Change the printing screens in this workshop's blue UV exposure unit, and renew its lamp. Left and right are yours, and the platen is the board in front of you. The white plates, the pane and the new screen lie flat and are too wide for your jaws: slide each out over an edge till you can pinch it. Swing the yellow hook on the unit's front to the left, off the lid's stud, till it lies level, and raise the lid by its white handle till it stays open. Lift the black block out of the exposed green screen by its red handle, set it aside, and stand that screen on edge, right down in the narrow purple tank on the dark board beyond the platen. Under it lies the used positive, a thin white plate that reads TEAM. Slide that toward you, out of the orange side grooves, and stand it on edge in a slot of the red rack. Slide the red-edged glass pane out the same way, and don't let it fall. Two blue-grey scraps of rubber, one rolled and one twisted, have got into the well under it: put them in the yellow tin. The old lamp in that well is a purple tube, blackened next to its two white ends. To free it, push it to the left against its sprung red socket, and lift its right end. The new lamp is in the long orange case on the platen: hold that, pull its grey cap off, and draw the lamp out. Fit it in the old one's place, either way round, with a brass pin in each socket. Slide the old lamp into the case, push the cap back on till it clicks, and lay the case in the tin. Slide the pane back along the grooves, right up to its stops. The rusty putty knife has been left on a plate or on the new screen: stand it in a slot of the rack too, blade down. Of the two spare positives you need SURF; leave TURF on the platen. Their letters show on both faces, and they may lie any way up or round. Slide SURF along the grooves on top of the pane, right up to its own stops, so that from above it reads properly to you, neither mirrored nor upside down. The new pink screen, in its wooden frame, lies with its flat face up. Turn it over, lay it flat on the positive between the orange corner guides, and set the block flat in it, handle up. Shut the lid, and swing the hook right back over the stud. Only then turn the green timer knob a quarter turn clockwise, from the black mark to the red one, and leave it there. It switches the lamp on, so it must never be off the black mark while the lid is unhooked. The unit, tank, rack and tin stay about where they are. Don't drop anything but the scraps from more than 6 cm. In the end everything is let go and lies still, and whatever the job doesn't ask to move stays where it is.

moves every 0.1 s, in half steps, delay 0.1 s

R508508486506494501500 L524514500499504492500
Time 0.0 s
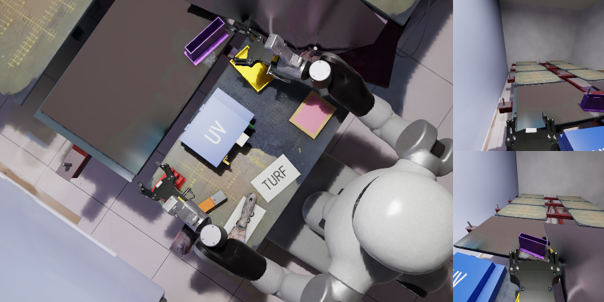C587 R506818345412526540541498591070e625843292 L443817251428527564566498575069e542842167

R515514473515488503500 L549528501499506482500
R522526463516486501500 L563534500498508478500
R525530461516486501500 L565532500498508478500
R525528461519486503500 L565532498498508478500
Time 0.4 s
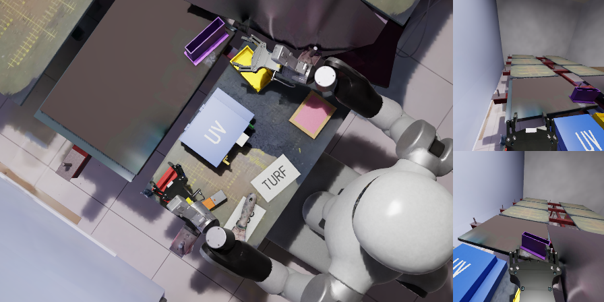C587 R508819340409519536534490593070e634843292 L452823251435536567569491572069e546843167

R516522475510492500500 L541520501499504486500
R515524473510490498500 L541520501499504484460e503500483
R519520462519486503500 L557526500496508478460e477488443
R525528461518486501500 L558530497492510479460
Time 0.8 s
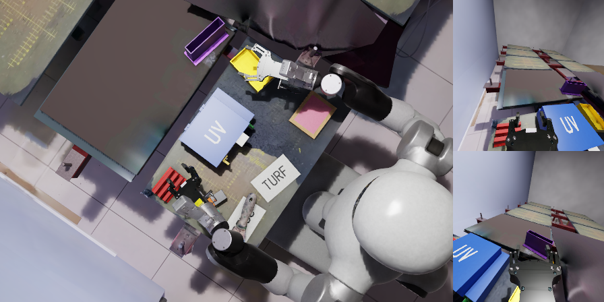C587 R512822333405513530527481594070e645841290 L463828252444545569570481569047e548843165

R526532456518484501474 L562530496490510478462
R528530454521482502474 L567530500487510476474
R523530461516484501483 L551522501490510481491e467480463
R525532461518484501480 L549518503490510481500e467482476
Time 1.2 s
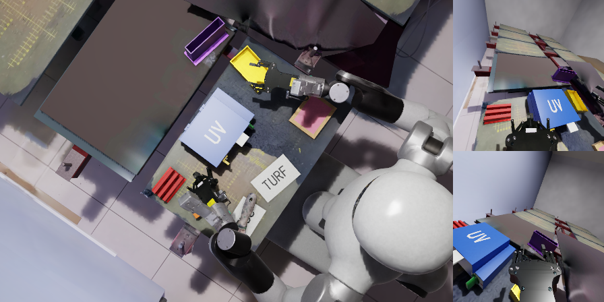C587 R517826325402506520517467593046e657836290 L477834252459559570570472565000e541840154

R528530452521482502483 L560524503488510478500
R523530461516486499489 L548516507491510483500
R523528461516486501500 L547518512492510481500e455472478
R526526452521482502500 L556526514489510476500e435458469
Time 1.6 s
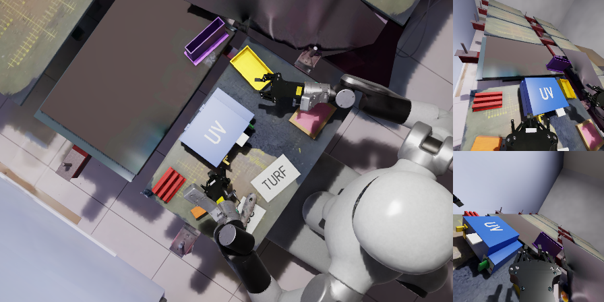C587 R521831316400502510508455589029e664832290 L488839253474569568570465562000e536837152

R522528463516486499500 L538524507489508484500
R519524462516486501500 L536522520488508482500
R523524451523482502500 L549528532485510474500e434462516
R520522464516486499500 L533518526489508484500e438458506
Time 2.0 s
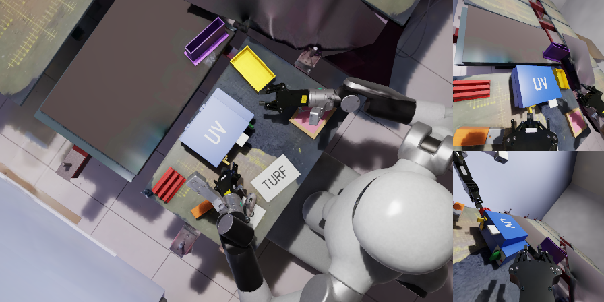C587 R526835307400499498499442581028e668828290 L499844257491577563567458561000e526831150

R515520459516484499500 L517512525490506490500
R512522443525478501500 L523514538489508486500
R502526435529476503500 L516506530494506491500e461472521
R492524436527478503500 L504498511e468466492
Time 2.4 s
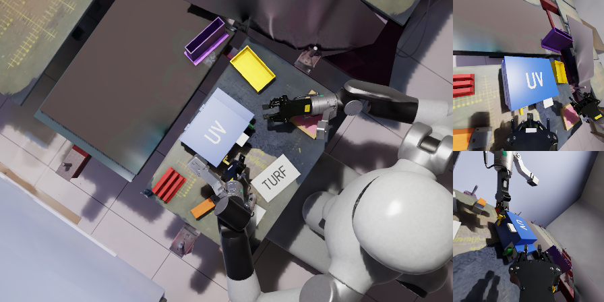C587 R529839297401500484489429570028e670826292 L504848263503582557566456561000e517826155

R491510465514488501500 L493500497
R487508472511490502500
R482512467515488503500 Le479472486
R480510467513488504500 Le474464480
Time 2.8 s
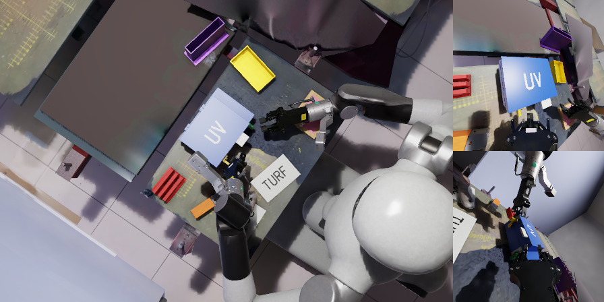C587 R526842288404501473483420558028e667828294 L505848264503582557566455560000e513822154

R483506475511490502500 L491502496
R489504486506494501500
R490504488504496501500 Le484474489
R489504486506496501500 Le479468488
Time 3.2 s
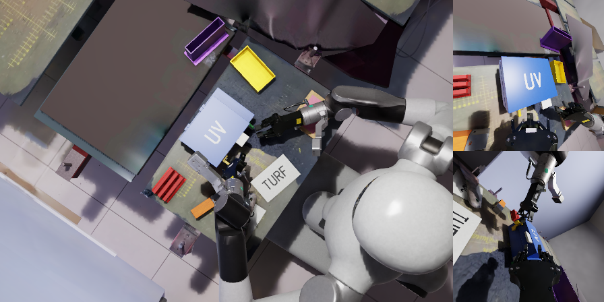C587 R523844284405502468481416551028e664830295 L505848264503582557566455560000e510817152

R490504488507496503500 L493498497
R492504489504496501500
R492504489504496501500
R490502488504496501500 Le490480492
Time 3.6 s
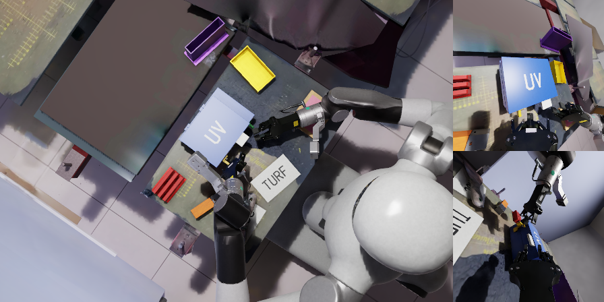C587 R522845281406502465480414548028e662831296 L504848264503582557566456560000e507814151

R492502491 Le488476490
R495500495
R498502498
hold
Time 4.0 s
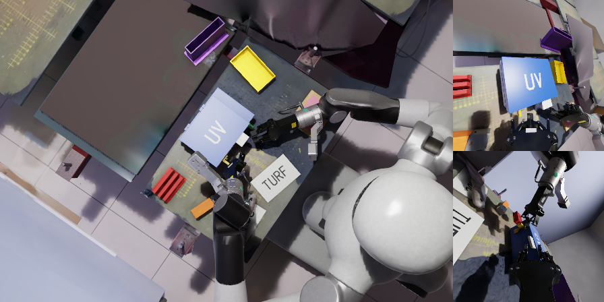C587 R520845280407502464480413546028e660832296 L504848264503582557566456561000e506811150

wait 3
L498518498
L495534497500500502500
L490534481
L487522474
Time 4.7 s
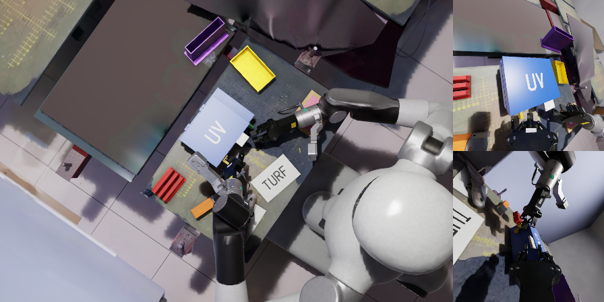C587 R520845280407502464480413546028e660832296 L503851263502582558567456560000e507811149

L476522470
L476528470
L483522477
L489522486
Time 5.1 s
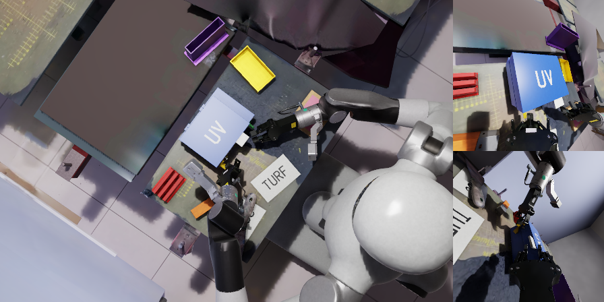C587 R520845280407502464480413546028e660832296 L500855258502582557567456560000e509811144

L490524490
L492524487
L494520489
L495514493
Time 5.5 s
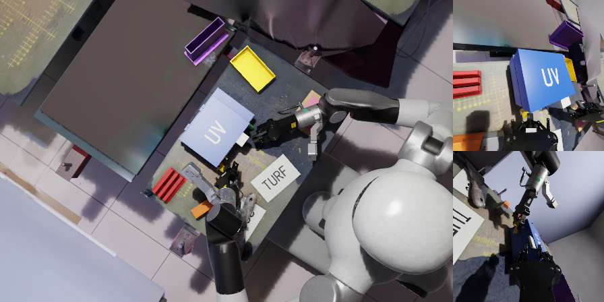C587 R520845280407502464480413546028e660832296 L499859257502582557567456560000e510811142

L495514495
L497516496
L498518498
L500520498
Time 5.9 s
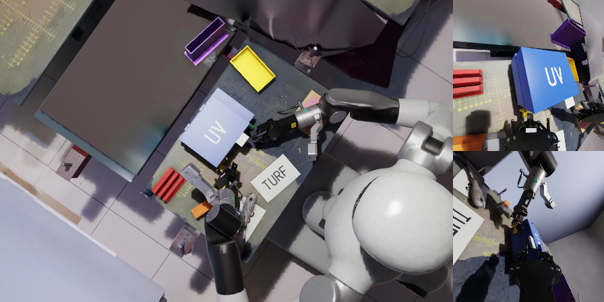C587 R520845280407502464480413546028e660832296 L498861256502582557567456560000e510811141

L502514498
L502508498
L500504500
L500504500
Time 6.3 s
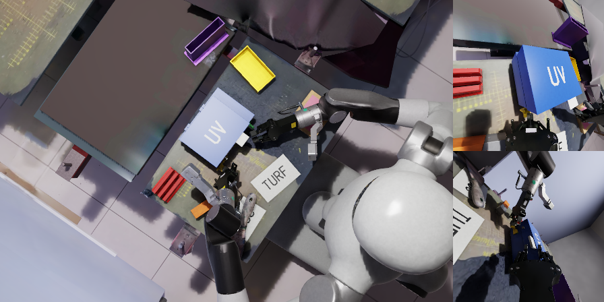C587 R520845280407502464480413546028e660832296 L498863256502582557567456560000e511812141

L502504500
L502504498
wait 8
R482502493502500500500 L499490494
R463506487 L499480486
R457500486502498500500 L497472484
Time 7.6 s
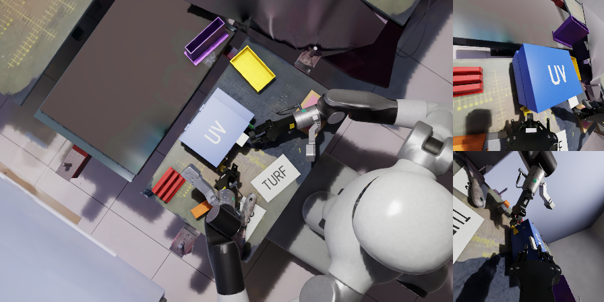C587 R519846279407503464479413545028e659833296 L499863255502582557567456561000e511812141

R459496489 L497470484
R469466500494502491500 L496480491
R479440506488504480500 L495490497
R489450506494502491500 L498496502
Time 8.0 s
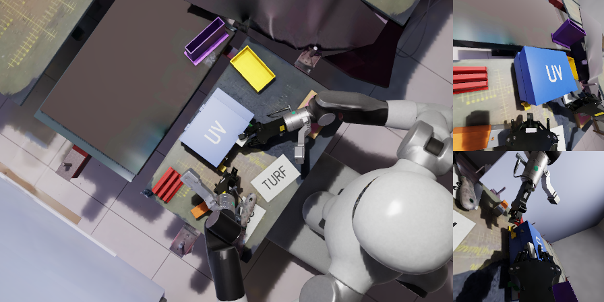C587 R511843277407509464473416548028e651836296 L498859252502582557566457561000e511809138

R484450513495502493500 L498496502
R477444519488504482500 L498496502
R473428521489504484500 L498496502
R468432524489506486500 L498494502
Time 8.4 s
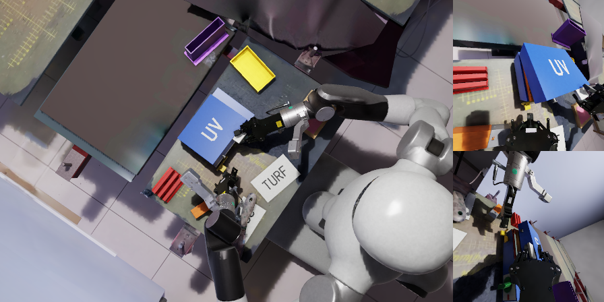C587 R508834279408518464464424555028e646836300 L498859252502582557566457561000e511809138

R460434528489506484500 L498494502
R462438525489506486500 L500496502
R457440530489508486500
R453446533488508482500
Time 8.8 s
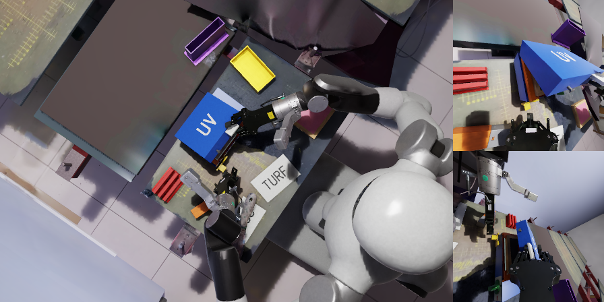C587 R501824284410528466457436563028e633836305 L498858252502582557567457561000e511809138

R453448531491506485500
R449456532489508486500
R445462535489510484500
R449466534489508484500
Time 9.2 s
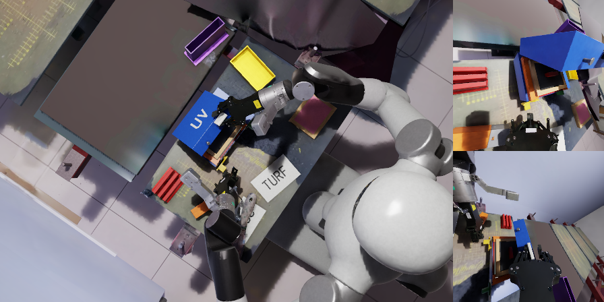C587 R491816291413538469452448571028e616832310 L498858252502582557567456561000e511809138

R445474535489508484500
R440478540488510482500
R447484534491510483500
R447494534491510483500
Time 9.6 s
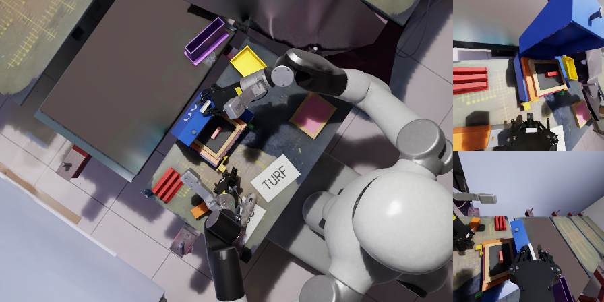C587 R480812298416547471451461578028e601824314 L498858252502582557567456561000e511809138

R442502537488510480500
R446506537490510481500
R455512529491510483500
R462514523491510485500
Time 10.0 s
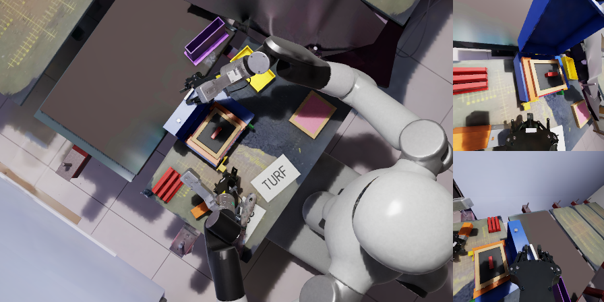C587 R469812306421555474453473584028e589816315 L498858252502582557567456561000e511809138

R467514518493508487500
R472514515494506489500
R485510507497504493500
R489508506497502494500
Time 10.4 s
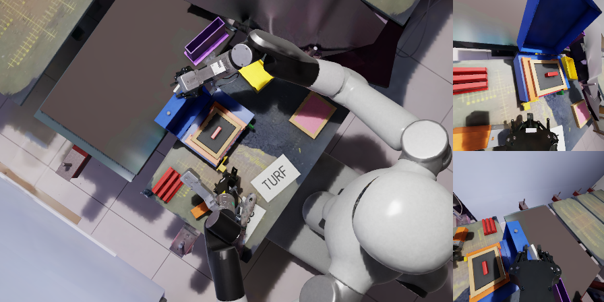C587 R463815311424560476457480588027e583810314 L498858252502582557567456561000e511809138

R487510507497502494500e491482504
R489510506497504494500
R491510508499504494500
R489510508497504494500
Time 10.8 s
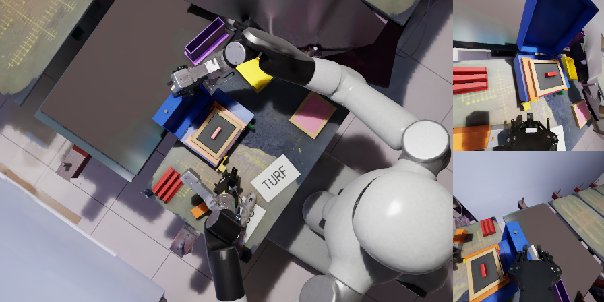C587 R460816312425562476458484589027e580807314 L498858252502582557567456561000e511809138

R489510508497502494500
R491510506497502496500
R496506503
hold
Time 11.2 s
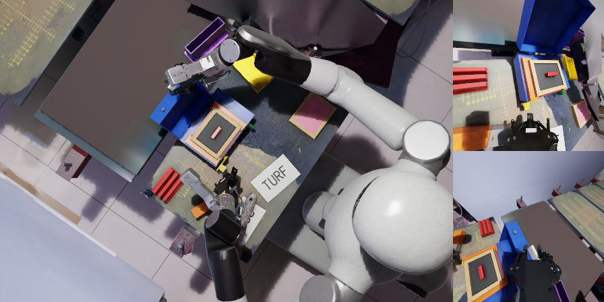C587 R458817313426564476459486590027e578805313 L498858252502582557567456561000e511809138

hold
hold
R519488505
R536472509
R550476497502496498500
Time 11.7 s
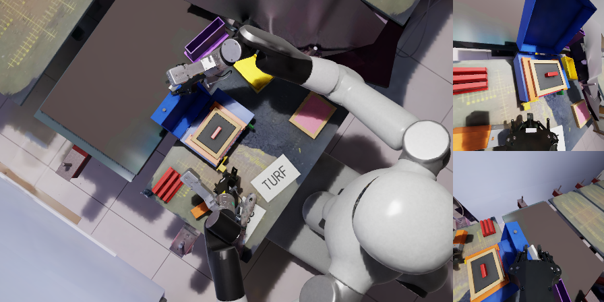C587 R461815313427564476458487590028e579805314 L498858252502582557567456561000e511809138

R556484475504492497500
R539496479504494497500
R538514473503492493500
R547522459502486491500e533498526
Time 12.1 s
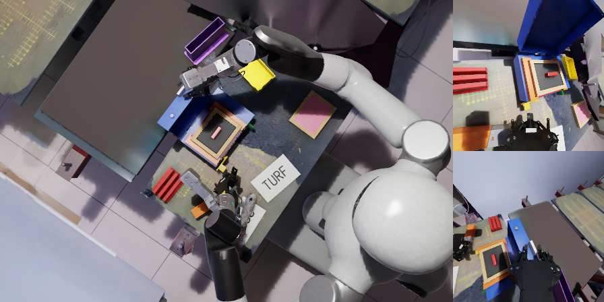C587 R469811309429565474454485588028e585806318 L498858252502582557567456561000e511809138

R550524454502484491500e536494530
R548532465506486489509
R546548463505484485509
R544560463505484483507
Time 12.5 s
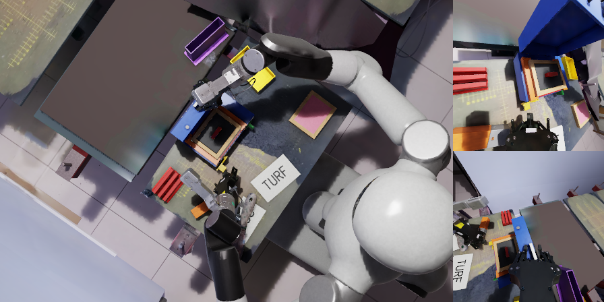C587 R479813300435569467444486581032e590805323 L498858252502582557567456561000e511809138

R540580464507484480500e519488517
R500500500500500500500
R500500500500500500500
R485492519500506502500
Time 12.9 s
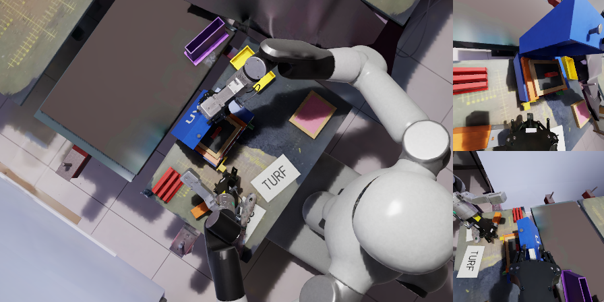C587 R483816293442571460435489575037e592803325 L498858252502582557567456561000e511809138

R490496514
R496498509
hold
hold
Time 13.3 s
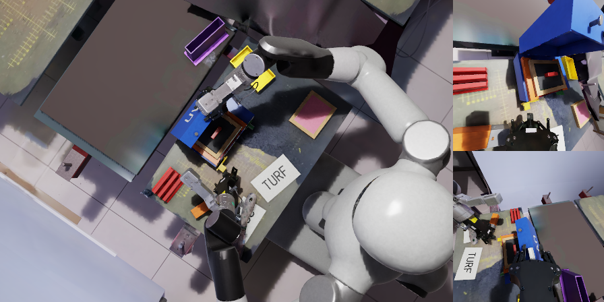C587 R482815294441571461437489577037e591803325 L498858252502582557567456561000e511809138

hold
R510490508500500500491
R521480514500500500491
R495480525500506502494
R463484533499512506500e491476506
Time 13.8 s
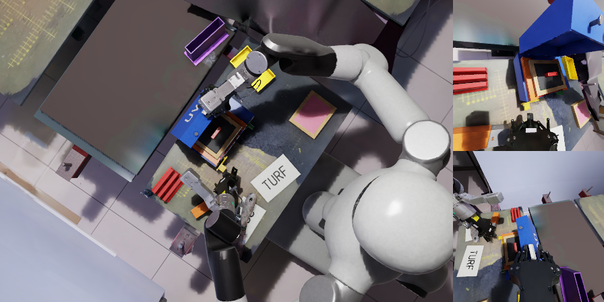C587 R483813297441571462437489577029e592802326 L498858252502582557567456561000e511809138

R448492536499516506500e484478499
R445498545501516504500
R446498537499514504500
R449504532499514506500
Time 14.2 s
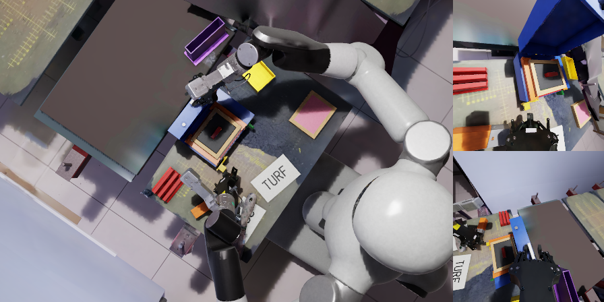C587 R473813305434569468446487583029e589799325 L498858252502582557567456561000e511809138

R454508527499512506500
R463510521499510504500
R471508518498508502500
R479506510
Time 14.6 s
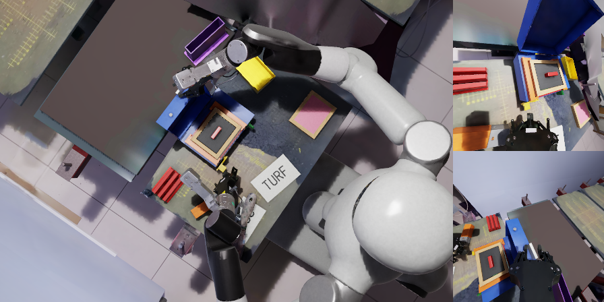C587 R464814311430566474454486588029e584799322 L498858252502582557567456561000e511809138

R483506507498504502500
R485504507
R487506507498504502500
R489506506
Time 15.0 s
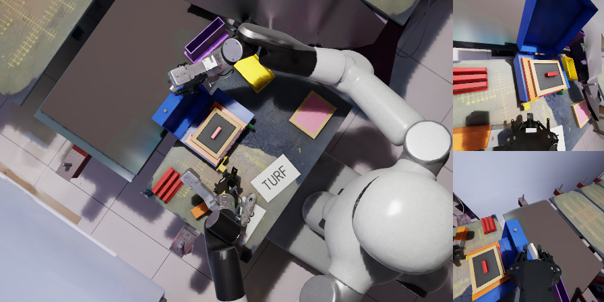C587 R461816313428565476457485589028e582799320 L498858252502582557567456561000e511809138

R489506506498504500500
R489506506
R489504504498504502500
R494500503
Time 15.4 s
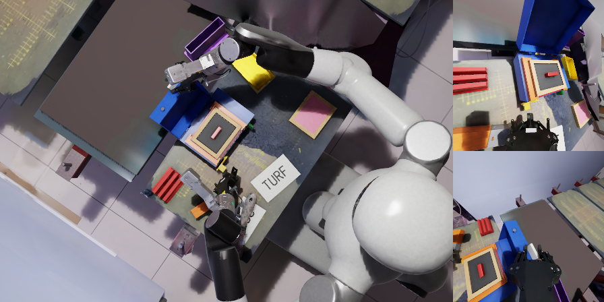C587 R458817315427565478460486590028e581799319 L498858252502582557567456561000e511809138

R500500498
hold
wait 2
R505482505
R510466510
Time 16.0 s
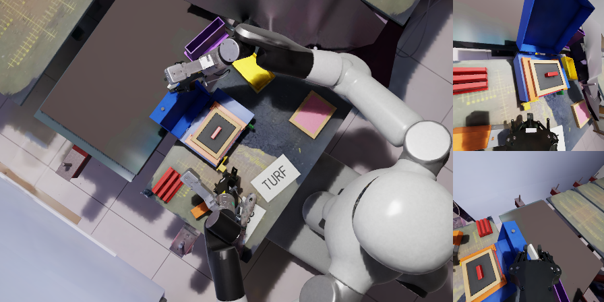C587 R458817315427564478460486591028e581799319 L498858252502582557567456561000e511809138

R511456514
R511454514
R529468491502494498500
R545480467503488495500
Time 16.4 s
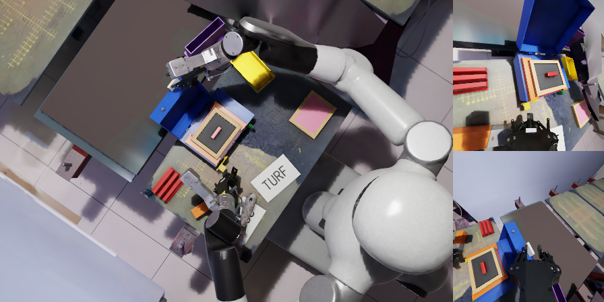C587 R461810316427564477460486590028e582797321 L498858252502582557567456561000e511809138

R551494456505484493500
R555504455502484491500
R555508455502484491500
R536506475503490495500
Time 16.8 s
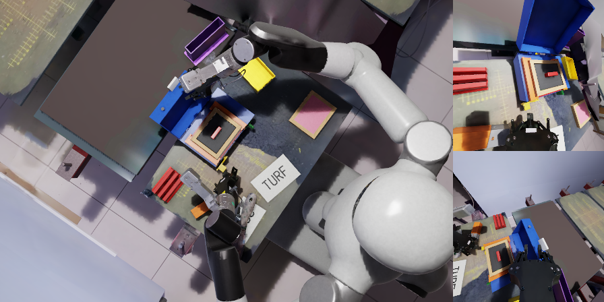C587 R472808307433568471449487585028e587796325 L498858252502582557567456561000e511809138

R532520476503490493508
R540536464502486489508
R545544459502484489506
R530528476502490491500e519488515
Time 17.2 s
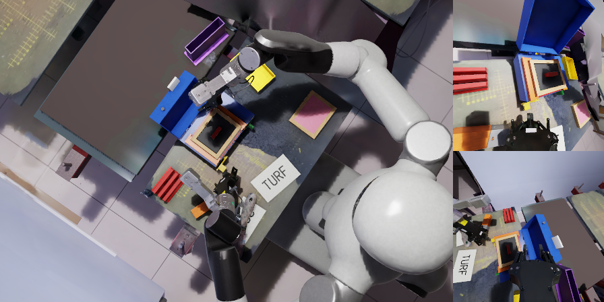C587 R479813300440572466441488580035e590797327 L498858252502582557567456561000e511809138

R525536479502490491500e515484514
R527546479504486491500
R531560472504484487500
R521542482502490491500
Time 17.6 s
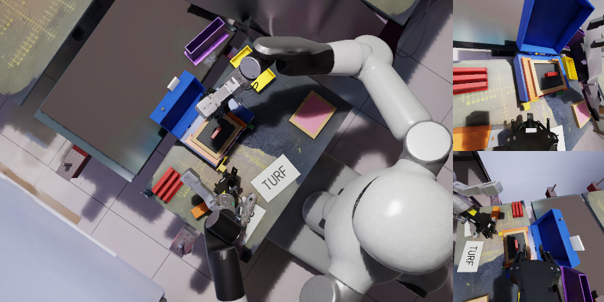C587 R485822294449577462433491573036e593796328 L498858252502582557567456561000e511809138

R519542482502490491500
R523548479502486489500e501486506
R521550480502488489500e499482506
R515538493504492491500
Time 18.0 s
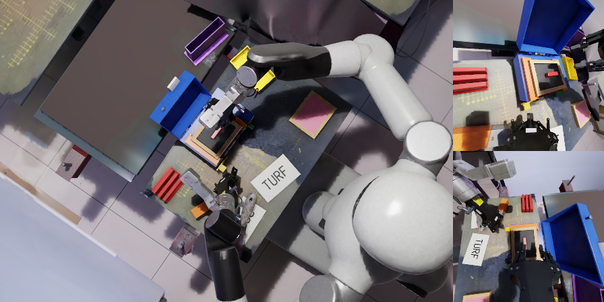C587 R489832289458581458426496567036e593796329 L498858252502582557567456561000e511809138

R511524494503494493500
R507518493501494496500
R506518491501494496500
R507518493501494496500
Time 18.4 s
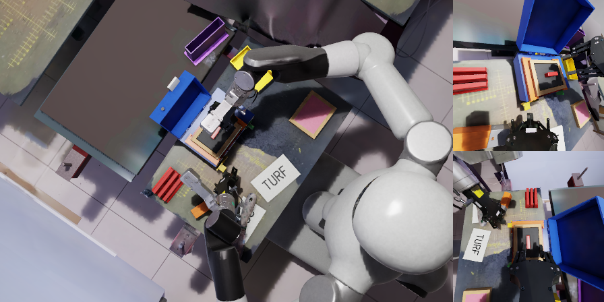C587 R492837288463583458423498563036e592794329 L498858252502582557567456561000e511809138

R505514493501494496500e497482505
R505512495e497478505
R504510499502498498500
R506512499502496498500
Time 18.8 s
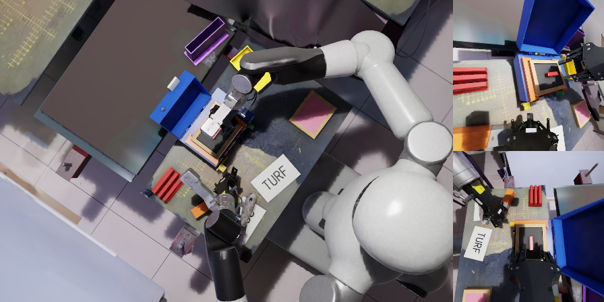C587 R493840286467584457421500561036e592792329 L498858252502582557567456561000e511809138

R504510497
R502506498
Re496490501
Re496490501
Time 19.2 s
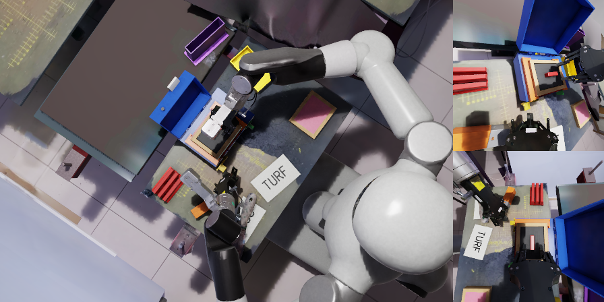C587 R493842285468585457420500560036e592792329 L498858252502582557567456561000e511809138

R501498504
hold
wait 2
R495508497 L511496502500504508500
R493518493502500498500 L521492506501508518500
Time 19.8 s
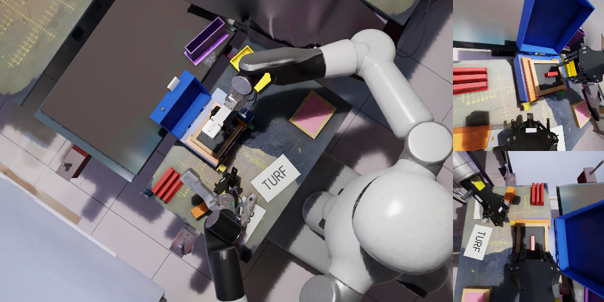C587 R493842286468585457420500560036e591791329 L498858252501582557567457560000e511809138

R492524487 L537490511500514524500
R491526485 L545492514497518529500
R496518491500498500488 L546492520500518533500
R499512494500498500488 L543492522500518533500
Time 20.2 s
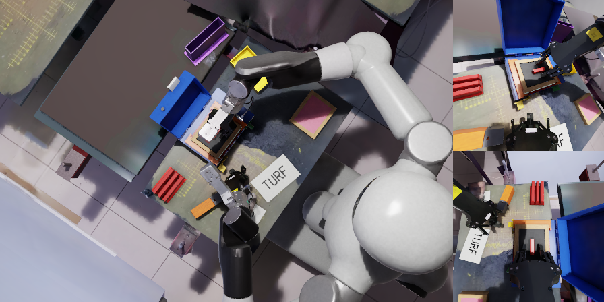C587 R492846284469585458420500560034e589793327 L504855255490581557580473553000e511811140

R499504496500500500468 L543500524500520531500
R499504496500500500474 L538504528500520531500
R500502498500500500487e498490502 L531508527500520531500
R500502498500500500490e498488502 L528508527502520532500
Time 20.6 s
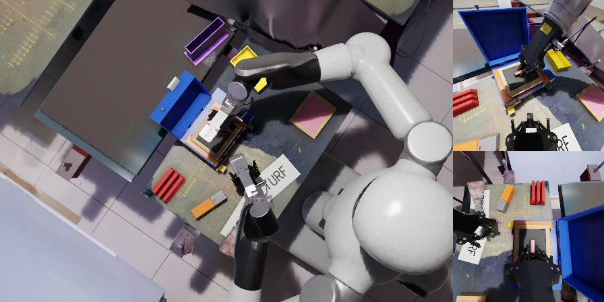C587 R491847283469585458420500560012e589793327 L511855260477577559591495542000e511815145

R502502502500500500489 L522508522502520532519
R502502502500500500489 L522510518500520531519
R502478502 L513508514500518533518
R502456502 L510506510502518532506
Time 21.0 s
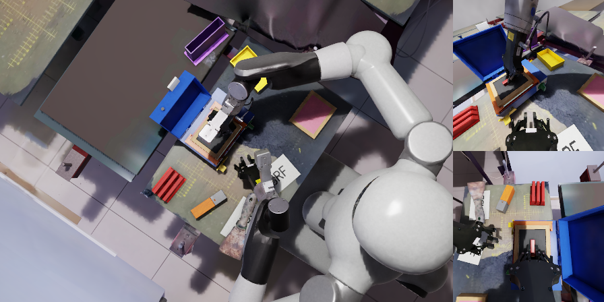C587 R492846283469585458420500560012e590791328 L514856265467569564594518529018e511817148

R519448515 L507504503501518528500
R540454529 L502502498501516526500
R538468530 L497500496502510520500
R540476531 L497500496501510518500
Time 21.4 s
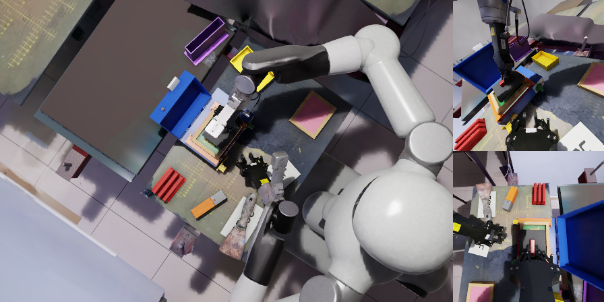C587 R497838286469585458419500559012e594788331 L514855266461560570591537519022e510815148

R551478535 L495496497500510522500
R557478542498502502490 L495498493500510522500
R533484526e544478516 L497500494500506512500
R536494528e543478514 L495500495500506512500
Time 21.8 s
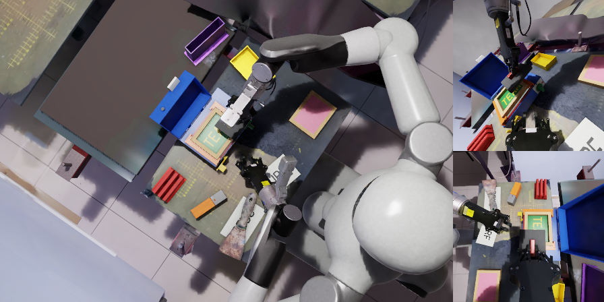C587 R507834293468585457420500560012e605785336 L513854266458553573586549514022e508812147

R552498537 L493494497500510520500
R561498545 L493498493498510523500
R538500528 L495500495501504514500
R537508526 L495502495501504514500
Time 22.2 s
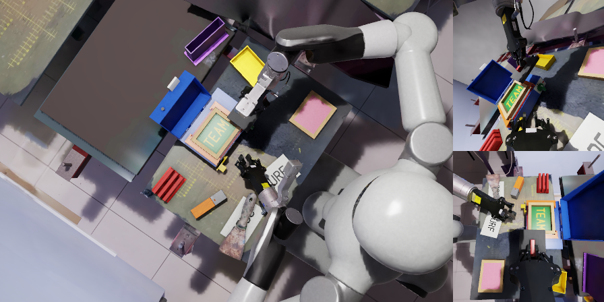C587 R516834300468585458420499560012e616783338 L512853265455547576579560509022e507810146

R550516529 L493498495500508520500
R561520542 L493498495498508523500
R540514527 L493500495499504514500
R537518526 L495500497499504514500
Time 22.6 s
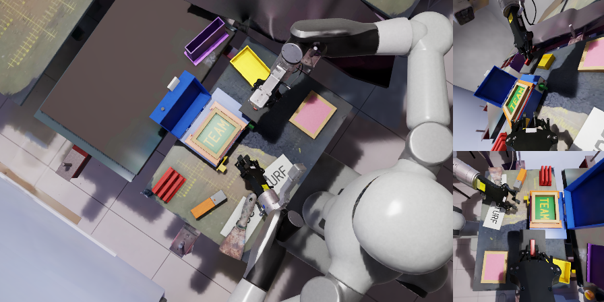C587 R525836306468584457420499560012e626782339 L512852265453541579571570506022e506809146

R548526530e547488499 L494498499498504523500
R558532538499502496490e554486496 L496500499499504525500
R535518526 L500500500499504514500
R531522525 L500502500499504514500
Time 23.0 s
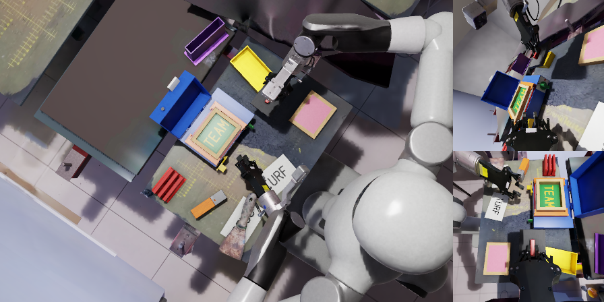C587 R534841312468585457420501560012e634781339 L511851265450534580561579504022e505809147

R542534531 L498498502500504522500
R552544537 L500502500498504523500
R533528524 L502502500499504514500
R529532525 L502502502499502516500
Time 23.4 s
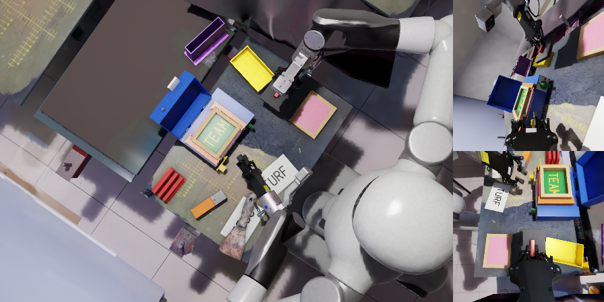C587 R542847317469585457420500560012e641781338 L511850265448527581549587503022e505809149

R533542533 L501502504498502523500
R539548535 L505506503498504521500
R527532523 L504506501499502514500
R517530517 L502506502497502517500
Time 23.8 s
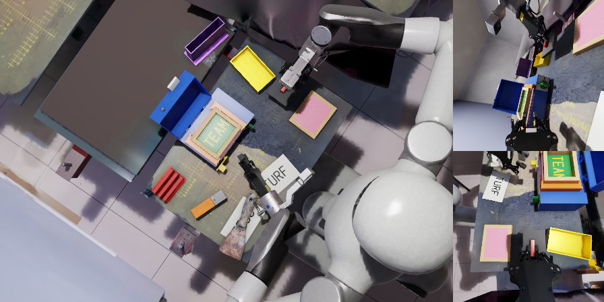C587 R548855323469585457420500560012e644781337 L511850266446520582537593502022e505810152

R513532514 L503508504498502521500
R514532512 L503508504499502518500
R512526510 L505508503499502514500
R507516507 L504508499498502509500
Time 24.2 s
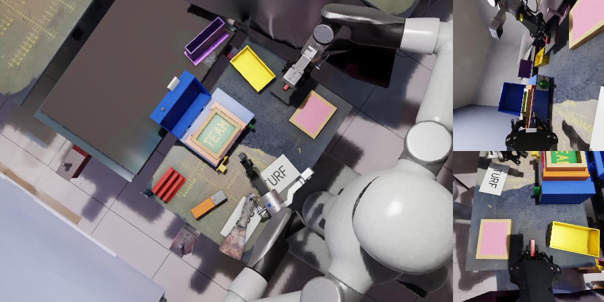C587 R550860326468585457420500560012e645782337 L511851267445513583524597501022e505812154

R503514504 L502510502498502513500
R500514502 L501510504499502518500
R502516498 L501512504497502519500
R500516498 L502512502497500517500
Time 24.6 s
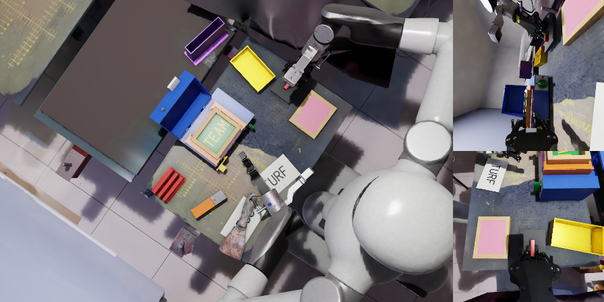C587 R551863327468585457420501560012e645782337 L511852268445507583513599500022e505813157

R500512498 L501512504499502518500e511518506
R500508498 L501514506498502521500e511518506
R500504500500500500519 L498514500498500511500
R500502500500500500519 L502506500
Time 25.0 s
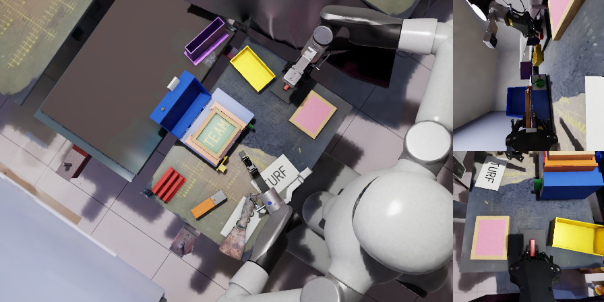C587 R551865326468585457420501560013e644783337 L511853269445501584500600499022e506815158

R500502500500500500516
R500502500500500500505
hold
hold
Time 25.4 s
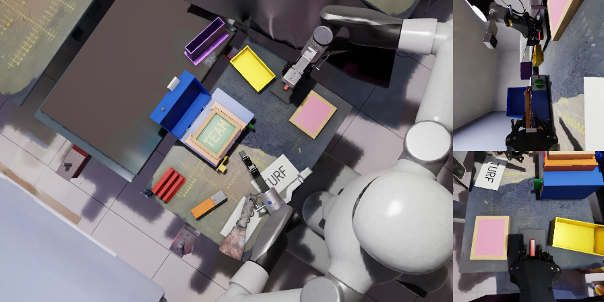C587 R551865326468585457420501560030e644783337 L511854269445500584500600499022e507816159

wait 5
R503482506
R507464513
R475454499506500497500
R445452480507500497500
R430454464508498499500
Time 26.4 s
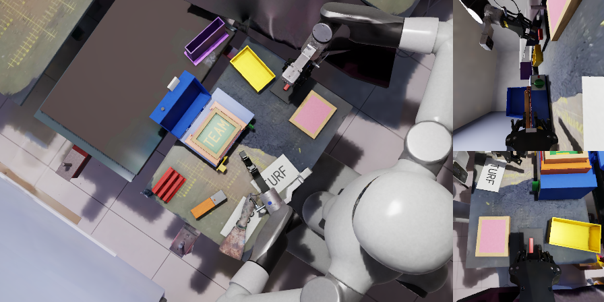C587 R549860327471587459421502561030e643782337 L511854269445501584500600499022e507816158

R435462467508500499500
R436462465506498499500
R461476479
R459476479504498499500
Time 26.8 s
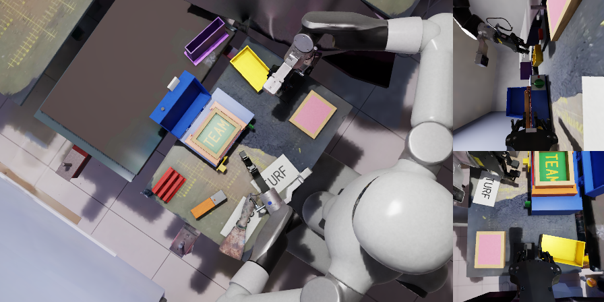C587 R537853320473589463420500561030e633782339 L511854269445501584500600499022e507816158

R449474477505500495500
R436466465507498497500
R461478479
R461480479504498499500
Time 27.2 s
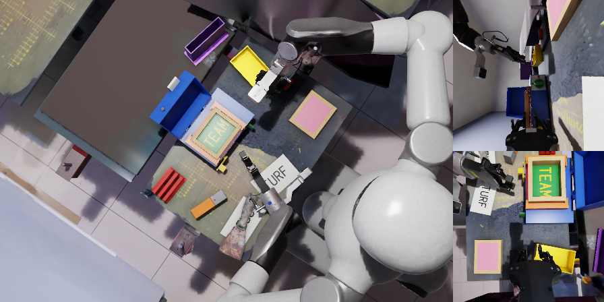C587 R528849315475591467420500561030e622781339 L511854269445501584500600499022e507816158

R449478475506500497500e440478495
R436472465506498497500e427472491
R460480481
R461484479504500499500
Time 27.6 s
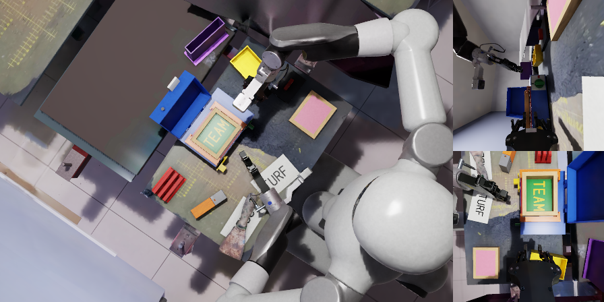C587 R518845311477593470420500560030e611779338 L511854269445501584500600499022e507816158

R450486473506502497500
R436480463507498497500
R461486477e450474483
R461492477504498497500e452474481
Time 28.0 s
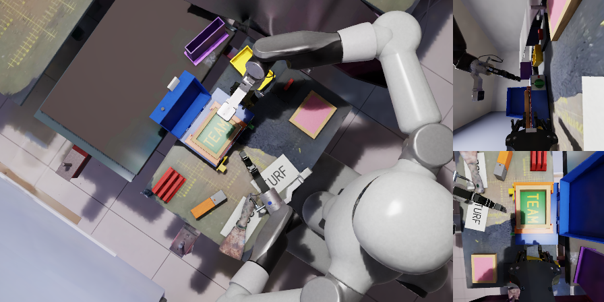C587 R509842305479594473420500560030e600776335 L511854269445501584500600499022e507816158

R447494477507500495500
R436492461507500495500
R461494475
R463502478504498497500
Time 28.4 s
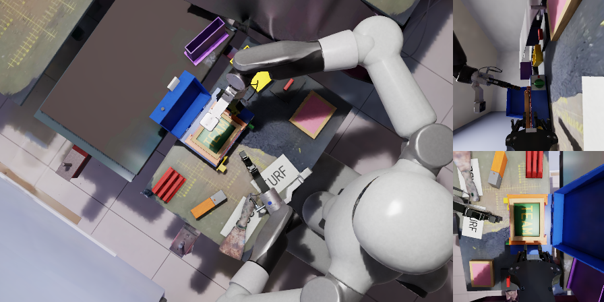C587 R499842300482596477420499560030e588773329 L511854269445501584500600499022e507816158

R457506479504500497500
R456506470504498497500e447482457
R465506478504500497500e454480462
R474500491
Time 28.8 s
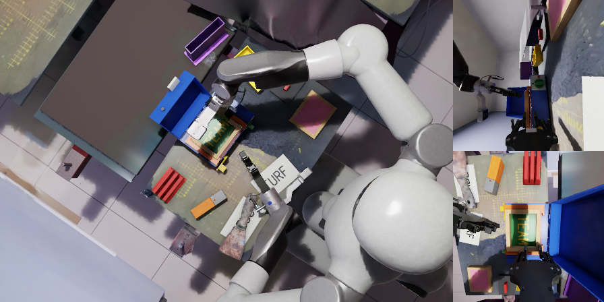C587 R491843295484597479420500560030e579771322 L511854269445501584500600499022e507816158

R480500490504500497500
R482502489
R482502489
R486502492502498498500
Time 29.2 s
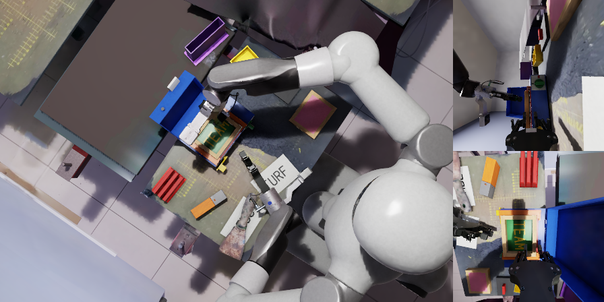C587 R486844294485597481420500560030e573770317 L511854269445501584500600499022e507816158

R488504492e482488479
R488502492e484486481
R486500499
R489500496
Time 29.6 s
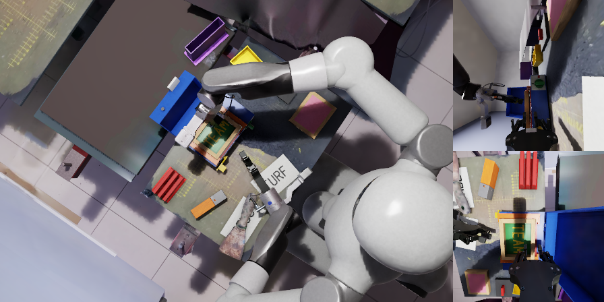C587 R484845292487597482420500560030e570769314 L511854269445501584500600499022e507816158

R497500494
hold
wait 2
R499512496
R499524492
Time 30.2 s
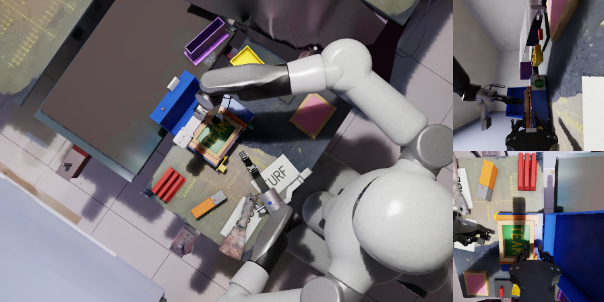C587 R483845292486597482420500560030e569769312 L511854269445501584500600499022e507816158

R498532488
R496532489
R497522493500500498494
R499510496500500498494
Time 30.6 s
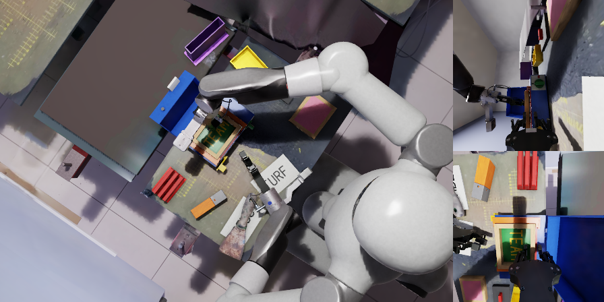C587 R482851290487597482420500560030e568772311 L511854269445501584500600499022e507816158

R500502500500500500472
R500500500500500500475
R500500500500500500486
R500500502500500500489
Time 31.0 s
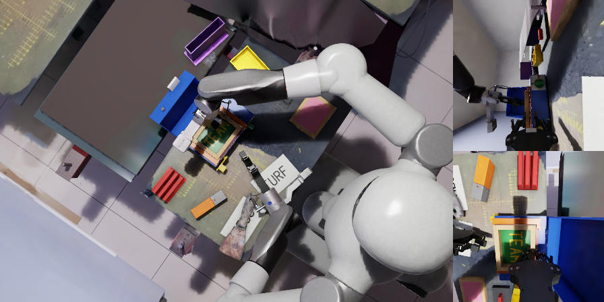C587 R482852290487598482420501560012e568773311 L511854269445501584500600499022e507816158

R498500502500500500489
R500500500500500500489
R500476502
R503454506502500502490
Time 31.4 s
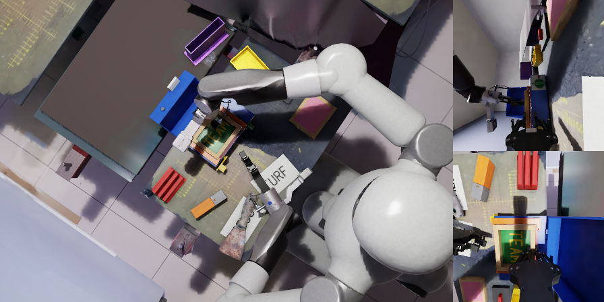C587 R482851290487598482420501560012e568772311 L511854269445501584500600499022e507816158

R511438528511502514490
R521434549519502525490
R529434560523502526490e580452566
R531436559524502528490e578460559
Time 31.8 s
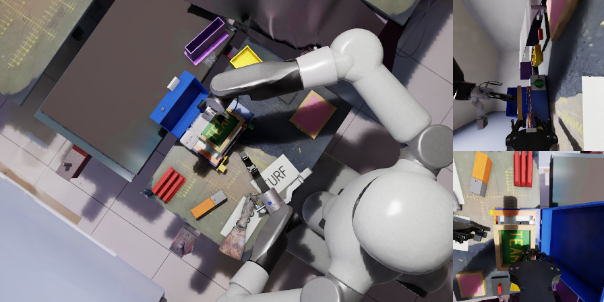C587 R485840296476597492421486560012e577766319 L511854269445501584500600499022e507816158

R531442559524502528490
R531444559524502528490
R529448556524502528490
R529452558524502528490
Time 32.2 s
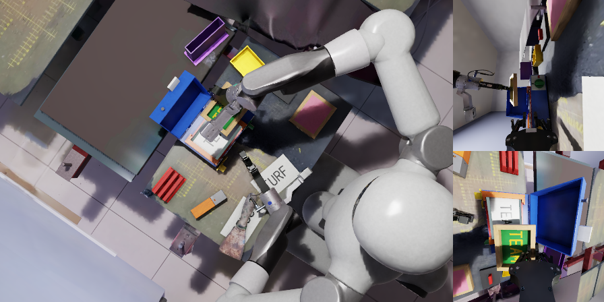C587 R491830308457590510427459555012e592761330 L511854269445501584500600499022e507816158

R529458558521502527490
R527460558521504527490
R523462559524504528490
R521464557524502528490
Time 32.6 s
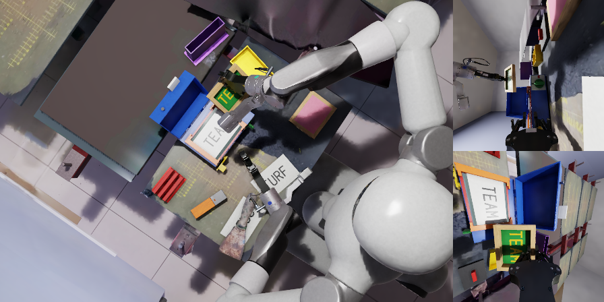C587 R496821320440576525439436547012e607762336 L511854269445501584500600499022e507816158

R515470560521502527490
R510474563521504527490
R500478563523504526490
R491482561523504524490e523516504
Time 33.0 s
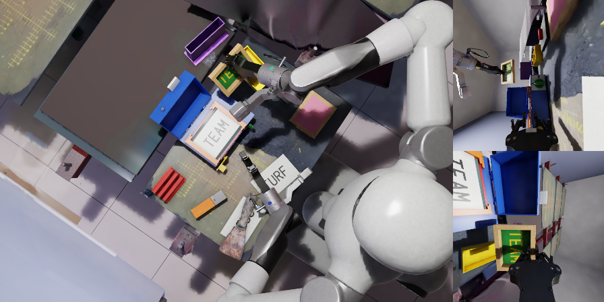C587 R498814333427556538455418535012e617766339 L511854269445501584500600499022e507816158

R480486559521504525490
R471486560523504526490
R466494559523506526490
R464500549521504523490
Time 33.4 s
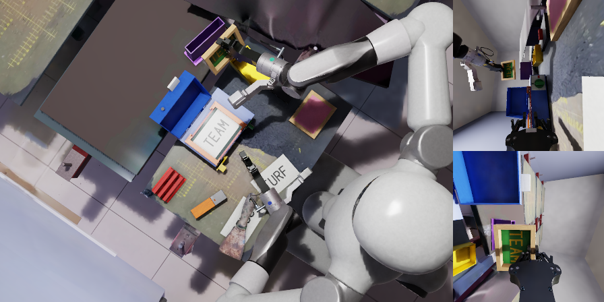C587 R493809345419532549475405520012e619771339 L511854269445501584500600499022e507816158

R477504527510502512490
R478504524508502511490
R472496526513502516490
R476502525510502512490
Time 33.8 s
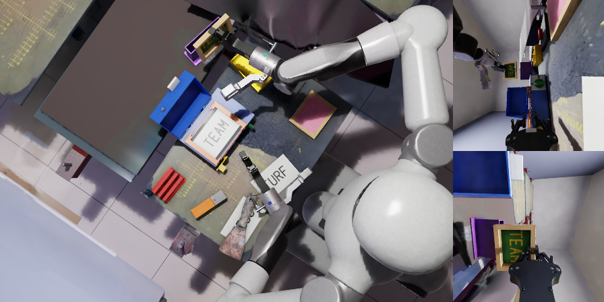C587 R487809353417517553486401510012e615776339 L511854269445501584500600499022e507816158

R481504518508500509490
R488500512505502507490
R490502510505502505490
R490500510505500505490
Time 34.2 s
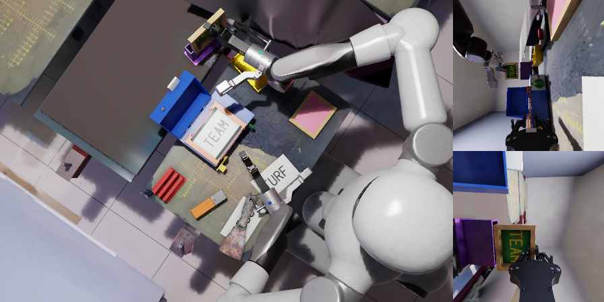C587 R484810356417509554492400505012e612779338 L511854269445501584500600499022e507816158

R490500510505500507490
R490500510505502507490
R487502508503500506490
R489500508503500506490
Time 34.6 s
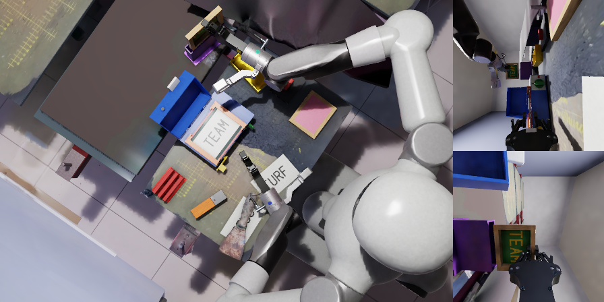C587 R482810358417504555497400501012e610781338 L511854269445501584500600499022e507816158

R495498507
R496498501
R498494500
R498494500
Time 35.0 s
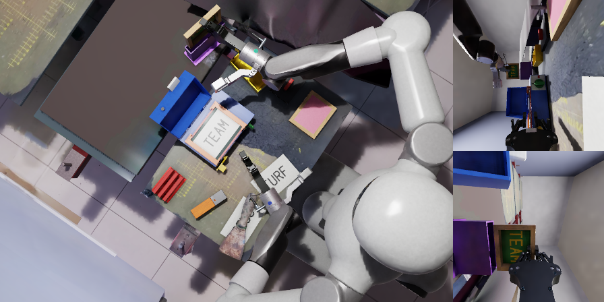C587 R481811359417502555498400500012e609783337 L511854269445501584500600499022e507816158

R498494500
R500494500
R500494500
R498494500
R498494500
R500494500
R500494500
R498494500
R498494502
R498494502
R500494500
R500494500
R498494500
R498494500
R500494500
R500502498
R502510498
R500514498
R500510500
R498508500
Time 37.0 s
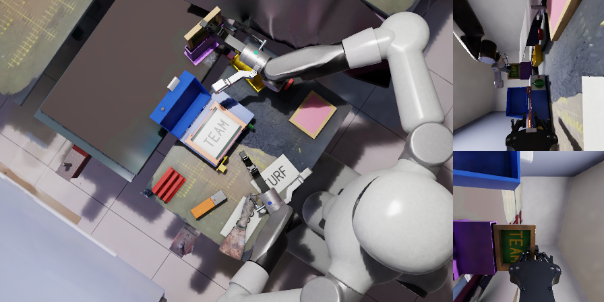C587 R481813359417502555498400500012e609784337 L511854269445501584500600499022e507816158

R498508500
R500528500
R500546500
R500556500
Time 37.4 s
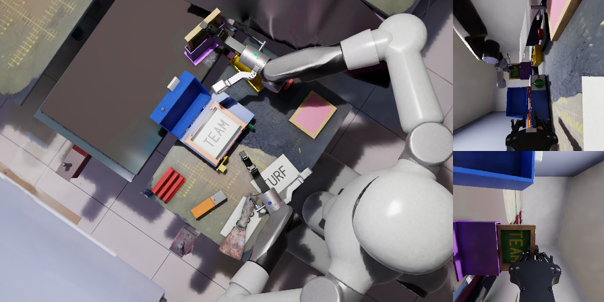C587 R481818359417501555499400500012e608786336 L511854269445501584500600499022e507816158

R500550498
R500540498
R500528500
R500520500
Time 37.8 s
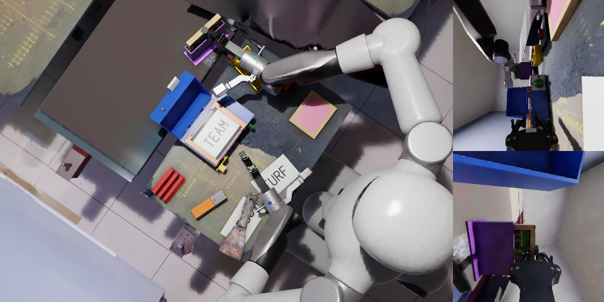C587 R481827359417501555498400500012e606791335 L511854269445501584500600499022e507816158

R500516500
R498516500
R498514500
R500512500
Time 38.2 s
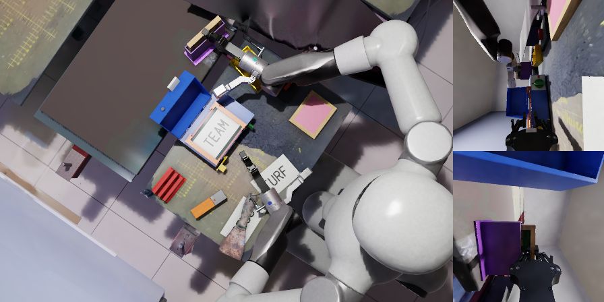C587 R481831359417501555498400500012e605793334 L511854269445501584500600499022e507816158

R500510500
R498512500
R498506500
hold
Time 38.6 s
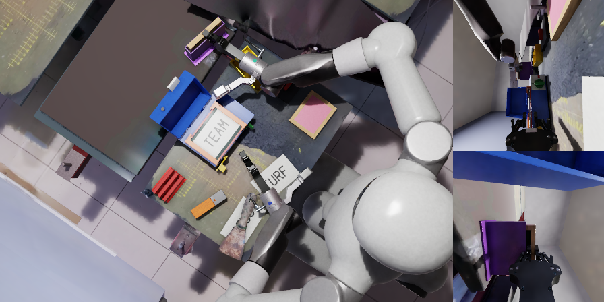C587 R482834359417501555498400500012e605794334 L511854269445501584500600499022e507816158

R498496500
R498496500
R498496500
R498496500
R498496500
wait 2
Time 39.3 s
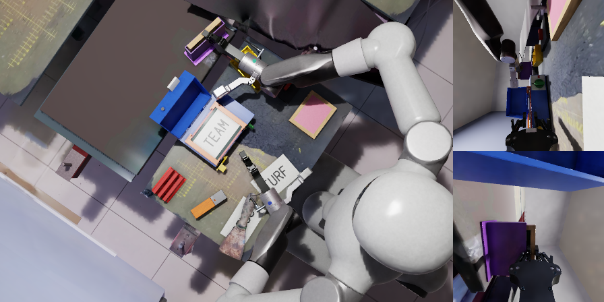C587 R481834358417501555499400500012e605794334 L511854269445501584500600499022e507816158

hold
R500496500500502500514
R500494500
R500494498500500500506
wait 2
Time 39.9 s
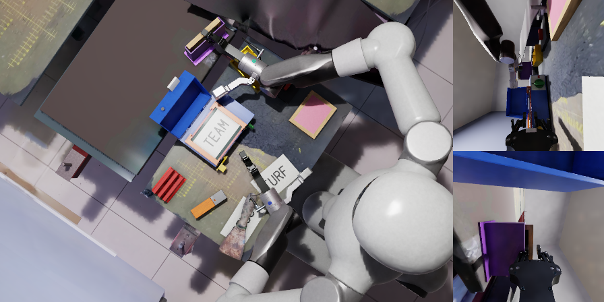C587 R481833358417501556499400500022e604794334 L511854269445501584500600499022e507816158

hold
hold
hold
R518500488
R536500477
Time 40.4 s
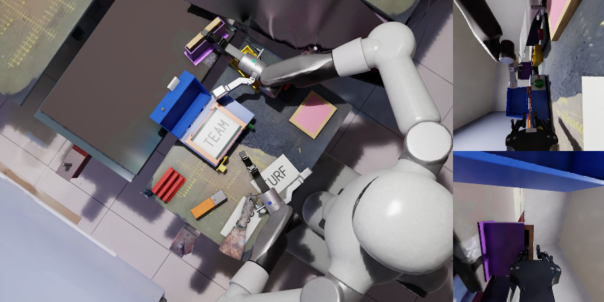C587 R482833358417501556499400500021e605794334 L511854269445501584500600499022e507816158

R535506459490496492500
R527508448481494483500
R522498441476492482500
R521496437476490480500
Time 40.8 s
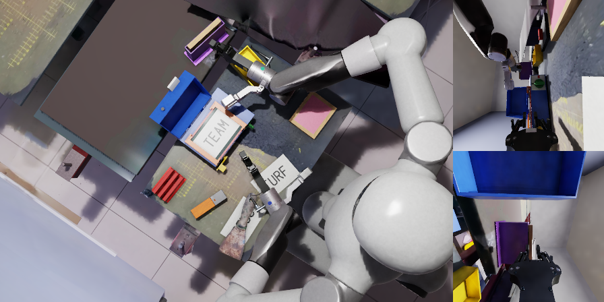C587 R488834349416513553490401510020e611790336 L511854269445501584500600499022e507816158

R522496435476490478500
R520496435476490478500
R518496434476490480480
R516496436476492480480
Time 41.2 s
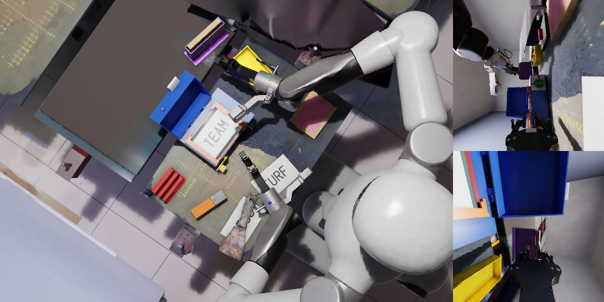C587 R493835335417537542472408527016e615783338 L511854269445501584500600499022e507816158

R513496437474492480490
R509494437474490480500
R502498436476490480500
R496498436476490480500
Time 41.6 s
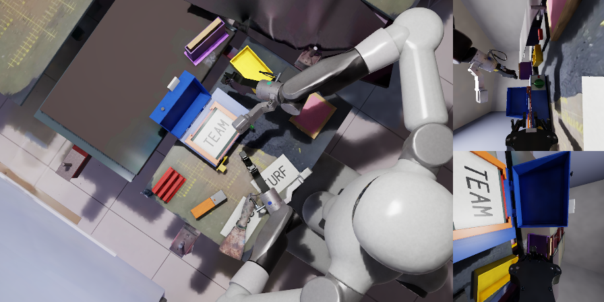C587 R496837321423558527456421542000e614778339 L511854269445501584500600499022e507816158

R486506435476490478500
R477508441476490480500
R467514443474490480500e449500487
R461520446474492478500
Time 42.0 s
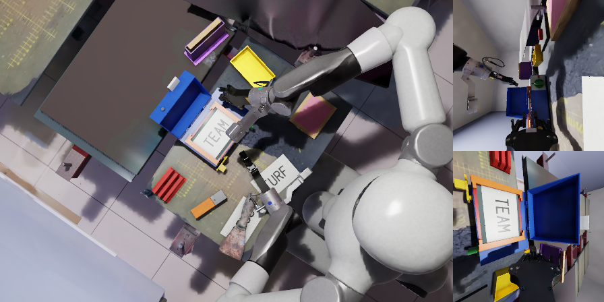C587 R494839308433573510440438552000e607775337 L511854269445501584500600499022e507816158

R458528447474492478500
R458526451478490480500
R472516469488494488500
R475514476488496490500
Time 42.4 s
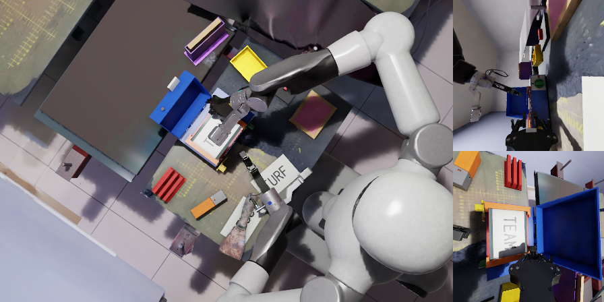C587 R486844299444583493429457557000e595775333 L511854269445501584500600499022e507816158

R477520474486496488500
R477520476488496490500
R484518479490496492500
R489512486495498493500
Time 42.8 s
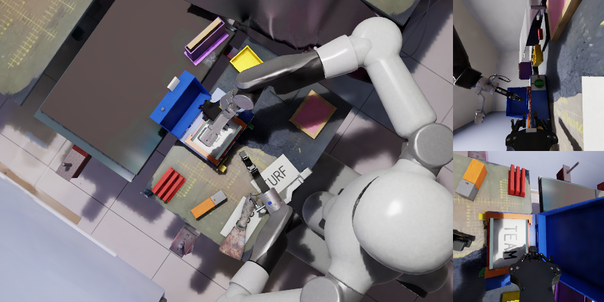C587 R482847294451585484425468558000e589776329 L511854269445501584500600499022e507816158

R492512487495498495500
R492510487495498495500
R492512487495498495500
R492510487493496495500
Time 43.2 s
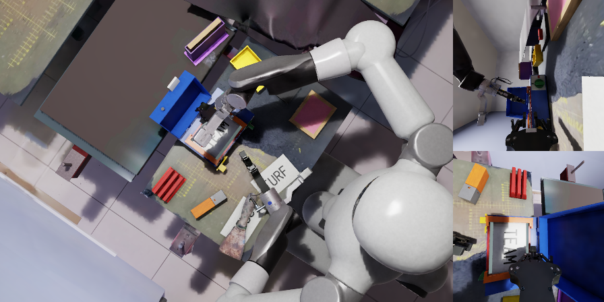C587 R480848292454587480423473558000e585777327 L511854269445501584500600499022e507816158

R492512487493498495500
R492510491495500495500
R496506491
R499504496
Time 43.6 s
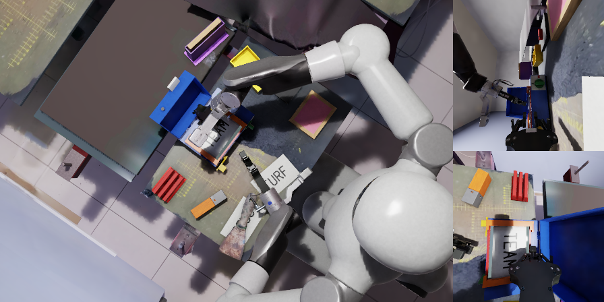C587 R478850291457587476422477558000e582777325 L511854269445501584500600499022e507816158

R501504496
R502504498
R502504498
R502504498
R502504498
R502504498
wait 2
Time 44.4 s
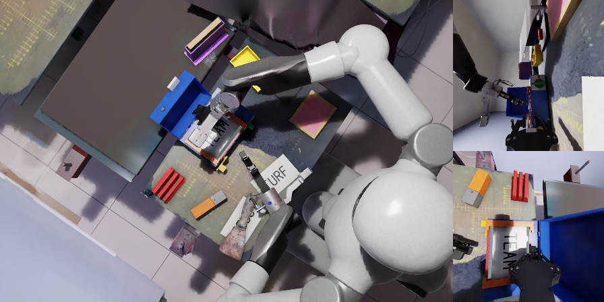C587 R478850290457587476422478558000e582778325 L511854269445501584500600499022e507816158

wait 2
R500506498
R500514498
R502520500
R502520500
R500512500
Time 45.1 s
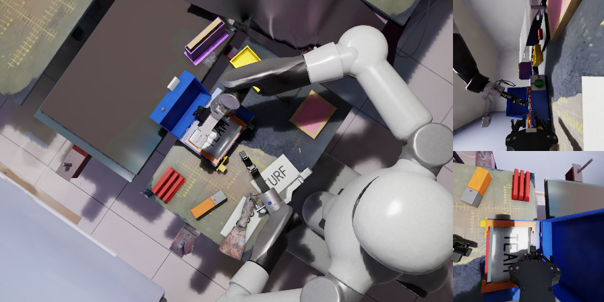C587 R479853290458587475422478558000e582779325 L511854269445501584500600499022e507816158

hold
R506500497
R513500492
R522500486
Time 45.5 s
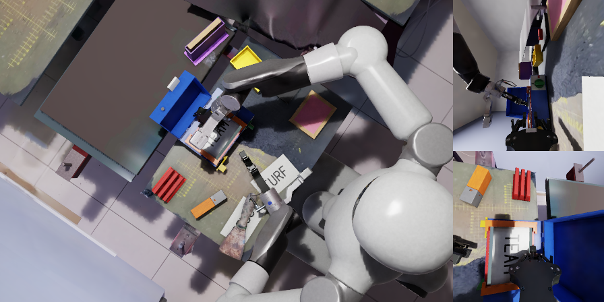C587 R479854289457587476422478558000e582779325 L511854269445501584500600499022e507816158

R527500483
R519500490
R515502493
R517502491
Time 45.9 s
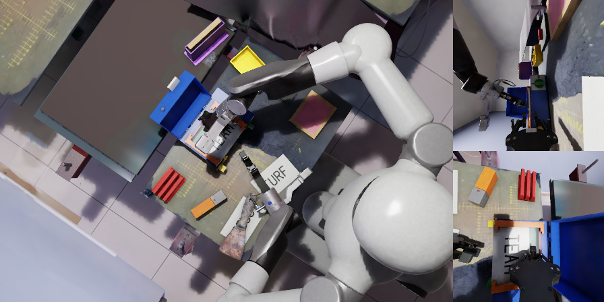C587 R483854286457587476422478558000e585779327 L511854269445501584500600499022e507816158

R516500489
R511500494
R509500496
R511502496
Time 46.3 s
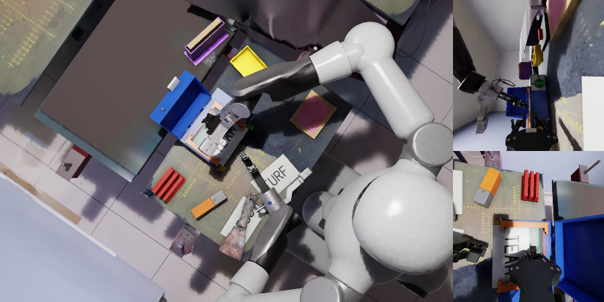C587 R486854284457587476422478558000e586780328 L511854269445501584500600499022e507816158

R513502493
R513500493
R511500494
R506500499
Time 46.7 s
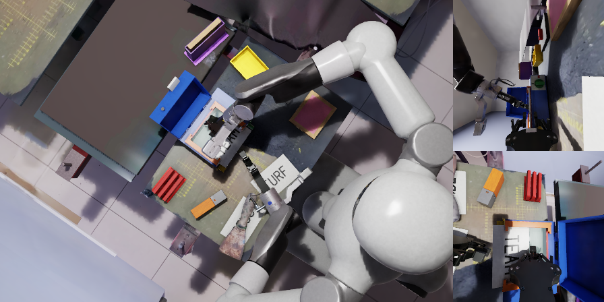C587 R488854283457587476422478558000e587780328 L511854269445501584500600499022e507816158

hold
hold
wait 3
R491486508 L494500513500496500500
R484470513 L487500527500492500500
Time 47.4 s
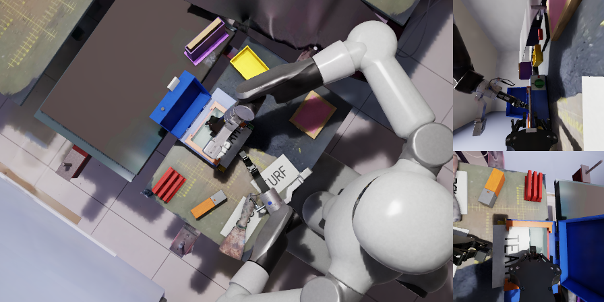C587 R488854283458587475422478558000e587780329 L510854269445501583500600499022e507816159

R463470529 L485500531
R447482541501498504500 L485500529
R459492532 L487498519
R465504521 L492494512502500502494
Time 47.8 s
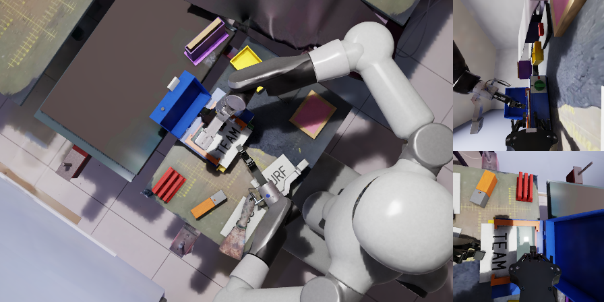C587 R482850289457587475422478558000e584778327 L508855274443501582500600499022e507818163

R457512520 L495498507500500500494
R470510514 L497496507500500500480
R490504502 L499496504500500500483
L500496502500500500493
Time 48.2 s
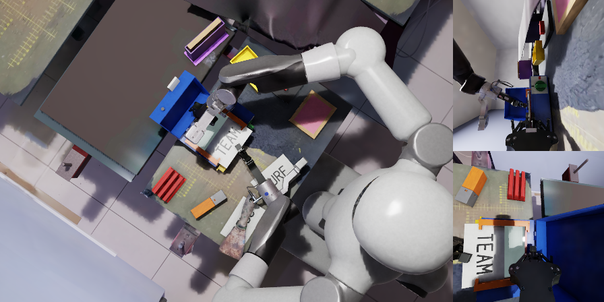C587 R476851293457587475422478558000e580778324 L507854275443501582500600499006e507817164

hold
hold
hold
L518500488
L536500475
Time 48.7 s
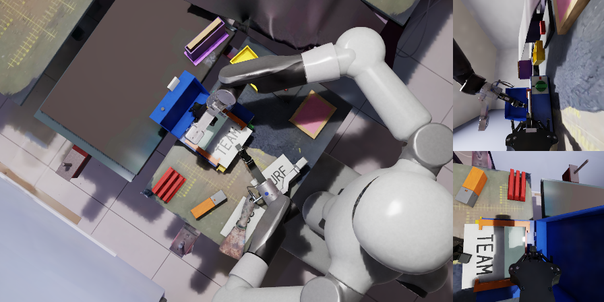C587 R475851292457587475422478558000e580778323 L507854275442501582500600499004e507818163

L552500462
L557500457
L542500472
L536500477e525520473
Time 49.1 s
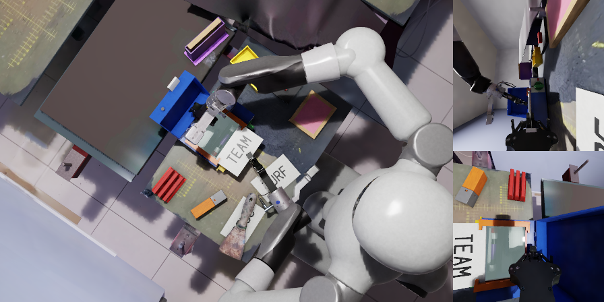C587 R475851292457587475422478558000e580778323 L517854268442501582500600499004e510820159

L539500470e529520468
L513486461503504493497
L483466463504510491497
L458454463502508491497
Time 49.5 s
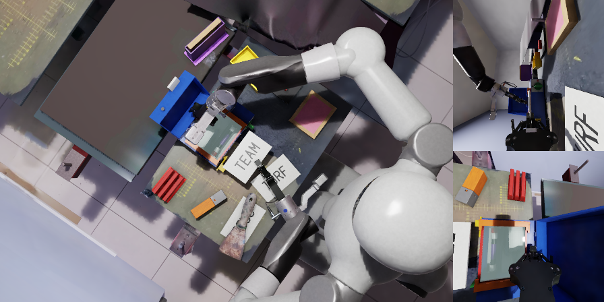C587 R475851292457587475422478558000e580778323 L522852262445502584503600500004e512820152

L453450466500508490497
L451446468500508490497
L468464482e496454456
L461472489499502494497e501458459
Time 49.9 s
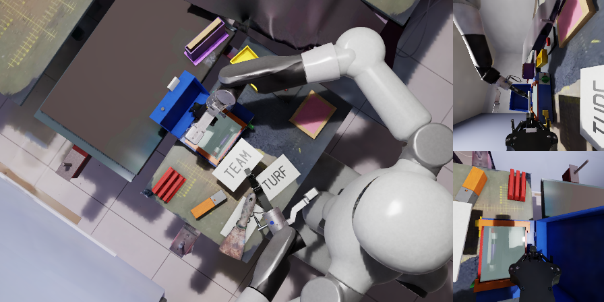C587 R475851292457587475422478558000e580778323 L514843255450506587511599500004e506804141

L447472488495502485497
L428458487496500489497
L452468493
L451476499497500493497
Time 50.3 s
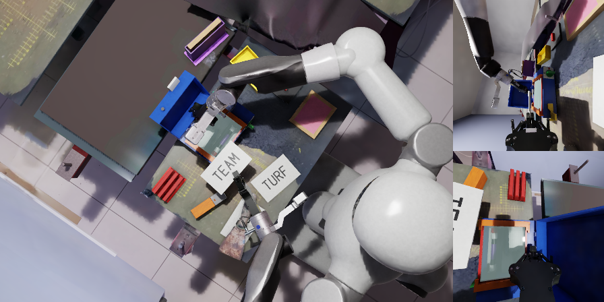C587 R475851292457587475422478558000e580778323 L504839253453513587520598496004e506793132

L440480503491502483497
L421466503492498487497
L449474501497498494497
L452474505492500491497
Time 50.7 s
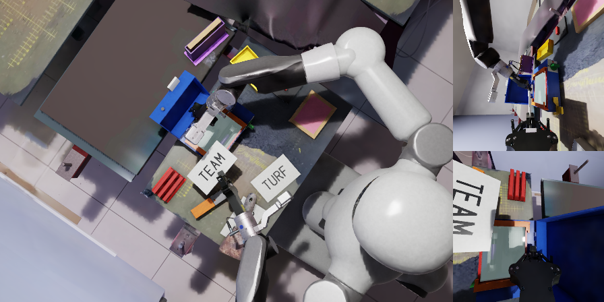C587 R475851292457587475422478558000e580778323 L493836253455524586530595489004e508785127

L438480506484500479497
L436466506492498487497
L440468503487498486497
L437476500479500477497
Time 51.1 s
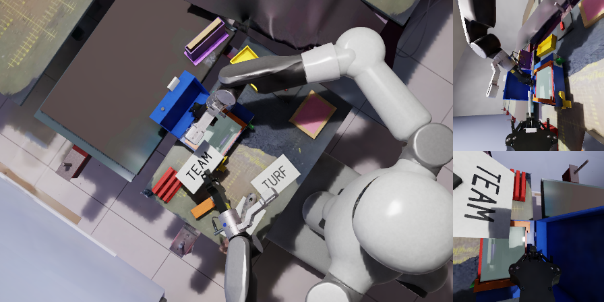C587 R475851292457587475422478558000e580778323 L483834254460539583543588479004e509780125

L428462497482500479497
L433468490479498477497
L439476489479500475497
L444482492479502477497
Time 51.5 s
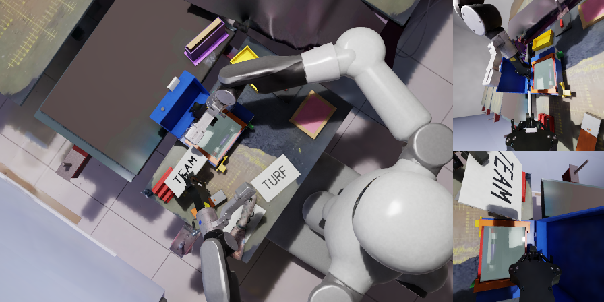C587 R475851292457587475422478558000e580778323 L472832251471561574560572465004e507776127

L448494493478500478497
L454500494477502476497
L458506496477502476497e469502551
L459512498478502478497e468504557
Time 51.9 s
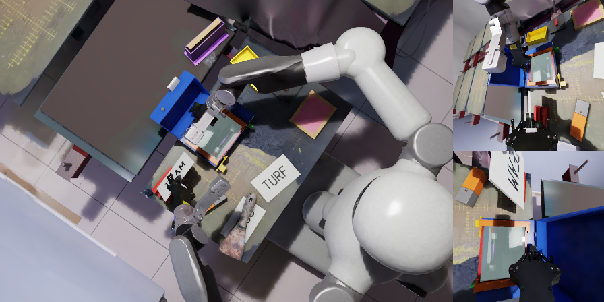C587 R475851292457587475422478558000e580778323 L463833248485578561571551452004e502773134

L467522498477502476497
L471522497477502476497
L480510502487502486497
L484510503490502490497
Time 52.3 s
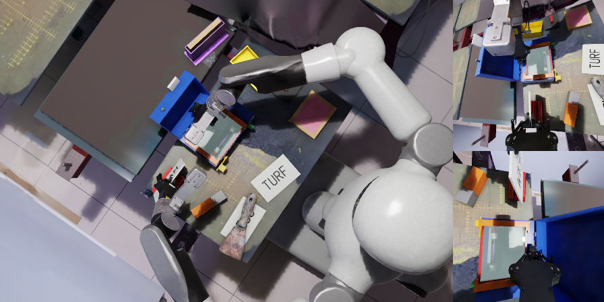C587 R475851292457587475422478558000e580778323 L457837247501588548577530444004e496773146

L487514496487502486497
L486512501488500488497
L488508500490500492497
L493504503495502495497
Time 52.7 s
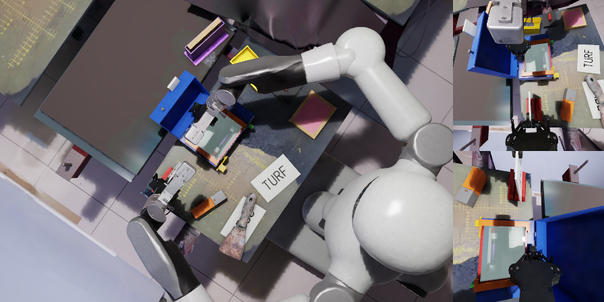C587 R475851292457587475422478558000e580778323 L455840246509591539579518441004e493773154

L492506501495502495497e495480527
L492508500492502491497e494478534
L485508497491500494497
L490506502495500495497
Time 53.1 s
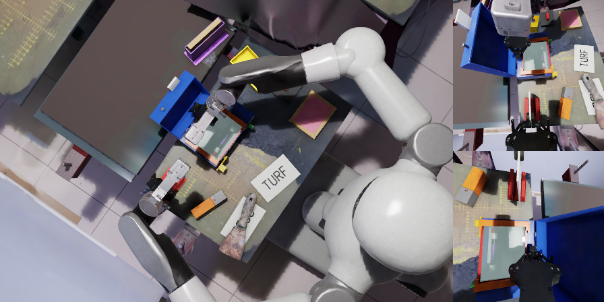C587 R475851292457587475422478558000e580778323 L453842245515593535579510440004e492770160

L496502503
Le499490506
Le500490502
hold
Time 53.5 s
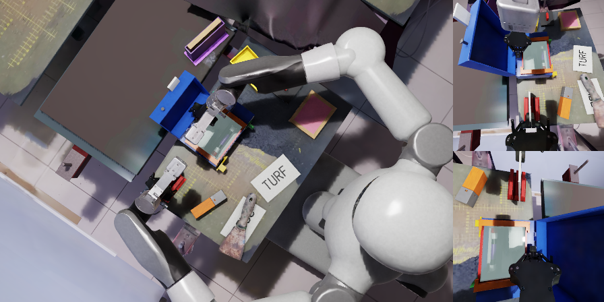C587 R475851292457587475422478558000e580778323 L453843245517593533579507439004e492770163

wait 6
R500506500 L500504498
R500514500 L497510496
R500520500 L497514494
R502520500 L497516493498500500497
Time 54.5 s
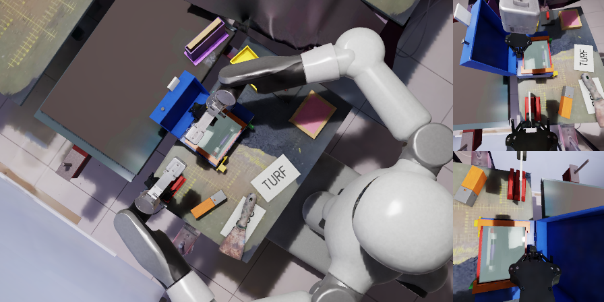C587 R475852292457587475422477558000e580779323 L452843245516593534579508439004e492769163

R502512500 L499514494e500486508
R500506500 L500514498e500484510
R507504495 L498508498
R514504489 L500510500
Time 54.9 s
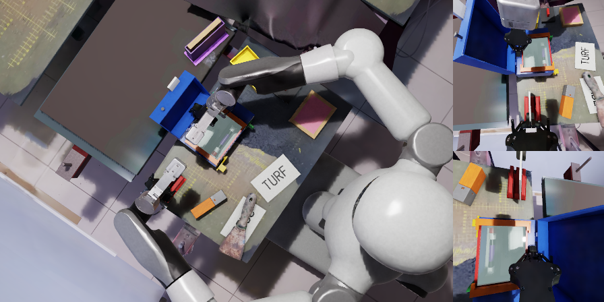C587 R475854292457587475422477558000e580780323 L452846245516593533579508439004e492768164

R518502488 L502514498
R518502488 L502520498
R518502488 L502522498e500496508
R516502489 L502520498e500492508
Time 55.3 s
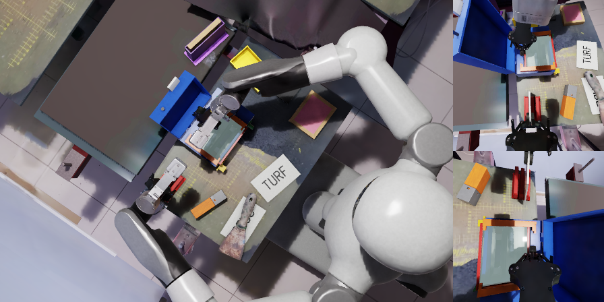C587 R479855290457587476421477557000e582780325 L452848245516593533579508439004e492768164

R513500492 L500512498
R511500494 L500512498
R511502494 L502514500500500502497
R513502492 L504520497
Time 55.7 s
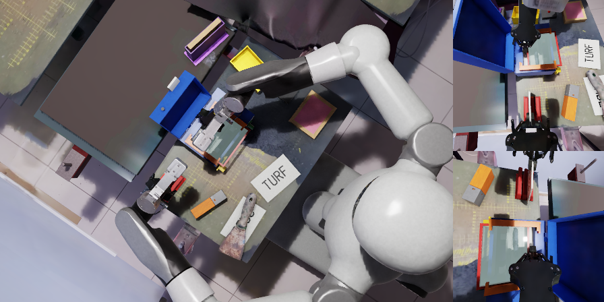C587 R481854288457587476421477557000e583780326 L452850245515593533579509439004e492767165

R511502494 L503516495
R506502497 L501510494
L501506496
L501506496
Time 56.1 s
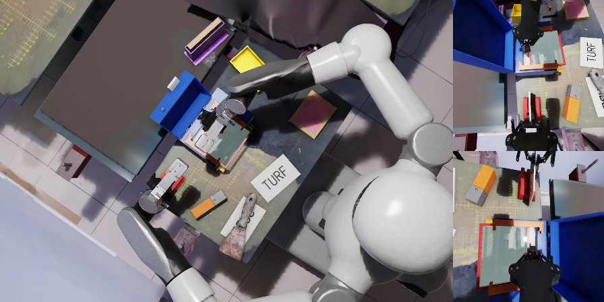C587 R482855287457587476421477557000e584780326 L452852245515593533579509439004e492768165

L501506496
L501506496
L501504496
L502502498
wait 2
R497486507 L500500498500500500519
R494470511500502498500 L500500498500500500519
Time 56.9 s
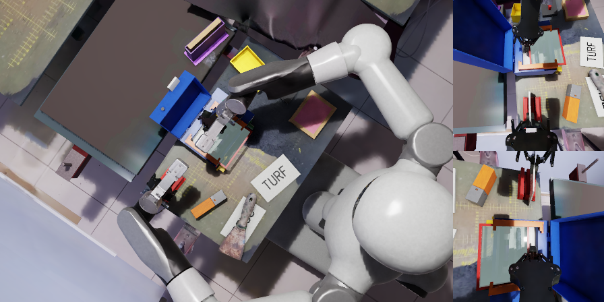C587 R482855287457587475421478558000e584779327 L452853245515593533579509439005e492768165

R514460522500502490500 L500500500500500500515
R535460526499500482500
R549468536498502478526
R555474543498504476526
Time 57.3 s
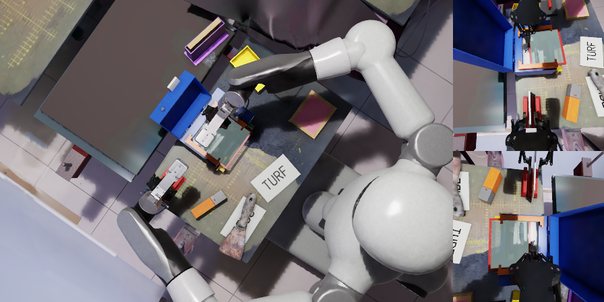C587 R488848290467591474420487558003e585775327 L452853244515593533579509439022e492768165

R532484531499502484520
R521492527500502490505 L499478492e503476493
R529498523499500486500 L495454485502500502500e505464483
R518498519500500492500 L507448497510500512500
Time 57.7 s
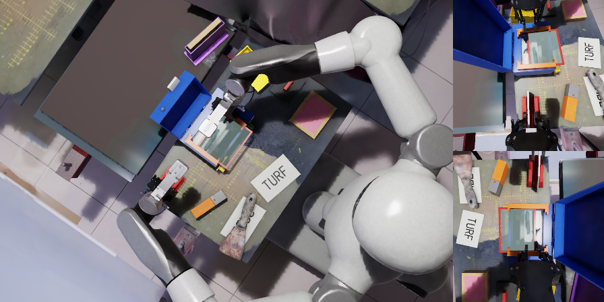C587 R496846296478594472420499559026e587770328 L452851243515593533579509439022e492766163

R502498510 L528462509520500521500
L547472512525502524500
L551476513527502525500
L554480516528502527500
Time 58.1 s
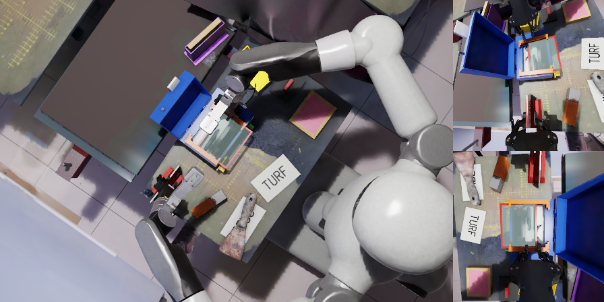C587 R498846297480594472420501560026e587769328 L458844245501589546576530442022e496763149

L556482516528502527500
L558484516525502526500
L557488514525502526500
L559494511525502526500
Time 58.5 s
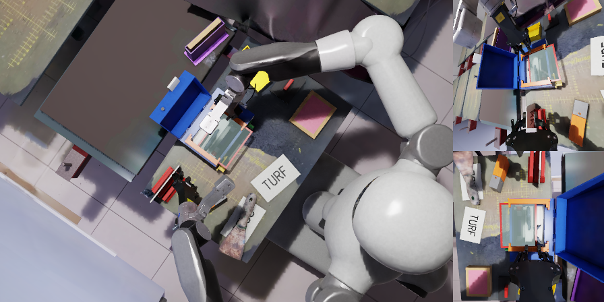C587 R498846297480594473420500559026e587769328 L468840250483575563565557450022e501766136

L561500509525500524500
L561500511525500524500
L563502509525502524500
L566506506525502524500e508534488
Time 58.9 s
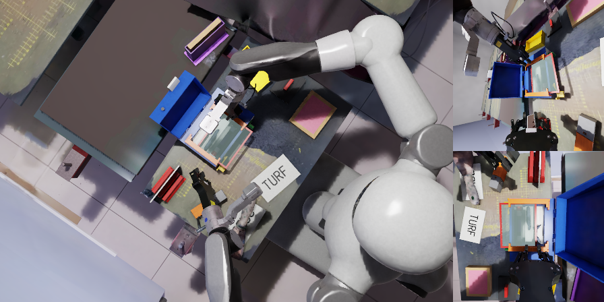C587 R498846297480594473420500559026e587769328 L479837253470556577550578463022e505770130

L568512504523500524500e502538500
L572518505521498523500
L578524506521500523500
L558524503510502512500
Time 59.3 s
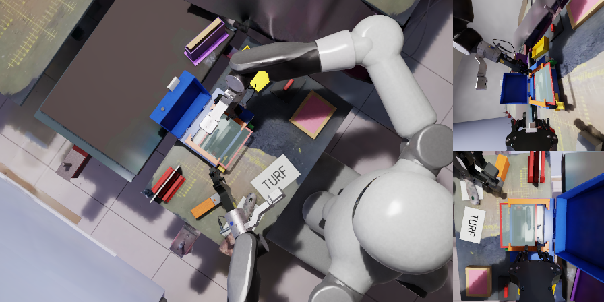C587 R498846297480594473420500559026e587769328 L491837255459533585532592480022e504778131

L552532508506498511500
L554526518512494522500
L565538522511496516500
L552542527509496515500
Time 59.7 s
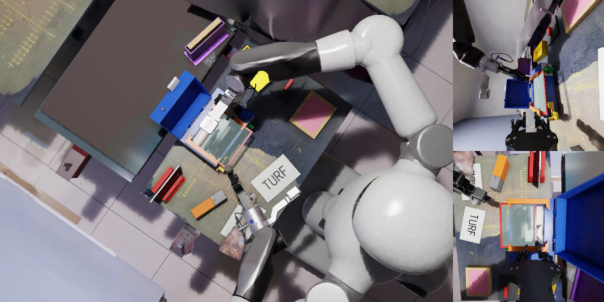C587 R498846297480594473420500559026e587769328 L502842257453519586519597489022e500789141

L538544531507494515500
L532540531507494513500
L527532523506496509500
L515520514503498506500
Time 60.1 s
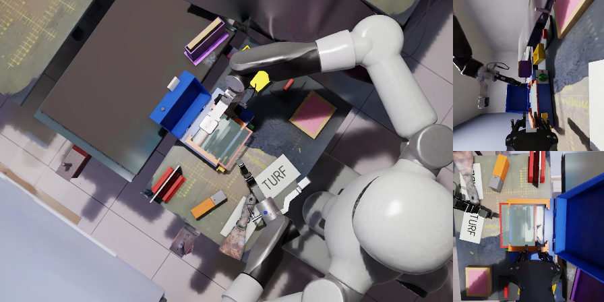C587 R498846297480594473420500559026e587769328 L509849263448509585508600495022e501805153

L507514513501498506500
L503512516503496506500
L505512515503496506500
L504514511503498504500
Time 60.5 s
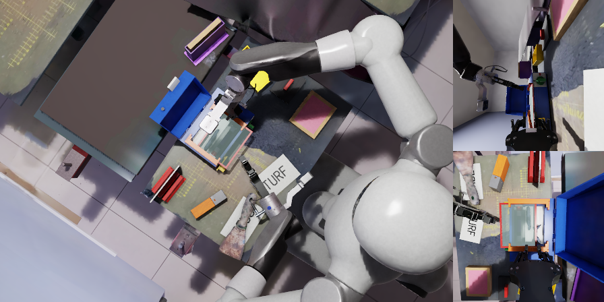C587 R498846297480594473420500559026e587769328 L511852265446505584504600497022e504811157

L502512512503498504500
L502510512503498504500e516524501
L502508512501498506500e518524501
L501512506
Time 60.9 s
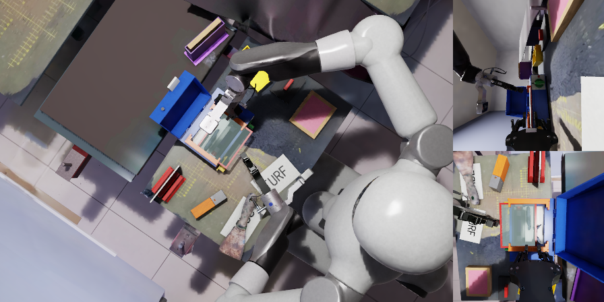C587 R498846297480594473420500559026e587769328 L511854268445501583501600499022e506815158

L501506504
hold
hold
hold
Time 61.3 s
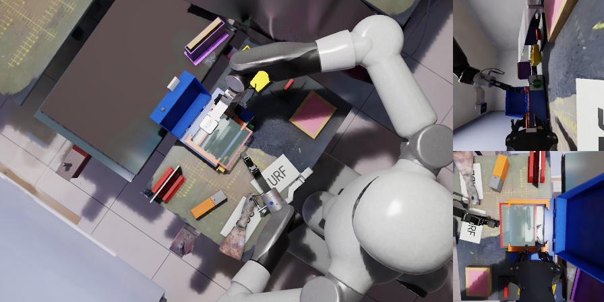C587 R498846297480594473420500559026e587769328 L512855268444501583500600498022e508817159

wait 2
L490498512
L482498524502500500500
L477496531
L477498531
L486496521500500502494
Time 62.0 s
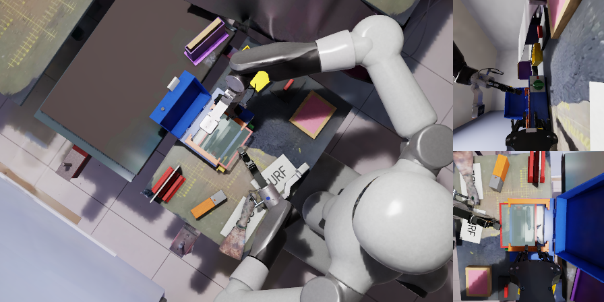C587 R498846297480594473420500559026e587769328 L509856273444501583500600499022e507817161

L492496510500500502494
L496500503500500500480
L496500503500500500483
L498500502500500500493
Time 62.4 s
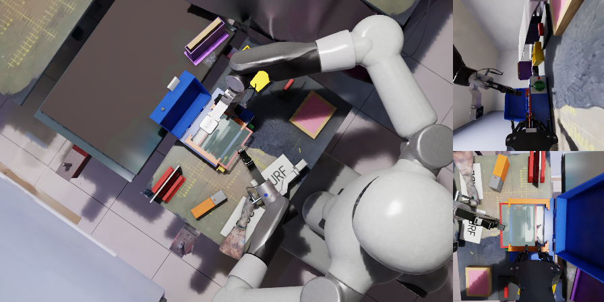C587 R498846297480594473420500559026e587769328 L507855275444500583499600499006e507817163

hold
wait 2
L516500489
L534500475
L552500464
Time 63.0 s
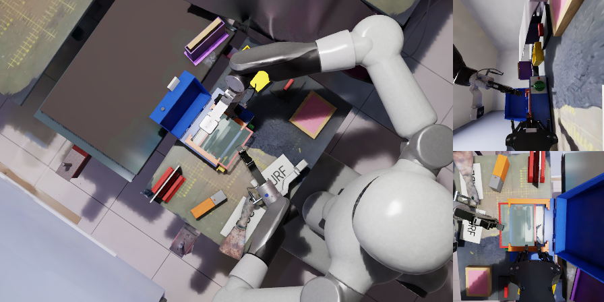C587 R498846297480594473420500559026e587769328 L509855273444500583499600499004e507818162

L559500458
L541502470e525520471
L541502470e529520468
L552500462
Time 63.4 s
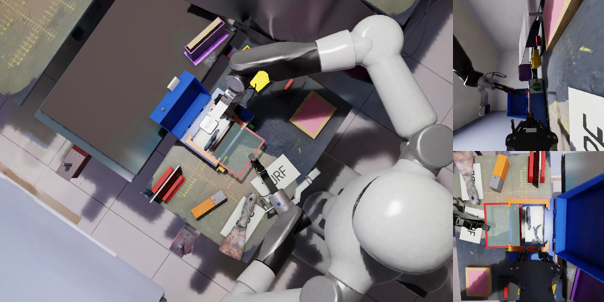C587 R498846297480594473420500559026e587769328 L518855267444500583499600499004e511821158

L539502470
L534502475
L537498471
L521476472e515498463
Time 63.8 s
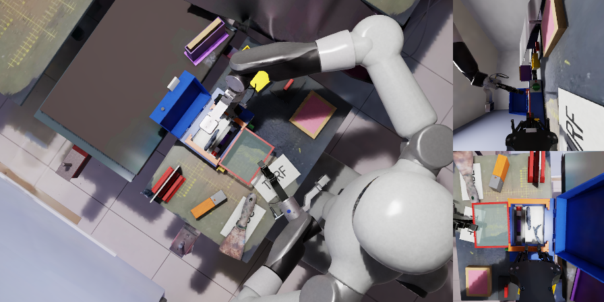C587 R498846297480594473420500559026e587769328 L526855261444500583499600499004e515823153

L494454477e510484443
L451440477501504494497
L427436479500512490497
L418438487499512494497
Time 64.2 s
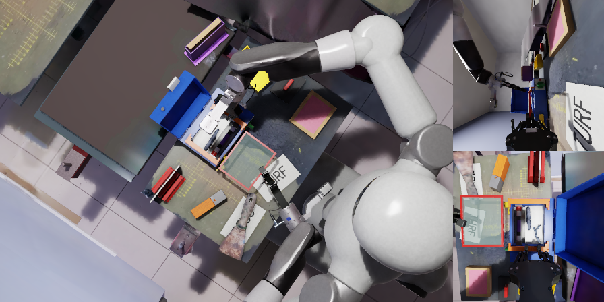C587 R498846297480594473420500559026e587769328 L523847257448503585504600499004e515817143

L428448493497510494497
L432456496497510494497
L457468498500506498497
L454468503497504496497
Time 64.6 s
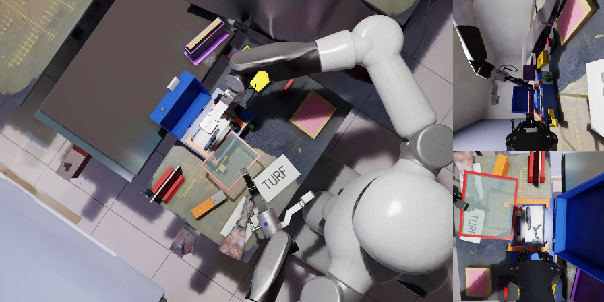C587 R498846297480594473420500559026e587769328 L510839256455508589510599496004e508799134

L447466510492508489497
L427452510492506491497
L454464505
L455464508495500495497
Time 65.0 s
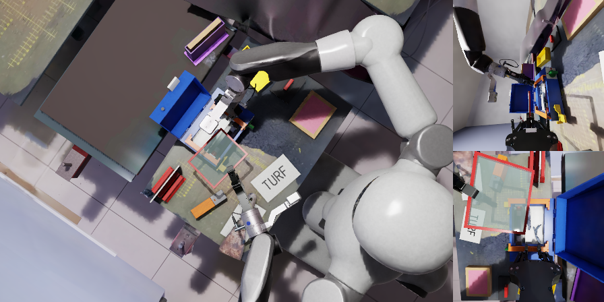C587 R498846297480594473420500559026e587769328 L500834257461517590517598489004e508789129

L450466515485504485497
L444452515488502490497
L452450507485500486497
L458456502478498480497
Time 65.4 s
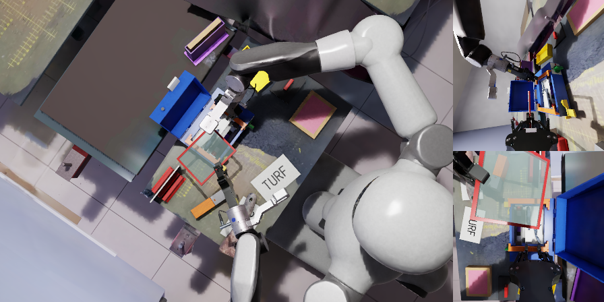C587 R498846297480594473420500559026e587769328 L492830259465532588529593477004e508783127

L460444495478496482497
L470446489478494482497
L472452481478494482497
L477456476478494482497
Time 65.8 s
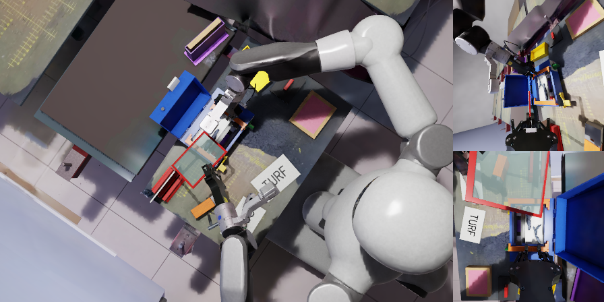C587 R498846297480594473420500559026e587769328 L486823257471555579545580461004e507777126

L476464472478494480497
L479470473478494480497
L472484473478492478497e487498517
L473494475479494477497e484500521
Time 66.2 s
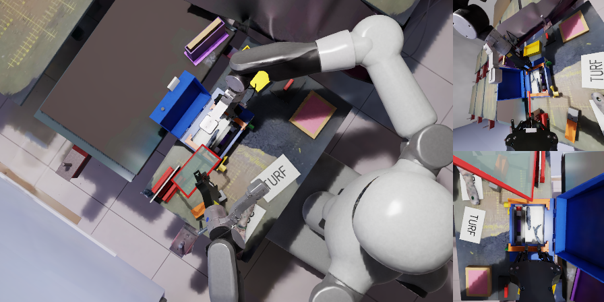C587 R498846297480594473420500559026e587769328 L483819250479573565560562449004e506774128

L467514476479494473497
L461524479479496473497
L450530485479496475497
L445536488479496475497
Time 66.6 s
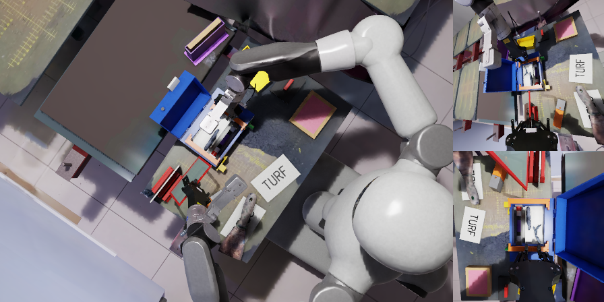C587 R498846297480594473420500559026e587769328 L476823244493586551572540443004e502774134

L462522493487498484497
L463520497490498488497
L458522496489500486497
L459524498489498486497
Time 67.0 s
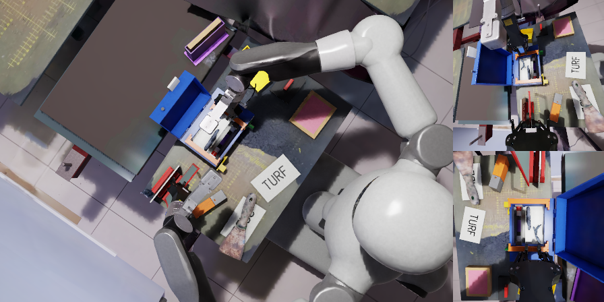C587 R498846297480594473420500559026e587769328 L467829243505591542577523440004e497773143

L467518498492498489497e486476535
L480510500495500495497e494470521
L479504496496498499497
L482504499497500494497
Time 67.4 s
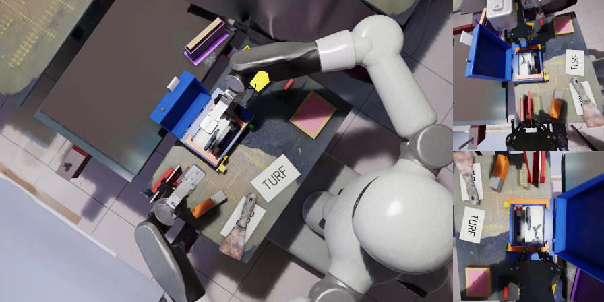C587 R498846297480594473420500559026e587769328 L462832242511592537578515440004e495770149

L486508499495500495497
L488508500495500497497e495480519
L489508498497500496497e497476519
L481504497497498496497
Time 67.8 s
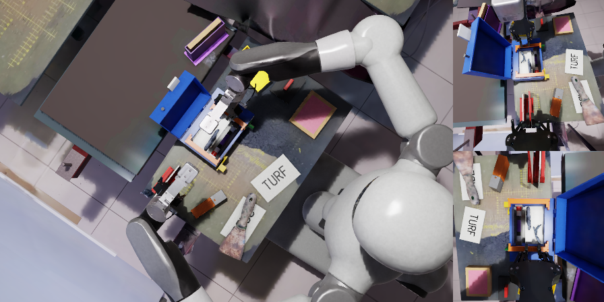C587 R498846297480594473420500559026e587769328 L459834242515593534579510439004e494769153

L483504497497500496497
L492504500
L498504500e499486506
Le501486504
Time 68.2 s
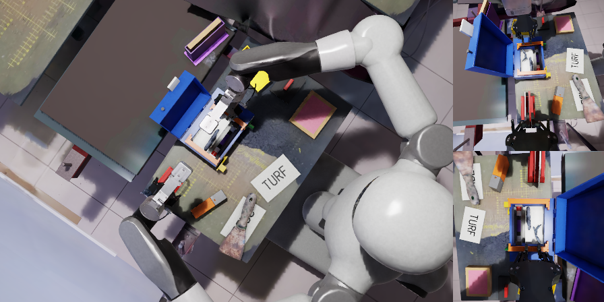C587 R498846297480594473420500559026e587769328 L457835242516593533579508439004e493767156

L498496498
hold
hold
hold
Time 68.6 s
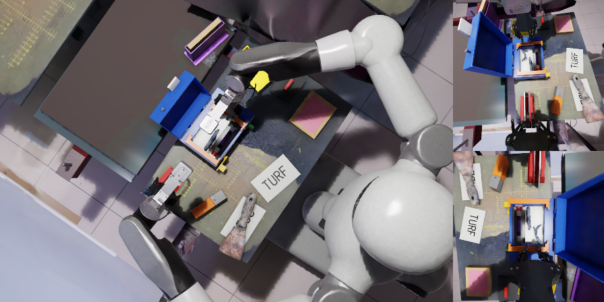C587 R498846297480594473420500559026e586769328 L457835242516593533579508439004e493765157

hold
R483510495504494499500 L498504498
R463520489506486497500 L495508497
R468536480503486495496 L495512495
R476546480504492497500 L497514494500500498497
R489544484 L499514496e501484506
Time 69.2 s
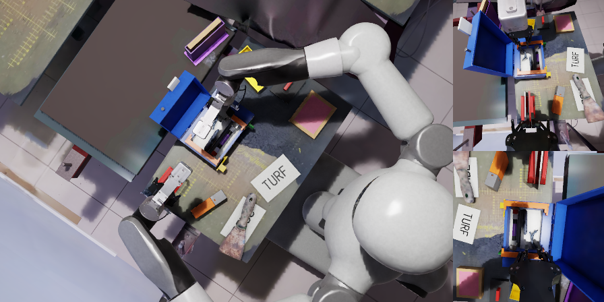C587 R492850296483595474415499553024e580771323 L456836242516593533579508439004e493765157

R493536487 L500514498e501480508
R496530491 L496508499
R498528490 L498508500
R500520492 L500512500
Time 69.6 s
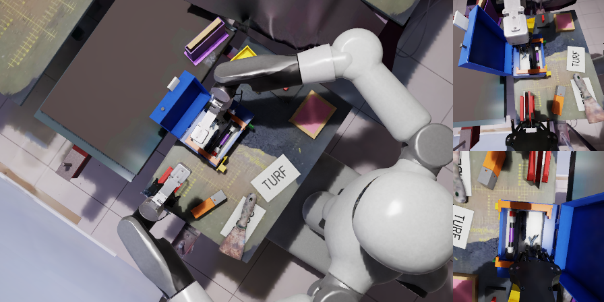C587 R490857294484595475415499553023e577774321 L456838241517593533579507439004e493764158

R501512494 L500518500
R499506496500500500478 L502524500e499492506
R500504498500500500478 L502524500e499490506
R500502498500500498488 L499522496500500502497
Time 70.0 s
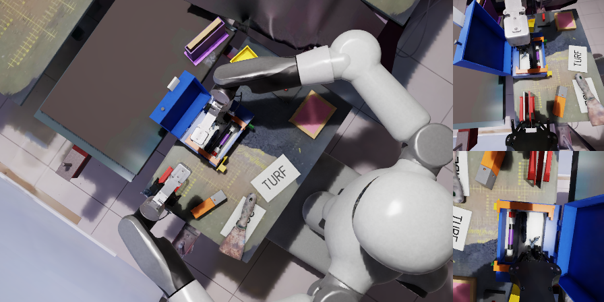C587 R490858293484595475415499553011e576775320 L456842241517593533579507439004e493764158

R500502498500500498492 L502522498503500504497
R501502496500498500492 L504516497
R501502496500498500492 L501508496
R499478494 L502504498
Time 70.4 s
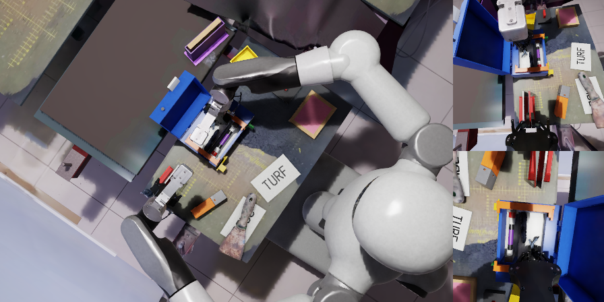C587 R490858293484595475415500553009e576775320 L456845241515593534579510439004e493764158

R494452491 L502504498
R497434494498508502492 L502504498
R502430500497514505492 L502504498e501488506
R514438518497524507492 L502504498e501486508
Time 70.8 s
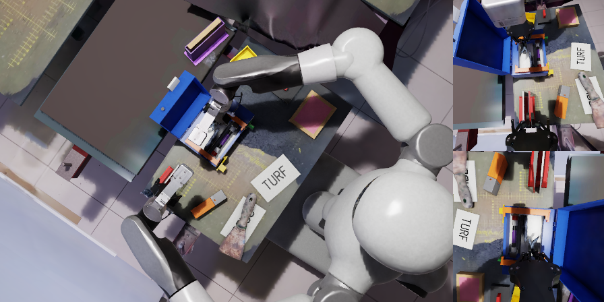C587 R490849292483595475417500556009e578771322 L456845241515593535579510440004e493763158

R522446529496532509492 L500502498
R531460537494534509492 L500504498
R534470538493536507492 L502504498
R536486540493536505492 L502504498
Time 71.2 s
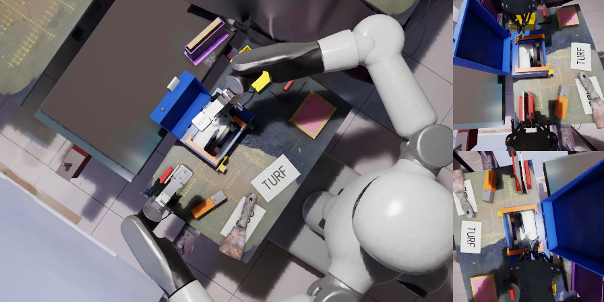C587 R494839298471593477433497574009e590770330 L456845241515593535579510439004e493762158

R536496540493534507492 L502504498
R536506540493536507492 L502504498
R536510540493536505492e563524521 L502504498e501486508
R534516540494536503492e556518516 Le501486508
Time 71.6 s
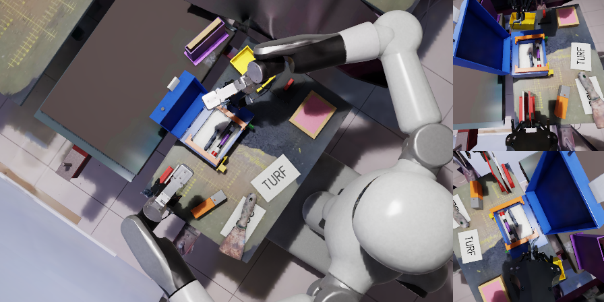C587 R501838307461590482455498589009e603777336 L456845241515593535579510440004e493762158

R531516547496536503492
R526520540496534501492
R524522540496536499492
R519522537496536499492e523502504
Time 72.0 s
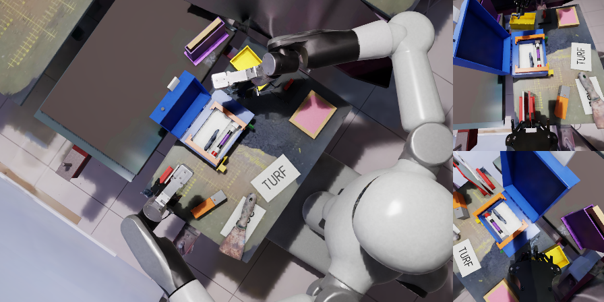C587 R506841317455589492481499598009e612781338 L456845241515593535579510439004e493760159

R518522539497536496492e517488505
R514516544501536496492
R511516539499536496492
R513522536497536494492 Le501490508
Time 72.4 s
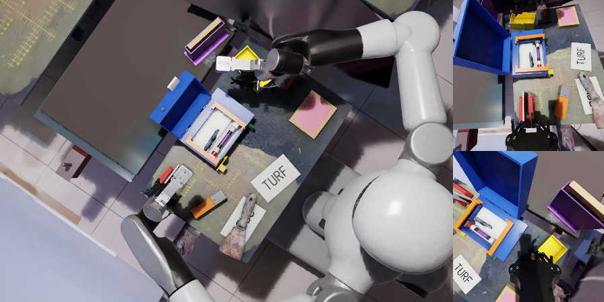C587 R509844325456590503509501600009e615782338 L456845241515593535579510439004e493760159

R511524539499536494492 Le501490508
R509526535499534494492e490492500
R506528529497534494492e486496499
R504526532499534494492
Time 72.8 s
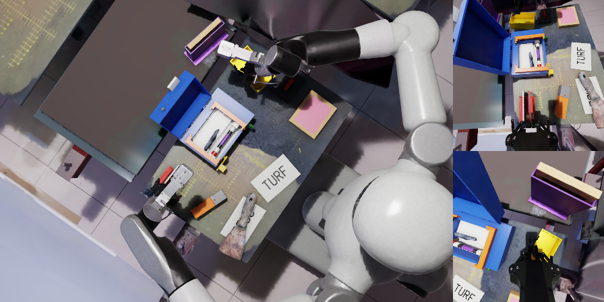C587 R511849333462592513535502594009e614782338 L456845241515593534579510439004e494758160

R502528524499532494492
R500524512499520494492
R499520506497514494492
R499520506497518496492
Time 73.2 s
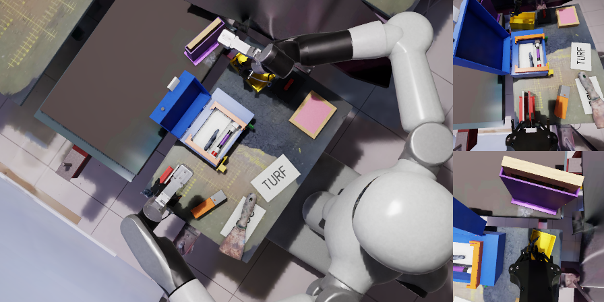C587 R512854338468593519553501585009e610783338 L456845241515593534579510439004e494758160

R499520506497516496492
R498518502497512496492
R498512502499508496492e491516496
R500514500499508496492e489518494
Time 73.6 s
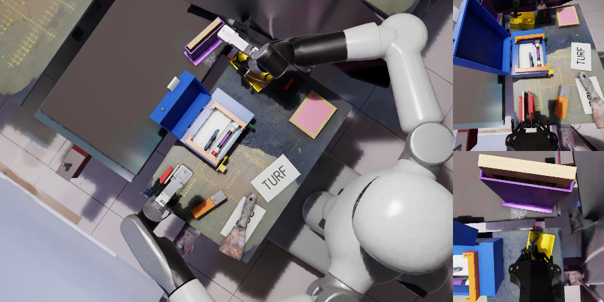C587 R512857340473594521562500578009e608784337 L456845241515593534579510439004e494758160

R498516498497512496492
R498516500495512497492
R496510499498508498492
R498504498
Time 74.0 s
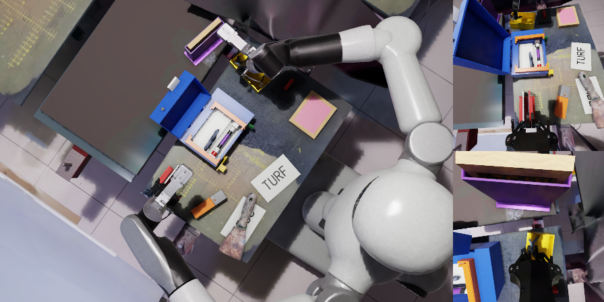C587 R512859341477595522568500573009e605786336 L456845241515593534579510439004e494758160

R499502496
hold
hold
R504502491 L500502498500500498519
R511502484 L500502498500500498519
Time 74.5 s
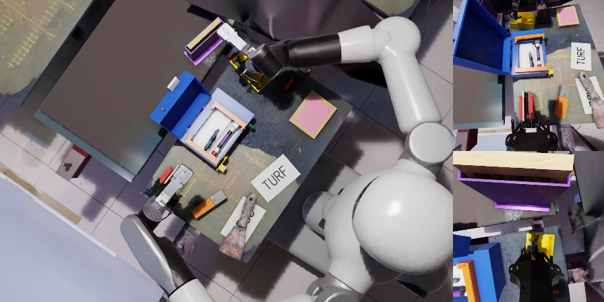C587 R512860340477595522569500572009e605786336 L456845241515593534579509439005e493759160

R510500488500498500520 L500500502500500500515
R504500497500498500520 L499496506
R500500500500500500516 L499494504
L499494504
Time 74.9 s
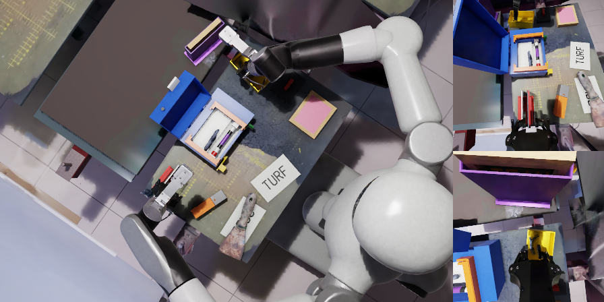C587 R513860339477595522568500573026e606786336 L456846241516593533579508439022e493759160

L499494504
L499494504
L496494503
L495474495
L492452487
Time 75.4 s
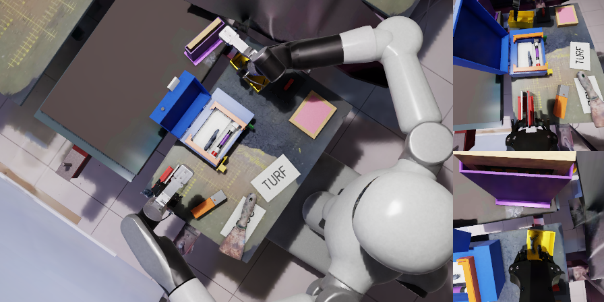C587 R513860339477595522569500573028e606786336 L457845240516593533579508439022e494758159

R499486496500496502500 L512450477508502500500
R497472494500492502500 L539460468510506500500
R498474498500494502500 L534474475508506499500
R495478495501488506500 L534490477507506497500
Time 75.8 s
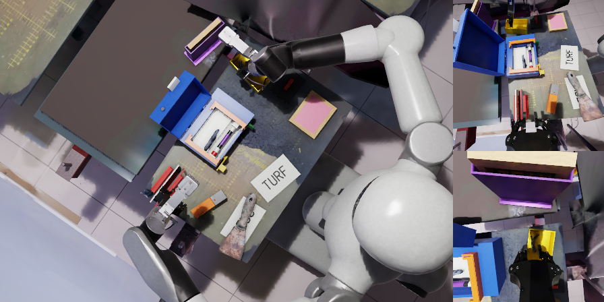C587 R513857338476595521566500575028e607786336 L461838235518592535577509437022e496756151

R493478487503480507500 L547506467509510494500
R493476487503478507500 L550510462509510492500
R493476483503476506500 L537526467507512493530
R492476481503476506500 L527542469506516491530
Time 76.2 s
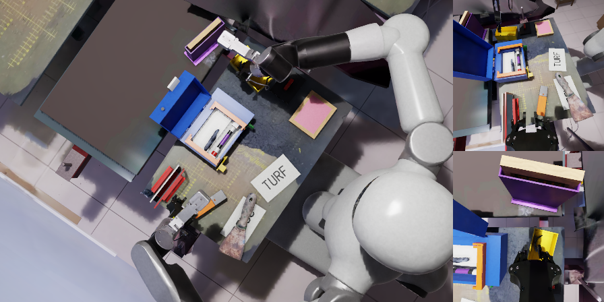C587 R511853336469593519557502582028e609784337 L470840229524589538573509433022e499758142

R492476479501478506500 L524550467504514489519
R492478479501478506500 L511556470500512488500
R489480476501474506500 L499562474499514486500
R489482476501476506500 L496562478500514488500e480538536
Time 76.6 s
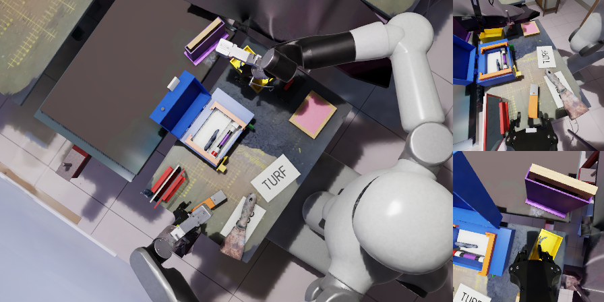C587 R509849330462591514539503592028e612783338 L475851221537586536564505424051e498763143

R489480472501474506500 L490554481498514488500
R485478464501466506500 L485544486497514486500
R482476461501464506495 L487524498500506492500
R482478461501466506500 L495508505
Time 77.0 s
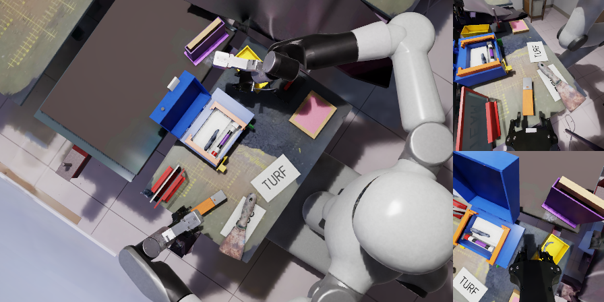C587 R507845324456590505518503598028e612783338 L473862217548582530556498417051e494769151

R482482457501464506500 L497496507
R483484454501462506500 L497494507
R483486454501464504500e484472499 L497494507
R484486456502464502500e477460498 L497494507
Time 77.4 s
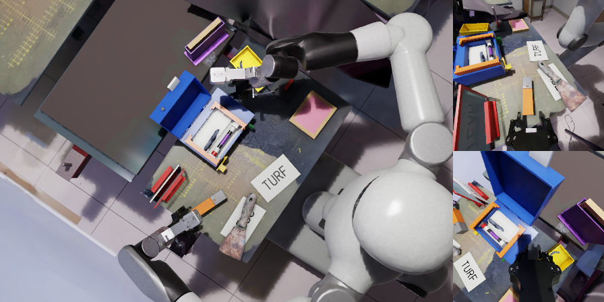C587 R503841314452588493490503599024e610782338 L473863217548582530556497417051e494770152

R480484461506464501500 L497494507
R478486457504466499500 L497494507
R479492453504464497500 L497496505
R479494453506464497500e452452483
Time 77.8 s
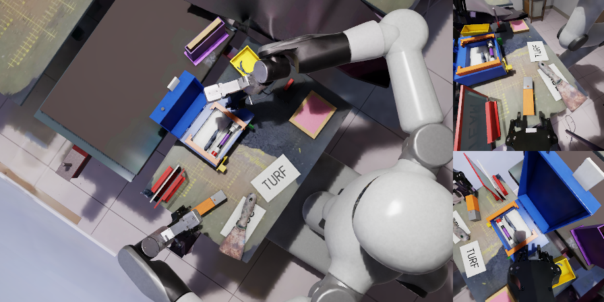C587 R499839305456588482464501593024e604775336 L473862217548582531556498418051e494770152

R479500451507466495500e445450476
R479504455511466492500
R481514453511464492500
R481518455509468492500
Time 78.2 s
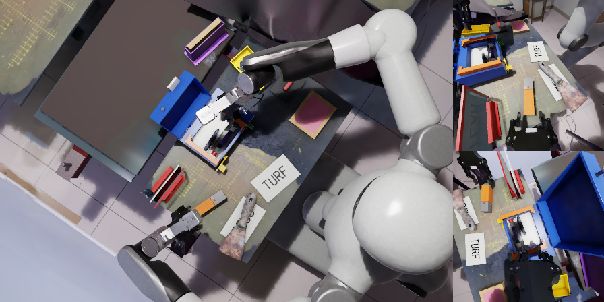C587 R495840295465591476441499581024e593768331 L473862217548582531557498418051e494770152

R489514474507480493500
R492514479505484495500
R494516481505484495500
R496518478505484495500
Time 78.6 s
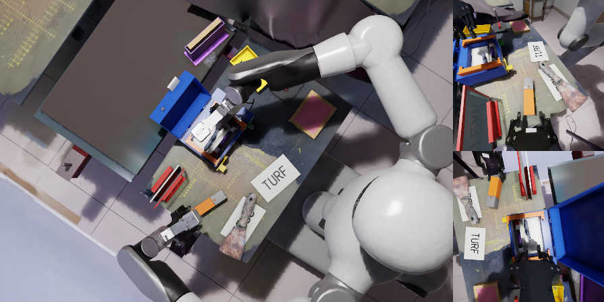C587 R493843289473593474429499570024e585765326 L473862217548582531557498418051e494770152

R495514483505486495500
R496510491503492495500
R497508493504494497500
R499510492504492497500
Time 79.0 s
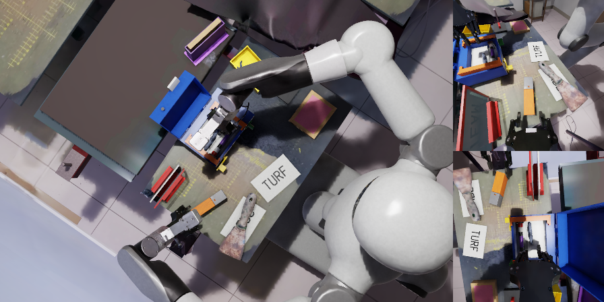C587 R492846285478594475423500564024e580764322 L473862217548582531557498418051e494770152

R498510490504492497500
R496510491504492497500
R498508490502492498500
R499506496
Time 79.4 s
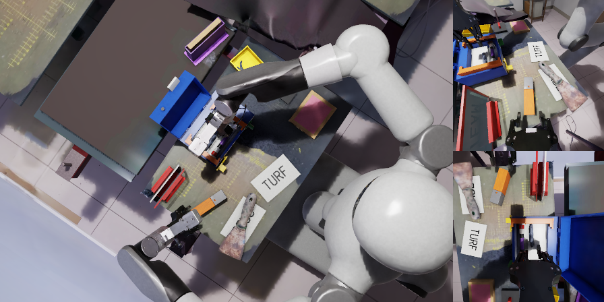C587 R491847283481595475420500560024e577764320 L473862217548582531557498418051e494770152

R502504502
R502502502
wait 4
R497518494 L507514507
R491532485500502500500 L514528512
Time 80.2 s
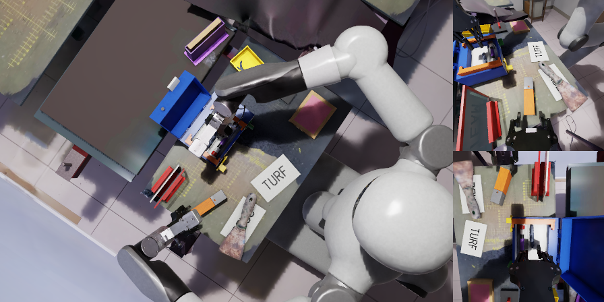C587 R491848283482595475419500559024e576765319 L473862218548582532557499418051e494771152

R493536483 L520536510
R493532485 L522536508
R494524489 L517524503498502500494
R496520491 L510514498498502500494
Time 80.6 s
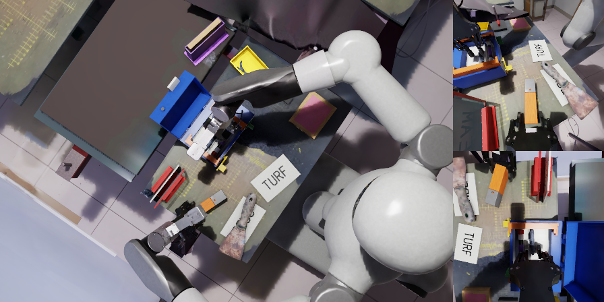C587 R489855281482595476420500559024e574768317 L476868221548582532557499418051e493772154

R497518494 L502506498498500500467
R497518494 L502504498498500500470
R497514496 L502504498498500500481
R498510498 L501502496498500500484
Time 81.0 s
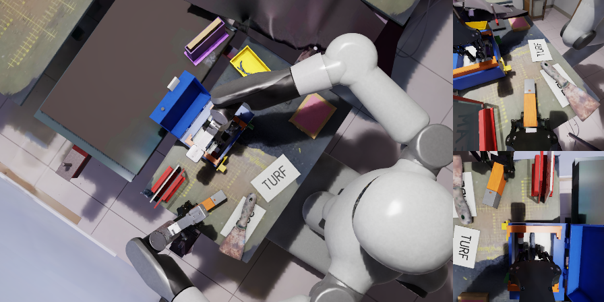C587 R488858279482595475420500559024e573770316 L477869221548582532556499417033e493773154

R498504500502500500477 L501502496498500500484
R500502500502500500477 L499504496500500500484
R500500500500500500487 L499504496
R500500500500500500488 L499502496
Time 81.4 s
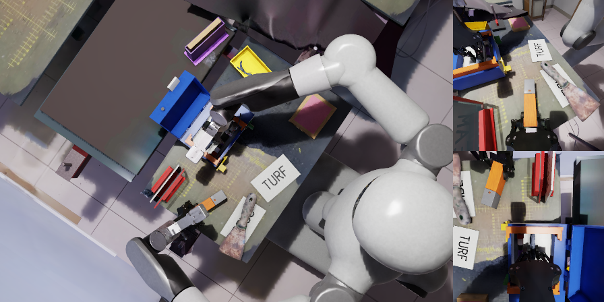C587 R488859279482595476419500559014e572771316 L477869221548582532556499417033e493773154

R500500500500500500488 L499502496
L504490499
L506478501498498500490
L527470513500490502490
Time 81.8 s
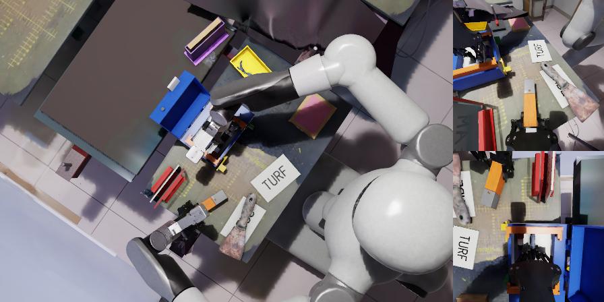C587 R488859279482595476419500559014e572771316 L478868221548582532557499418033e494772153

L548472526503484504490
R501480504 L559484532502484502490
R503458506 L558496538502482500490
R501456508 L546502530500486500490
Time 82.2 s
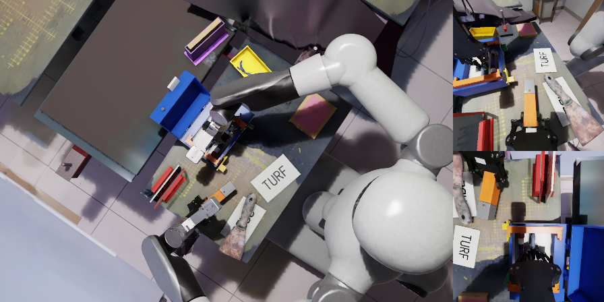C587 R489857279482595476419500559014e573770316 L487864227543582538566500425033e496769146

R505448513498510502490 L533508522500490498490e504514489
R510436519496518503490 L523512524500490498490e501518496
R505450517499512504490 L517512517500492498490
R509458525497520507490e539500533 L509516506
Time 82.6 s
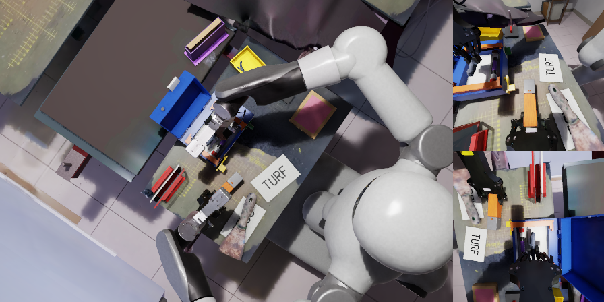C587 R490846282480595476424500565014e577765320 L493866233540582541572500431033e496771145

R519454535495532507490e556508547 L503522504
R527460548494536509490 L502516500
R532472549494536509490 L502506498
R536488552493536507490
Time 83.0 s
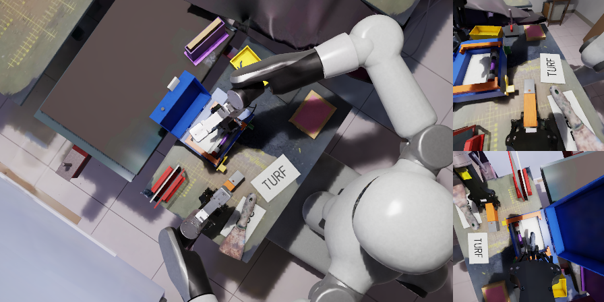C587 R494838290469593480441498580014e588767328 L494869234540581542573499431033e496772146

R537496554493536505490e565520535
R537504554494536503490e562514527
R536506560499538504490
R537512554496538503490
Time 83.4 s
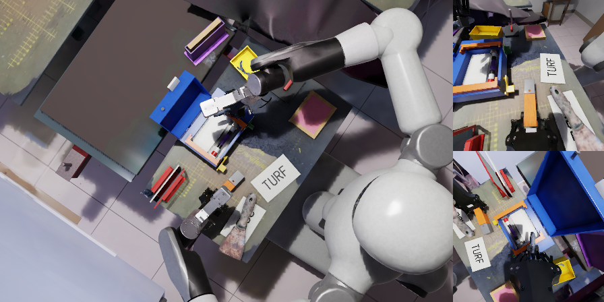C587 R500837301460591486465498594014e601771335 L494869234540581542573499431033e496772146

R538516552496536499490e547500514
R534518551498536498490e538486509
R531518557502538498490
R532526551500538498490
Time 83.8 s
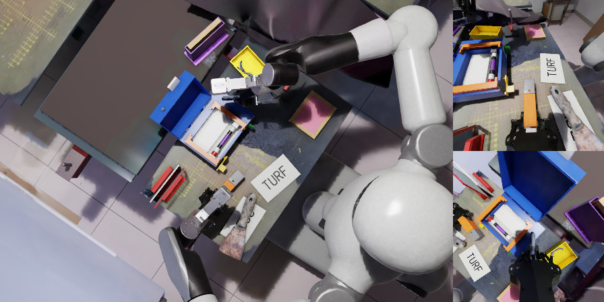C587 R507841312458591496492501600014e610773338 L494869234540581542573499431033e496772146

R532530549500536498490
R533536547499536494490
R531538545499536494490
R528540540499536494490
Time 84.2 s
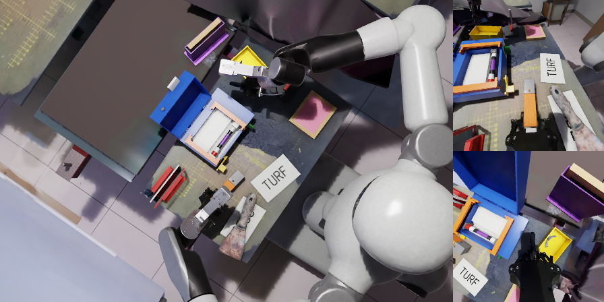C587 R513847322460591507520501598014e614774339 L494869234540582542573499431033e496772146

R525536534499532494490
R517526523499520496490
R514522518499518494490
R513522516497520494490
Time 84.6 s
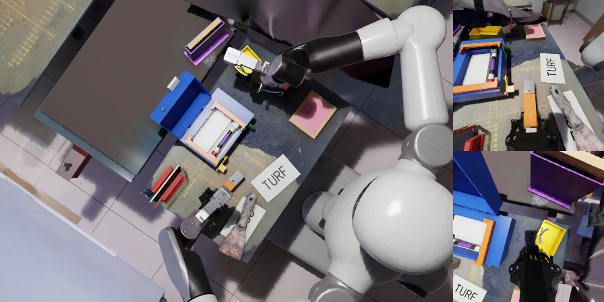C587 R517853328466593514539500592014e615775339 L494869234540582542573499431033e496772146

R508520511497516496490
R508518511499512496490
R505512507499508496490e498520498
R505512505499508496490e498522498
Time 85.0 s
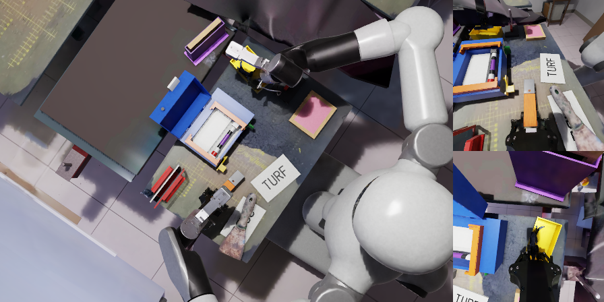C587 R519857331470594517549500587014e614777339 L494869234540582542573499431033e496772146

R504514501497510496490
R505514503498512498490
R503510506500510498490
R502506502
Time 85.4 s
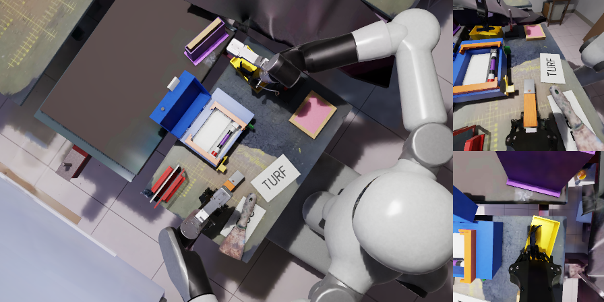C587 R520859332474595518556500583014e613779338 L494869234540582542573499431033e496772146

hold
hold
hold
R500502500500500500516
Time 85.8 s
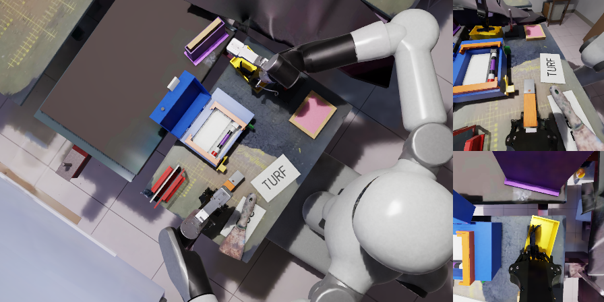C587 R520860332474595518557499582014e613780338 L494869234540582542573499431033e496772146

R500500500500500500516
R500500500500500500513
hold
hold
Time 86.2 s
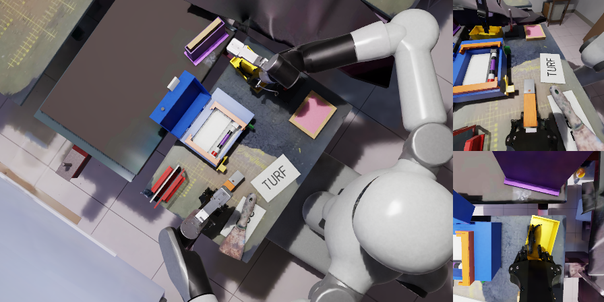C587 R521860332474595518557499582028e613780338 L494869234540582542573499431033e496772146

hold
hold
R501484494498498502500
R502470489499494504500
R505464473501482508500
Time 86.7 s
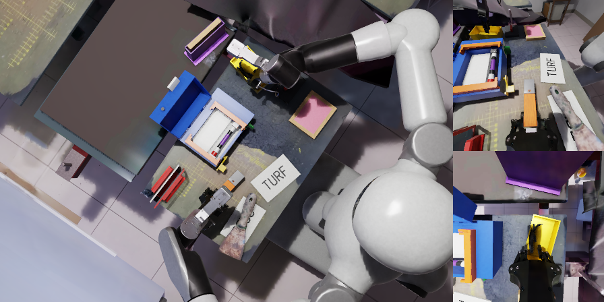C587 R521858331474595517556500583028e614779338 L494869234540582542573500431033e496772146

R508466456502472512500
R511462441501468514500
R513458439500466512500
R513460437500468510500
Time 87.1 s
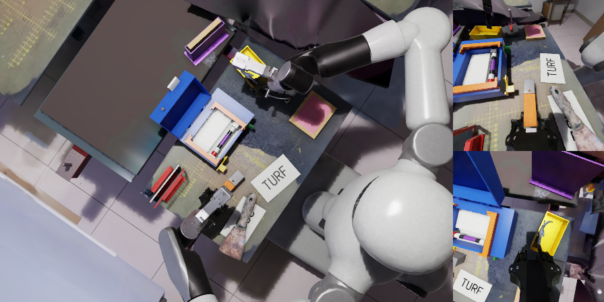C587 R522851321463592512537503593028e620778339 L494869234540582542573500431033e496772146

R511462439500470510500e527506501
R506474456501480508500e518510501
R507484452499480506522
R507482438500472508522
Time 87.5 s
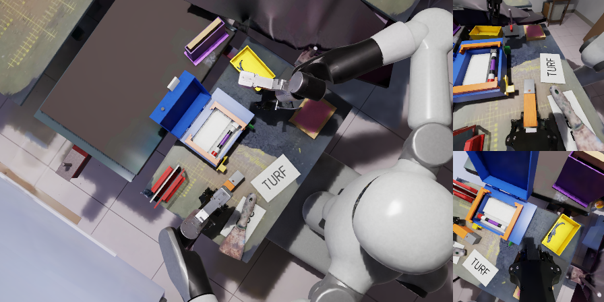C587 R524845309456589504518505598032e625778340 L494869234540582542573500431033e496772146

R505486452499478506514
R505492452499478504500
R505492438501474506500
R505494448501480506500
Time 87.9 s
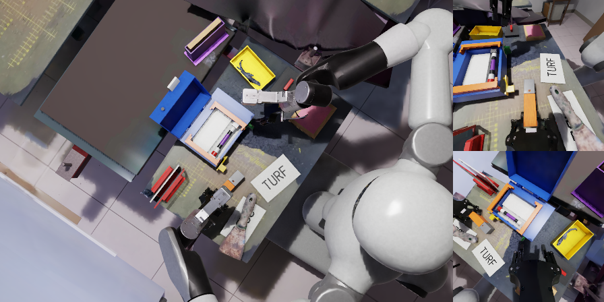C587 R525842298451587495500505600049e626778339 L494869234540582542573500431033e496772146

R502500445499476506500
R498504435499470506500
R501506449499478504500
R497512450499478504500
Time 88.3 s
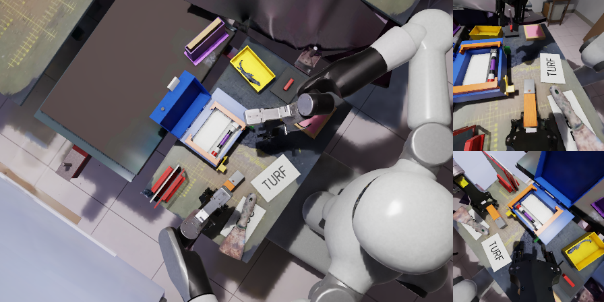C587 R525842286449585486482505598049e623780339 L494869234540582542573500431033e496772146

R492518436499472506500
R496516448498478502500
R493522452498480502500
R484530446499474506500
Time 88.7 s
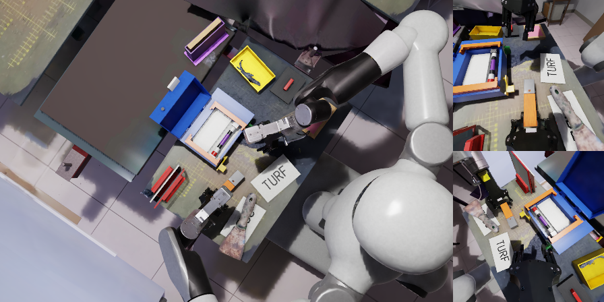C587 R523845276448583477466504594049e619782339 L494869234540582542573500431033e496772146

R489526453498478502500
R488530456498478502500
R478536449499474506500
R486534456498478502500
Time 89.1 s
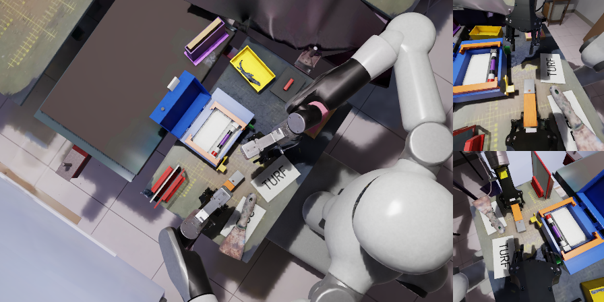C587 R519850266450580468449503586049e612785338 L494869234540582542573500431033e496772146

R487530464498482502500e470522489
R484528466499482504500e472522489
R487526466498484502500
R489522476500486502500
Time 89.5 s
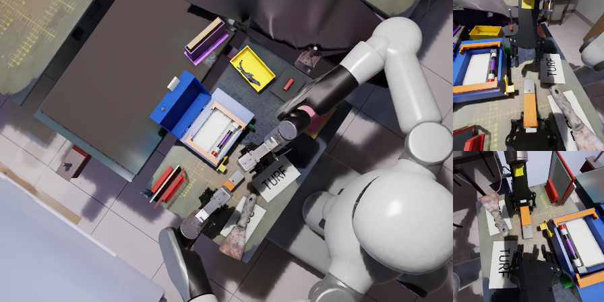C587 R516856258452578460438502578049e606789335 L494869234540582542573500431033e496772146

R493514483500490500500
R493512487500494500500
R492510489500494502500
R496510489500494502500
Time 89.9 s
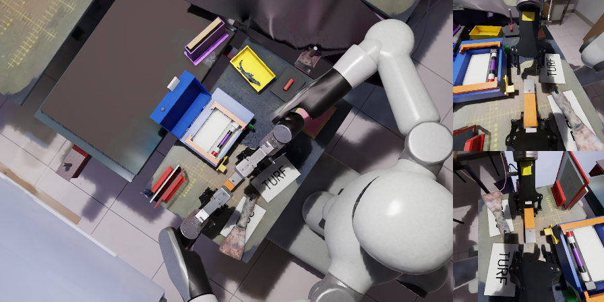C587 R514859255454578457432501574049e602789334 L494869234540582542573500431033e496772146

R496510489500494500500
R496510489498494500500
R494510491500494502500
R497510493
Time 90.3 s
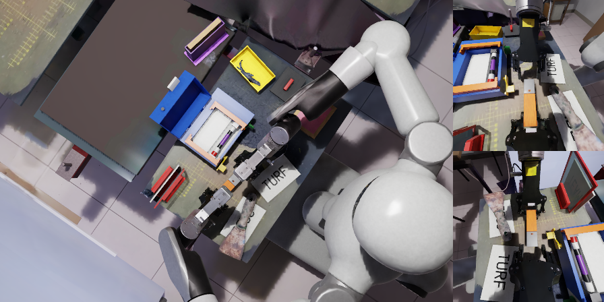C587 R512861252455577455429501571049e599790333 L494869234540582542573500431033e496772146

R499504494
hold
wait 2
R495514495500498500500
R490526490
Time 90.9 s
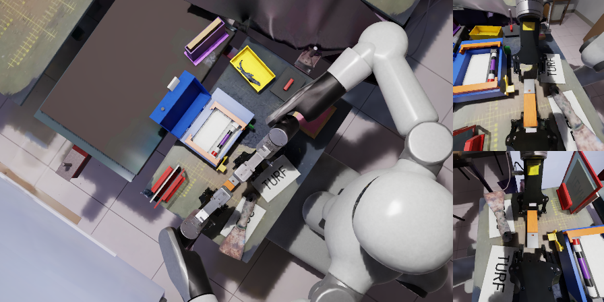C587 R512862251456577454428500570049e598791332 L494869234540582542573500431033e496772146

R489530484
R487528484
R492518489500500498496
R497508494
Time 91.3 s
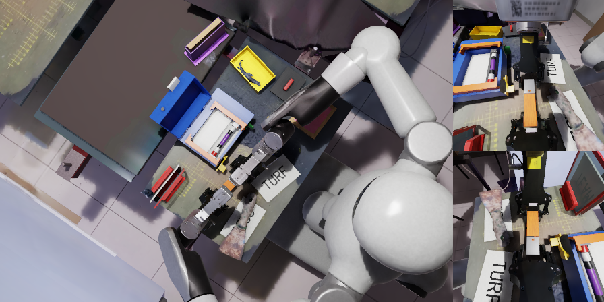C587 R509867249456577454428500569049e595793330 L494869234540582542573500431033e496772146

R498502498500500500468
R500502500500500500470
R500502500500500500481
R500500500500500500484
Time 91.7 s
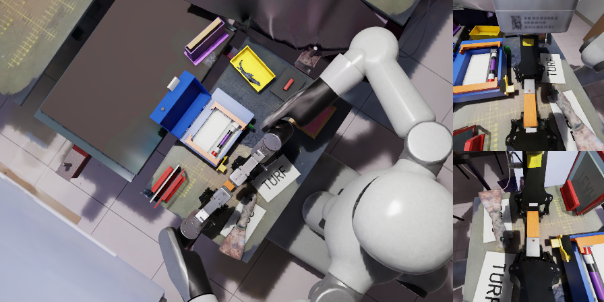C587 R509868248457577454428501569033e594793330 L494869234540582542573500431033e496772146

R500500500500500500484
R500500500500500500484
R510500510
R520500521
R531500535
R538500542
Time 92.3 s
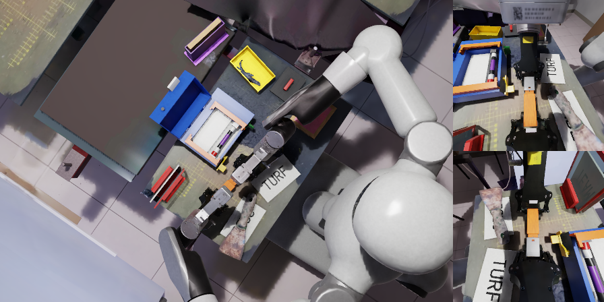C587 R511868251456577454428501569033e597793331 L494869234540582542572499431033e496772146

R545494546500498498490
R552488547500494498490
R538488540e556490518
R542484537500494502490e558490516
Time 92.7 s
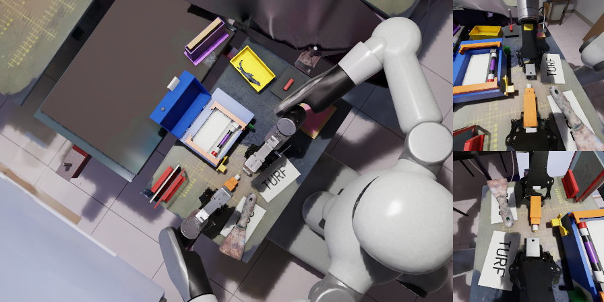C587 R521867259459578452426502567033e608789336 L494869234540582542572499431033e496772146

R553478535500490500490
R554478541502488500490
R552484541500488502490
R557494544500488502490
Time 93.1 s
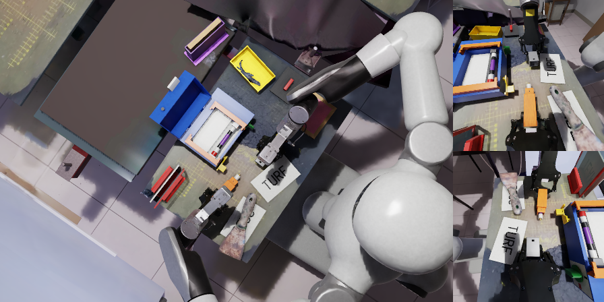C587 R532863266463577449420501560033e619785339 L494869234540582542572499431033e496772146

R557498544502490500490
R532498529
R524502520500494500490
R532506518500492500490
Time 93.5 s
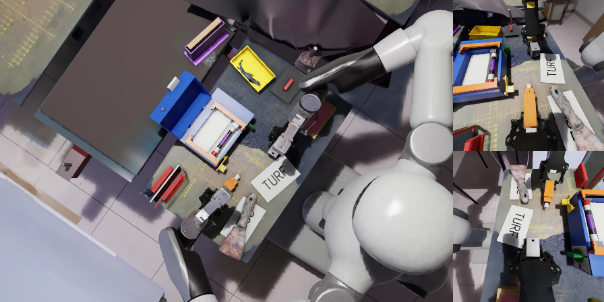C587 R541863272466578447416501554033e630782339 L494869234540582542572499431033e496772146

R531508523502496500490
R525506516500496500490
R519504513500496500490
R515504514
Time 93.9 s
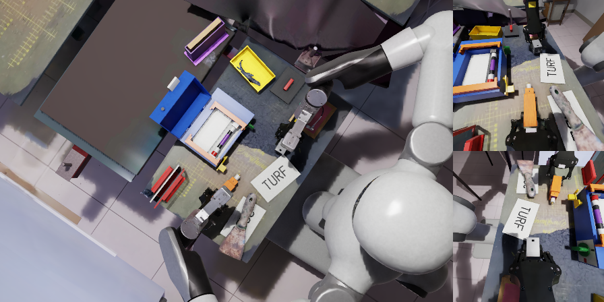C587 R547864275469578445414501550033e634781339 L494869234540582542572499431033e496772146

R508502509
R505506503500498500490
R507510503
R507514503
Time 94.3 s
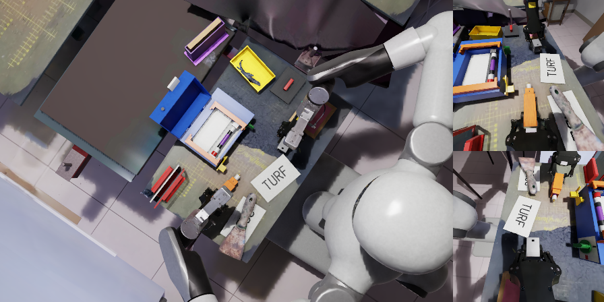C587 R548865277469578445413500549033e636781339 L494869234540582542572499431033e496772146

R507514503
R505510503
R502504502
hold
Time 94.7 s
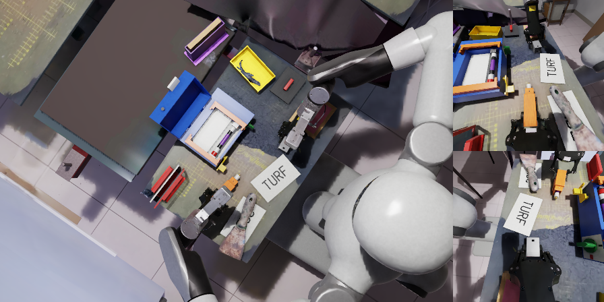C587 R549868277470578445413501549033e636781339 L494869234540582542572499431033e496772146

hold
hold
R500500502500498500516
R500500502500498500516
R500500500500500500513
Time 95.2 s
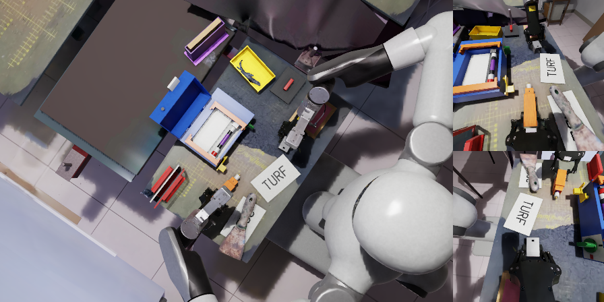C587 R549868277470578445413501549040e636781339 L494869234540582542572499431033e496772146

hold
hold
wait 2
R503474504
R506446509
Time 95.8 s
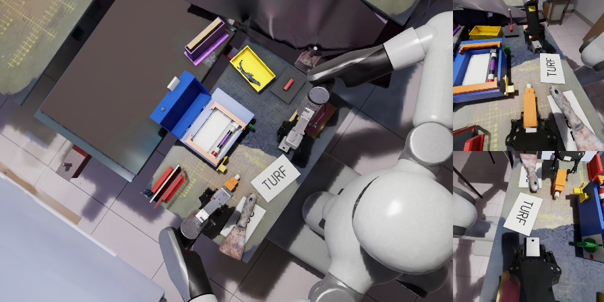C587 R550867277470578445413501548048e636781339 L494869234540582542572499431033e496772146

R481442497500504502500
R458452481500508502500
R446470463500508502500
R441484458500508502500
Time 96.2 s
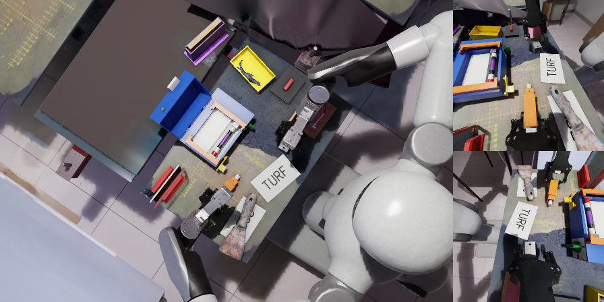C587 R545858275468578446415501553048e635779339 L494869234540582542572499431033e496772146

R444492453498508500500
R464496468
R464504470500504500481
R449510465500510502481
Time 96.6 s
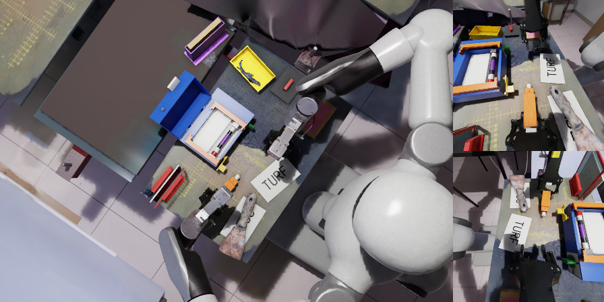C587 R535856268465577448418501557045e624781339 L494869234540582542572499431033e496772146

R443512454498508502487e439540489
R465510468e460532491
R465512468498506498500
R456516470500510500500
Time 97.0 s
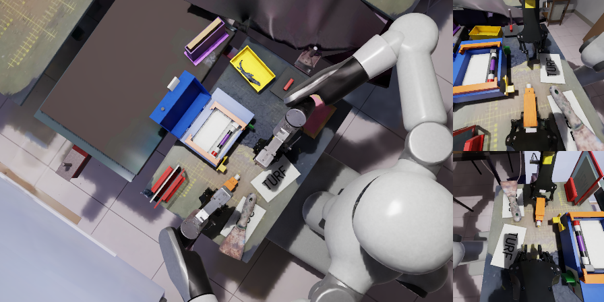C587 R526859261461577450422501562029e614787338 L494869234540582542572499431033e496772146

R457514463498506502500
R466512472498504500500
R478508482
R483506485500504500500
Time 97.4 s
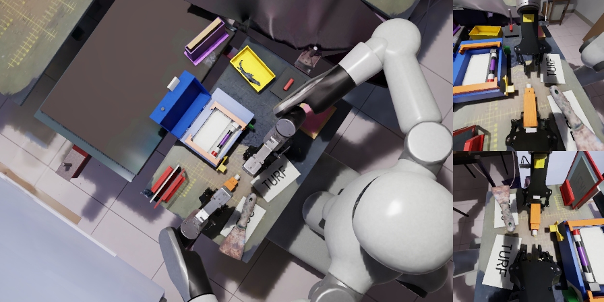C587 R518861256458577451425501566029e606791335 L494869234540582542572499431033e496772146

R481506487
R483504485
R486504488500502500500
R488504490e493518493
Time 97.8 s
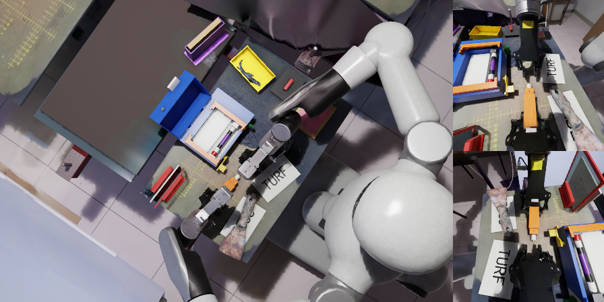C587 R514863253457577452426500567029e602793333 L494869234540582542572499431033e496772146

R488504490498502500500e495518493
R488504490
R488502492500502500500
R493500495
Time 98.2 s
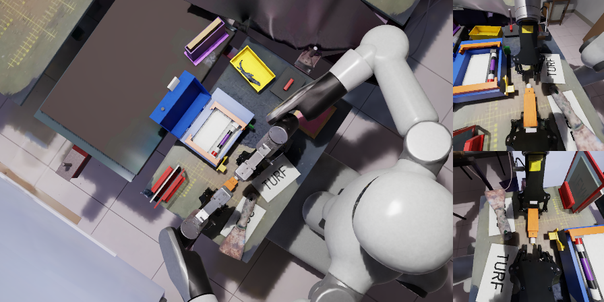C587 R512864252456577453427501568029e601795332 L494869234540582542572499431033e496772146

hold
hold
hold
R493508493
R488518488
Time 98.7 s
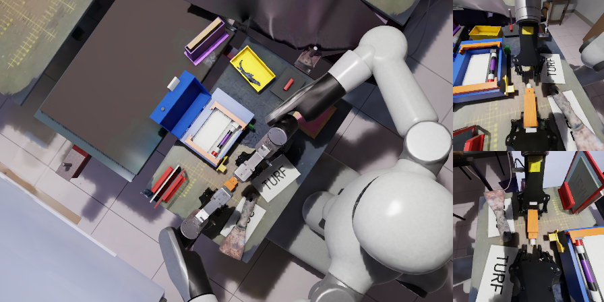C587 R512864251456577453427501569029e600796332 L494869234540582542572499431033e496772146

R487522486
R489522486
R494514489
R499508492
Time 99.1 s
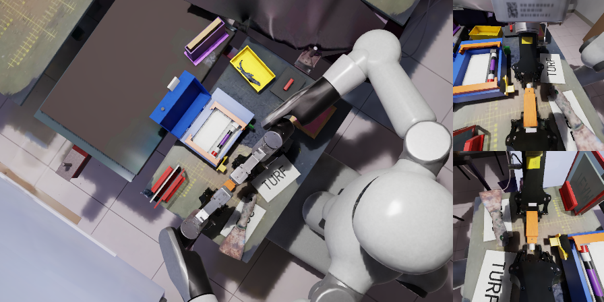C587 R509868249456577453428500569029e597798330 L494869234540582542572499431033e496772146

R500504498500500500472
R500502500500500500472
R500502500500500500483
R500502500500500500487
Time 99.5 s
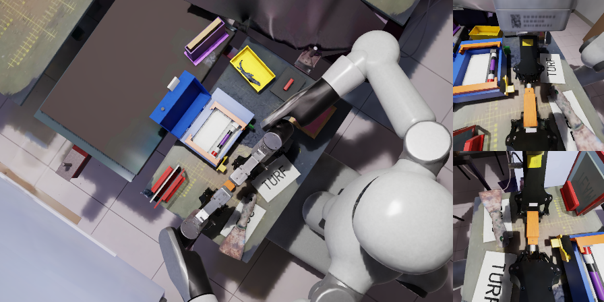C587 R509868249456577453428501569014e597798329 L494869234540582542572499431033e496772146

R500502500500500500487
R500502500500500500487
R517500517
R533500535
R544500549
R549500554
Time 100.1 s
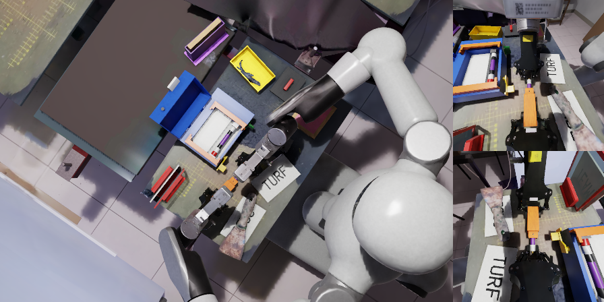C587 R513868253456576453427501569014e601797332 L494869234540582542572499431033e496772146

R536500540
R536500542
R546498548
R534498540e553494510
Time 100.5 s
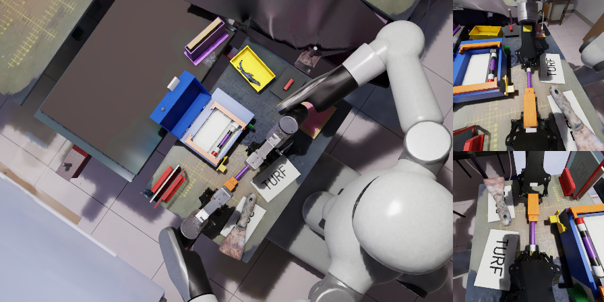C587 R520869260456576453427500569015e610794335 L494869234540582542572499431033e496772146

R532494541e552494508
R541490547
R527494536
R519482537500496500490
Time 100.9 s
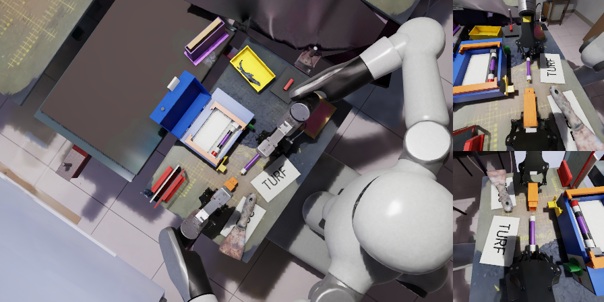C587 R529868270456577453427501569014e623791338 L494869234540582542572499431033e496772146

R523466547500490500490
R520462561502492502490
R520478565502492502490
R523494567502490502490
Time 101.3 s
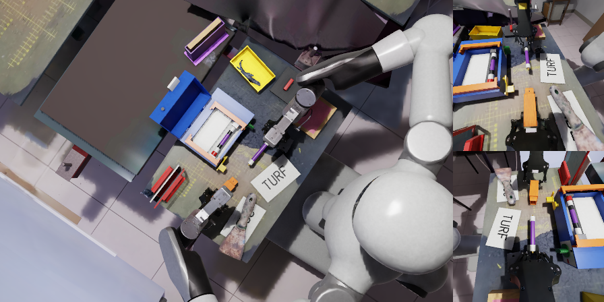C587 R534863279460577450423501563014e630786339 L494869234540582542572499431033e496772146

R522502563500492500490
R511500537
R507506527502498500490
R509512525500494500490
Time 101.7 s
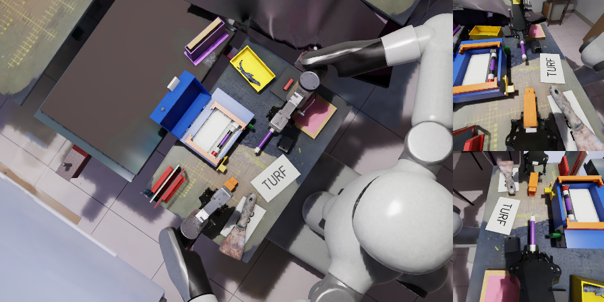C587 R538863288463577448419501559014e635784338 L494869234540582542572499431033e496772146

R509514529500494500490
R509512525
R508508519500498500490
R506510511
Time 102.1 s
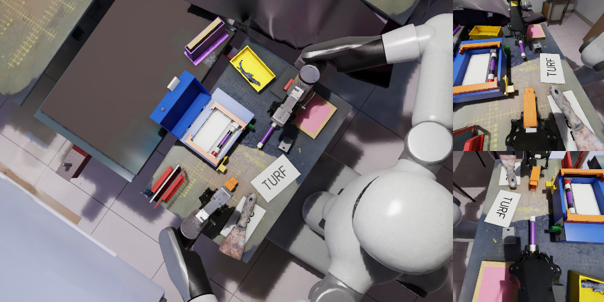C587 R539866293465577447417501556014e635784338 L494869234540582542572499431033e496772146

R503512506
R502514502
R500514500
R500510500
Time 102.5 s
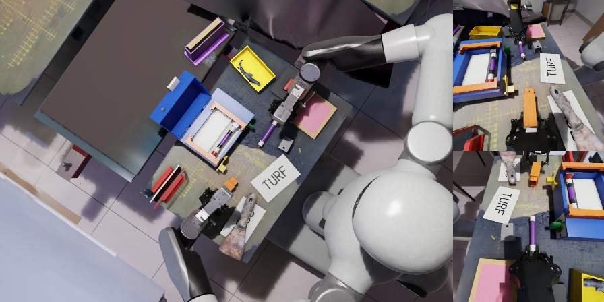C587 R540869294465577447417501556015e635785338 L494869234540582542572499431033e496772146

R500506500
R500502500500498500514
R500500500500498500511
R500500500500500500508e504508497
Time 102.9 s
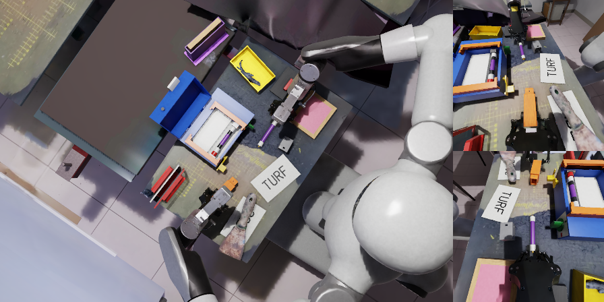C587 R540870294465577446417501555019e635785338 L494869234540582542572499431033e496772146

Re506508499
hold
hold
hold
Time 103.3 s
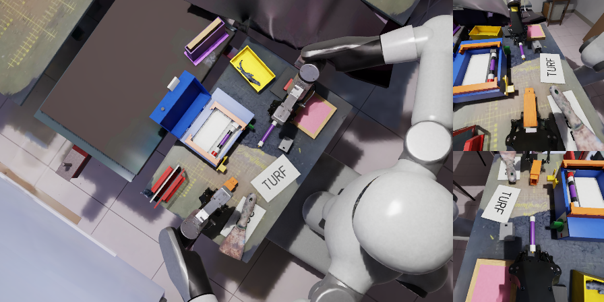C587 R540870294465577446417501555024e635786338 L494869234540582542572499431033e496772146

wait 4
R506476509
R512454518
R480430512504502501500
R455418498510502498500
R432410482512500498500
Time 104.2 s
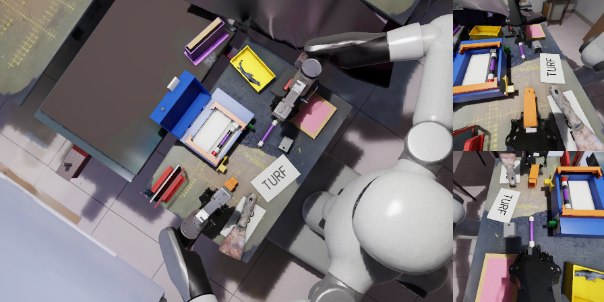C587 R540861297467579449418502557024e636783338 L494869234540582542572499431033e496772146

R420412476512502498500
R422432474510500498500
R429452477510500498500
R432462476507500497500
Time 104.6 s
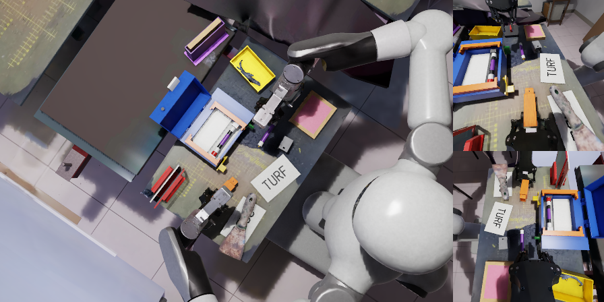C587 R526847293469584456419501558024e623781339 L494869234540582542572499431033e496772146

R456474482e450502495
R454494482506500499500e448510492
R448510481507502495500
R449508475506498497500
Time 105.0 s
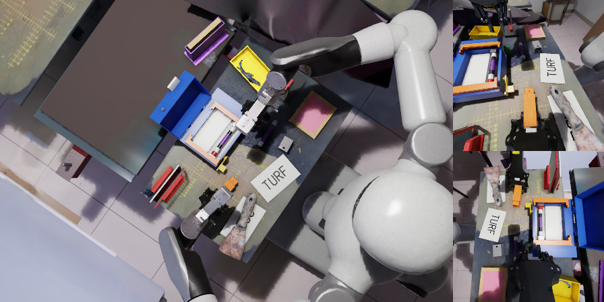C587 R516844290471587460419500559024e611781338 L494869234540582542572499431033e496772146

R458506483504500497500
R473504489
R478506490502500500500
R479510494504500499500
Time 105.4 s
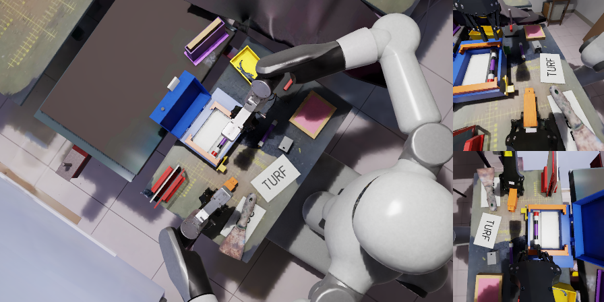C587 R508845287472588462420500559024e602781335 L494869234540582542572499431033e496772146

R482512493
R485508495502500498500
R487508494
R487508494
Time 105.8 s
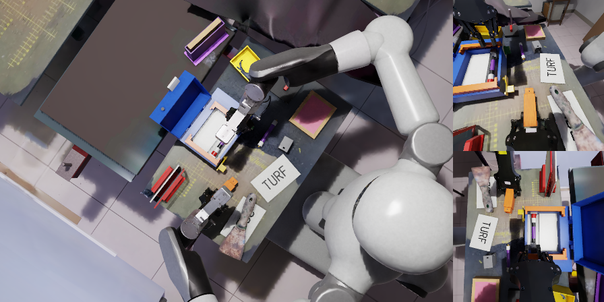C587 R505847286473589464420500560024e598781334 L494869234540582542572499431033e496772146

R487508494502500500500
R489508494
R493504495
hold
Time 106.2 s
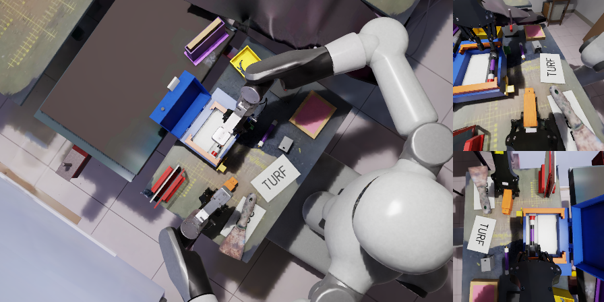C587 R503848285474590465420500560024e595782333 L494869234540582542572499431033e496772146

hold
hold
R497524496
R495546495
R499546492
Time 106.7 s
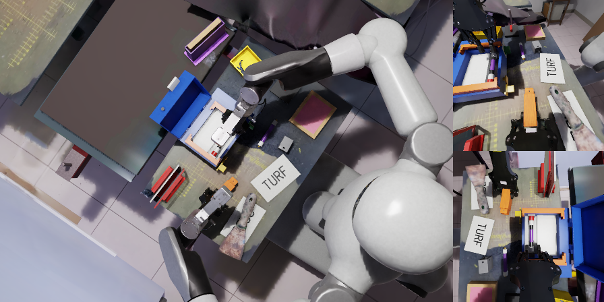C587 R502851285473590465420500560024e595783332 L494869234540582542572499431033e496772146

R496532491
R494522491
R496518491
R497512493
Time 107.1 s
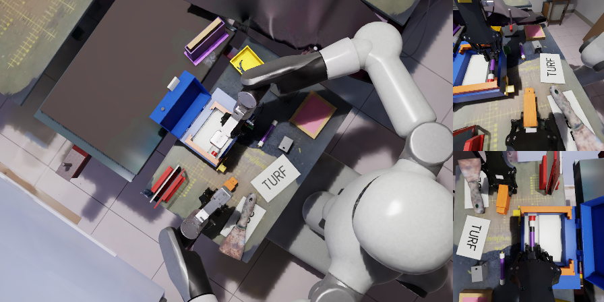C587 R502858284474590465420500560024e593786331 L494869234540582542572499431033e496772146

R497508496
R500504498502498500476
R500502498502500500476
R500500500500500500487
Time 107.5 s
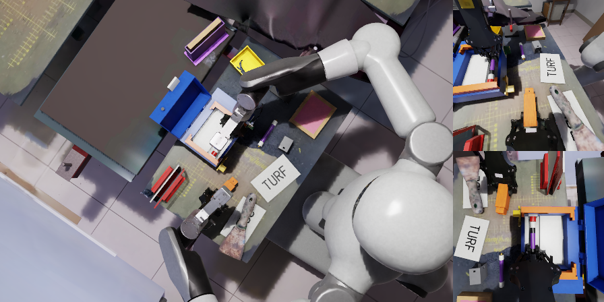C587 R501859283474590465420500560013e592787330 L494869234540582542572499431033e496772146

R500500500500500500489
R500500500500500500489
R500500500500500500489
R495500493
R489500486
R492500489
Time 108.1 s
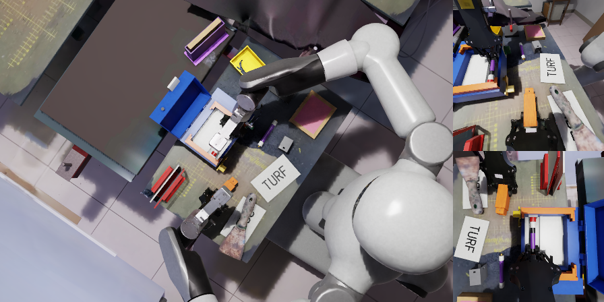C587 R501859282474590465420500560013e592787330 L494869234540582542572499431033e496772146

R497500496
R498494498505500495490
R500490500512500490490
R498486498517498491490
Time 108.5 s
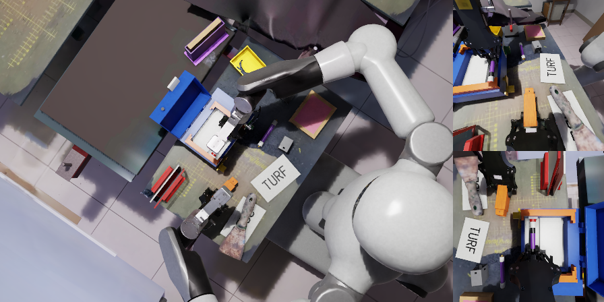C587 R500859282477592468420501560013e589786329 L494869234540582542572499431033e496772146

R498486498517498491490
R498488498513500492490
R498490498511500494490
R498490500509500494490
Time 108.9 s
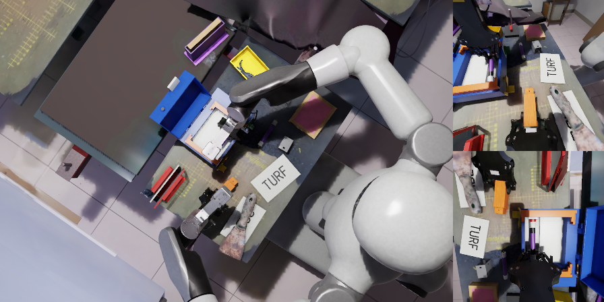C587 R500857282483596477420500560013e584781326 L494869234540582542572499431033e496772146

R500490502509498494490
R503494506506498497490
R506496509
R508496511502500498490
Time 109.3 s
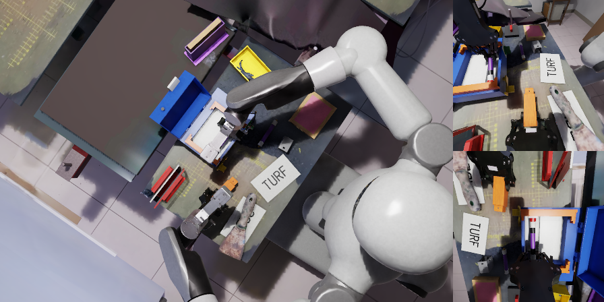C587 R501855283487597482420500560013e581778324 L494869234540582542572499431033e496772146

R506494509504500497490
R503478506496500503490
R500462502489500508490e526480520
R513452492487500519490e551488535
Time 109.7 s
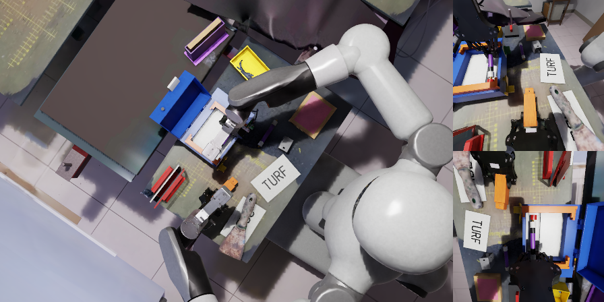C587 R502853284487597480420501559013e584777326 L494869234540582542572499431033e496772146

R525448481488500525490
R542472464490500524490
R549498456494502523490
R550510452495502519490
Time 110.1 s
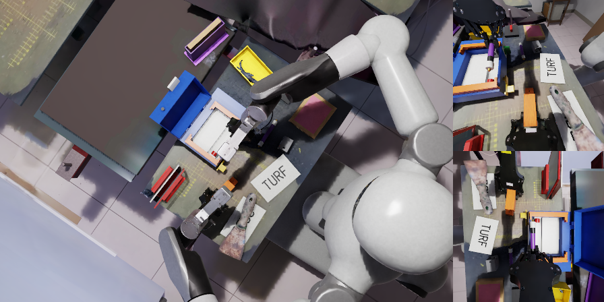C587 R507846279470592474420490560013e595779333 L494869234540582542572499431033e496772146

R543528459501504514490
R540546462504506511490
R541554460504506511490e524546500
R538554464504506509490e518540497
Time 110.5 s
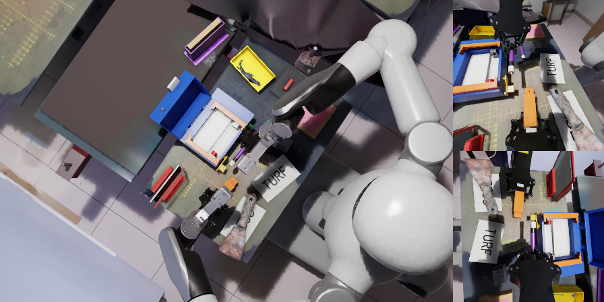C587 R515852271457588478425479563013e604790335 L494869234540582542572499431033e496772146

R532552474505506505490
R526544477505504503490
R520534476505504503490
R515526481
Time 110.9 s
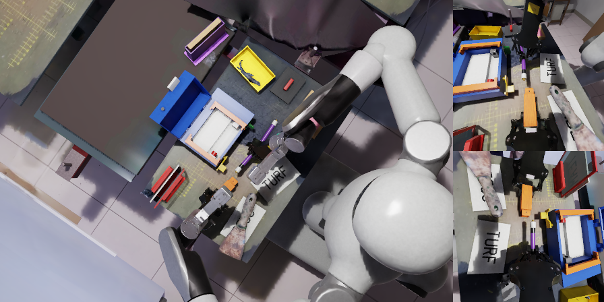C587 R520861267452586484429472565013e606797333 L494869234540582542572499431033e496772146

R509522482e490494500
R502518489500500502490e484482503
R496512499
R499512494
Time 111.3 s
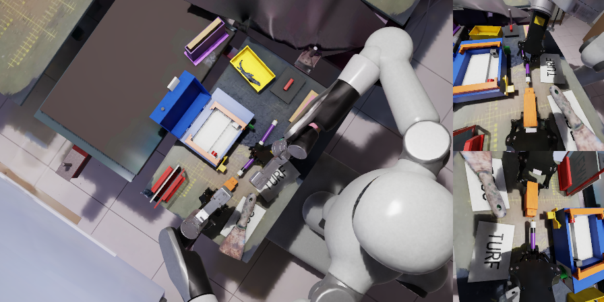C587 R522866264451586485430471565013e605799332 L494869234540582542572499431033e496772146

R499512494502502502490
R500512492e486492499
R502512489e484482501
R496504501
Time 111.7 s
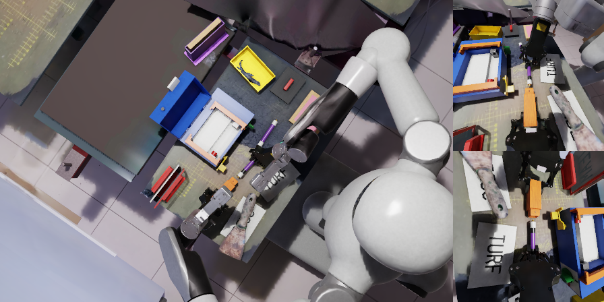C587 R522869262451586487431470566013e603799332 L494869234540582542572499431033e496772146

R496500501
hold
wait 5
R495498497
R493498493502500500490
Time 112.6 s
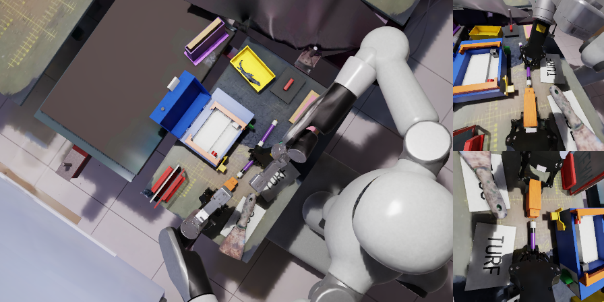C587 R521869262450586487431470566013e602797332 L494869234540582542572499431033e496772146

R490498492
R490498492e477480498
R493500493e477474498
R489496498
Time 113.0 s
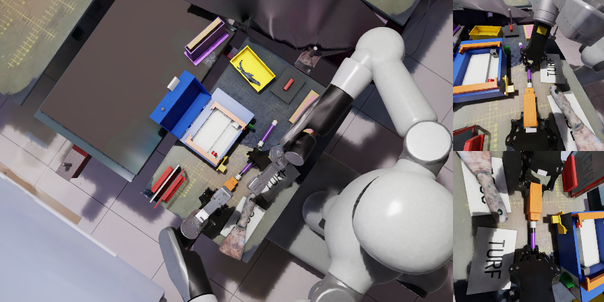C587 R520869260451586487431470566013e598797331 L494869234540582542572499431033e496772146

R488498488
R483500483
R477502474e460488483
R474502470e456484480
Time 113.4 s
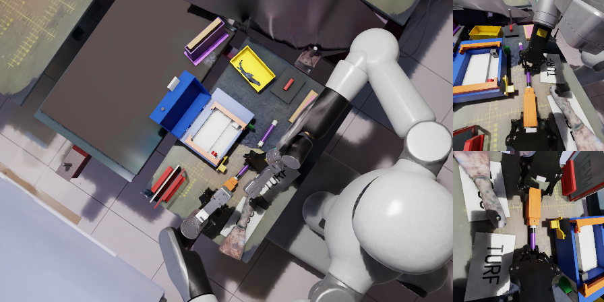C587 R517869258451586487431470566013e594795329 L494869234540582542572499431033e496772146

R473498477
R483498483
R487500486
R487500486e476482490
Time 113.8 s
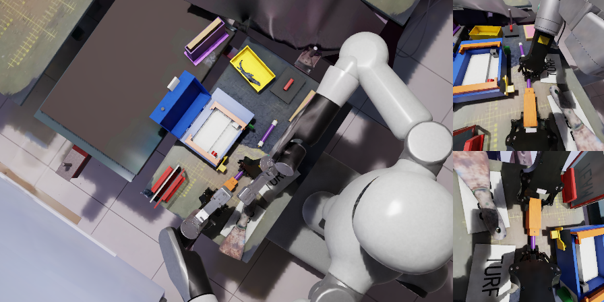C587 R513869253450586488431469565013e587794326 L494869234540582542572499431033e496772146

R488500488e476474490
R488498492
R488500492
R490502490
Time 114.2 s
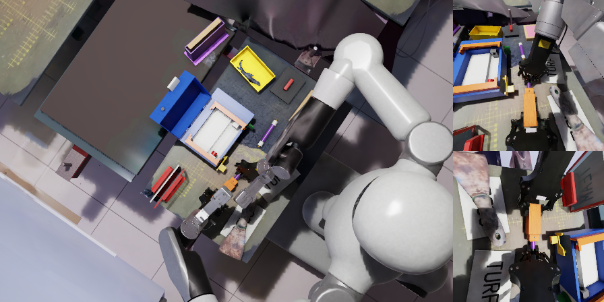C587 R510869251450586487431469565013e583791324 L494869234540582542572499431033e496772146

R492502489e482482491
R495500495e487482494
hold
hold
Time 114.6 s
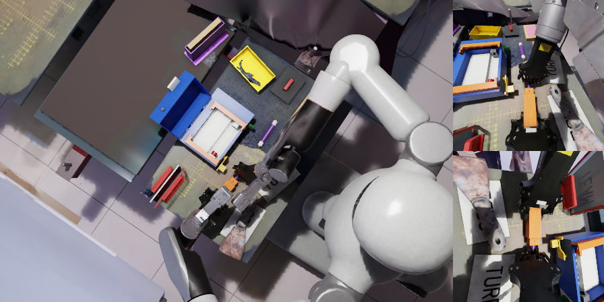C587 R509869249450586487431470565013e581789322 L494869234540582542572499431033e496772146

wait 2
R500500500500500500515
R500500500500500500515
R500500500500500500512
hold
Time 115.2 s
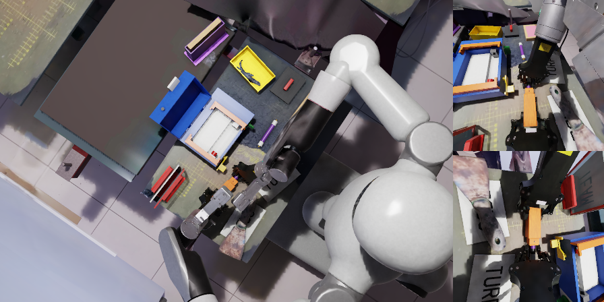C587 R509869249450586488431469565025e581789322 L494869234540582542572499431033e496772146

hold
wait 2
R515480505
R528460511498498500500
R540458527492494500500
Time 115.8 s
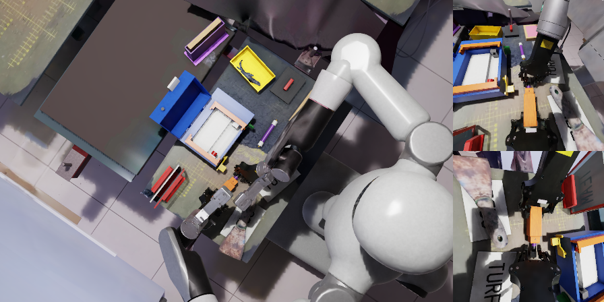C587 R511867249451586487430470565026e583788324 L494869234540582542572499431033e496772146

R548466540487492496500e566446549
R550472552489492496500e576446549
R525480536496496499500
R531486533493498497521
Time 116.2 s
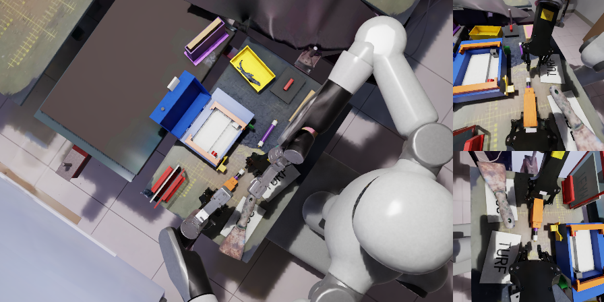C587 R520860256454586477426476562026e595779332 L494869234540582542572499431033e496772146

R549484534487492496521
R556482547487492494514
R535488532491496498500
R533492535491496498500
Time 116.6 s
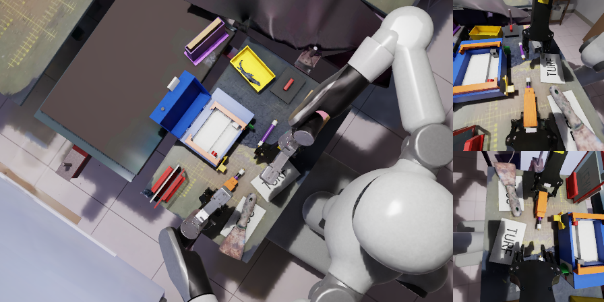C587 R529857262458585468421484560047e609774337 L494869234540582542572499431033e496772146

R552494537487490496500
R556492549487492496500
R535494532491498498500
R531504533491498498500
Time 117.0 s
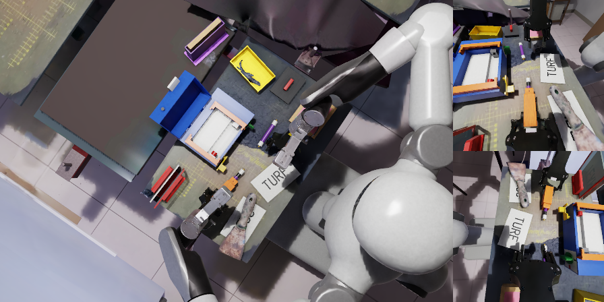C587 R539856269463583458417491555047e623772339 L494869234540582542572499431033e496772146

R541512533489492496500
R536514540491496496500
R528510531491496498500e548514495
R521506523494498499500e534514496
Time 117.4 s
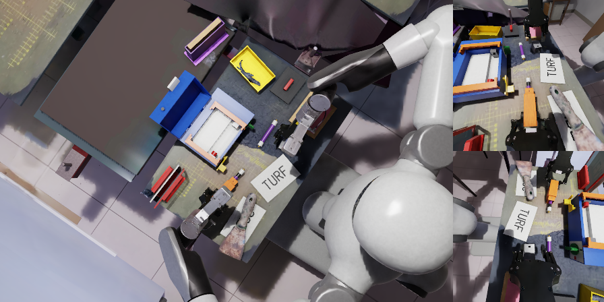C587 R546858275467581451414496551047e633773339 L494869234540582542572499431033e496772146

R515510517496500499500
R513510514496498499500
R511512514
R510510512498500498500
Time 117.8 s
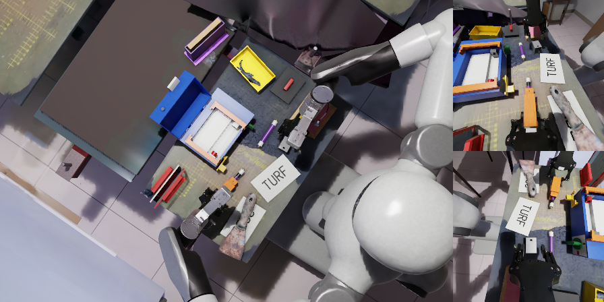C587 R549859278469579448413498549047e637774339 L494869234540582542572499431033e496772146

R510508510496498499500
R510508510
R510510510
R507508507498498498500
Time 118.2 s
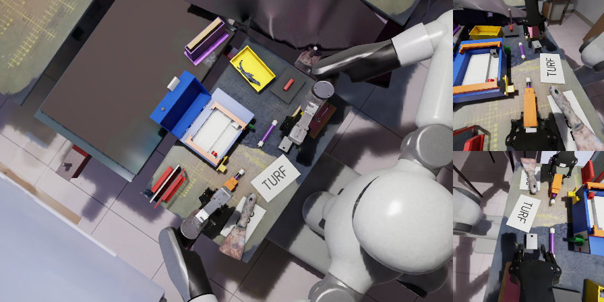C587 R551861281470578446412499548047e639775338 L494869234540582542572499431033e496772146

R505504503
hold
hold
hold
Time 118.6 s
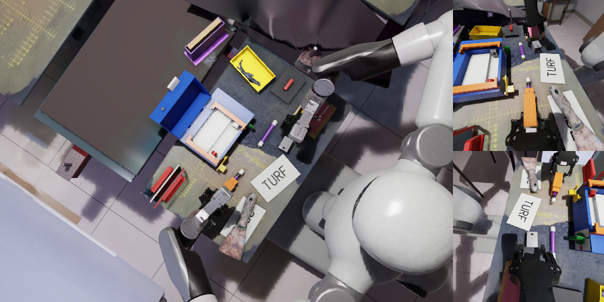C587 R551862282470578445412500548047e639775338 L494869234540582542572499431033e496772146

R496514491
R490528481
R492530477
R494528479
R495518487
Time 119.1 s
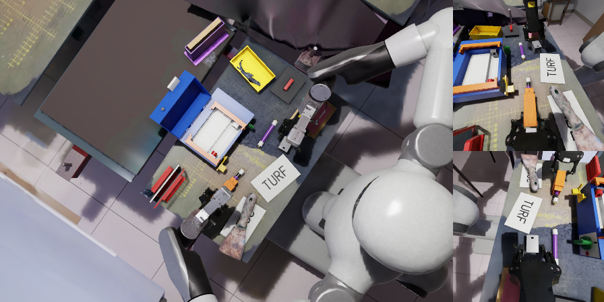C587 R550866278470578445412500548047e635776339 L494869234540582542572499431033e496772146

R499508492
R497502496500502500470
R498502498500502500470
R500500498498500500480
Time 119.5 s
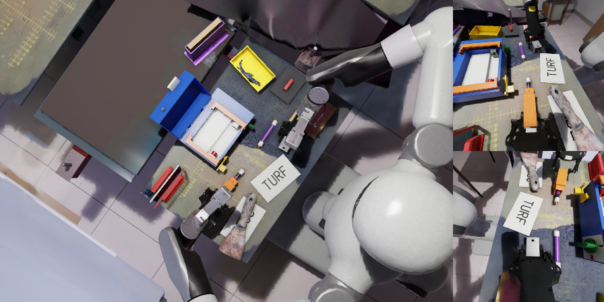C587 R549868277470578445412500548035e632777339 L494869234540582542572499431033e496772146

R500500500500500500485
R500500500500500500485
R500500500500500500484
R500480500
R498458500
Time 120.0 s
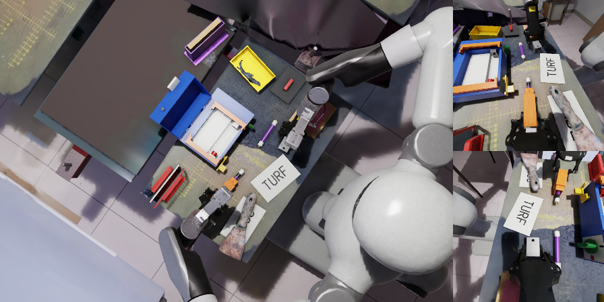C587 R549868277471578445412501548033e632776339 L494869234540582542572499431033e496772146

R471456485500508502490
R447466469500516502490
R462480472500510502490
R460494473500510502490
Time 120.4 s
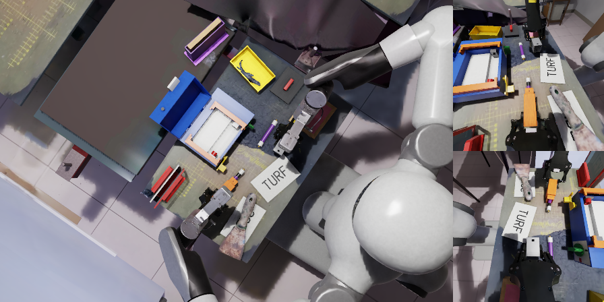C587 R544861273467578447416501554033e630775339 L494869234540582542572499431033e496772146

R445504468500516500490
R444504462500514500490e443526499
R449512469500512500490e450532495
R457520478498510500490
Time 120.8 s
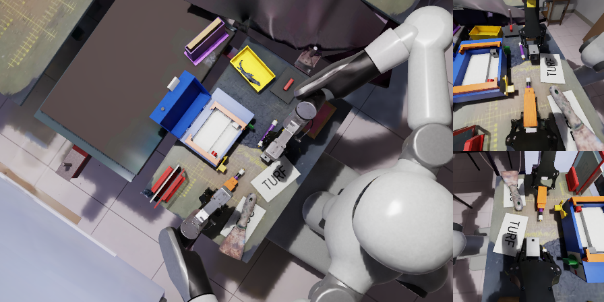C587 R533861268461578451422500563033e621778339 L494869234540582542572499431033e496772146

R464522484500508500490
R469516487500508500490
R478512490
R484510491500502498490
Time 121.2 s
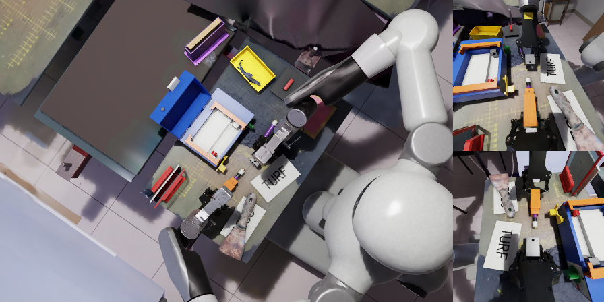C587 R526865265458578454426500567033e613782338 L494869234540582542572499431033e496772146

R486508490
R486508490500502500490
R488508492
R488508492
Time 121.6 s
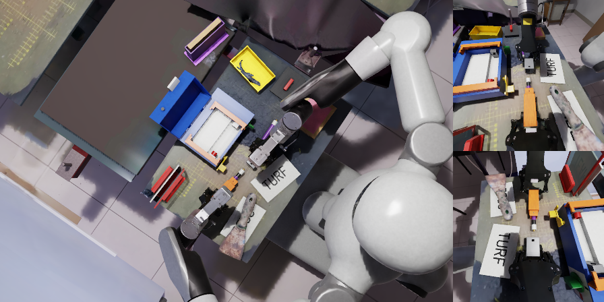C587 R523867263458578454427501568033e610784337 L494869234540582542572499431033e496772146

R489508494
R491504494
R495502497
hold
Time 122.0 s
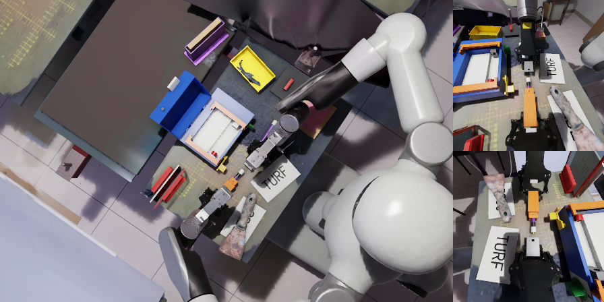C587 R522868262458578454427501568033e607785336 L494869234540582542572499431033e496772146

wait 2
R485500485500502502490
R470498469
R466500460
R467500463
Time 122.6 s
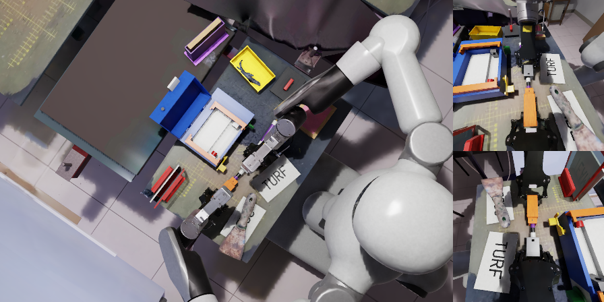C587 R518868258457578455428500569033e603786335 L494869234540582542572499431033e496772146

R474500468
R479500475
R482500481
R490500488
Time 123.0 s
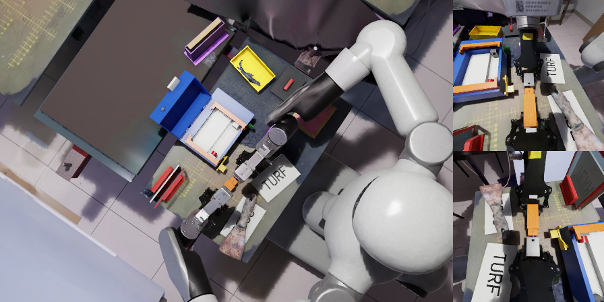C587 R512868252457578454428500569033e596788332 L494869234540582542572499431033e496772146

R492500489
R492500489
R492500489
R490500490
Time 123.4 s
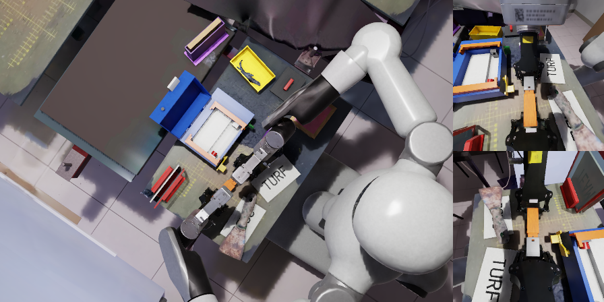C587 R510868250457578454427500569033e594789331 L494869234540582542572499431033e496772146

R490500490e493514493
R490500490e493514493
R495500493
R497500496
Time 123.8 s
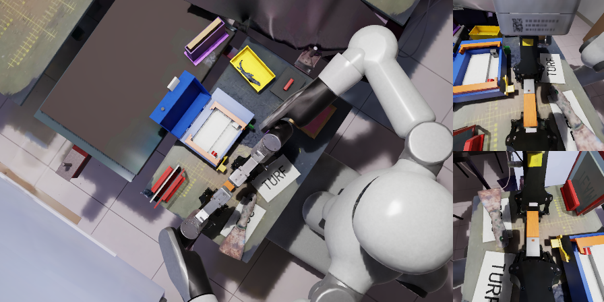C587 R509868249457578455428500569033e592791330 L494869234540582542573499431033e496772146

hold
hold
L502500502500500500520
L502500502500500500520
L503496506502500500515
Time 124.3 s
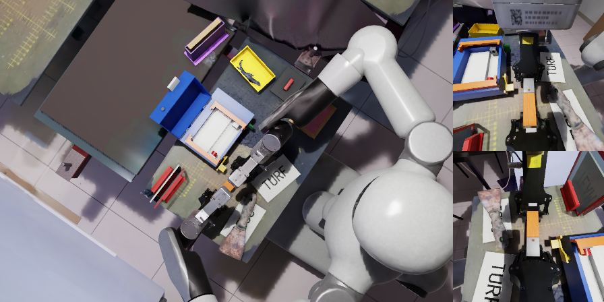C587 R508868248457578455428500569033e592791329 L494870233540582541573499431042e496772146

L501494508
L503494507
L503492507
L503492507
L493472497
L483450487
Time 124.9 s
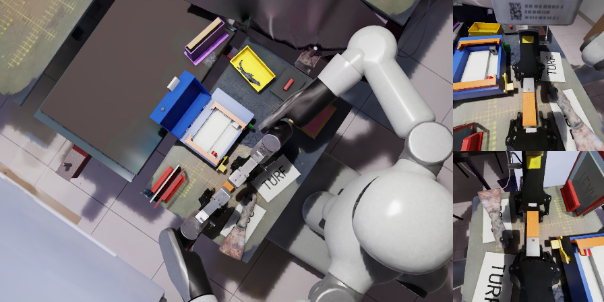C587 R508868248457578455428500569033e592791329 L494869232540582541573498432051e496771145

R505474505500504500490 L462420495503498507500
R508448511500508500490 L452400503502496512500
R514420530499522504490 L446390518503494516500
R521406549497532507490 L442392525502492520500
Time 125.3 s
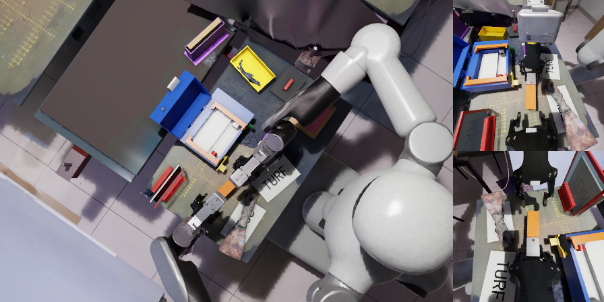C587 R510862250455578457432501573033e595789331 L486855229535585540575500434051e499766140

R527408558495534507490 L435398531500494520473
R524414565497536507490e582498523 L427406534500494520473
R520438561499532504490e566502516 L427440536497496517482
R514458552496528503490 L431470535496496513500
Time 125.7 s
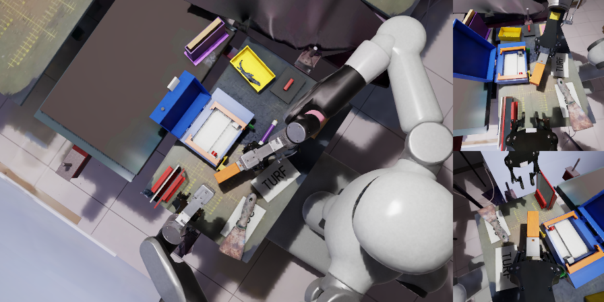C587 R515846260443576467450500586033e608787336 L474840232522589539578508438028e499761140

R512466551498526502490 L437486532496496511500e483496548
R509470559500528502490 L446500528497498507500
R509474568498532500490 L454512527497500505500
R503480550498522502490 L473508519
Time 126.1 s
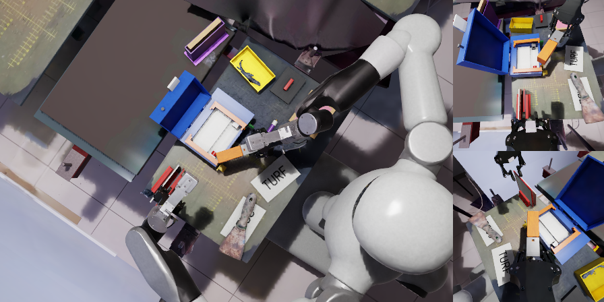C587 R518839272437575480472502596033e618786338 L458838237513593535580511441024e496759150

R504486552500522502490 L495500515
R508488564500530500490 L504496509
R505490550500524500490 L506494511
R505494550500524500490 L506492511e501484508
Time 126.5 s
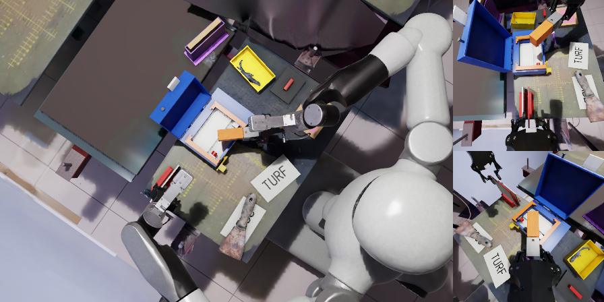C587 R519837284434575492490502599033e624785339 L455839238512593534580511441024e495759154

R508496564500530500490 L506492509e501482508
R507496550500522500490e518508499 L502488510
R509502547500522500490e518512499 L504490511
R513508561500532498490 L504490511
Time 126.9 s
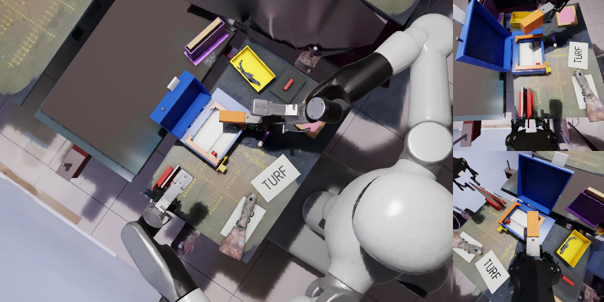C587 R520836294434575504508502600033e628785339 L456840237512593534580511441024e495757155

R510506543500522498490 L504490511
R510508543500522500490 L504490511
R513516561500532500490 L504490511
R512514544500522498490 L504490511e501486506
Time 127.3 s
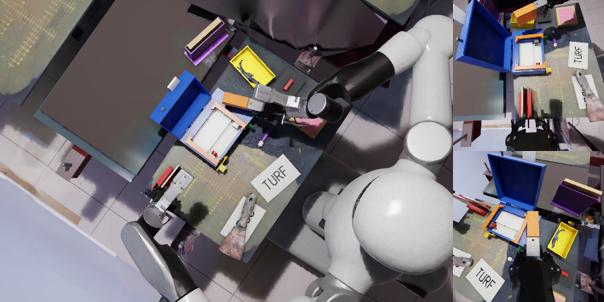C587 R523838305436575517528502596033e630786339 L456840237512593534580511440024e495757155

R512520543500522498490 L504492509e501486506
R513526559500530498490 L500496502
R512522541500522498490 L501498504
R512524541502522498490 L503498504
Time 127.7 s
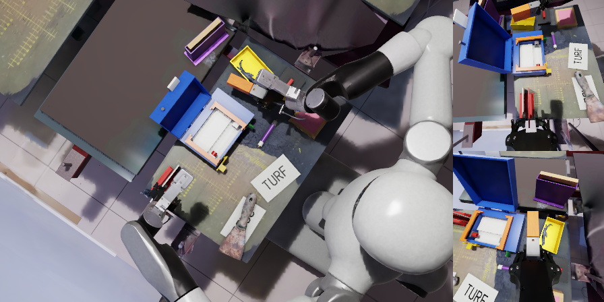C587 R525842315441576527545502589033e631787338 L456839238512593534579512440024e495756155

R513532550501528496490 L503498504
R509526537500522498490 L503498504
R506524529500518498490 L503498504
R506528531500518498490 L503498504
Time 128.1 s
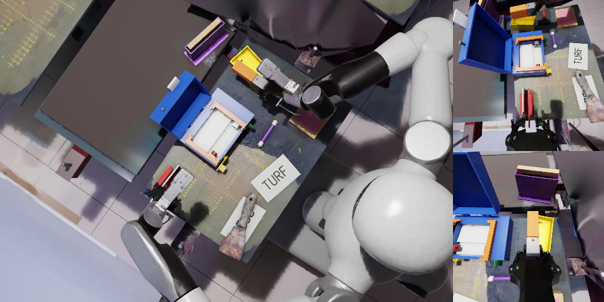C587 R527848323448577537559501581033e630789338 L456839238512593535579512440024e495756155

R505526528500518498490 L503498504
R506520523500514498490
R503512514500508500490e491488504
R502512512500508500490e491486504
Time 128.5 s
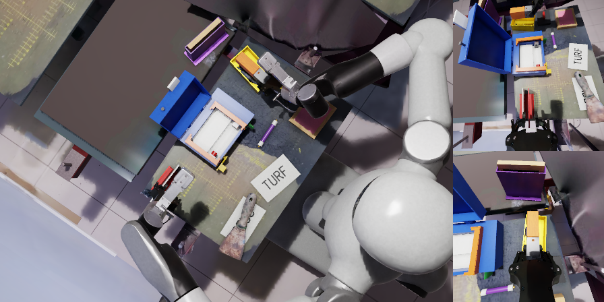C587 R529853328454578542568500573033e628791338 L456839239513593535579512440024e495756155

R498506513502506500490
R498506511502506500490
R500508510500506500490
R500510510500506500490
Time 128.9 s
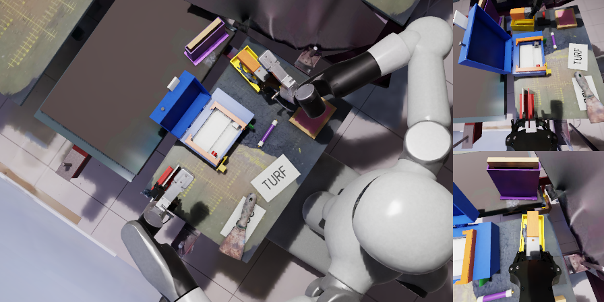C587 R529855330456578545572500570033e626789338 L456839239513593535579512440024e495756155

R500510510500506500490
R501508508e488486502
R501502504e493484503
R497492505
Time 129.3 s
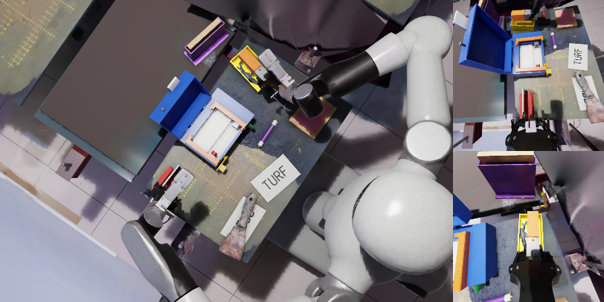C587 R529857331458578546574500568033e625789338 L456839239513593535579512440024e495756155

R497494505
R499498504
R498498502
hold
R498496502
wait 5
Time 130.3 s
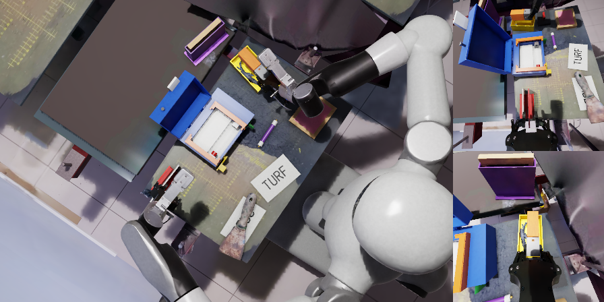C587 R529857332458578546574500567033e625788338 L456839239513593535579512440024e495756155

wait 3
R502512500500502502490 L501512506
R502524498503500504490 L500524512
R505536495 L504534511
R503538495 L506536509
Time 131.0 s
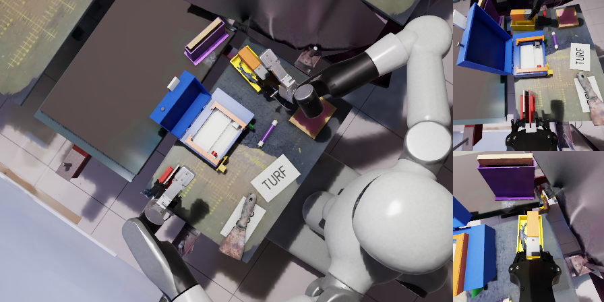C587 R529859332457577547574500567033e625789338 L456841241512593535579512440024e494757157

R502528498 L505526505498500498492
R501516496 L502516502498500498492
R499506496500500500514 L500508500500500498479
R500504498500500500508e494492501 L500504498500500498483
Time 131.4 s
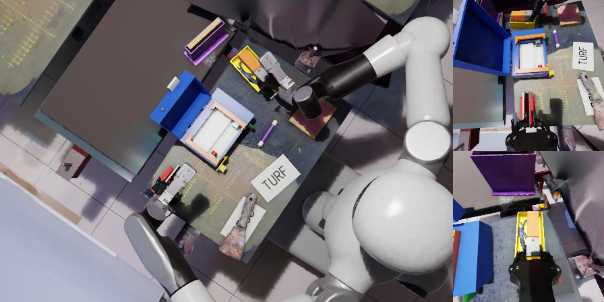C587 R529863332457577547574500567034e625790338 L457845242513593535579512440013e494758159

R500504498500500500506e494490501 L499504496500498500493
L502504498
L499504496
L499502496
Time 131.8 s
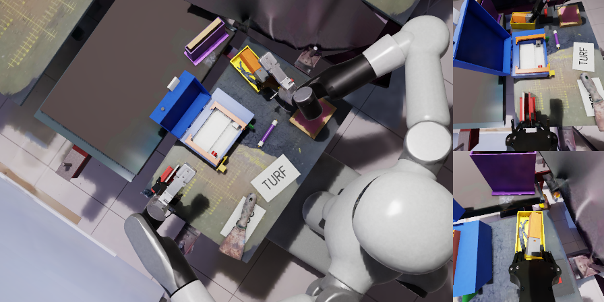C587 R529864332457577548574500567041e624789338 L457845242513593535579512440004e494758159

L498488498495500497497
L496476499493500493497
L493458503
L494450503
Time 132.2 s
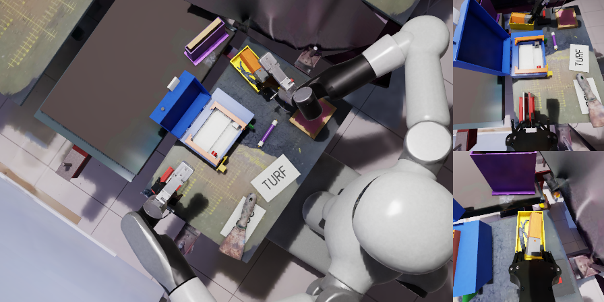C587 R529864332457577548574500567041e624789338 L457842242516593532579507439004e494757160

L507452503503500504497
L516460501505500507497
Re494484503 L536464499511500516497
Re494482503 L553462500514500522497
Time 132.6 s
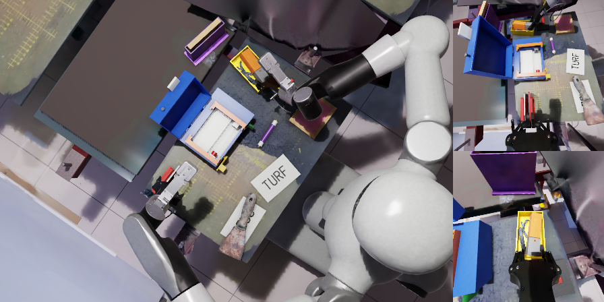C587 R529864332457577547574500567041e624789338 L460834243512593535579513440004e496753156

R498494502 L553468500514500518497
R498496502 L549466501514500522497
L551460503517500525497
L543466502514502518497
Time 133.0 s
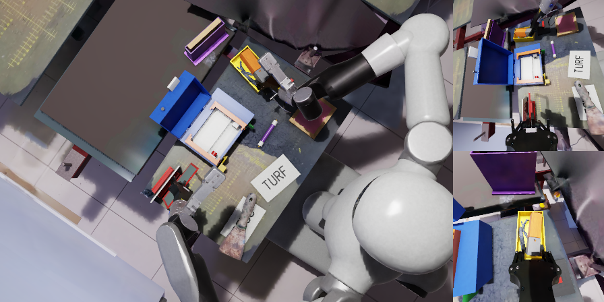C587 R529864332457577547574500567041e623787338 L470827244497590544575531442004e501752142

L534468506516502521497
L533462512520502529497
Re494484503 L534468518522504529497
Re493482503 L523478524524504530497
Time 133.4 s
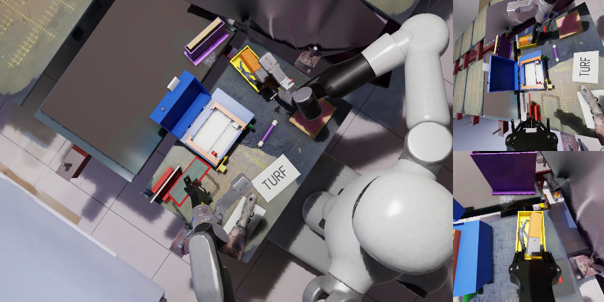C587 R529864332457577547574500567041e623787339 L478820246482581556567552446004e505755133

R498496500 L515496526524504528497
L513512526521504527497
L506528523521502527497
L506536523523504524497e490538502
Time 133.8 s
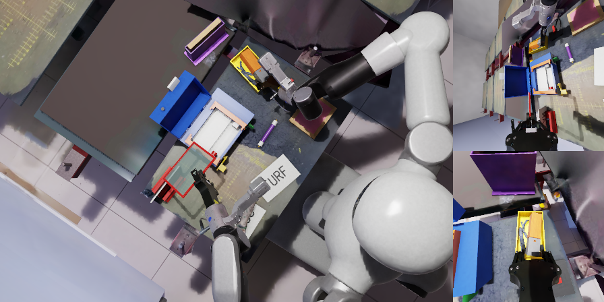C587 R529864332457577547574500567041e622785339 L480817253467563570550575457004e507759129

L509546517521504523497e489544504
Re494486501 L513546514523504524497
Re494484501 L518548501521504525497
R498496502 L524550489521502523497
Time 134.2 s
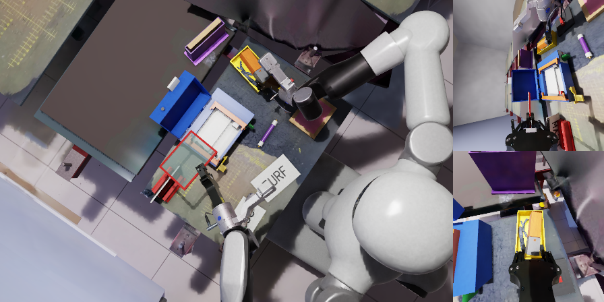C587 R529864332457577547574500567041e621784339 L481823258458540581531591471004e504767130

L530550474521502523497
L534554463521504525497
L528560452516502519497e513556483
L524560453510502512497e518552478
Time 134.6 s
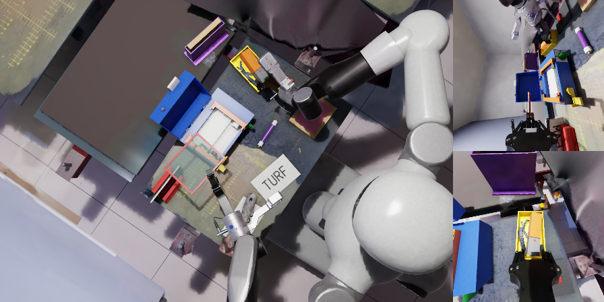C587 R529864332457577547574500567041e621783339 L487830253455516588512599488004e504774131

Re494486501 L514548457510500508497
Re492484501 L514538467508500509497
R496496501 L510526480
L509524484500502502497e508516490
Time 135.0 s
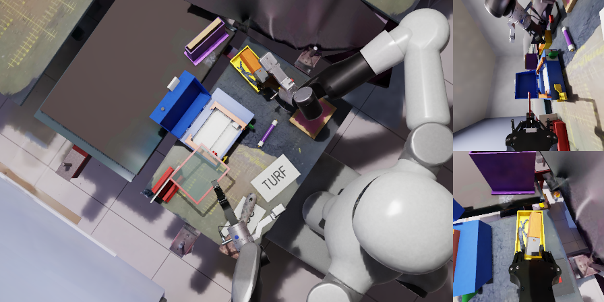C587 R529864332457577547574500567041e620781339 L490837246455506589504600495004e506782129

L505516485503502504497e510516490
L501520482503500504497
L504516487
Re494486501 L506514491502502502497
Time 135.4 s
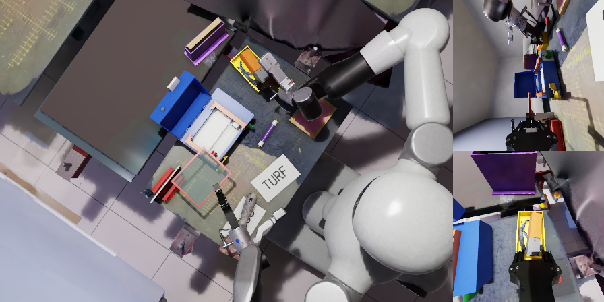C587 R529864332457577547574500567041e620781339 L490840243455504589502600497004e507784128

Re492484500 L506512491503502504497
R498496502 L506516489
L504514491500500502497
L503508495
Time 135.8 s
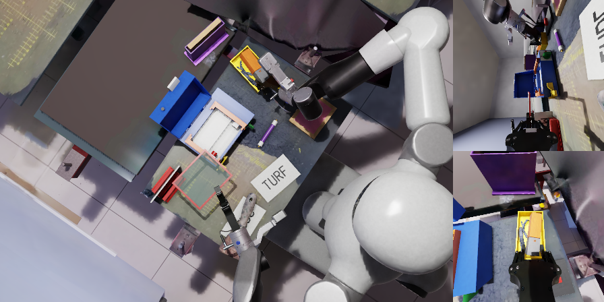C587 R529864332457577547574500567041e619779339 L491842242456501590500600499004e507786129

L502504498e507506495
Le507506493
L499502496
hold
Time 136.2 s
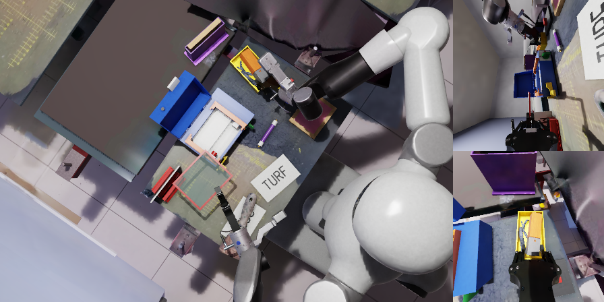C587 R529864332457577547574500567041e619779339 L491843241456501590500600499004e507787129

hold
hold
hold
hold
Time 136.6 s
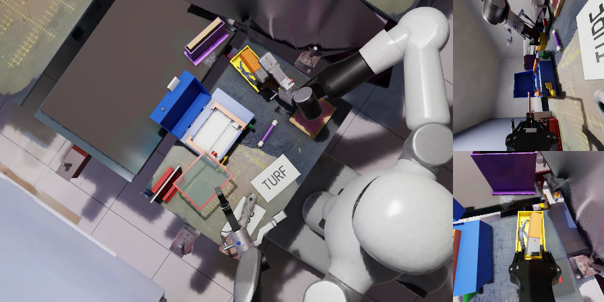C587 R529864332457577547574500567041e619779339 L491843241456501590500600499004e507787128

R507478495
R516454487
R513452483498490500500
R509462482498480498500
R511470482499472496500
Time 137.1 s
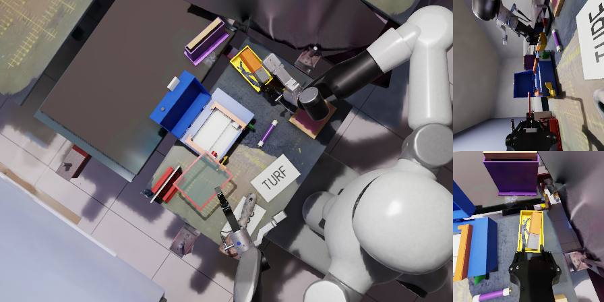C587 R532857328455578544570500571041e624776339 L491843241456501590500600499004e507787128

R510474476499466494500
R512480475500466492500
R510480476503466493500
R509486472501464494500
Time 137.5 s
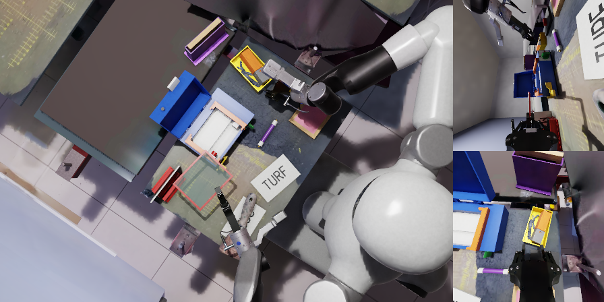C587 R534852323449580532550497587041e633773339 L491843241456501590500600499004e507787128

R509490472500466492500
R509494474502466491495
R507496472502464491495
R509500472500466492487
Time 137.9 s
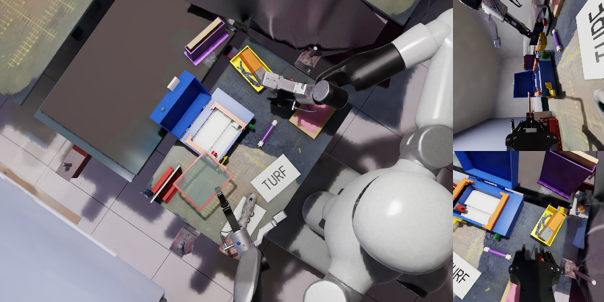C587 R536851316448583518524494597038e638772338 L491843241456501590500600499004e507787128

R507500472500466492490
R507504472502466491494
R505504475502466491500
R505506473502466489500
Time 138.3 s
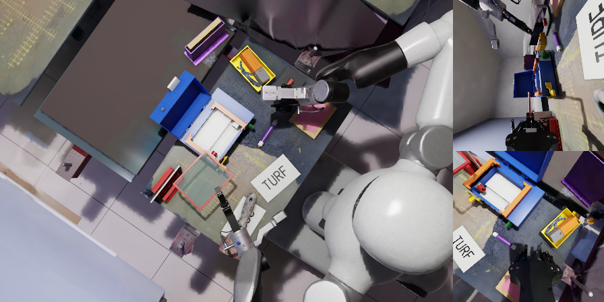C587 R538851309450587505497493600028e639771338 L491843241456501590500600499004e507787128

R503506473502466491500
R503506471502464491500
R505508471502464489500
R501510471502464491500e472500503
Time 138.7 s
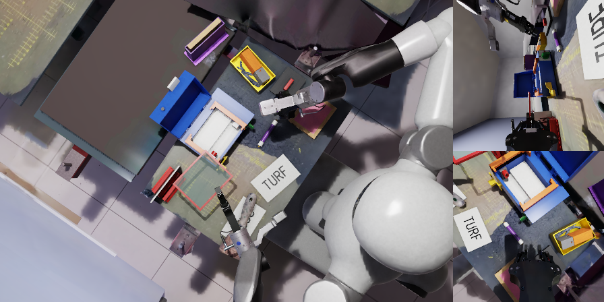C587 R539853303457590493470493595028e636770339 L491843241456501590500600499004e507787128

R501512471502466491500e468498504
R498516470502466489500
R496518470502464489500
R491522471502464491500
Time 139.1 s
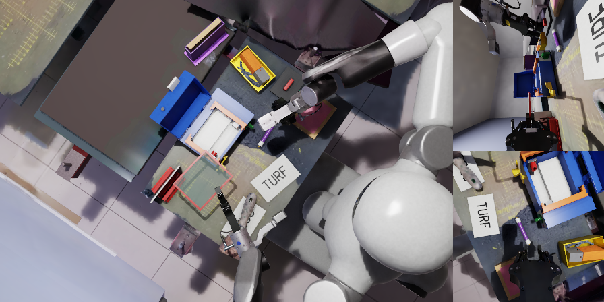C587 R539856296466593484446495584028e628769339 L491843241456501590500600499004e507787128

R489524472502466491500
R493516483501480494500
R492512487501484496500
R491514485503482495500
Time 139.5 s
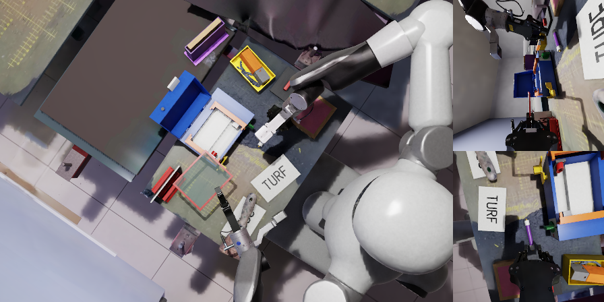C587 R538859291475594478430498571028e619766339 L491843241456501590500600499004e507787128

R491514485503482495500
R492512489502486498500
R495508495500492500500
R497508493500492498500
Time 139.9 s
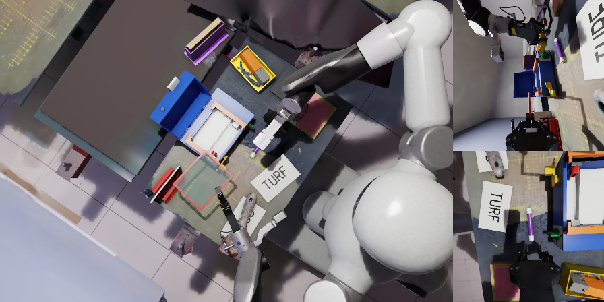C587 R536862289480595477422499563028e612765338 L491843241456501590500600499004e507787128

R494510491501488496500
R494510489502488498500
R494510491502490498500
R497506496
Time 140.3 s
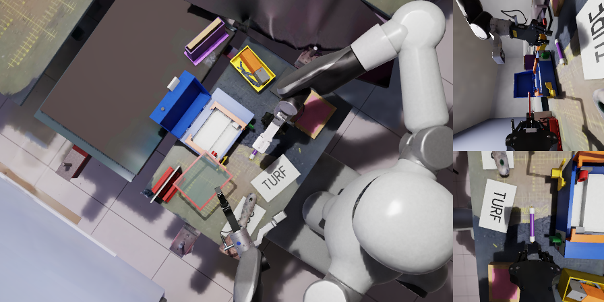C587 R535863287483596476418500557028e609764337 L491843241456501590500600499004e507787128

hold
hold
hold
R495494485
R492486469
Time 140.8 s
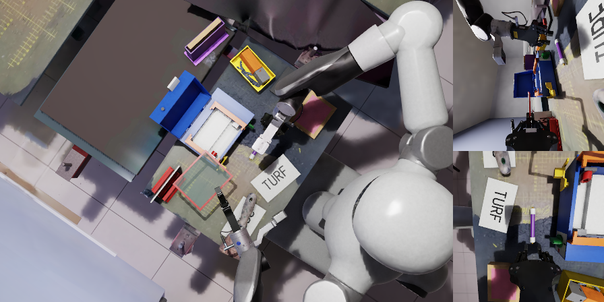C587 R535864287484596476417500556028e607764336 L491843241456501590500600499004e507787128

R483490463
R480498467
R483502475
R486500482
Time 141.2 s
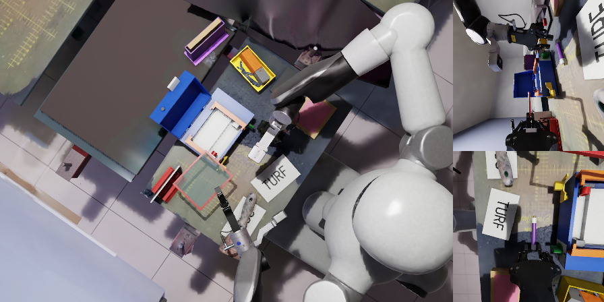C587 R532862280484596476417500556028e602764335 L491843241456501590500600499004e507787128

R487502486
R488504488
R490506490
R488506490
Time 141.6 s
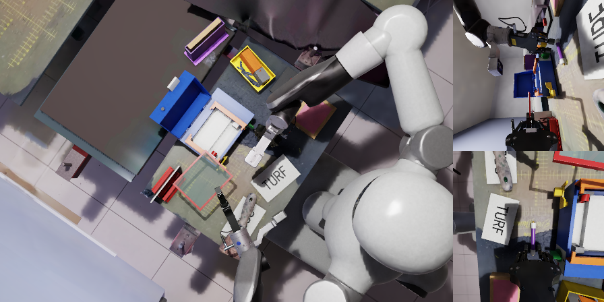C587 R530863278484596476417500555028e599765334 L491843241456501590500600499004e507787128

R488506490
R490504492
R495502495
hold
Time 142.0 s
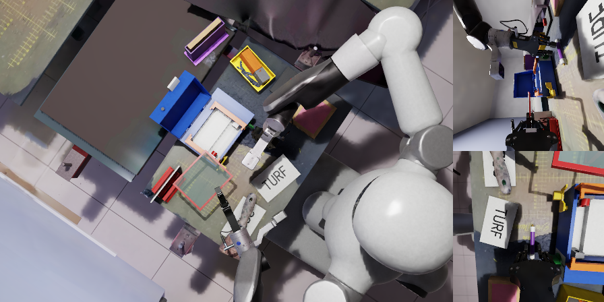C587 R528864276484596476417500555028e596766333 L491843241456501590500600499004e507787128

hold
hold
R497514496
R495528493
R496532491
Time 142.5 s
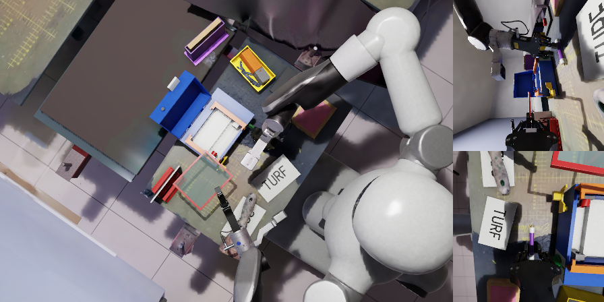C587 R527866276484596476417500556028e595767332 L491843241456501590500600499004e507787128

R499528492
R499518496
R502512498
R500506500500500500473
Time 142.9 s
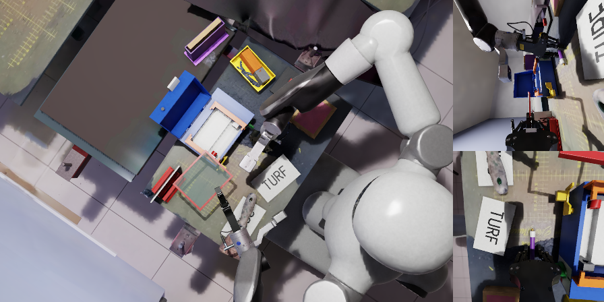C587 R526870274484596476417500556028e593770332 L491843241456501590500600499004e507787128

R502504500500500500473
R500502500500500500485
R502500500500500500489
R502500500500500500489
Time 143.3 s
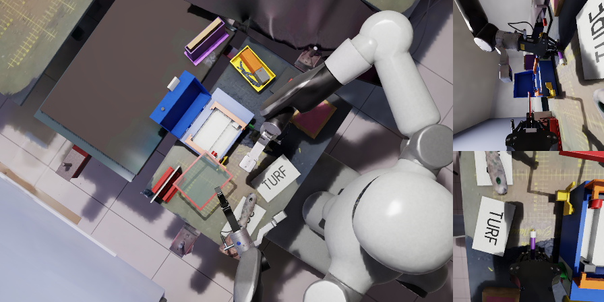C587 R526870274484596476417500556012e593770332 L491843241456501590500600499004e507787128

R502502500500500500489
R496476499
R492452500502500498490
R469422500506500497490
R455408500507498495490
R436404506509498496490
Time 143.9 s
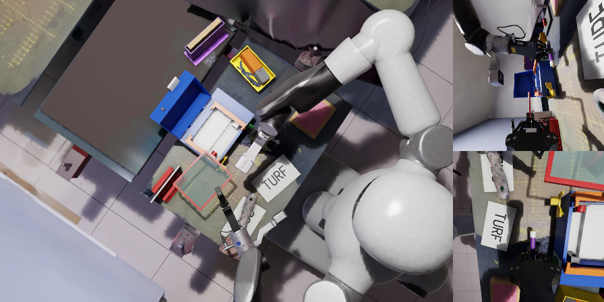C587 R524860274488597478417503556012e591764329 L491843241456501590500600499004e507787128

R427410514513500495490
R428444518513502495490
R436476518511502496490
R454494517509502496490
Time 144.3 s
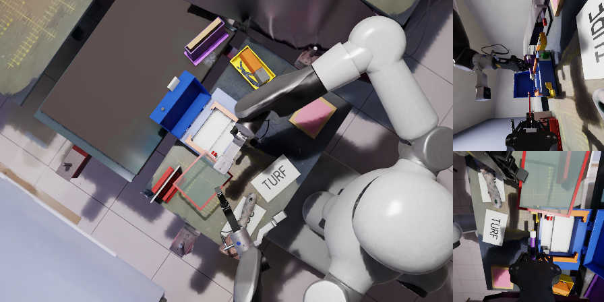C587 R510846276492599485418502557012e582754321 L491843241456501590500600499004e507787128

R462494513510502498490
R477496508506502497490
R483504505504502497490
R483510507504502499490
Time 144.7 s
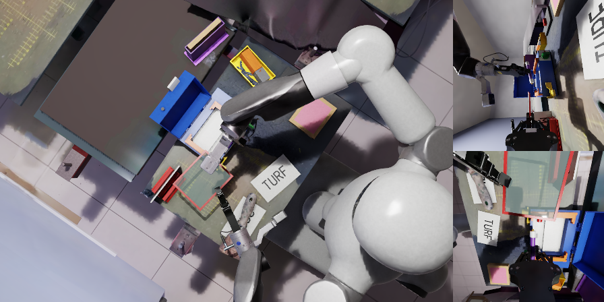C587 R504845278494599490419501558012e576753314 L491843241456501590500600499004e507787128

R487512505504502499490
R489510504504502499490e486494480
R489510506504502497490e486492478
R487506508506500499490
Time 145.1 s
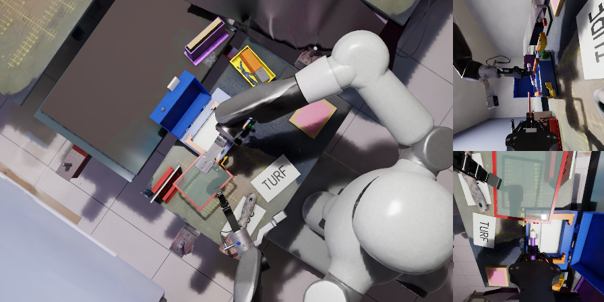C587 R501847279495600492420501560012e573753311 L491843241456501590500600499004e507787128

R489506504
R492506501502500500490
R496504503
hold
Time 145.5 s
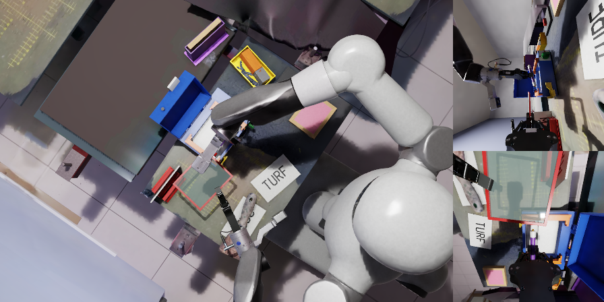C587 R499848280495600494420500560012e571753309 L491843241456501590500600499004e507787128

hold
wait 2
R502516500
R502528498
R501530496
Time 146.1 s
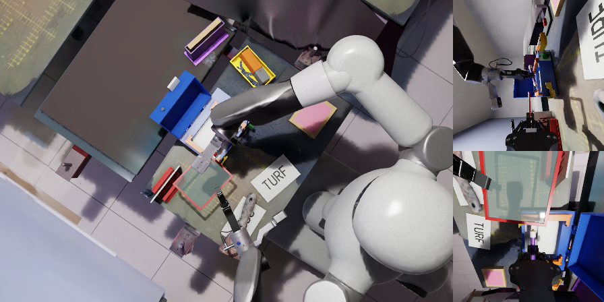C587 R499850280495600495420499560012e570754309 L491843241456501590500600499004e507787128

R500526498
R500522500
R500522500
R500514500
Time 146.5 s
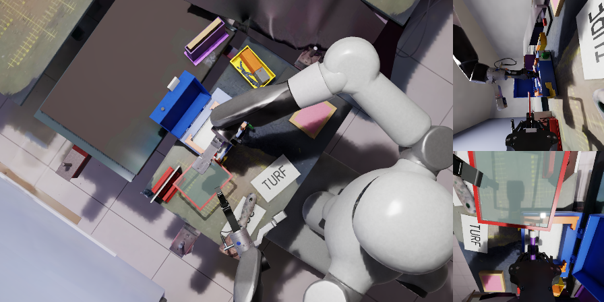C587 R499855280495600494420500560012e569757309 L491843241456501590500600499004e507787128

R502506500
R497500496
R495500493
R492500487
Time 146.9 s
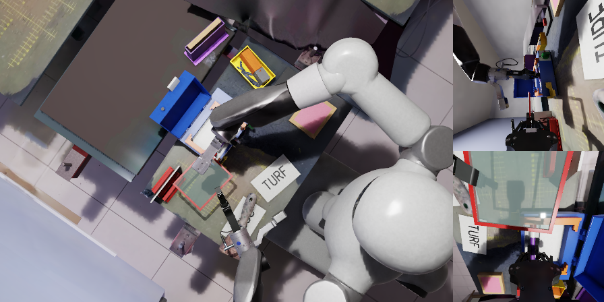C587 R499856280496600495420500560012e569758309 L491843241456501590500600499004e507787128

R491502485498500500490
R492504487493500503490
R494504491489500506490
R497504496489500508490
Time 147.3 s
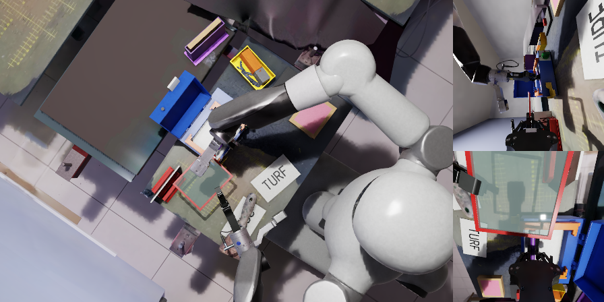C587 R497857277494599492420500560012e568759309 L491843241456501590500600499004e507787128

R497504496489500508490
R499504496487500508490
R499506496488500510490
R500506498486500511490
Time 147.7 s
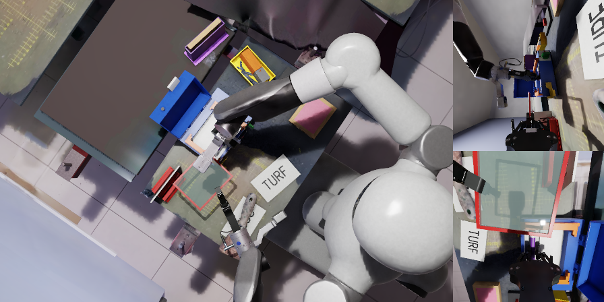C587 R497858277488598484420500559012e572762314 L491843241456501590500600499004e507787128

R500506498486500511490
R500502498491502506490
hold
R503498504
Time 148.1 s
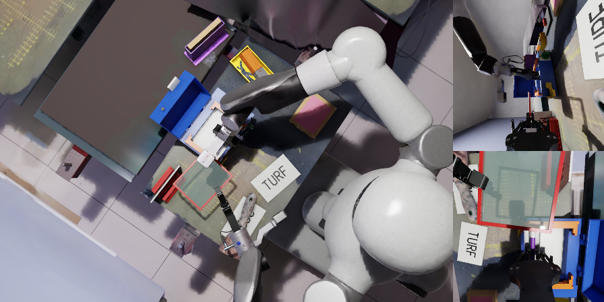C587 R497859277483596478420500560012e575764318 L491843241456501590500600499004e507787128

R506498509
R508498511
R505498507
hold
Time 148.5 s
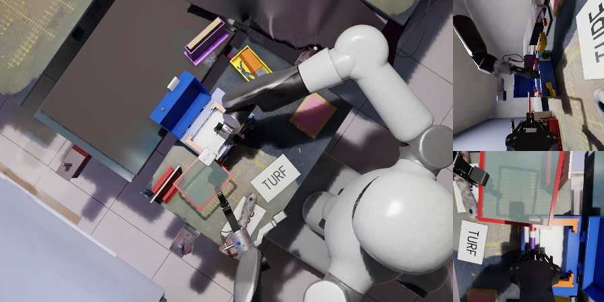C587 R498859278483596477420500560012e577764319 L491843241456501590500600499004e507787128

hold
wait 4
R500500500500500500514
R500500500500500500510
R500500500500500500507
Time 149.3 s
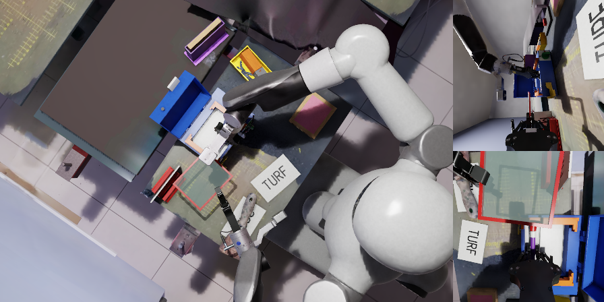C587 R498859278483596477420500560017e577764320 L491843241456501590500600499004e507787128

hold
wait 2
R503474506 L522492508
R506448511 L544482516502500502497
R520440521502500500500 L564482527
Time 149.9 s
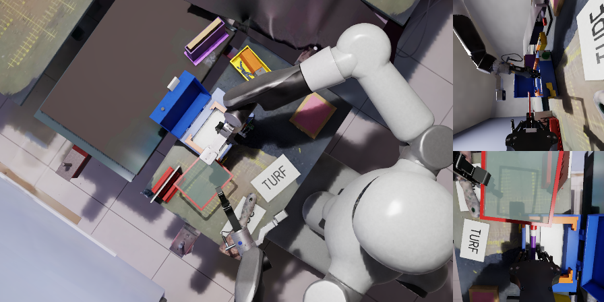C587 R499856279483596477420500560022e578762320 L493842242455501589499600499004e507787129

R535446526 L569488530502500500497
R538452528504500499500 L568490528
R547464534 L564496527502500498497
R555472534504500497500e554486529 L560500527
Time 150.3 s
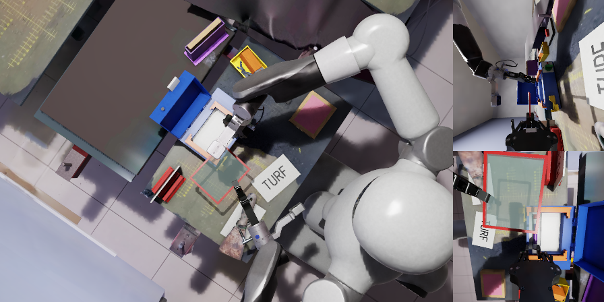C587 R506846284484596478419500559022e586755324 L506839247455499589498600500004e505793134

R560478538506502497500 L562504529502498498497
R534484520 L540502519
R537494524502500500488 L543512521e510544521
R555506530504500497488 L550520525500498498497e518558529
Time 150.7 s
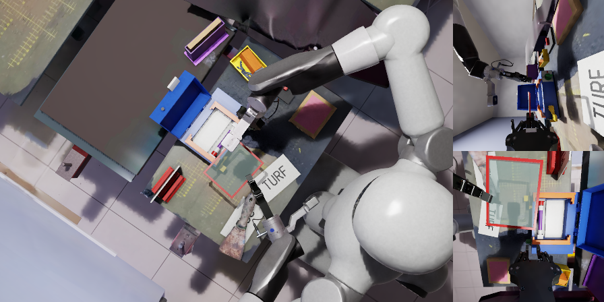C587 R516842290486597481420500559020e595752329 L516840251453499588498600500004e505802141

R562508535503502495492 L562526529
R539504523 L543516521
R539512523504500499492 L527520515499498496497
R550524527504500497492 L523528514
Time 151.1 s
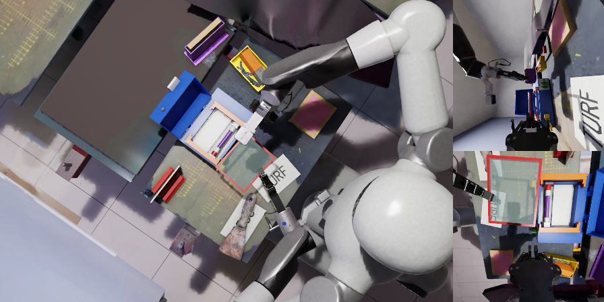C587 R526844295488598483420500560006e604752332 L525844256452500588500600500004e508812147

R558530530502502498500 L530534517
R538520519 L520522510500498498497
R538522519502500498500 L507520507e518520499
R546530526 L499526504
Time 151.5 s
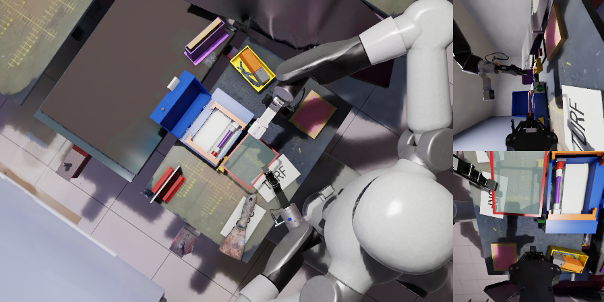C587 R536849300489598485420500560000e612754335 L528850258451501587500600499004e511818150

R556536528504502497500e550532517 L498534502
R538524517e537530513 L501520504
R537526511 L500506502
R542530519500500498500
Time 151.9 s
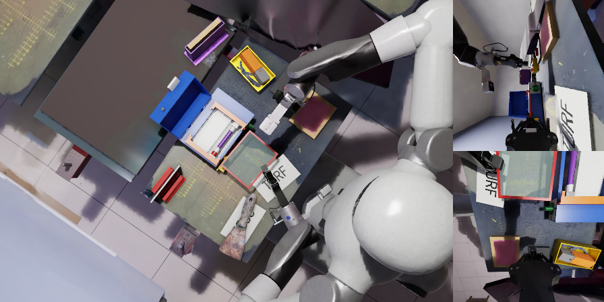C587 R545855305490599488420499560000e620758337 L528855259451501587501600499004e513820150

R544530520
R536524516502500498500
R522514510e525528505 Le508502488
R518512507e523530506 Le508504488
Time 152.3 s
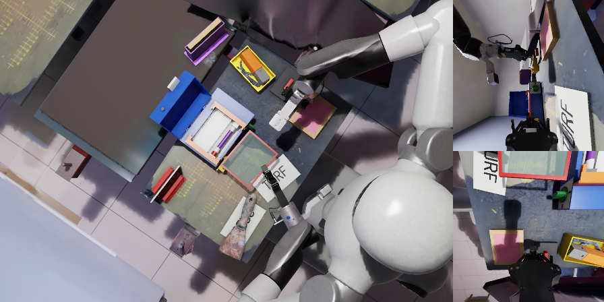C587 R552860309491599489420500560000e626761338 L528854259451501587501600499004e513820149

R517514505
R517512505
R515510505
R513510504
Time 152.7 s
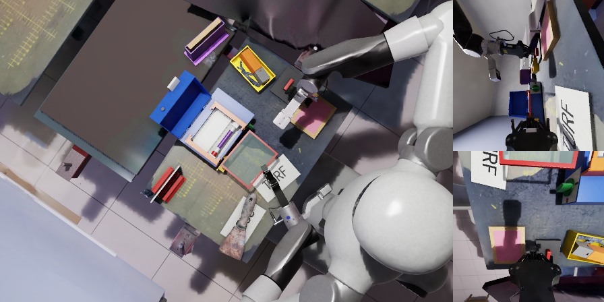C587 R555862311491599489420500560000e630764339 L528855259451501587501600499004e514821148

R511508504502500498500
R511508506e513518502
R511508506e514522501 Le508502488
R508506499 Le508502488
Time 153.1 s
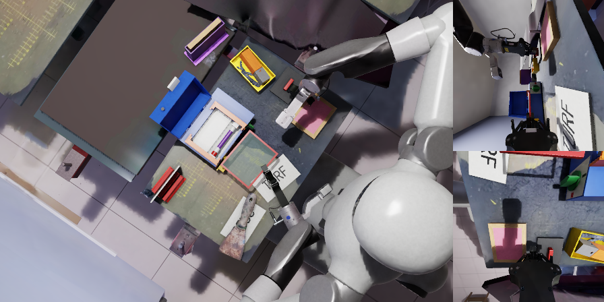C587 R558864312492599490420500560000e632766339 L528854259451501587501600500004e515821148

R502502498
hold
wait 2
R498516500 L498502502
R498534498 L494500503
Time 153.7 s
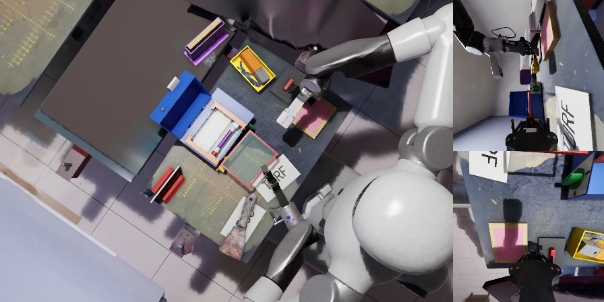C587 R558865312492599489420500560000e633767339 L528854259451501587501600500004e515821147

R500536498 L493500505
R502532498 L491498506
R511518492 L491498506
R521506484 L491500506
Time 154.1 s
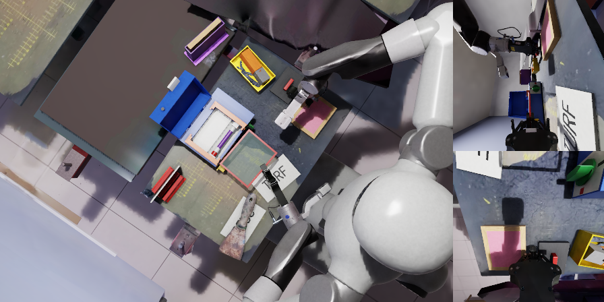C587 R558871312492599489420500560000e631769339 L527854259451501587501600499004e515821147

R529502478 L489500504
R534502477500498500500 L488498502e504498487
R536500475e536514495 L488498502e505498485
R536500475500496500500e536516495 L489502498
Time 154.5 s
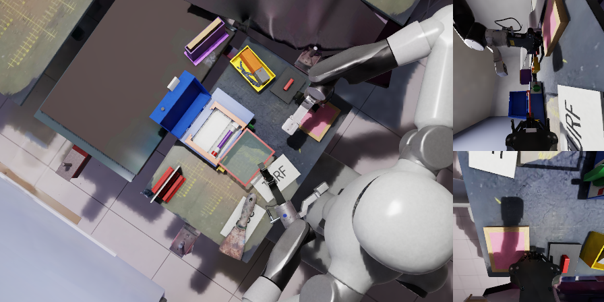C587 R564871307492599490419500559000e635770339 L525854260451501587501600500004e515821146

R523500481 L494500499
R519500484 L494500503
R521500484 L493502505
R523502483 L491500508500498502497
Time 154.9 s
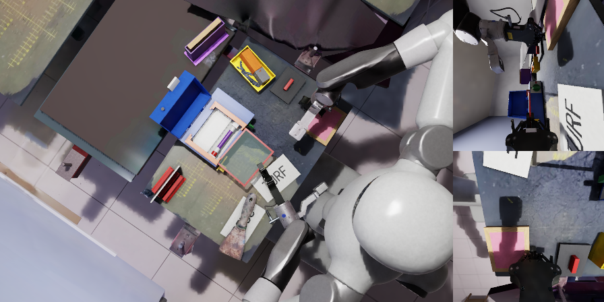C587 R568871304492599489418500558000e639772338 L525854260451501587501600500004e516821146

R516502489 L493498505e509508496
R513502492 L495498505e511508494
R513502492500498500500 L496502503498496500497
R515502491 L496502503
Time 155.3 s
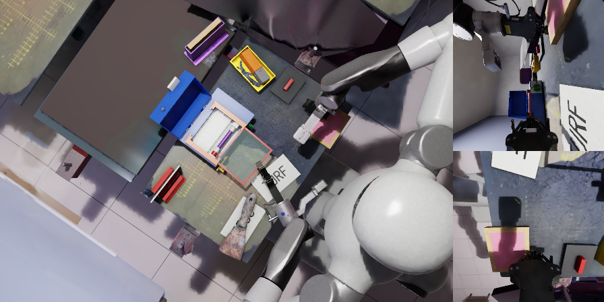C587 R571871301492599489418499557000e642773338 L524854262450501587501600500004e517822145

R514500489 L496502503
R512500490 L494500503
R511500494 L496500503
R507500497 L496500503e511506494
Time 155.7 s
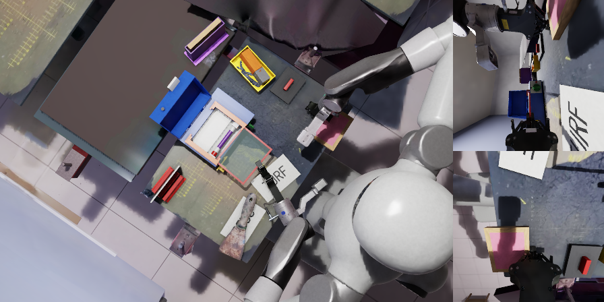C587 R574871299492599489418499557000e644773337 L523854262449501586501600499004e517822146

L496500503e511506494
hold
hold
hold
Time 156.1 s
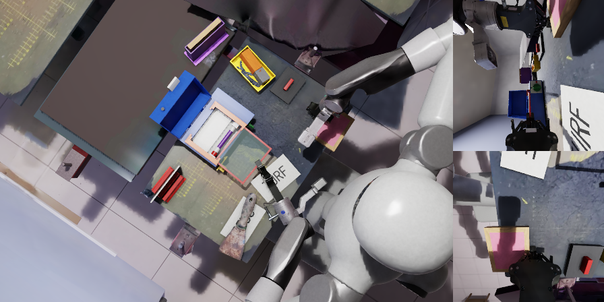C587 R574871299492599489418500557000e644773337 L523854262449501586500600499004e518823145

hold
R493480503 L490502512500496498497
R485458509 L480504524500492498497
R454460515505498513500 L465500533502494500497
R430474519511498526500 L458500534
R451486511508498519500 L466500525
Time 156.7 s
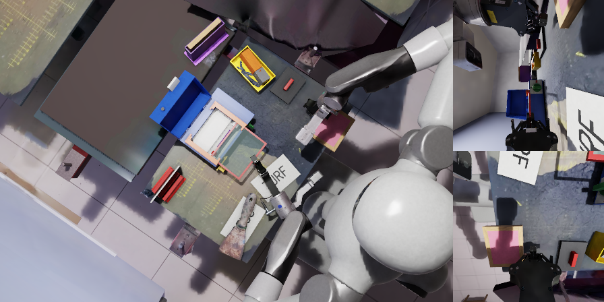C587 R568865302487599492418494557000e645772337 L518855267446501584501600499004e518825148

R454490506505498517500 L470500524e501504506
R437488512509498525500 L463500529e501504508
R447490510508498521500 L468500522
R447492510508498523500 L477500517
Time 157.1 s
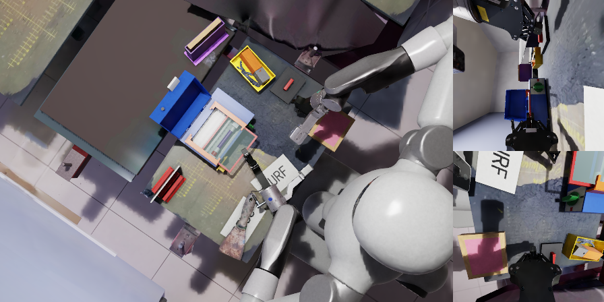C587 R557862304471596497420477555000e643772337 L511855272446501584501600500004e518825150

R435490514512498530500 L480500514
R457494508508498519500 L486500511
R460496505508498519500 L491500506
R441490513512498530500 L493500505
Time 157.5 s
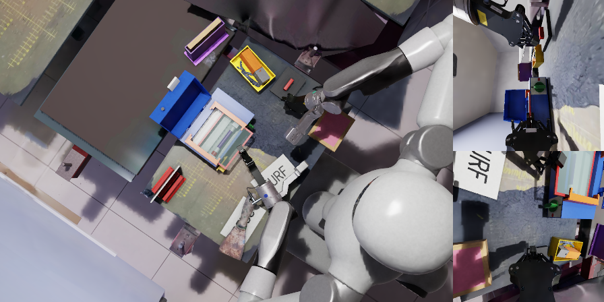C587 R546860307455589504425460552000e642773338 L508855274446501584501600500004e517825152

R447492510512498532500e502522500 L494500503498498500514
R455492510513500534500e502526500 L496500503498498500513e507506497
R469498506512502532500 L500500502500500500510e509506494
R476500502512500530500 L504504499
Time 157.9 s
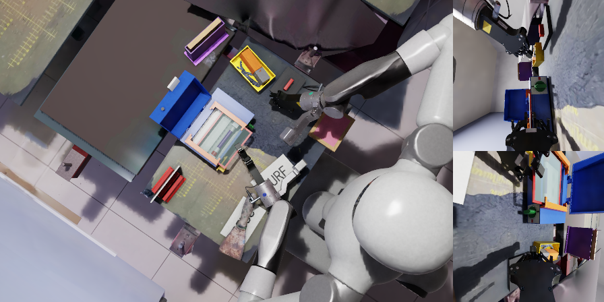C587 R535857310433573512439436547000e642777338 L507855275446501584500600499015e517825152

R487500496512500530518
R495498497514502530518
R508500488513502528531 L514502479
R517498485516502530520 L528500456499502496500
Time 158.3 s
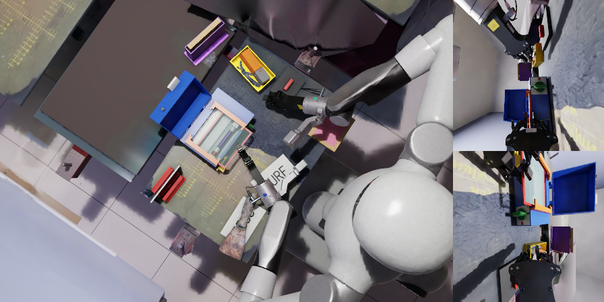C587 R531854311417552521458418539019e642781337 L508855274446501584501600500016e518825150

R535498481515502528511 L526498452493506483500
R549498477515502526500 L517494460487510474500e489456441
R560494474515504524500 L506486468487512474500e485450444
R568494473514504520500 L500482469489510476500
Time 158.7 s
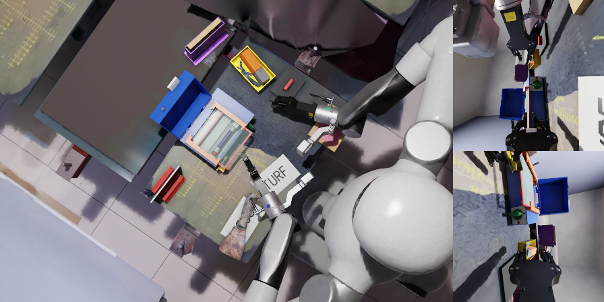C587 R538850309408528529480406527034e643786337 L513854266452513587514599493016e517819141

R558496475509504515500 L498484476490508481500
R561496478508502511500e530520486 L492486481491508483500
R565492478508502511500e538516485 L490488481490508481500
R574496482508504511500 L488486482490506481500
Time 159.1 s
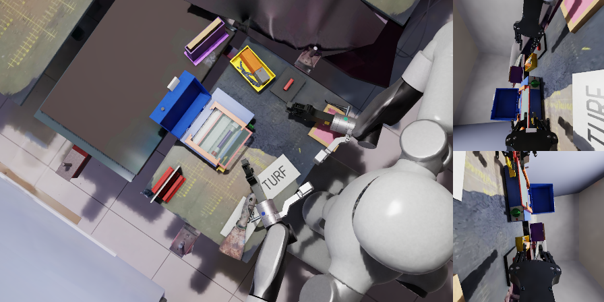C587 R550847304406513532493402519034e646790335 L513853261461527588529594484016e514809133

R546500485505502505500 L492488489496504489500
R547506489504502501500 L488488490496504489500
R561496487508500509500 L485494486490506481500
R574502482507500507500e575506464 L477488486488506482500
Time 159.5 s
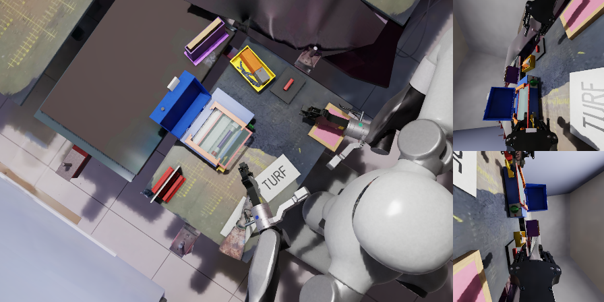C587 R560844301406504534501401514034e651792333 L512851259469536588540589477016e513802129

R555512492 L482490493494504491500
R561516487502502498500 L482488493494502491540
R570512481505502503500 L484494489487502484540
R585518476504502501500e581496444 L475488488487504484527
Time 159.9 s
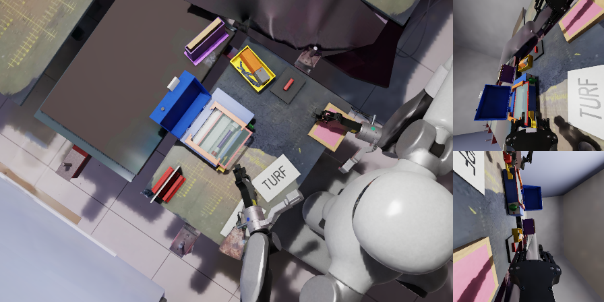C587 R570844299406498534505401510034e663792327 L509851256476546586549582470038e513796126

R568518481e565494453 L483488495494502491508
R576524480504502497500e571490442 L480490492492498491500
R581532475503502495500 L485494486485498485500
R580534473501504496500 L479486488483500485500
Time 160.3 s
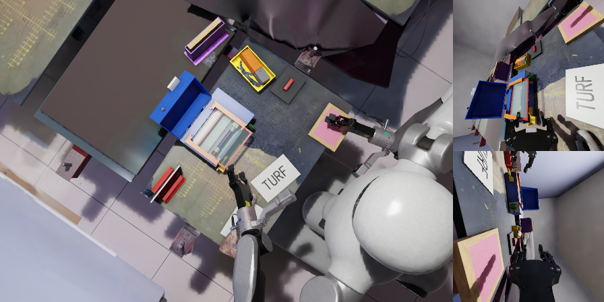C587 R582845295406494534508401506034e674792318 L506850254483555581557573462055e512792124

R550520483 L486488492490500492500
R544526486501506494500 L486488490491496494500
R548528475e543502435 L492496481483494487500
R560538471501504496500 L489488484483494487500
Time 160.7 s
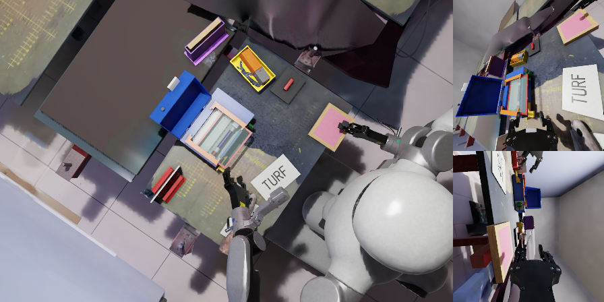C587 R592850290406495535507400504034e683791307 L504849251487565575564563456055e512789124

R540528484501506496500 L492490491490496492500
R526536485501506496500e525510438 L496494489491496494500
R525552479503506495500e526522422 L501504475481492487500
R531560480502508491500 L500500476481492487500
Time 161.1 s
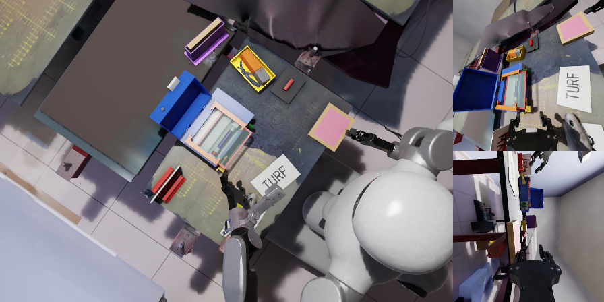C587 R600857285407497537504400503034e690793294 L504849247490574567571552453055e511788125

R510558490503508493500 L507502474479490486500
R493560495503508495500e504540434 L513510463474488482500
R490534500e505524442 L521512461472486483500
R497510507 L521516459472484483500
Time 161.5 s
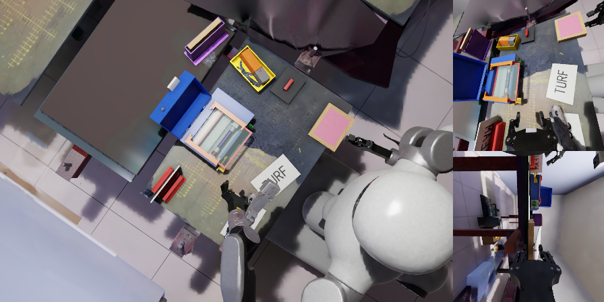C587 R601869283409500541500400501034e692799283 L505851239495586551581534451055e509787127

L529520458472486483500
L530524456473486485500
Re509492470 L522514476484492491500
Re509490464 L519514480486494492500
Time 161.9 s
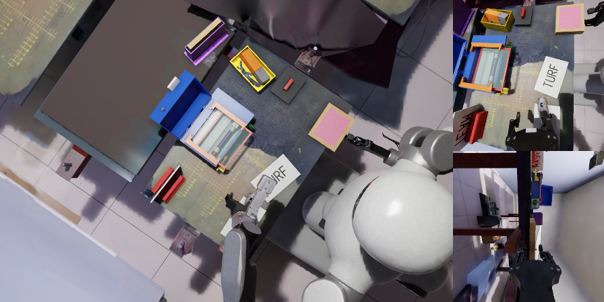C587 R601869283409500541500400500034e692800279 L510856230500594534588516456055e506788130

R507502503 L520516474484492491500
L520516476486492492500
L516514479489492494500
Re504494477 L514510487493496495500
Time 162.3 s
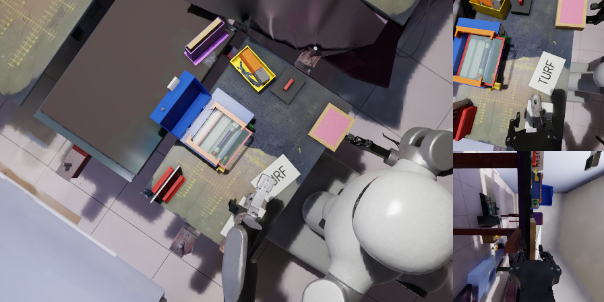C587 R601870283409500542500400500034e693799275 L514859226504597524591507460055e505789132

Re505494473 L502504489494496499500
R503500504 L502506487493496497500
L500506488494498499500
L506508489493496497500
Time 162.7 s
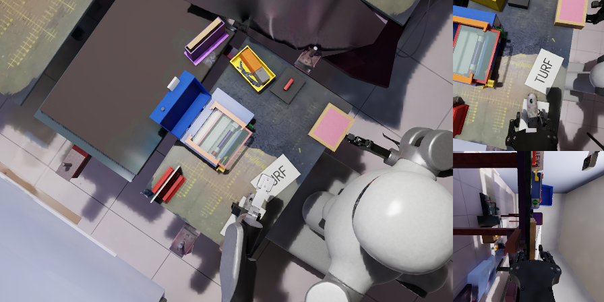C587 R601870283409500542500400500034e694798272 L515861223505598520593503462055e503783133

Re503496481 L506506489493496497500
Re502496477 L502504489494498499500
L501502494
hold
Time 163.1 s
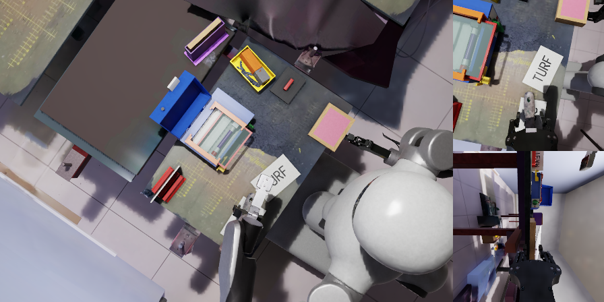C587 R601870283409500542500400500034e694798270 L517862221507598517593500464055e502780135

hold
hold
R487500505498498500500 L502516500
R476500511 L500530502
R468498516 L504538501
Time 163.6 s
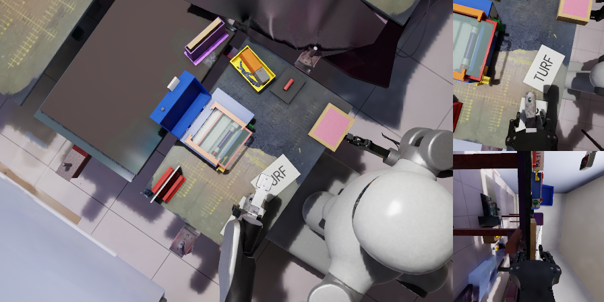C587 R600870284409501541499400501034e694798270 L516864222506598517593500465055e501780136

R468498516 L505538503499500496500
R478498510502500502494e496510491 L506526501499500496493e490494514
R489498506502500502494e499504486 L502512500498500500493e492486512
R497500505500502500468 L496502503500502502460
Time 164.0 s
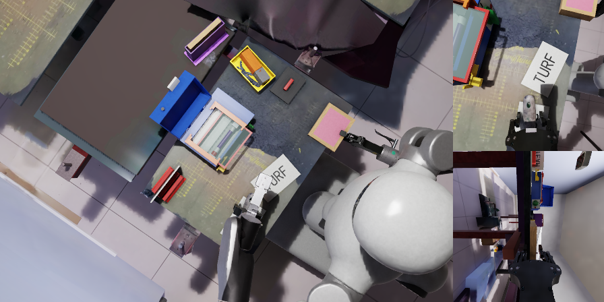C587 R595870286409500541500400501031e693800270 L517870222508598516594498465051e500781137

R498500502500500500471 L500500502500500500460
R500498500500500500484 L500500498500500500470
R500500500500500500485 L500500500500500500472
R500500500500500500485 L500500500500500500472
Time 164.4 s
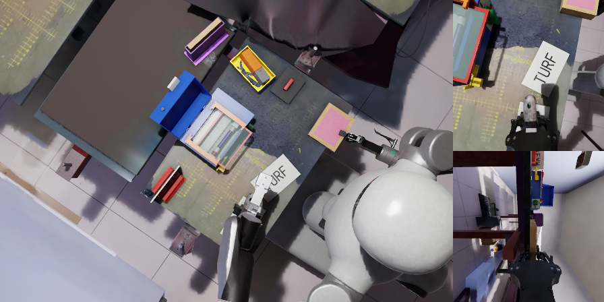C587 R595870286409500541500400501016e693800269 L517870222507598516593499464035e500781138

R500500500500500500485 L500500500500500500472
R498474502498498502490
R497448505
R485440515489494506490
R474442525481490510490
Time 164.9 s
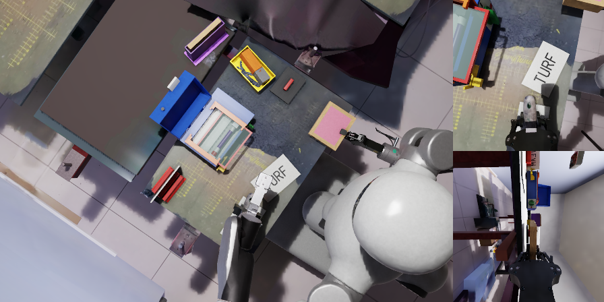C587 R593863287408500540502400504016e694796272 L517870222507598516593499464035e500780138

R469442528483488509490 Le495480507
R458452524483488509490 L498484500e494470503
R447460520482490512490 L496466501
R441460523482490514490 L494458503502500500490
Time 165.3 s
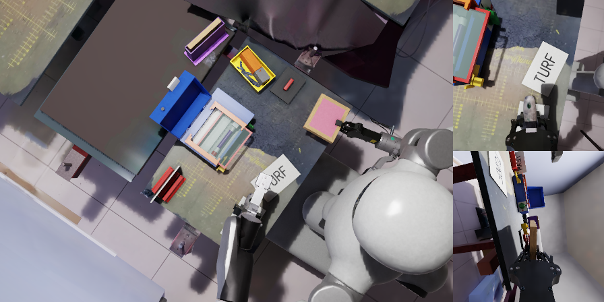C587 R586853293406499534508402518016e695790281 L517868222508598516593498464035e499777139

R464474515490494510490 L496474503
R459480512491494508490 L475474509511496502490
R441482513483494509490e484528532 L460464514518494501490
R430472515482492514490e480538534 L448456514523492502490e530474454
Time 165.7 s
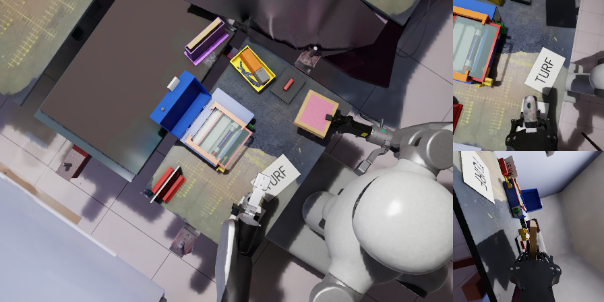C587 R577849296405497530512405530016e693792286 L514862224508597521594500465035e501774136

R454480506490494510490 L465472507514494501490e519478472
R455482508492496510490 L466472514513490502490
R439484511483494509490 L460464528519488503490
R430474515482492512490 L447456534521486506490
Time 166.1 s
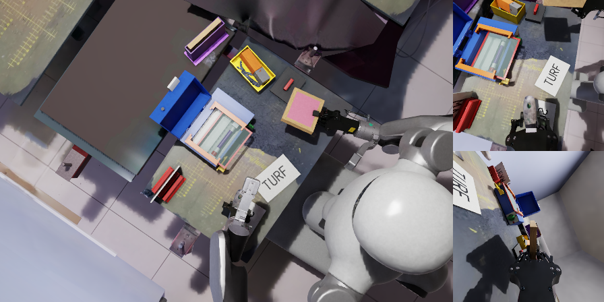C587 R566846298404494526517410540016e690799290 L507855227506594533596504471035e505771130

R455478508489496508490 L467472520513490504490
R455478508491496508490 L472474524513490504490
R441482511483494507490 L465470533517486505490
R430472515481492510490 L460466536520484507490
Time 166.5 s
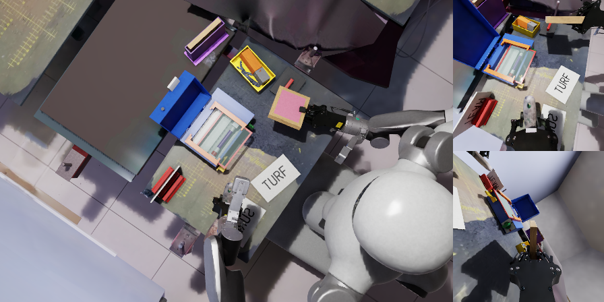C587 R555843300403492523519416551016e686806292 L499848233499590544597511480035e506771127

R455478508489496508490 L478480522513490504490
R455478508489496508490 L479482520511490504490
R441482511483492507490 L473476528515486505490
R430472515483492509490 L468472535520486507490
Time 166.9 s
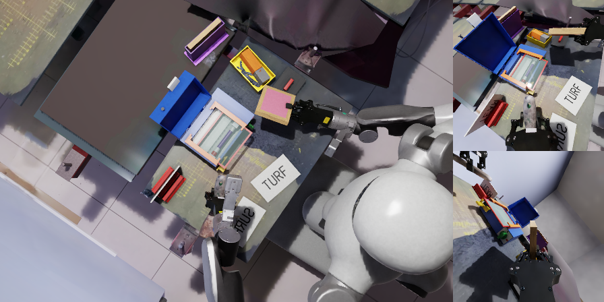C587 R544839302402491520520423561016e681813294 L493843239491584553598516491035e507772127

R453480511489496506490 L479484520513492504490
R453480509489496508490 L481486518511490504490
R441482509483494507490 L474480525516486507490
R429474513481494510490 L475476529520486507490
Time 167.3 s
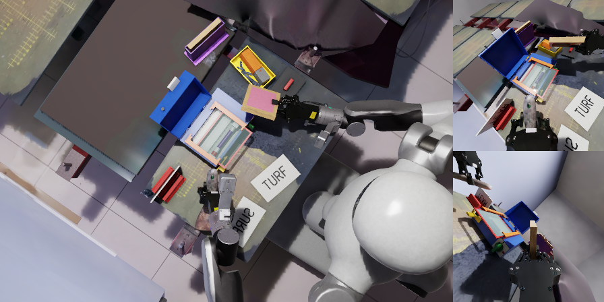C587 R532836304402489517520432570016e674821295 L487839244482577561598521502035e507772127

R455480508489496508490 L489488516513492504490
R459482510489496508490 L483484517515488505490
R447486510485494507490 L469472528524482510490
R463484507491496506490 L466468527528480511490
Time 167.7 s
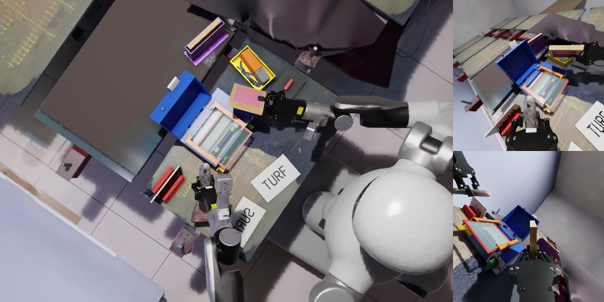C587 R522834306402486514520441578016e666828296 L481834249472567568596525515035e507774127

R486488503 L470472522530480511490
L472474513530480509490
L475478507528480509490
L475480499528482511490
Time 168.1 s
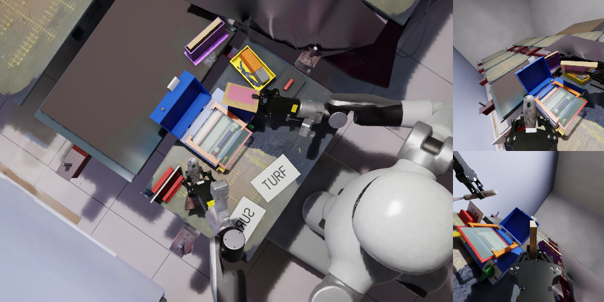C587 R519832307402485514520443580016e662830296 L473827253455547576589528536035e507776127

L479484496530484511490
L477488486530482509490
L478490480530482509490
L479490477530484511490
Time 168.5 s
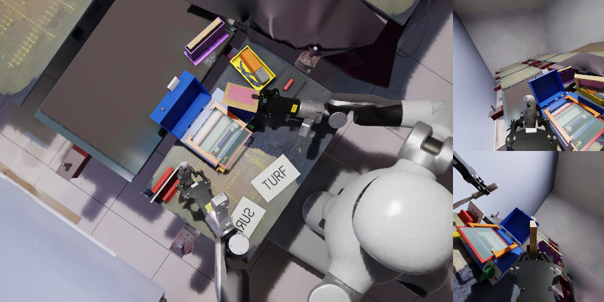C587 R519832307402484513520443580016e662830296 L468821252441524577581525553035e507779126

L481492475530486511490
L478494471530486509490e503530504
L478494470530484509490e500532508
L474496470532484508490
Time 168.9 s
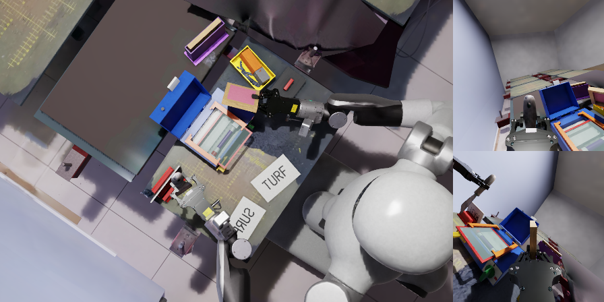C587 R519832307402484513520443580016e662830296 L462817246432500573572517567035e507783127

L475496476532486510490
L487504486517492505490
L490506492513494504490
L483498485520492507490
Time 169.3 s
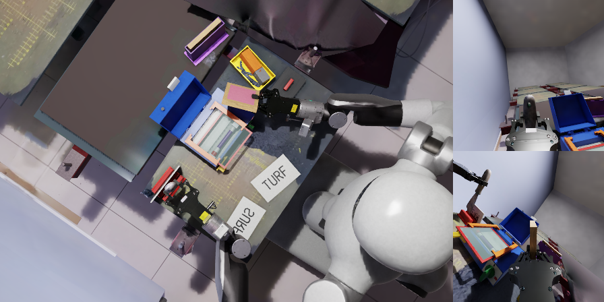C587 R519832307402484513520443580016e662830296 L458815241426483565565508576035e506788131

L484502489517494505490
L489508498506496501490
L493510503
L493512503499500496490
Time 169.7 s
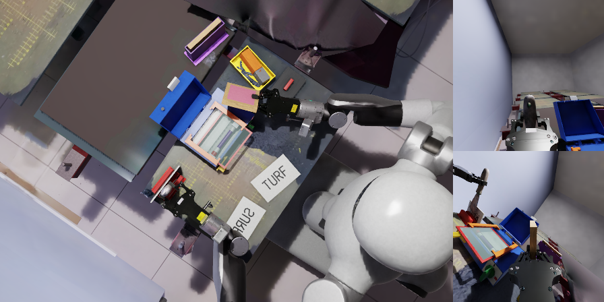C587 R519832307402484513520443580016e662830296 L455816240424475560562503579035e505792134

L492512501
L493510503499498496490e506514499
L494510503e506514499
L498508500
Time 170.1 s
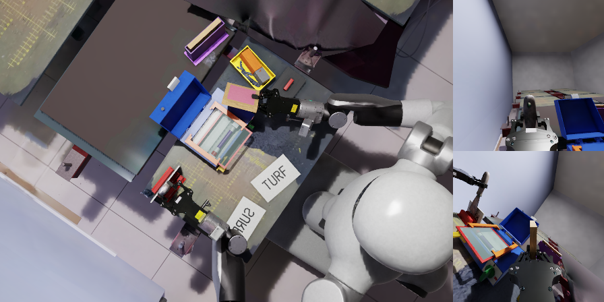C587 R519832307402484513520443580016e662830296 L454818240423478560561502579035e505793134

hold
hold
hold
L502502502502492500490
L502504502500486500490
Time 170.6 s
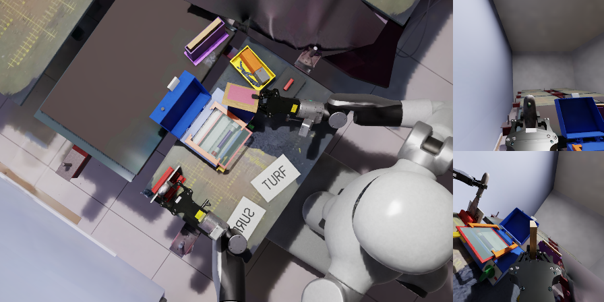C587 R519832307402484513520443580016e662830296 L453819240422478558560502580035e505794135

L507506507498484500490
L507506505500484500490
L507508507500492500490e510532508
L503510504e515528495
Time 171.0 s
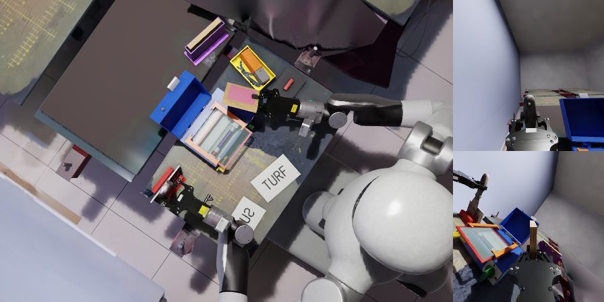C587 R519832307402484513520443580016e662830296 L454820241416478550550502586035e504798139

L499514496
L502512500
L502508502
L500508500
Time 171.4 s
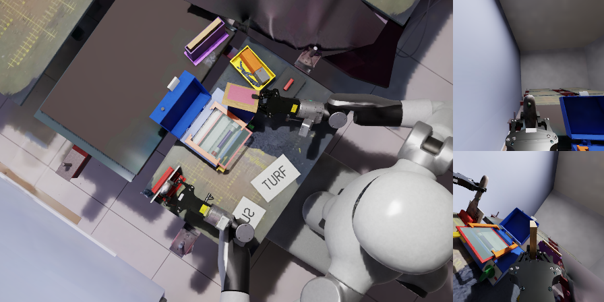C587 R519832307402484513520443580016e662830296 L454822241416478549550502587035e506802139

L500514500e517524493
L502520500e519530494
L505526493502500502490
L509520494505500505490
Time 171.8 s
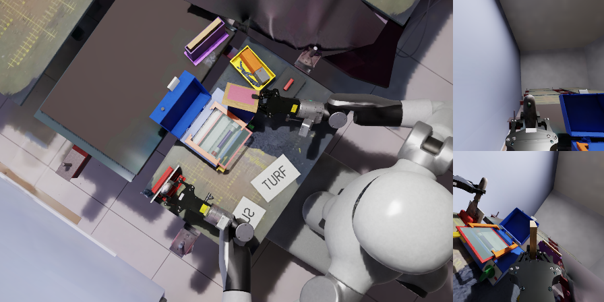C587 R519832307402484513520443580016e662830296 L454825240416478549550502587035e508806138

L507516495505500505490
L509514496503500506490e520528496
L509514492503500506490e525530493
L508516490505500503490
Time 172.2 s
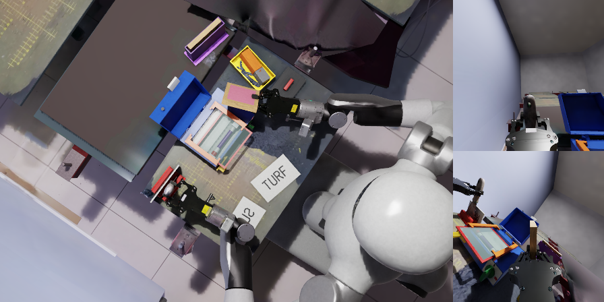C587 R519832307402484513520443580016e662830296 L456827239417472548550502587035e511810139

L509514492503500506490
L506508497
L502504500e515516495
Le515514495
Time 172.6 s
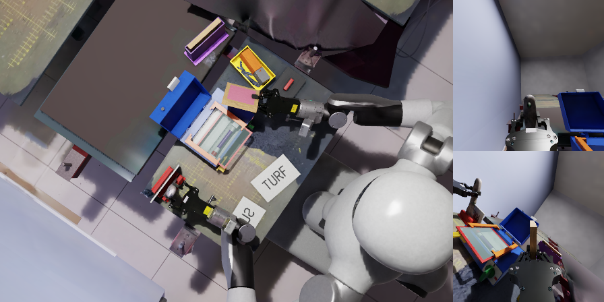C587 R519832307402484513520443580016e662830296 L457829238418468548550501586035e513813139

L501504496
hold
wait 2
L504504497
L506506497
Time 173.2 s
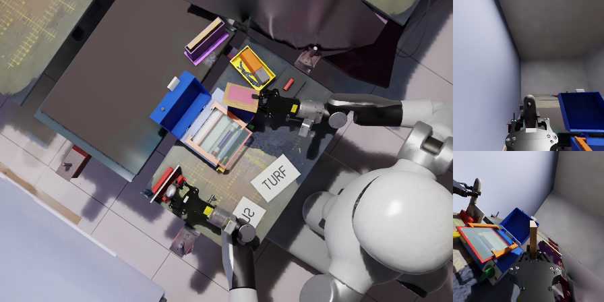C587 R519832307402484513520443580016e662830296 L457829238418468548550501587035e515814138

L504506497
L502506498e509510496
L502504500500500500522e509510496
L502506498500498498522
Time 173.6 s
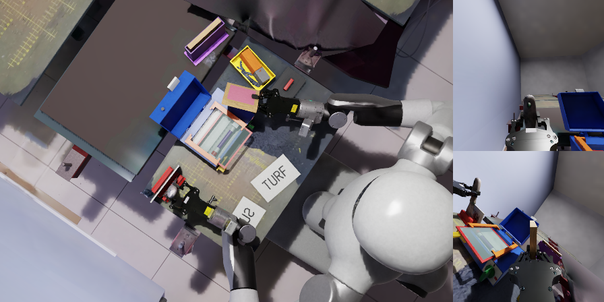C587 R519832307402484513520443580016e662830296 L458829238418468548550501586036e515815138

L500504500500500498518
hold
hold
hold
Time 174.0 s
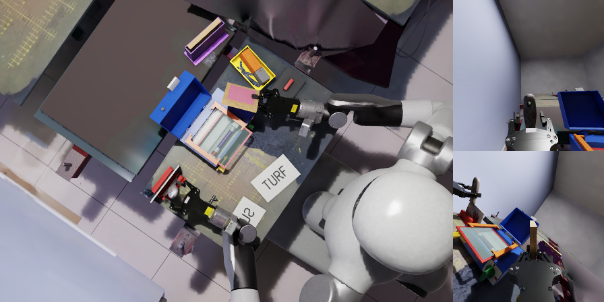C587 R519832307402484513520443580016e662830296 L458830238418469548550501587056e516816137

hold
L519498484
L541498468
L547510467491504498500
L542518472485510495500e529480448
L533524480477514494500e525468447
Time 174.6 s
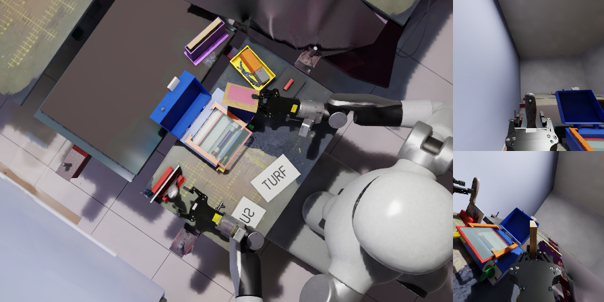C587 R519832307402484513520443580016e662830296 L465830233419471551552503585056e518812132

L523532483470516491500
L523532492468516492500
L526536495466514492500
L529538503466514492500
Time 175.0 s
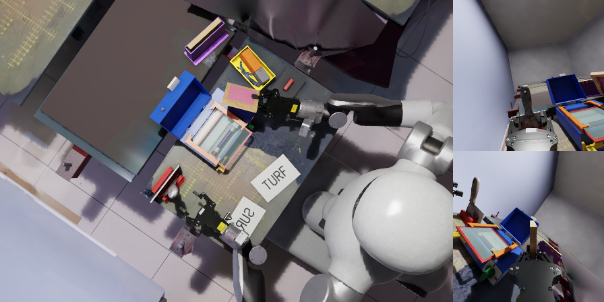C587 R519832307402484513520443580016e662830296 L470837231424488564562517576056e520804123

L527534505466514492500
L524534510466514492500
L521532512466512494500
L515528515466512494480
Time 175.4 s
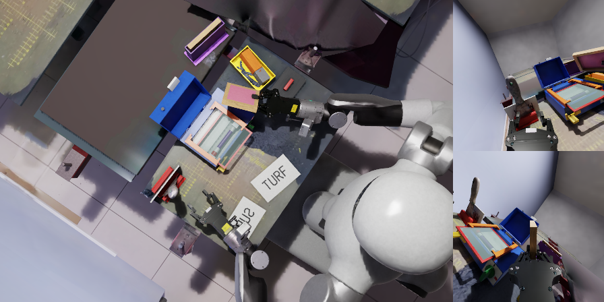C587 R519832307402484513520443580016e662830296 L476846233431511572571531563056e519796119

L514526520466512492480
L510520519468512492460
L506514521470514493462
L502510520468514494475
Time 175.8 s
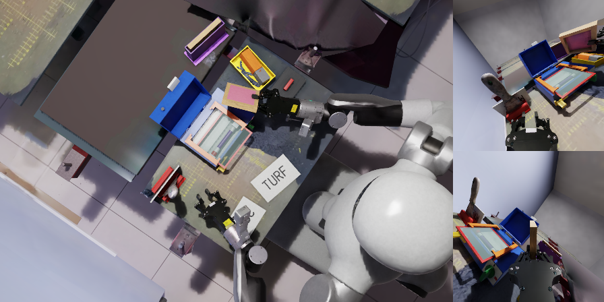C587 R519832307402484513520443580016e662830296 L480853236440534572579540547016e518793119

L501506518468514494494
L501498516472514493500
L502498512472514491500
L506494509472516491500
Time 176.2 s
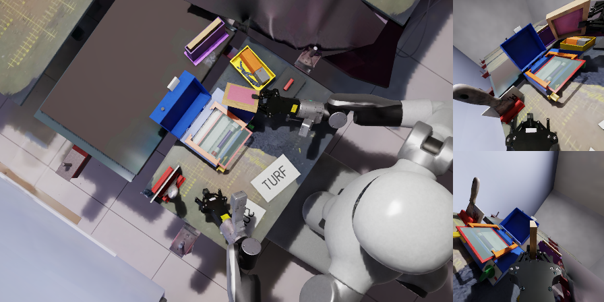C587 R519832307402484513520443580016e662830296 L481857239451556567586543527000e516791121

L507490507472518491500
L510492500474520491500
L511492496476520490500
L512496488474520491500
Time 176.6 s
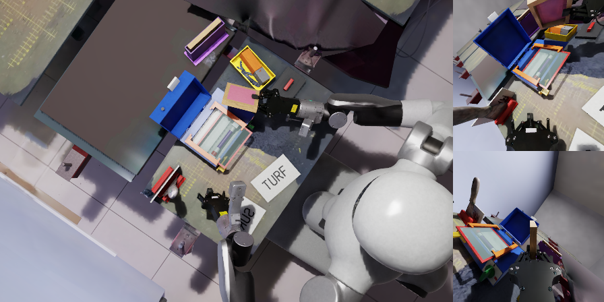C587 R519832307402484513520443580016e662830296 L485857238466573559592538505000e513790123

L515498485474520491500
L519506480474520491500
L521510480474522491500
L520514478476522490500
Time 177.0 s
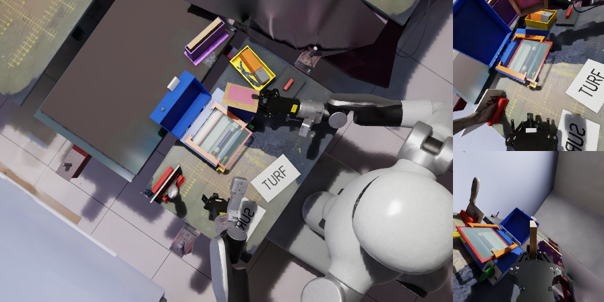C587 R519832307402484513520443580016e662830296 L490859234482587547594529483000e510788126

L520514476476520490500
L522518474473520489500
L522518478476522490500
L510512488485514497500
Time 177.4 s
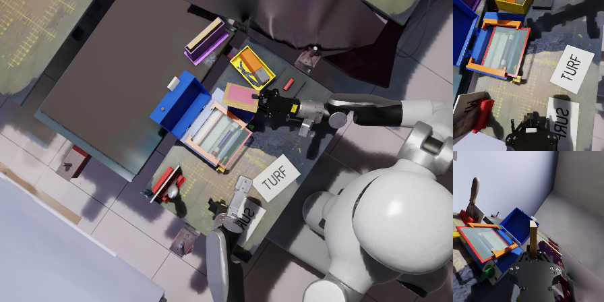C587 R519832307402484513520443580016e662830296 L496863228497595531592515463000e506786130

L508510490487510496500
L512514488487512494500
L510512488489510496500
L508510490489508498500
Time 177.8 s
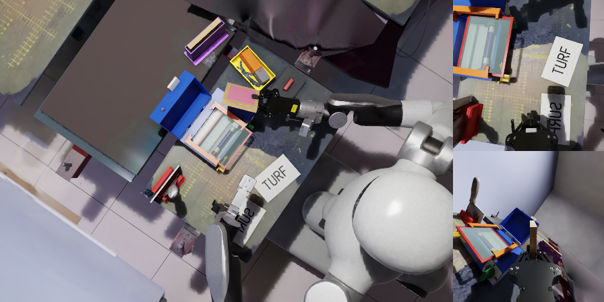C587 R519832307402484513520443580016e662830296 L499866225503598521589507454000e503785134

L503506495494506499500
L503506495496506499500
L505508493493506497500
L507510493491506498500
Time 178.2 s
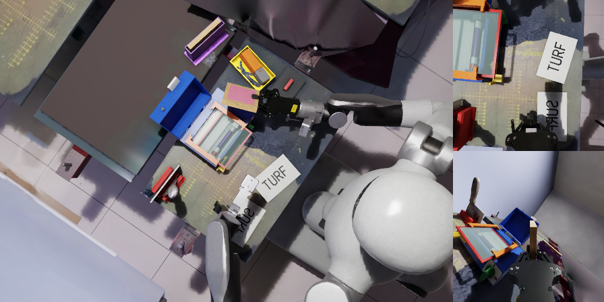C587 R519832307402484513520443580016e662830296 L501867223506599516586502450000e502785136

L505510495492506500500
L502506498496504499500
hold
hold
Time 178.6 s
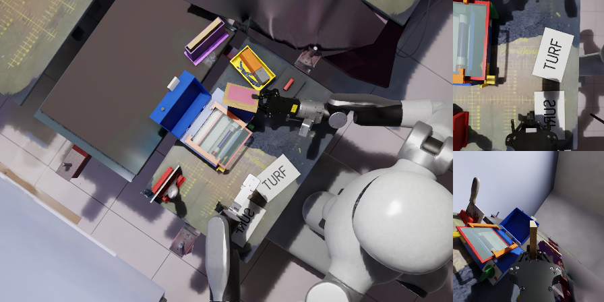C587 R519832307402484513520443580016e662830296 L502869222508599511585499447000e501785138

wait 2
L500512500
L500522500
L502524498
L502522498
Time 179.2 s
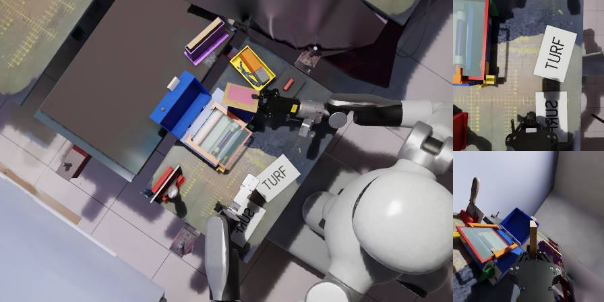C587 R519832307402484513520443580016e662830296 L502871222508599512585499447000e501786138

L511512494500504500500
L522506488500508500500
L531502482500516500500
L539502479500524500500
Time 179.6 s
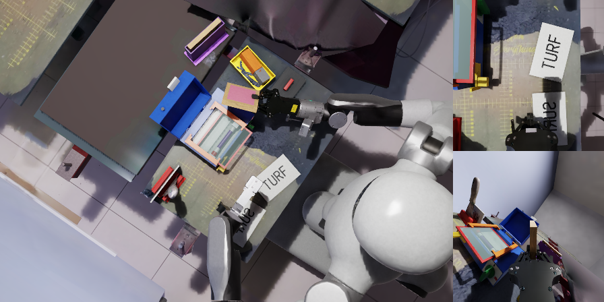C587 R519832307402484513520443580016e662830296 L504873221508599511582500443000e501786137

L544500475500528500500
L542500476500528500500
L526500485498518500500
L520500488498514500500
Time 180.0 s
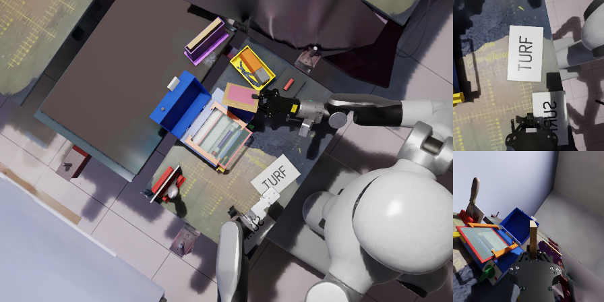C587 R519832307402484513520443580016e662830296 L513873216511599509570499428000e503785134

L522500490500516500500
L526500487500516500500
L518500488500512500500
L516500489500510500500
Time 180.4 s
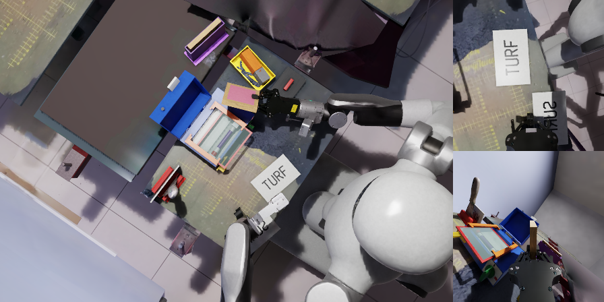C587 R519832307402484513520443580016e662830296 L517873214511599508562499421000e503784134

L513500492500508500500e500486498
L513500492500508500500e498484498
L513500492500508500500
L513500492500508500500
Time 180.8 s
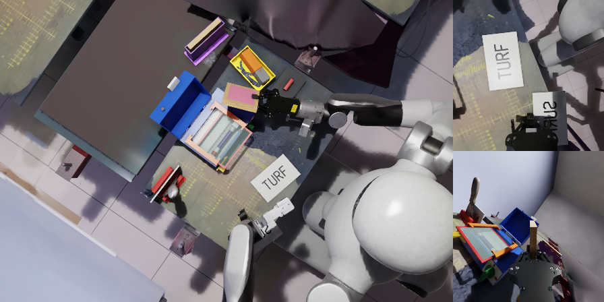C587 R519832307402484513520443580016e662830296 L519873213512599507557499418000e503782133

L507500495
L504500497
hold
hold
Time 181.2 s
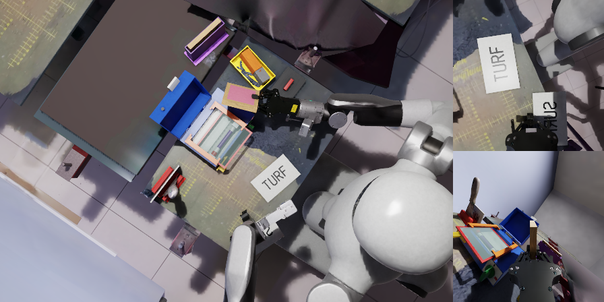C587 R519832307402484513520443580016e662830296 L521873212512599507554500416000e503781133

L495482505502498498500
L490466510503496493500
L490462520509488484500
L494466521512482477500
L493472520514478475500
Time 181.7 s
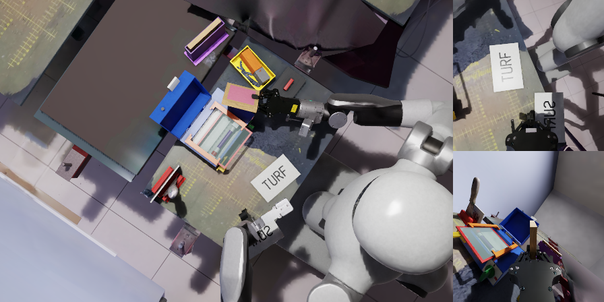C587 R519832307402484513520443580016e662830296 L521867214521597512558497419000e504780131

L499478518515478473500
L499482516513478471500
L499482514513478471500
L499484514513478471500
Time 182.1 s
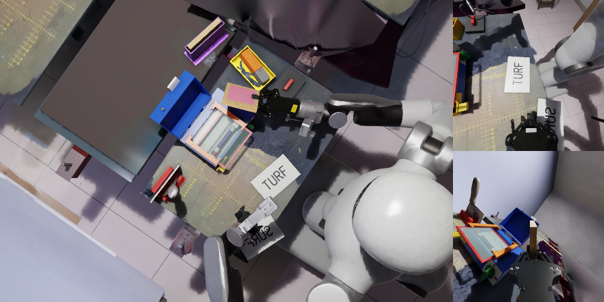C587 R519832307402484513520443580016e662830296 L522862218539589526569491428000e508780126

L501486514513478471500
L501488514513480471500
L501488514513480471500
L501490514513478473500
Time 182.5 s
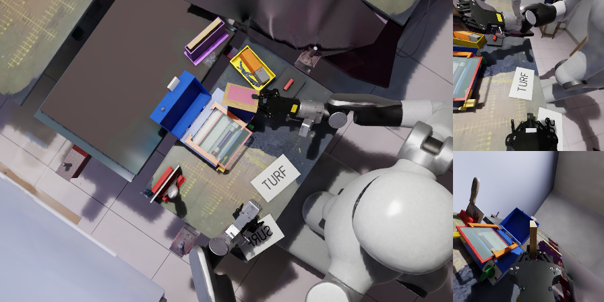C587 R519832307402484513520443580016e662830296 L523858222552575541576482437000e510780124

L502490512513478471500
L504490511513478471500
L504492511511478472500
L506492509511480470500
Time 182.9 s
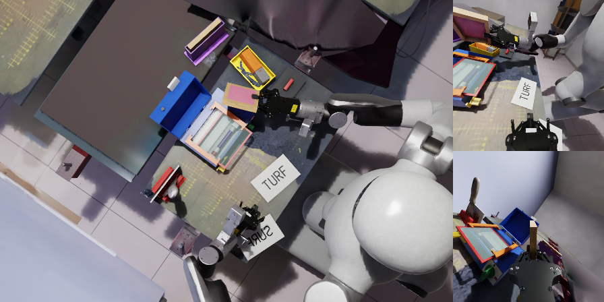C587 R519832307402484513520443580016e662830296 L524854226558558557580472447000e511781122

L506494509513480471500
L505494507513480471522
L507494507511478470522
L507492507511478470517
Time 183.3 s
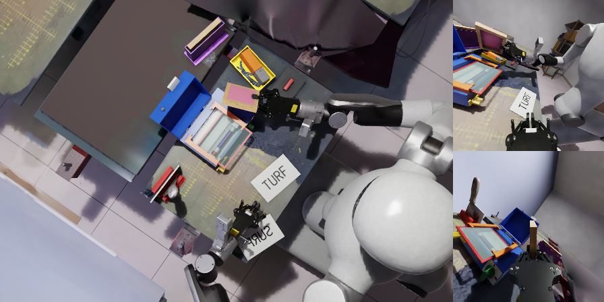C587 R519832307402484513520443580016e662830296 L525851229559538571580459455012e512782121

L509492504511478472500
L509492504511478472500
L511494502511478472500
L513494502511478472500
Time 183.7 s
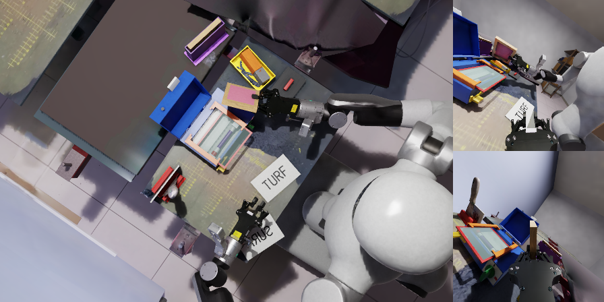C587 R519832307402484513520443580016e662830296 L526848231553518583576447463022e514784120

L514492501511476472500
L516492497509476472500
L519492494509476472500
L518494488509474474500
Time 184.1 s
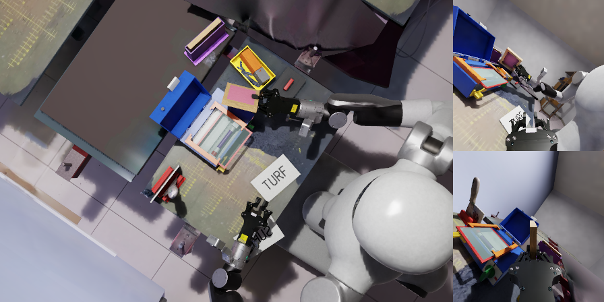C587 R519832307402484513520443580016e662830296 L528845231539501592570435471022e515785119

L522498486507474474500
L523500479507472474500
L524502475507472474500
L525506471505472473500
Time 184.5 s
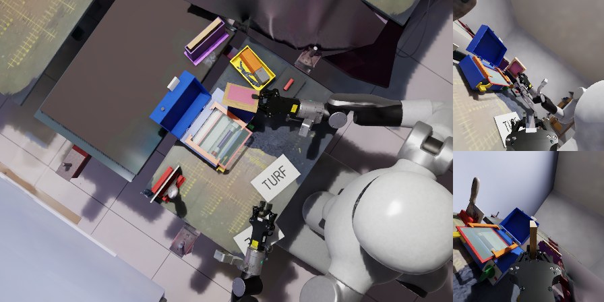C587 R519832307402484513520443580016e662830296 L530843228518488598563425479022e517787118

L525506469505472475500
L524506463503472475500
L523508459503470475500
L522508455501470475500
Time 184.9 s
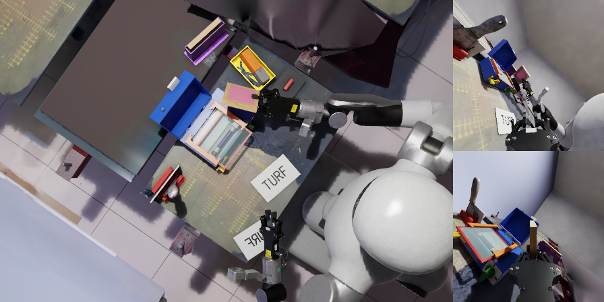C587 R519832307402484513520443580016e662830296 L533843221493482598553416489022e519790117

L524508455501472473500
L521508451501470475500
L521510449500470476500e537520481
L519512450499470474500e548516473
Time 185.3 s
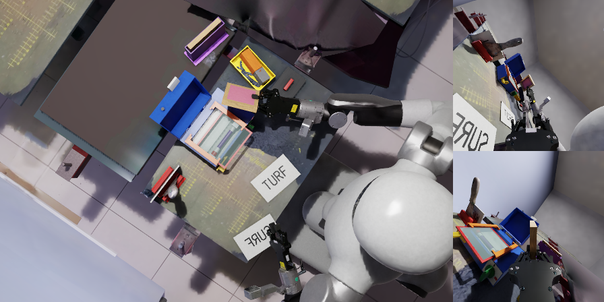C587 R519832307402484513520443580016e662830296 L536844211469483594540408497022e523794116

L516516446499468474500
L516522446500468476500
L515530440499466474500
L516548436499466474500e630498457
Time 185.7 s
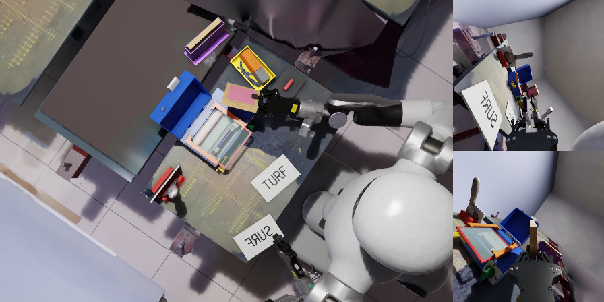C587 R519832307402484513520443580016e662830296 L538847202447489584525403503022e538796109

L515558438500466476500
L507538462497478484500
L502538477500484490500
L495548483504482491500e576520504
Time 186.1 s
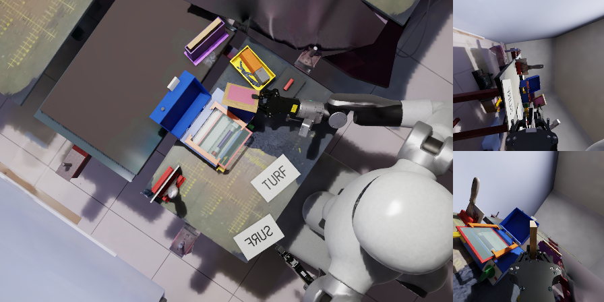C587 R519832307402484513520443580016e662830296 L540856193432497573510401506022e558797104

L497550482504482491500e581520507
L497540482502484491500
L498522490501492496500
L497518496502494498500
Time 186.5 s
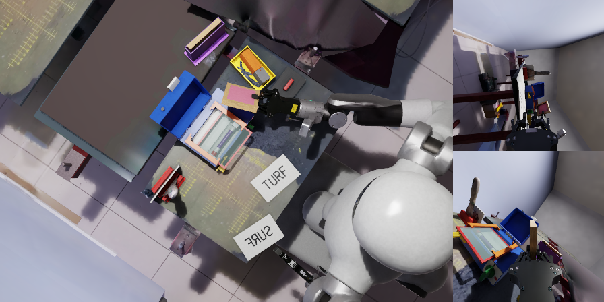C587 R519832307402484513520443580016e662830296 L539864190424499565504400503022e570801106

L494520499502494498500e551504511
L492520500502494498500e561502511
L494520491500492498500
L495516495502494498500
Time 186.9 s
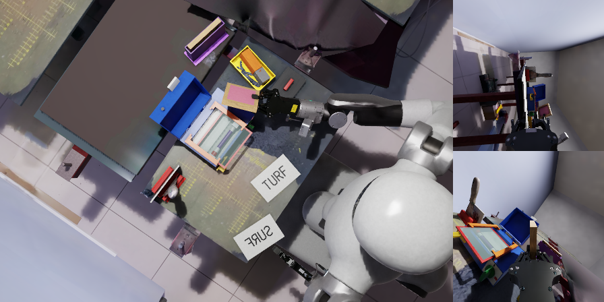C587 R519832307402484513520443580016e662830296 L538868190422499562502400502022e578802107

L496514499
L494514501502496500500e541506515
L494514499502494498500e548502515
L497510493500494498500
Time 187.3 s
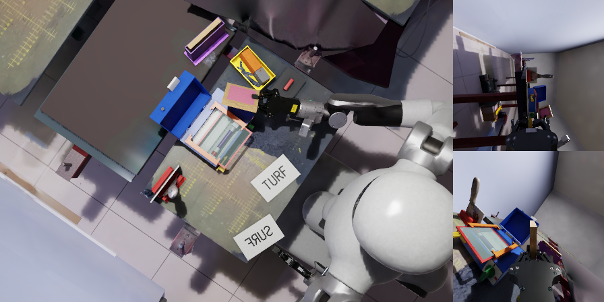C587 R519832307402484513520443580016e662830296 L538871190420499560501400500022e583804109

L501504496
hold
hold
hold
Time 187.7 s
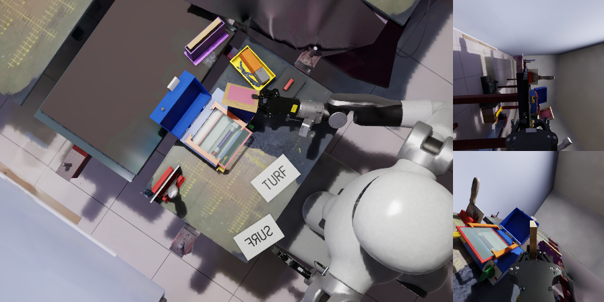C587 R519832307402484513520443580016e662830296 L538871189420500559501400501022e585804110

L487500507
L476502515
L469498520
L469498520e516506509
L480498514500500500494e524500510
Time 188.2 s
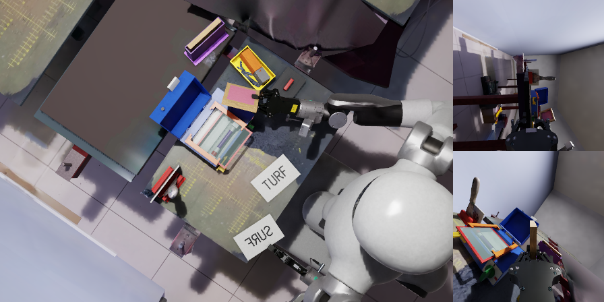C587 R519832307402484513520443580016e662830296 L533872192420500560501400501022e585805111

L490498502500496498494
L498500500500498500480
L498500498500500500483
L498500498500500500493
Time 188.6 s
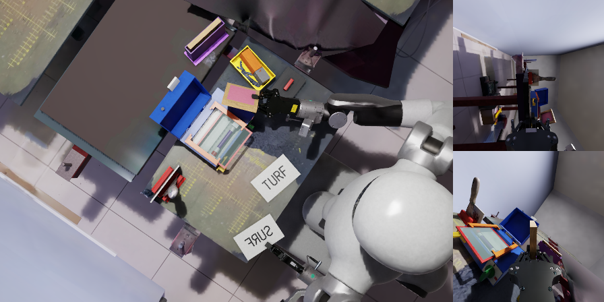C587 R519832307402484513520443580016e662830296 L532872194419500559500400500006e587805112

hold
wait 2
L500476500498500500497
L502450500496500503497
L507442497486504513497
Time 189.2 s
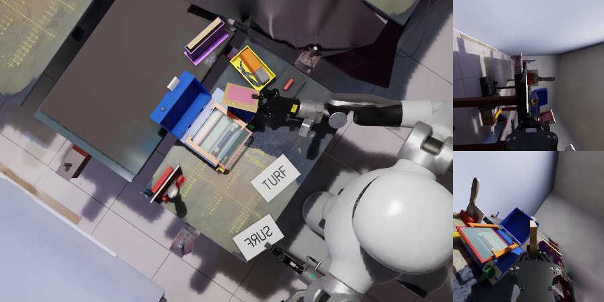C587 R519832307402484513520443580016e662830296 L531868194419500559501400501004e587803111

L511446494475506521497e512454486
L509450496474506525497e514460489
L506454497474502525497
L499460506475502527497
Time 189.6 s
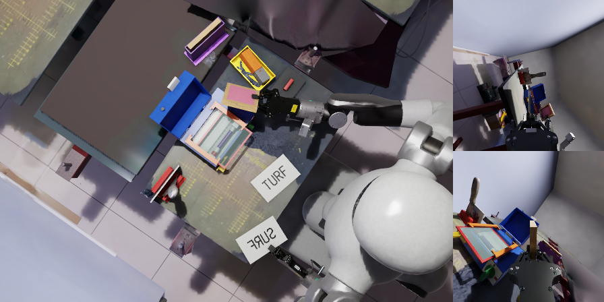C587 R519832307402484513520443580016e662830296 L533857193422497562517403518004e588795107

L496462509477504527497
L490468512477504527497
L489472516477504527497
L483474519477504529497e515498503
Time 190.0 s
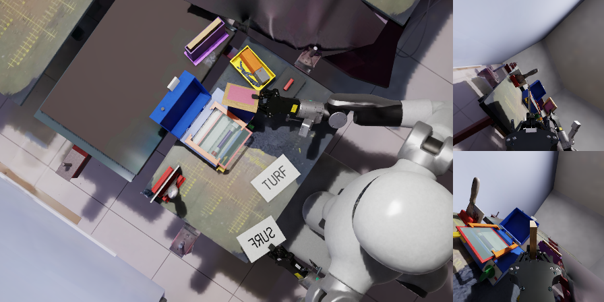C587 R519832307402484513520443580016e662830296 L532850195424494565537414535004e586793106

L480474522477504531497e530498511
L479480516477500529497
L479480518477502529497
L477480521477502529497e544504520
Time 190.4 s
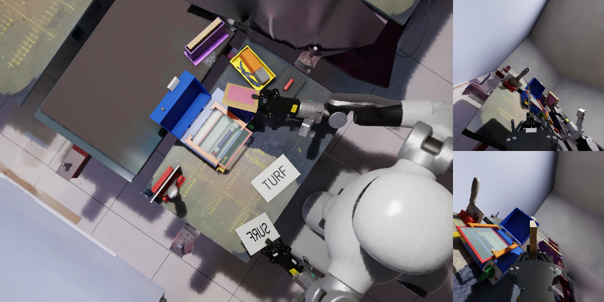C587 R519832307402484513520443580016e662830296 L529846200428490568553429546004e589793107

L477480521477502529497e556506528
L476484515477498529497
L477486519477500529497
L476486523479500528497
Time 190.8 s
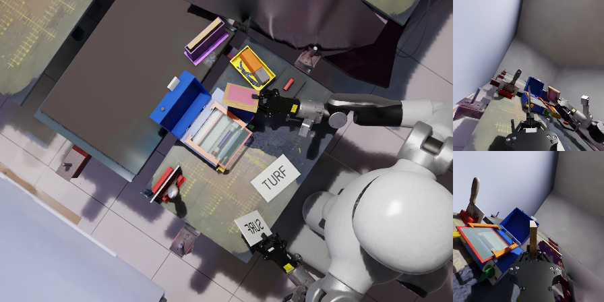C587 R519832307402484513520443580016e662830296 L525843205433488573569454556004e598794112

L476484523479500530497
L478486524479500530497
L478488524479500530497
L476488525479500530497
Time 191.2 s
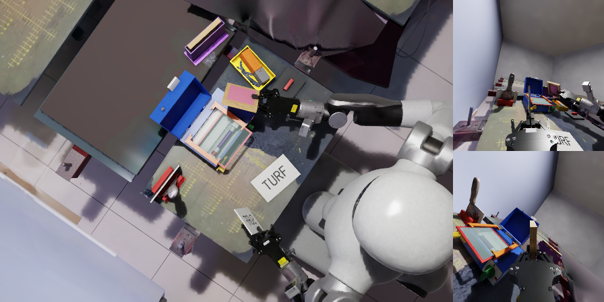C587 R519832307402484513520443580016e662830296 L521841210437486576577481561004e603799117

L476488525477500531497
L478488524479500530497
L478490524479500530497
L477492527479500530497e513534536
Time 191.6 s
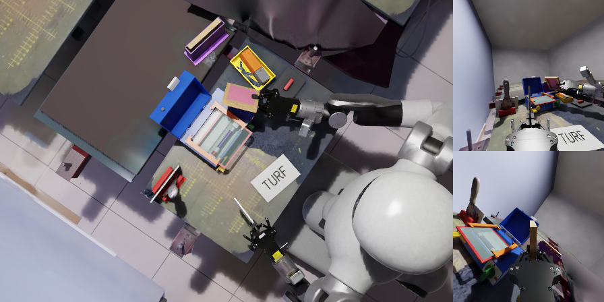C587 R519832307402484513520443580016e662830296 L518840216441486580579509560004e607805124

L477492527479498530497
L477494527479498530497
L477494527481500530497
L477496529480500532497e482532512
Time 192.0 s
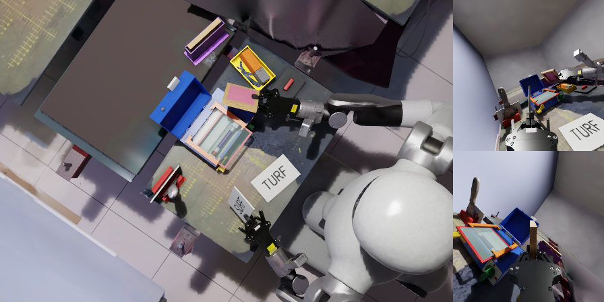C587 R519832307402484513520443580016e662830296 L514839222445487582575536556004e609811130

L479498528480500532497e477530506
L486500533479502530497
L484500534481500530497
L484500532481500530497e479526506
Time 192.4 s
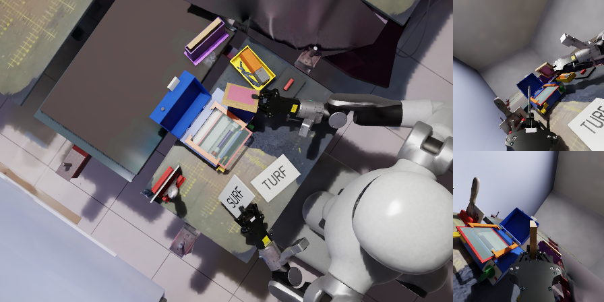C587 R519832307402484513520443580016e662830296 L511840228448489585563561547004e606817133

L485502531479500530497e473522497
L496502535479502530497
L499502537479500530497
L503502538479498528497
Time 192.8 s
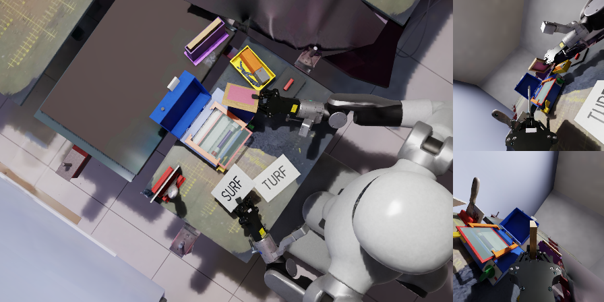C587 R519832307402484513520443580016e662830296 L509842235450492586547581535004e602822135

L510500541481498528497e480510493
L519502545481500528497e477508486
L530508551477504529497
L533510555477500527497
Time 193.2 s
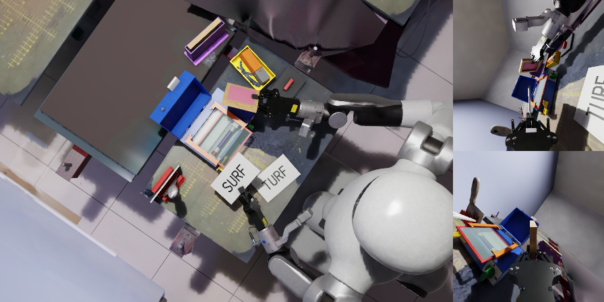C587 R519832307402484513520443580016e662830296 L511844243451496587527594519004e600824136

L535510555480498524497
L525504538490500514497e482506491
L522506530492500510497e475508484
L526512532488502512497
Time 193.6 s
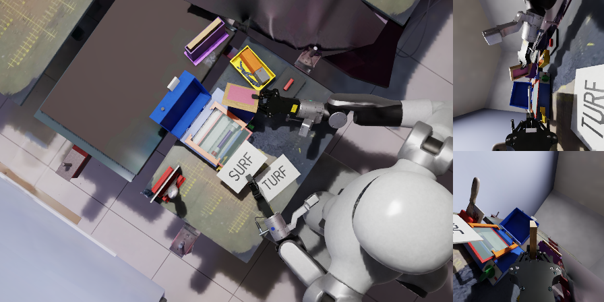C587 R519832307402484513520443580016e662830296 L516847252450501586513599507004e600825138

L524510530490502510497
L517508525491502508497
L514504520495500507497e485508497
L507506515e480508493
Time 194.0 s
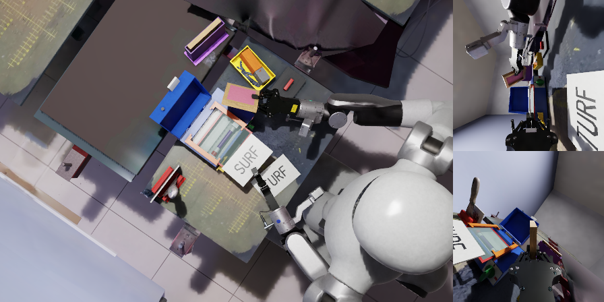C587 R519832307402484513520443580016e662830296 L520850257450504587506600499004e598827138

L505508513498502502497
L498508513
L498508511498502502497
L498508511
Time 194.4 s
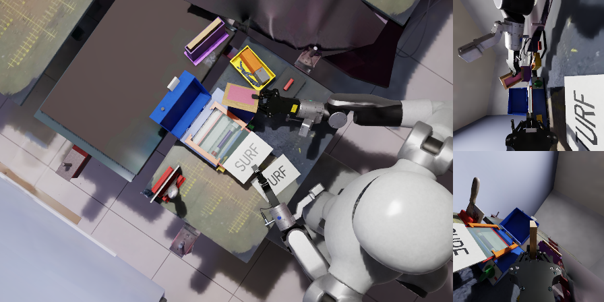C587 R519832307402484513520443580016e662830296 L520852259450504587504600497004e596828138

L500506510
L501502506e487506496
L501498504e487502494
L503498504
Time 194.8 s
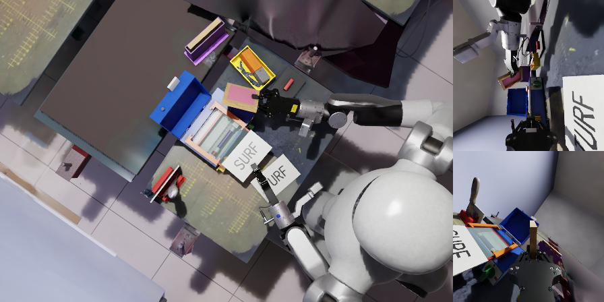C587 R519832307402484513520443580016e662830296 L520853260450504587503600497004e594829138

hold
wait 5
L496502501
L492504501
L490506502
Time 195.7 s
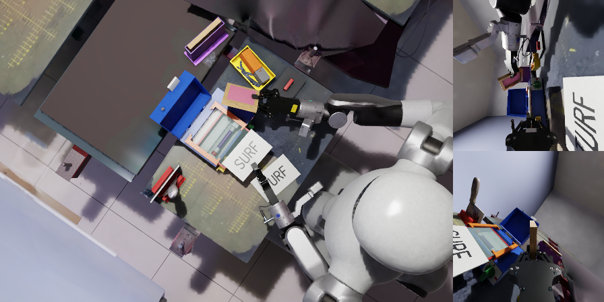C587 R519832307402484513520443580016e662830296 L520853260451504587504600497004e593830138

L490506502
L491504504
L493504503
L493502503
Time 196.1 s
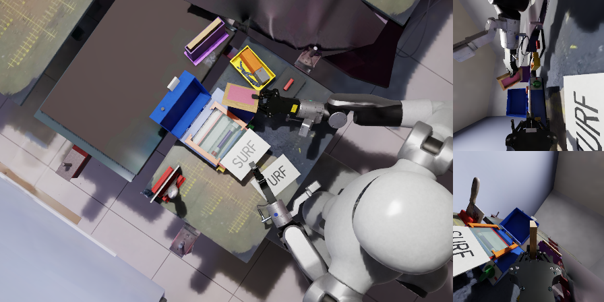C587 R519832307402484513520443580016e662830296 L518854261451504587503600497004e592831139

L492502501e485506497
L490502500e483504495
L492504500
L490502500
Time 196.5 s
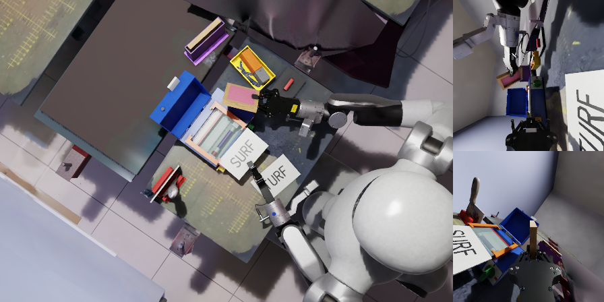C587 R519832307402484513520443580016e662830296 L517854261451504587503600497004e590832139

L487502498
L490502502500498500497
L493502505500496500497
L494502509500494500497
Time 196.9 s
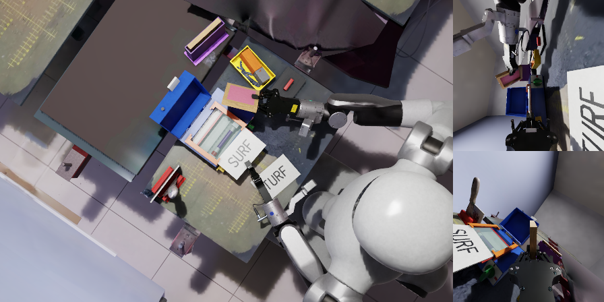C587 R519832307402484513520443580016e662830296 L515854262450504586503600498004e589833139

L494502509
L497502507e493504503
hold
hold
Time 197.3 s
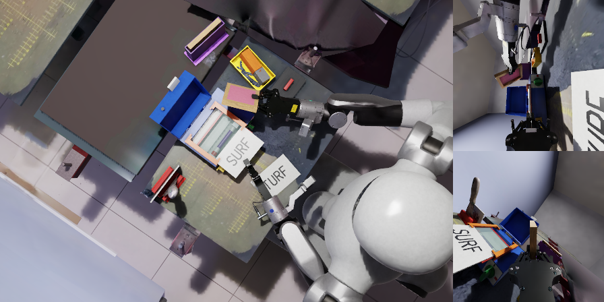C587 R519832307402484513520443580016e662830296 L514854263448503585503600498004e589834141

hold
hold
L491502508500496500497
L485502517500492502497
L474502525
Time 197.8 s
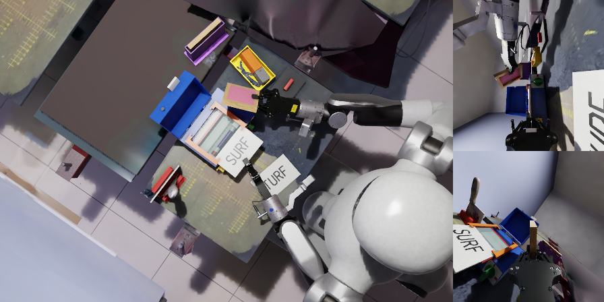C587 R519832307402484513520443580016e662830296 L513854264446503584503600498004e588835142

L469502528e463522521
L464502527502500502497e455522519
L466504525
L473502519
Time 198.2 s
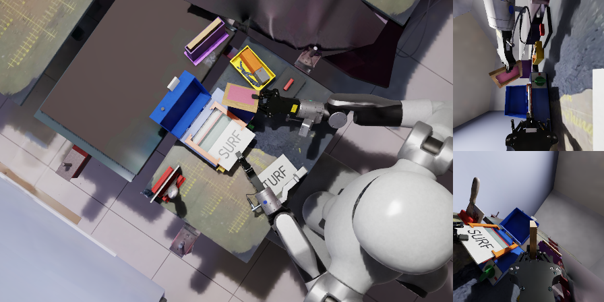C587 R519832307402484513520443580016e662830296 L507854270445502584502600499004e583838147

L480502512
L489502506
L493502503e481502495
L496502501500500500514e482502493
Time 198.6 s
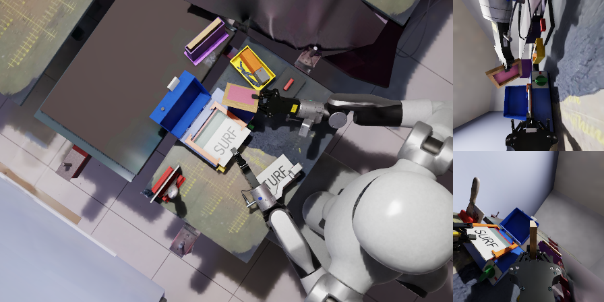C587 R519832307402484513520443580016e662830296 L503854272445501584502600500004e580840150

L500502500498500502511
L500500500500500502508
hold
hold
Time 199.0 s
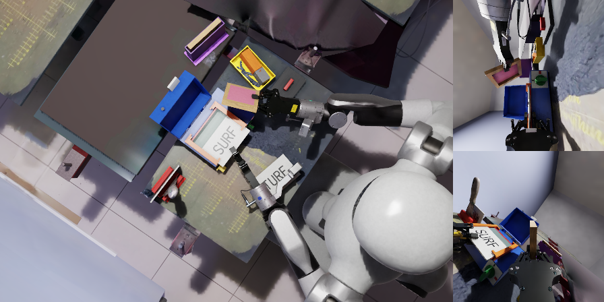C587 R519832307402484513520443580016e662830296 L503855272445501584501600499014e578840148

hold
L514498479
L526498456
L524506467488500492500
L516506489479502486500
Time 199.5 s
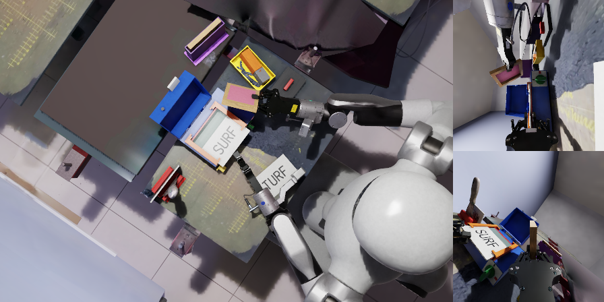C587 R519832307402484513520443580016e662830296 L506855268446503584502600498014e580838145

L511494504475504486495
L512496510470506483495
L509490515470506483500
L505486517470506483500
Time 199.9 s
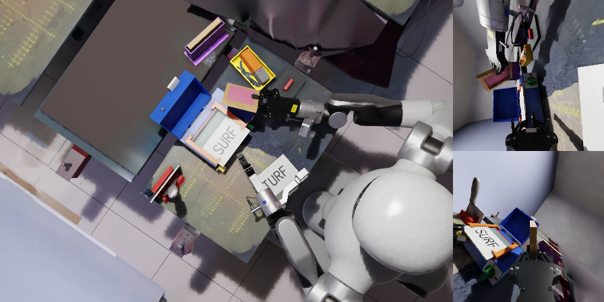C587 R519832307402484513520443580016e662830296 L509857268450528582515596476009e579838144

L506484519470504483500
L506482519473504485500
L506484519479504488492e450520546
L501486516482504491492e446516539
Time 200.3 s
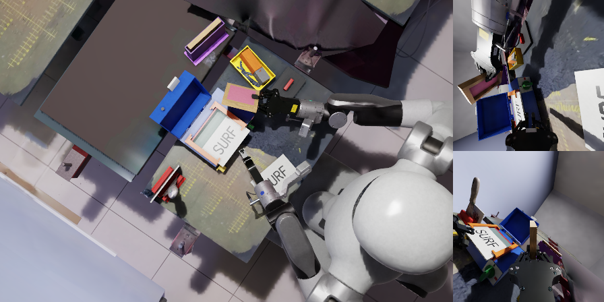C587 R519832307402484513520443580016e662830296 L511857271458553574526585454006e573842153

L489490516491504496500
L478488522
L475498519
L475498519
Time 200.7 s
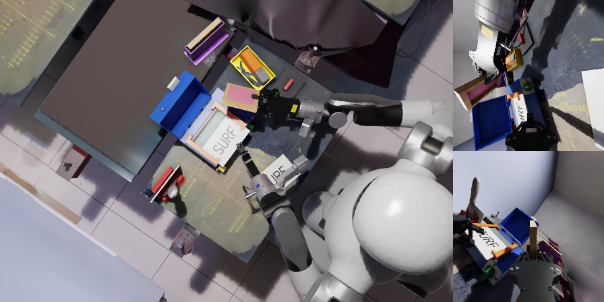C587 R519832307402484513520443580016e662830296 L509855274462558572528581449000e565844159

L478498514e463502509
L482498512e462500503
L485500509
L489500506
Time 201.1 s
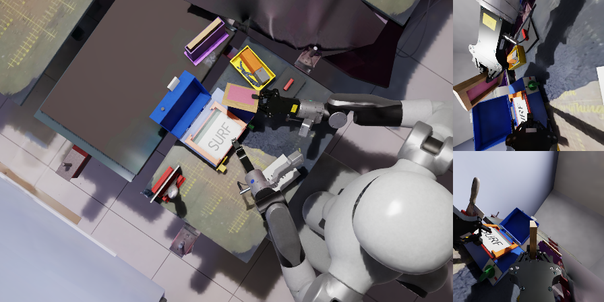C587 R519832307402484513520443580016e662830296 L505855277462558572528581449000e560845161

L494498503
L498496500
L500494500
L500494500e483498495
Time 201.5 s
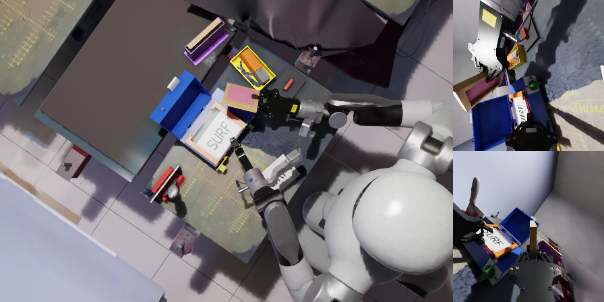C587 R519832307402484513520443580016e662830296 L504855278462558572528581449000e558845162

L494494503e477498498
L489498506
L491500506
L493500505
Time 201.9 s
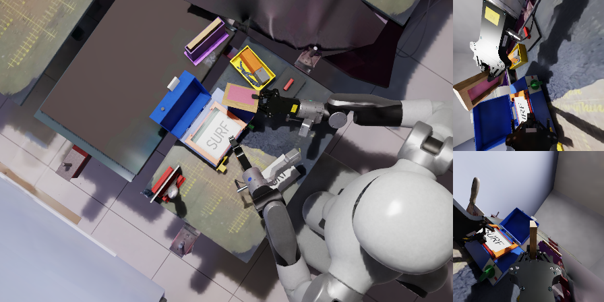C587 R519832307402484513520443580016e662830296 L503854278461558572528581449000e556844162

L491500506
L489502506
L491502506
L494502503e488498500
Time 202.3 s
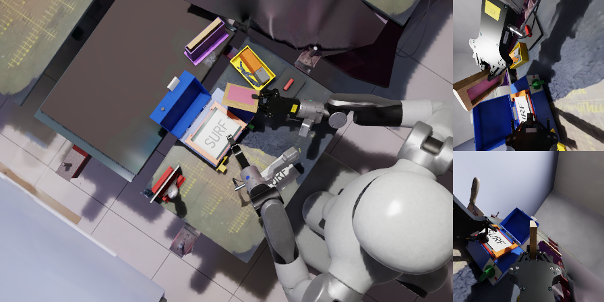C587 R519832307402484513520443580016e662830296 L501854280461558572527581449000e555844163

Le489498498
hold
hold
hold
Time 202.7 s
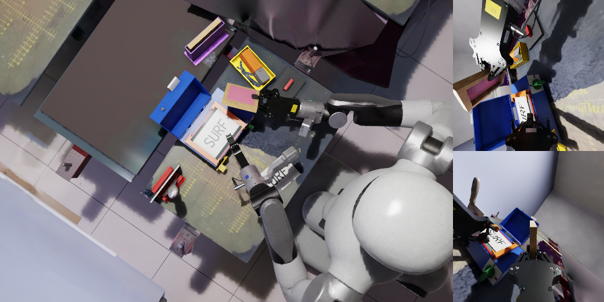C587 R519832307402484513520443580016e662831296 L501854280462558572528581449000e553844163

R499492492493498503490 L507488480
R495482487485494507490 L513474461
R492476479479492508490 L501476443506498489500
R490476479477492508490 L486484435510496480500
R492478479479494508490 L476488435509496482500
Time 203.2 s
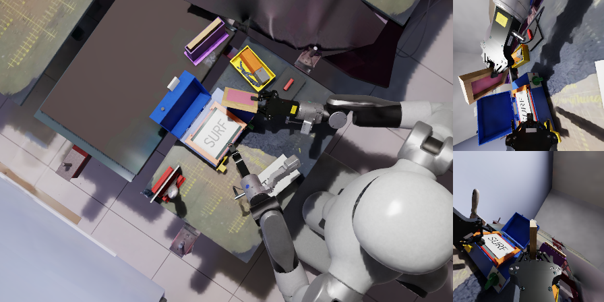C587 R518829304402482512519454587016e661832295 L502850272465558573533581452000e554843157

R490478478477494508490 L473480440510498478500e490486455
R487476474472490511490 L465474442511496473500e480484459
R488480480479492510490 L465476454507496484500
R486484480479492508490 L467472465508496480500
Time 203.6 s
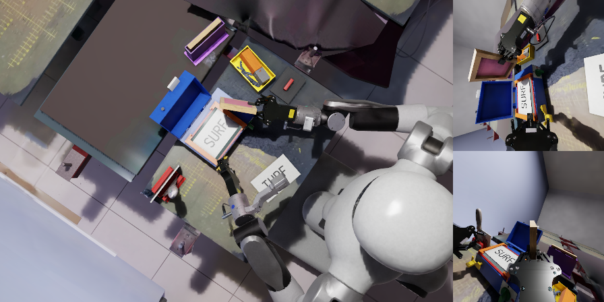C587 R515825300403477510516471594016e659834292 L496846261473557578547578459000e552841149

R483482473469490510490 L466462472515496469500
R478480470466490513490 L453448478516494468530e448486492
R478480470466488513490 L455444488516494468530e435480488
R478480471468488512490 L458442492515496473523
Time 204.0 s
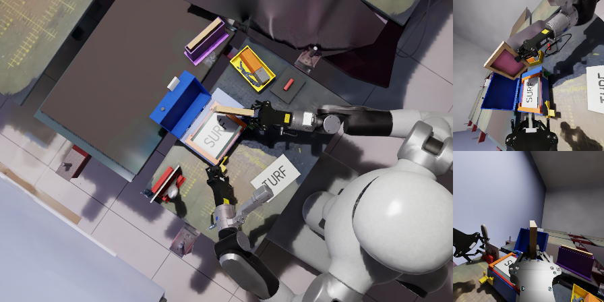C587 R512821295404472509511494599016e654838289 L490837256485554583565568468016e546839148

R478482471468490512490 L467436498517496470505
R478482470466490513490 L477430506519494470500e454484505
R478482470466488513490 L482424514521492472500e453480497
R478482470468488512490 L490434520518492474500
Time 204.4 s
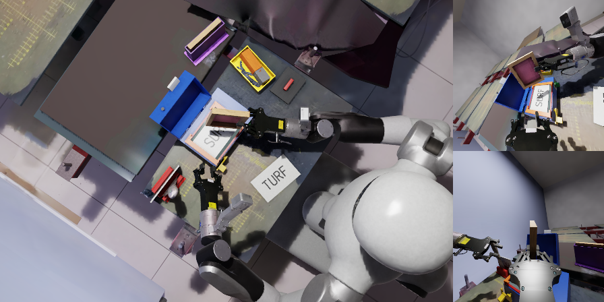C587 R507818289406466509502520598016e649841284 L485824257493545589581555479030e537837150

R478484471470490512490 L494438532520494474500
R486488480481494508490 L498458523515498483500e478490504
R489490484485494507490 L496468523512496488500e478486492
R489492484483494507490 L495478527508496488500
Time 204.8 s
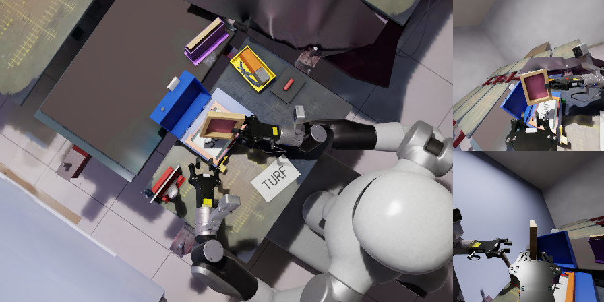C587 R504815284408462510494538592016e644844280 L483813262496534594590543489030e532836154

R489492484483494505490 L500474531512498488500
R491492485487496505490 L500476524510498490500
R494494491493498503490 L503484516507500493500e489494498
R495496493493498503490 L503488514505500495500e488492492
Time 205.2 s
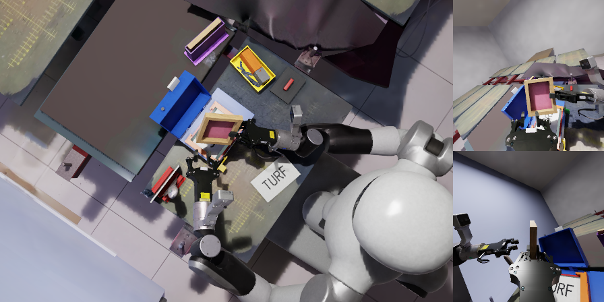C587 R502814281409460511490547588016e641845277 L482809267496528596593536493030e530835157

R495496493494498503490 L498494511503498495500
R496498491494496503490 L501490514505500495500
R497496493494496503490 L501490514505500495500
R495496493494498501490 L501490514505500495500
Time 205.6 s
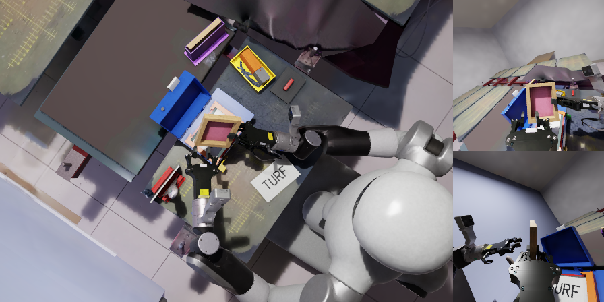C587 R501814280410458511487551585016e640846276 L481807269496526597594533495030e529835157

R495496493494498501490 L501490514505500495500
R497498494 L502492510
R499500496 L503496506e495498497
L505498503
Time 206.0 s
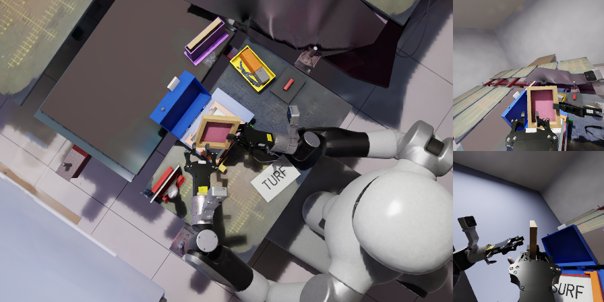C587 R500813279410458512486553584016e639846275 L481805271496523597595530497030e528835159

hold
hold
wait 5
L499502514
L497504527
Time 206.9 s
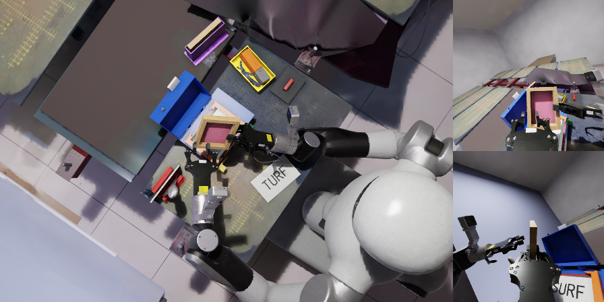C587 R500813279410458511486553584016e639846275 L481806272497523597595530496030e528835159

L496504531
L496502521
L497502517
L497502515
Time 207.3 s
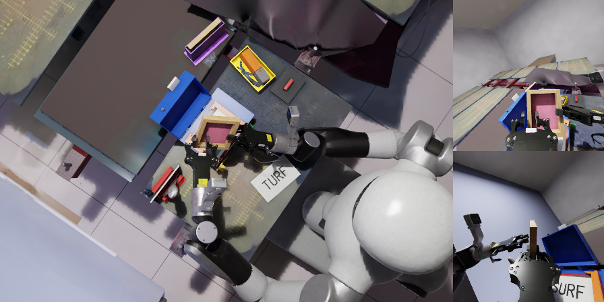C587 R500813279410458511486553584016e639846275 L481806277497523597595530496030e527835162

L499502516
L499502516
L499502516
L500500508
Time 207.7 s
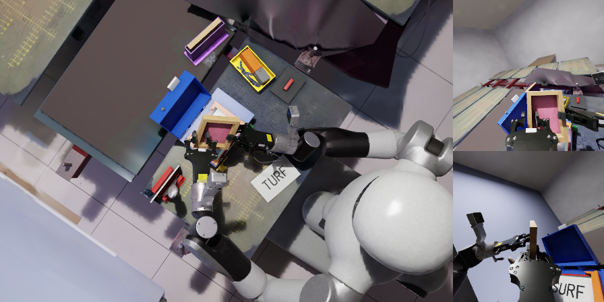C587 R500813279410458511486553584016e639846275 L481807280497523597595530496030e526835164

L499500506
L497500507
L499500504502500500470
L498500502502500500470
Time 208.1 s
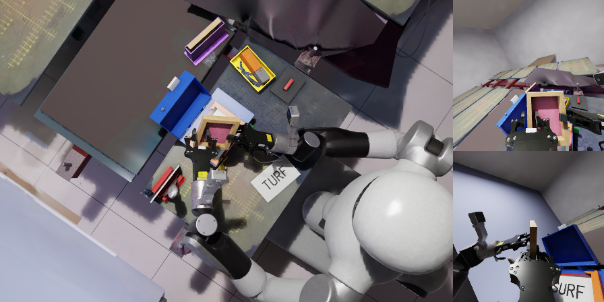C587 R500813279410458511486553584016e639846275 L481807281497523597595530496024e526835165

L498500500500500500483
L500500500500500500489
L500500500500500500489
L500502500500500500489
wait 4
R500498500498500500517
R500498500498500500517
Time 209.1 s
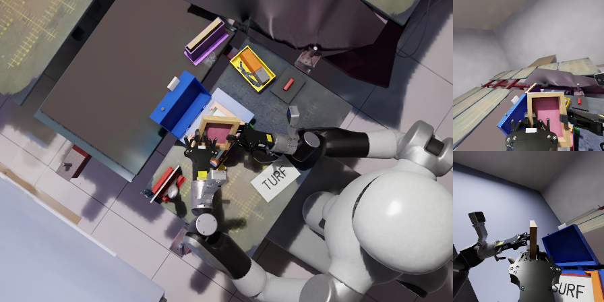C587 R500813279410458511486553584017e639846275 L481807281497522597595530496012e526835166

R500500500500500502514
hold
hold
hold
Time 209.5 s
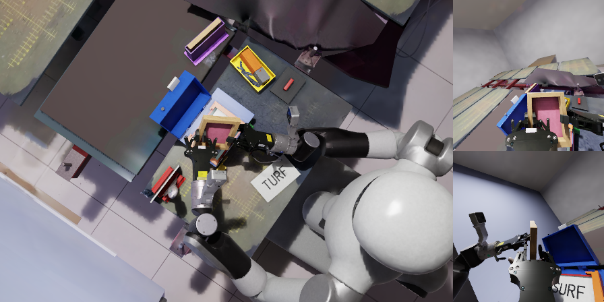C587 R500813279410457511485553583032e639846275 L481807281497522597595530496012e526835166

hold
R524510498
R546520494
R551534503506494491500 L503508504492502500490
R547536514514488485500 L508516509482506501490
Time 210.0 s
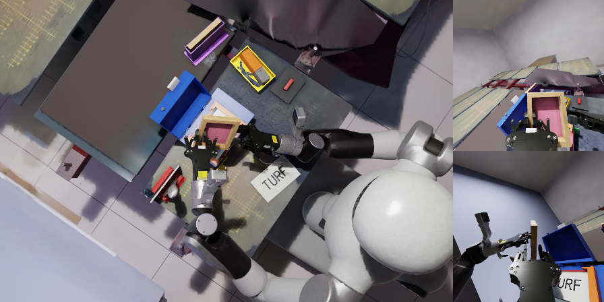C587 R506815278410458510485553584032e644844276 L481808281497524597595530496012e525834166

R540534527519484482500 L510522512472510503490
R532534531522480478500 L509530515466510504490
R529530535527480479500 L505532515466510504490
R527530536527480479500 L505534513466512504490
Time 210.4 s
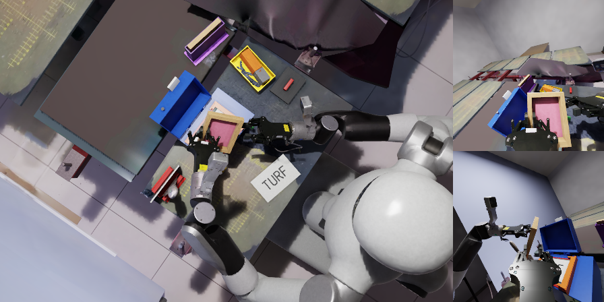C587 R513822283405470493480544588032e655837289 L483815284503543590594528483012e516828167

R523532536525480479500 L500536512464514505490e435430510
R521532537525480479500 L498538513464514505490e433422513
R520532539527482479500 L494540509464512505490
R521530539527482479500 L498540511464512505490
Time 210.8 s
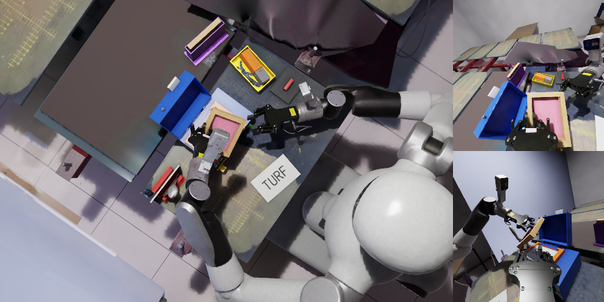C587 R518829289404487475472532590032e660827303 L485824286511565575591523467012e505815171

R521530539525480479505 L496540513466514504490
R520530541525480479505 L497540515466514502490e464420547
R518530543527480481500 L494542513466514502490e469416553
R520528541527480481500 L486542511464514505490
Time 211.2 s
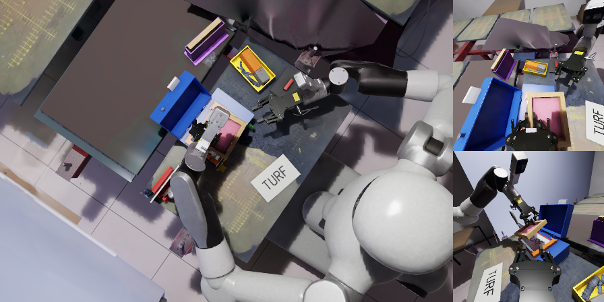C587 R523835296409507459462522590036e661817314 L485834288517582554587513452012e498802181

R520528543525482479500 L490544514466514502490
R522526543525482479500 L489544516468514502490
R524526540527482481500 L488542510478510502490
R524526540527482481500 L485540505486504503490
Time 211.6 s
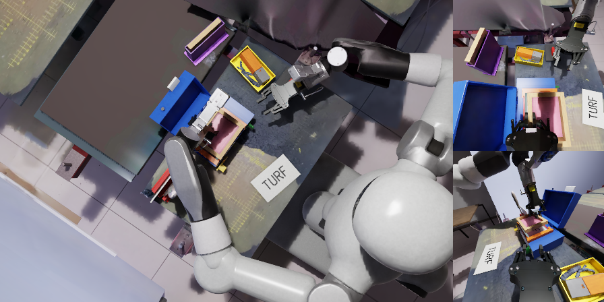C587 R528842304418528450451513586036e658809322 L484845291521592532581501442012e496788195

R528524540525482479500 L496526501494502499490e503480518
R530522541525482479500 L500506502e496474503
R532520541527482481500 L492496500
R534518538527484481500 L493498497
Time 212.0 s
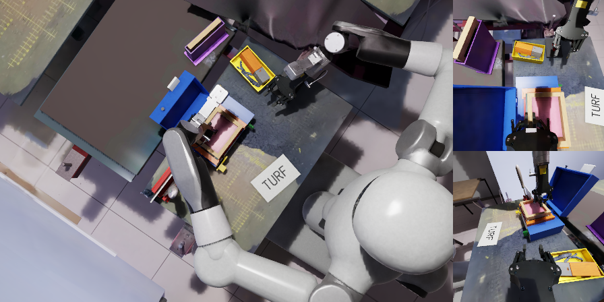C587 R534848311432550446440506580036e655804327 L483849291522594527580499440012e497784199

R536518538525484479500 L496498499
R538520540525484479500 L496498499e495478497
R536520540527484481500 Le495472497
R535520536525486481500 L489496496
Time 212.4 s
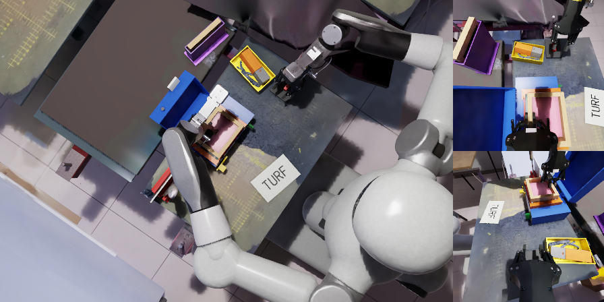C587 R543853318449569449431502572036e652800330 L484849292523593528580498440012e497782199

R521510523514492489500 L493498497
R516510519511494492500
R520516521512492490500e492482510
R516514519512492490500e490480510 Le498478498
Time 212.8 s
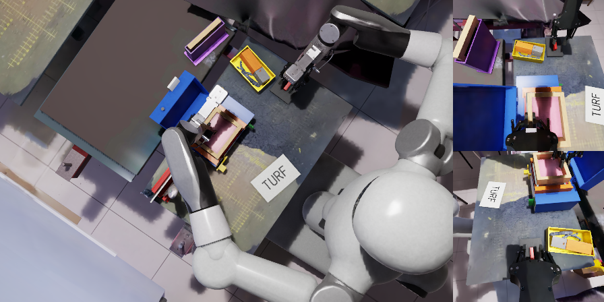C587 R548856323459579454426500567036e651798331 L483849291522594527580499440012e497780199

R514508520511494492500 Le498474498
R507504513507496497500 L491496498
R508506511506496497500
R510508510505496495500
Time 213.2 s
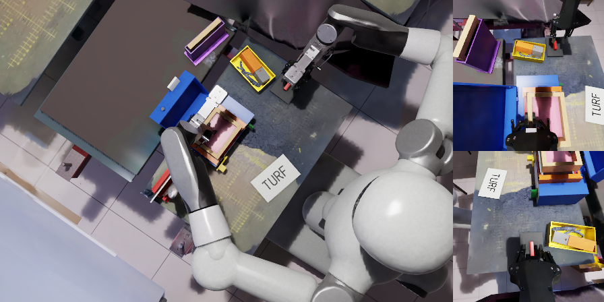C587 R550858325465584458423500563036e649796332 L483849291522594527580499440012e497777200

R508508511505496495500
R506508509505496495500e493484507 Le500482500
R506508509505496495500e493480507 Le500478500
R504500511 L493500497
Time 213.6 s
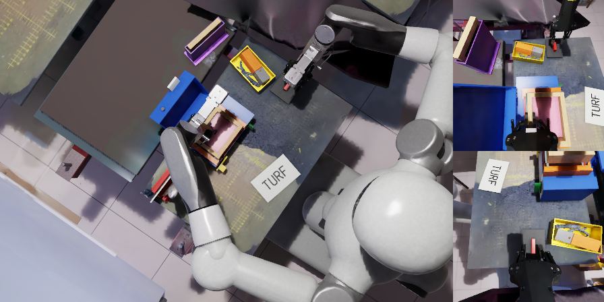C587 R552861327470586459420501561036e648795333 L483849291522593528580499440012e497776200

R501496506
R503500504
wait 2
R498510498 L498504500
R495522495 L498508500500500502490
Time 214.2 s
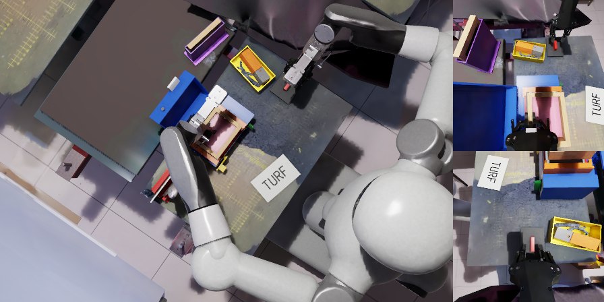C587 R552861328471587460420501560036e647794334 L482849291521594528580499440012e497775200

R492528489 L500512500
R491528485 L502514498
R494518489500500500488 L499516496
R499510494500500500488e497490505 L500516498
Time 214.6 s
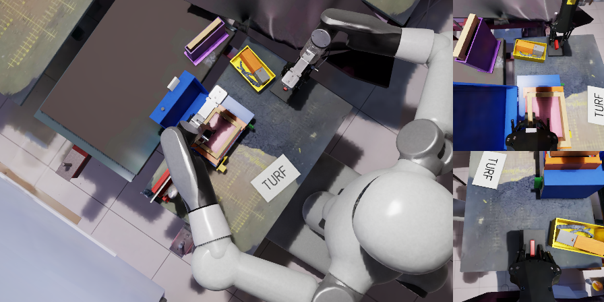C587 R551865326471587460420500560034e646796334 L482850292521594528580500440012e497775200

R500506498500500500468e499486504 L502512498e500492502
R499500504502500500474 L502506498e500488502
R499498504502500500487
R498498502500502500489
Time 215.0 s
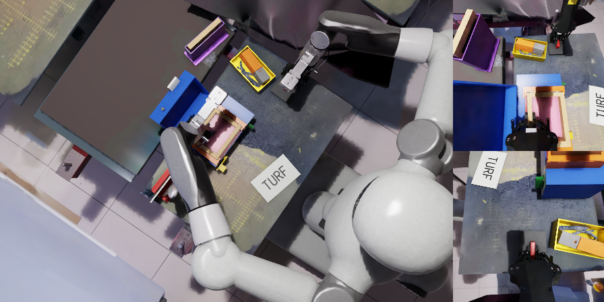C587 R551867325471587460420501560012e646794334 L482852291521594528580500441012e497775200

R500498500500502500489
R500500502500500500489
R500490502
R500482502
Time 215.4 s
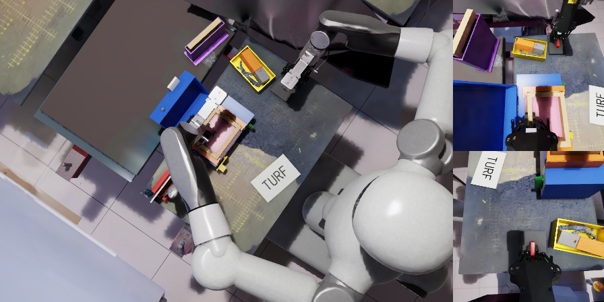C587 R551866325471587460420501560012e646794334 L482852291521594528580500441012e497774200

R498478500
R498486502
R498486502
R498484502
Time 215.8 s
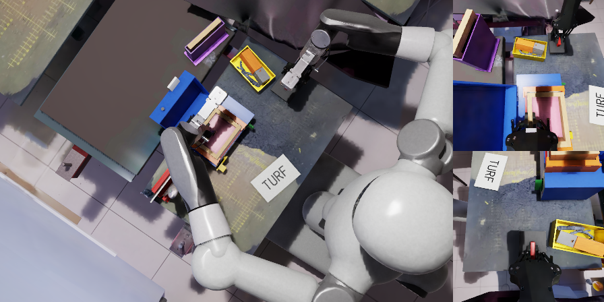C587 R551864325471587460420501560012e646793334 L482852291521594528580500440012e497774201

R498482502 Le501486504
R498482502e503480504 Le501484504
R498486502e501480504
R499492504
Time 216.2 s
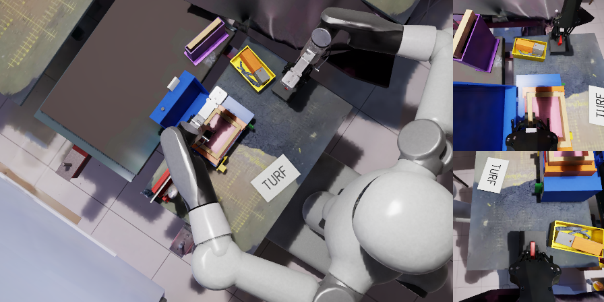C587 R551861325471587460420501560012e646792335 L482852291521594528580500440012e497773201

R498496502
hold
hold
L498500500500500500514
L498500500500500500513
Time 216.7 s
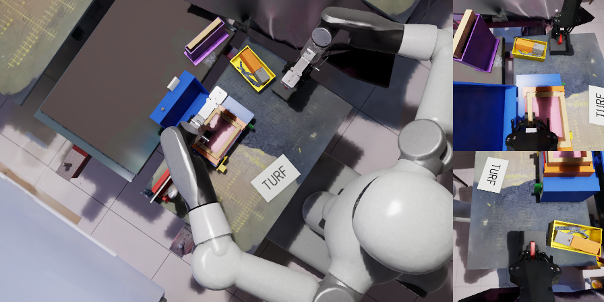C587 R551860325471587460420501560012e646791335 L482852291521594528580500440012e497772201

L500500500500500500511
hold
hold
hold
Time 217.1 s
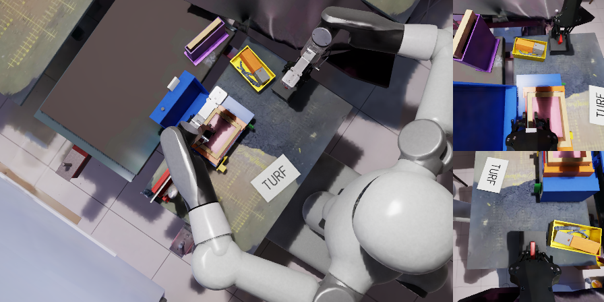C587 R551860326471587460420501560012e646790335 L482852291521594528580500440024e497772201

hold
R498476498
R497452496
R472440473503504507490 L493474493502498500500
R452438450506508511490 L485448486
R437440436504504509490 L461420485514496497500
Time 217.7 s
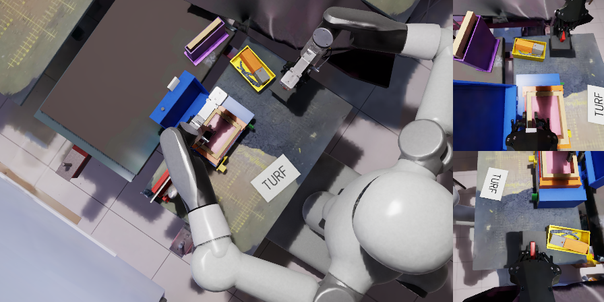C587 R547851322468587463422498563012e646789335 L481849290521594528580500440024e496771199

R427440436501502508490 L444408484526492495500
R430448444 L452418472524494498500
R439458455 L473430466520502500500
R444464460e437494510 L486436466520504500500
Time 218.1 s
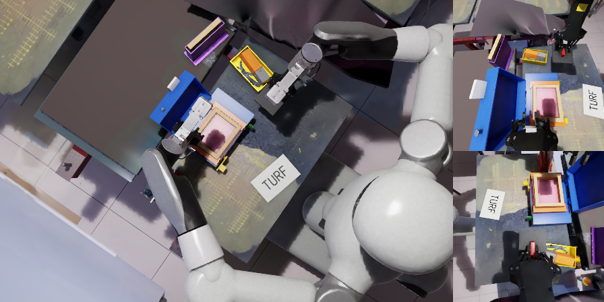C587 R534841311464586465424494565012e637792337 L473833286522588541582507443024e493766187

R462478472e459484508 L485458476513500502500
R461478477500496500490 L499472474511508506500e499478453
R449478469 L514474465514516510500e501478439
R439474458 L509472451514514512500
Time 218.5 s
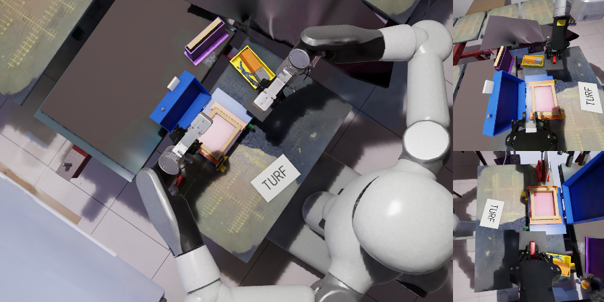C587 R526836305464586464423495564012e627791338 L473825280522584550578515439024e492763176

R462484472 L505482471507508507500
R462490472500496498490e451478499 L514496479505510507500
R449494467e436472496 L527504479508518513500
R436486461502496498490 L531506472509518515500
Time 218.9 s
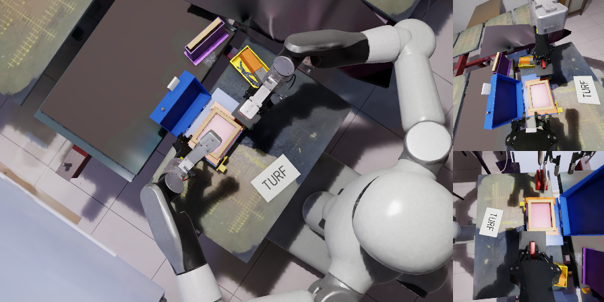C587 R516833299466586462422496563012e616790337 L476822274521582553571525434024e492761166

R460490473 L519504482504510509500
R460500471 L521506484504512509510
R449508467499498496490 L532510484507516515510
R441510456e429482477 L539514479507518515506
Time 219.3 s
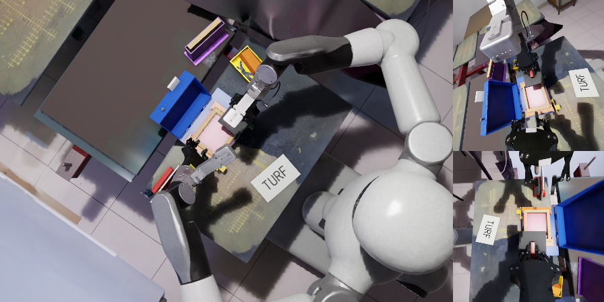C587 R506832293467587462421497562012e604787335 L481823270519581555561534428030e493762159

R462504470e457476488 L524508485503510507500
R463510476502498498490 L524510485504510509500
R449520469 L532514484505518515500
R448524459500496498490 L539516480505520515500
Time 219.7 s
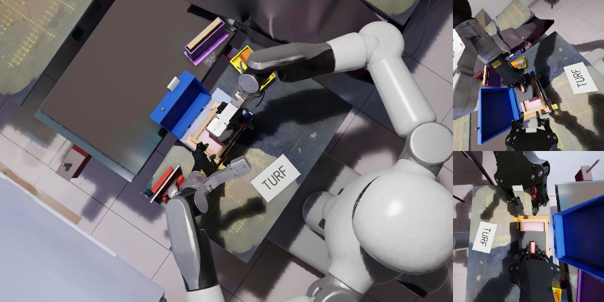C587 R497835287469587462421499561012e594785331 L488826267518581556549542424033e494762153

R468532471 L539520479509522517500
R485542485 L542528474510526521500
R495530495e491500494 L539536468510528521500
R499512496e494490499 L537540469510530519500
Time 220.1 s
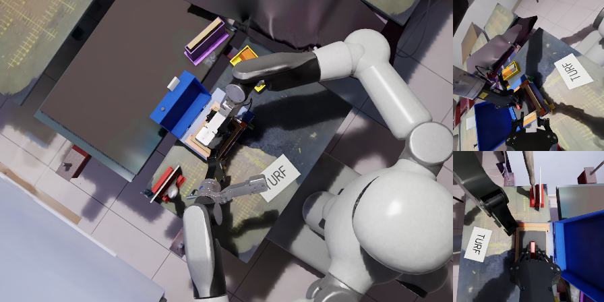C587 R491841282470587461420500560012e587787327 L495830263516580558527553420033e496764147

L527546469510528519500
L523548471512530518500
L515552473511530516500
L507554474509528517500
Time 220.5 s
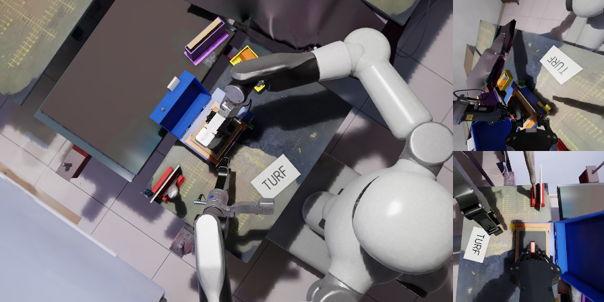C587 R491841282470587461420500560012e586786327 L501839258517577562499563422033e498767141

L500558476509528517500e504532489
L494558481509528515500e501532496
L493538487505516505500
L492530491503514506500
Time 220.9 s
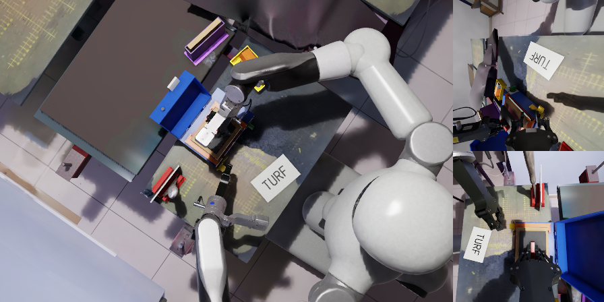C587 R491842282470587461420500560012e586786327 L500849253521574563476567429033e499772139

L491530494506516509500
Re498488500 L493532493503514506500
Re498488500 L495528493503512504500
L497518496503508504500
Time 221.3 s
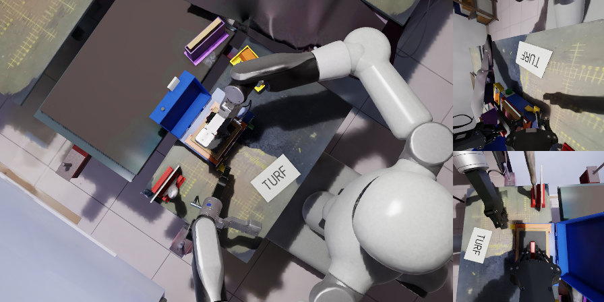C587 R490842281471587461420500560012e586785327 L498854252524573564465568435033e498774140

L497518496500506502500
L497516496501506504500
L495518497501506504500
L495518497502508502500
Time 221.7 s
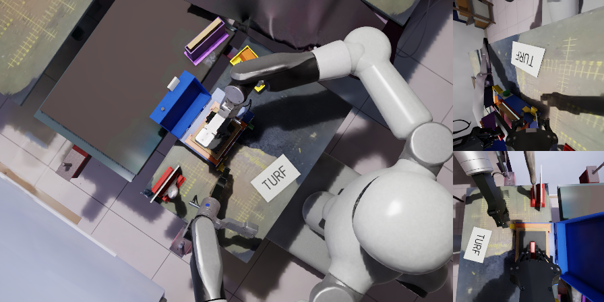C587 R490842282471587461420500560012e586785327 L497857252525573564460568438033e498775141

L495518497502508502500
L497514496
L502508498
L502504498
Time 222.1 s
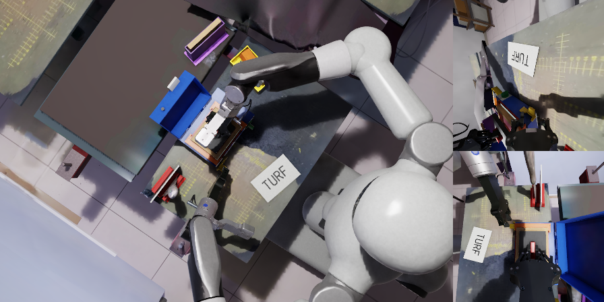C587 R490842282470587461420500560012e586785327 L497859252527572564457568441033e498776142

L502504498
L502504498
L502504498
L502504498
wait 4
R502508500
R502514500502502500490
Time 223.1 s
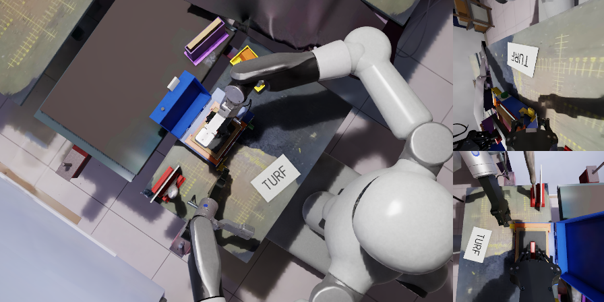C587 R490842282470587461420499560012e586785327 L497859251527572564457568441033e498776142

R504516499
R504514497
R502512498
R502512498
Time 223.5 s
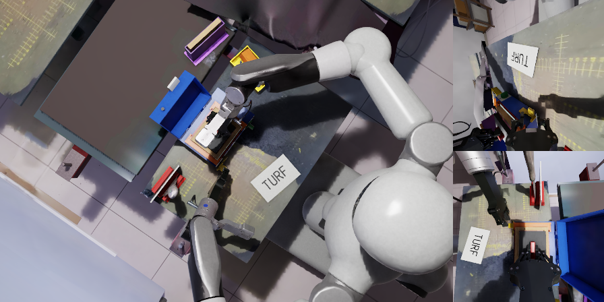C587 R491844282470587462420499561012e587786327 L497859251527572564457568441033e498776142

R502514498
R502516498
R502518498
R502512498
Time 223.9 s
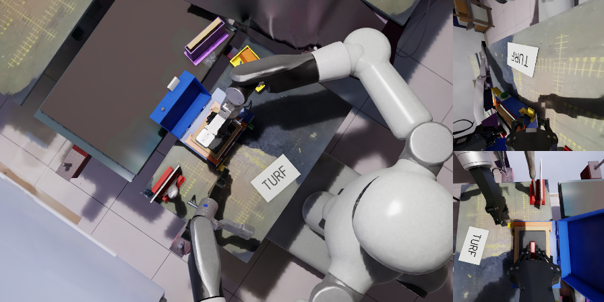C587 R491846282470587462420499561012e587787327 L497859251527572564457568441033e498776142

R501506496
hold
hold
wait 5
R500500500500500500515
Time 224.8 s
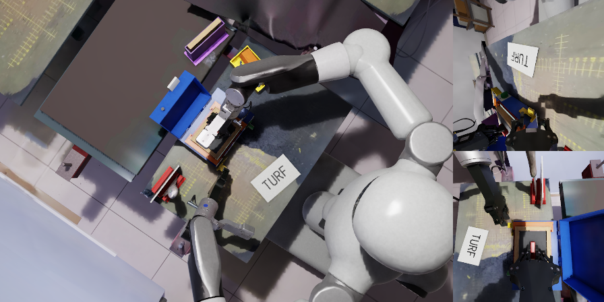C587 R491847282470588462420499560012e587787327 L497859251527572564457568441033e498776142

R500500500500500500515
R500500500500500500513
hold
hold
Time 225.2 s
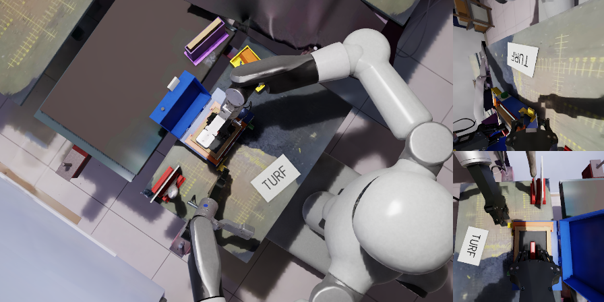C587 R491847282470588462420499560026e587787327 L497859251527572564457568441033e498776142

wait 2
R506478509
R510458521
R492430534498510509500
R473412540495520515500
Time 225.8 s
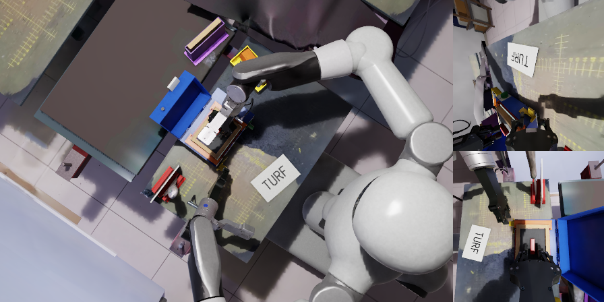C587 R492844283471588462420500560026e588786328 L497859251527572564457568441033e498776142

R464406545495524519500
R462406546495524519500
R458412549493524520500
R455414551493524520500
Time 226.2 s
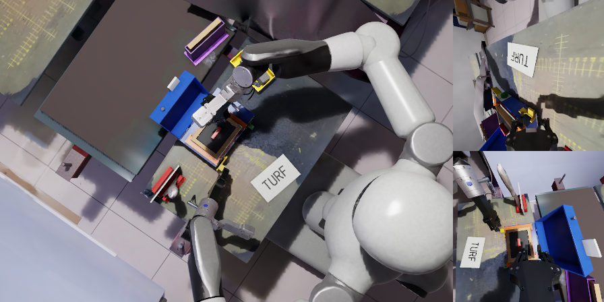C587 R484824293452581465433492574026e592783331 L497859251527572564457568441033e498776142

R455436551493522518500
R454454547495518515500
R457468541494516511500
R456480537496514511500
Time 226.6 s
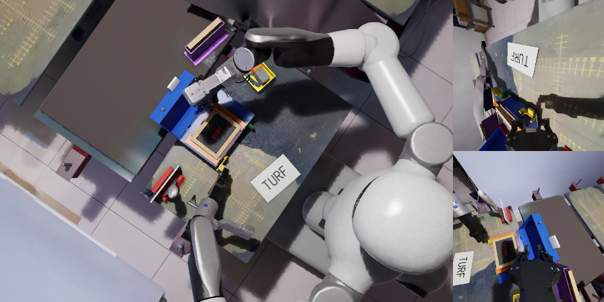C587 R474812304438573471446488583026e591783331 L497859251527572564457568441033e498776142

R458490536496512509500
R465496529495510507500
R470496524497508507500
R481498516499504504500
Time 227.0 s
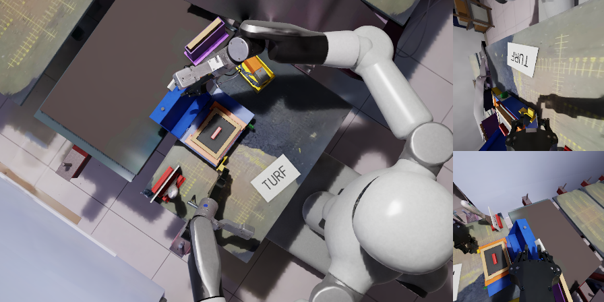C587 R466810311431568475454487588026e588783329 L497859251527572564457568441033e498776142

R484500513498504502500
R484500513498504502500
R486498511498502502500
R488498510498502502500
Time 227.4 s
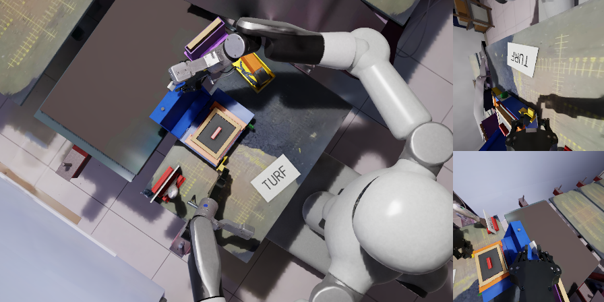C587 R463810314429566476457487589026e586784328 L497859251527572564457568441033e498776142

R489498508498502502500
R489498508499504504500
R487498508
R493500503
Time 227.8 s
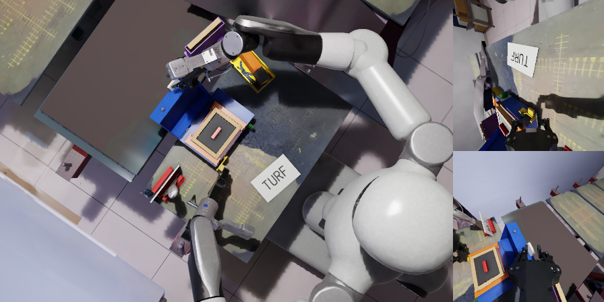C587 R460810316427565477460486590026e585784327 L497859251527572564457568441033e498776142

hold
hold
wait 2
R495516495
R490532490
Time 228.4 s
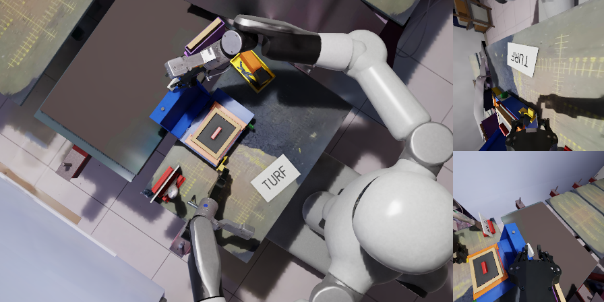C587 R460810316427564477460487591026e585785326 L497859251527572564457568441033e498776142

R490544488
R490546488
R511518482503496504500
R532492474506492511500
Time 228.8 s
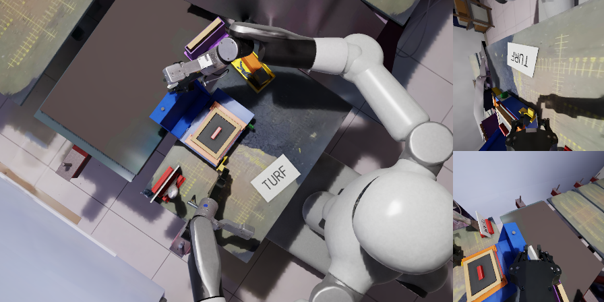C587 R458817314427564477459485590026e585788326 L497859251527572564457568441033e498776142

R549480468507488517500
R557482465510486519500
R549488470509488515500
R551494470509490515500
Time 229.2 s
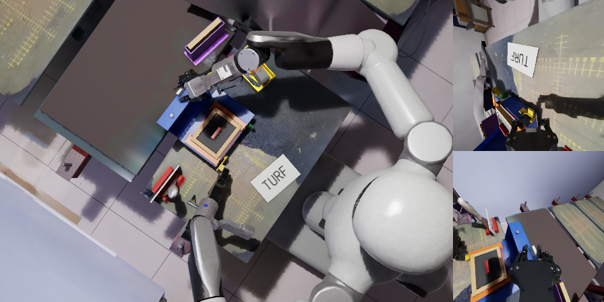C587 R466812307421556475454474585027e595792331 L497859251527572564457568441033e498776142

R558498465510488519500
R555502467509490515500
R555512469509492515500
R560514464512490518500e568530506
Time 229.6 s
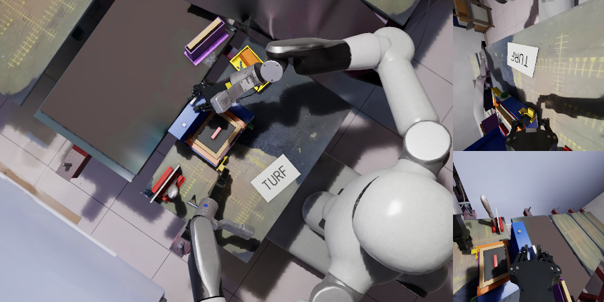C587 R477810299416547472452462579027e607796334 L497859251527572564457568441033e498776142

R557518469511490514500
R553524470509492515500
R555528467512492518500
R553530468511492516500
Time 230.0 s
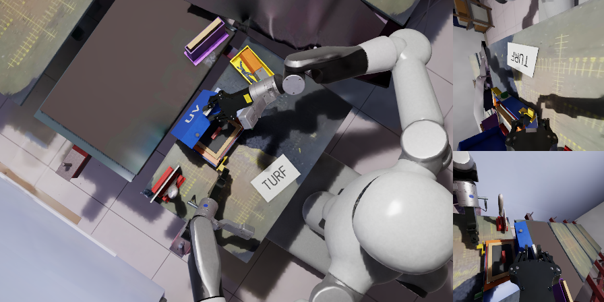C587 R487812292412537470453448572027e620800335 L497859251527572564457568441033e498776142

R551540470511492514500
R551544470512492518500
R548546473509494515500
R544552475511494514500
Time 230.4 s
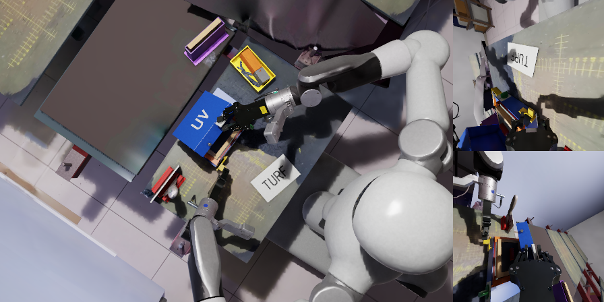C587 R496817286410528467457437564027e630801335 L497859251527572564457568441033e498776142

R544556473514494518500
R540556476509496515500
R537560479509496515500
R533562482511496516500
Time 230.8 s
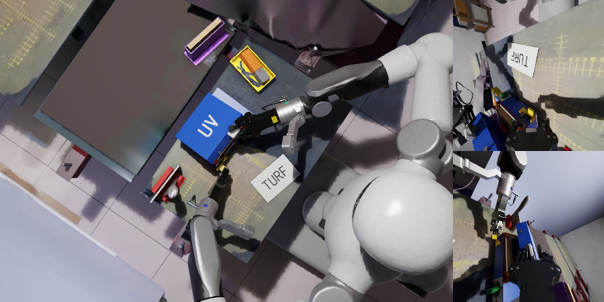C587 R505828281408517465465424556027e638803333 L497859251527572564457568441033e498776142

R526554487508498509500
R519544490506498509500
R513538492506498511500
R513538493505498507500
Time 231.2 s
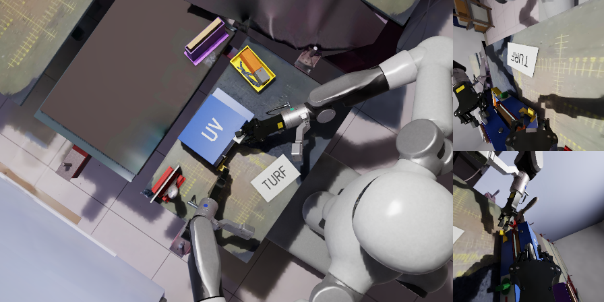C587 R509837278407510464472418549027e640806331 L497859251527572564457568441033e498776142

R509528496503498507500
R506524497503500506500e504520489
R504522497503500504500e504518489
R504514499501500504500
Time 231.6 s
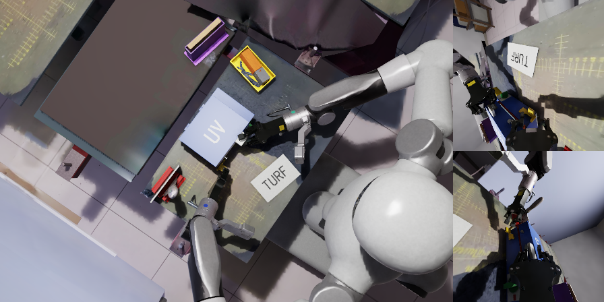C587 R511843277407507463476415546027e640809330 L497859251527572564457568441033e498776142

R502512502501500504500
R502514500503500504500
R504516499503500504500
R504512499501500504500
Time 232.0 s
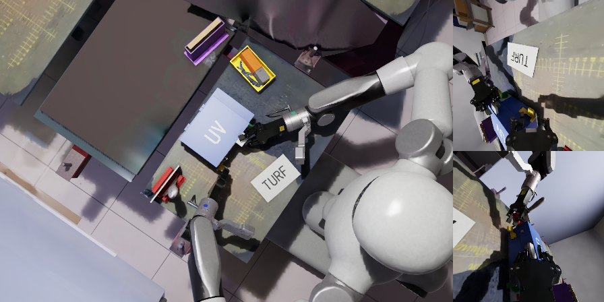C587 R511845277407504463478413544027e640811329 L497859251527572564457568441033e498776142

R502508500
hold
hold
hold
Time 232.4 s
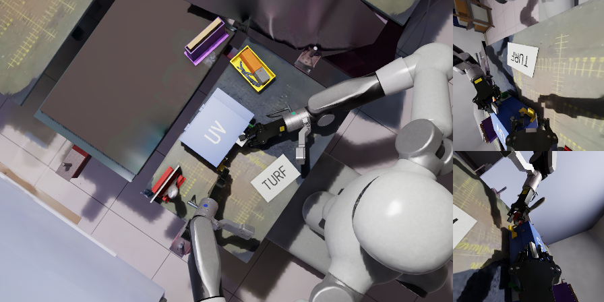C587 R512847277407503463479413544027e641811328 L497859251527572564457568441033e497776142

R524500508 L504510509
R546498518 L508522519
R553500523491510496500 L510528521
R550500519480518493500 L510530521
R543502510474520491500 L506502511
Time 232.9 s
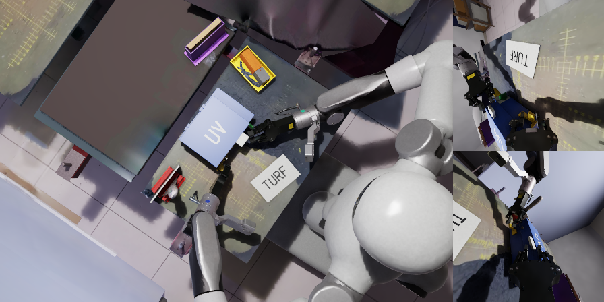C587 R519845280405502467481415550027e646807329 L498864255527572564457568441033e496778145

R536504509473522489500 L505474503
R530504507474522491500 L500458502
R525506505474522491500 L499452504
R521506504474522491500 L504450511
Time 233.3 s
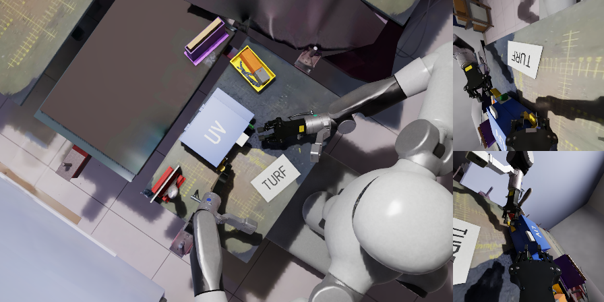C587 R526845282401503483486428568027e651805328 L499860255527573563457567440034e496777145

R521506504474522491500 L509452517
R517506503474522491490 L514460518
R513506502472520491490 L512464520
R509504502472520493493 L510472521
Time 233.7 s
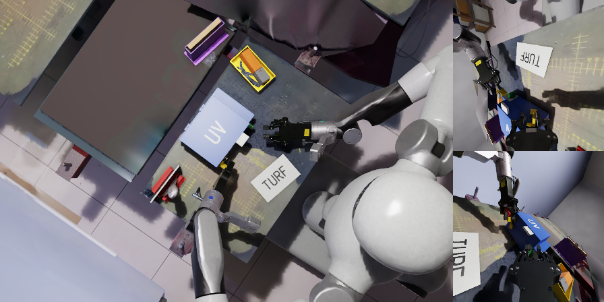C587 R530847284400508499494444583021e653806326 L501853257527573563457568440034e496774145

R505504505474522493500 L510480521
R503504504474522493500 L507488513
R503504504474522493500 L503492506
R501508504474524493500 L501494504
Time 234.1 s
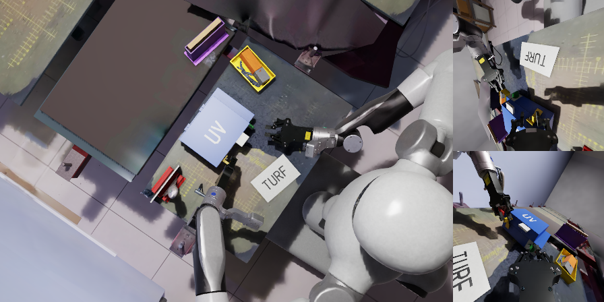C587 R531848286402515513506461592017e653810324 L503850260527573563457568440034e496773146

R498508502472524493500 L501494504
R494512501472522493500 L501494504
R492516501475522495500 L501494504
R490522500475524497500e492554457 L501494504
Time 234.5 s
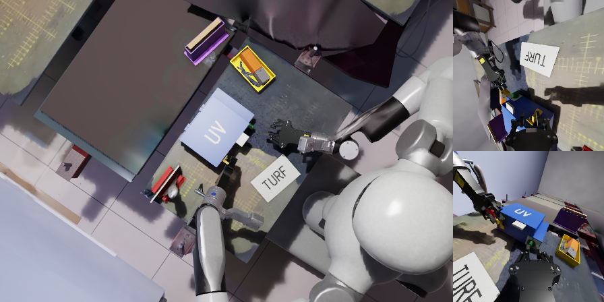C587 R530851287407525526521479595017e652818319 L503850260527573563457568440034e496773146

R490526500477526494500e490558449 L501494504
R494518499485516495500 L501494504
R491512496489510498500 L501494504
R492516500489514498500 L501496504
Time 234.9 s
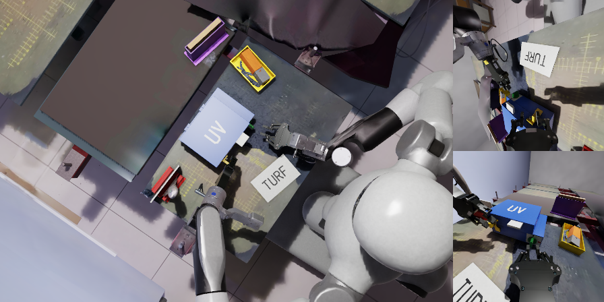C587 R529855287412532535534491593017e650827312 L503850260527573563457568440034e496773146

R491516498489514498500 L500496502
R493514497489510498500 L500496502
R496508499494506499500e507518470 L500496502
R496506501496506499500e508520464 L500496502
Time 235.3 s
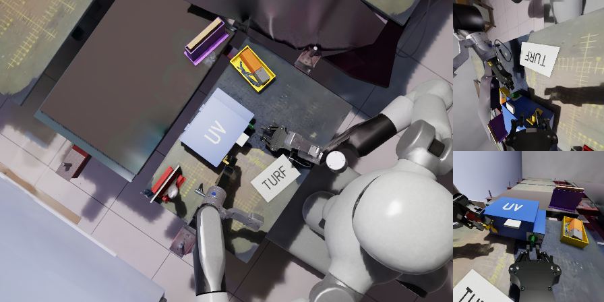C587 R527858286415536540541497591017e647831307 L503850260527573563457568440035e496773146

R498514498493510497500 L500496502
R493514497491512498500
R496510499493506497500
Re507508482
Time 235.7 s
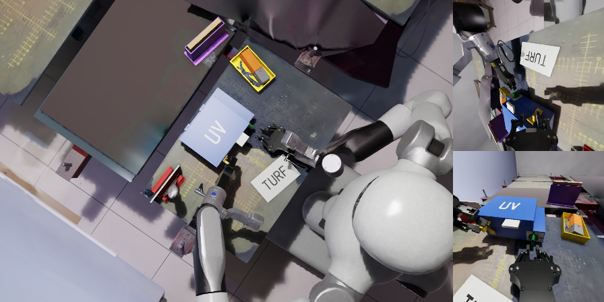C587 R526860286419539544547500588017e647836300 L503850260527573563457568440035e496773146

Re510504486
hold
hold
hold
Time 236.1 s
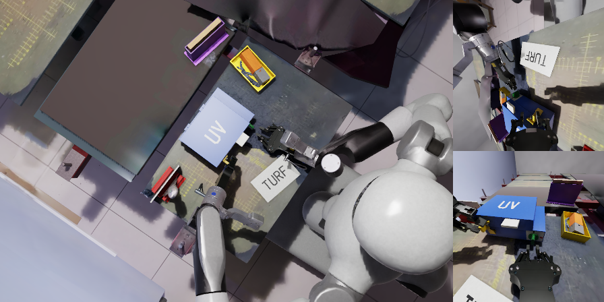C587 R526861286419539544548500588017e648836298 L503850260527573563457568440035e496773145

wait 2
R489506506 L494484489
R480512512 L490472478
R482510514 L487482476
R487504508e497508486 L487494474
R491504506e501508484 L489494476
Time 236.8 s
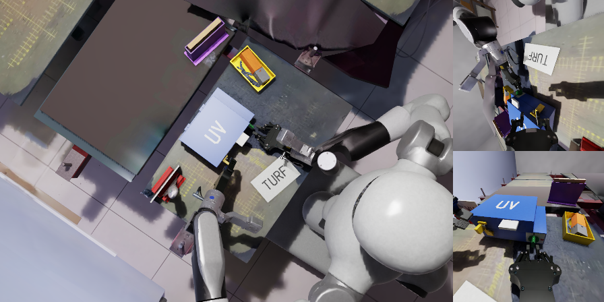C587 R523862288419539543547500588017e647837298 L502844258528571565457569442034e497772142

R495508505 L487496476
R495506505 L490500479
R494502503 L490502481
R494502503 L493504483
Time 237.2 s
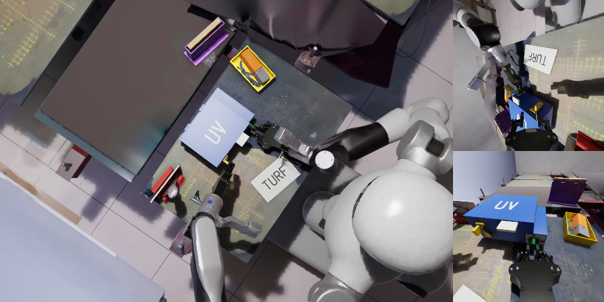C587 R522863288419539543547501588017e647838296 L501841255527571565457569442034e499771140

R493504505 L493508485
R489506508 L496512489
R491502506 L496512491
R494500503e500504490 L496512491
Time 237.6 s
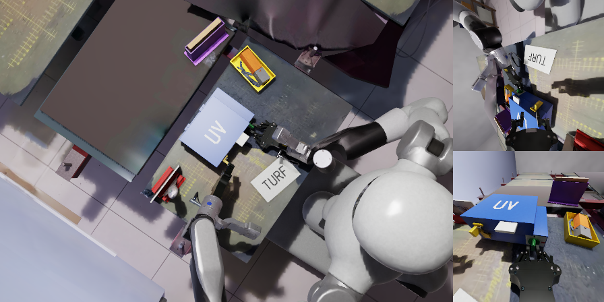C587 R521864289419539543547500588017e646838296 L500840255527571565457569442034e499770139

Re502504489 L496512491
R502504502464518517500 L496514491
R502502502433534535500 L496514491
R504506499424538539500 L496512491
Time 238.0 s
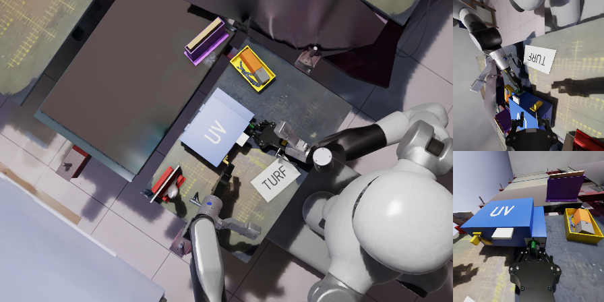C587 R520863290419539544554521582017e647840291 L500840255527571565457569442034e499770139

R504508497422536539500 L496512491
R504506497422538541500 L497512493
R504504499424538541500 L497512493
R504504497424538539500 L497512493
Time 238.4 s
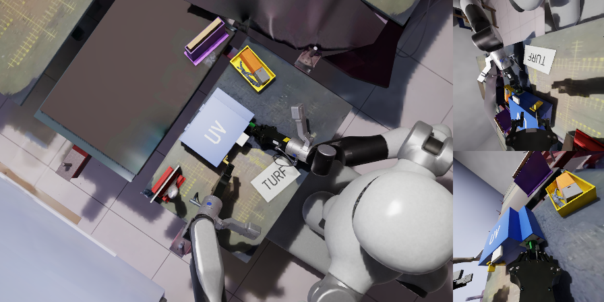C587 R520863290419539543555575537017e651842277 L500840254527571565457569442034e499770139

R504504497422538539500e509500407 L499512492
R502504500422538541500e505496407 L499512492
R504504501422540541500 L499508494
R505504503457522520500 L499508494
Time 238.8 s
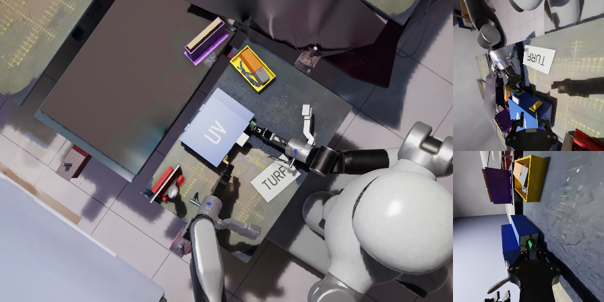C587 R520863289418539543529592474017e653842261 L500840254527572564457569442034e499770139

R505504503490506502500e500498492 L499508494
R502504502 L499508494
R502504500 L499508494
R500504498 L499506496
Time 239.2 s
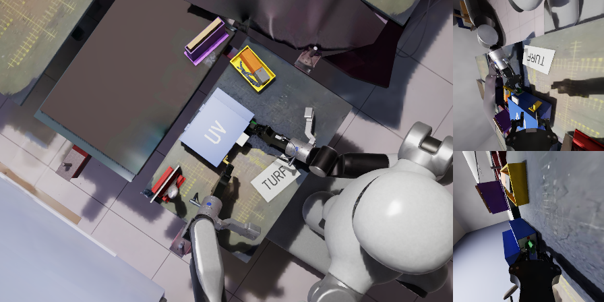C587 R520863290419539544522590462017e653841256 L500841254527572564457569441034e499770139

L500504498
R500504498
R502504498
R502504498
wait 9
R500502498500500500510
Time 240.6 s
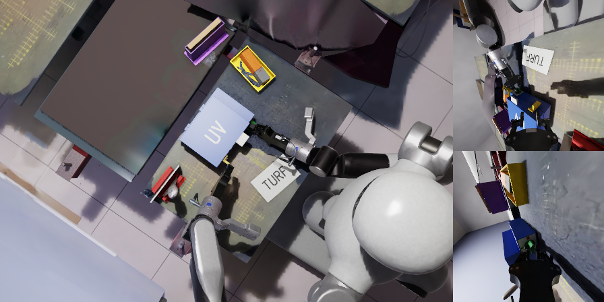C587 R520864290419539544523590462017e653841256 L500841254527572564457568441034e499770138

R500502498500500500510
R500500500500500500506
R498496502
R499494504
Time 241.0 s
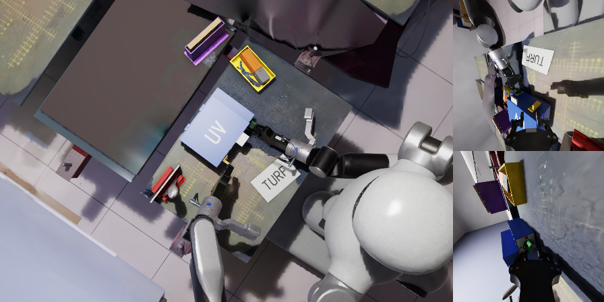C587 R520864289419540543523589461026e653841256 L500841254527572564457568441034e499770138

R499494504
R499494504
R515484495
R530474486
R534464484
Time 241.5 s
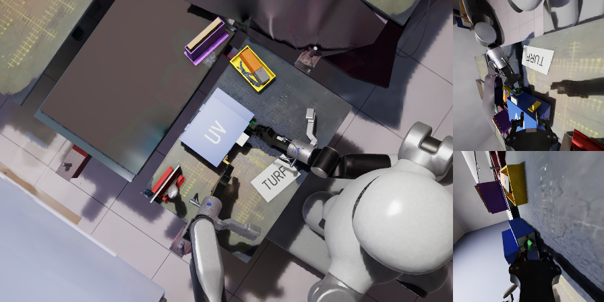C587 R522863288419540543523589461027e654840256 L500841254527572564457568441034e499770138

R530458486e528490519
R515470493e516496521
R502486498
R498494502
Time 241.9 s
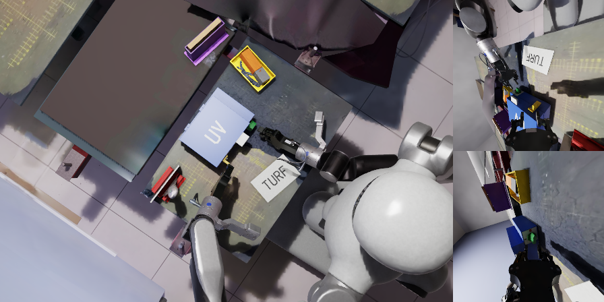C587 R527858285419540543524589461027e659838258 L500841254527572564457568441034e499770138

R499492504
R499492504
R499492504
R499494504
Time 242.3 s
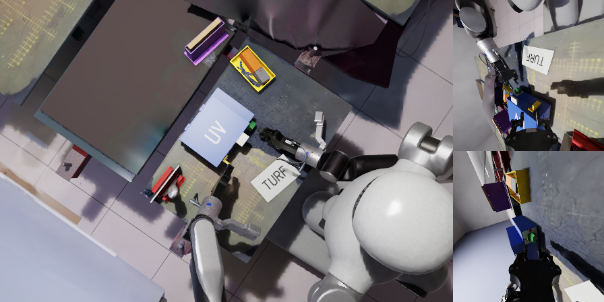C587 R527858285419540543524589461027e659838258 L500841254527572564457568441034e499770138

R499494504
R498494502
R498496502
R498496502
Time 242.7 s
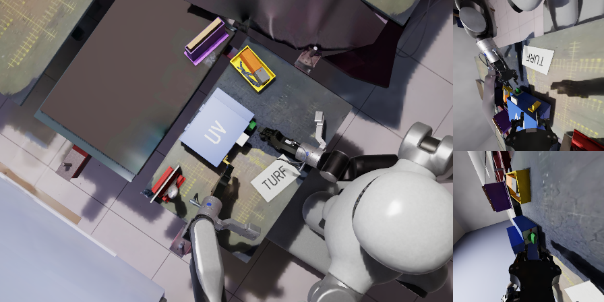C587 R527858286419540543523589461027e659838258 L500841254527572564457568441034e499770138

R498496502
R498496502
R498496502
R498496502
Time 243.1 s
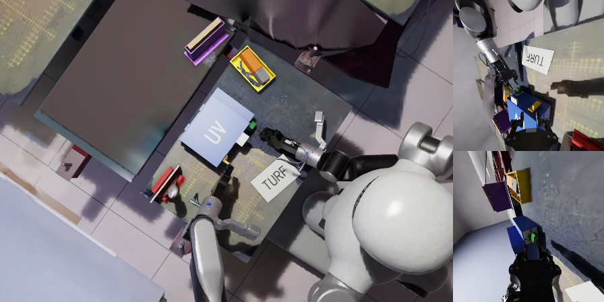C587 R527857286419540543523589461027e659838258 L500841254527572564457568441034e499770138

hold
hold
hold
hold
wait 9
done
